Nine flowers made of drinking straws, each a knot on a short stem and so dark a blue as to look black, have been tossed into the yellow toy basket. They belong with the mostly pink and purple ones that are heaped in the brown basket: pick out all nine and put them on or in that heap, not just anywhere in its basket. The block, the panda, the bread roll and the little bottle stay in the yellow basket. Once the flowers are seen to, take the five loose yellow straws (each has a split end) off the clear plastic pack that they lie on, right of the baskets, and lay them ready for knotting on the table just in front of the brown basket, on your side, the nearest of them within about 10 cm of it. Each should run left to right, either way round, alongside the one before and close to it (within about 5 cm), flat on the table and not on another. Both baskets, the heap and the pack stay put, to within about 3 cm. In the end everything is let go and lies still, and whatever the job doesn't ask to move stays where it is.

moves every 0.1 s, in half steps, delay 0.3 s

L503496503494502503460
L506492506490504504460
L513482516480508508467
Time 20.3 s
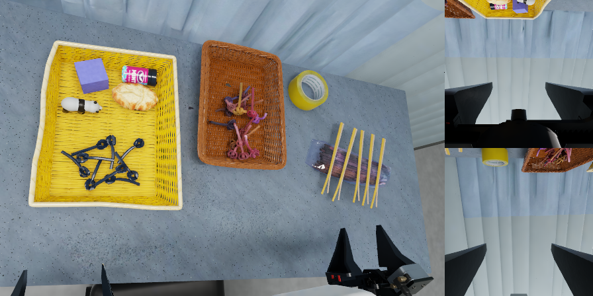C566 R605615250493510599400499493084 L484611239496507600400502496084

L515478524472510511486
L520478540466514514500
L521484550462516515500
L524494564460518517500
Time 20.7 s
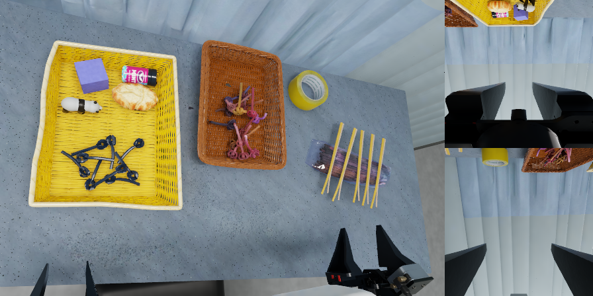C566 R605615250493510599400499493084 L485609241498518598400499499041

L524504572460520517500
L524520578462522515500
L525530582462522513500
L528548588462524513500
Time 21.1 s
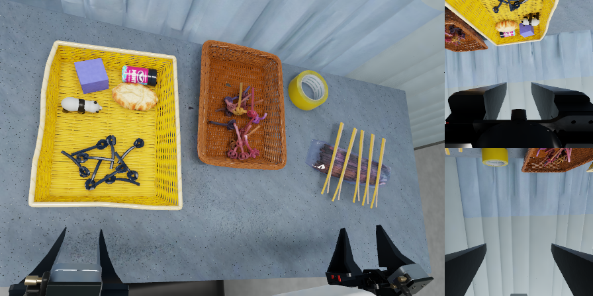C566 R605615250493510599400499493084 L488607252505543590401491510038

L529560589463524511500
L532580586462524510500
L532594584462526510500
L531610574463526508500
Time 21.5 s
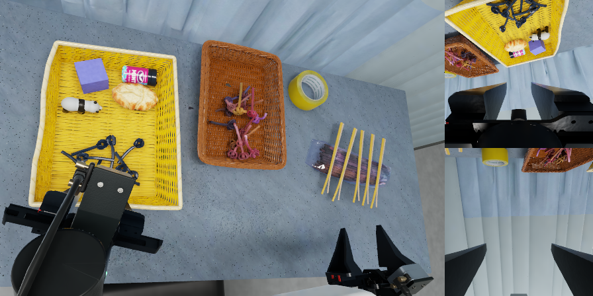C566 R605615250493510599400499493084 L493615268512566575404488526038

L531622565463526505500
L529622550467524504500
L528620537469522503500
L524604524475518503500
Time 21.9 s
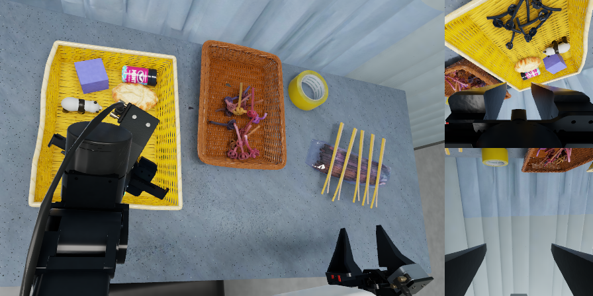C566 R605615250493510599400499493084 L499634284517583554410491543038

L520590514479514501500
L514564506486510500500
L511548503490508499500
L508526500493506499500
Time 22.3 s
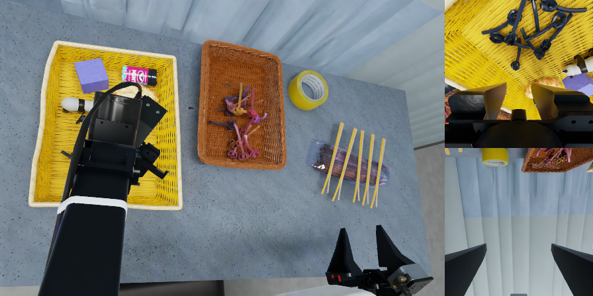C566 R605615250493510599400499493084 L503656291520591535416497554038

L507514499496504499500
L506506497
L504508496
L504508496
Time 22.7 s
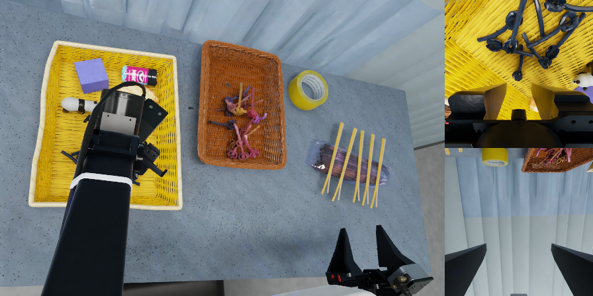C566 R605615250493510599400499493084 L504663292521593530418500557038

L504508496
L504506496
L503504497
hold
hold
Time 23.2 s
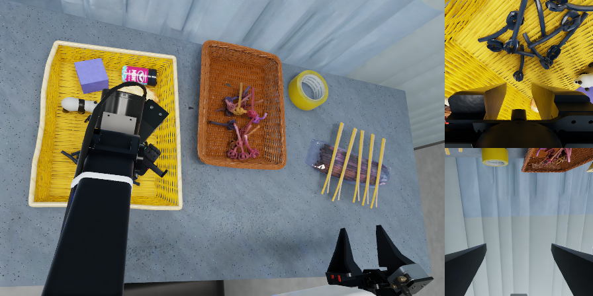C566 R605615250493510599400499493084 L504663292521593529419500558038

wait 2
L501506501
L501510504
L503510506
L503510508
L504510510
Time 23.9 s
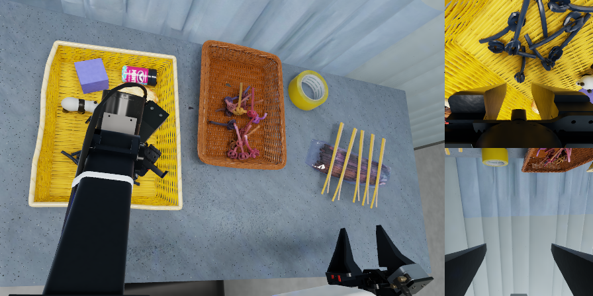C566 R605615250493510599400499493084 L505664292522593528419501558038

L503510508
L503510508
L504510510
L503510508
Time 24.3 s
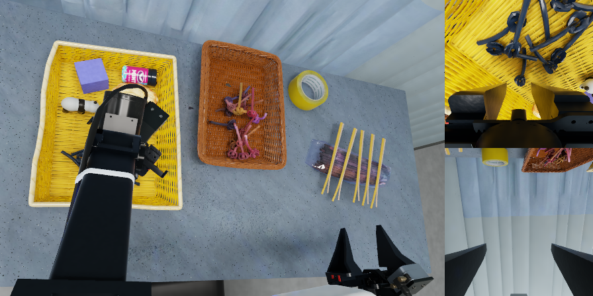C566 R605615250493510599400499493084 L505667292522594528419501559038

L503510508
L501510510
L503508508
L503510508
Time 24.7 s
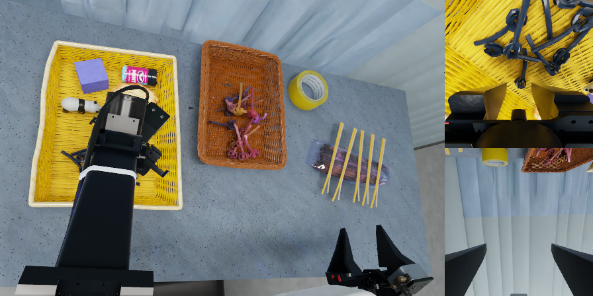C566 R605615250493510599400499493084 L506669293522594528419501559038

L503512508
L501510510
L501510510
L501510510
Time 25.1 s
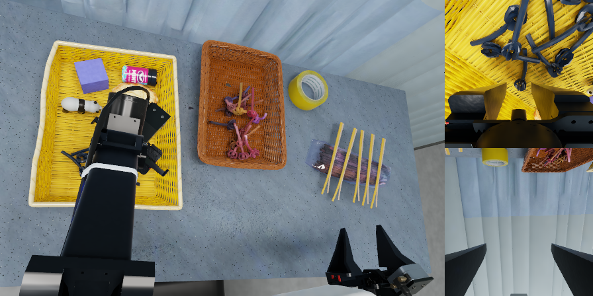C566 R605615250493510599400499493084 L506672294522593528419501559038

L501510507
L501512507
L501512507
L500514506
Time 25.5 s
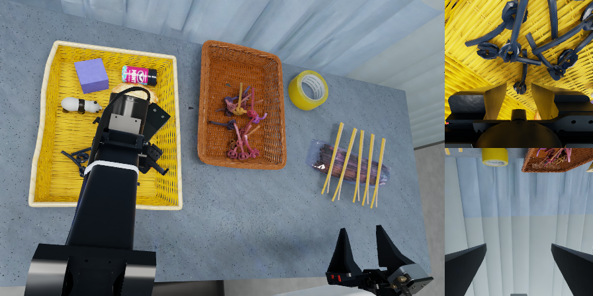C566 R605615250493510599400499493084 L507674295522593528419502559038

L499518501
L500500500500500500500
L500500500
hold
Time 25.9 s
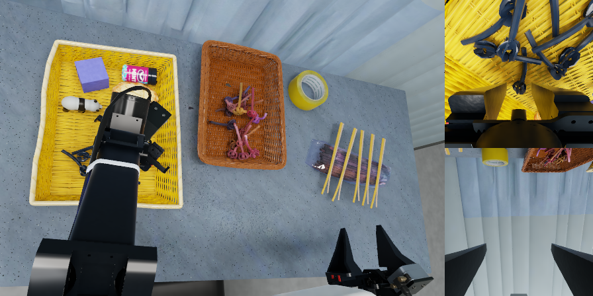C566 R605615250493510599400499493084 L507674297523593530420501559038

hold
L499502499500500500462
L499502499500500500462
L500502497500500500476
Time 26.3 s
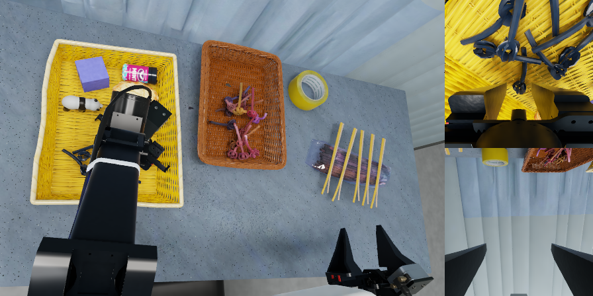C566 R605615250493510599400499493084 L508674297523593530420501559038

L500502497500500500485
L499502499500500500485
L499502499500500500485
hold
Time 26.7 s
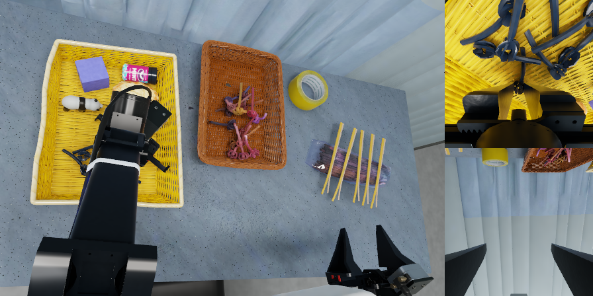C566 R605615250493510599400499493084 L508674297523593530420501559016

hold
hold
hold
L500482500
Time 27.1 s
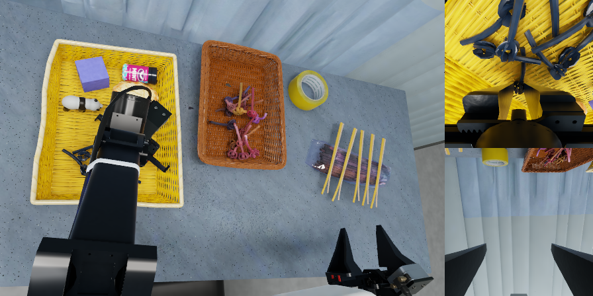C566 R605615250493510599400499493084 L508674297523593530420501559016

L500464500
L506420500
L511382511506500497490
L549378524511502494490
L583398527511504492490
L623436530510506490490
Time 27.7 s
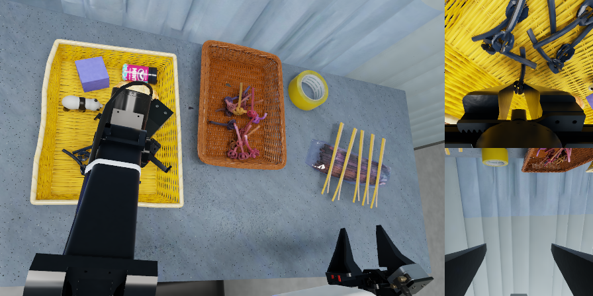C566 R605615250493510599400499493084 L508667296523593528420502560016

L640456539511506489490
L645480545513504487490
L641496543513502487490
L633502546513500490490
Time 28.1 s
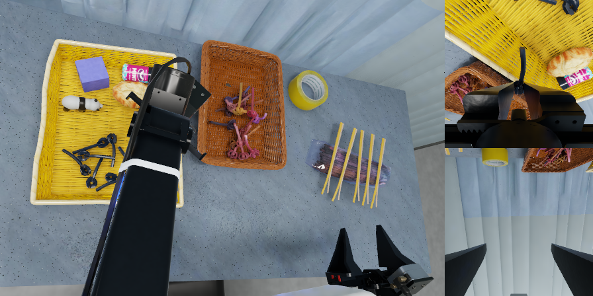C566 R605615250493510599400499493084 L525650302529589535423501563016

L624504549513500490490
L602512540509498494490
L580520530
L545522520
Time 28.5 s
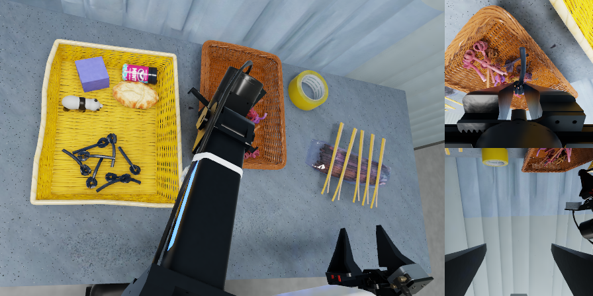C566 R605615250493510599400499493084 L554650310537584539426501567016

L523522511
L504510510
L500500508
L500492508
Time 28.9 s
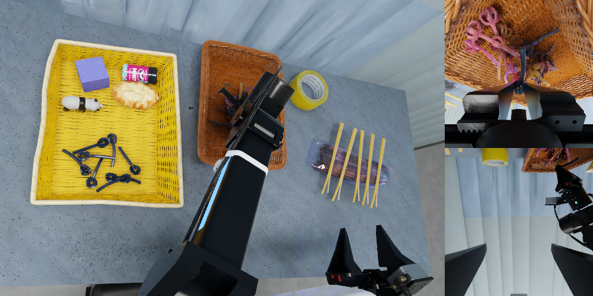C566 R605615250493510599400499493084 L568655314538583540426501567016

L500492508
L500492508
L501492510
L500492508
L499496504
L499500501
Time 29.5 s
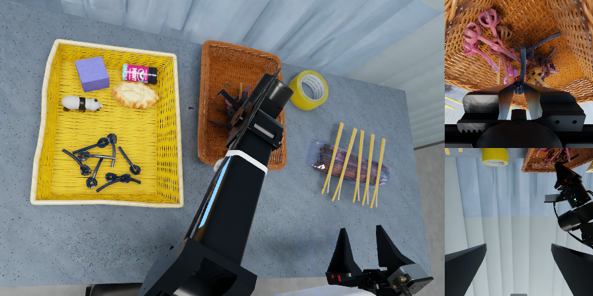C566 R605615250493510599400499493084 L569657314538583541425501567016

hold
L500498500500500500517
L500498500500500500517
L490482496500500500513
L483468491
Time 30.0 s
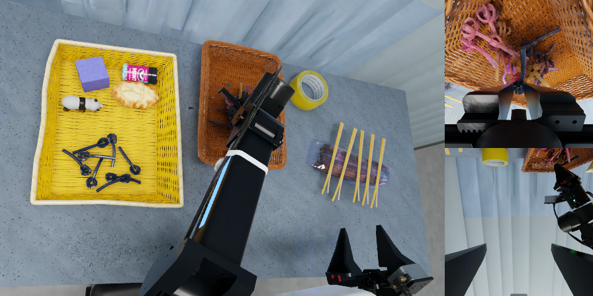C566 R605615250493510599400499493084 L569656315538583542425501566017

L439462481499504501500
L401466474497506503500
L366482470493510510500
L352492467490516516500
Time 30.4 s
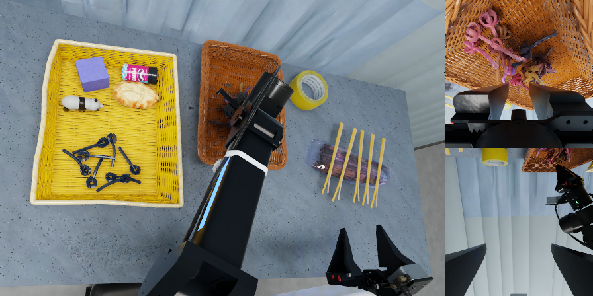C566 R605615250493510599400499493084 L566654313537584540425501566031

L352502458484522518500
L352506453482524521500
L352510450480524523500
L352510450479526521500
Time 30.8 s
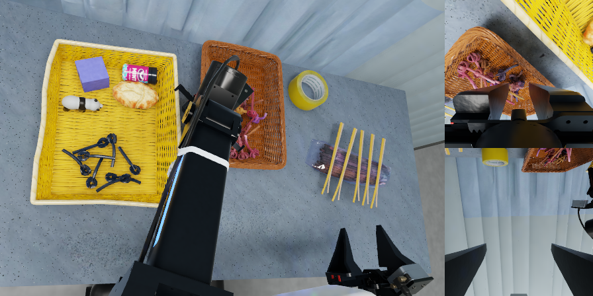C566 R605615250493510599400499493084 L540652307532588534428500569031

L357512450480524520500
L360516453483520517500
L388520461489516511500
L410522468493512507500
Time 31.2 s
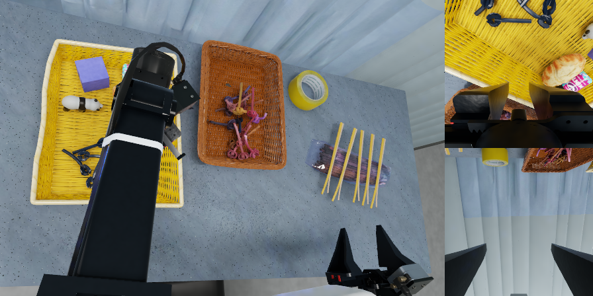C566 R605615250493510599400499493084 L510654300523595519436500577031

L449522480497510503500
L475524489497508500500
L494514494
L504506493
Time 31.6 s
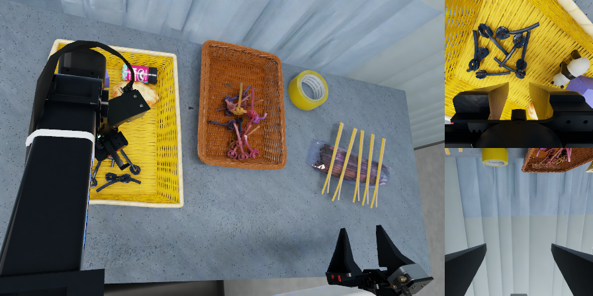C566 R605615250493510599400499493084 L488659293517598511441501581031

L504498496
L504498496
L506498494
L506500494
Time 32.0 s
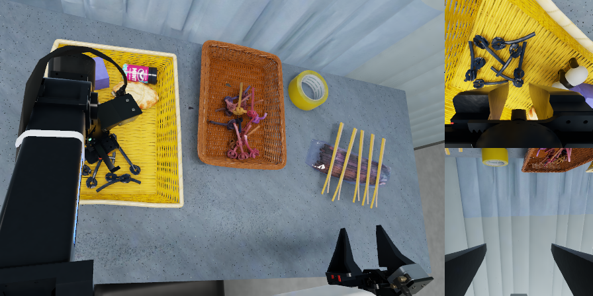C566 R605615250493510599400499493084 L486661293516598510443501582031

L506500494
L504500496
L503500497
hold
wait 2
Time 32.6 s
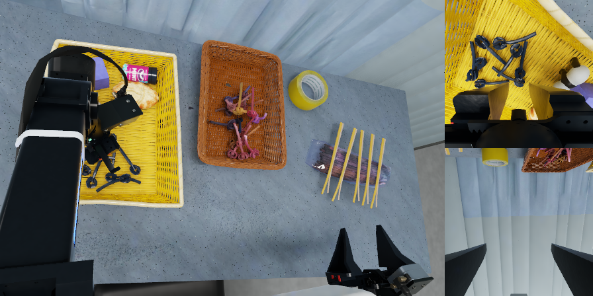C566 R605615250493510599400499493084 L486661292517598510443502582031

hold
L504520501
L508544506
L508560509
L508562509
L507544510
L506532509
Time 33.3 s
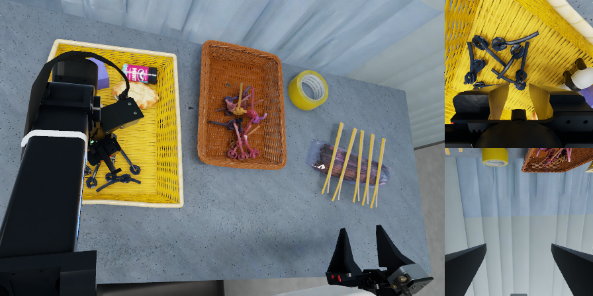C566 R605615250493510599400499493084 L488666292518598509444503583031

L501516507
L499508504
L497504503
L497502503
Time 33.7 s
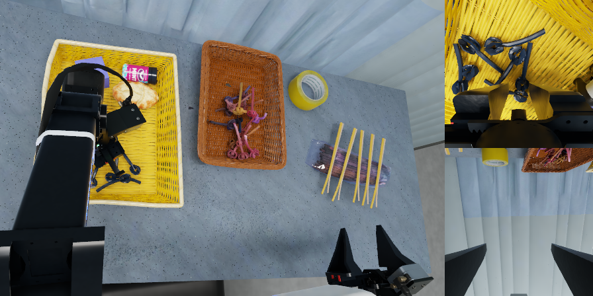C566 R605615250493510599400499493084 L489674293518598509444502583031

L497502503
hold
hold
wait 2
L499500501501498501469
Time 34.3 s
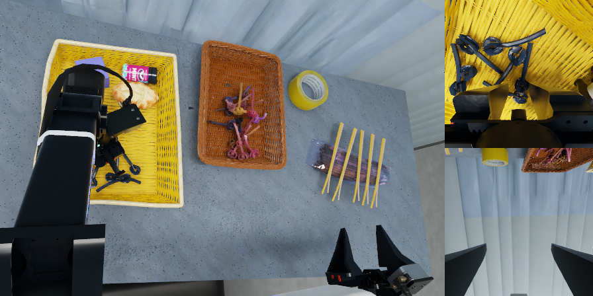C566 R605615250493510599400499493084 L489674293518598509444502583031

L499500499501500501469
L499500499500500500483
L499500499500500500484
L499500499500500500484
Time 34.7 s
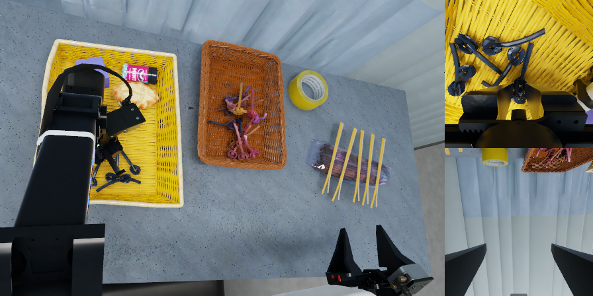C566 R605615250493510599400499493084 L489675294518598510443502582018

L499500499500500500484
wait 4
L501482499
L501464499
L501426501
L501396507
L528404511507502496490
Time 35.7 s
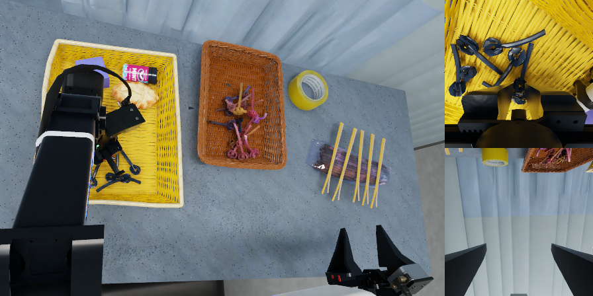C566 R605615250493510599400499493084 L489673293518598509443502582017

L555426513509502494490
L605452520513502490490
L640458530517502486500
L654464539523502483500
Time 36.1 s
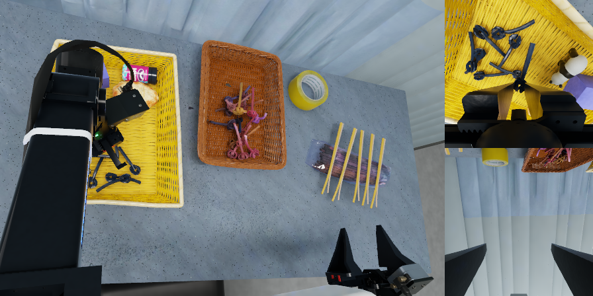C566 R605615250493510599400499493084 L490657295518598512443500582008

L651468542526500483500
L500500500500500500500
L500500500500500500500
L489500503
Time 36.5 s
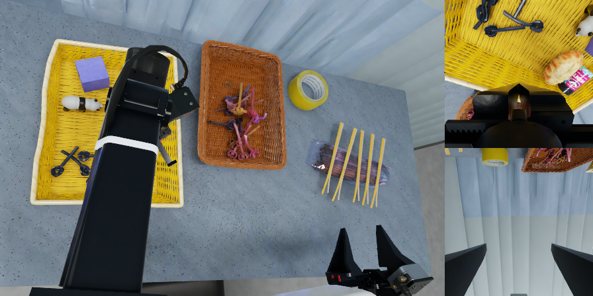C566 R605615250493510599400499493084 L515652299524595521445496584000

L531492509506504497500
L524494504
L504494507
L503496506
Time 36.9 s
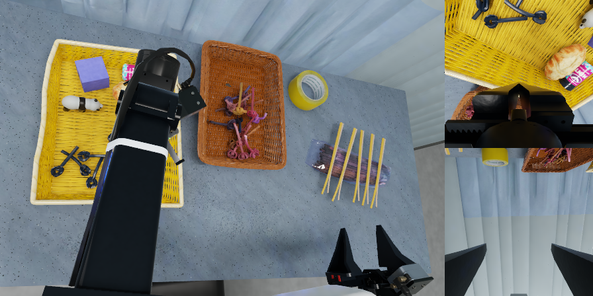C566 R605615250493510599400499493084 L516652299524595521445495583000

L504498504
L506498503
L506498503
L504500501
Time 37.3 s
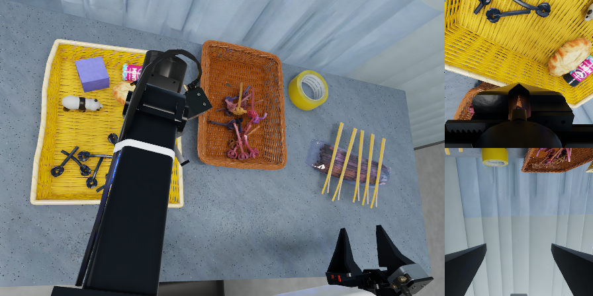C566 R605615250493510599400499493084 L518652299525594522446495584000

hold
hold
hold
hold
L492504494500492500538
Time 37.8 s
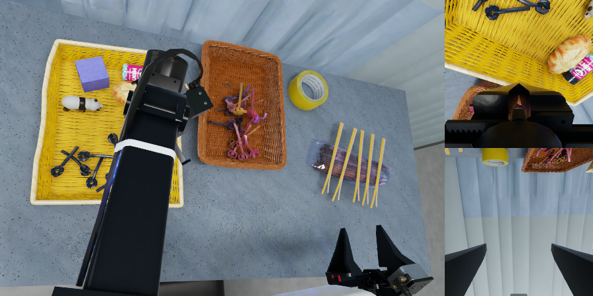C566 R605615250493510599400499493084 L518651300526594522446495584000

L483508491500484500538
L469506489501466499527
L458504491506450497508
L451506493506438497500
L451506493506430497500
L451506493506428497500
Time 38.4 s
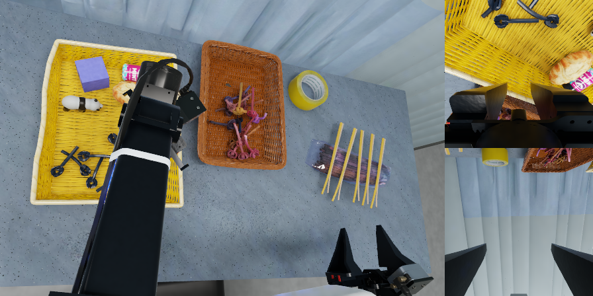C566 R605615250493510599400499493084 L515654296524594524435497576037

L452506491507426496500
L451506493507430496500
L452504494506434497500
L456502496507446499500
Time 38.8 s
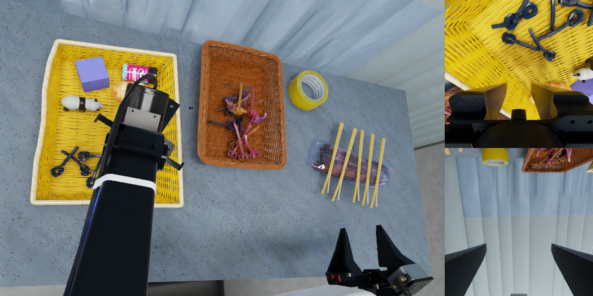C566 R605615250493510599400499493084 L507658293513594532410498543037

L460500494506454500500
L467498496506466500500
L472496500504476501500
L480494503504488501500
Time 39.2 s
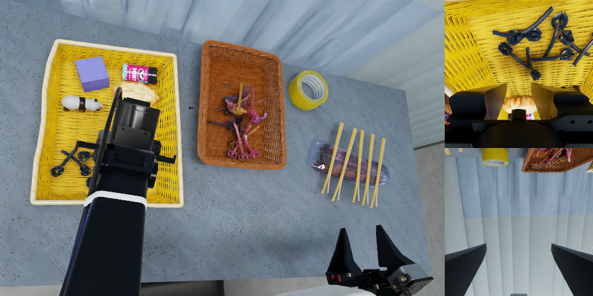C566 R605615250493510599400499493084 L500661290503593536400500508037

L487492504504494504500
L490490504504496504500
L491490506
L493490507
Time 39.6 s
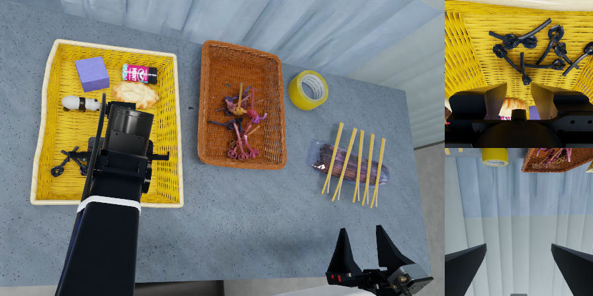C566 R605615250493510599400499493084 L497662289500593536400501495037

L493490504
L494492503
L497496503
hold
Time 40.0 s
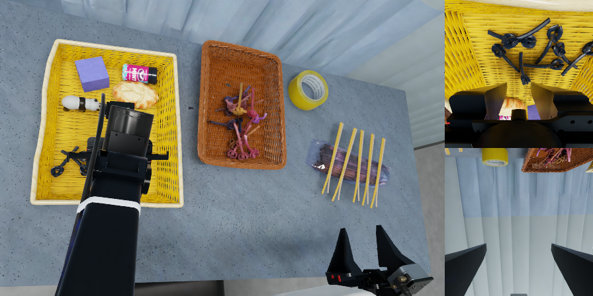C566 R605615250493510599400499493084 L497661289499593537400501494037

hold
hold
L498518518
L500538537
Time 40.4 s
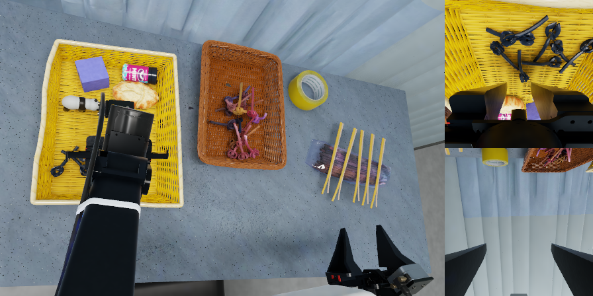C566 R605615250493510599400499493084 L496661289497593538400500494037

L498554541
L496558535
L497546525
L499536516
L499520507
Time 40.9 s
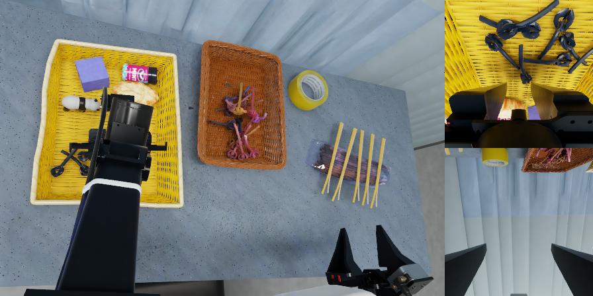C566 R605615250493510599400499493084 L496667296497592538400500494037

L499510504
L499504501
L500504500
L499506499
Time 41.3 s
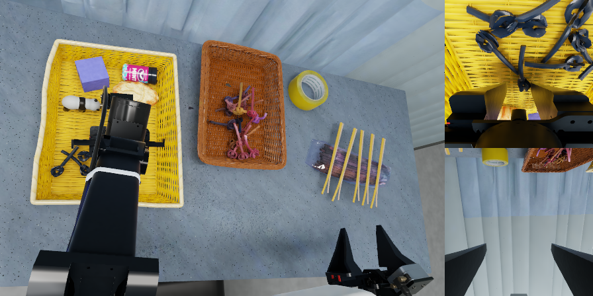C566 R605615250493510599400499493084 L496673298497592538400500493037

L499506499
L499504499
hold
hold
L501502499499502499463
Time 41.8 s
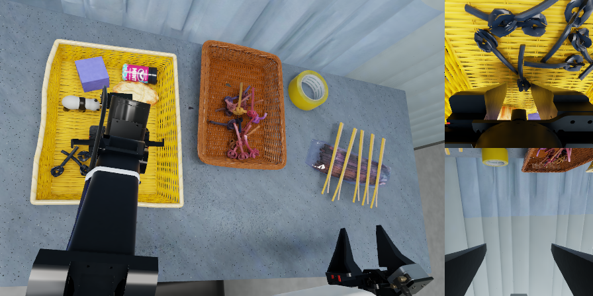C566 R605615250493510599400499493084 L496673298497592538400500493037

L500502500499500499463
L500500500500500500477
L500502497499500501488
L500500497500500500488
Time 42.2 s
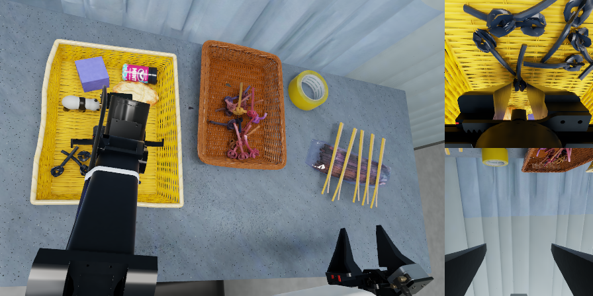C566 R605615250493510599400499493084 L496673299497592538400500494018

L501500499500500500488
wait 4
L501482499
L501462499
L508426503501504499490
L518400510504508499490
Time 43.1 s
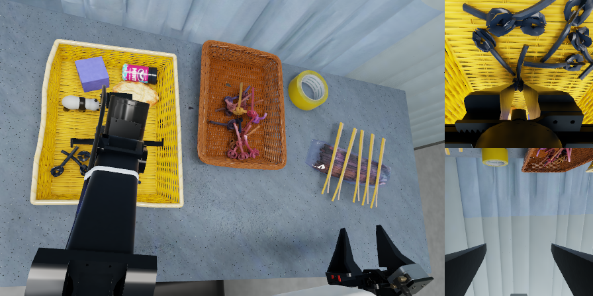C566 R605615250493510599400499493084 L496673298497593537400500494013

L562402517508524497490
L600418522510540496490
L638444523511556494490
L646454528513564493490
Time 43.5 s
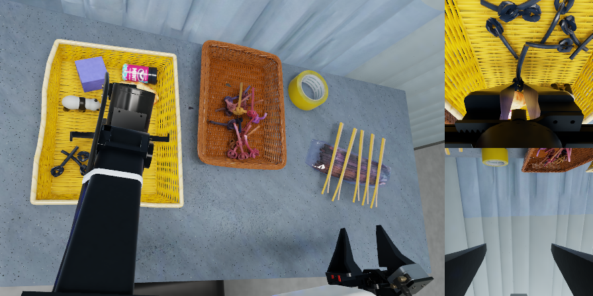C566 R605615250493510599400499493084 L498660299499592539400500497013

L648466530516568493490
L646478528514570494490
L648484528514568494490
L651486528516568493490
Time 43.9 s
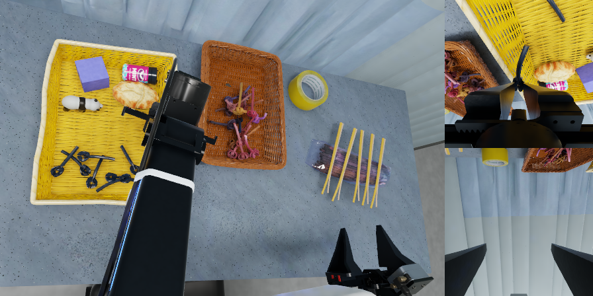C566 R605615250493510599400499493084 L524649304517589543405503532013

L644496523514558494490
L636508520510550496490
L606524516506530497490
L579540509501516499490
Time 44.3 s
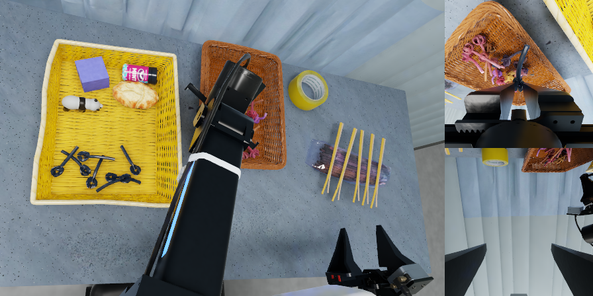C566 R605615250493510599400499493084 L552646310539583540427502568013

L541540507
L517536506
L503518506
L501504507
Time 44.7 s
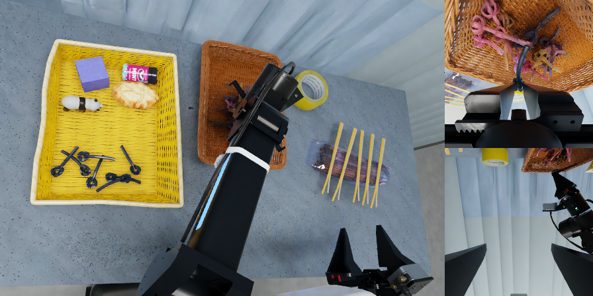C566 R605615250493510599400499493084 L573652312547581534441500581013

L501496507
L501494507
L501494507
L501494507
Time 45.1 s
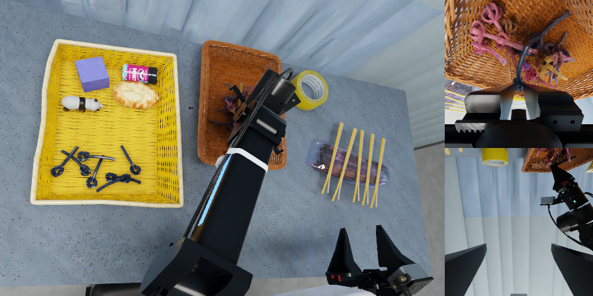C566 R605615250493510599400499493084 L573655312547582533441501581013

L503496506
hold
hold
L500504500
hold
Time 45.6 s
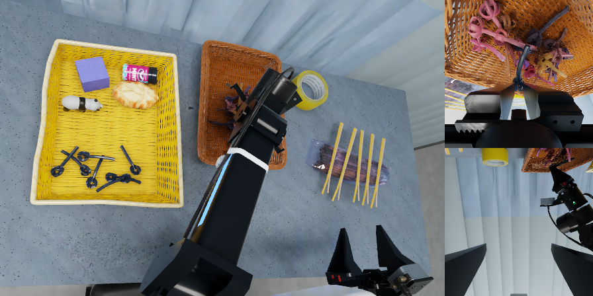C566 R605615250493510599400499493084 L574654313547581534441500581013

hold
hold
hold
L499500499499500501526
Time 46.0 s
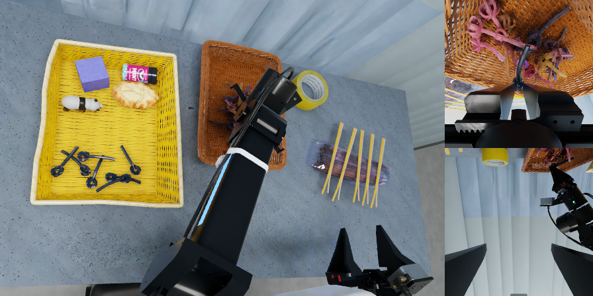C566 R605615250493510599400499493084 L574654313547581534441500581013

L499498499500500500526
L492484494499500501519
L487466493
L449456477497492500500
L415462460494486500500
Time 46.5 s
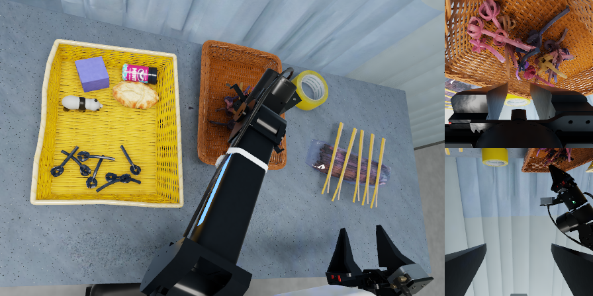C566 R605615250493510599400499493084 L573655312547582534441500581036

L383476453487470499500
L372482450482456501500
L367490443475446503500
L367494440470442504500
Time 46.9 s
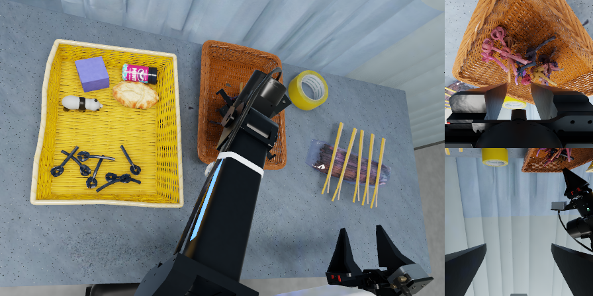C566 R605615250493510599400499493084 L562650306543584532436504576037

L366498439470440504500
L362504434469440506500
L372508436472448503500
L380510439475454503500
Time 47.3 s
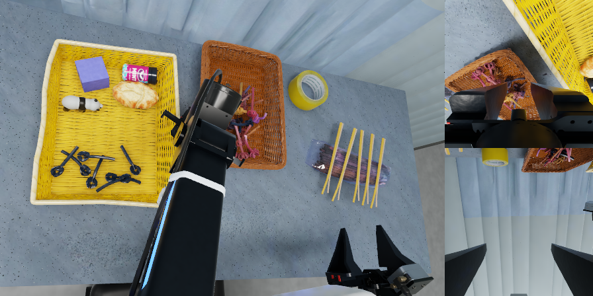C566 R605615250493510599400499493084 L536649294530591530414513549037

L403512450483470503500
L422516459492484503500
L455518474499494501500
L477518489
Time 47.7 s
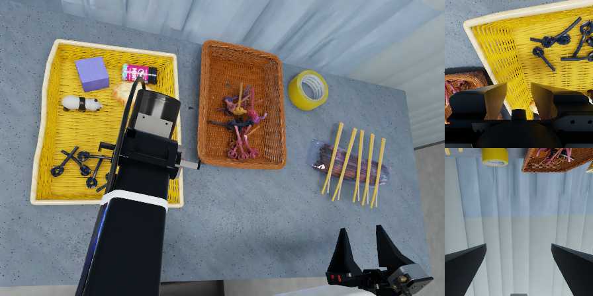C566 R605615250493510599400499493084 L511652283520596521403516516037

L494506500
hold
L503494500
L503494500
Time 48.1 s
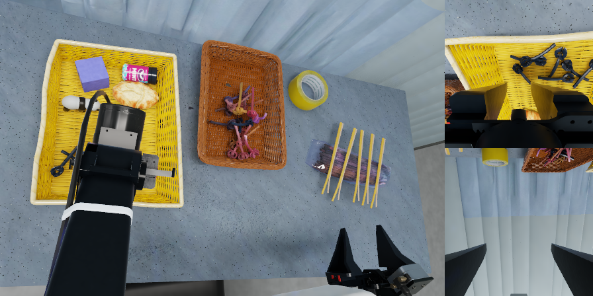C566 R605615250493510599400499493084 L503656278517597519402516509037

L503496500
L501496499
L501496499
hold
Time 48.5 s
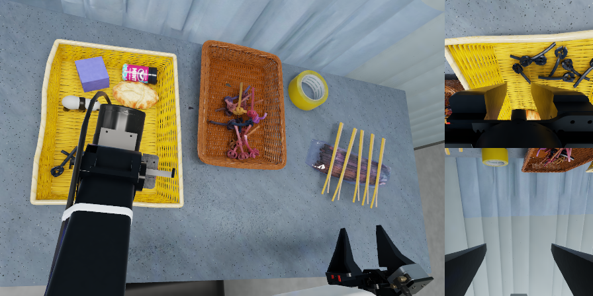C566 R605615250493510599400499493084 L503656278517596520402516510037

hold
hold
hold
L510518501
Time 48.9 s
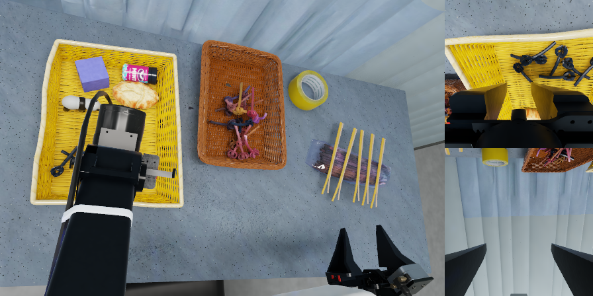C566 R605615250493510599400499493084 L503656278518596520402516511037

L520536506
L527556510
L528566511
L520560511
L513552513
L504536513
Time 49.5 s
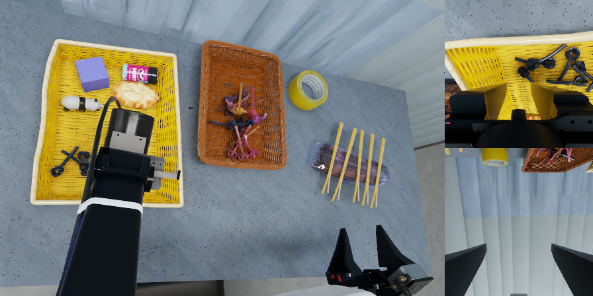C566 R605615250493510599400499493084 L507662279518596520402516512037

L501528510
L499514507
L497512503
L497512500
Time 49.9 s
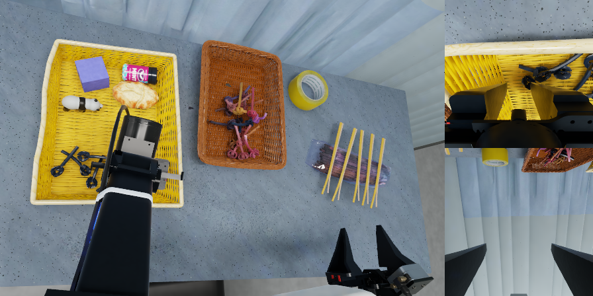C566 R605615250493510599400499493084 L510671280518596520402516512037

L497512500
L497512500
L496512499
L497512497
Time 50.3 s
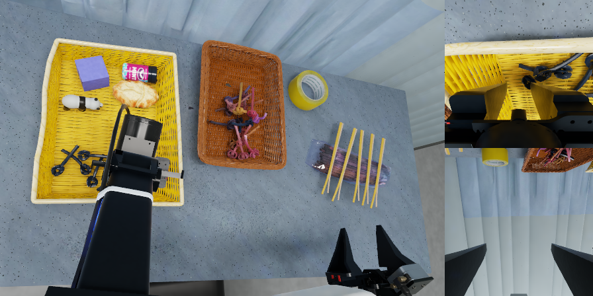C566 R605615250493510599400499493084 L510671281519596521402516512037

L497510497
L497510497496498501463
L497512497496498501463
L499510493497500500477
hold
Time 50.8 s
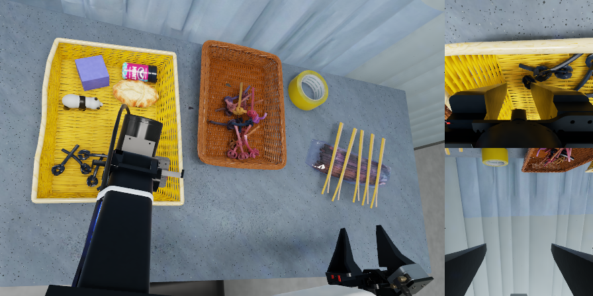C566 R605615250493510599400499493084 L510671282518596521402516512030

L500496503
L500494506
L500494506
L501496504
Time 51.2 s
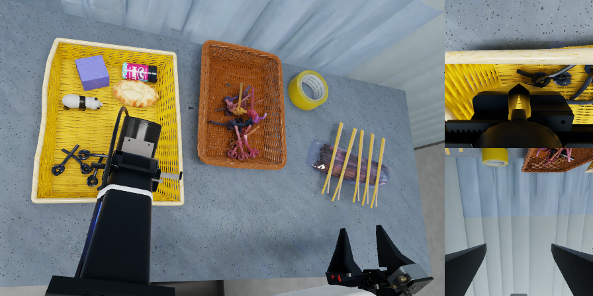C566 R605615250493510599400499493084 L509673280517597519402516511000

hold
hold
hold
hold
hold
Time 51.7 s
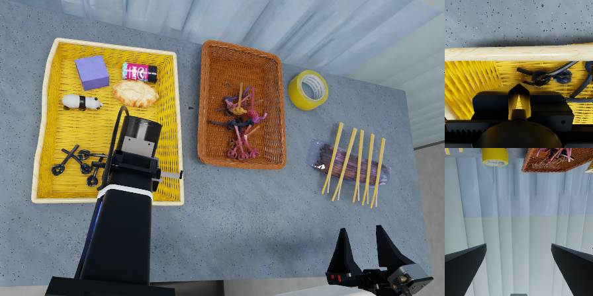C566 R605615250493510599400499493084 L510673281518596520402516511000

L500498500500500500538
L500496500500500500538
L500482500499500499528
L499468499497500500509
L492436494
L482414490
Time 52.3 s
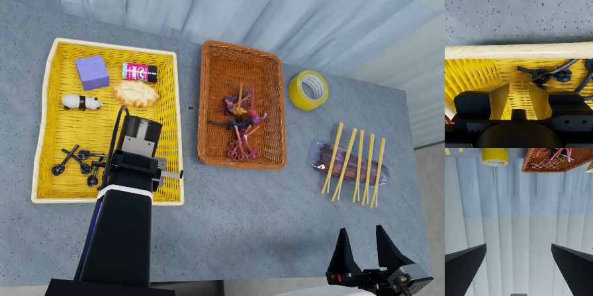C566 R605615250493510599400499493084 L510672281518596520402516511033

L469420486
L460438480
L468482479
L482512484
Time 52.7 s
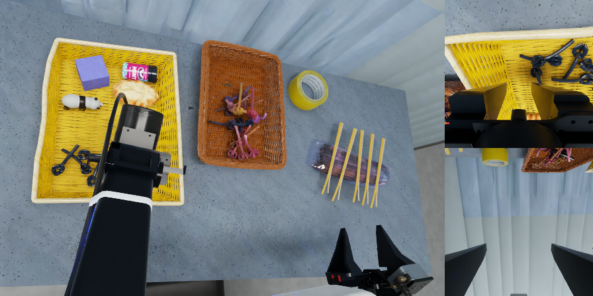C566 R605615250493510599400499493084 L508659281518596521402516511038

L494520489
L497512497
L497506500
L499506499
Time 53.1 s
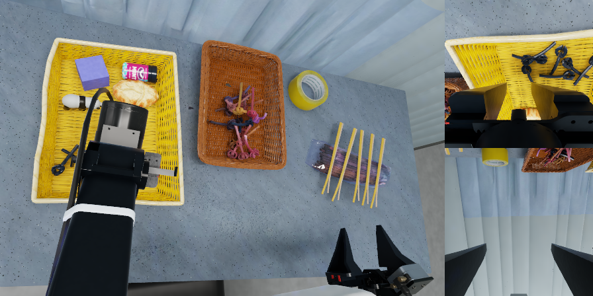C566 R605615250493510599400499493084 L503654279518596520402516510038

L499506499
L499506499
L499504499
hold
hold
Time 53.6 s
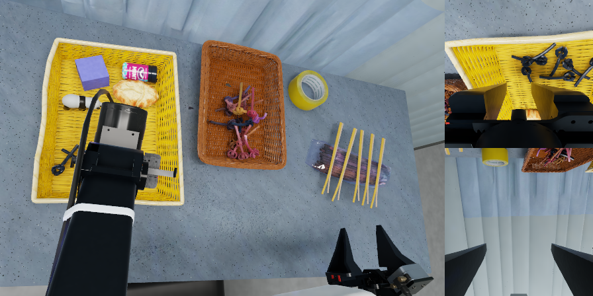C566 R605615250493510599400499493084 L503655279518596520402516511038

hold
L497502500499490501500
L494502500496482501500
L492506500490462504500
L490506499484446507500
L489506497480432508500
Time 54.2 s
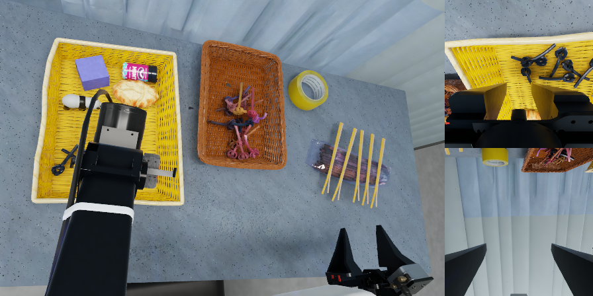C566 R605615250493510599400499493084 L503656278517597519402516508038

L487506496479426510500
L487508493479422510500
L486506491477422511500
L486506491477422511500
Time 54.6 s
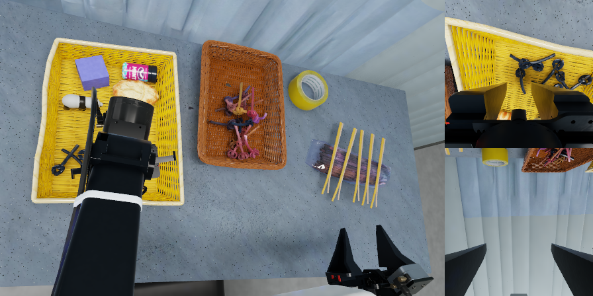C566 R605615250493510599400499493084 L502657279509599515404512475038

L486506491477422511500
L484506490477424511500
L485506487479428513500
L485504487480438511500
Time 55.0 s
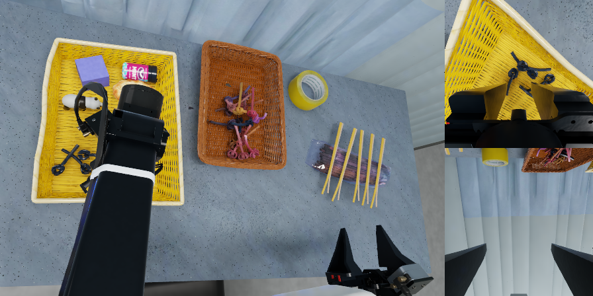C566 R605615250493510599400499493084 L500658280500600503425502434038

L485504487483448511500
L486502489486462508500
L487502487489474508500
L492500489493486507500
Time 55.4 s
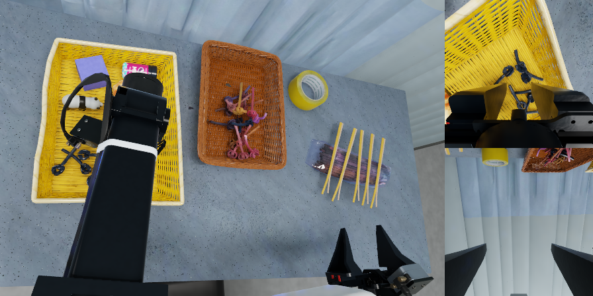C566 R605615250493510599400499493084 L499659280496600491457490410038

L493500490496492504500
L493500493496496504500
L493500493
L494500491
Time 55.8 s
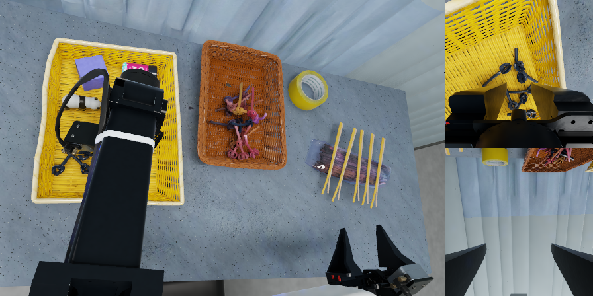C566 R605615250493510599400499493084 L497659279496599486470485406038

L494500491
L494500494
L496502496
hold
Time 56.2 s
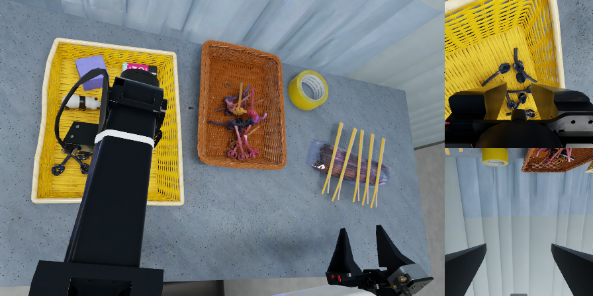C566 R605615250493510599400499493084 L497659279495599485472484405038

hold
hold
hold
L500522497
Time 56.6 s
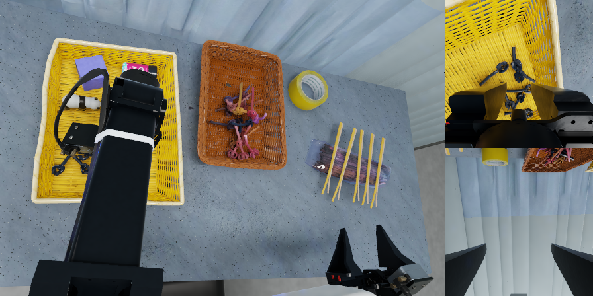C566 R605615250493510599400499493084 L497659278494599484472483405038

L499544493
L499560493
L500558497
L500544503
L500532503
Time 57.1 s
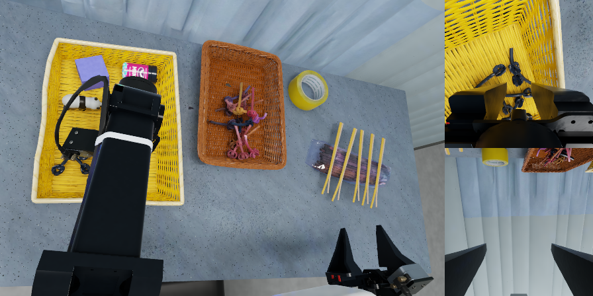C566 R605615250493510599400499493084 L496665277494598483472482406038

L501514504
L500506503
hold
hold
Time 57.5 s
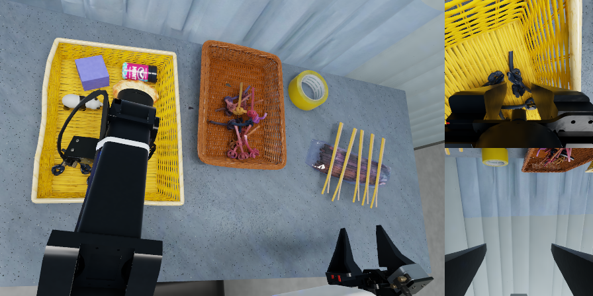C566 R605615250493510599400499493084 L496673276494598483472482406038

hold
hold
L500498503503500500462
L501498501501500499462
L500498503501500499476
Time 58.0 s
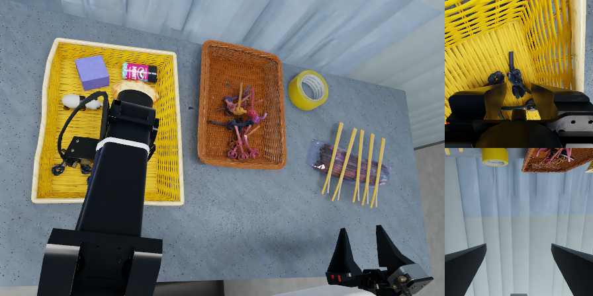C566 R605615250493510599400499493084 L496673276494599484472483405038

L501498504501500499482
L501498504501500499482
L501498501501500499482
hold
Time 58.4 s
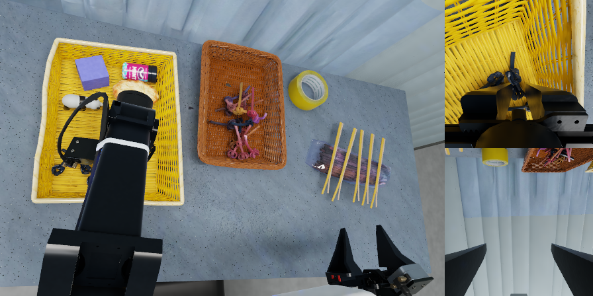C566 R605615250493510599400499493084 L496673276494599484472483405019

hold
hold
hold
L500480500
L500460500
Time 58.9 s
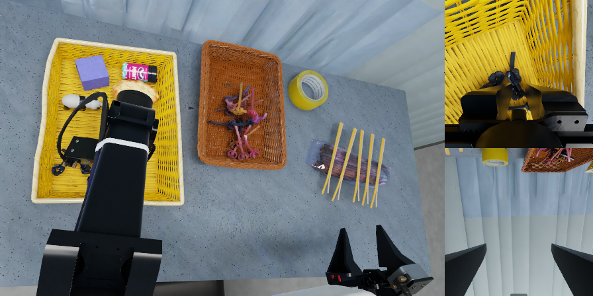C566 R605615250493510599400499493084 L496673276495599485472484405019

L508424503501504501490
L517402506503508500490
L556404523518526496490
L593420537530542493490
L619442551538554490490
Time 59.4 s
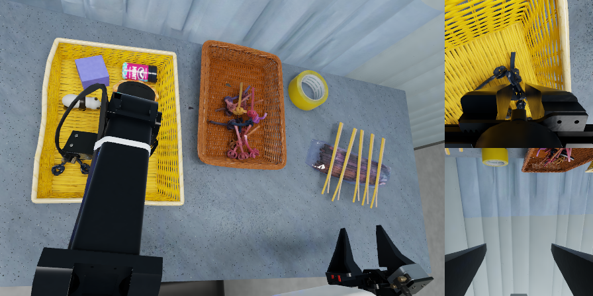C566 R605615250493510599400499493084 L497664278495599487472486405019

L619456557542556489490
L610466560545556489490
L606470561547558487490
L609474561548558486490
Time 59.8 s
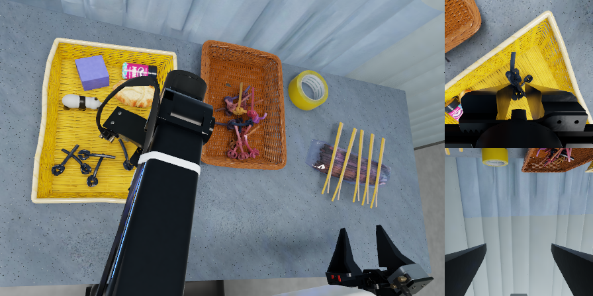C566 R605615250493510599400499493084 L515649285500600507448506415019

L613474563550558488490
L621474566550560488490
L627478569550560488490
L628498567545556489490
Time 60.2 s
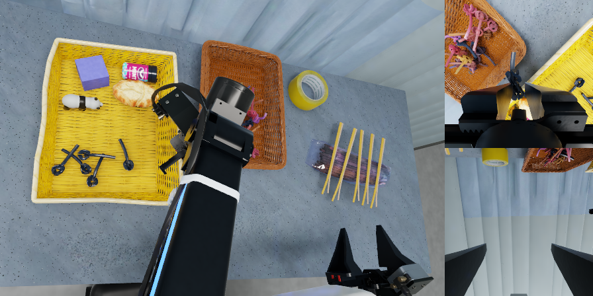C566 R605615250493510599400499493084 L535644295515593532424532443018

L630512566542550489490
L603532550530532493490
L575550536516516496490
L539548523507506499490
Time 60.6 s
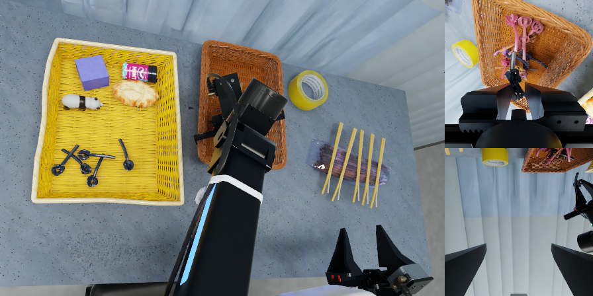C566 R605615250493510599400499493084 L558642307537580548414549484018

L517540514
L507518510
L506504509
L504502507
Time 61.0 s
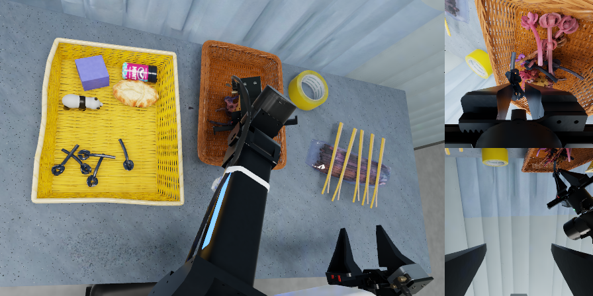C566 R605615250493510599400499493084 L570651312544575549415552497018

L503502506
L503502506
L504502504
L503504503
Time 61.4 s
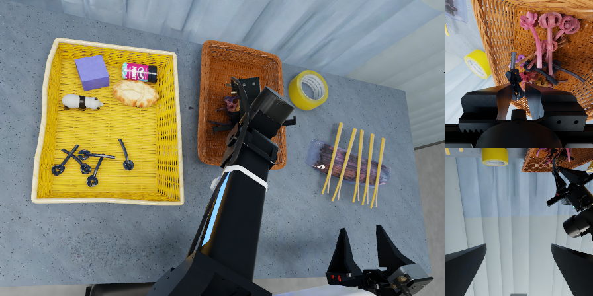C566 R605615250493510599400499493084 L571652312544574550415552497018

hold
hold
hold
L500500500500500500485
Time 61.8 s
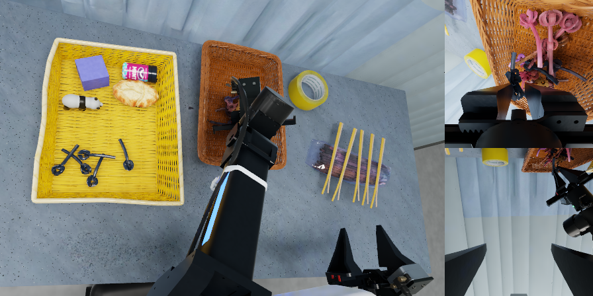C566 R605615250493510599400499493084 L571652313544574551415552498018

L500500500500500500491
L500500500500500500491
L500500500500500500529
L500498500500500500529
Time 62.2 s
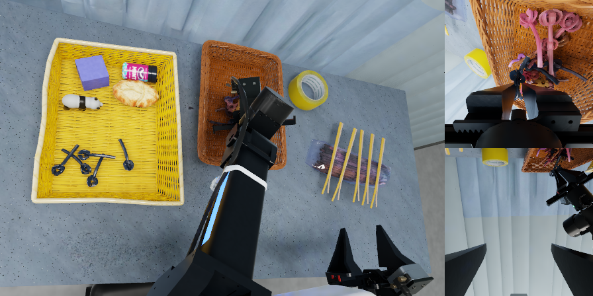C566 R605615250493510599400499493084 L571652313544574551415552498010

L496484496500500500521
L490470490
L455466471499502504500
L424466457499504510500
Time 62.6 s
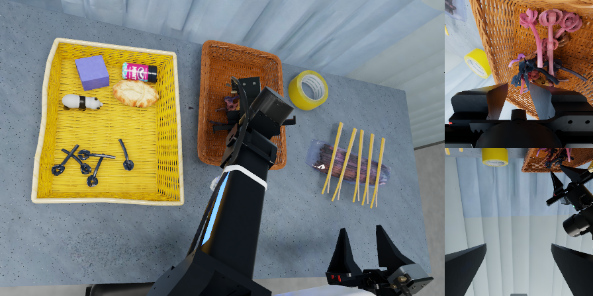C566 R605615250493510599400499493084 L571652313544574551415552498035

L390480446498506521500
L376490437496508530500
L373498431496512538500
L370502431494514542500
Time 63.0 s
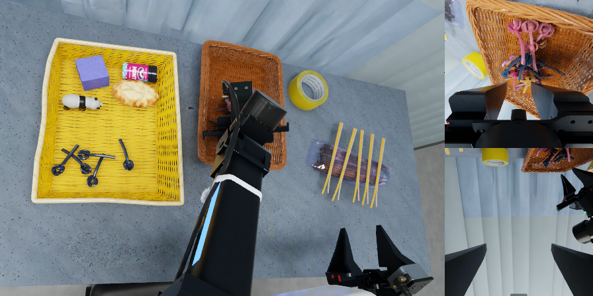C566 R605615250493510599400499493084 L561649306541577549412547499037

L369508430493514544500
L367510429491514542500
L376512434494512537500
L386514441494510531500
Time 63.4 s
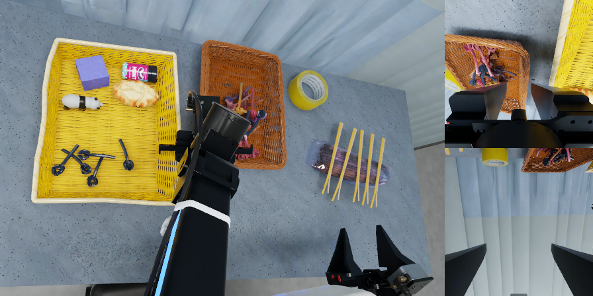C566 R605615250493510599400499493084 L537649293524587543403526503037

L407516457497508520500
L425518470500506511500
L455516486501504504500
L477514497
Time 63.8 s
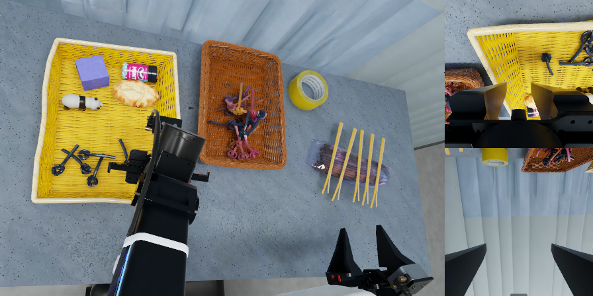C566 R605615250493510599400499493084 L514653280507593537400504509037

L494506503
hold
hold
hold
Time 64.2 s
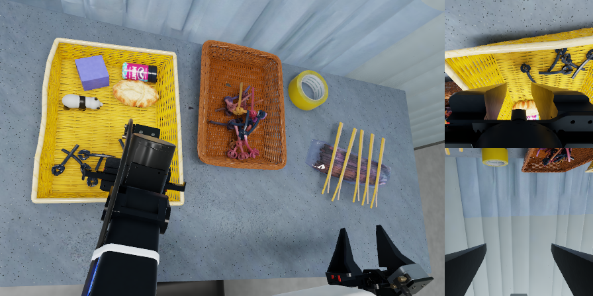C566 R605615250493510599400499493084 L505657278504593537401499511037

hold
hold
hold
hold
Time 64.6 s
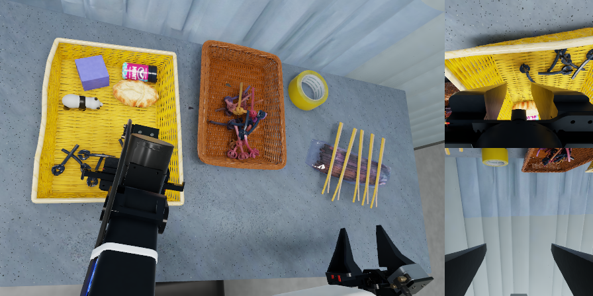C566 R605615250493510599400499493084 L505657278504593538401499512037

hold
hold
hold
hold
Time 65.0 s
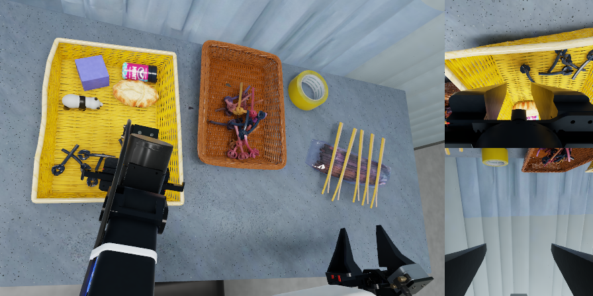C566 R605615250493510599400499493084 L505657278504593537401500512037

hold
L501518507
L500536514
L501554521
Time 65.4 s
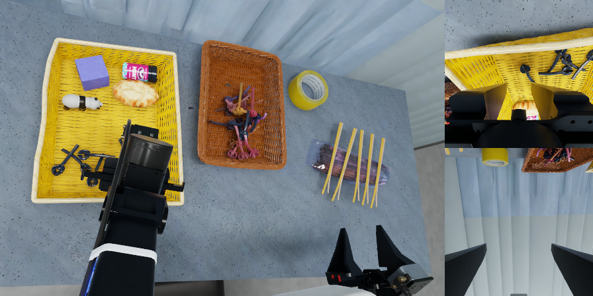C566 R605615250493510599400499493084 L505657278504593537401500512037

L503560528
L506554528
L504546524
L503530520
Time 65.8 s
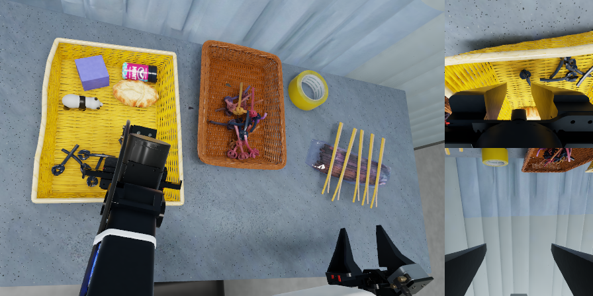C566 R605615250493510599400499493084 L505664279504593536401500511037

L503522514
L501512507
L501506504
L500504503
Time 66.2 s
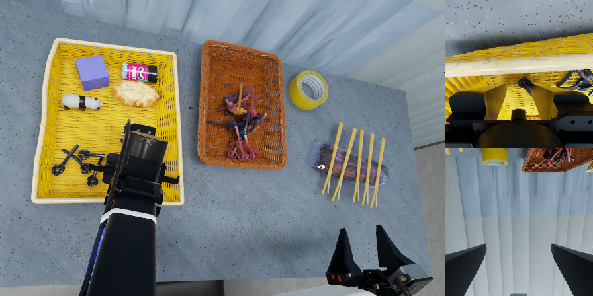C566 R605615250493510599400499493084 L505672283504593537401500511037

L500504503
L500504503
L501504501
hold
L501502501501500501463
L500502500500500500463
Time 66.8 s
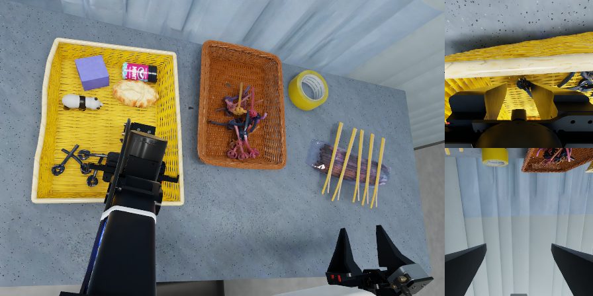C566 R605615250493510599400499493084 L505673284504593537401500511037

L500502500500500500477
L500502500500500500484
L500500500500500500484
L500500500500500500484
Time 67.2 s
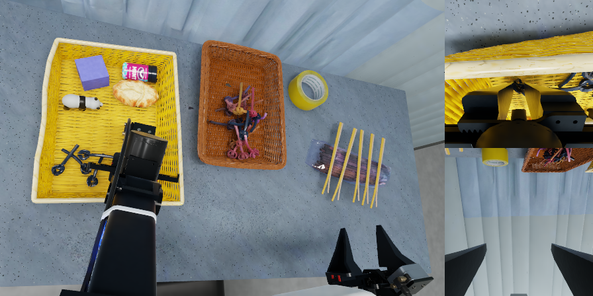C566 R605615250493510599400499493084 L506673284505592538401500511017

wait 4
L500482500
L500464500
L506428503
L513404507504500496490
L551406520509504486490
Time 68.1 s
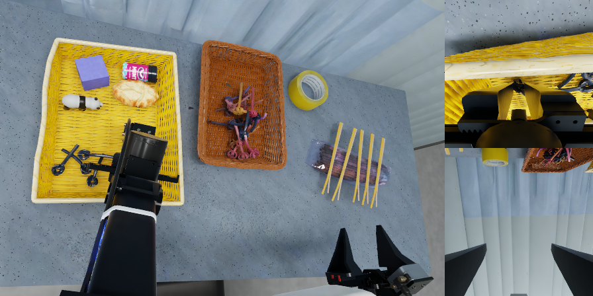C566 R605615250493510599400499493084 L505672283504593537401500511017

L586422533513506476490
L619442543519508468490
L631450550521506462490
L635458560524506459490
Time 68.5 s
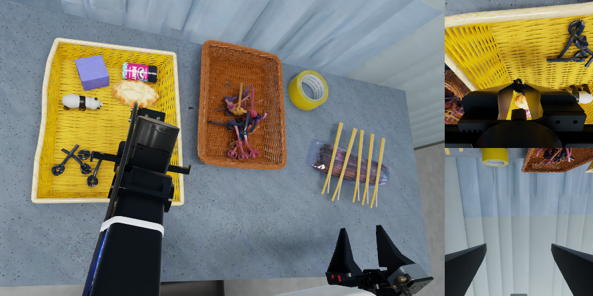C566 R605615250493510599400499493084 L511656287509590542401504513017

L637466561526508458490
L638472563526508458490
L640474564527506459490
L630484560524506465490
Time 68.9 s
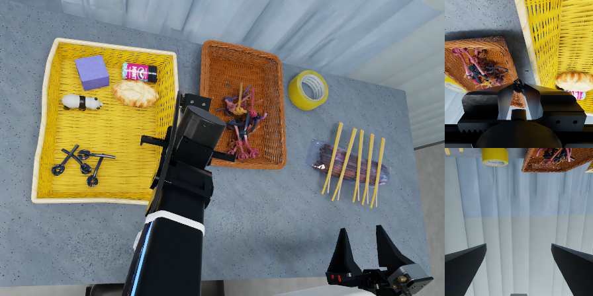C566 R605615250493510599400499493084 L536648297532579552405524520017

L620494556519504470490
L595512541510502482490
L571526531506500492490
L537532520
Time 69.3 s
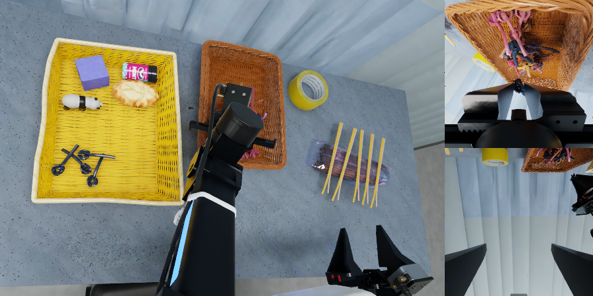C566 R605615250493510599400499493084 L561645308551561561414542529017

L514530511
L503514508
L501502507
L501496507
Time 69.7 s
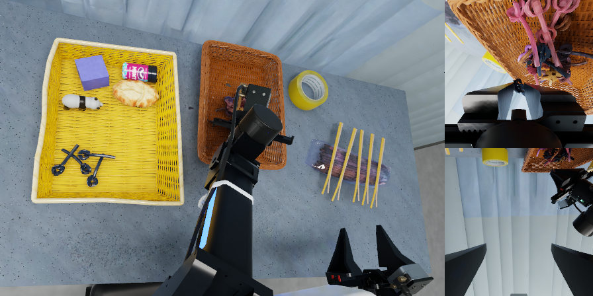C566 R605615250493510599400499493084 L573651312555557561417546532017

L501498504
hold
hold
hold
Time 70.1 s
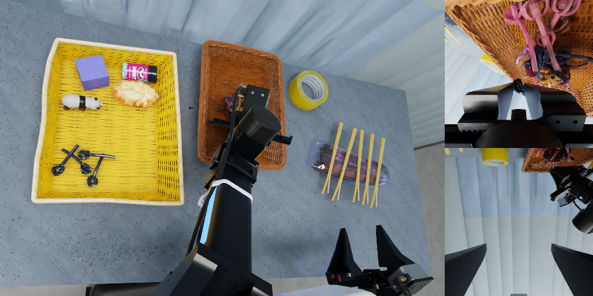C566 R605615250493510599400499493084 L574652313555556562417546532017

hold
hold
hold
hold
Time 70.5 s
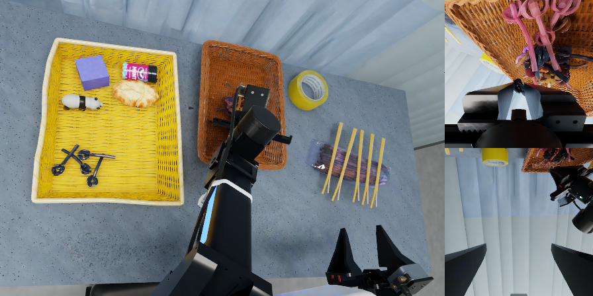C566 R605615250493510599400499493084 L574652313554556563417546532017

hold
L500498500500500500522
L499496499500500500522
L492484494499500499517
L486470489
L445468476494502506500
L405474467487502513500
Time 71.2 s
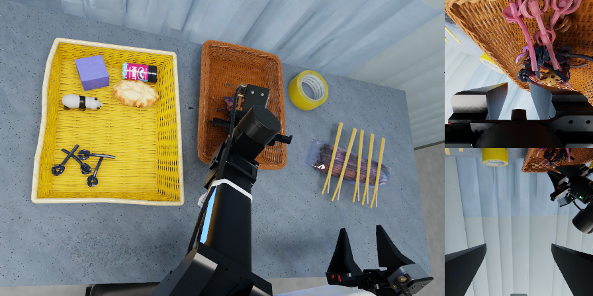C566 R605615250493510599400499493084 L573652313554556563417546531036

L373494463472504531500
L363506455459508544500
L370516446449510551500
L374520441447512552500
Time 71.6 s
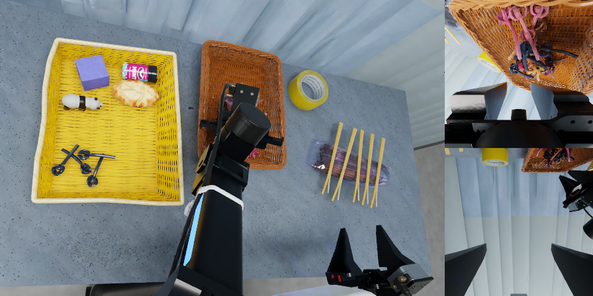C566 R605615250493510599400499493084 L561648309551563559414543528037

L377522441446512553500
L376530440443510553500
L372530436442508555500
L367526431442510555500
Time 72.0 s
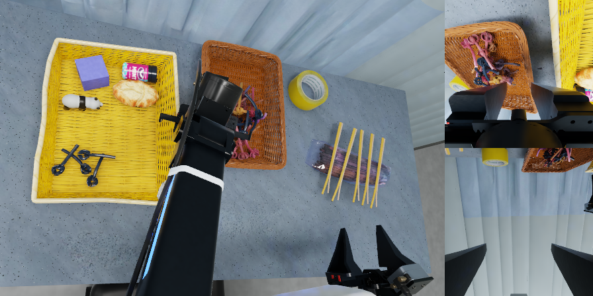C566 R605615250493510599400499493084 L538648303530588536405523522037

L367524431446510551500
L367524431449508545500
L389524439463506531500
L410522446476504518500
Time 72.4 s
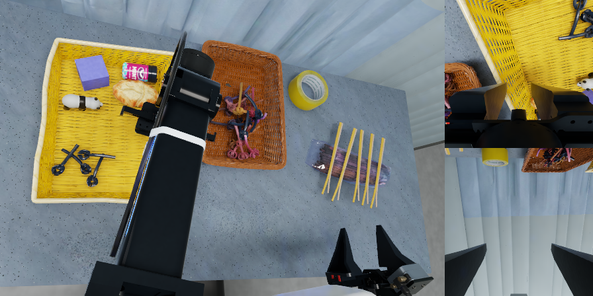C566 R605615250493510599400499493084 L515653295499600505403498523037

L446518460487502507500
L470508476
L487500487
L496496493
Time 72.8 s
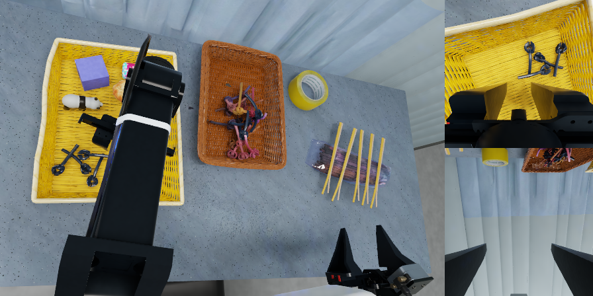C566 R605615250493510599400499493084 L495659285481597484405486527037

L499492493
L497492492
L497492492
L499492493
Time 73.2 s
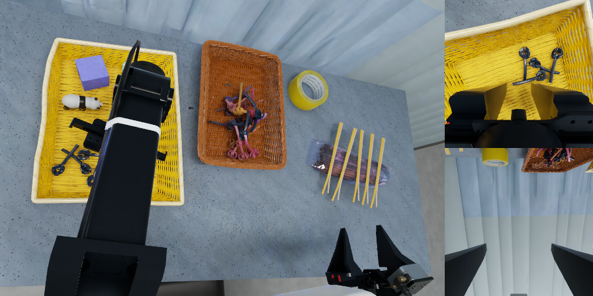C566 R605615250493510599400499493084 L492661284481597485405485527037

L499494493
L500496494
L500496497
hold
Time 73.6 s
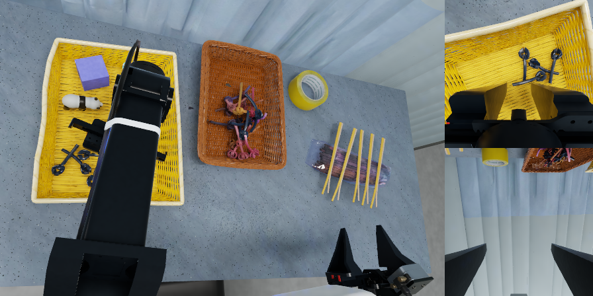C566 R605615250493510599400499493084 L492660283481597484405486527037

hold
hold
L496514484
L489526472
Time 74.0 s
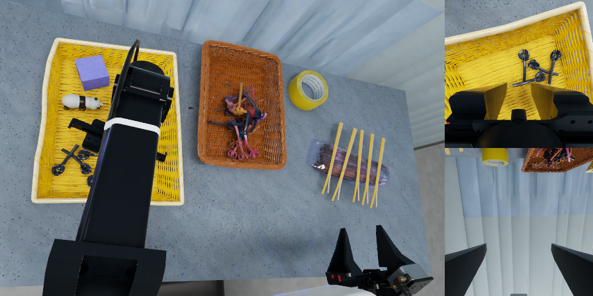C566 R605615250493510599400499493084 L492660283481597484405486528037

L485538467
L483544466
L487544479
L490540493506502500500
L493530501506502500500
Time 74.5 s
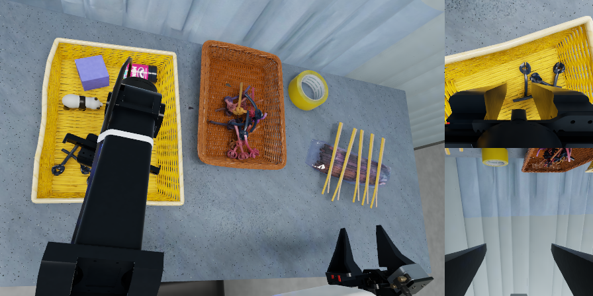C566 R605615250493510599400499493084 L490665276481596482405486528037

L496524501
L497514503
L497508503
L497506503
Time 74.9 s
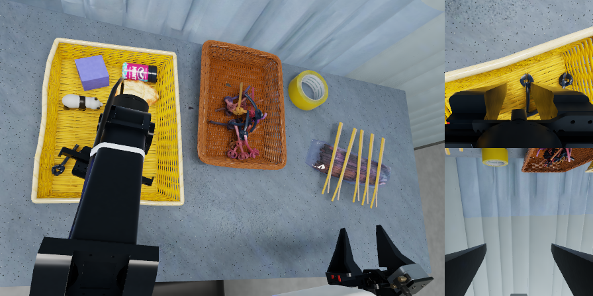C566 R605615250493510599400499493084 L488672273481597483405486528037

L499504501
L499504501
L499504501
L499504501
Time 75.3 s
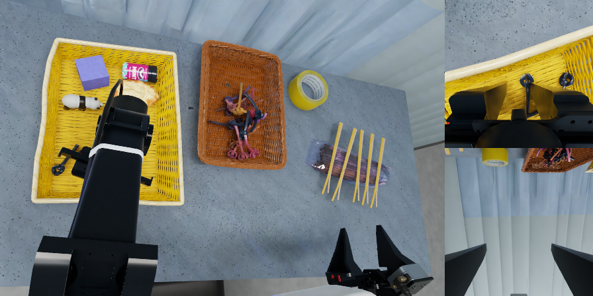C566 R605615250493510599400499493084 L488672273481597484405486528037

hold
L501502501500500500463
L500502500500500500463
L504502499500500497477
L509506494499500496494
L506510494
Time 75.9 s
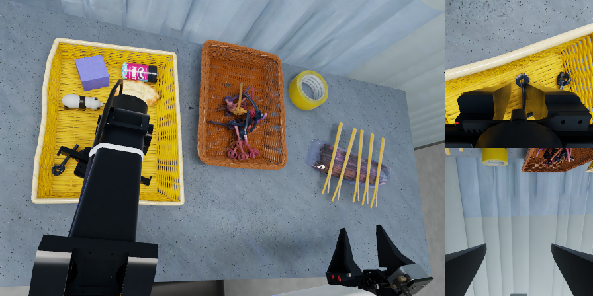C566 R605615250493510599400499493084 L487672274479597485405483528015

L504508496
L503508494
L503508494
L501508496
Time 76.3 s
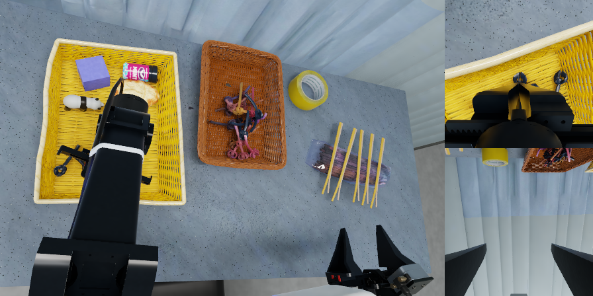C566 R605615250493510599400499493084 L487672274479597485405484528000

L501508496
L501506496
L500506497
L500506497
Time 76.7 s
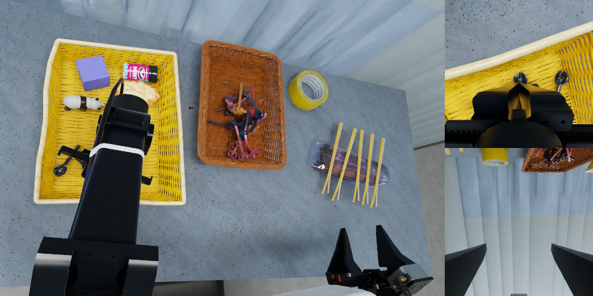C566 R605615250493510599400499493084 L487672274480597485405484528000

L500506497
L500506497
L500504497499498499538
L500504497499498499538
L496486499499500501528
L494468500500500503509
L496434504
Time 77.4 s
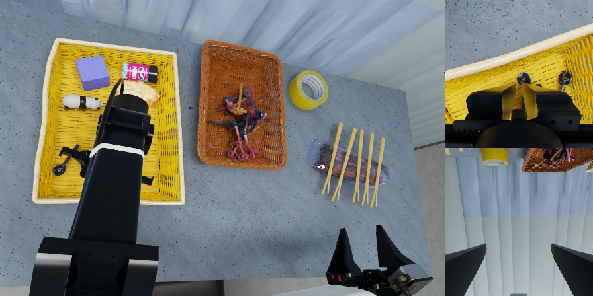C566 R605615250493510599400499493084 L488672273482597485405486528020

L500404511
L513424533
L521458544
L521492535
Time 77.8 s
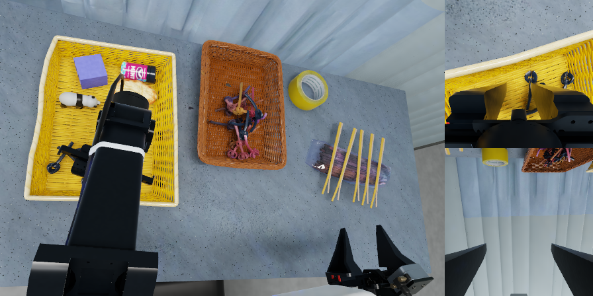C566 R605615250493510599400499493084 L488666274481597484405486528038

L515502521
L507498510
L500492503
L499490499
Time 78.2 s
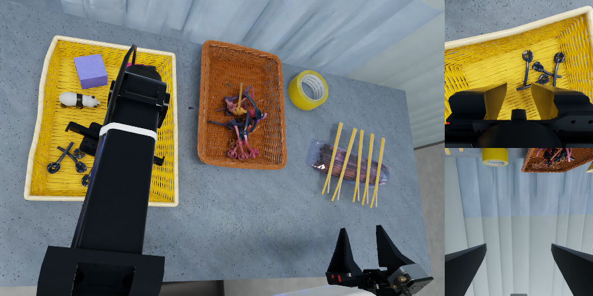C566 R605615250493510599400499493084 L492660282481597485405486529038

L500492500
L500492500
L499492499
L499496499
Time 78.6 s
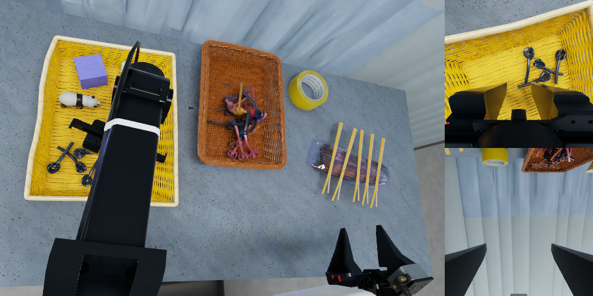C566 R605615250493510599400499493084 L492661283481597485405486529038

L500496500
L500496500
L500496500
hold
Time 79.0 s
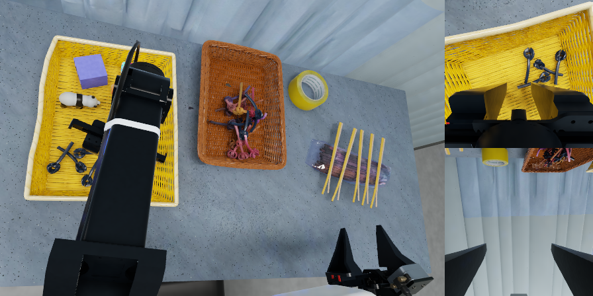C566 R605615250493510599400499493084 L492660283481597484405486528038

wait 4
L497500500503490500500
L496500499503482500500
L492500500507462501500
L489500500510444501500
L487500499513430504500
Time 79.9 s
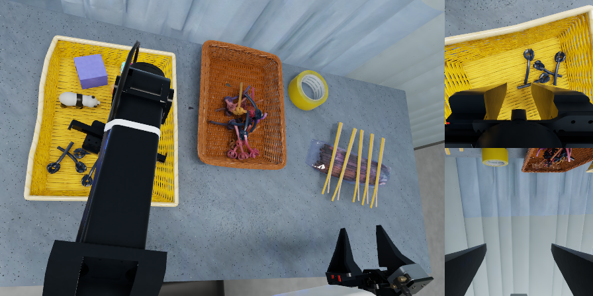C566 R605615250493510599400499493084 L492660282481597484404485525038

L487500499514424503500
L490500499516422504500
L489500500516422504500
L490500501516424504500
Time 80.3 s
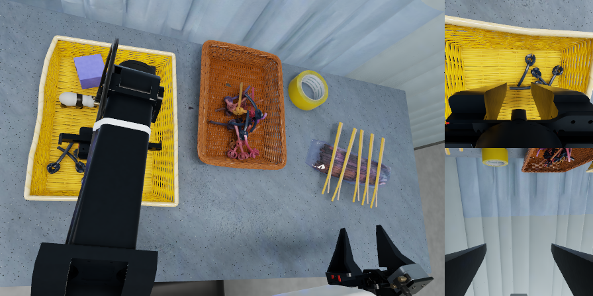C566 R605615250493510599400499493084 L490660282483597483402482491038

L489500503514428503500
L489500503511438503500
L490502501510448504500
L492502500508462503500
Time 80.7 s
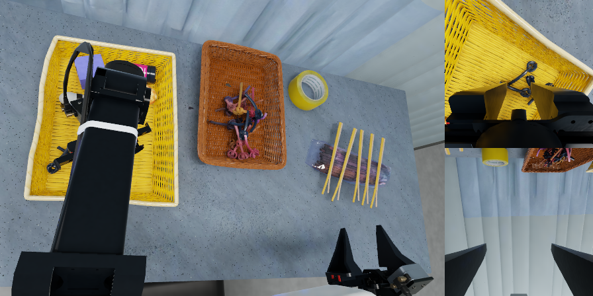C566 R605615250493510599400499493084 L488660281488598485418481446038

L493500501507474501500
L493500504503486500500
L496500504501494501500
hold
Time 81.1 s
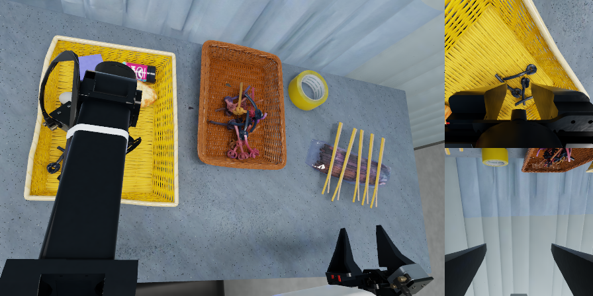C566 R605615250493510599400499493084 L486660281489599487438483424038

hold
L499504499
hold
hold
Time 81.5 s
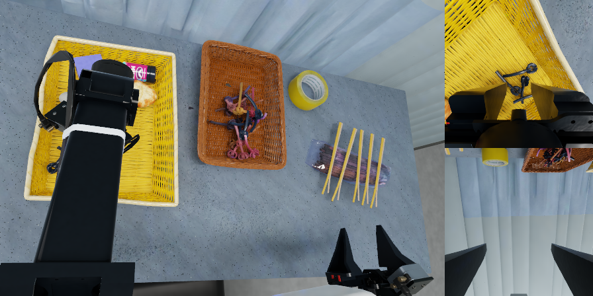C566 R605615250493510599400499493084 L486659282490599488441484421038

hold
L499502499499508499500
L500502500497516497500
L501502499492534494500
L503500497487550493500
L503498494486562491500
L503498494484570490500
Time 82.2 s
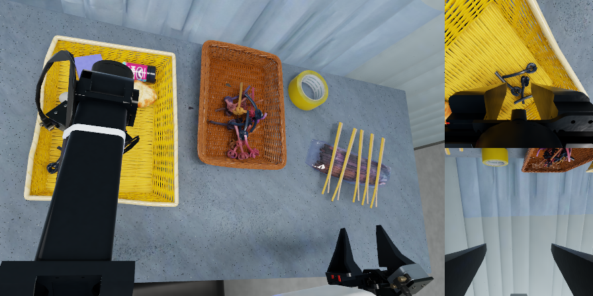C566 R605615250493510599400499493084 L486660282490599487436483425038

L501498496484570490500
L501500493483568491500
L503498494487556493500
L501498496490546493500
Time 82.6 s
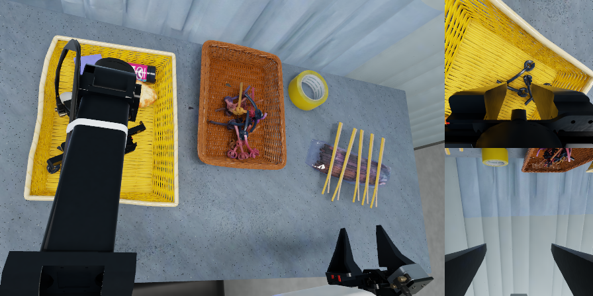C566 R605615250493510599400499493084 L486660281489598483413482454038

L501498499492534494500
L501500499493524496500
L503500497497514497500
L503498497499506499500
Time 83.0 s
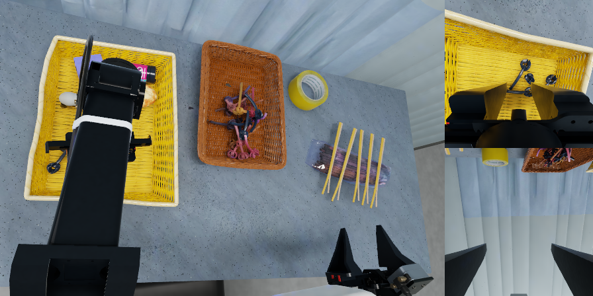C566 R605615250493510599400499493084 L486660280487597479402484487038

hold
L503496503
L503496503
L503496500
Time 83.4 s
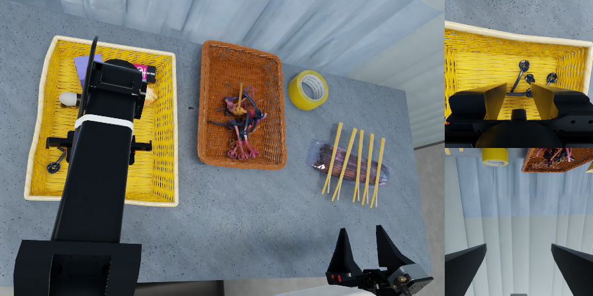C566 R605615250493510599400499493084 L486660280486597478402484493038

hold
hold
hold
hold
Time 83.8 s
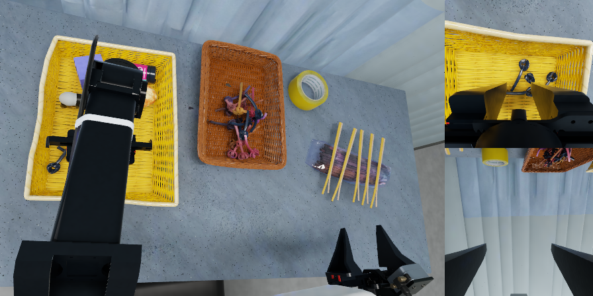C566 R605615250493510599400499493084 L486660280486597478401484493038

L499520484
L496540470
L494556472
L494560480
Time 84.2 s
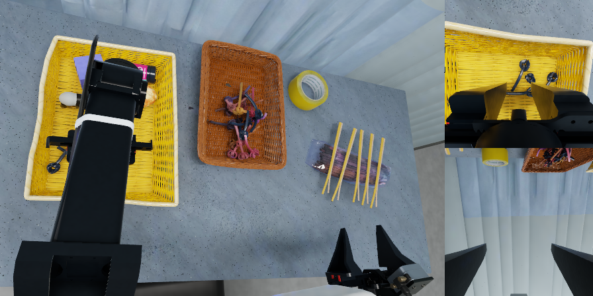C566 R605615250493510599400499493084 L487660279487597478401485493038

L494546491
L493534499
L494518503
L496510501
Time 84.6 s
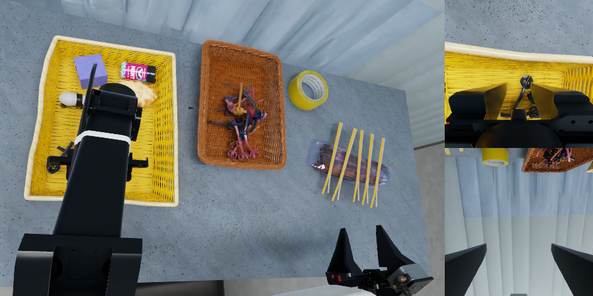C566 R605615250493510599400499493084 L486670273486596477401485494038

L497506500
L497506500
L497506500
L497506500
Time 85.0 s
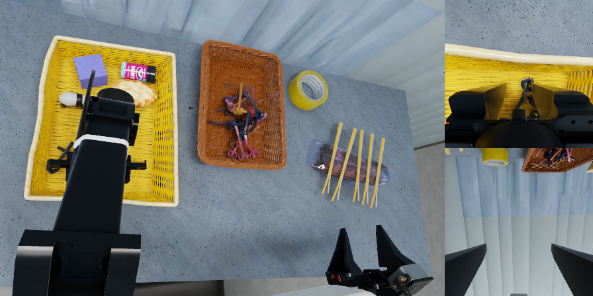C566 R605615250493510599400499493084 L485672273487597479401485493038

L497506500
L497504500
L499504499
L500504500
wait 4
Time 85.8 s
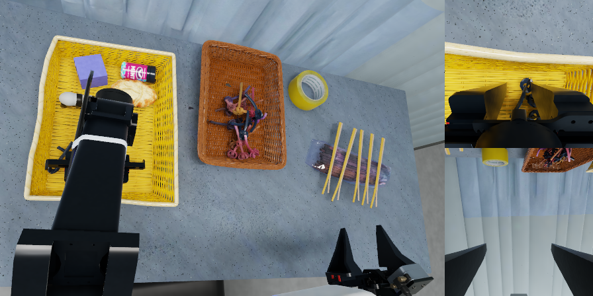C566 R605615250493510599400499493084 L485673273486597479401484493038

hold
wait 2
L503500497500500497462
L501500499499502499462
L506500500500500497476
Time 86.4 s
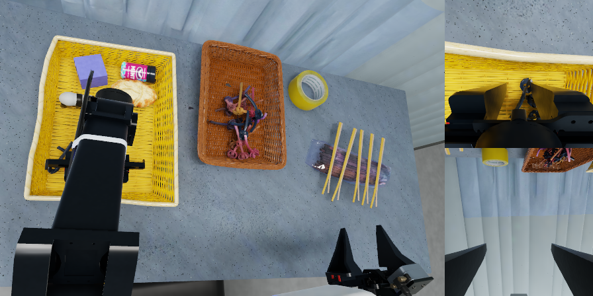C566 R605615250493510599400499493084 L485673273486597479401484493038

L504502501501500499489
L504502501501500499489
L504502501501500499489
L504502501
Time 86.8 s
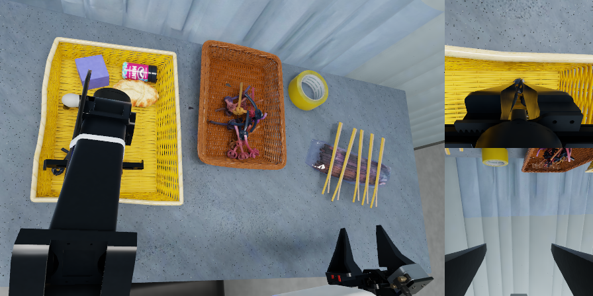C566 R605615250493510599400499493084 L484672273486597478401484493012

L504502501
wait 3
L504502501
L504502501
hold
L504480501
L504460501
L501418501
L493384504504502501490
L527396519511502494490
L563424530514502489490
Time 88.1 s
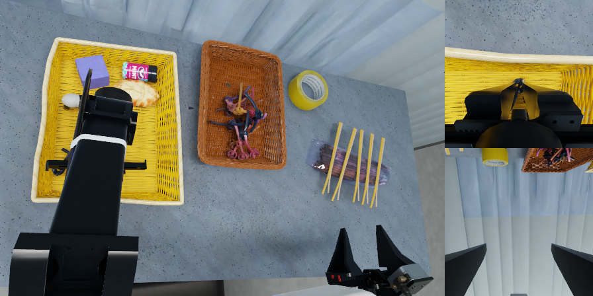C566 R605615250493510599400499493084 L486669272489597478401487493012

L609452544523504480490
L633460557528504475490
L638464569537502469490
L640466573540500466490
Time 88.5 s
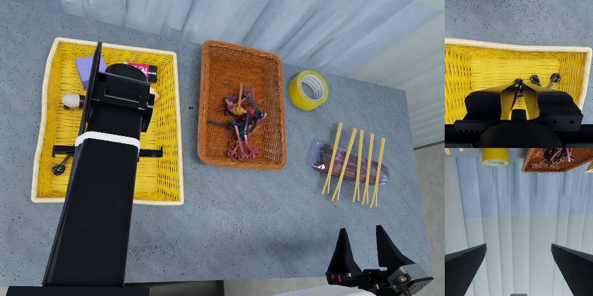C566 R605615250493510599400499493084 L495653277496599486400495495012

L637470573541500465490
L641468577543502463490
L641468580541500465490
L642472581538500468490
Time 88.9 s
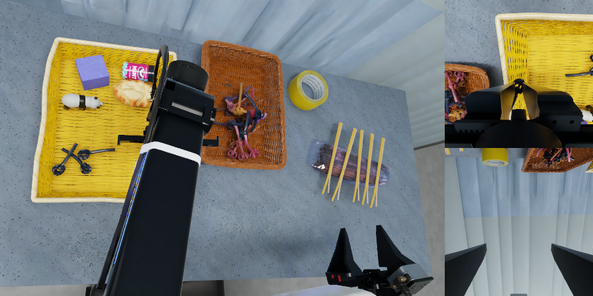C566 R605615250493510599400499493084 L523649288517598505401517500012

L635486577534498472490
L628496573530498476490
L602512563520496486490
L576524551511494494490
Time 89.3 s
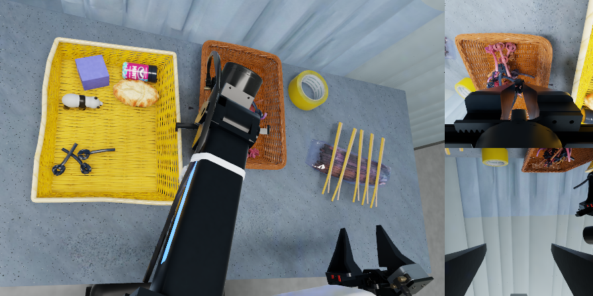C566 R605615250493510599400499493084 L552645300540588525408539509012

L535530536504494501490
L510532521501494504490
L493516516504494504490
L490502516506494503490
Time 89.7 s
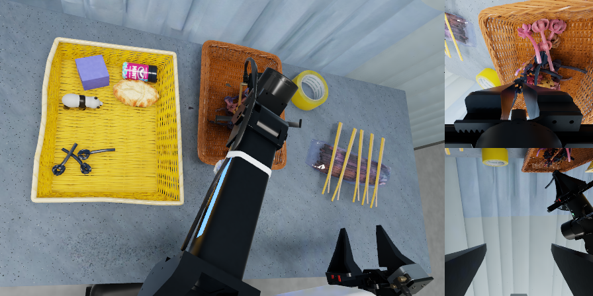C566 R605615250493510599400499493084 L573649309549581532413547514012

L493492516506494503490
L493486518507494501490
L491490514506494503490
L490494513506496503490
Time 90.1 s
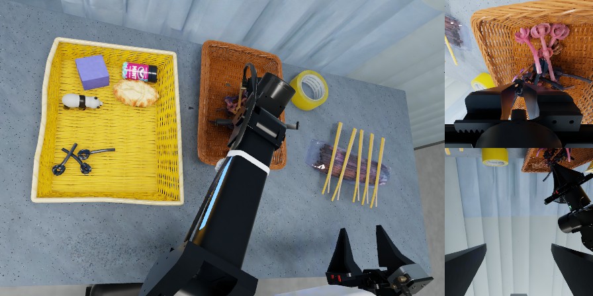C566 R605615250493510599400499493084 L574654309548582531412546513012

L494492511506496503490
L496492510
L497492506
L500492503
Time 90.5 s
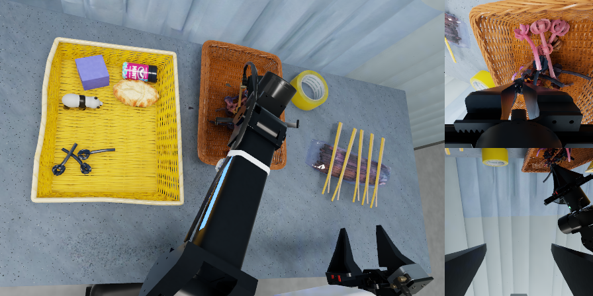C566 R605615250493510599400499493084 L573654310547582533412546513012

L500496503
hold
hold
L499504499
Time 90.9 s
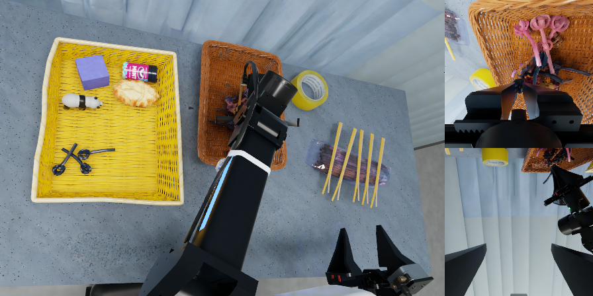C566 R605615250493510599400499493084 L573652311546581535412545513012

L499504499
L499504499
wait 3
L499502499500500500527
L499500499500500500527
L494482497500500500521
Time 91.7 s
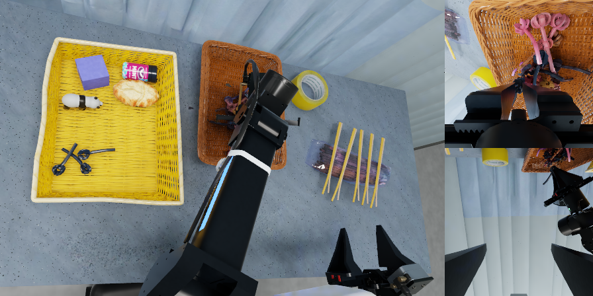C566 R605615250493510599400499493084 L573652311546581535412545513012

L490462496
L449464483497496503500
L411474470493492504500
L377490464484478513500
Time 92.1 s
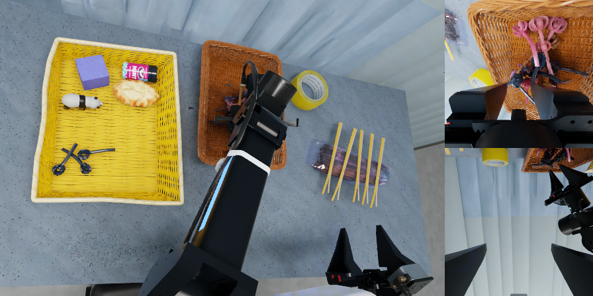C566 R605615250493510599400499493084 L572652311546582535411545512037

L364494463479466518500
L362504454469458525500
L359512448463452528500
L357516447460450531500
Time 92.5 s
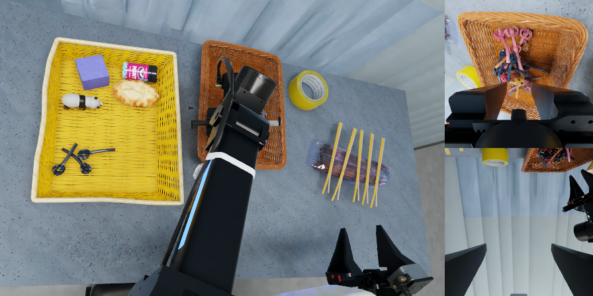C566 R605615250493510599400499493084 L554648305538587532408540499038

L359516446459448532500
L357514444460450531500
L355520441459450529500
L360526441462456527500
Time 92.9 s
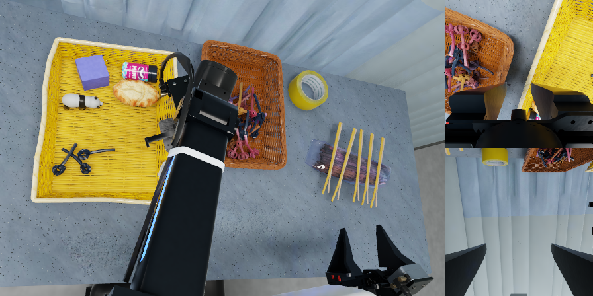C566 R605615250493510599400499493084 L527650297513597519408519465038

L372526444467462524500
L397528453479476515500
L417530459487486510500
L451526473493496504500
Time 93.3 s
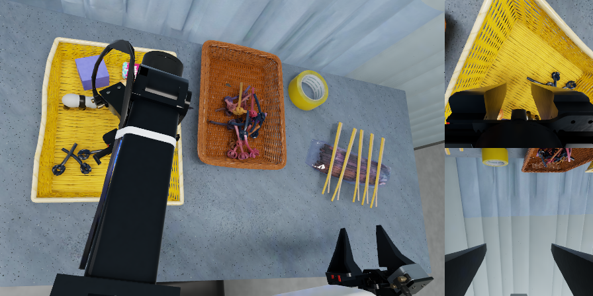C566 R605615250493510599400499493084 L501653288493600498422494438038

L473518490
L490508496
L497500494
L499496496
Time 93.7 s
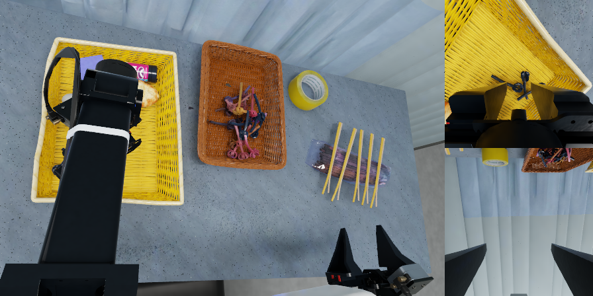C566 R605615250493510599400499493084 L486659282489599489429484431038

L500496494
L499496493
L499496496
L500498497
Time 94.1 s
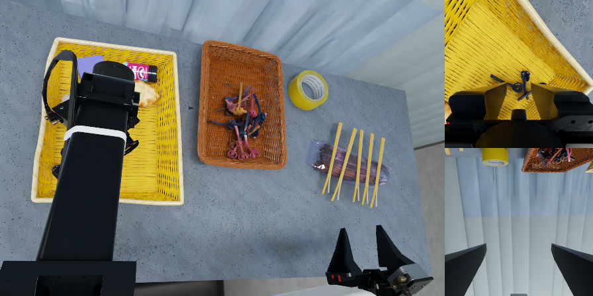C566 R605615250493510599400499493084 L486660282489599490429485432038

hold
hold
hold
L497522497
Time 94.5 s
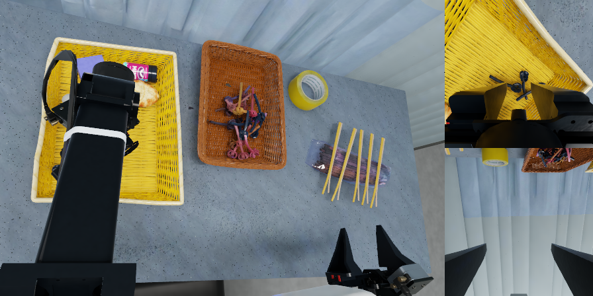C566 R605615250493510599400499493084 L486660282488599489428484432038

L494544494
L493558496
L493566496
L492552497
L494538500
L496520501
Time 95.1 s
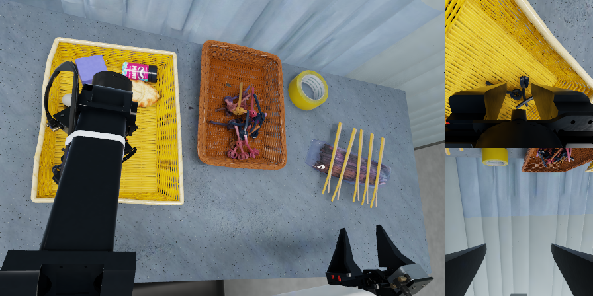C566 R605615250493510599400499493084 L485667280488599489428484432038

L497514500
L497508500
L499508499
L497508497
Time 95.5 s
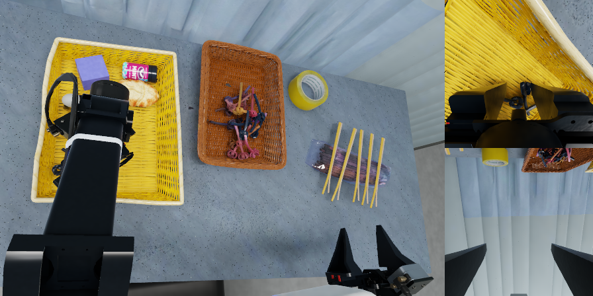C566 R605615250493510599400499493084 L484672280488599489428484432038

L496508499
L499506499
hold
hold
hold
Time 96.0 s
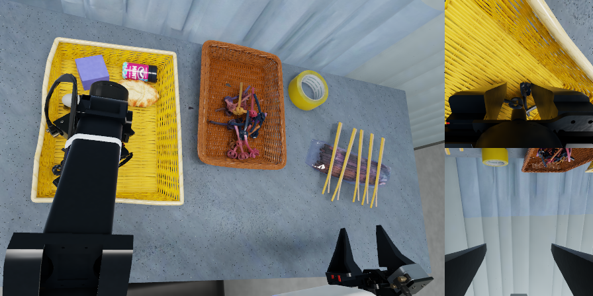C566 R605615250493510599400499493084 L484673280488599489428484432038

L500500500501500501462
L500500500500500500462
L501500501500500500477
hold
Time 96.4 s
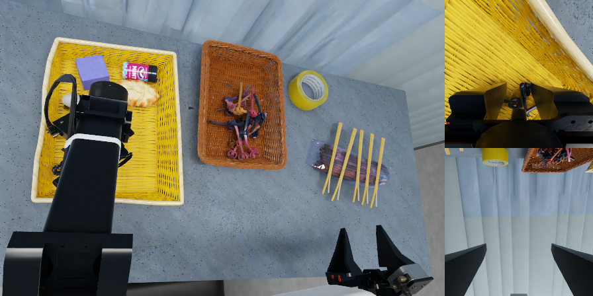C566 R605615250493510599400499493084 L484673280488599489428484432031

hold
hold
hold
hold
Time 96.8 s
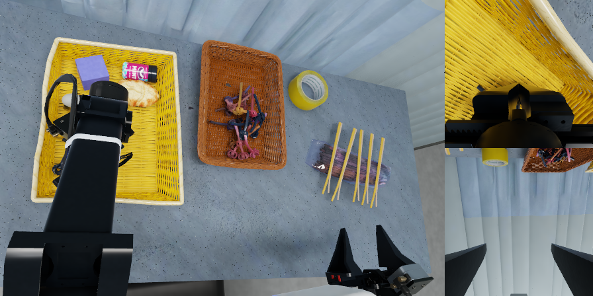C566 R605615250493510599400499493084 L484673280488599490428484432000

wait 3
L500498500500500500538
L500496500500500500538
L500482500500500500528
L500466500501500499508
L501442501
L503424506
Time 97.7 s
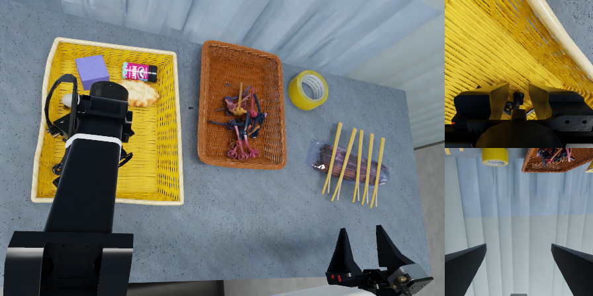C566 R605615250493510599400499493084 L484673280488599489428483432033

L506438509
L508460509
L508482503
L504494499
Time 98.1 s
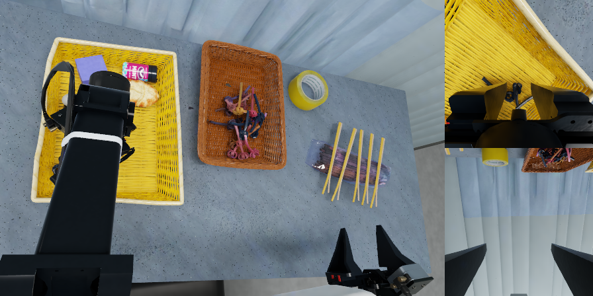C566 R605615250493510599400499493084 L484663281488599490428485432037

hold
hold
hold
hold
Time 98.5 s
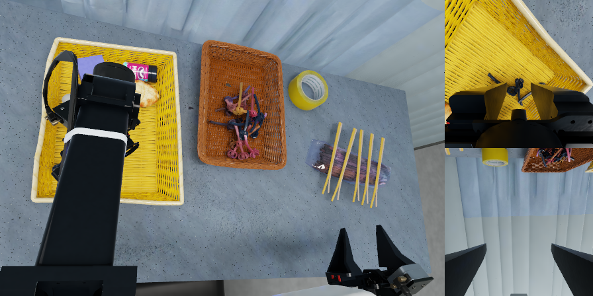C566 R605615250493510599400499493084 L486659282488599490428485433037

L499500501
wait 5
L497522497
L494546494
L492560494
L492560497
L496544501
L497532503
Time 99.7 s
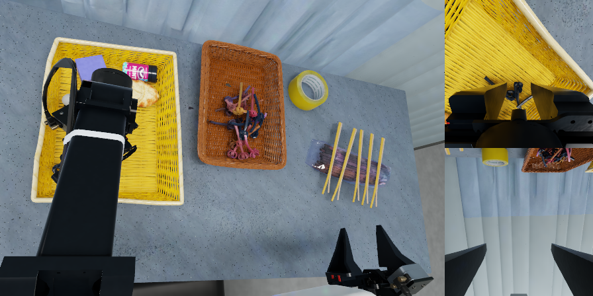C566 R605615250493510599400499493084 L485665280489599489428484432037

L500516503
L499506501
hold
hold
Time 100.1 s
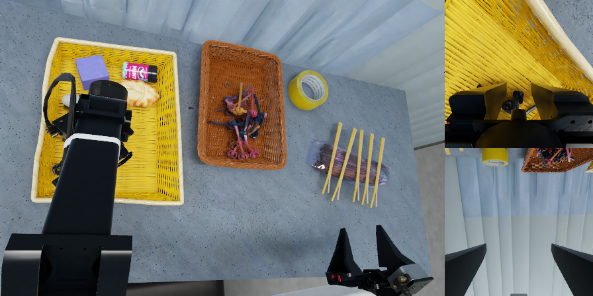C566 R605615250493510599400499493084 L484672280489599489429484432037

hold
L500500500500502500463
L500500500500500500463
L500500500500500500477
hold
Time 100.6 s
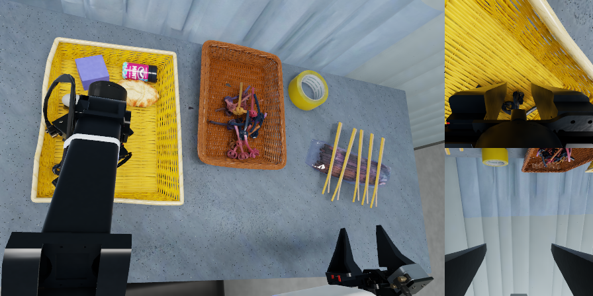C566 R605615250493510599400499493084 L484673280489599489429484432031

hold
hold
hold
hold
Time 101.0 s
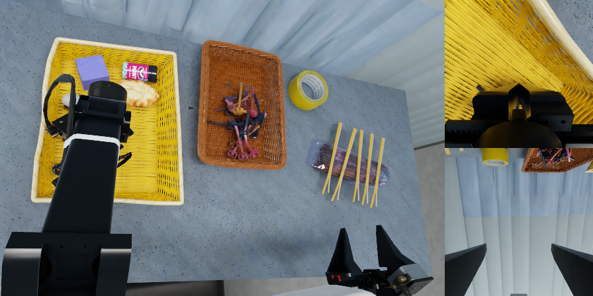C566 R605615250493510599400499493084 L484673280489599489429484432000

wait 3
L500500500500500500538
L500498500500500500538
L500484500500500500528
L500470500500500500509
L499438504503494506500
L497414511506488509500
L489426525510474516500
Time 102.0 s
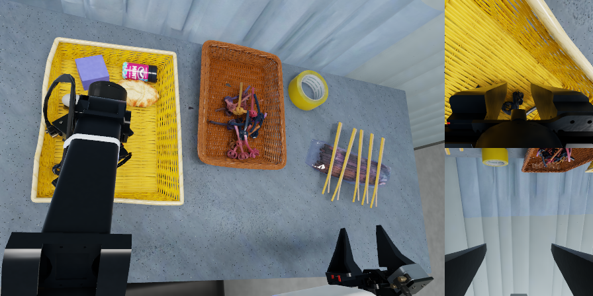C566 R605615250493510599400499493084 L484672280489599489429484432037

L480452537514462520500
L476484538513462521500
L477504534510466518500
L483510525506476514500
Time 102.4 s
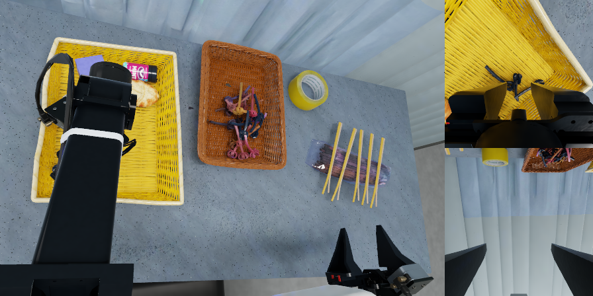C566 R605615250493510599400499493084 L483659284484598493436484424038

L484506521504482510500
L491502511501490507500
L494502503500496506500
L496500499
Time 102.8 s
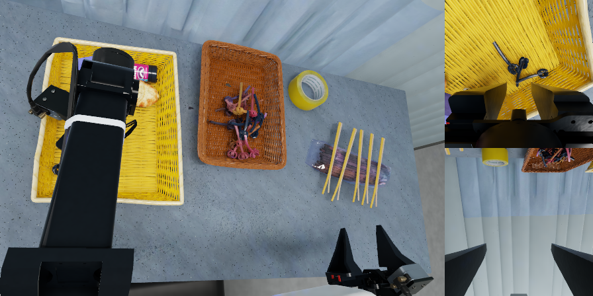C566 R605615250493510599400499493084 L479659291476597495453484413038

hold
hold
hold
hold
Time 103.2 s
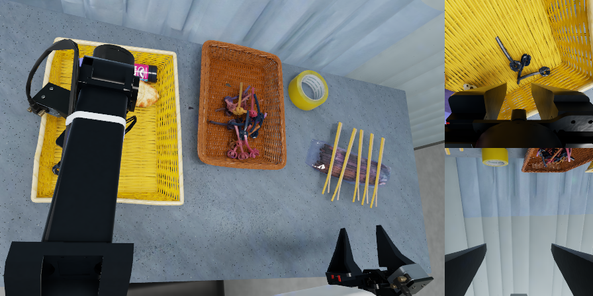C566 R605615250493510599400499493084 L478660292474597495455484412038

hold
hold
hold
L503500500499508499500
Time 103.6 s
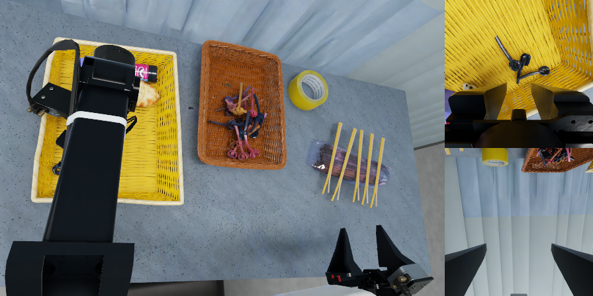C566 R605615250493510599400499493084 L478660292473596495455483412038

L504500501497516497500
L508500503493534493500
L513498504490548490500
L516498504487562487500
L516498504489570486500
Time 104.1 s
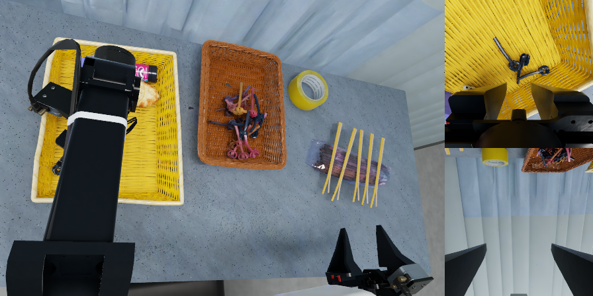C566 R605615250493510599400499493084 L478660292473596495450482415038

L517496506489570486500
L516494507490566487500
L513492507492556489500
L513494507493548490500
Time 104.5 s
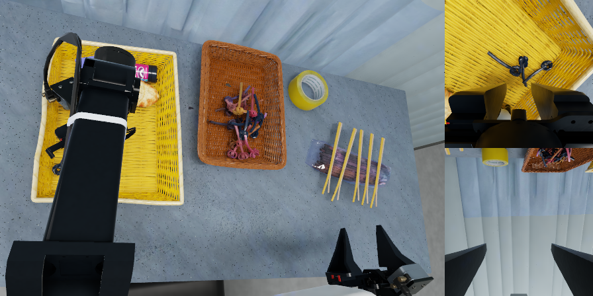C566 R605615250493510599400499493084 L481661291478598495422480440038

L511496506496534490500
L510500501496524493500
L507502501497514494500
L504502501499506496500
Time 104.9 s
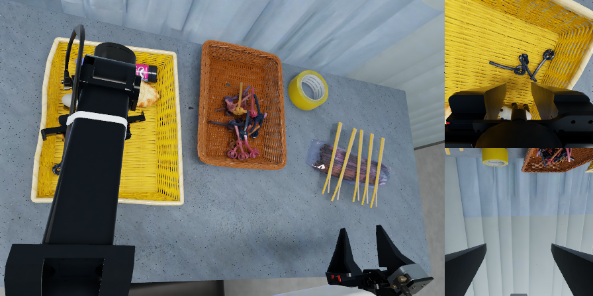C566 R605615250493510599400499493084 L483659292482598497407482469038

L504500501
L504500501
L504500501
hold
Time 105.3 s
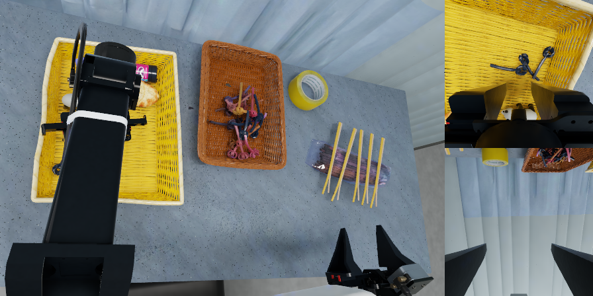C566 R605615250493510599400499493084 L483660292483599496404483476038

hold
hold
hold
hold
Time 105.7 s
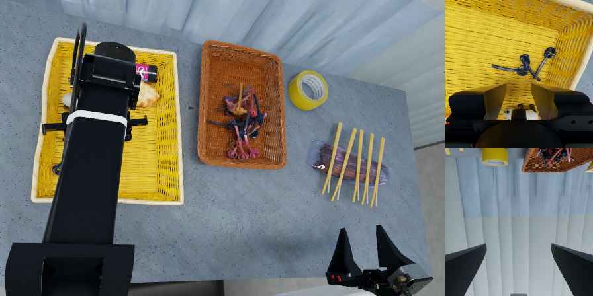C566 R605615250493510599400499493084 L484660292485599496404484477038

L502520482
L504540462
L503550463
L503550477506500500500
L501540493507500499500
L500530503
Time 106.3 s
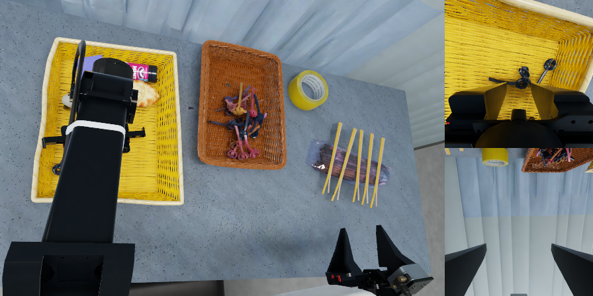C566 R605615250493510599400499493084 L483666286485599494404484477038

L500512508
L500506506
hold
hold
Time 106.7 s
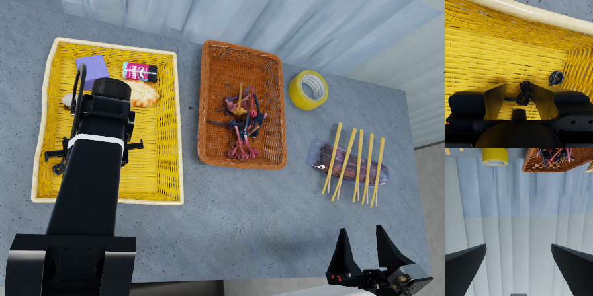C566 R605615250493510599400499493084 L483672284485599496404485477038

L501502499500500500462
L500502500500500500462
L500502500500500500476
hold
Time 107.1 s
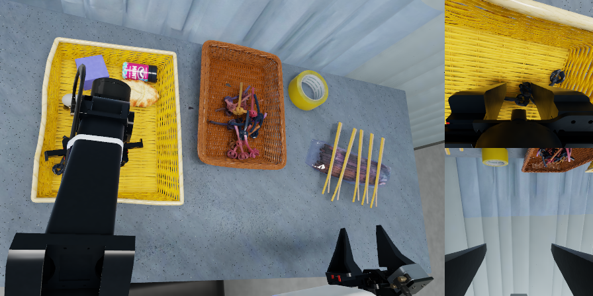C566 R605615250493510599400499493084 L483673284485599497404485477031

hold
hold
hold
hold
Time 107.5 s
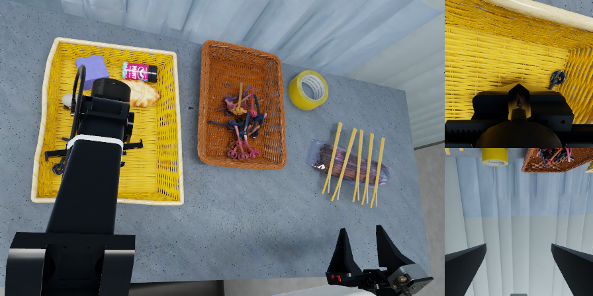C566 R605615250493510599400499493084 L483673284485599497404485477000

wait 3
L500498500500500500538
L500496500500500500538
L500482500500500500528
L500468500500500500509
L500436508
L501410518
L501420533
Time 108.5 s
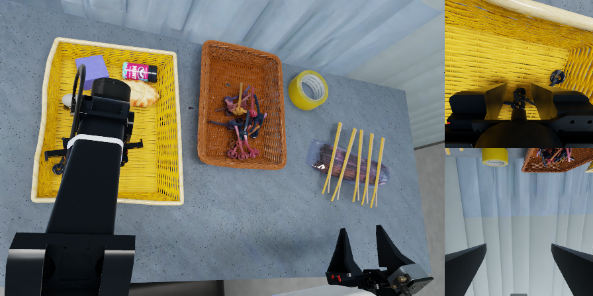C566 R605615250493510599400499493084 L483672284485599497404485477037

L501444538
L498490521
L499520501493500501500
L499518496
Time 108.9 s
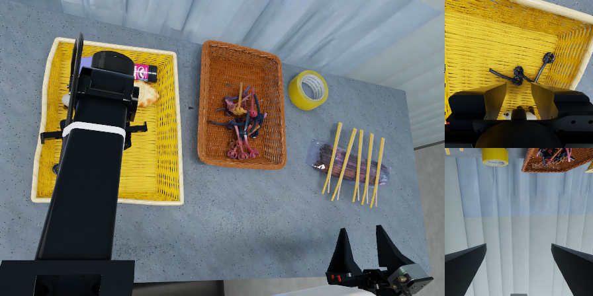C566 R605615250493510599400499493084 L484658291486599499404486476038

L501506499
hold
hold
L497496500500508500500
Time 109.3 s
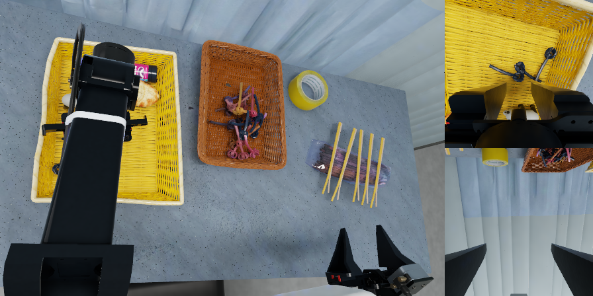C566 R605615250493510599400499493084 L484660292485599496404485477038

L496494499500516497500
L493490499501534496500
L493484501504546493500
L494484503504560490500
L494484503504568487500
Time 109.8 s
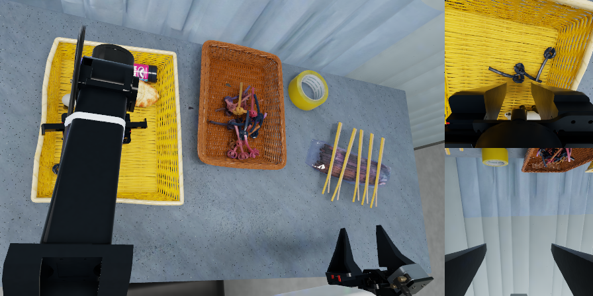C566 R605615250493510599400499493084 L483660292486599496402486484038

L494486503504572487500
L494486503504572487500
L499486501504572487500
L500486500504572487500
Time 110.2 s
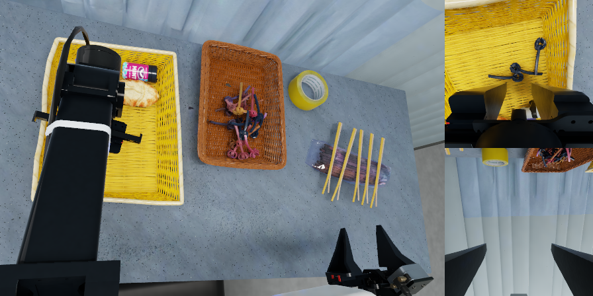C566 R605615250493510599400499493084 L481658291492600502402492519038

L500486500506574486500
L500486500506574486500
L499486499504574487500
L500484497503572486500
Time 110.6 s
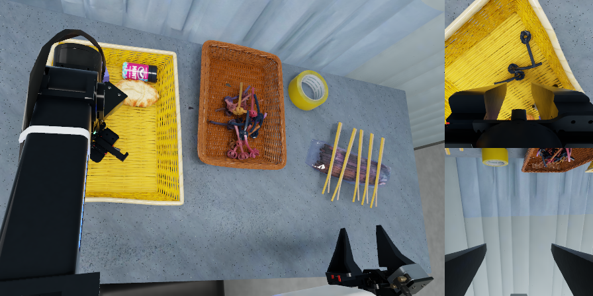C566 R605615250493510599400499493084 L480657290501600505419498559038

L501486496503572486500
L501492493501574484500
L501494490500570486500
L503492489500564486500
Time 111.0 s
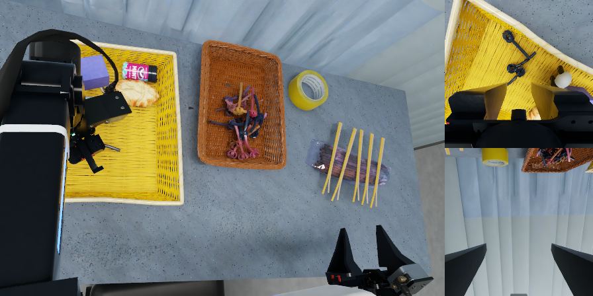C566 R605615250493510599400499493084 L479654291510599505452500588038

L503492489499554487500
L504492490499546487500
L504494490499532490500
L504496490497522492500
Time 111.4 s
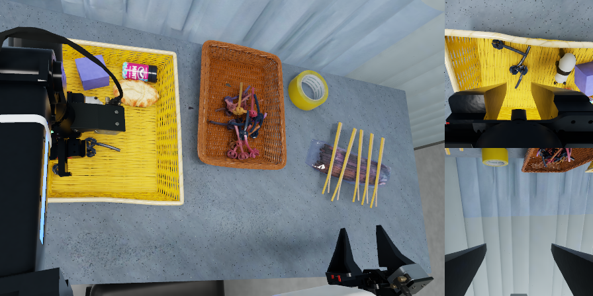C566 R605615250493510599400499493084 L477653290518598501491501600038

L506498492497512494500
L509500492497506494500
L507500493
L507500493
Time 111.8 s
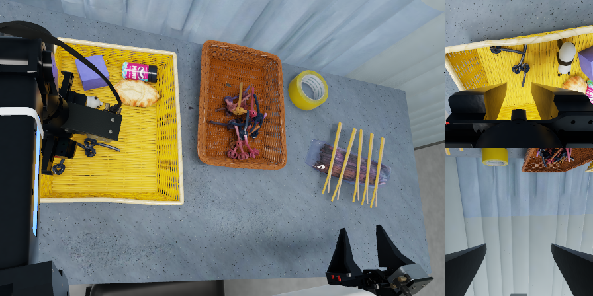C566 R605615250493510599400499493084 L476652290521598497510501600038

L507500493
L509500494
L507498496
L503500497
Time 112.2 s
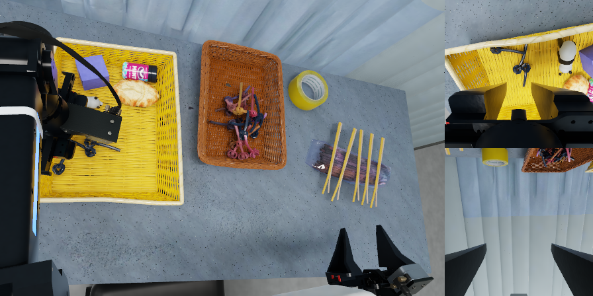C566 R605615250493510599400499493084 L476652290521598497511501599038

hold
hold
hold
L501502501499490501500
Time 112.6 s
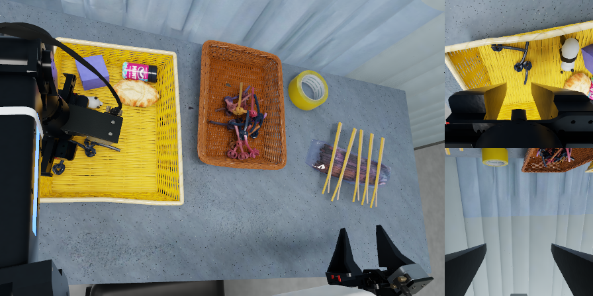C566 R605615250493510599400499493084 L477652289523597496511502599038

L504504504500482503500
L510506507500464506500
L513504513501450510500
L511502520503438514500
L511504520501430516500
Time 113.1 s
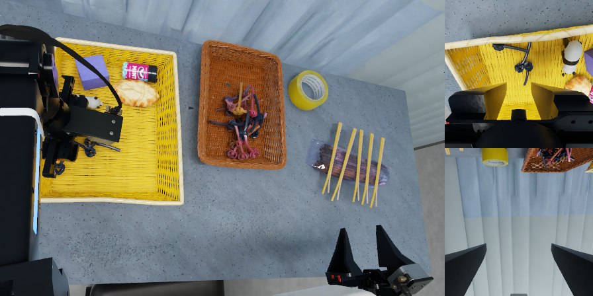C566 R605615250493510599400499493084 L478653288523597496504503600038

L508504520501426516500
L507502518501426516500
L504500518503424514500
L506500517503424514500
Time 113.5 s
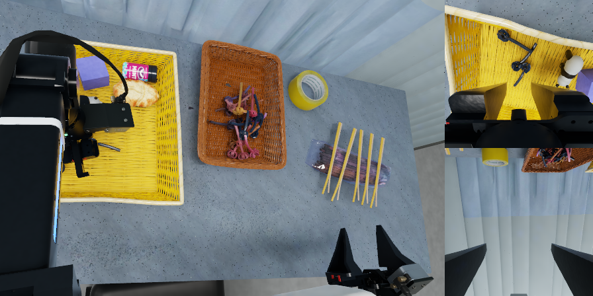C566 R605615250493510599400499493084 L481655290516599501468504595038

L506500517504424516500
L506500517503424517500
L506504517501424516500
L506506514501424516500
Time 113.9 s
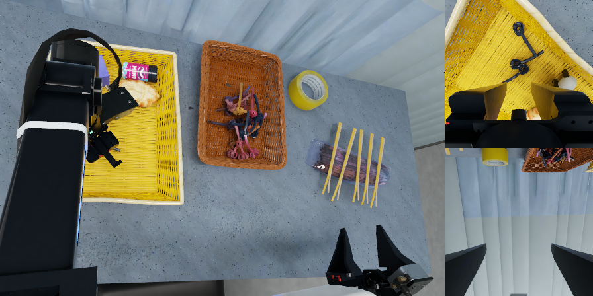C566 R605615250493510599400499493084 L483657292505600504430501571038

L506508511501428516500
L507506513501432516500
L504506513501444513500
L501506510503452511500
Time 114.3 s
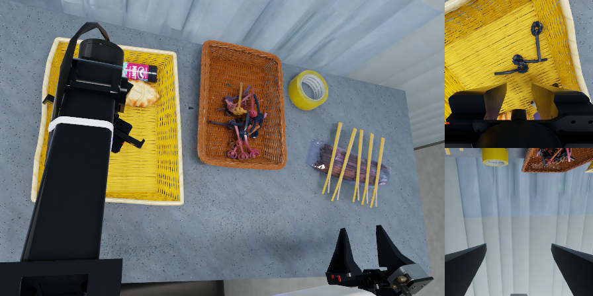C566 R605615250493510599400499493084 L485658294494600503406494534038

L500504508501466510500
L500502508503474508500
L497500506503486506500
L494498506503492506500
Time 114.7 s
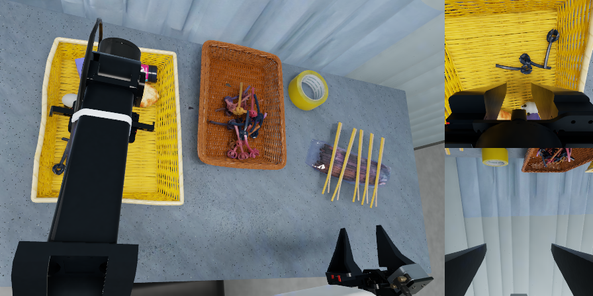C566 R605615250493510599400499493084 L487659296488599499401488503038

L494496508503496506500
L493498507503498506500
L494498506503500506500
L494498506504500504500
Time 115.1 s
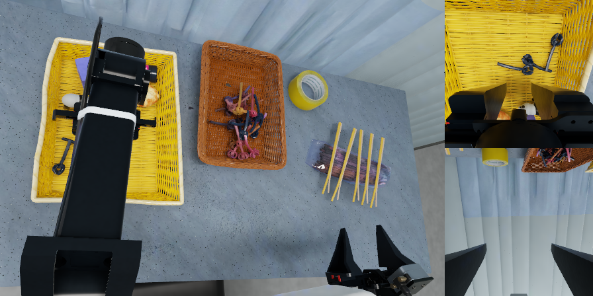C566 R605615250493510599400499493084 L488660296487599498401487495038

L497498506
L499496504
L499494504
L500496503
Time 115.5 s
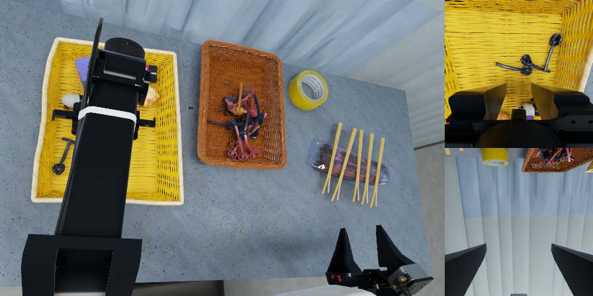C566 R605615250493510599400499493084 L487660296486599498401486495038

hold
hold
hold
hold
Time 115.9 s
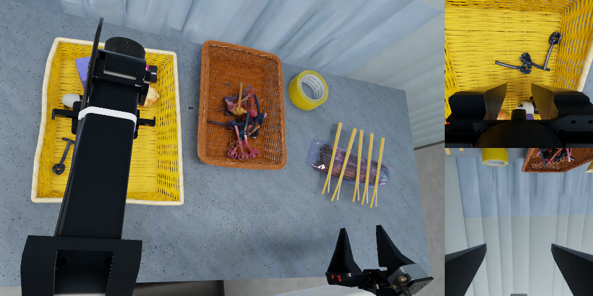C566 R605615250493510599400499493084 L487660296485599499401485495038

L497518480
L496538462
L495554463
L493558476
L492548491
L493534501
L494518506
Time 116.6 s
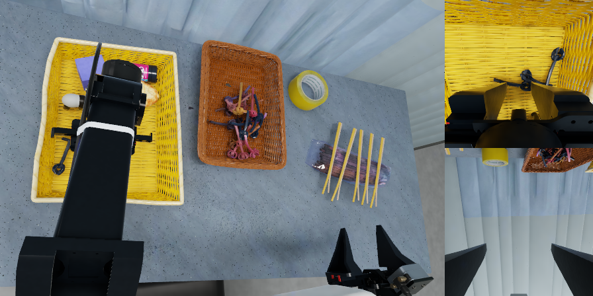C566 R605615250493510599400499493084 L486667289485599498401485495038

L496514499
L497510497
L497510497
L497510497
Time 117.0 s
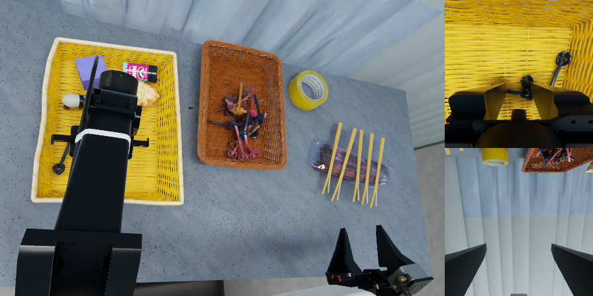C566 R605615250493510599400499493084 L486672289485599500401485494038

L497510497
L497508497
L497508497
L499508496
L500506497497500500462
L499506499497500500462
L508508497499500496476
L514512494499500493495
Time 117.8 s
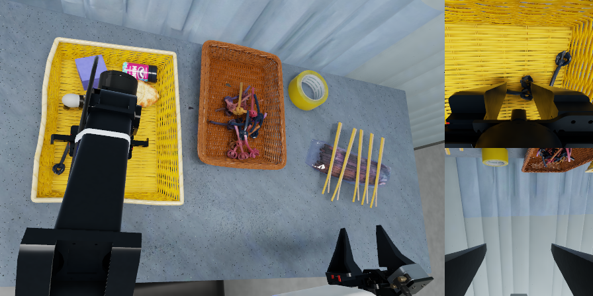C566 R605615250493510599400499493084 L485672289484599500401484494031

L513512493
L513510493
L513510493
L513512493
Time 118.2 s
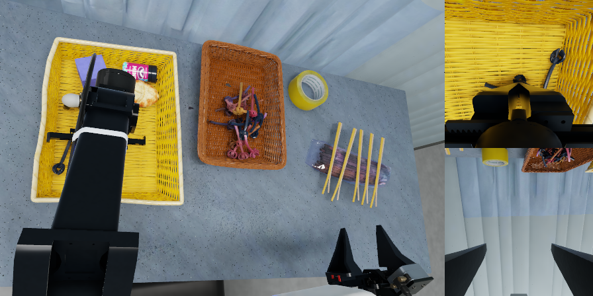C566 R605615250493510599400499493084 L483671290482598501402483493000

L511510492
L511510492
L509510492
L509508492
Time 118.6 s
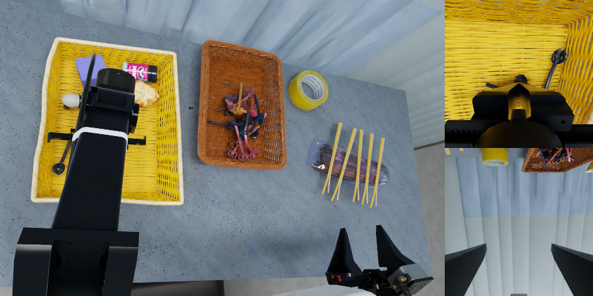C566 R605615250493510599400499493084 L484672290484599501402484493000

L509508492
L510508493
L510508493
L509508492
L507506493497500497538
L507506493497500497538
L503490492497500500528
L499474493497500503509
L500442497
L501410507
L506418528
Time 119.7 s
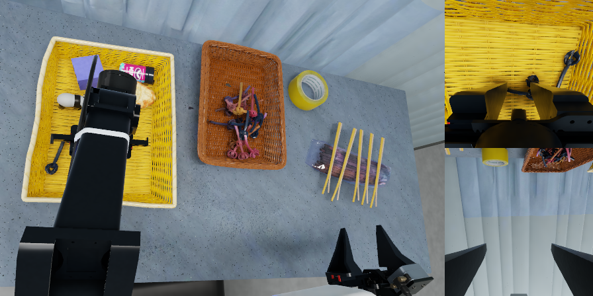C566 R605615250493510599400499493084 L485672289486599499401486494037

L508446540
L510482530
L510502518
L507500510
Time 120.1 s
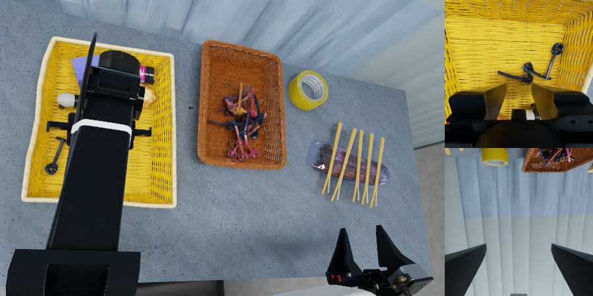C566 R605615250493510599400499493084 L485660293485599501401485494038

L504494504
L504490501
L503492503
L503492503
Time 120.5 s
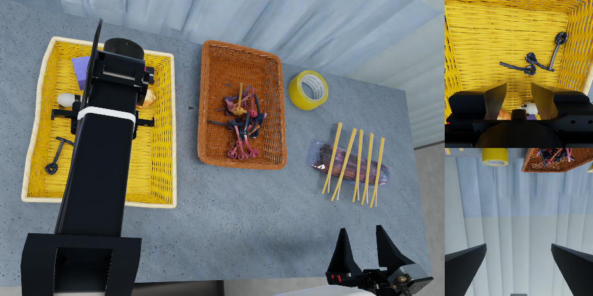C566 R605615250493510599400499493084 L486661296485599499401485495038

L504492501
L503494500
L503494500
L500496500
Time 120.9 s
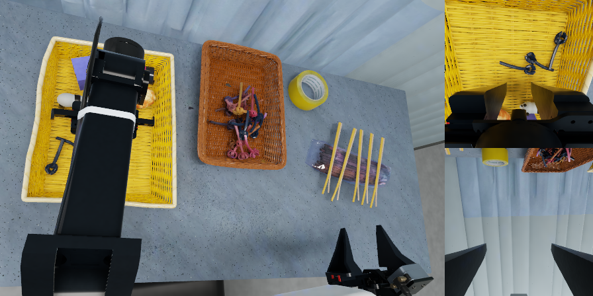C566 R605615250493510599400499493084 L486660297485599499401485494038

L501494501
L500496503
L501496501
hold
hold
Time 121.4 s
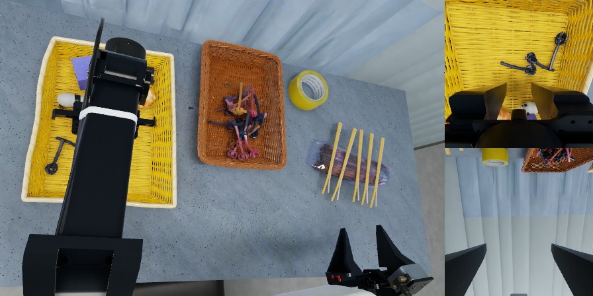C566 R605615250493510599400499493084 L487660296485599499401485494038

hold
hold
L496500499501492499500
L492500497500484497500
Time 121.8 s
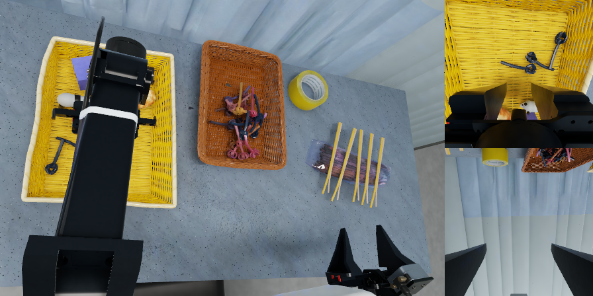C566 R605615250493510599400499493084 L487660297485599499401485494038

L487500496503468494500
L483502494504454493500
L483504491504442493500
L483500494506434492500
L484500493504430490500
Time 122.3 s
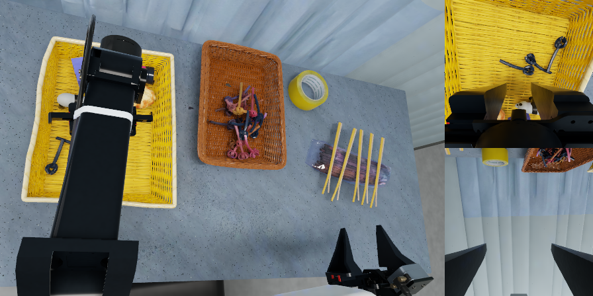C566 R605615250493510599400499493084 L485659296486599498403486481038

L483500491504430490500
L484500490506430492500
L484500493506430492500
L486500497506434492500
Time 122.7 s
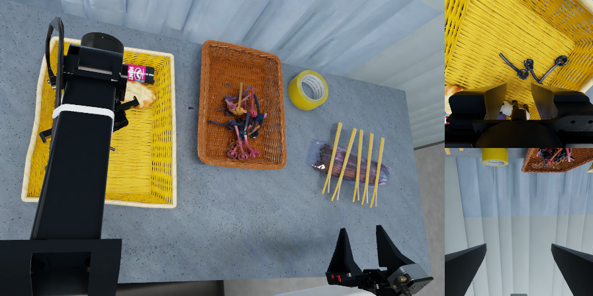C566 R605615250493510599400499493084 L482660295491600497418491444038

L484500496506438492500
L484500496506448494500
L486500497504456496500
L490500499503470497500
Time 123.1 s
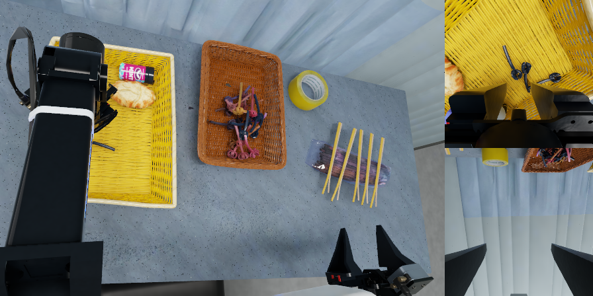C566 R605615250493510599400499493084 L479659293497600497447496415038

L492502497501480496500
L496500499501490499500
hold
hold
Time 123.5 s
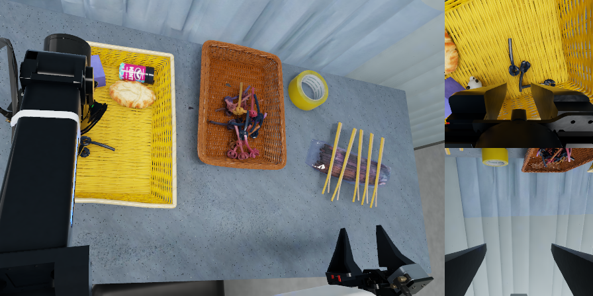C566 R605615250493510599400499493084 L476659293500600499471499404038

hold
hold
hold
L501506496500510503500
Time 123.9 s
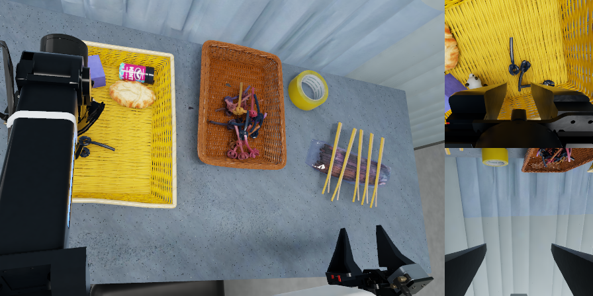C566 R605615250493510599400499493084 L476659293500600500473500404038

L503510494503522506500
L504516493506544511500
L506518494508562517500
L506518497511570520500
L506516500511572520500
L504514501510568518500
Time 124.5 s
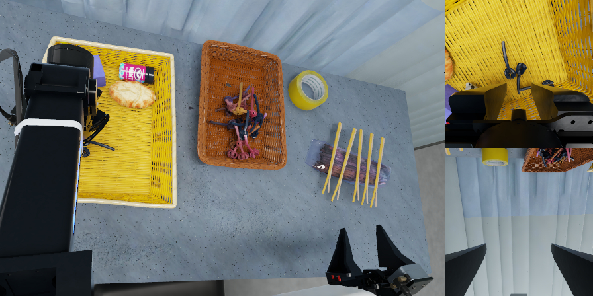C566 R605615250493510599400499493084 L477662290496600501457499410038

L504514501511564517500
L504514501510556516500
L504512504510550513500
L501524507507532510500
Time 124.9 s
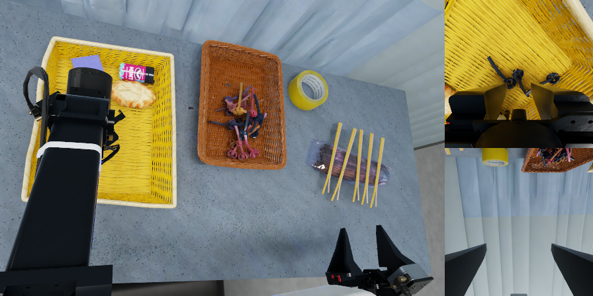C566 R605615250493510599400499493084 L479665288488599510424497435038

L500538508506518506500
L500540508503508503500
L497536506
L497518506
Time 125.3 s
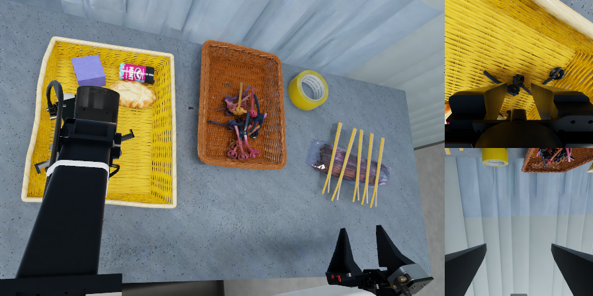C566 R605615250493510599400499493084 L480669288485597517410494456038

L497508506
L499504504
L499504504
L499504504
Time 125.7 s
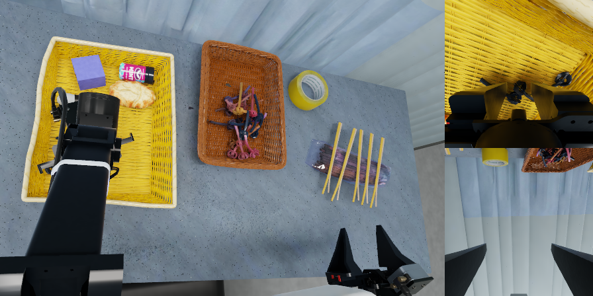C566 R605615250493510599400499493084 L480674288485597518409493458038

L497504503
L499504501
hold
hold
L500500500500500500462
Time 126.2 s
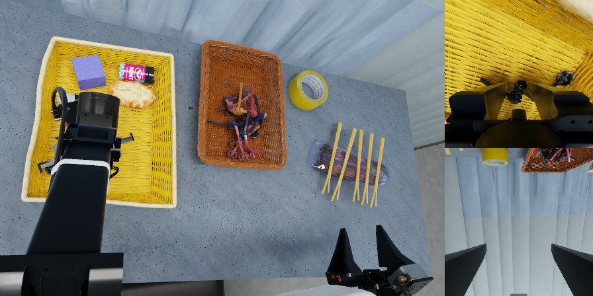C566 R605615250493510599400499493084 L480674288485597518409494459038

L500500500500500500462
L500500500500500500477
L500500500500500500487
L500500500500500500487
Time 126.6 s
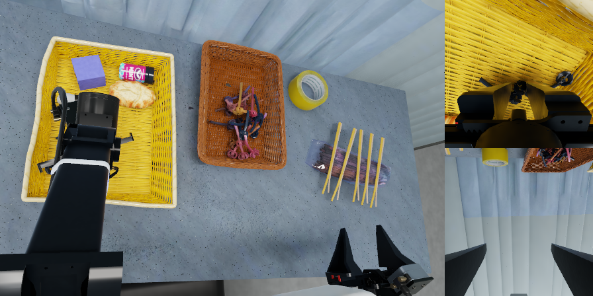C566 R605615250493510599400499493084 L479674289485597518409493459019

L500500500500500500487
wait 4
L500480500
L500460500
L500420500501504499490
L500390503504506499490
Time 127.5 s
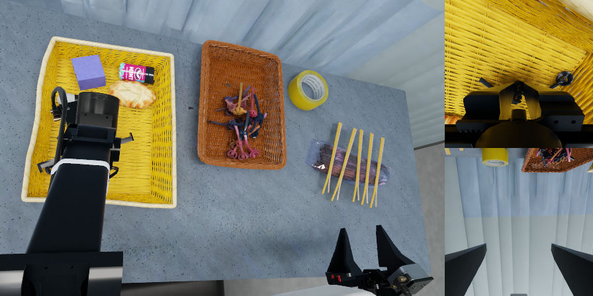C566 R605615250493510599400499493084 L479674288485597518409493459014

L537404509508518497490
L576436515511530494490
L626466522517548492490
L650474532524560490490
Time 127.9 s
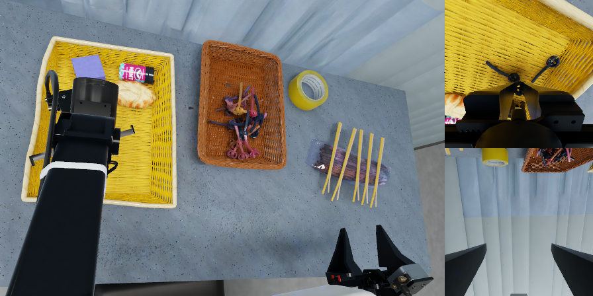C566 R605615250493510599400499493084 L479659290485597521408494461014

L654478539530566490490
L650480540531568489490
L644482540531568489490
L645482539531570489490
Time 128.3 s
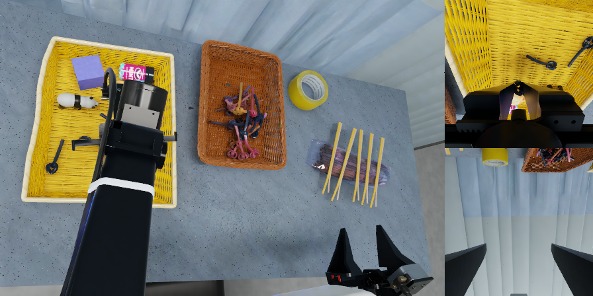C566 R605615250493510599400499493084 L502653294498594535400501490014

L654488539531570489490
L660486539531568489490
L655490538527560490490
L648494533523552492490
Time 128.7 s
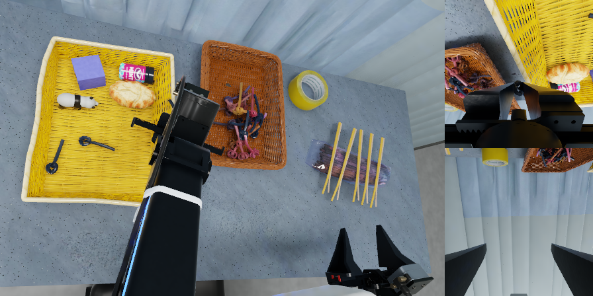C566 R605615250493510599400499493084 L529651301521585547406505533014

L623506525514532494490
L600512519507516496490
L564520510500506497490
L534524506
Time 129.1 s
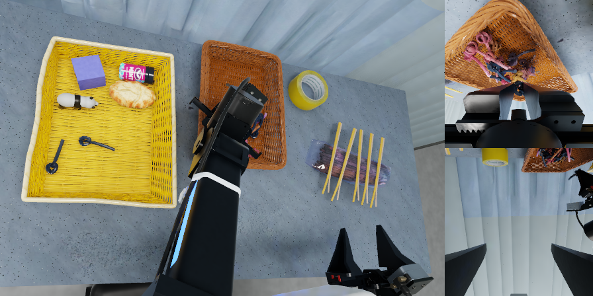C566 R605615250493510599400499493084 L557650308542576549423501564014

L513516501
L506506500
L507498499
L507498499
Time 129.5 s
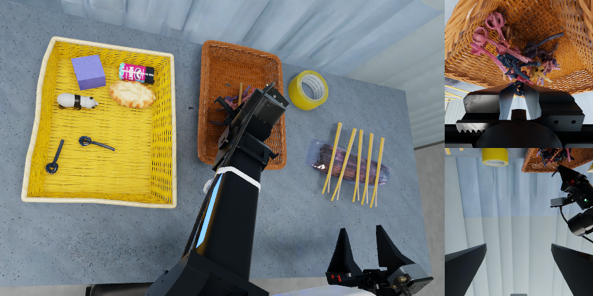C566 R605615250493510599400499493084 L568654310545575548427500568014

L507498499
L507498499
L506498500
L504498499
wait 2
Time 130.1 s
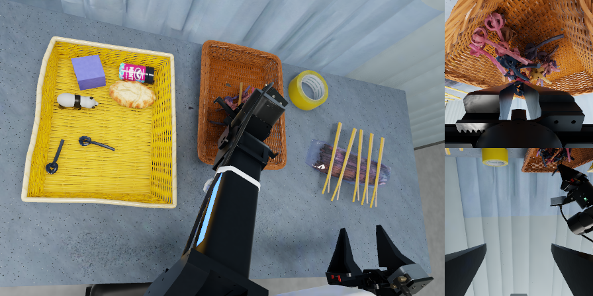C566 R605615250493510599400499493084 L568655311545575548426501567014

hold
hold
L500500500500500500525
L499498499500500500525
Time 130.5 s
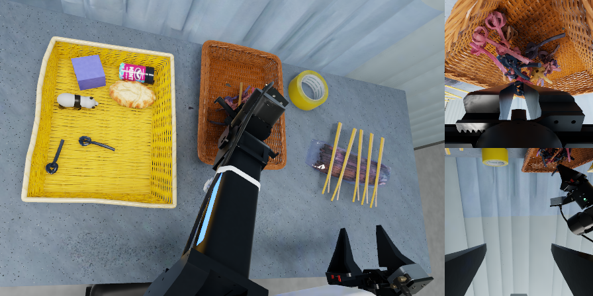C566 R605615250493510599400499493084 L568654311545575548426501568014

L492484494500500500519
L486468491
L445462487501504501500
L403470481500508503500
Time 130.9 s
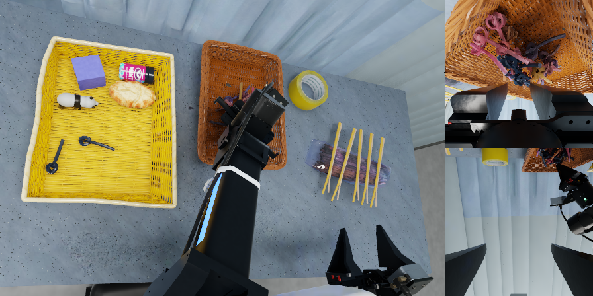C566 R605615250493510599400499493084 L568655310545575548426501568036

L359488482497516508500
L349496481496524516500
L349504472493534518500
L354510467490540518500
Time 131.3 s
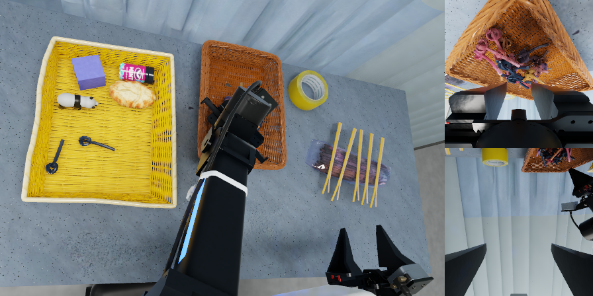C566 R605615250493510599400499493084 L556650306546577545428502570038

L352512464489544520500
L352510464487544521500
L352516461487544521500
L352522455484544518500
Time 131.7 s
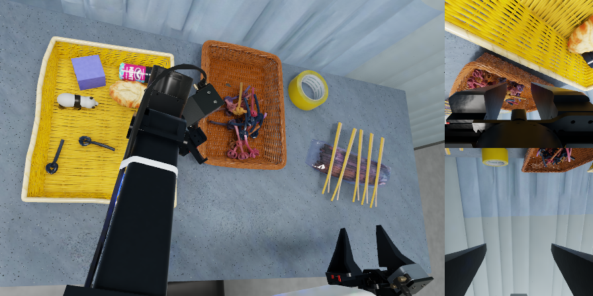C566 R605615250493510599400499493084 L526651303545583533442500581038

L360524458486538514500
L367524460487534513500
L394528464490526510500
L412528468493516504500
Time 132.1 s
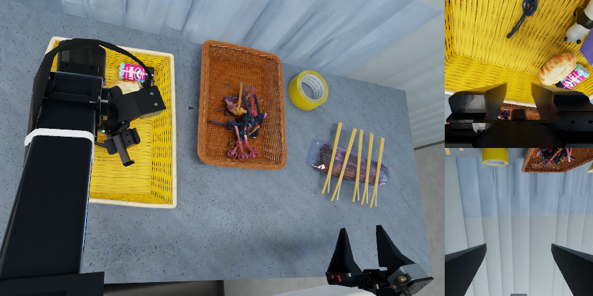C566 R605615250493510599400499493084 L497654298540590517462499592038

L451528479496510501500
L476528484497506500500
L494516491
L503508492
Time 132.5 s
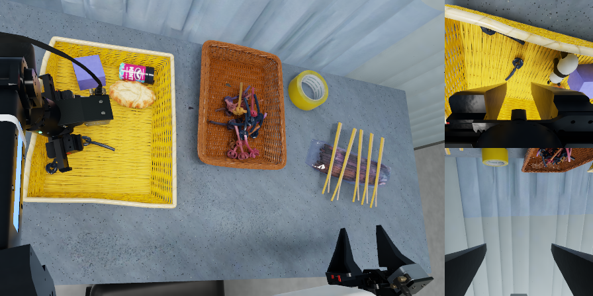C566 R605615250493510599400499493084 L476659294537593509473501596038

L503502492
L501500493
L503500492
L503500492
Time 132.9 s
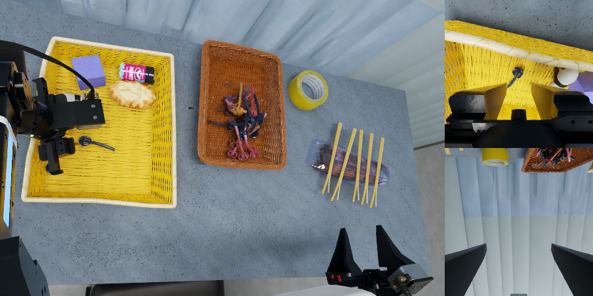C566 R605615250493510599400499493084 L475661294537593509474501597038

L501500493
L501500496
hold
hold
hold
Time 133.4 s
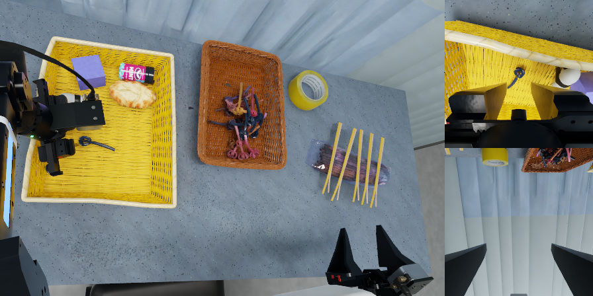C566 R605615250493510599400499493084 L475661293537593508475502597038

L510522501
L518544504
L523556506
L524556507
L518540510
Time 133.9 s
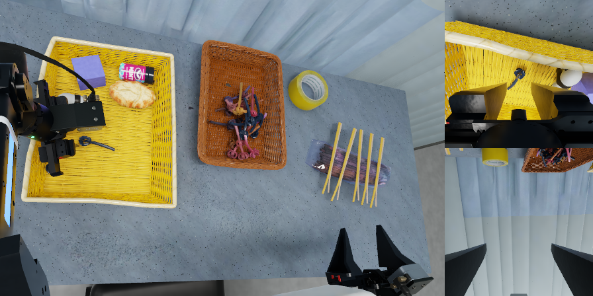C566 R605615250493510599400499493084 L475664293537593507476502597038

L511530509
L504514504
L503506503
hold
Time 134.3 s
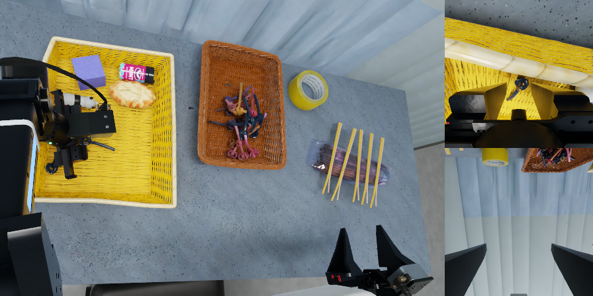C566 R605615250493510599400499493084 L480673293537593507476502597038

hold
L501500501500498500462
L501500501500498500462
L500500500500500500477
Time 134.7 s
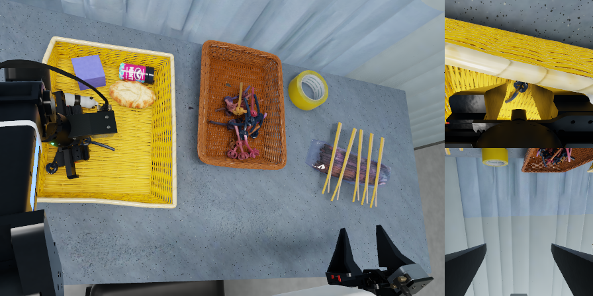C566 R605615250493510599400499493084 L480674293537593507476502597038

L500500500500500500485
L500500500500500500485
L500500500500500500485
hold
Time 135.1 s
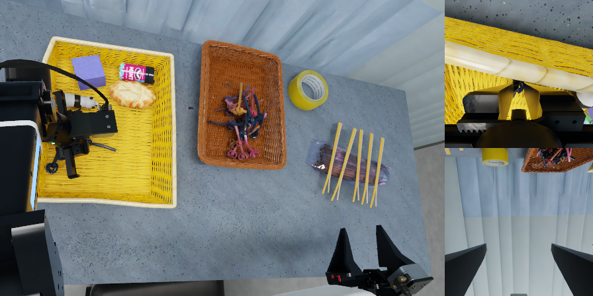C566 R605615250493510599400499493084 L480674294537593507476502597016

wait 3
L500482500
L500464500
L507430501
L511402506503498500490
L552406513503490497490
L592422516503482494490
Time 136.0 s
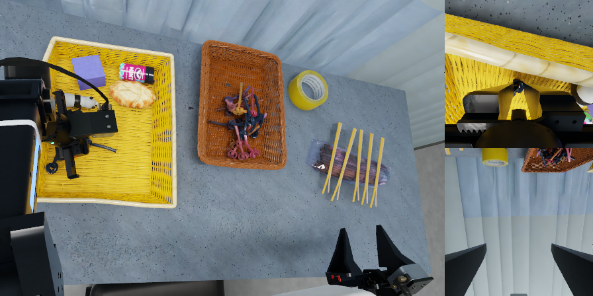C566 R605615250493510599400499493084 L480671293537593506476503597016

L629448522503474489490
L641460529506470486490
L641470535509464486490
L638474537510460487490
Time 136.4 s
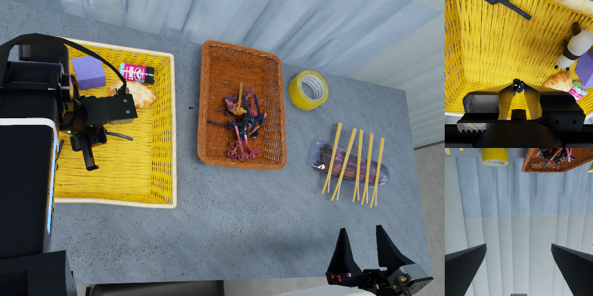C566 R605615250493510599400499493084 L491656296538592511469502595016

L640478539510458487490
L637480542511456489490
L637482542511458489490
L636482543511460489490
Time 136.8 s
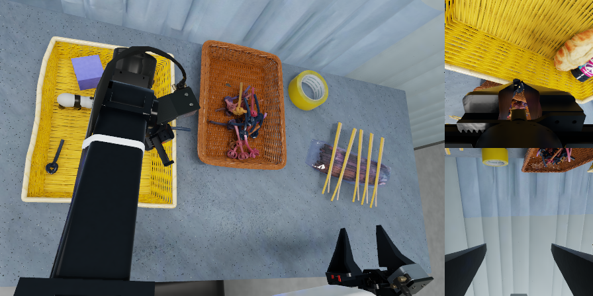C566 R605615250493510599400499493084 L520652300542588521452502587016

L627492540510466490490
L617498536509470492490
L592506533506480494490
L573510529504488499490
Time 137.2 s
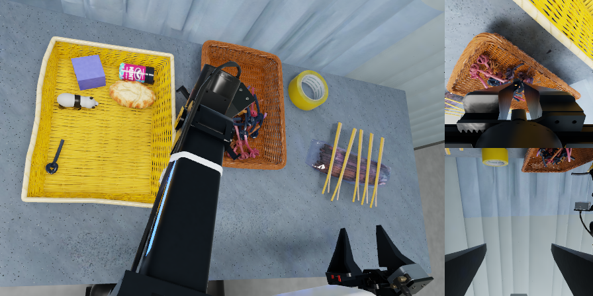C566 R605615250493510599400499493084 L548650306541584534434502575016

L540516520503492500490
L521520513
L504510513
L499500513
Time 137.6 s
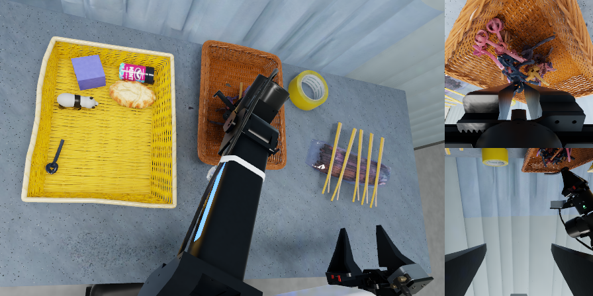C566 R605615250493510599400499493084 L566652310541582540428503569015

L499492513
L499492513
L499492513
L497494511
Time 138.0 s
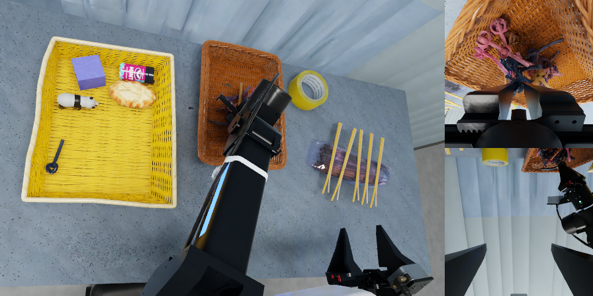C566 R605615250493510599400499493084 L568655310540583539427503568015

L500496508
L500498506
hold
hold
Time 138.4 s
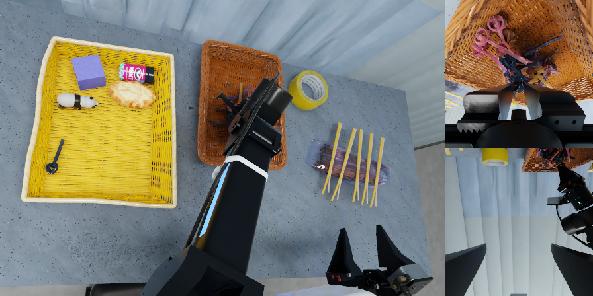C566 R605615250493510599400499493084 L568655311540582541426502568015

hold
hold
L499498499500500500519
L499496499500500500519
L493482496499500501516
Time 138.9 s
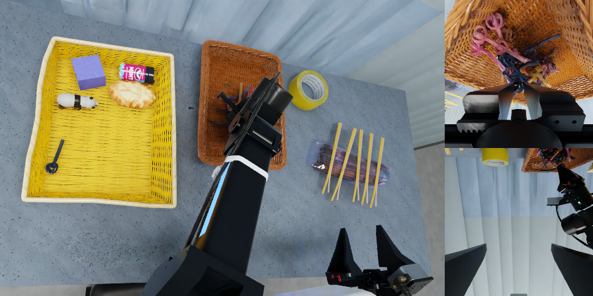C566 R605615250493510599400499493084 L568654311539582541426501567015

L484466493
L439464484499498504500
L400468478496494507500
L363484478487484515500
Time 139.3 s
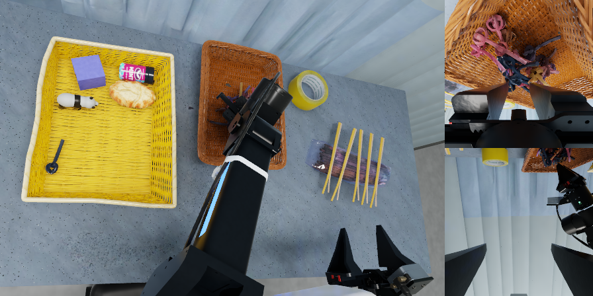C566 R605615250493510599400499493084 L567654311539583541426502567034

L350494474480478525500
L346504467473474532500
L345510460467470535500
L342512460464468538500
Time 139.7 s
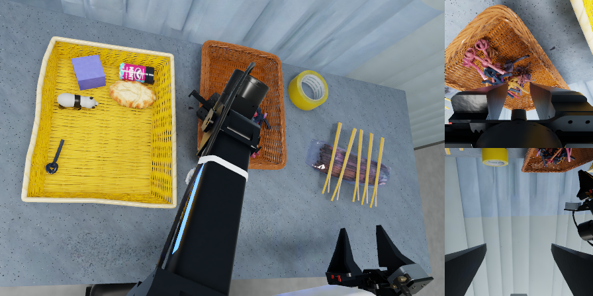C566 R605615250493510599400499493084 L547650307530587539420500561034

L340508461464466538500
L342516457464466538500
L339520451463466537500
L349520453467470532500
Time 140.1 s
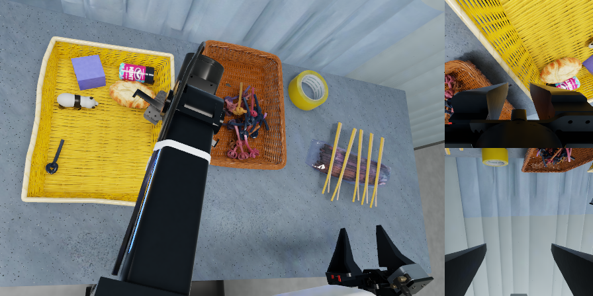C566 R605615250493510599400499493084 L518651303503597525411491544034

L356520454472474528500
L384522460480484520500
L407522466487492513500
L445522476493500504500
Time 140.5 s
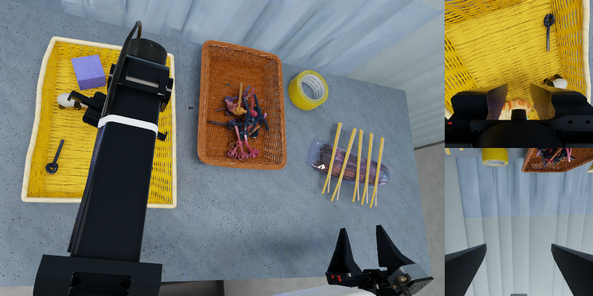C566 R605615250493510599400499493084 L488655296479598504406479528034

L468516484
L487504493
L499496496
L501492496
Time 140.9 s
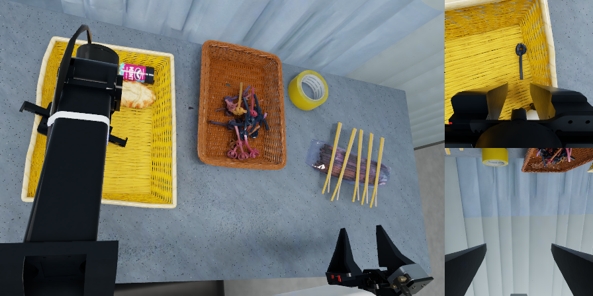C566 R605615250493510599400499493084 L472661290472596494406474523034

L501492496
L501492496
L501492496
L501494496
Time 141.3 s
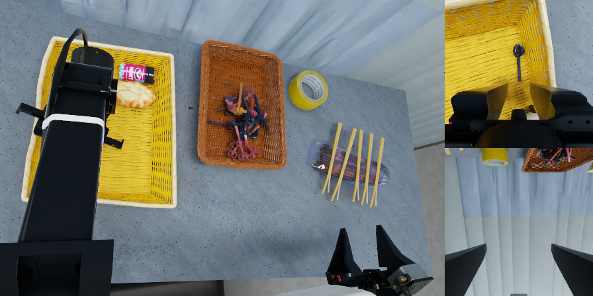C566 R605615250493510599400499493084 L471661290472596496406474524034

L501496496
hold
hold
hold
hold
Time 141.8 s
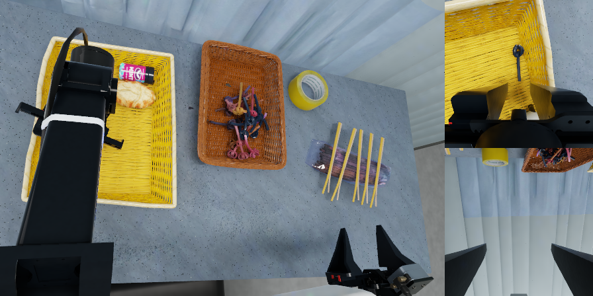C566 R605615250493510599400499493084 L471661290472596495407474524034

L494522486500500500486
L489544472500500500486
L483558474503500500492
L480558486
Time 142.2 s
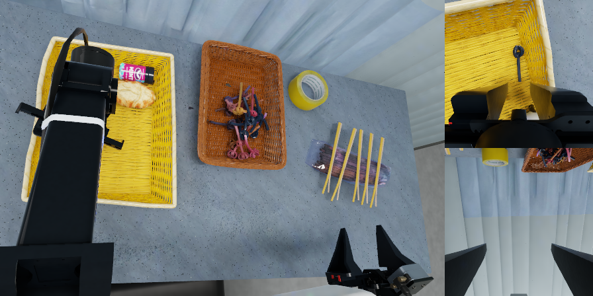C566 R605615250493510599400499493084 L471661289472596495407474525031

L483544500
L487532507
L491522506
L496514499
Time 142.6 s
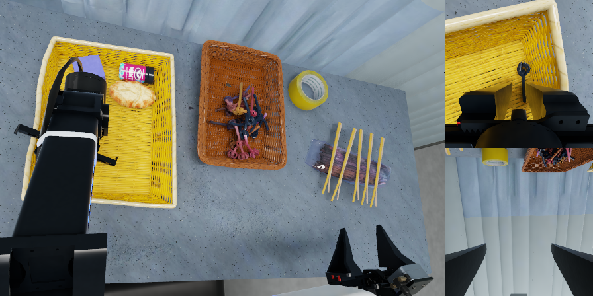C566 R605615250493510599400499493084 L468671283472596494407475525021

L499508499
L499506499
L497506500
L497506500
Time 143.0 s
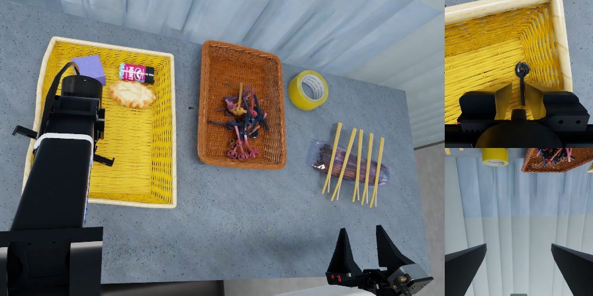C566 R605615250493510599400499493084 L467673284472596496407474525021

L499506499
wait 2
L500502500499500499479
L500502500499500499479
L500500500499500501492
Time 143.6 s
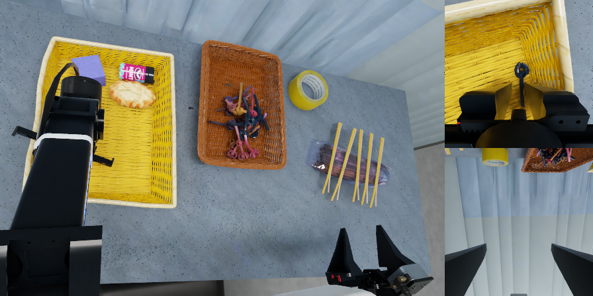C566 R605615250493510599400499493084 L467674284472596496407474525021

L500498500499500501493
L500498500499500501493
L500498500500500500493
hold
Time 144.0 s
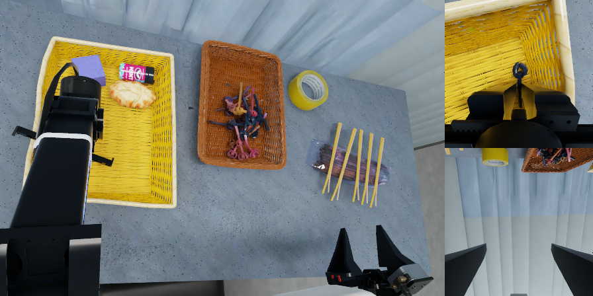C566 R605615250493510599400499493084 L467674284473596496406475525008

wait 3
L500480500
L500460500
L510424504
L520398511504498499493
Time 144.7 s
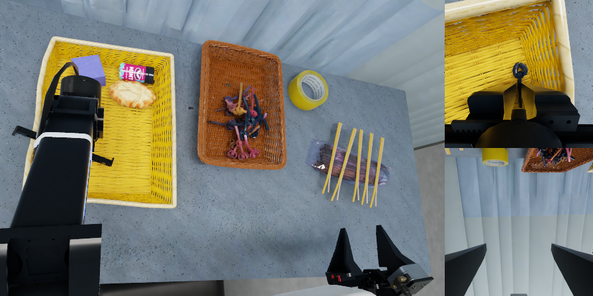C566 R605615250493510599400499493084 L467674284473596495406475525008

L565406520510490487493
L607426529516482476493
L644454535521474465493
L653466540526470461493
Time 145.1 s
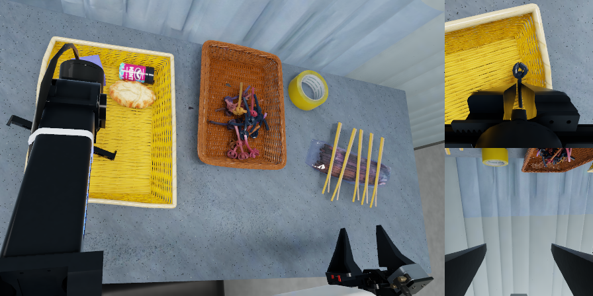C566 R605615250493510599400499493084 L469660286473596497406475523008

L655474546530466456493
L654478553536462454493
L655478557537462452493
L657478559537462452493
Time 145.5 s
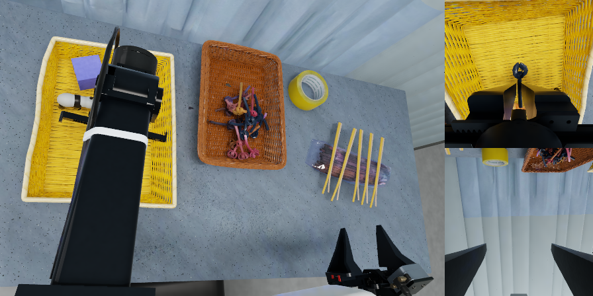C566 R605615250493510599400499493084 L499652293495599509400495506008

L655478560536464454493
L655478560534464455493
L648482559528470461493
L640494556523474466493
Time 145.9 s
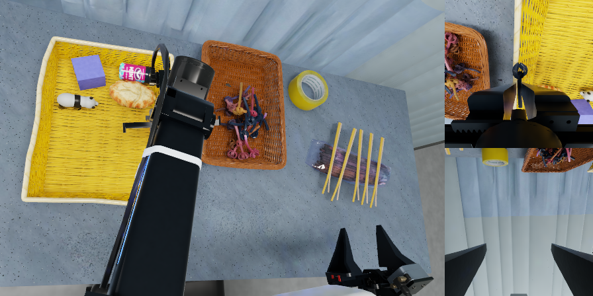C566 R605615250493510599400499493084 L525650301515595529403519488008

L613504546514482480493
L590506540509488492493
L552514527504494499493
L525524514
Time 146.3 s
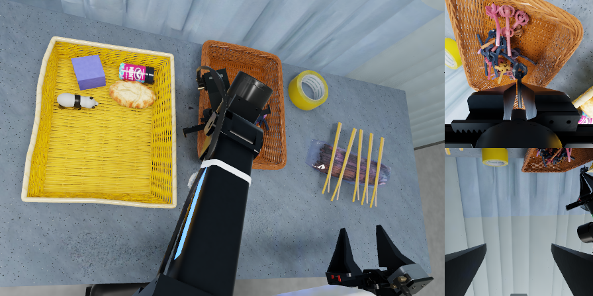C566 R605615250493510599400499493084 L553648310530584546413543478008

L504518510
L500506508
L499498507
L500498506
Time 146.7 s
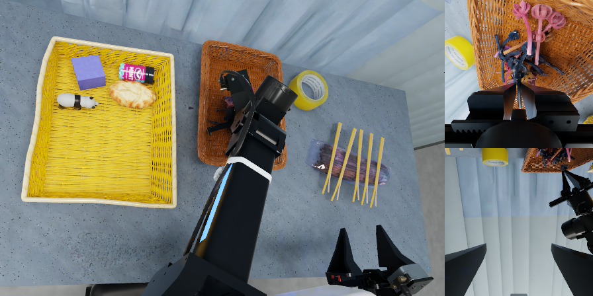C566 R605615250493510599400499493084 L563651314530582548414545476008

L500498506
L500498506
L500498506
L501500504
hold
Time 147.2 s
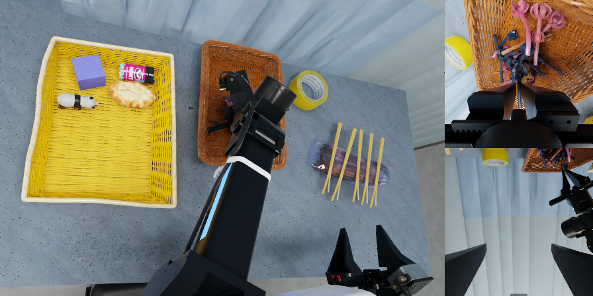C566 R605615250493510599400499493084 L563652314530582549414545476008

hold
hold
hold
L500498500500500500523
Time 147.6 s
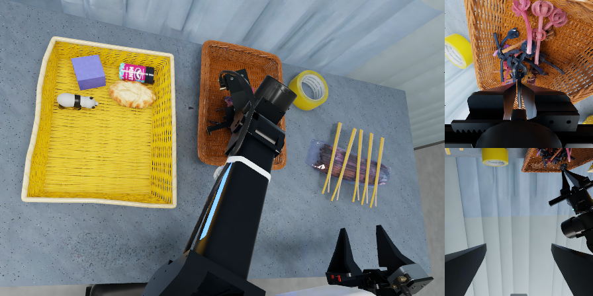C566 R605615250493510599400499493084 L563652315529582549414545476008

L499496499500500500523
L494480494500500500517
L489464489
L451448467500502503500
L413444451
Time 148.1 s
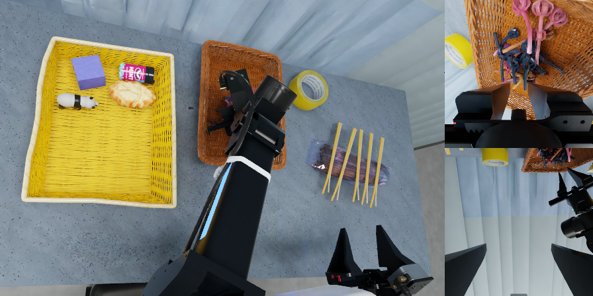C566 R605615250493510599400499493084 L563652315529582549414545476028

L379450443506508509500
L367456440508514514500
L367464434511518520500
L370468431511522523500
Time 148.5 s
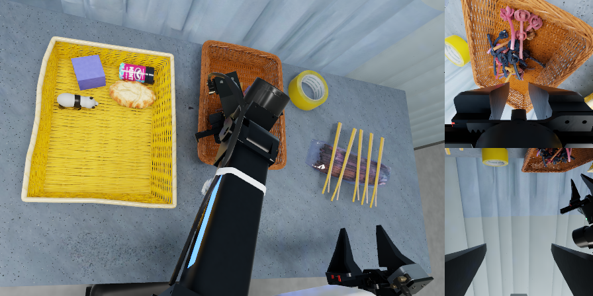C566 R605615250493510599400499493084 L552644307527583548413543475029

L367470431510524524500
L367470431511524526500
L367472431511524526500
L369472430511526526500
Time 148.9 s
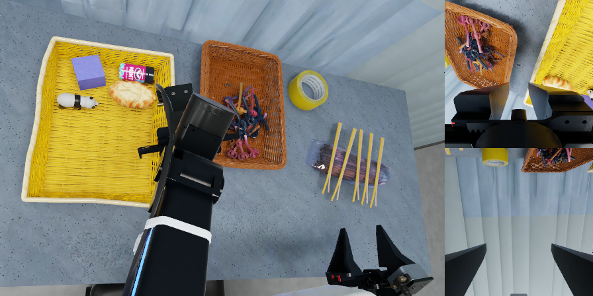C566 R605615250493510599400499493084 L525639294521584550407532485029

L369472430510526524500
L370474429508524525500
L376476429507522521500
L383478430506522520500
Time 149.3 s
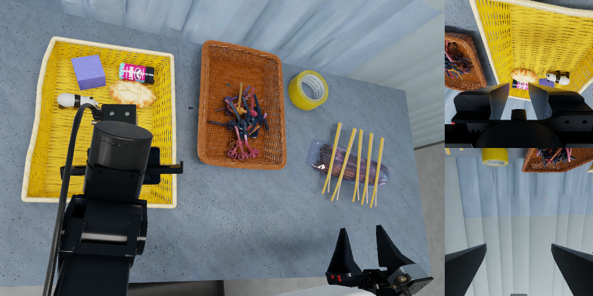C566 R605615250493510599400499493084 L498634280513584552402517497029

L406482442504520513500
L427484452503516508500
L454488464503512503500
L470490473503508500500
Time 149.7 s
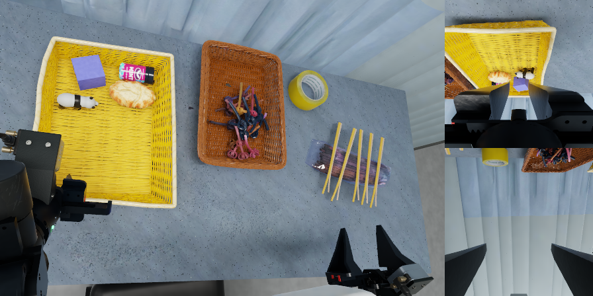C566 R605615250493510599400499493084 L473630268506584555400504506029

L493494487503508497500
L504494493501506496500
L510494496501504496500
L508494497
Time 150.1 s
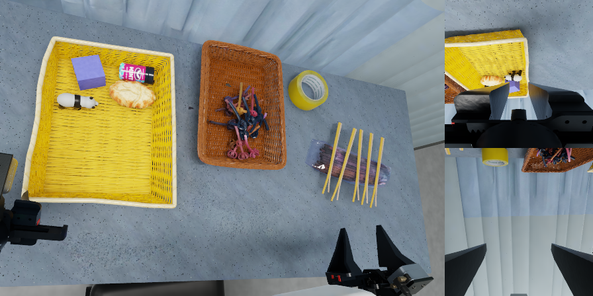C566 R605615250493510599400499493084 L462629262506583555401500510029

L507494499
L507494499
L506494500
L504498499
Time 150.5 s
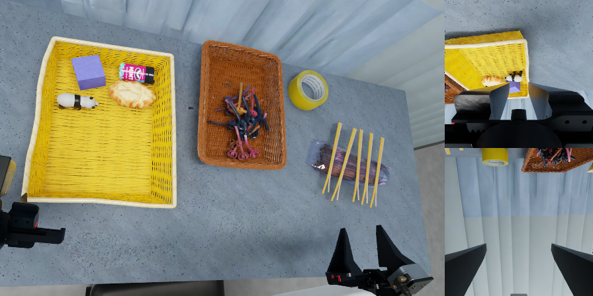C566 R605615250493510599400499493084 L462629261507584555401501511029

hold
hold
hold
hold
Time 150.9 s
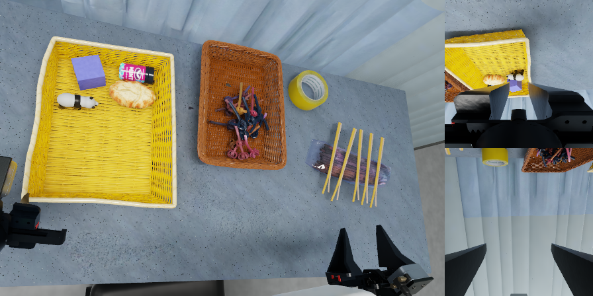C566 R605615250493510599400499493084 L463628261508583555401502512029

R499490501493500501460
R499482504487500501460
R497456514479500504460
R496444524470502507466
R491442542462502507478
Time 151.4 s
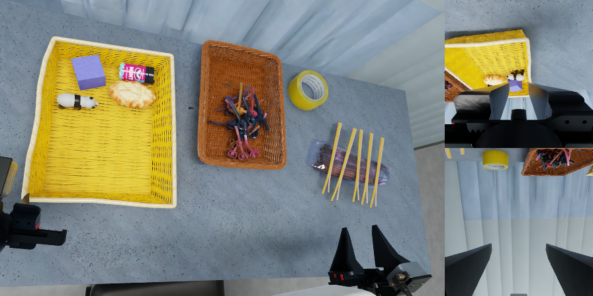C566 R605615250493514599400499493060 L463628261508583555401502512029

R490450555456504507491
R487464572456506507500
R485474582456506507500
R481492592456506504500
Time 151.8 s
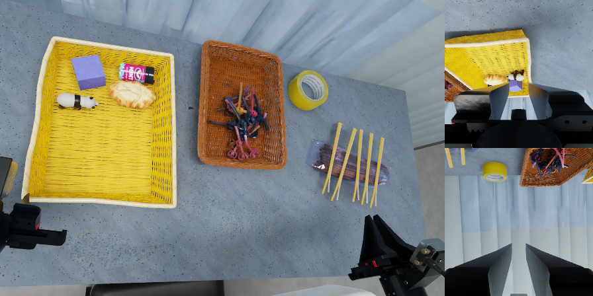C566 R603606256492535593400495494017 L463628261508583555401502512029

R478504597458506503500
R475528600456508501500
R475542603455510500500
R473566600456510498500
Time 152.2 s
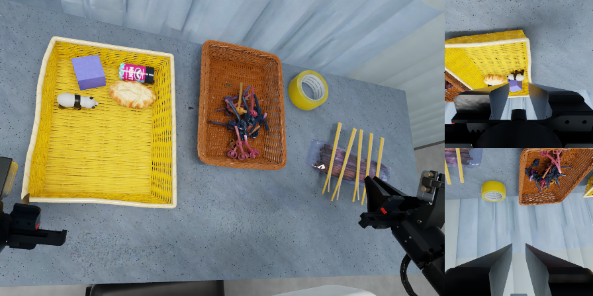C566 R600603273494561579400491499016 L463628261508583555401502512029

R473584597458508497500
R471606588456508496500
R471618582456510493500
R474628562459510493500
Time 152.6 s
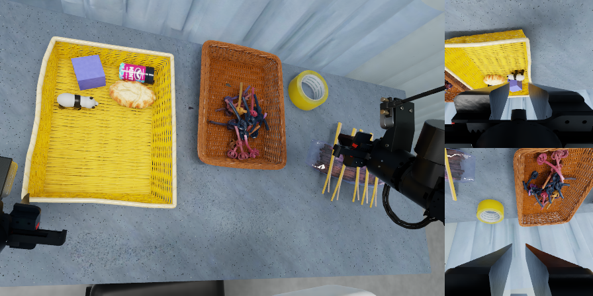C566 R595613294497581559400493505016 L463628261508583555401502512029

R477630545462510493500
R486614528468508493500
R489598517475506491500
R494570508483506494500
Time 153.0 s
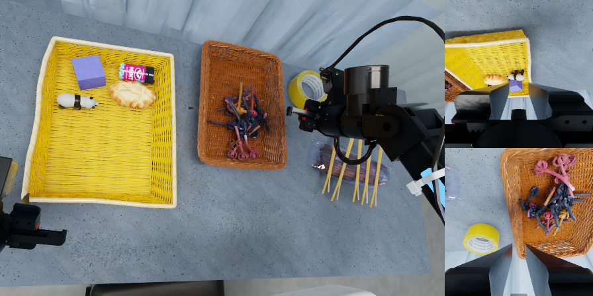C566 R589635309502594535401498511016 L463628261508583555401502512029

R496552504487504496500
R499526501493504496500
R500512500
R501506499
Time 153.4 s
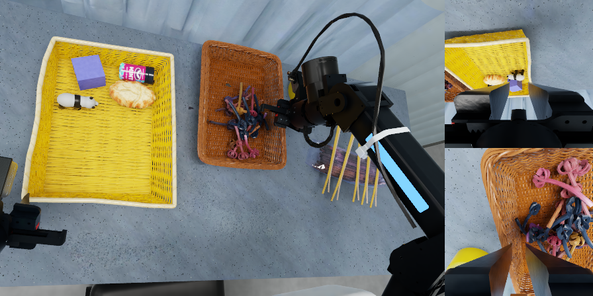C566 R586652312506598520401503513016 L463628261508583555401502512029

R503506500
R503506500
R503506500
hold
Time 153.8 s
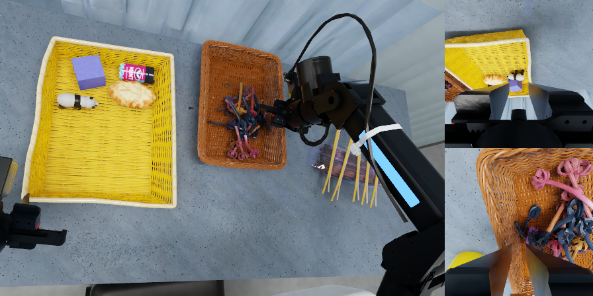C566 R586654312507598519401504514016 L463628261508583555401502512029

hold
hold
hold
R500506503
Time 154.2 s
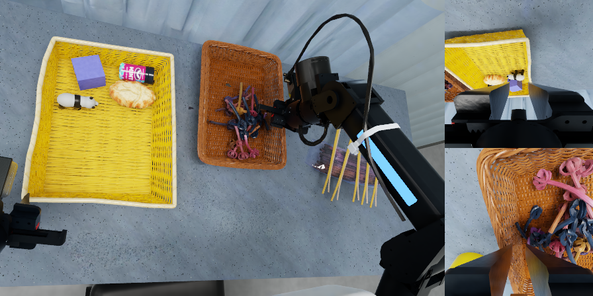C566 R587655312508598518401505515016 L463628261508583555401502512029

R500512503
R500512503
R501512504
R503516503
R503514503
R503516503
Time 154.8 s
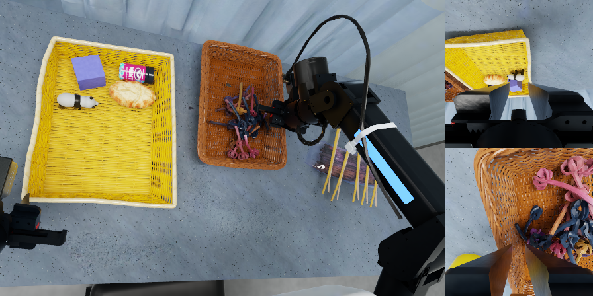C566 R586656312508598518401506515016 L463628261508583555401502512029

R504518504
R504516504
R504514504
R504514504
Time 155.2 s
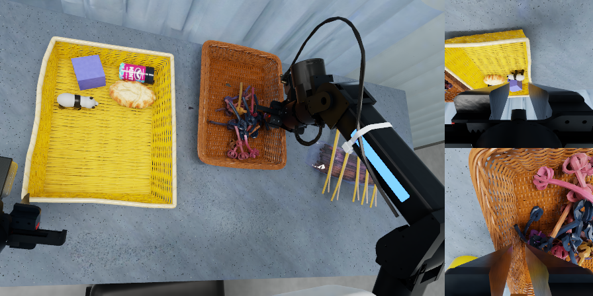C566 R587659313508598518401506515016 L463628261508583555401502512029

R503514503
R503516503
R503518503
R503516503
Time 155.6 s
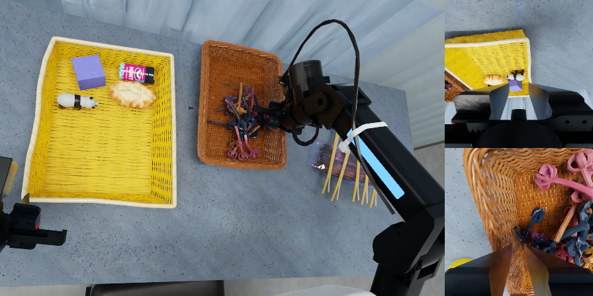C566 R587661313508598518401505515016 L463628261508583555401502512029

R503516503
R501514504
R501512504
R501514504
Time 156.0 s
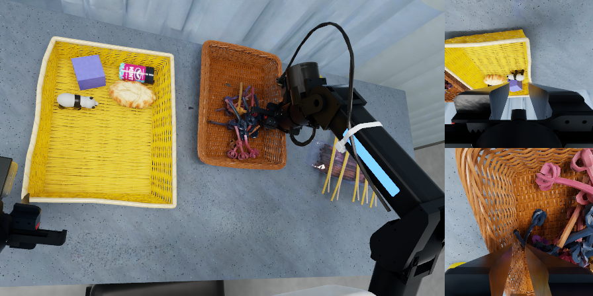C566 R587664314508598518401506515016 L463628261508583555401502512029

R501516504
R503516503
R503514503
R503516503
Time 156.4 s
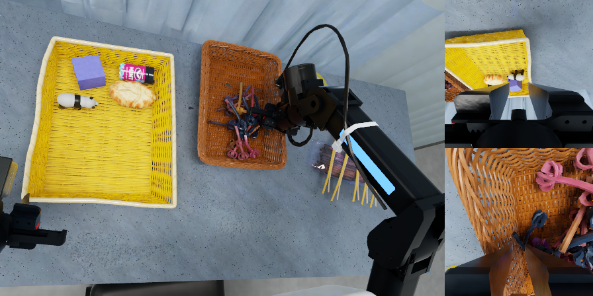C566 R587666314508598518401506515016 L463628261508583555401502512029

R503516503
R503518503
R503516503
R503514503
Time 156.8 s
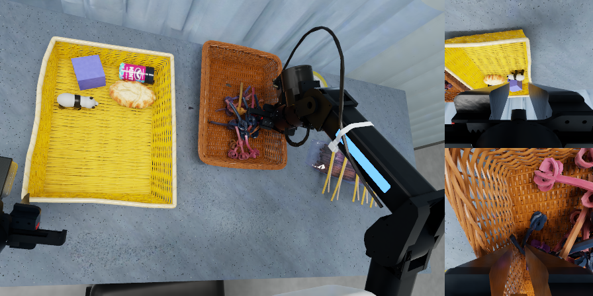C566 R587668315508598518401505515016 L463628261508583555401502512029

R503510503
R504506501
R503502500
hold
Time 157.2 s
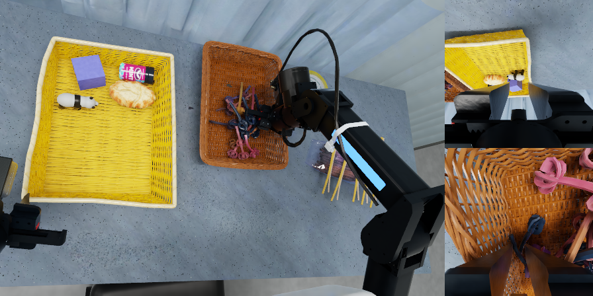C566 R587671315508598518401505515016 L463628261508583555401502512029

hold
R504502501
hold
R501502501500498500484
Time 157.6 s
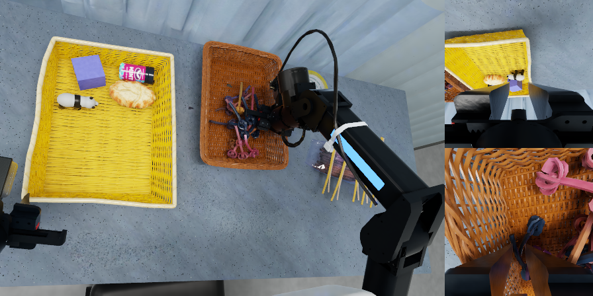C566 R586671315508598518401505515016 L463628261508583555401502512029

R501502501500500500484
R500500500500500500495
hold
hold
hold
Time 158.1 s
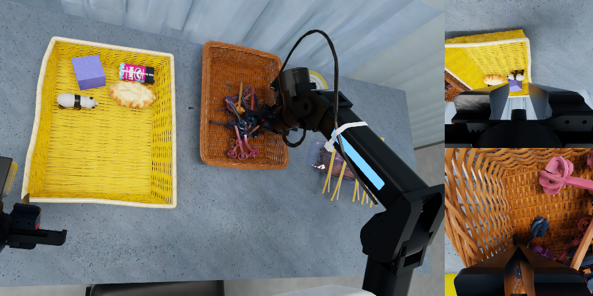C566 R587671315508598518401505515000 L463628261508583555401502512029

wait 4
R500500500500500500517
R500500500500500500517
R500500500500500500512
hold
R503504500
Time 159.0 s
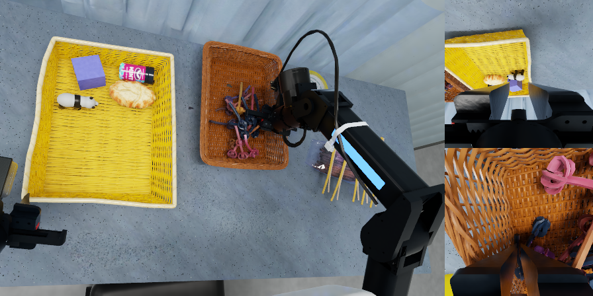C566 R587671315508598518401505515010 L463628261508583555401502512029

R503508500499500496500
R503512500
R503514497499500493500
R503518497
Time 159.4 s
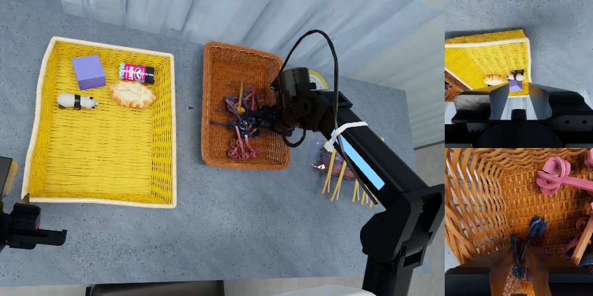C566 R587671315508598518401505515016 L463628261508583555401502512030

R501522496
R501526496
R500500500500500500500
R500500500
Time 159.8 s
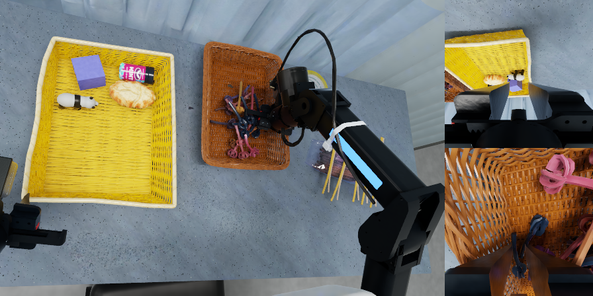C566 R587672316510598519401507514016 L463628261508583555401502512030

hold
R500504497
R500504497500500500484
R500504497500500500484
R500502497500500500495
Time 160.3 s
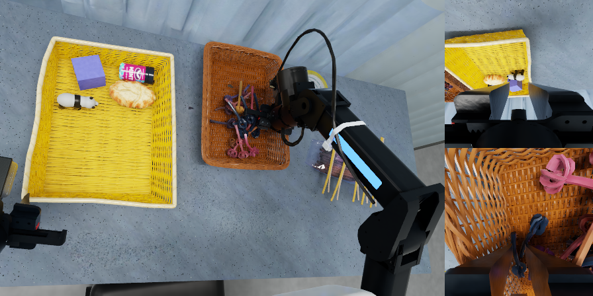C566 R587672316510598519401507514016 L463628261508583555401502512030

R500500500
hold
hold
hold
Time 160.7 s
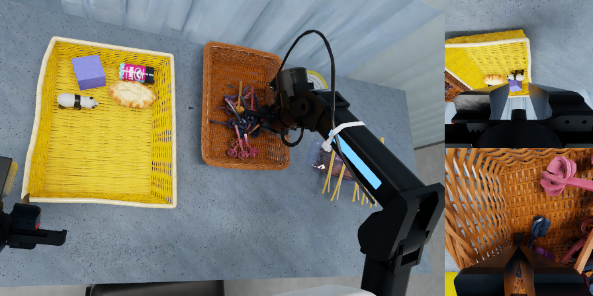C566 R587672316510598519401507514000 L463628261508583555401502512030

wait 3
R499482496
R499464493
R497428486
R497404480
R521412479497492506500
R544432482497484511500
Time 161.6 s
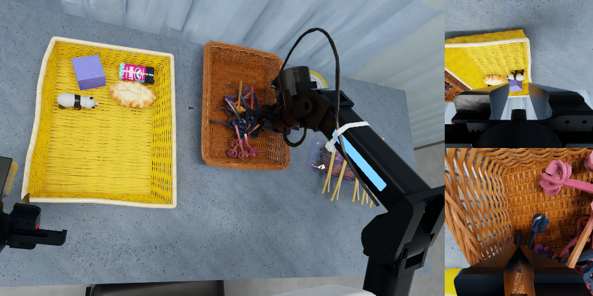C566 R587668315510598519401507514000 L463628261508583555401502512030

R569466488496472518500
R579488495497466520500
R558498499499470516500
R535498502500478511500
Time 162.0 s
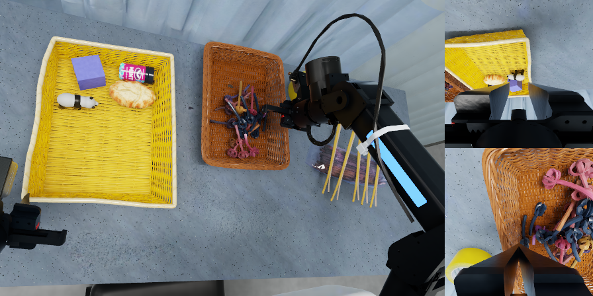C566 R591653313504598520400502508000 L463628261508583555401502512030

R506496500500486508500
R497496500500494506500
R496496501
R494496503
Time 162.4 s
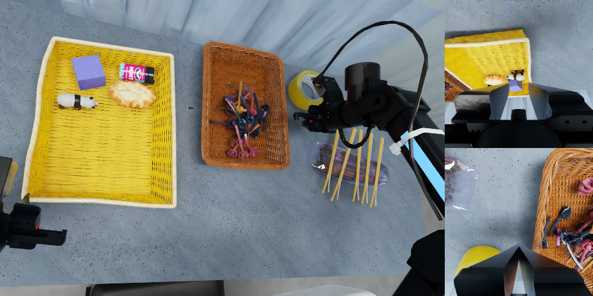C566 R604652312493598518400494495000 L463628261508583555401502512030

R496496501
R496498501
R496498501
hold
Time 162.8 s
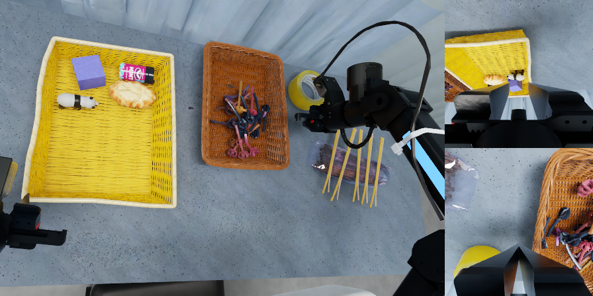C566 R604652312492598518400493493000 L463628261508583555401502512030

hold
hold
hold
R500500500500500500527
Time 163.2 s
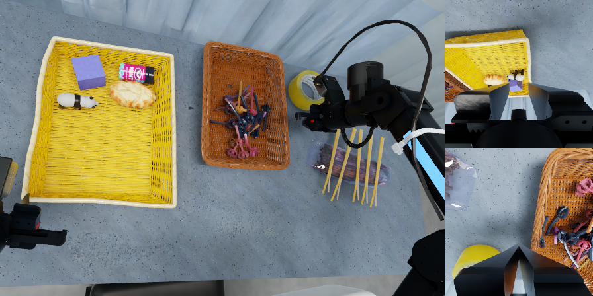C566 R603652312491598518401492493000 L463628261508583555401502512030

R500498500500500500527
R490500507500494497519
R482504515501488496500
R476508518500468489500
R476510518500452480500
R477510517500438475500
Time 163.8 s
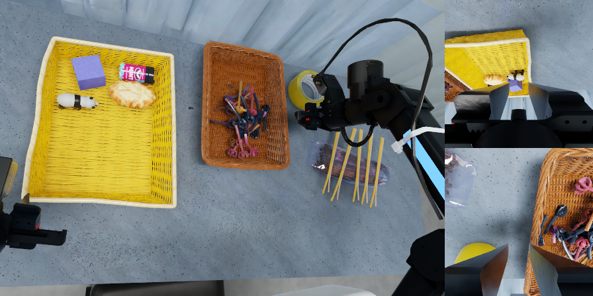C566 R602651314491598518401493491026 L463628261508583555401502512030

R477510517500430472500
R477510517500426472500
R480510517500426472500
R480510517502430473500
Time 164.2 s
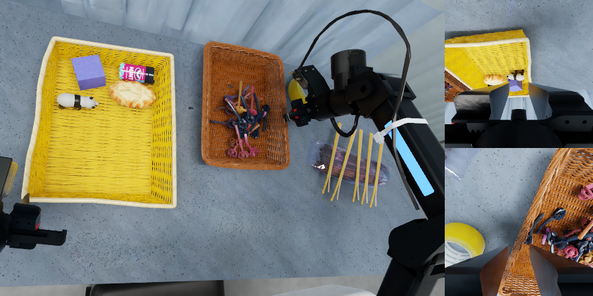C566 R596652318496598518408503461027 L463628261508583555401502512030

R480510517500434475500
R482508518500444477500
R483510514499452482500
R484510513499470487500
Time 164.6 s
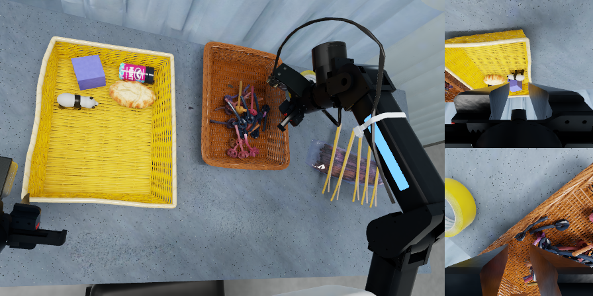C566 R591654322503598519437517424027 L463628261508583555401502512030

R483510514499484493500
R491510506497494497500
R500510494
R503506494
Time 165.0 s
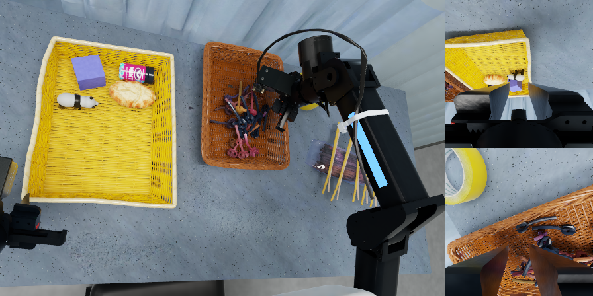C566 R587654327507597523462524411027 L463628261508583555401502512030

R503502500
R503504500
R503506497
R503506497
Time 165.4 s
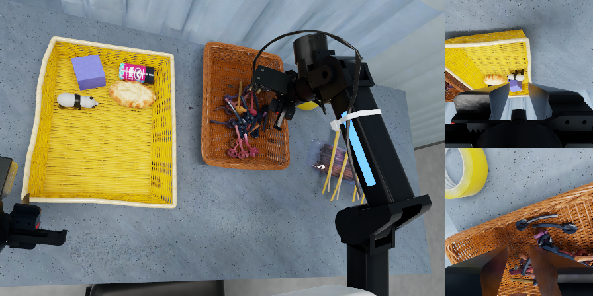C566 R586655327508597521463523410027 L463628261508583555401502512030

hold
hold
R500496503
hold
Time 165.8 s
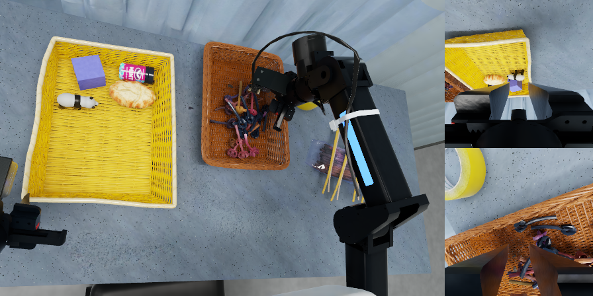C566 R586656326508598520463521410027 L463628261508583555401502512030

hold
R501504496
R500504497
hold
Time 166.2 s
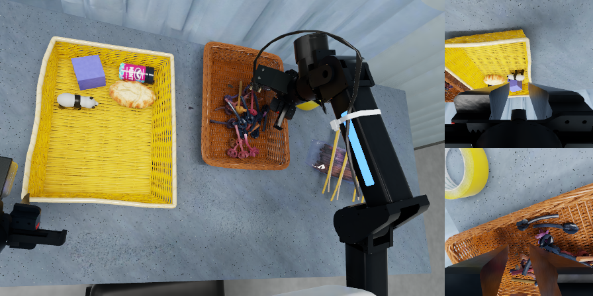C566 R586655327508597521463522410027 L463628261508583555401502512030

R500494503
hold
hold
R500506500
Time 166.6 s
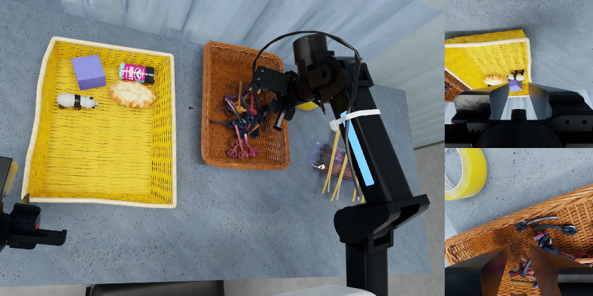C566 R587656326508598520463522410027 L463628261508583555401502512030

R500510503
R501510504
R501512504
R501518501
R500516503
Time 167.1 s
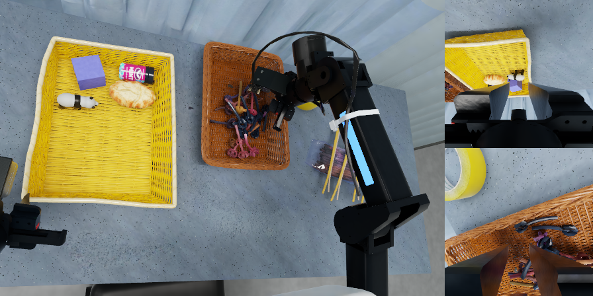C566 R587656326508598521463522410027 L463628261508583555401502512030

R500518503
R501518504
R501516504
R500516503
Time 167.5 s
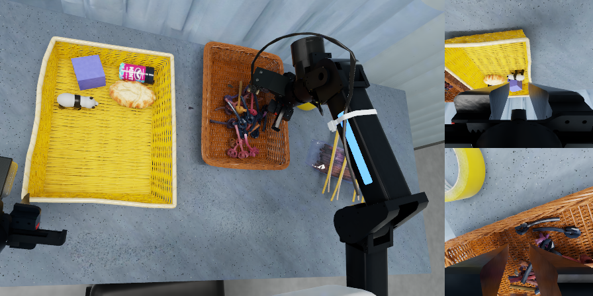C566 R587658327508598521462522410027 L463628261508583555401502512030

R500520503
R500518503
R501520501
R501520501
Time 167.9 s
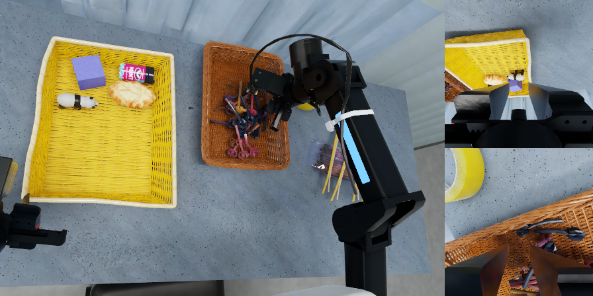C566 R587660328508597521462522410027 L463628261508583555401502512030

R500516503
R501516504
R500520503
R500516503
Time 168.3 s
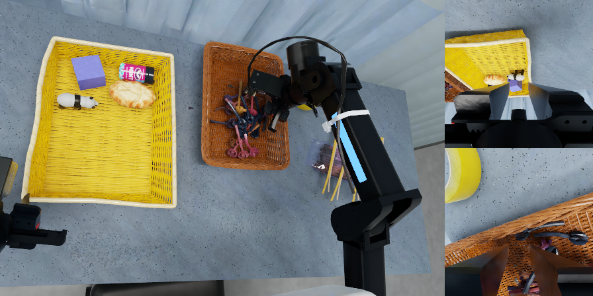C566 R587663328508598521462522410027 L463628261508583555401502512030

R500516503
R501522501
R501522499
R501522499
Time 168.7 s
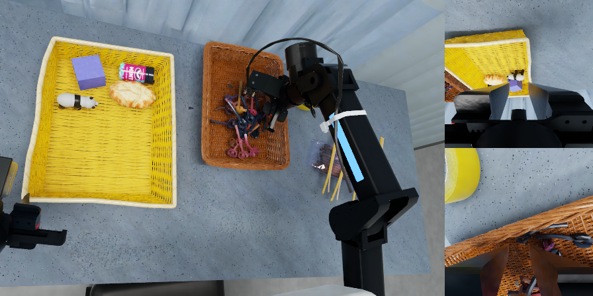C566 R588665329508597521462523410027 L463628261508583555401502512030

R500520500
R501516501
R501518499
R503522497
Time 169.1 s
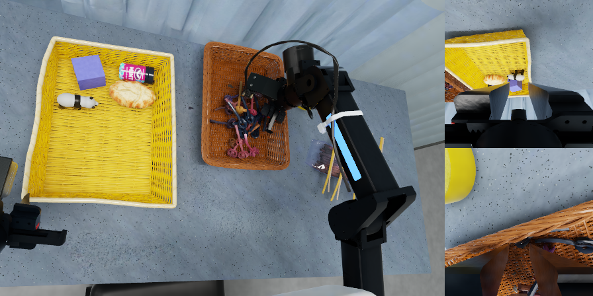C566 R588668329508598521462522410027 L463628261508583555401502512030

R503520497
R503514500
R503516500
R503518500
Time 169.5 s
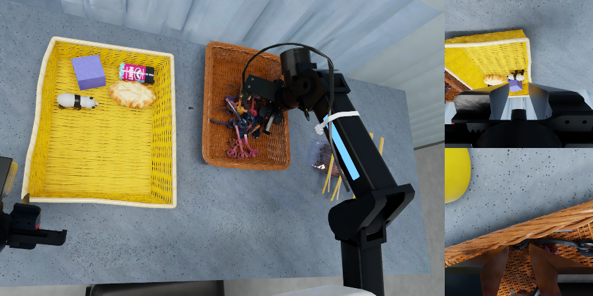C566 R587671328507598521462522410027 L463628261508583555401502512030

R504514499
R503510497
R503510497
R503510497
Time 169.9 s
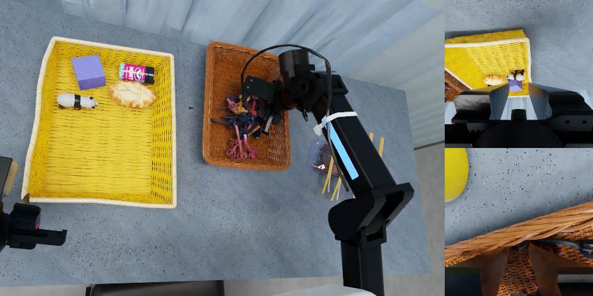C566 R587672329507597521462522410027 L463628261508583555401502512030

R501510496
R501508496
R503506497
R503504497
R503504497
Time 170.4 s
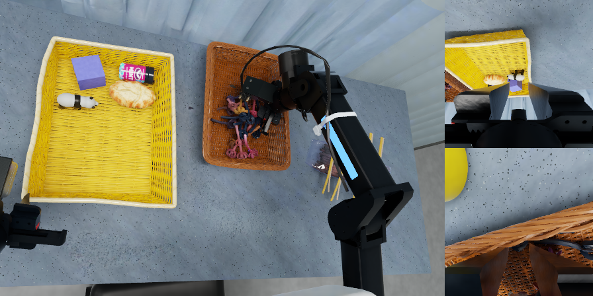C566 R587673329507597521463523410027 L463628261508583555401502512030

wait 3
R501502499499500499473
R501502499499500499473
R500496500500500500486
R499496501500500500486
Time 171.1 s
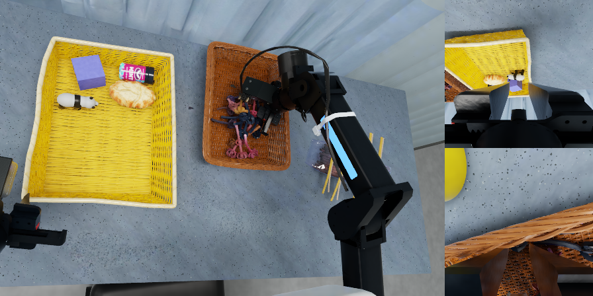C566 R587673329507598521463522410021 L463628261508583555401502512030

R499498501500500500486
hold
R501498501501500499491
hold
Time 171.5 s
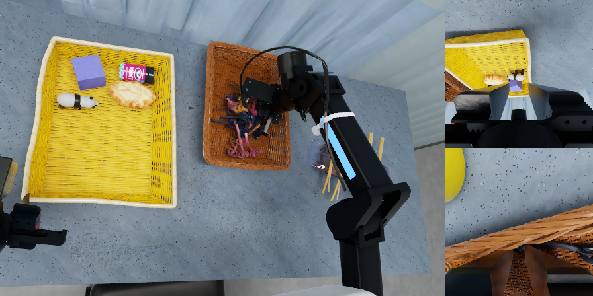C566 R587674328507598520463522410012 L463628261508583555401502512030

R499496501
R499494501
R499494501
R499496501
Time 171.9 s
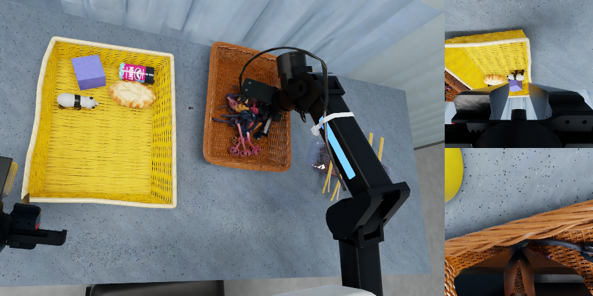C566 R588674328508598520463521409000 L463628261508583555401502512030

R499496501
hold
hold
hold
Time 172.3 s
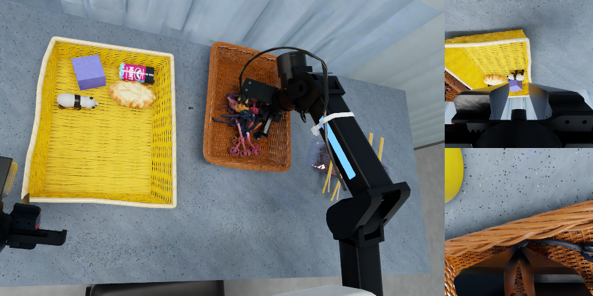C566 R588674328508598520463522409000 L463628261508583555401502512030

hold
hold
hold
hold
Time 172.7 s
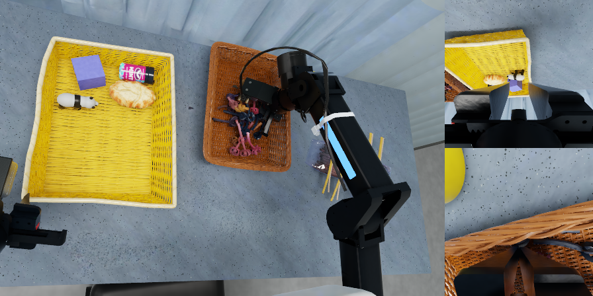C566 R588674328508598520463522410000 L463628261508583555401502512030

hold
R500482500
R501466499501500501500
R500430497504500501500
R497404497
R501408496506518509500
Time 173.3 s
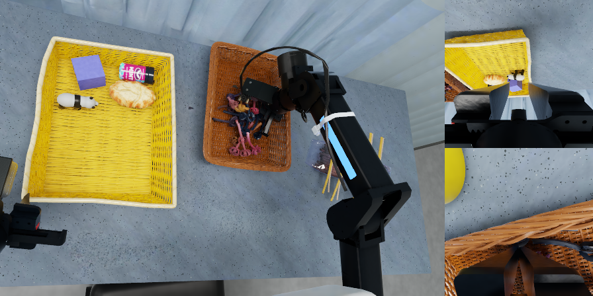C566 R588672328508598520463521409000 L463628261508583555401502512030

R506424492506538514500
R517452492504554518500
R528472492501564521500
R541488493500568523500
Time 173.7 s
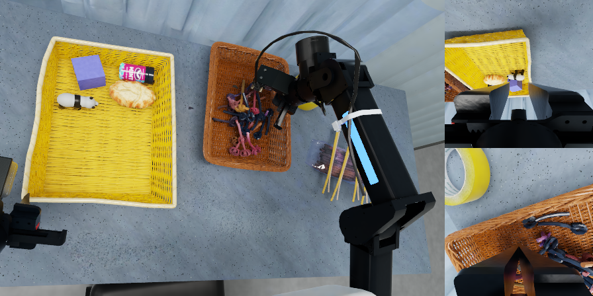C566 R589656328507597524457524413000 L463628261508583555401502512030

R541494496500570523500
R537502497500568523500
R535510496498568524500
R530524496497568523500
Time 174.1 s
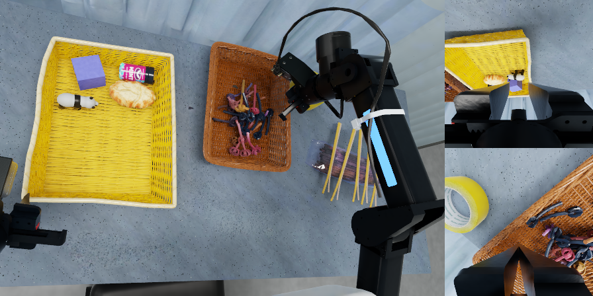C566 R595650327506597522425518437000 L463628261508583555401502512030

R528528500498568521500
R517540503500560517500
R507552501501550516500
R499546504503528508500
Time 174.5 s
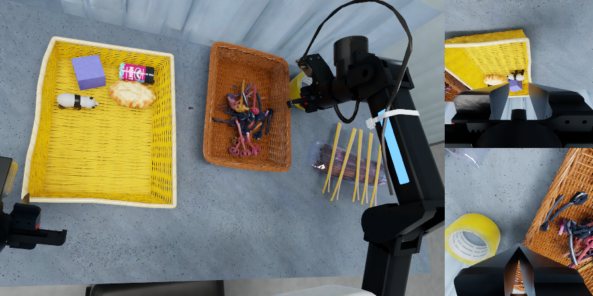C566 R603652325502598519403507475000 L463628261508583555401502512030

R497530511504512504500
R491512511504504501500
R487508504
R482508501
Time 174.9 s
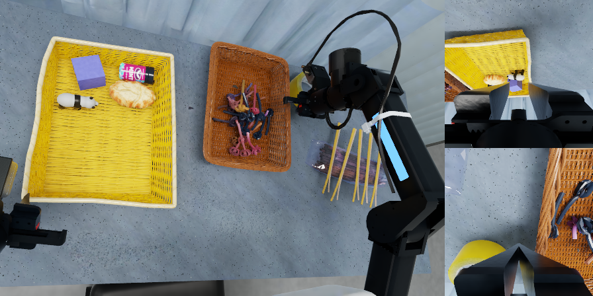C566 R605661324500599517400500501000 L463628261508583555401502512030

R480508500
R480508500
R483508500
R486506500
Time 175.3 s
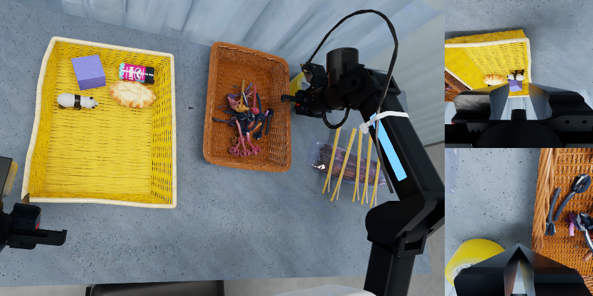C566 R603661325500598519400499502000 L463628261508583555401502512030

R487504501
R484504501
R483502503
R484502501
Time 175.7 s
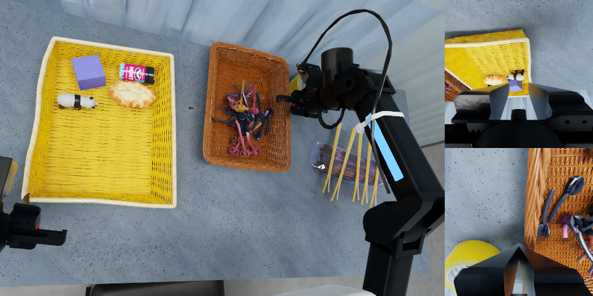C566 R601662325500598518400500503000 L463628261508583555401502512030

R487504501
R490506501
R492506500
R493506501
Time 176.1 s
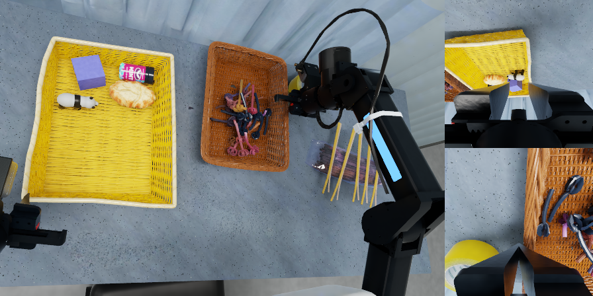C566 R600661325500598518400500503000 L463628261508583555401502512030

R492504503
R492502503
R493504501
R497506500
R499506499
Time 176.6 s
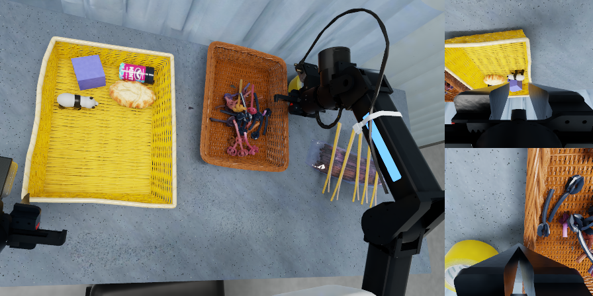C566 R599661325500598519400500503000 L463628261508583555401502512030

R499504499
hold
hold
hold
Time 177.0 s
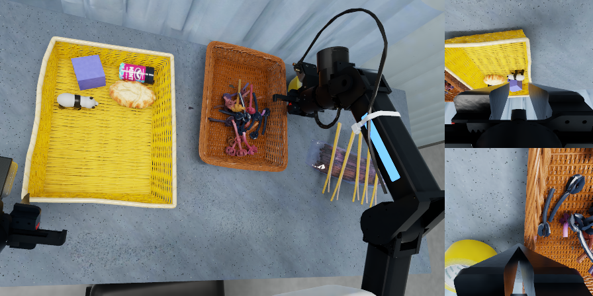C566 R599662325500598519400500502000 L463628261508583555401502512030

R503484500
R506466500
R507456501501526504500
R511458500504550507500
R506462500504566510500
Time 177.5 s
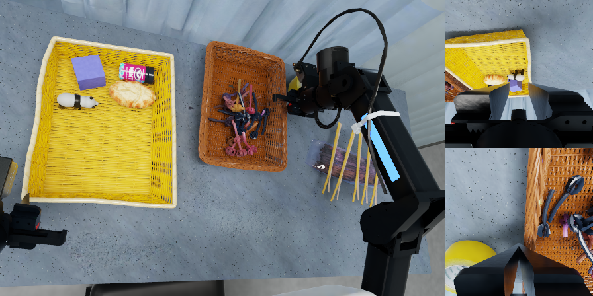C566 R598661325499598519400499502000 L463628261508583555401502512030

R501460504506570511500
R494468503506572511500
R490472501506574511500
R487478504507574510500
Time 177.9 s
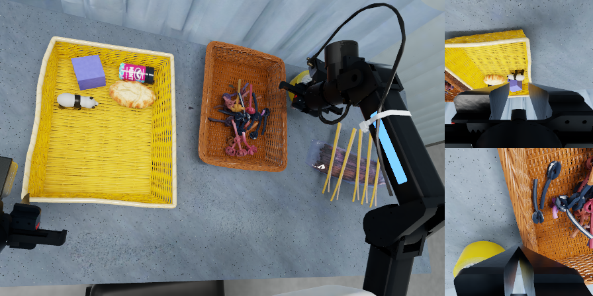C566 R598655325499598520405493531000 L463628261508583555401502512030

R487486504506574509500
R487490504506574509500
R489494506506576509500
R492506503504576510500
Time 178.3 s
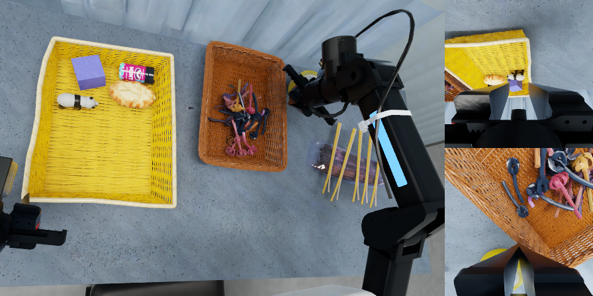C566 R593652325501598522428485568000 L463628261508583555401502512030

R493514501503574508500
R497522506503574508500
R500530506504574507500
R506548506503552503500
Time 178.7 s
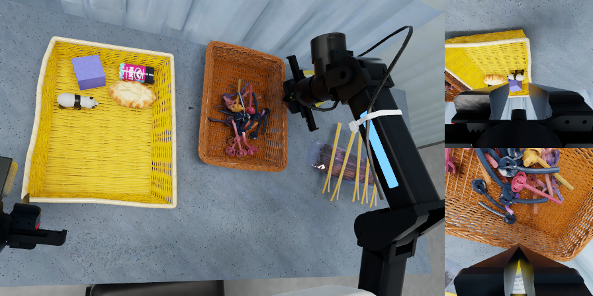C566 R589652326503597523466479592000 L463628261508583555401502512030

R511560511503528500500
R513556510500510497500
R516540507500504494500
R514516506501504496500
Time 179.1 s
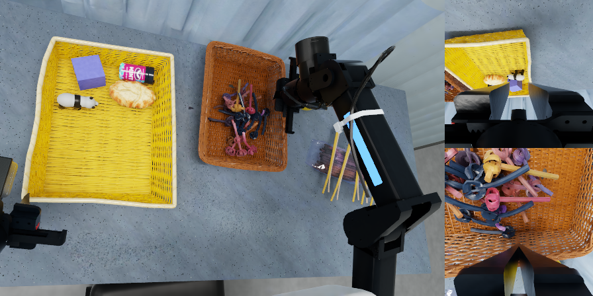C566 R586659327506597523502477597000 L463628261508583555401502512030

R516502504501504496500
R517502500500502494500
R516500499500502494500
R516500499500502494500
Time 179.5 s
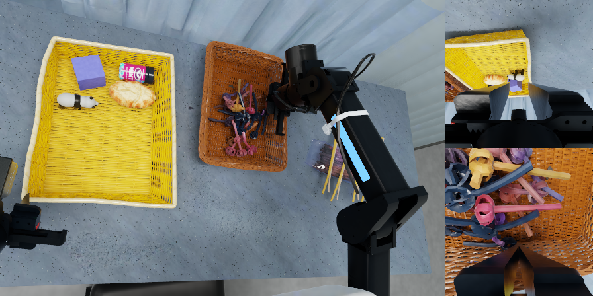C566 R586666328506597523505476597000 L463628261508583555401502512030

R516496501
R513494501
R508494500
R504494501
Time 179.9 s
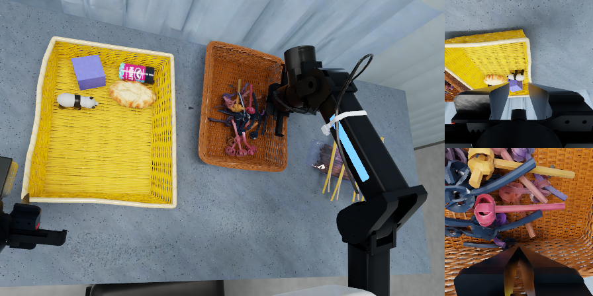C566 R586667328507597523505477597000 L463628261508583555401502512030

hold
hold
hold
hold
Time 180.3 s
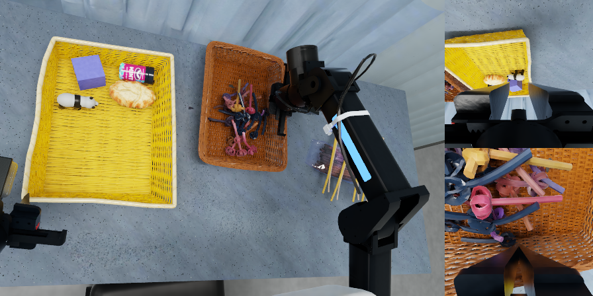C566 R588666328509597523505476597000 L463628261508583555401502512030

R500508500
R501514501
R501516501
R503522503
R504522501499500499500
R504520504
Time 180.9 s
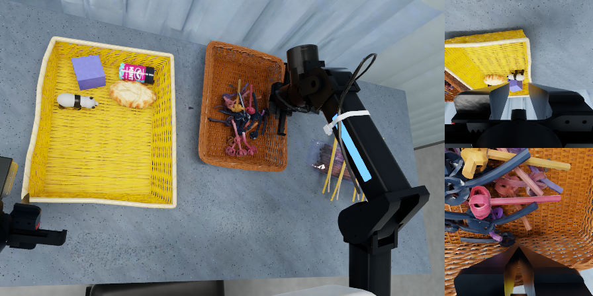C566 R588666328509597524506476597000 L463628261508583555401502512030

R504518504
R503520503
R503518503
R503520503499500499500
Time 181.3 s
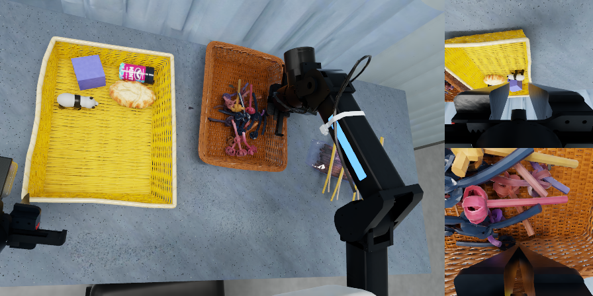C566 R588669329509597523506476597000 L463628261508583555401502512030

R504520504
R504520501
R503514492496500499500
R501508487
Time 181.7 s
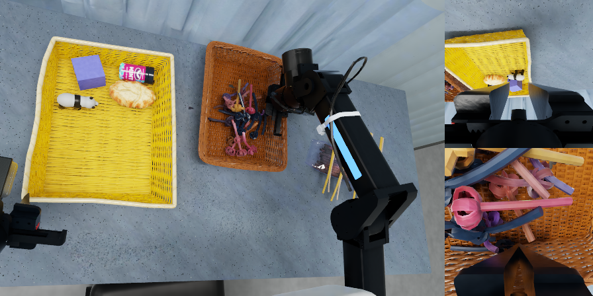C566 R588671330510597524506476597000 L463628261508583555401502512030

R501506484494502500500
R500502486494502500500
R500502483493502501500
R497502483494502503500
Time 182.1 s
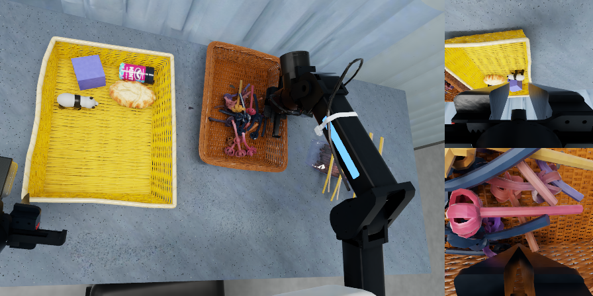C566 R589673328510597522506477597000 L463628261508583555401502512030

R496502482491506506500
R494502480491508508500
R493504482493508507500
R493506482494508508500
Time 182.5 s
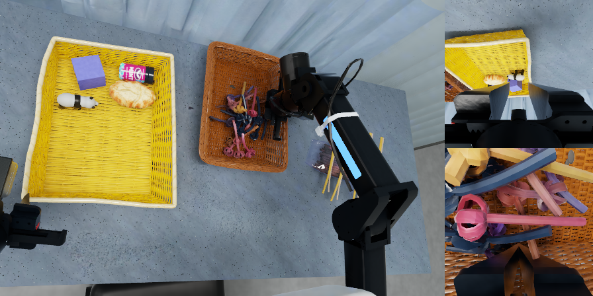C566 R589673326510598519507480598000 L463628261508583555401502512030

R493504479493510510500
R493502484493508510500
R493500484494512508500
R492500483494514508500
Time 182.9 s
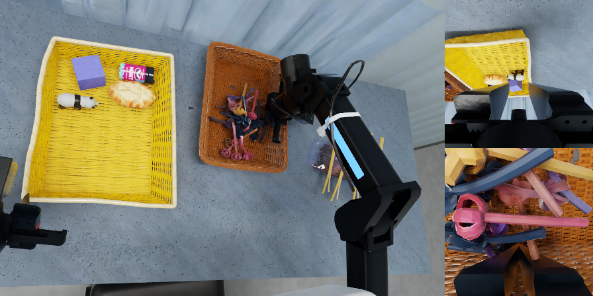C566 R588674323507599515513485598000 L463628261508583555401502512030

R490502482494514508500
R490502482494516511500
R489500483496516510500
R487498484496516510500
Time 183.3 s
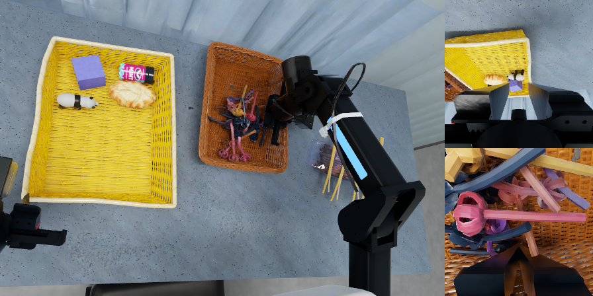C566 R588674321505599512519488597000 L463628261508583555401502512030

R486500483494516511500
R485500482493518513500
R485500484494514511500
R485502484493516513500
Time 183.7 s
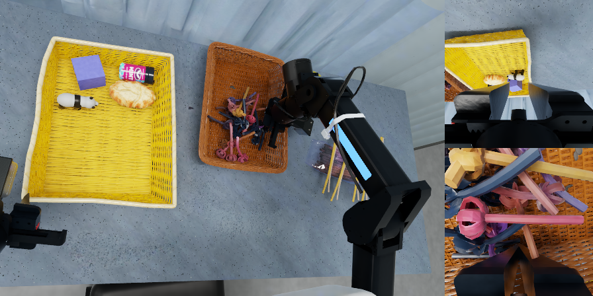C566 R587674318502600509529491595000 L463628261508583555401502512030

R485502482491516514500
R485502482491514511500
R483502480491512511500
R483502477490510513500
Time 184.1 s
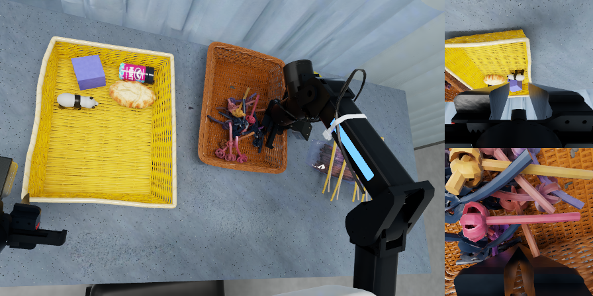C566 R585673317498600508538494592000 L463628261508583555401502512030

R483502480493506513500
R483504480493506513500
R482504479493506513500
R483504480491506511500
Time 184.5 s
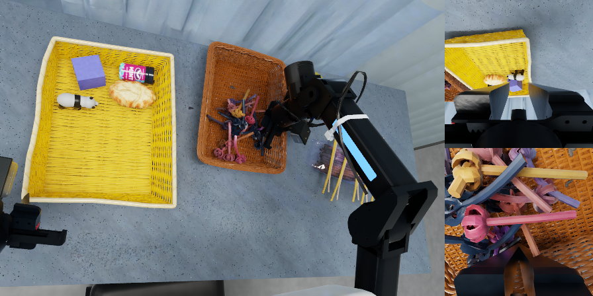C566 R584673315493600506544498590000 L463628261508583555401502512030

R486506483491504508500
R489506486493502507500
R490506487494500506500
R490506487494500506500
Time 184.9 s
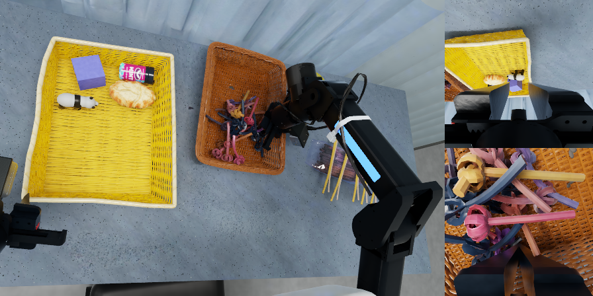C566 R582673314489599505547501588000 L463628261508583555401502512030

R490506487494500506500
R492506489494500503500
R494506489
R494506489
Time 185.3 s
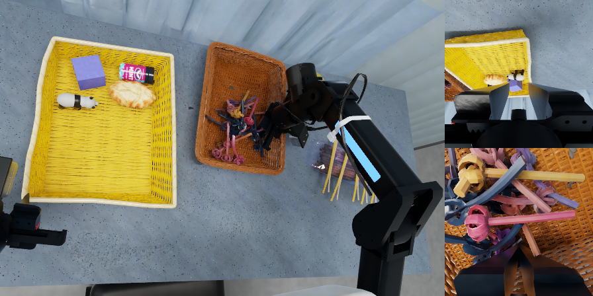C566 R582673314488599505548502588000 L463628261508583555401502512030

R496506493
R497504494
R499488493
R503472494
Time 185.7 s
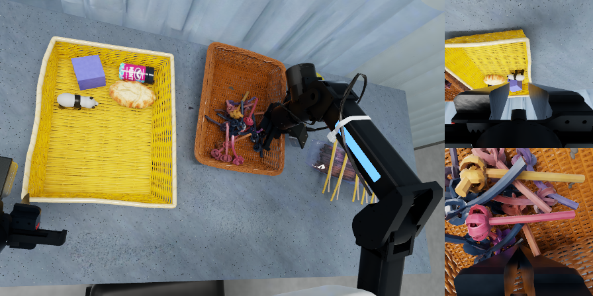C566 R582672313487599504548503588000 L463628261508583555401502512030

R510438499
R517406509
R530388519510494496500
R541390521511488494500
R561426519514466486500
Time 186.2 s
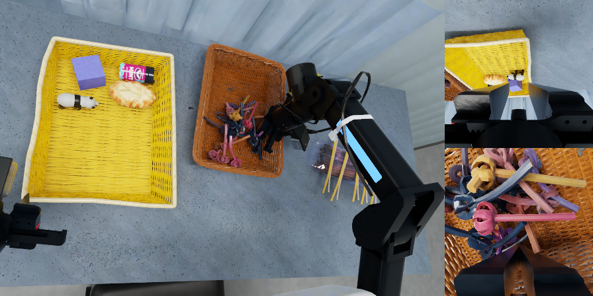C566 R581668310486599498547509588000 L463628261508583555401502512030

R576456520517448477500
R576478523517442475500
R572478527519444476500
R562480526518458482500
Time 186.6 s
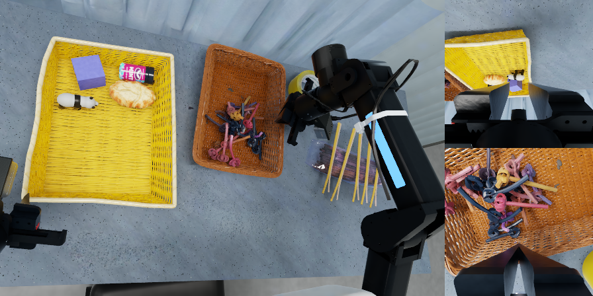C566 R586653311488599500536504593000 L463628261508583555401502512030

R551480526517468486500
R534480526516484490500
R523482523513492490500
R517482520511498492500
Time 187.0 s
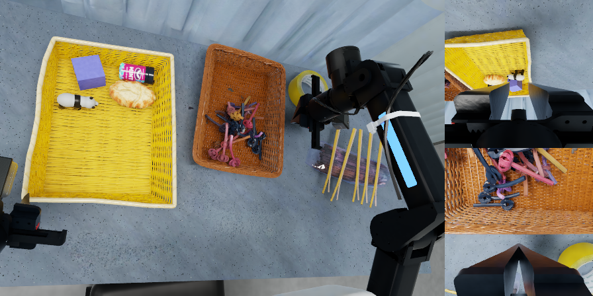C566 R596653312496600502507498600000 L463628261508583555401502512030

R515482521511498492500
R515482521511500494500
R515480521511500494500
R513482516509500494500
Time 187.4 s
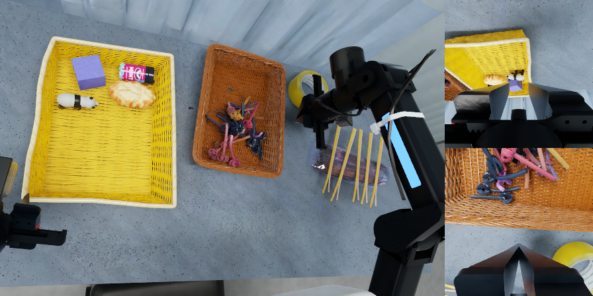C566 R598653313497600503502497600000 L463628261508583555401502512030

R508490511506500497500
R506496506
hold
hold
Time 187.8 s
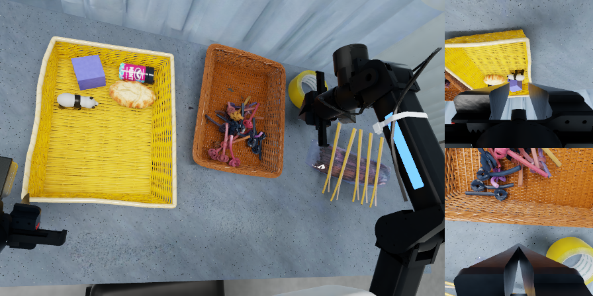C566 R599651315499600507501493600000 L463628261508583555401502512030

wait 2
R487498496500490500521
R476498490499478499521
R460498483497456497515
R444500477497438497500
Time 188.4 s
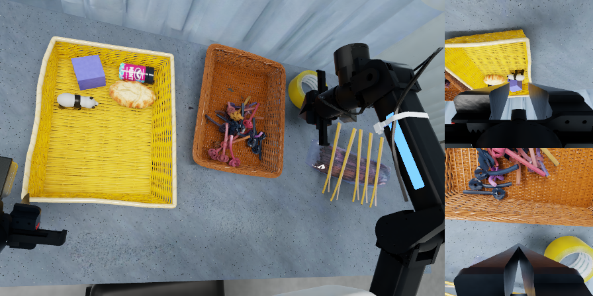C566 R599650315499600508500492600003 L463628261508583555401502512030

R441500477497428497500
R445500479497426497500
R451500479497424497500
R452500477496424496500
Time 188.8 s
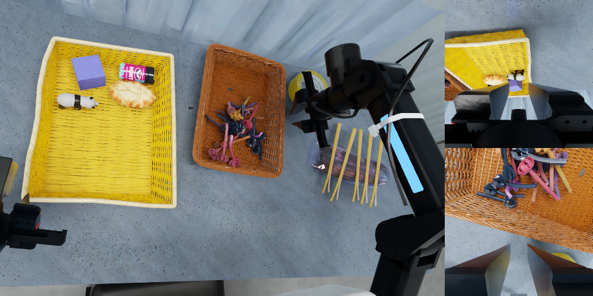C566 R593649312499600507472493596021 L463628261508583555401502512030

R452498477496422496500
R452498480496422496500
R452500480496422496500
R453506479496424496500
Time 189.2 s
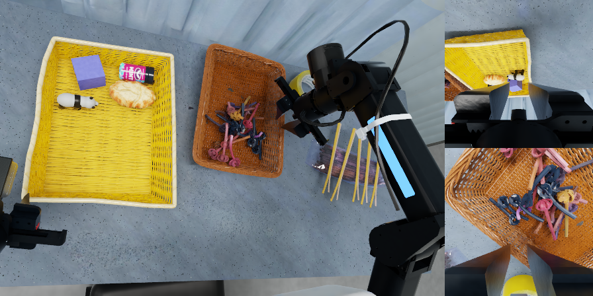C566 R584649309498600505432495573021 L463628261508583555401502512030

R452508477496424496500
R451506479496424496500
R446506477496422496500
R444506474494422494500
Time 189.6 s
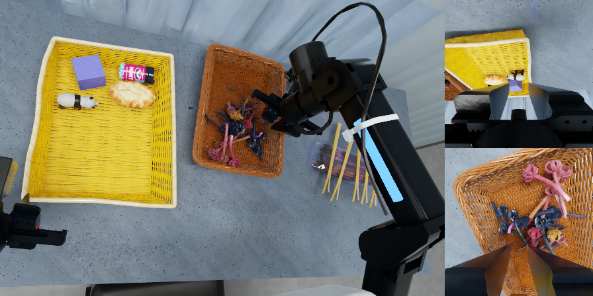C566 R575647306497600502406497533021 L463628261508583555401502512030

R434518470494438497500
R427528466494454497500
R448556476496476499500
R473580487497490500500
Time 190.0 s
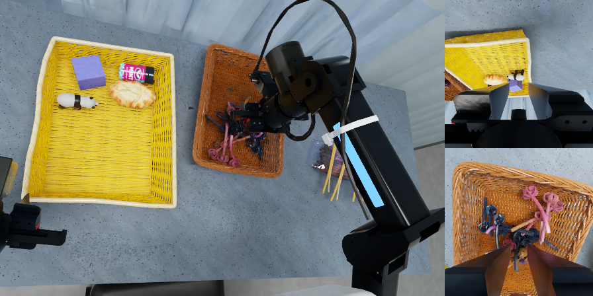C566 R564647302499600500401499487021 L463628261508583555401502512030

R493572499
R499550507
R497526506
R496516501
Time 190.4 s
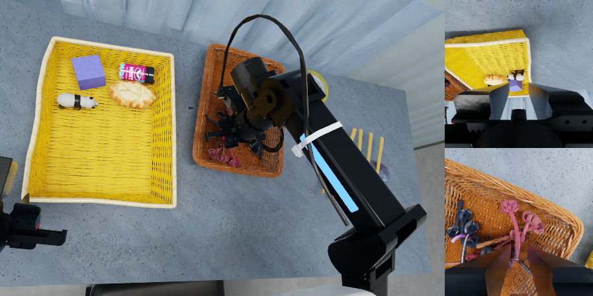C566 R556657297501600497404500471021 L463628261508583555401502512030

R497512497
R496512496
R496512496
R496510496
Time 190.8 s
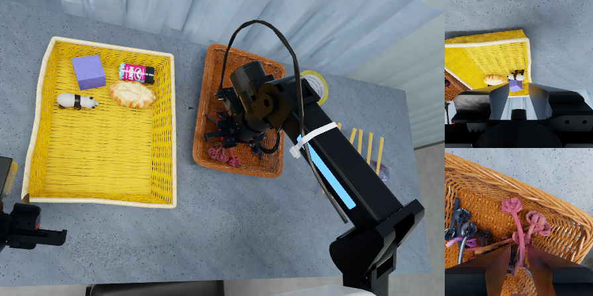C566 R557660299500600499404500472021 L463628261508583555401502512030

R497508497
R497506497
R497504497
hold
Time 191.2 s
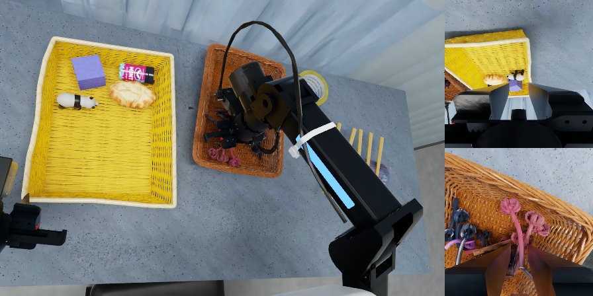C566 R557661299500600499404500472021 L463628261508583555401502512030

hold
hold
hold
R500500500500500500479
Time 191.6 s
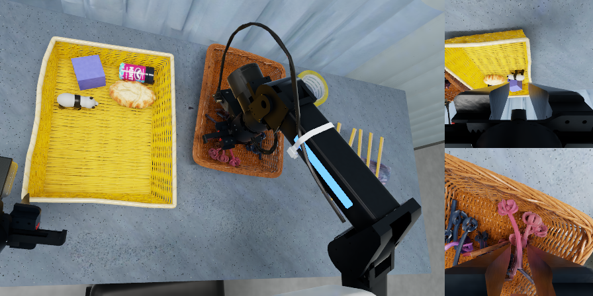C566 R556662298500600498404500472021 L463628261508583555401502512030

R500500500500500500479
R501500501500500500491
R500498500500500500494
R500498500500500500495
R500498500500500500495
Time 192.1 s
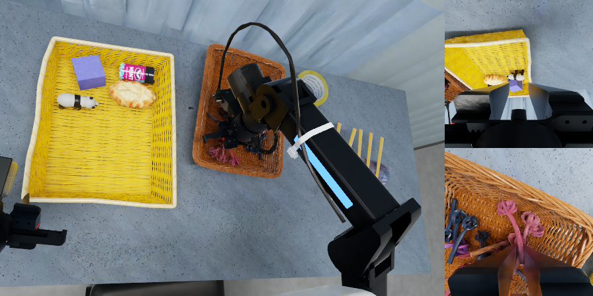C566 R556662298500600498404499471006 L463628261508583555401502512030

hold
hold
hold
hold
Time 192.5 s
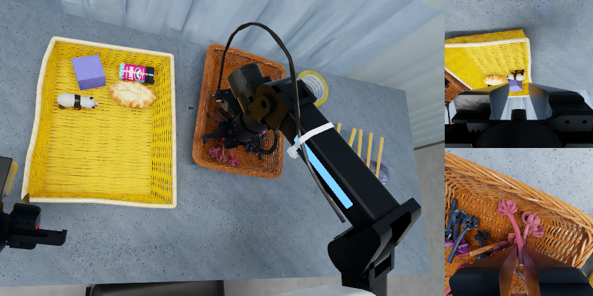C566 R556662298500600498404499471005 L463628261508583555401502512030

R501498507
R503498514
R511500517500496500496
R520502517497490500496
R523500511496482501496
R524502502494478503496
R521502496494476503496
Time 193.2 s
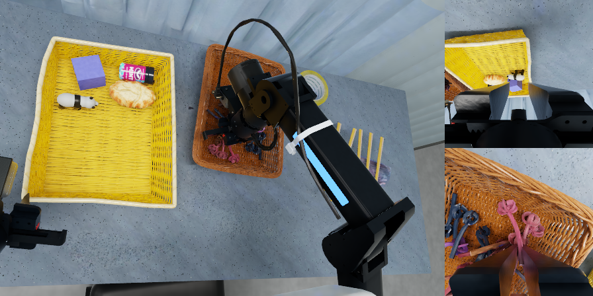C566 R556661301499600498405499470005 L463628261508583555401502512030

R520500494496474501496
R516498493496474504496
R514496494496474504496
R514496494496474504496
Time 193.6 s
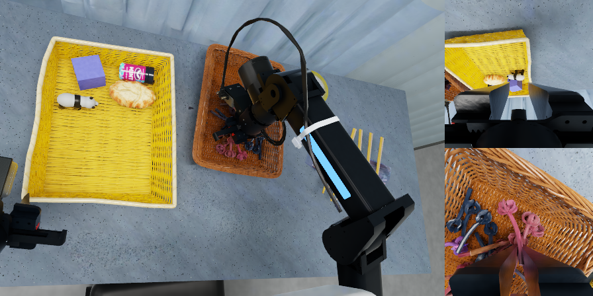C566 R561662302499600495409497458005 L463628261508583555401502512030

R517498494496474504496
R518498493494474506496
R518498493494474506496
R516498493496478504496
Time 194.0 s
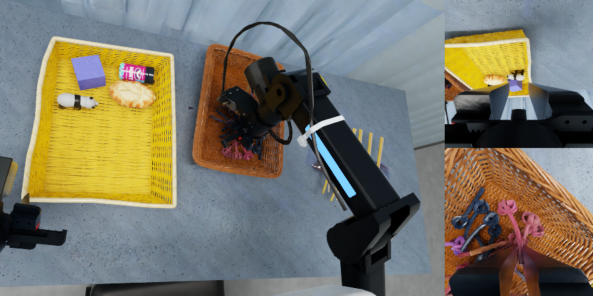C566 R564662301498600492417494444005 L463628261508583555401502512030

R516498496497482503496
R510498496497490503496
R506498497
hold
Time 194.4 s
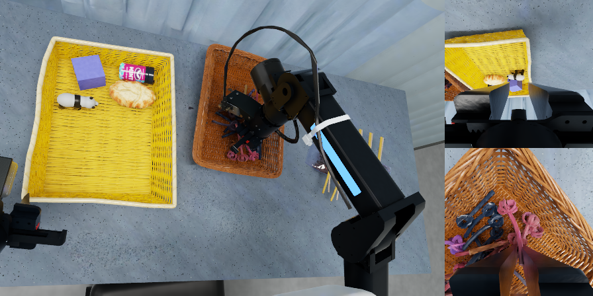C566 R566662299497599489427490433005 L463628261508583555401502512030

hold
hold
hold
hold
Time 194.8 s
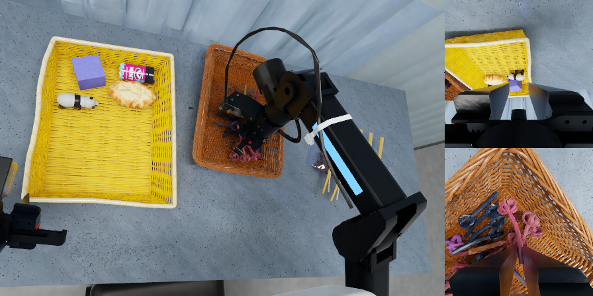C566 R567662299497599488429489431005 L463628261508583555401502512030

hold
hold
hold
hold
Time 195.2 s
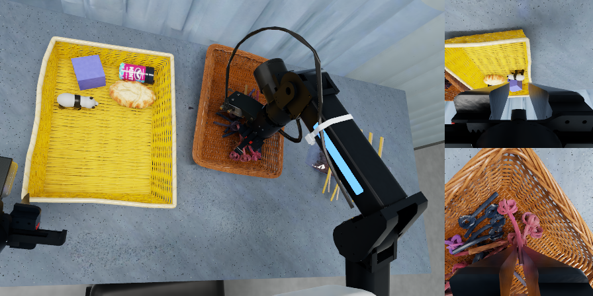C566 R567662299496599488429489431005 L463628261508583555401502512030

R499500499500500500524
R499498499500500500524
R500494503503500500517
R499492504
R499474504
R499458504
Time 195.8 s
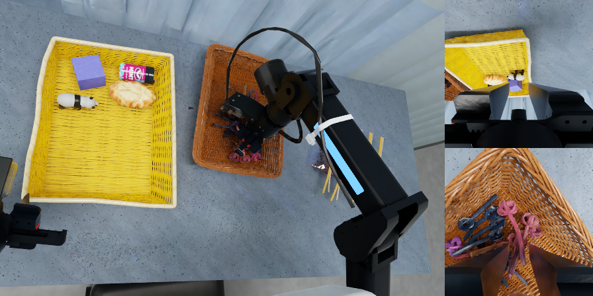C566 R568662299496599487429488431027 L463628261508583555401502512030

R508428506504500501500
R520412503507500501500
R568430506504514499500
R613456515500528497500
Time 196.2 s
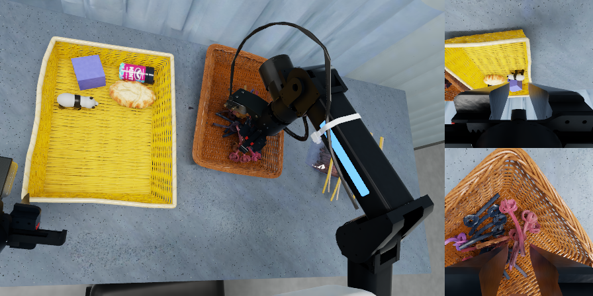C566 R568655299496599488428489431027 L463628261508583555401502512030

R647488521500550494500
R653502518506564494500
R641502523513572493500
R627502529517574492500
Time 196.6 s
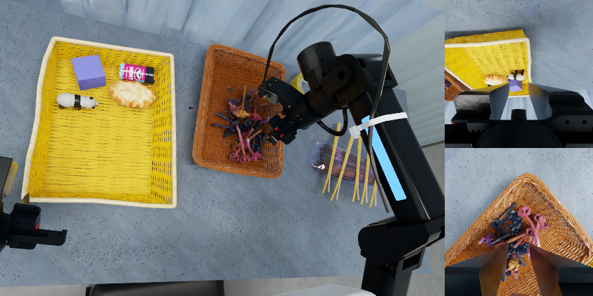C566 R582645301494599490421490440027 L463628261508583555401502512030

R626510527514574492500
R630512526514576492500
R633524526513572493500
R634534525513570493500
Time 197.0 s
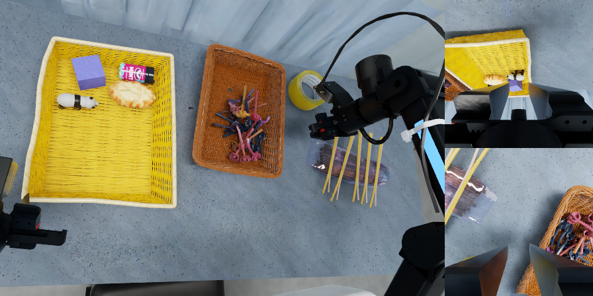C566 R610645303495600497402495480027 L463628261508583555401502512030

R605554520510552493500
R575566516507538493500
R535560513504518496500
R516550510503508497500
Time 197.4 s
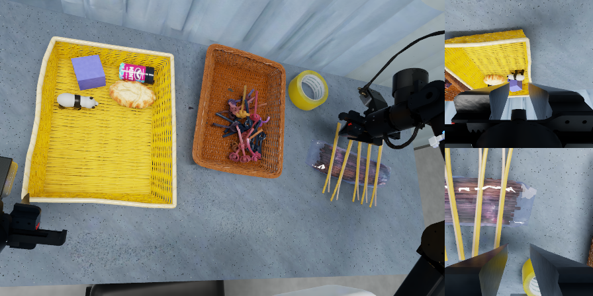C566 R634650306499600505403498524027 L463628261508583555401502512030

R507526507
R504512507
R503506506
R503506506
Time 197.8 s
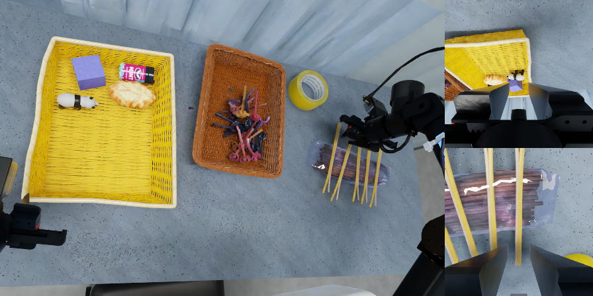C566 R641659307501600507406499535027 L463628261508583555401502512030

R504506504
R504506504
R503506503
R501504501
hold
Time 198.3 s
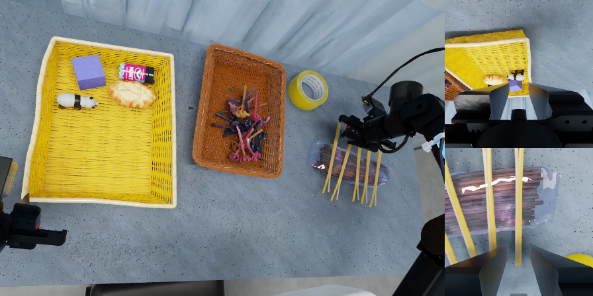C566 R641660308501600507407499536027 L463628261508583555401502512030

hold
hold
hold
hold
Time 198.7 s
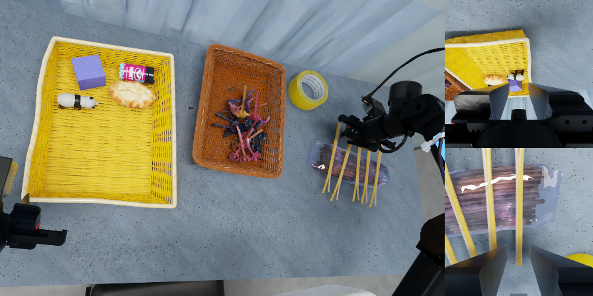C566 R641660308502600507407499536027 L463628261508583555401502512030

R503516503500500500509
R504534504500500500509
R504546504500498500505
R503546503
R503534503
R503524503
R503510503
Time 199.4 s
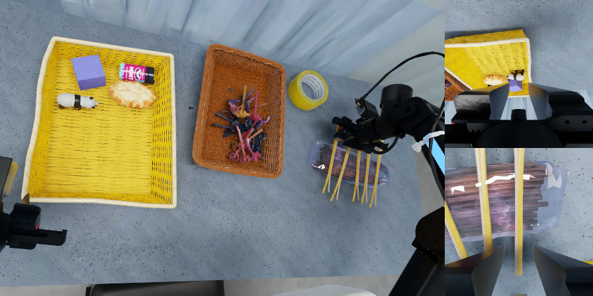C566 R642667308502600507407499536036 L463628261508583555401502512030

hold
hold
hold
R501500499500500500464
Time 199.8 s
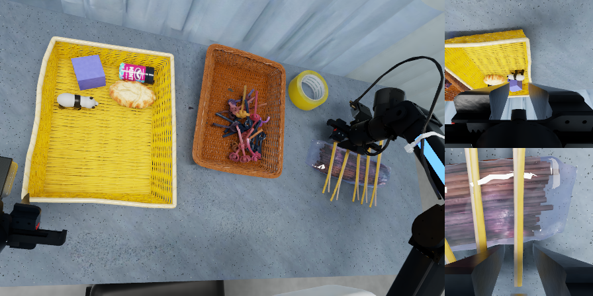C566 R642671309502600507407499536036 L463628261508583555401502512030

R501500499500500500464
R500500500500500500478
R500498500500500500491
R500498500500500500491
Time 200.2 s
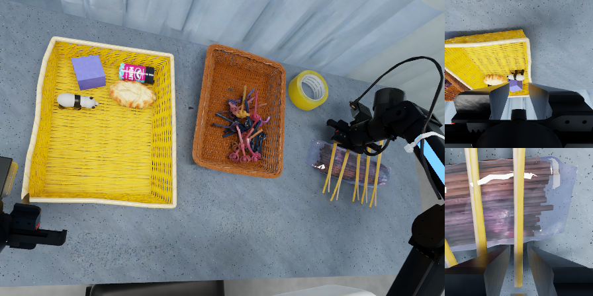C566 R642671309502600507407499536016 L463628261508583555401502512030

R500498500500500500491
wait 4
R500480500
R500462500
R477438489503506500491
R456424476504512501491
R418434452508532503491
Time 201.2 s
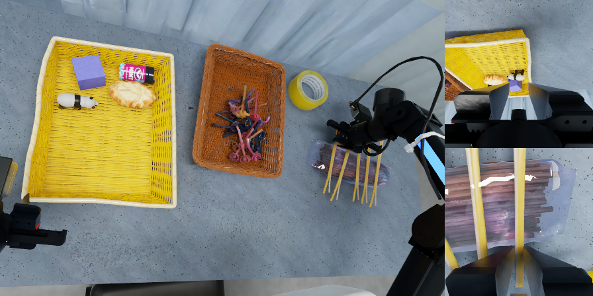C566 R641670308502600506407499536009 L463628261508583555401502512030

R390452434511550506491
R383466433514566506492
R390470440520572506492
R398478440520576506491
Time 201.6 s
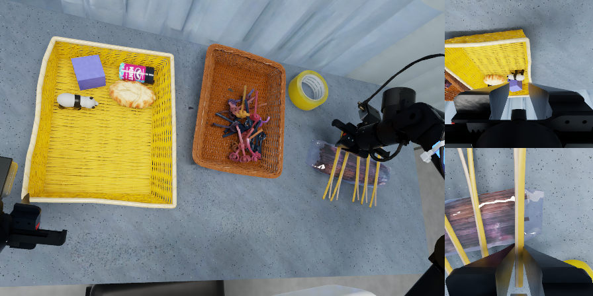C566 R631658300502600508411498546009 L463628261508583555401502512030

R400482442518578504491
R397494439517578506491
R396502434517578506491
R401524437517572506491
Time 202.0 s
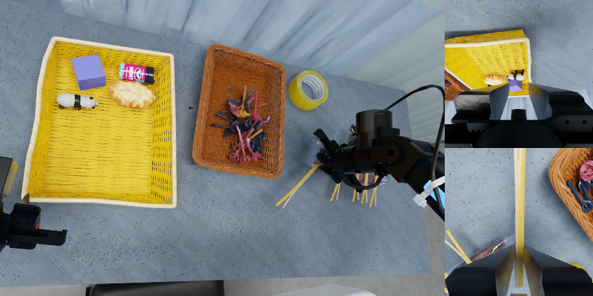C566 R609653286504599515437491577009 L463628261508583555401502512030

R407542440516566504491
R435560457511548503491
R456570473510532501491
R480570486507518499491
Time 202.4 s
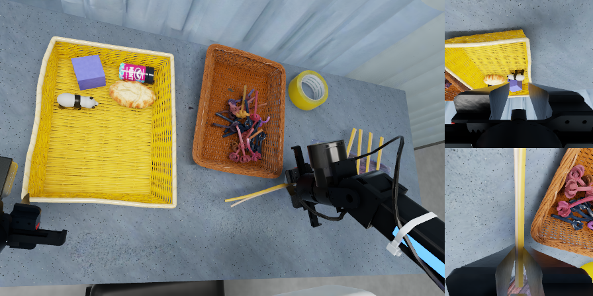C566 R588656273509597520474483595009 L463628261508583555401502512030

R490562493504510499491
R497544500
R501532501
R503514500
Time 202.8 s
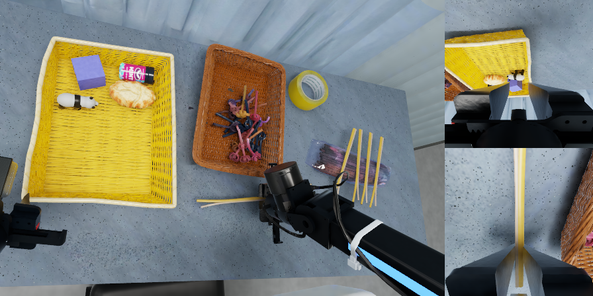C566 R580669267512597522490479597009 L463628261508583555401502512030

R504506499
R506502497
R506502497
R504502496
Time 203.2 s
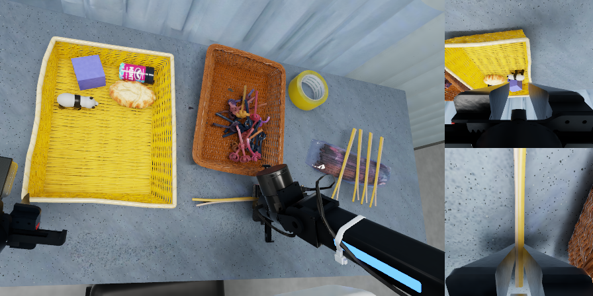C566 R579674267512597523492478597009 L463628261508583555401502512030

R506502494
R504500496
hold
hold
hold
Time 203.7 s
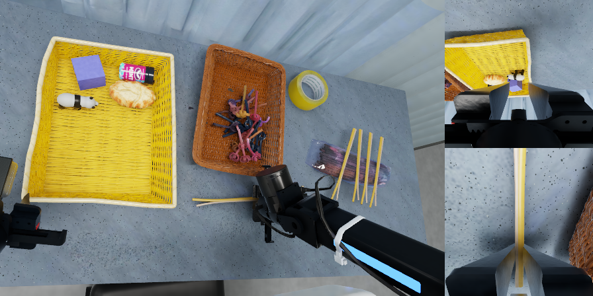C566 R580674267513596523492478597009 L463628261508583555401502512030

R500498500500500500524
R500496500500500500524
R500478500500500500518
R500460500
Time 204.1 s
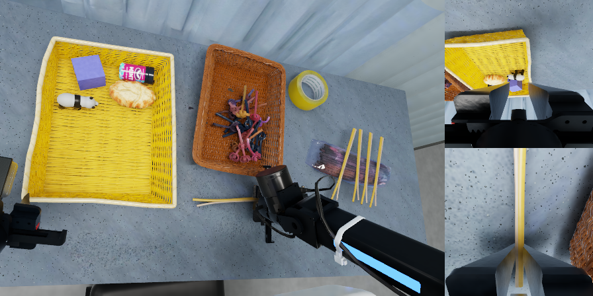C566 R580675267513596523492478597012 L463628261508583555401502512030

R508422509500496500500
R518394513500494500500
R554396531496476499500
R585416540489460494500
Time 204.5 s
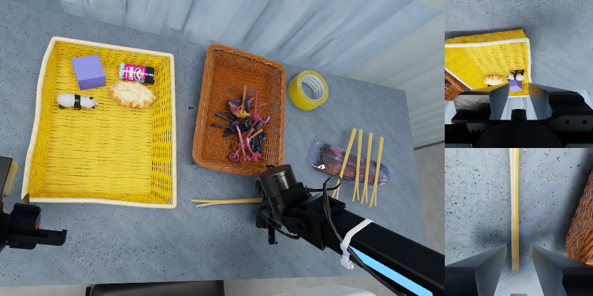C566 R580669267513596523492478597032 L463628261508583555401502512030

R614452553484442493500
R623474564484430493500
R626502570483424494500
R626516570483420494500
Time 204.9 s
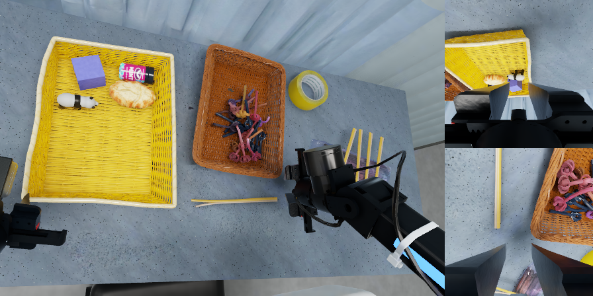C566 R592652274511597522479480596032 L463628261508583555401502512030

R624522568483418494500
R624522571486418494500
R618524568487428496500
R614524564489436497500
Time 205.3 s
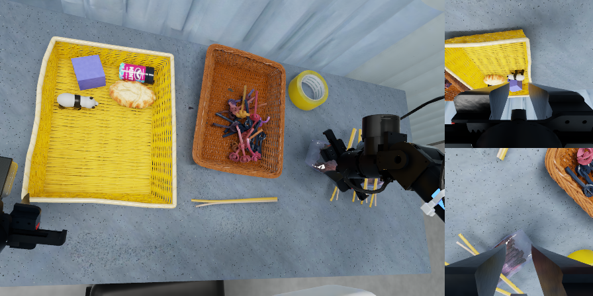C566 R617652287507599515441491580032 L463628261508583555401502512030

R593522551490452499500
R576518543493464501500
R549516530497480503500
R530514521500490503500
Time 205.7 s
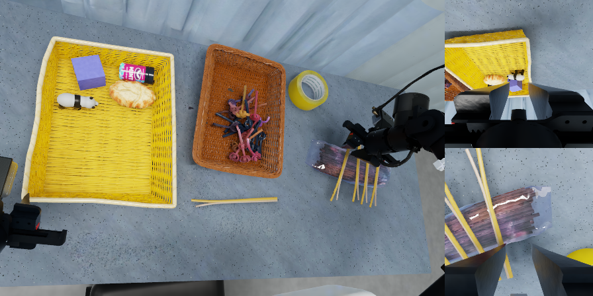C566 R641656301505599510414499551032 L463628261508583555401502512030

R511508514501494504500
R501504510
R497504506
R497504508
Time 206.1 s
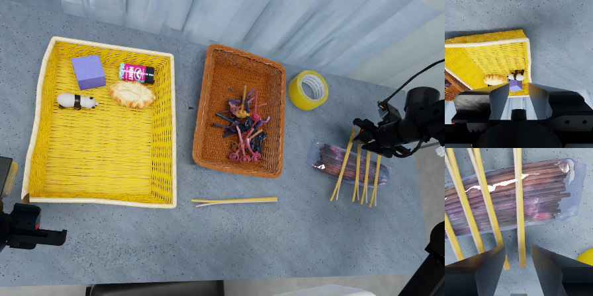C566 R651658305505600507409501542032 L463628261508583555401502512030

R497504508
R497504508
R499502507
R500500506
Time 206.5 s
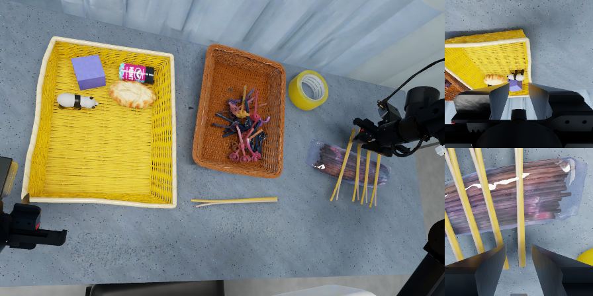C566 R651659305504600507409501541032 L463628261508583555401502512030

hold
hold
hold
hold
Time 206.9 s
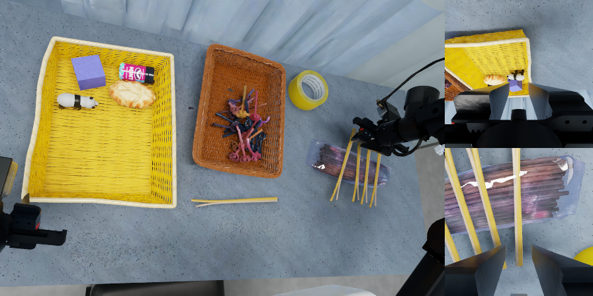C566 R651659306503600508408499540032 L463628261508583555401502512030

R500516500
R501534499
R500548497
R500550497
R501538499
R501528499
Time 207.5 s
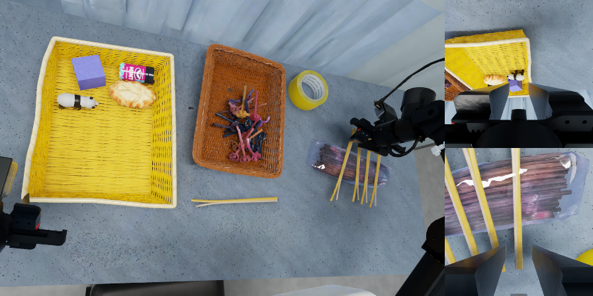C566 R651662307503600509408499540032 L463628261508583555401502512030

R501514499
R500506497
R499504496
R499502496
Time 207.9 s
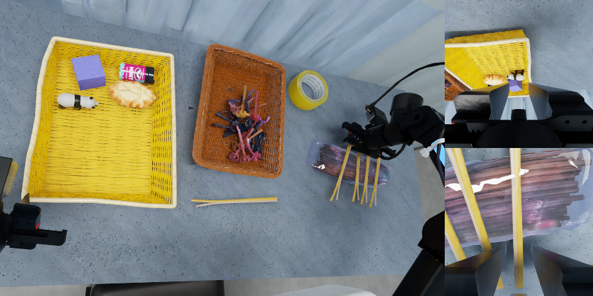C566 R651669307503600509408499540032 L463628261508583555401502512030

R499502496
R499502496
hold
hold
hold
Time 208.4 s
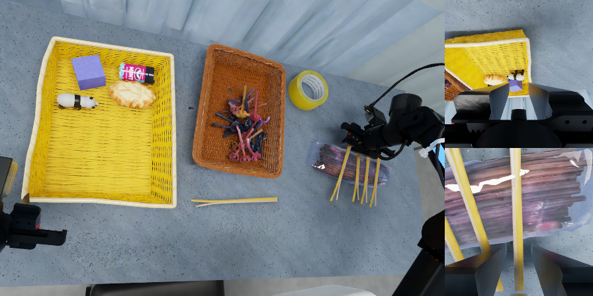C566 R651669306503600508408499540032 L463628261508583555401502512030

R500498500500500500468
R501498501500500500468
R501498501500500500482
R501498501500502500493
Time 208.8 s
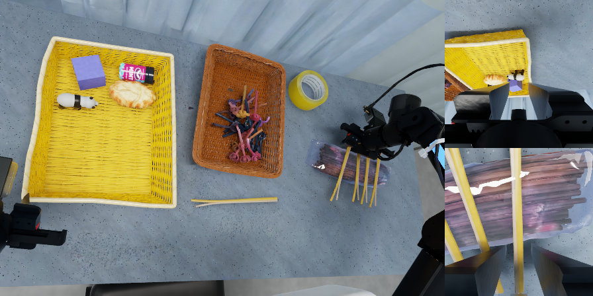C566 R651670306503600508408499540025 L463628261508583555401502512030

R500500500500500500493
R500500500500500500493
hold
hold
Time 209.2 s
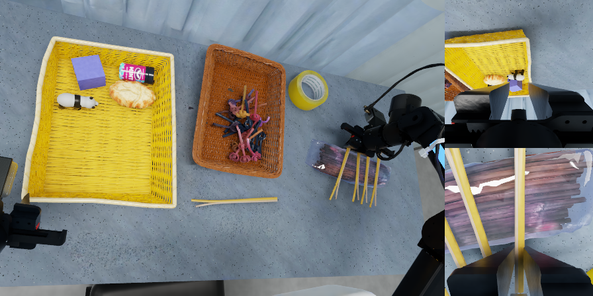C566 R651669306502600508408499540008 L463628261508583555401502512030

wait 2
R501482499
R501464499
R484438490501504499493
R469420483501510499493
R431438456501528499493
R398466434501544501493
R382492426503558500493
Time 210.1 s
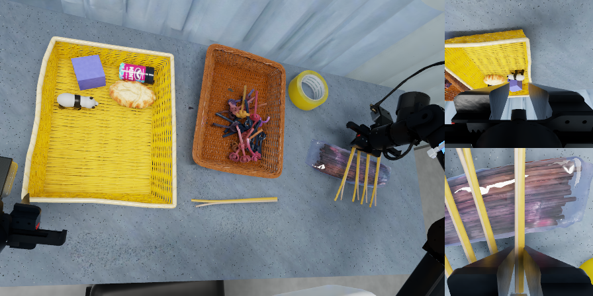C566 R649660304503600509409499542008 L463628261508583555401502512030

R384502432508568497493
R390512432510576496493
R393518432508578497493
R394522430508578497493
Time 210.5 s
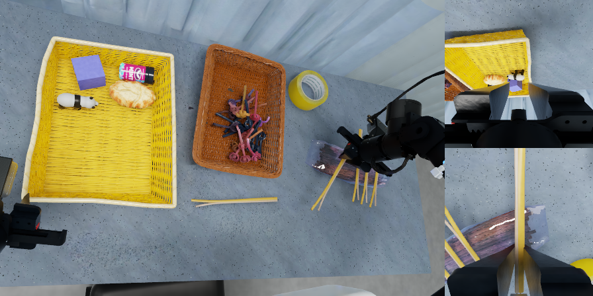C566 R631656291504600507422499563008 L463628261508583555401502512030

R393524429508578497493
R394526430508570497493
R401530432507564496493
R420534442504544496493
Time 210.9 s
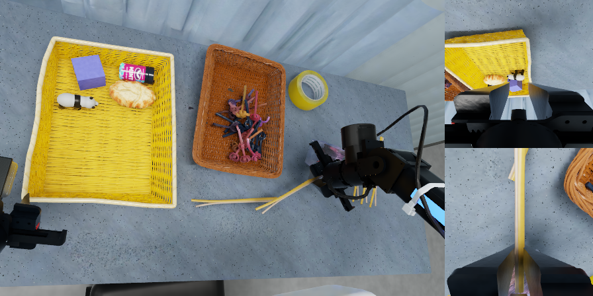C566 R608660277509599506457499590008 L463628261508583555401502512030

R432536449504530496493
R452540463504516496493
R468544470501510496493
R486536483501506496493
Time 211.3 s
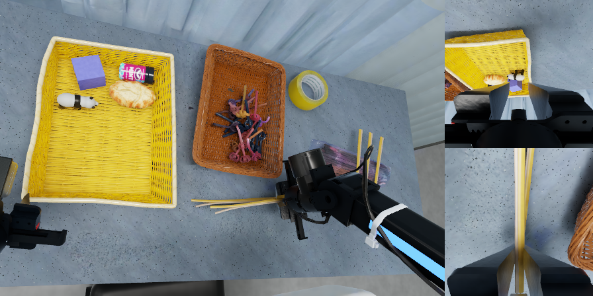C566 R589666264512599505486496599007 L463628261508583555401502512030

R497528492
R504516496
R507506496
R509502494
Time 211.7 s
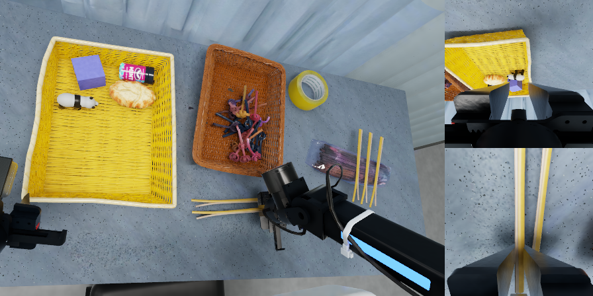C566 R582673260512599505491496600007 L463628261508583555401502512030

R510502493
R510502493
R509500494
R506500494
R504500496
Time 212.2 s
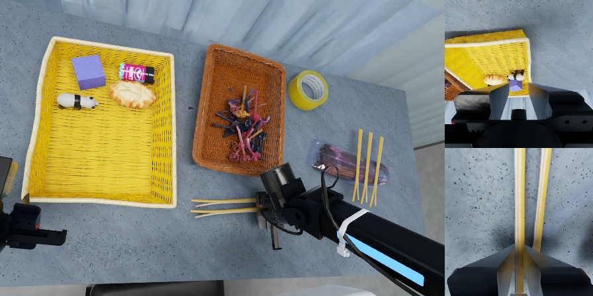C566 R582675260513599506492495600007 L463628261508583555401502512030

hold
hold
hold
R501498499500498500524
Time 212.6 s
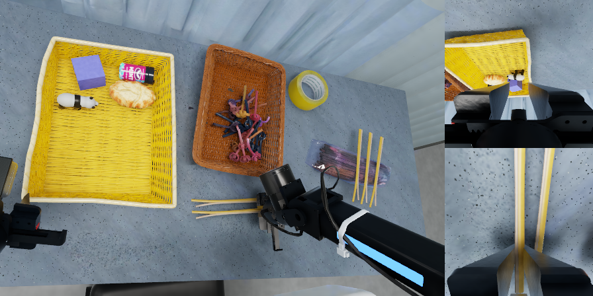C566 R583675259514599506492495600007 L463628261508583555401502512030

R501496499500498500524
R500478500500500500518
R497462503
R525448520501496501500
R555444536
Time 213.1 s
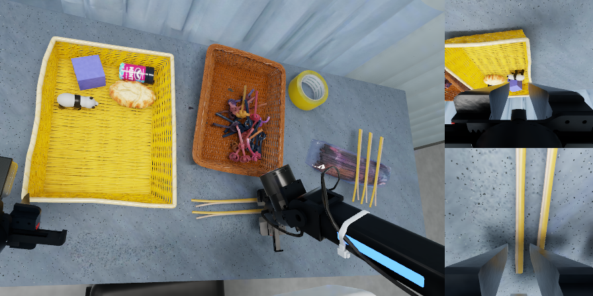C566 R583674259515599505492496600029 L463628261508583555401502512030

R597454558500474500500
R618466571497450500500
R624476577494430500500
R621482577494420500500
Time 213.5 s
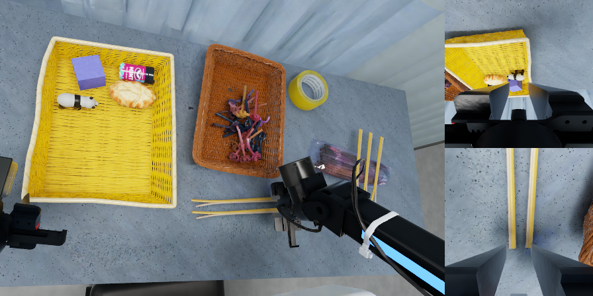C566 R590665263515599506491495599030 L463628261508583555401502512030

R616488571494416500500
R610488571496416501500
R610488574497416503500
R614490576497416503500
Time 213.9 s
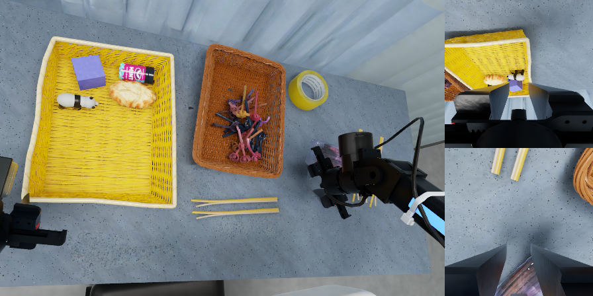C566 R615661277512599508455498589030 L463628261508583555401502512030

R614490573497422503500
R611490573499428501500
R592494561499444501500
R573498548500460503500
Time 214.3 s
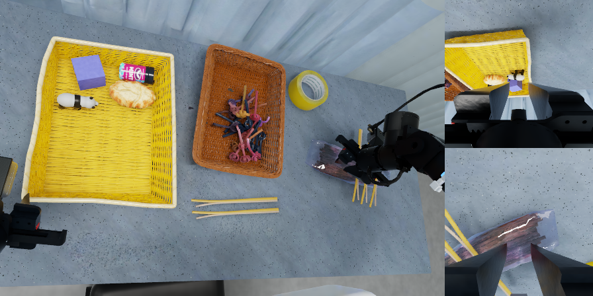C566 R638658291507599510419500558030 L463628261508583555401502512030

R548502534499478504500
R530504527500488506500
R511502517501494504500
R500502511504496504500
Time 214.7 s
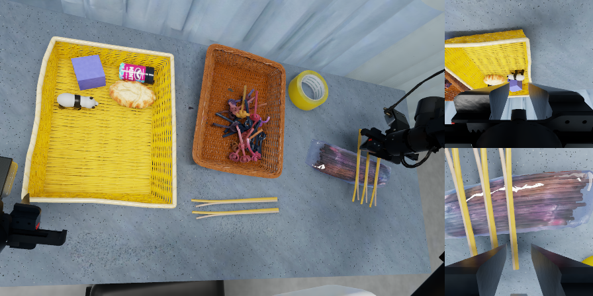C566 R658657302504599509405501532030 L463628261508583555401502512030

R496502510504498504500
R497502511506498503500
R497502511506498503500
R499502513506498503500
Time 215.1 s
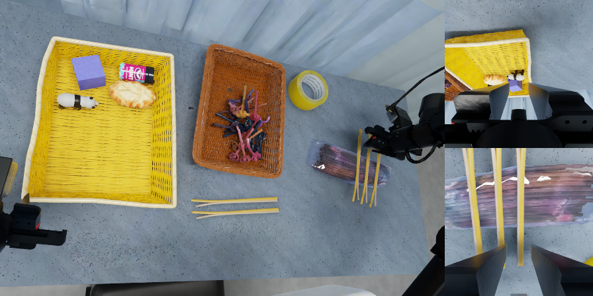C566 R659657303504600508404501529030 L463628261508583555401502512030

R499502510
R500502506
R500500503
R500500503
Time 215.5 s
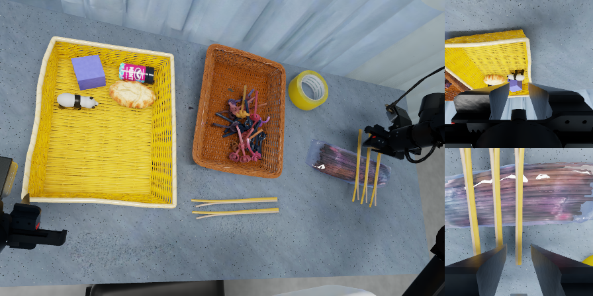C566 R659657304503600509404500529030 L463628261508583555401502512030

hold
hold
R500518500
R500534500
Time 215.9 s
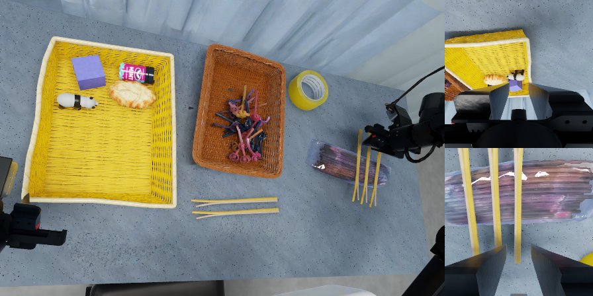C566 R659657304502599510404499528030 L463628261508583555401502512030

R500548497
R500550497
R501536501
R501526501
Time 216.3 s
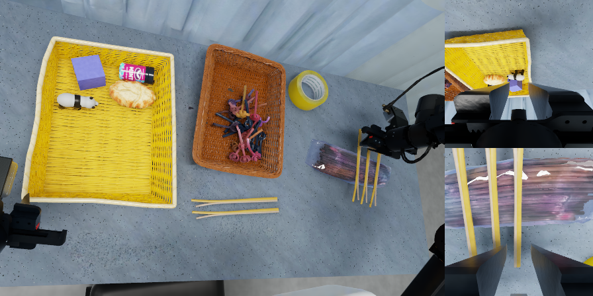C566 R659661304502599510404499528030 L463628261508583555401502512030

R500514500
R500506500
hold
hold
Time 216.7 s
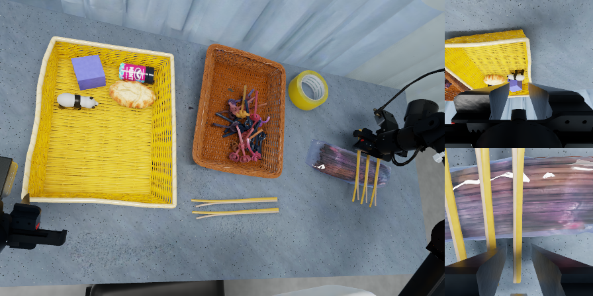C566 R659668304502599510404499528030 L463628261508583555401502512030

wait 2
R500502500500500500469
R500502500500500500469
R500500500500500500483
R500500500500500500491
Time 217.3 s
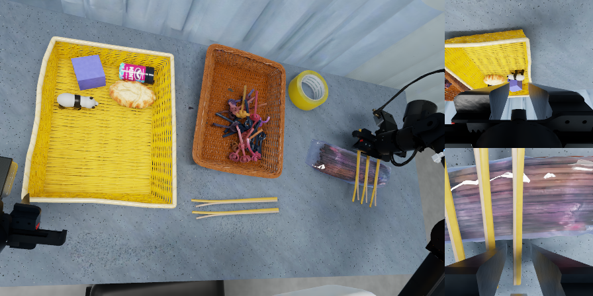C566 R659668304502599510404499528024 L463628261508583555401502512030

R500500500500500500491
R500500500500500500491
hold
hold
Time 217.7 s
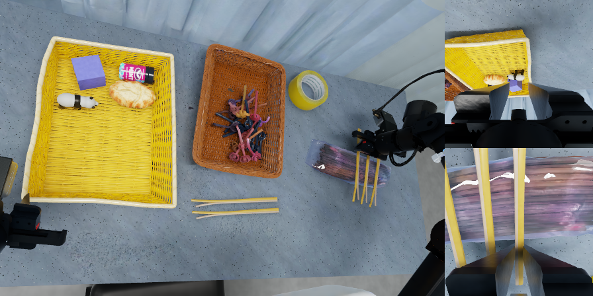C566 R659668304502599510404499528009 L463628261508583555401502512030

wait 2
R500482500
R500466500
R486440489500504500491
R470418481503506500491
R437430459503524500491
R403456439503538500491
R384486429504554499491
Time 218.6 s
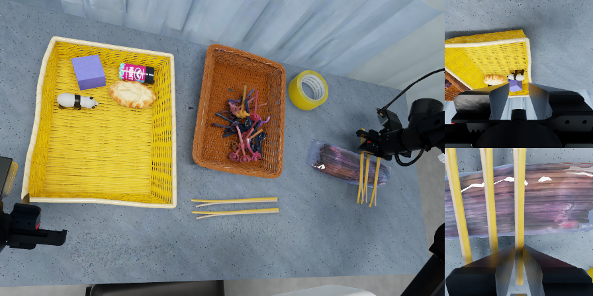C566 R658662303502600510404499529009 L463628261508583555401502512030

R386496433508566497491
R394506436510574496491
R397510436510576496491
R398514434509576494491
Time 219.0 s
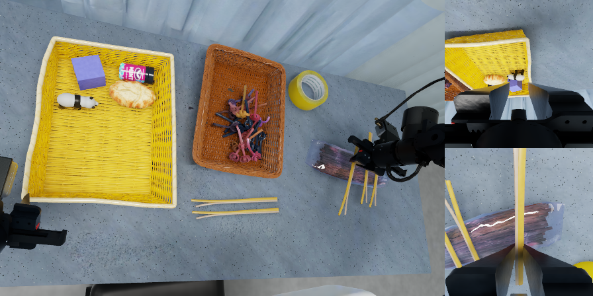C566 R636655288504600509416499554009 L463628261508583555401502512030

R398514434509578494491
R396518432509576494491
R396520429510576496491
R401524429509566494491
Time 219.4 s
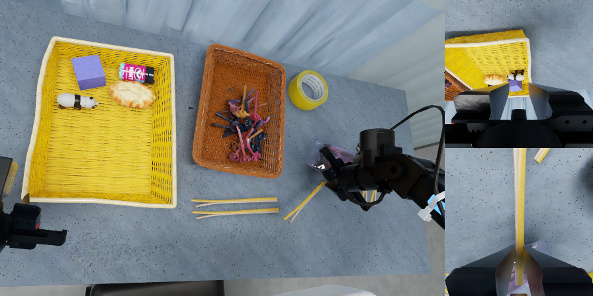C566 R617658276510599508442499581009 L463628261508583555401502512030

R408526433507560496491
R424528443507540496491
R435534452504524496491
R458538466503512494491
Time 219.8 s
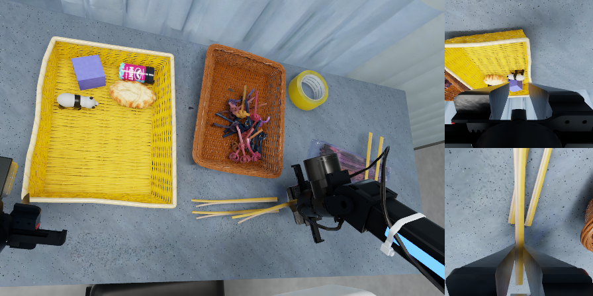C566 R595663262515599506478497597009 L463628261508583555401502512030

R470538473503508494491
R490530484503506494491
R499524493501504496491
R507512499
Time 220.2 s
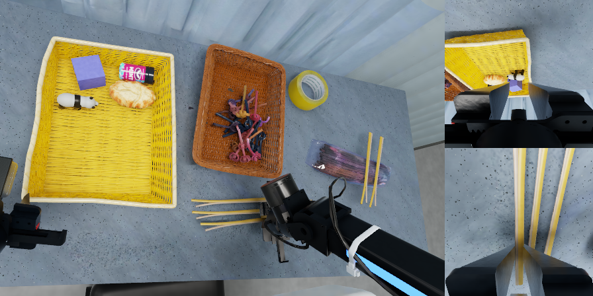C566 R582671253516599506490496599009 L463628261508583555401502512030

R508502497
R510498496
R510498496
R510498496
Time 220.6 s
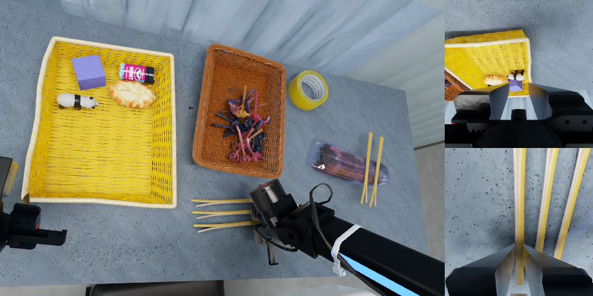C566 R580675252516598506491496600009 L463628261508583555401502512030

R510498496
R510498496
R506496497
R503496500
hold
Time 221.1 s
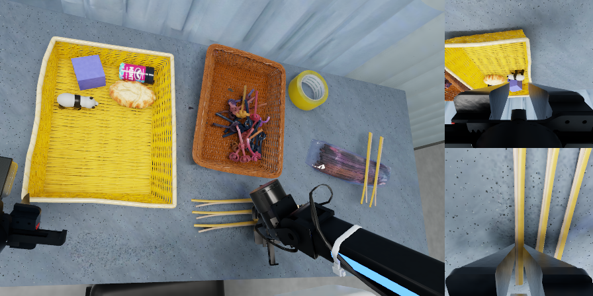C566 R581675252517598506492496600009 L463628261508583555401502512030

hold
hold
R500498500500500500525
R500496500500500500525
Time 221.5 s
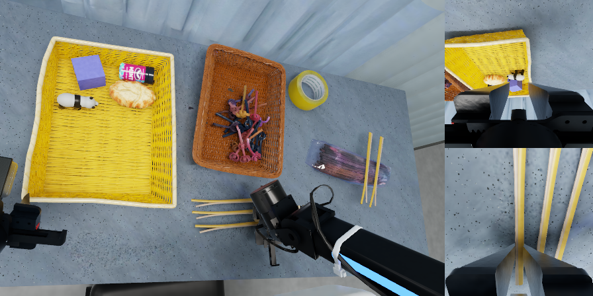C566 R581675252518598506492496600009 L463628261508583555401502512030

R500482500500500500519
R500466500
R523452514
R545446529
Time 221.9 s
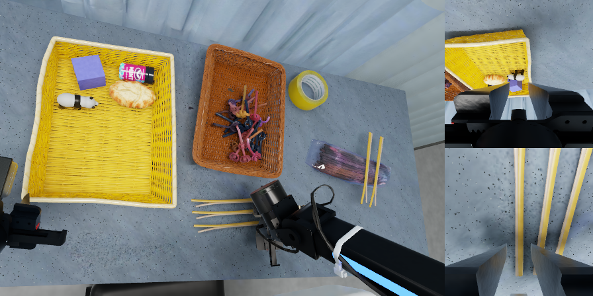C566 R581674252518598506492496600032 L463628261508583555401502512030

R586456550499484499500
R610466563497466500500
R624476571496448499500
R618480574496436501500
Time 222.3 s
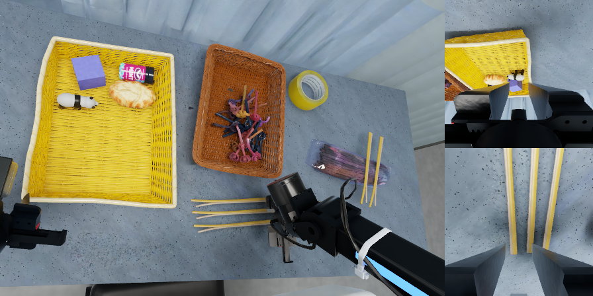C566 R587665255518598506493495600033 L463628261508583555401502512030

R617484576496426501500
R616488574496422501500
R617490576494420500500
R616490577494420500500
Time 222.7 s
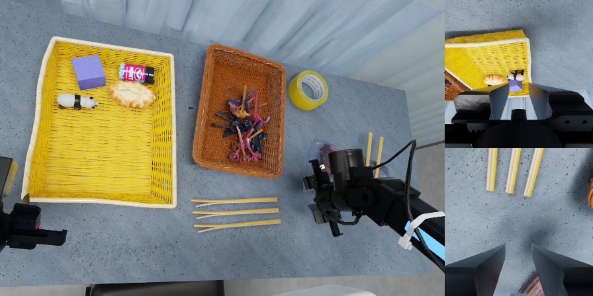C566 R611660269516598509467497594033 L463628261508583555401502512030

R617490576496422501500
R617490576496424501500
R610492571497434503500
R599494566497442503500
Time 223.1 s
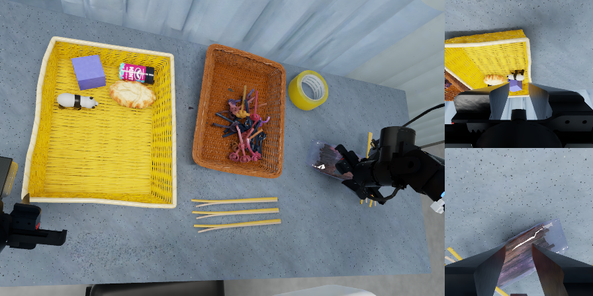C566 R635658283511599511430499571033 L463628261508583555401502512030

R579498554497456503500
R563500544499470504500
R539504531499482504500
R524506524501490504500
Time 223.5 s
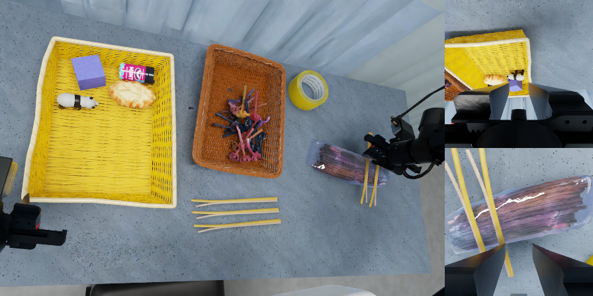C566 R658656296507599513409501543033 L463628261508583555401502512030

R507508516501494504500
R499506513503496503500
R496506510
R496506510504498504500
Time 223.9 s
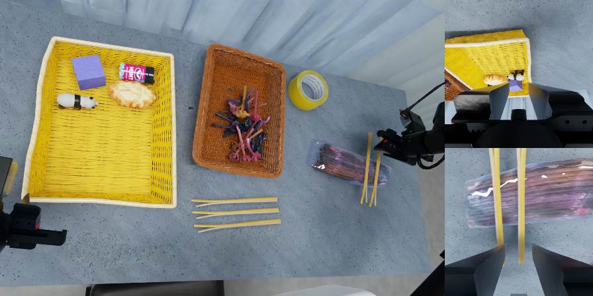C566 R667655301505599511406501534033 L463628261508583555401502512030

R497504511504498504500
R494506511504496504500
R497504508
R499502507
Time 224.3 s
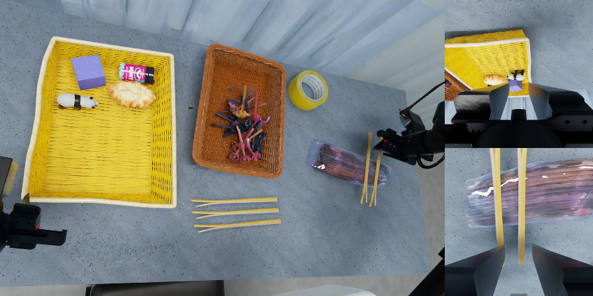C566 R667656301504599511406500534033 L463628261508583555401502512030

R499502504
hold
hold
hold
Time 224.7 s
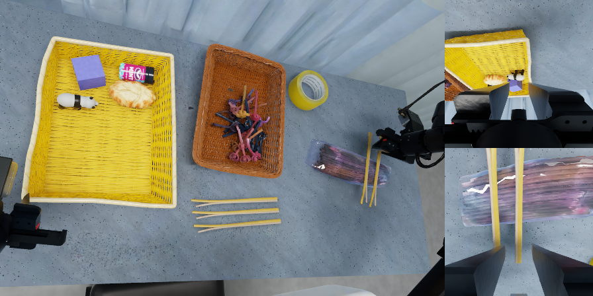C566 R666656302503599512405499532033 L463628261508583555401502512030

R500516500
R500534500
R499548499
R497550497
R499538499
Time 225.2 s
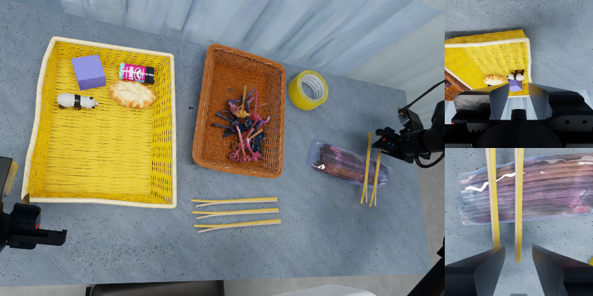C566 R667658303503599513405499532033 L463628261508583555401502512030

R500528500
R500514500
R500506497
R499504496
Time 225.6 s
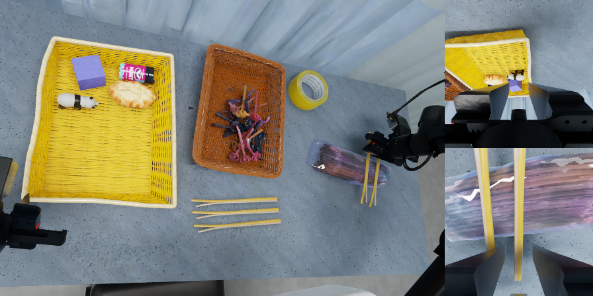C566 R666665302503599513405498532033 L463628261508583555401502512030

R499504496
R499502496
R497502497
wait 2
R499500499500500500467
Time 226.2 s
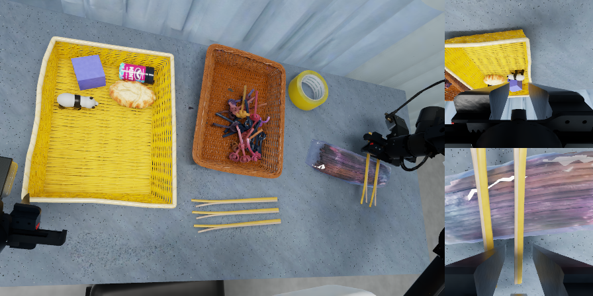C566 R666667302503599513405498532033 L463628261508583555401502512030

R500500500500500500467
R500498500501500499481
R501496501501500499492
R501496501500500500492
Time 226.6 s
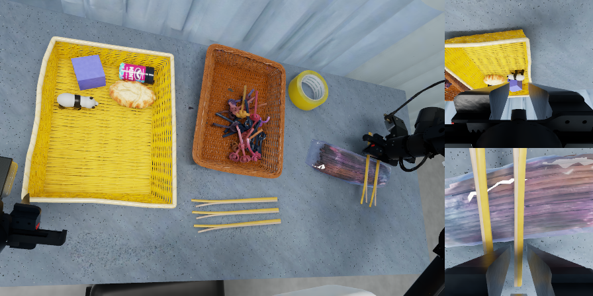C566 R666667302503599512405498532014 L463628261508583555401502512030

R501496501500500500492
hold
hold
hold
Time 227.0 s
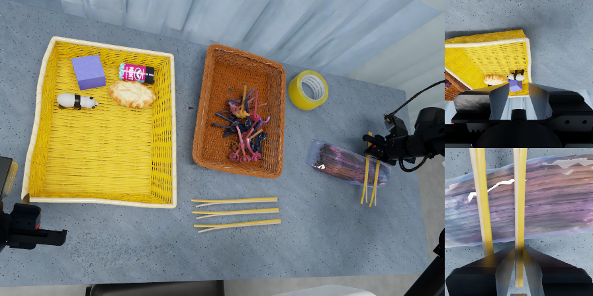C566 R666667302503599513405498532009 L463628261508583555401502512030

hold
R500482500
R500460500
R486426491501504499492
R473400481501508499492
R437414459501522499492
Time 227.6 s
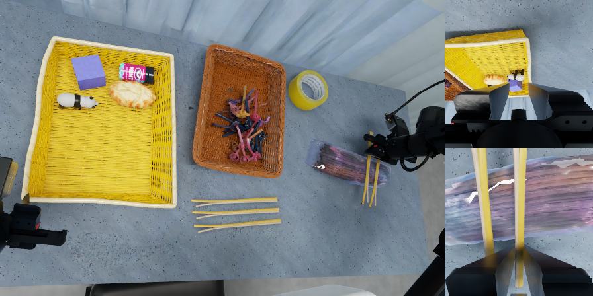C566 R666665302502599512405498532009 L463628261508583555401502512030

R404446437501536499492
R383484424503552500492
R382502429507562499492
R384518426508570497492
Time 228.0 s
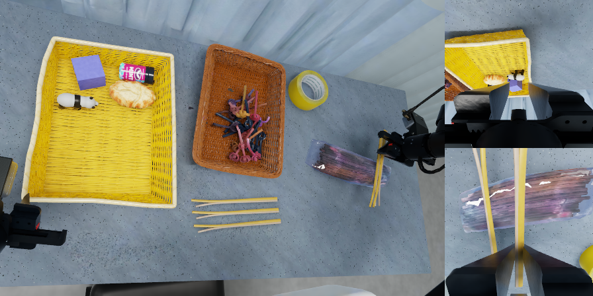C566 R658650296504599512408499539009 L463628261508583555401502512030

R386526427510574496492
R386530427510576496492
R386530427510576496492
R386530424509574494492
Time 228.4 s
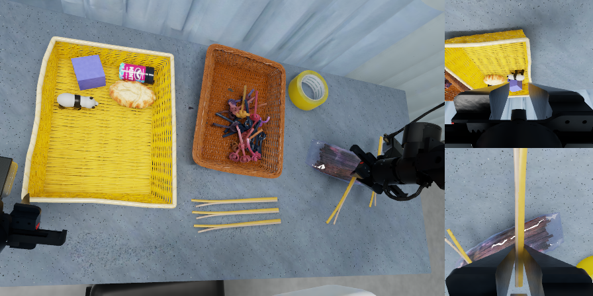C566 R633651279508599510427499568009 L463628261508583555401502512030

R387530423509572494492
R391534425507564496492
R397538427507558496492
R411542436507542496492
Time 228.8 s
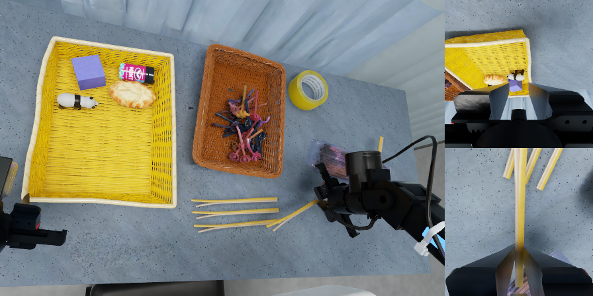C566 R606658261516599507465498594009 L463628261508583555401502512030

R427546443504526496492
R449546460504514496492
R463544472504508496492
R485536484503506494492
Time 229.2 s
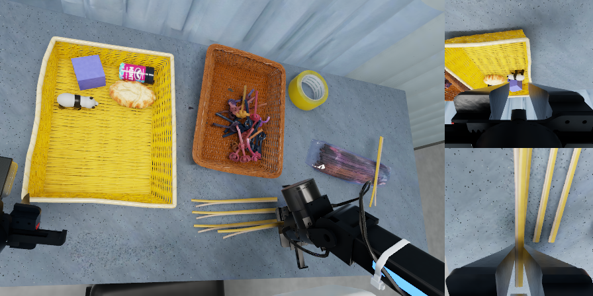C566 R589665250518598506487497599009 L463628261508583555401502512030

R497530492501504496492
R506516497501504496492
R508506497
R508500497
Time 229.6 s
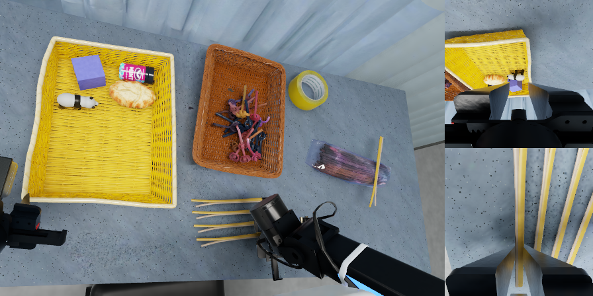C566 R581673245518598506490496599009 L463628261508583555401502512030

R510500496
R510500496
R510500496
R507500496
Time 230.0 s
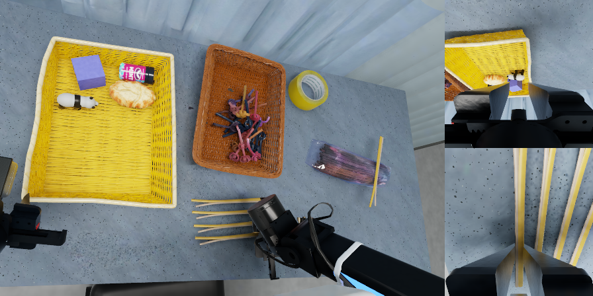C566 R581675245518598506491495600009 L463628261508583555401502512030

R504500496
R503500497
hold
hold
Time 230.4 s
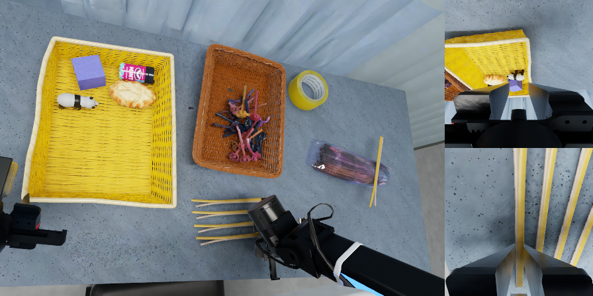C566 R582675245520598507492495600009 L463628261508583555401502512030

hold
R500498500500500500530
R500496500500500500530
R500478500500500500522
R499460501
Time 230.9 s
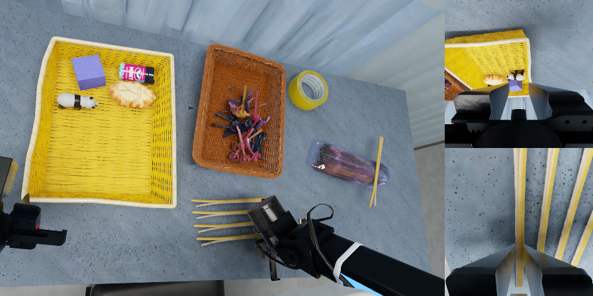C566 R582675245520598506492495600012 L463628261508583555401502512030

R528446520
R558442536
R599452560500484500500
R618464571499464499500
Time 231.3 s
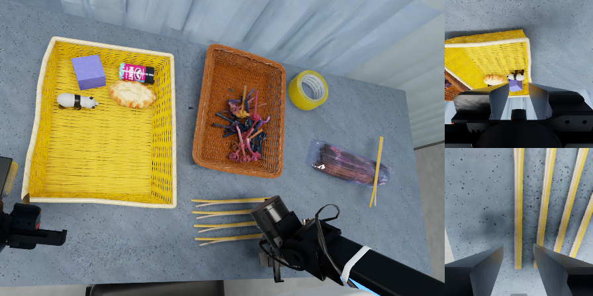C566 R583670245520598506492496600038 L463628261508583555401502512030

R630474580497448500500
R627476585497438500500
R624480588499430501500
R625484587499426501500
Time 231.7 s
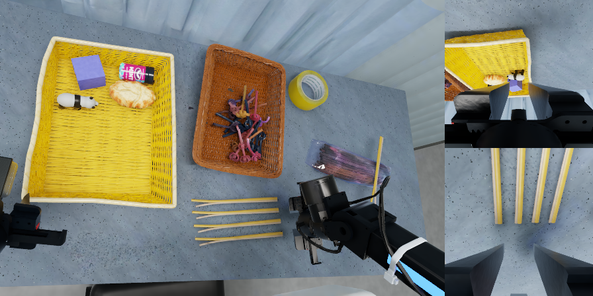C566 R602662255520598507484497599038 L463628261508583555401502512030

R625484587499424501500
R628482587499424501500
R627482585497426500500
R628484584497428500500
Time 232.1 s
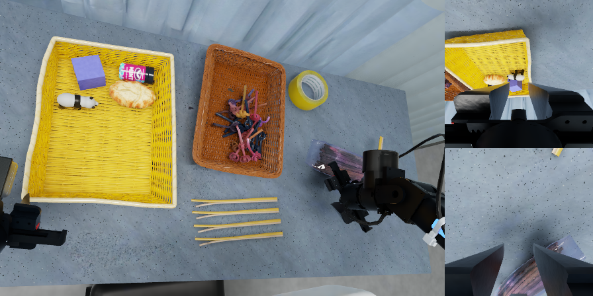C566 R627659270515598511449499586038 L463628261508583555401502512030

R621486580499436501500
R613486574499442501500
R592490561500458503500
R575494553500470503500
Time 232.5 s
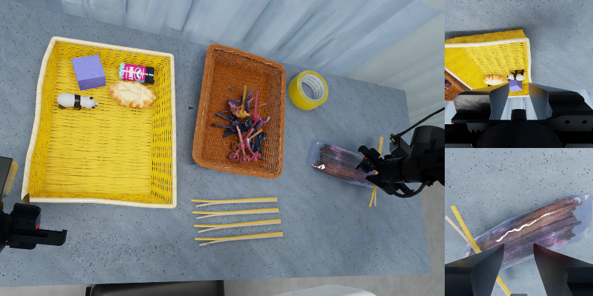C566 R653656286510599514419500559038 L463628261508583555401502512030

R551498537501482504500
R531500528503490503500
R513500518503494503500
R503500514
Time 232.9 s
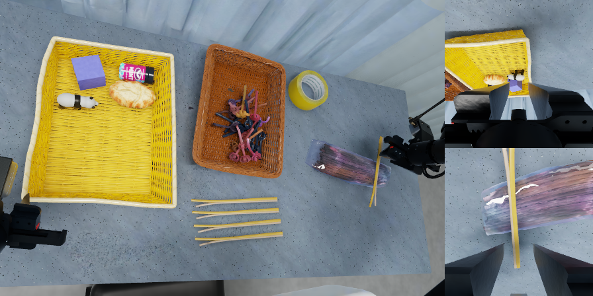C566 R672655297507599514408501540038 L463628261508583555401502512030

R499500510
R500500511506498503500
R500500511506498503500
R499500513506498503500
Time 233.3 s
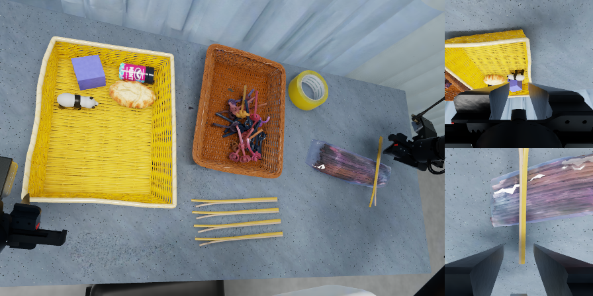C566 R675655298506599513407501538038 L463628261508583555401502512030

R500498511
R501498507
R501500504
hold
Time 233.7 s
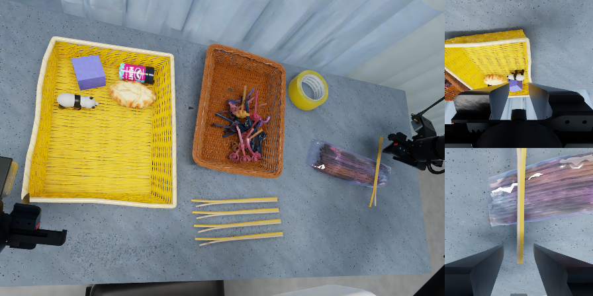C566 R675655299505599514407499537038 L463628261508583555401502512030

hold
R499516501
R499534501
R499548499
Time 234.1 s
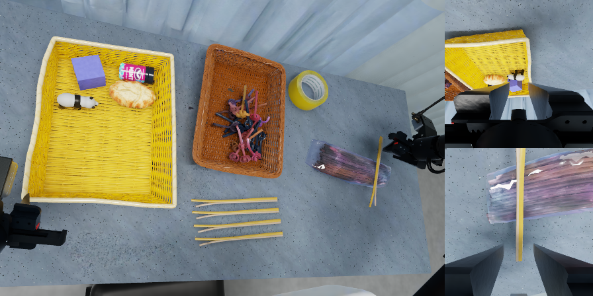C566 R675655300504599515407499537038 L463628261508583555401502512030

R499550496
R500536500
R501526501
R500514500
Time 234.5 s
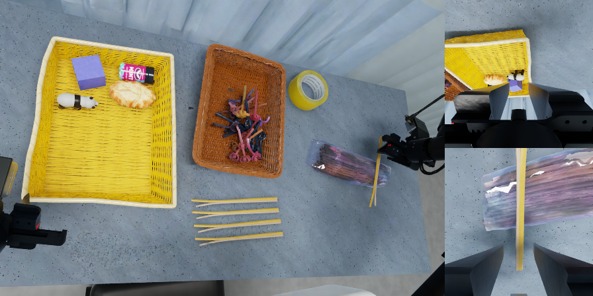C566 R675661300504599515407499537038 L463628261508583555401502512030

R499508499
R500504497
R499504496
R497504497
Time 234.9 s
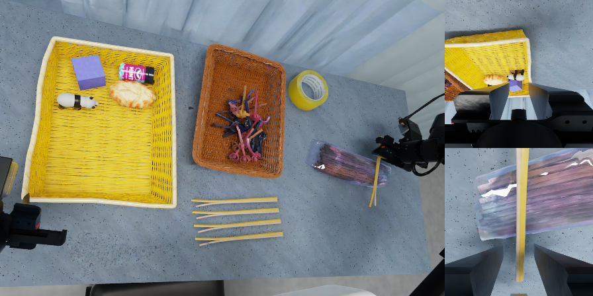C566 R675665300505599515407499537038 L463628261508583555401502512030

R497502497
hold
hold
R499500499500500500462
R500500500500500500462
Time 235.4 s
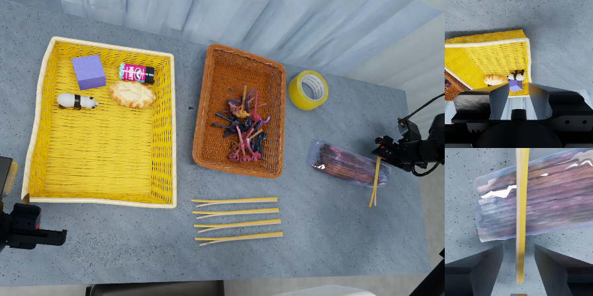C566 R675665300505599515407499537038 L463628261508583555401502512030

R500498500500500500477
R501498501501500499492
R501498501501500499492
R501498501500500500492
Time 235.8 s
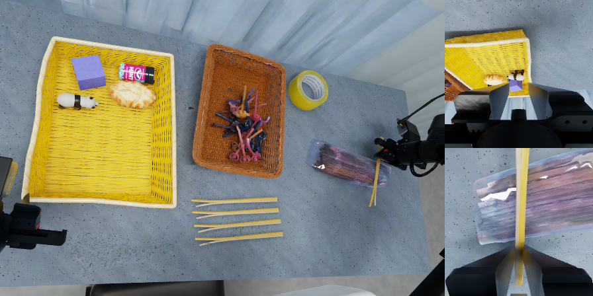C566 R675666300504599515407499537009 L463628261508583555401502512030

R501496501
hold
hold
hold
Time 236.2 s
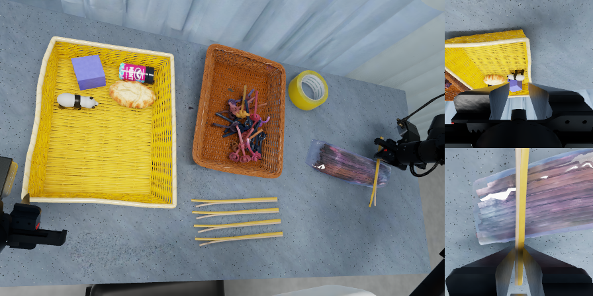C566 R675666300504599515407499537009 L463628261508583555401502512030

R499480499
R500460500
R486422491
R470394481501504499492
R432402454501518499492
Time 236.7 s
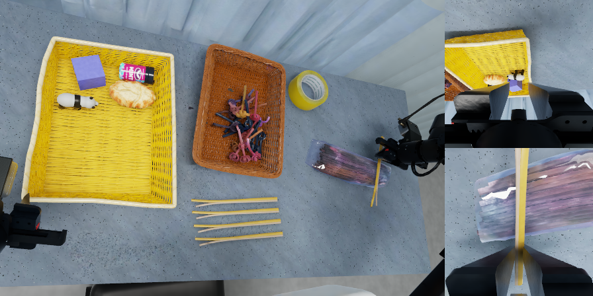C566 R675664300504599514407498537009 L463628261508583555401502512030

R400430433501530499492
R379464423503542500492
R379480426506550497492
R382496423506558497492
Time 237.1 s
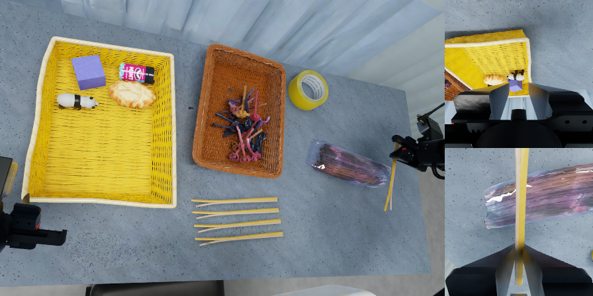C566 R666647293505599515409499542009 L463628261508583555401502512030

R382506423507562496492
R382510420508564497492
R382508420508566497492
R382508420507566496492
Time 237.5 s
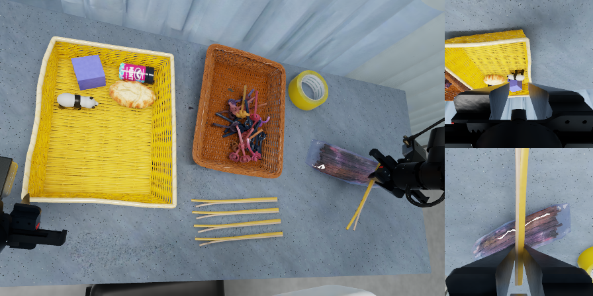C566 R641644277509599513424499565009 L463628261508583555401502512030

R382510417507566496492
R382518415507564496492
R386526413504562496492
R397546419504554496492
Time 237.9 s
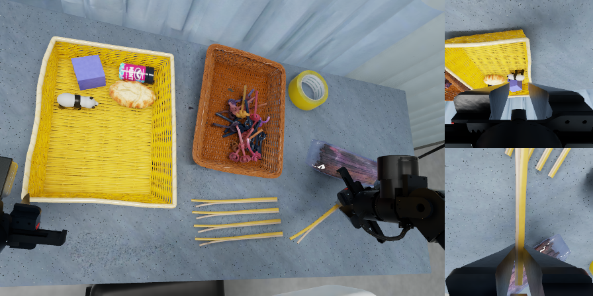C566 R615646261515598511452498588009 L463628261508583555401502512030

R407564423504550496492
R431578445506534494492
R452584463504518496492
R477578483506510497492
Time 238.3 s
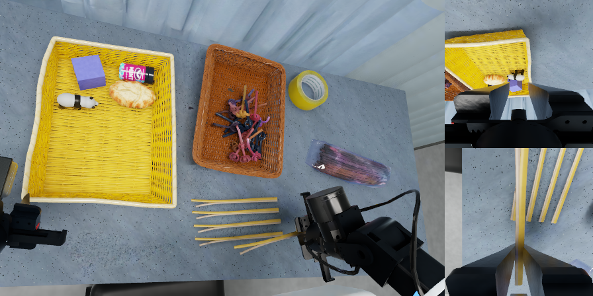C566 R592653245519598507480497598009 L463628261508583555401502512030

R490570493506506497492
R497550500506504497492
R501534501
R507516501
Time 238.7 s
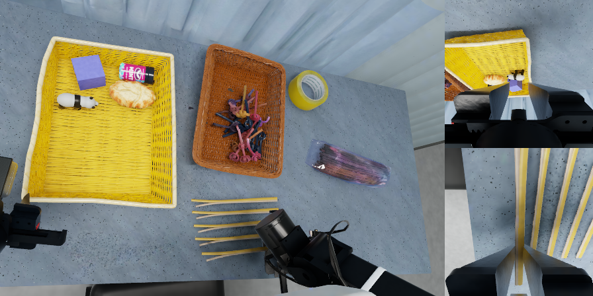C566 R583669237521598505490497599009 L463628261508583555401502512030

R508506497
R511500497
R511500494
R511500494
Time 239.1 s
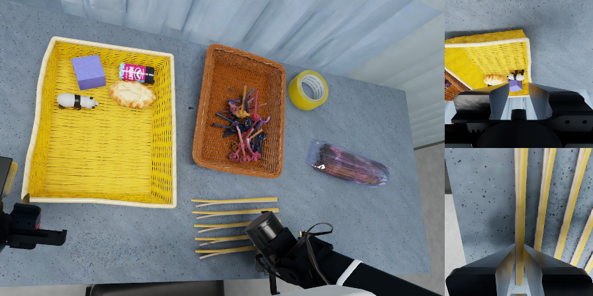C566 R581675238520598507492495599009 L463628261508583555401502512030

R513500496
R510498496
R507498496
R504498499
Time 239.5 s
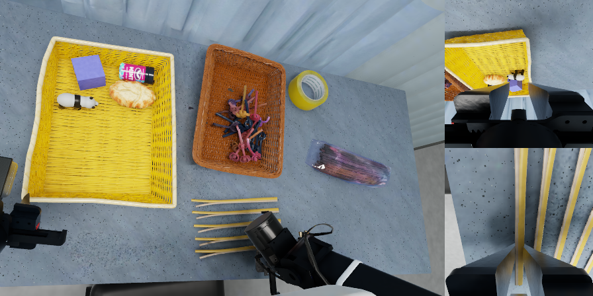C566 R582675238521598507492494599009 L463628261508583555401502512030

hold
hold
R500498500500500500524
R500496500500500500524
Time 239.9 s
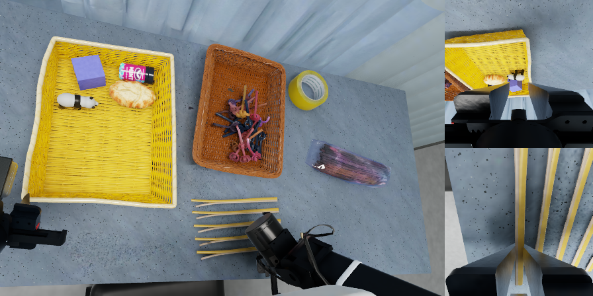C566 R583675237522597507492495600009 L463628261508583555401502512030

R500480500500500500518
R499462501
R520432511499498501500
R542410520
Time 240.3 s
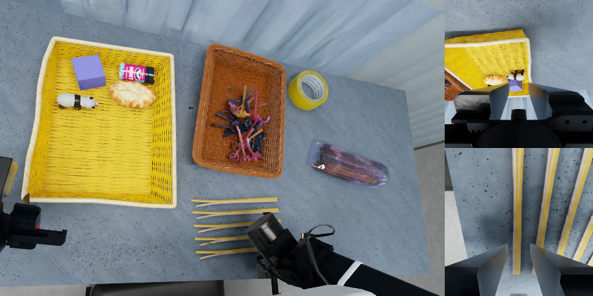C566 R583674237522597507492495600031 L463628261508583555401502512030

R585412534491478508500
R612426544486458514500
R620442550483446520500
R611450553484440524500
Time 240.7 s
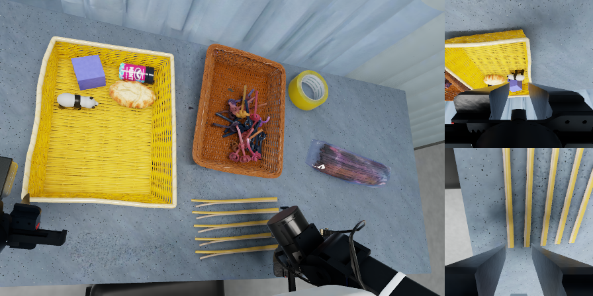C566 R588660241520598508492494600032 L463628261508583555401502512030

R590462546487446521500
R573470537491454517500
R548480526494468511500
R531486520497480508500
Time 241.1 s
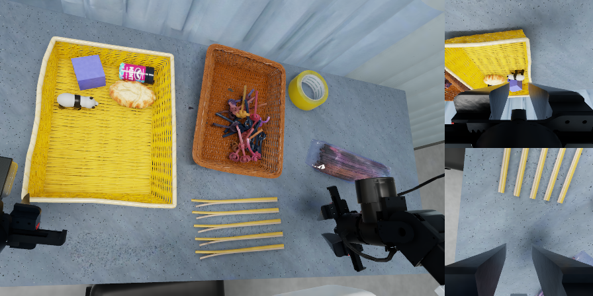C566 R612649251507600502469500595032 L463628261508583555401502512030

R510494513500488506500
R501496510501494504500
R497498508
R499498510
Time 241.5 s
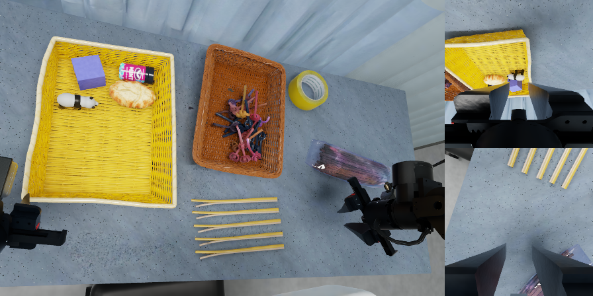C566 R621646255501600498454502589032 L463628261508583555401502512030

R499500510
R496500510
R497500508
R499498507
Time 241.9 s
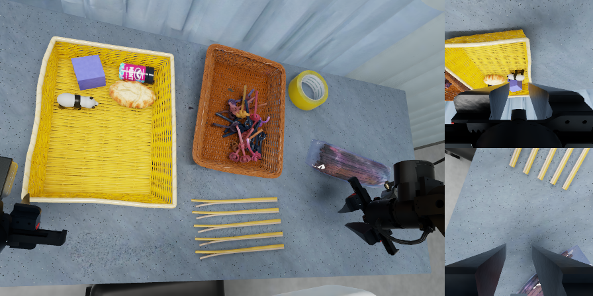C566 R621646255500600498453502588032 L463628261508583555401502512030

hold
hold
hold
hold
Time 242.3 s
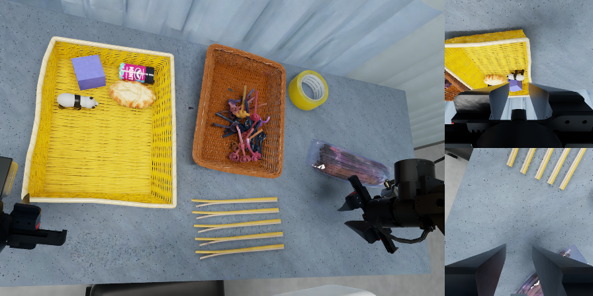C566 R621645256499600499453501588032 L463628261508583555401502512030

hold
hold
hold
hold
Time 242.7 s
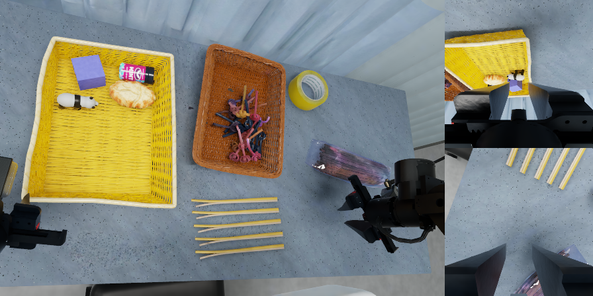C566 R621645256499600499453501588032 L463628261508583555401502512030

hold
hold
hold
hold
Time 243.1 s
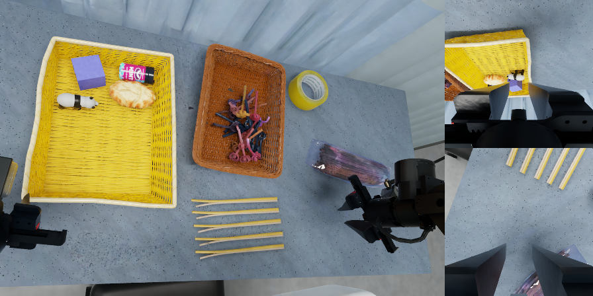C566 R621645256499600499453501588032 L463628261508583555401502512030

hold
hold
hold
hold
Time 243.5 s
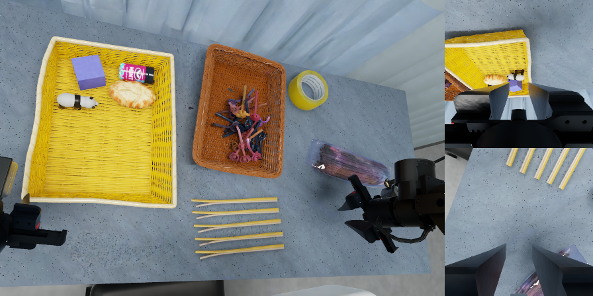C566 R621645256499600499453501588032 L463628261508583555401502512030

done
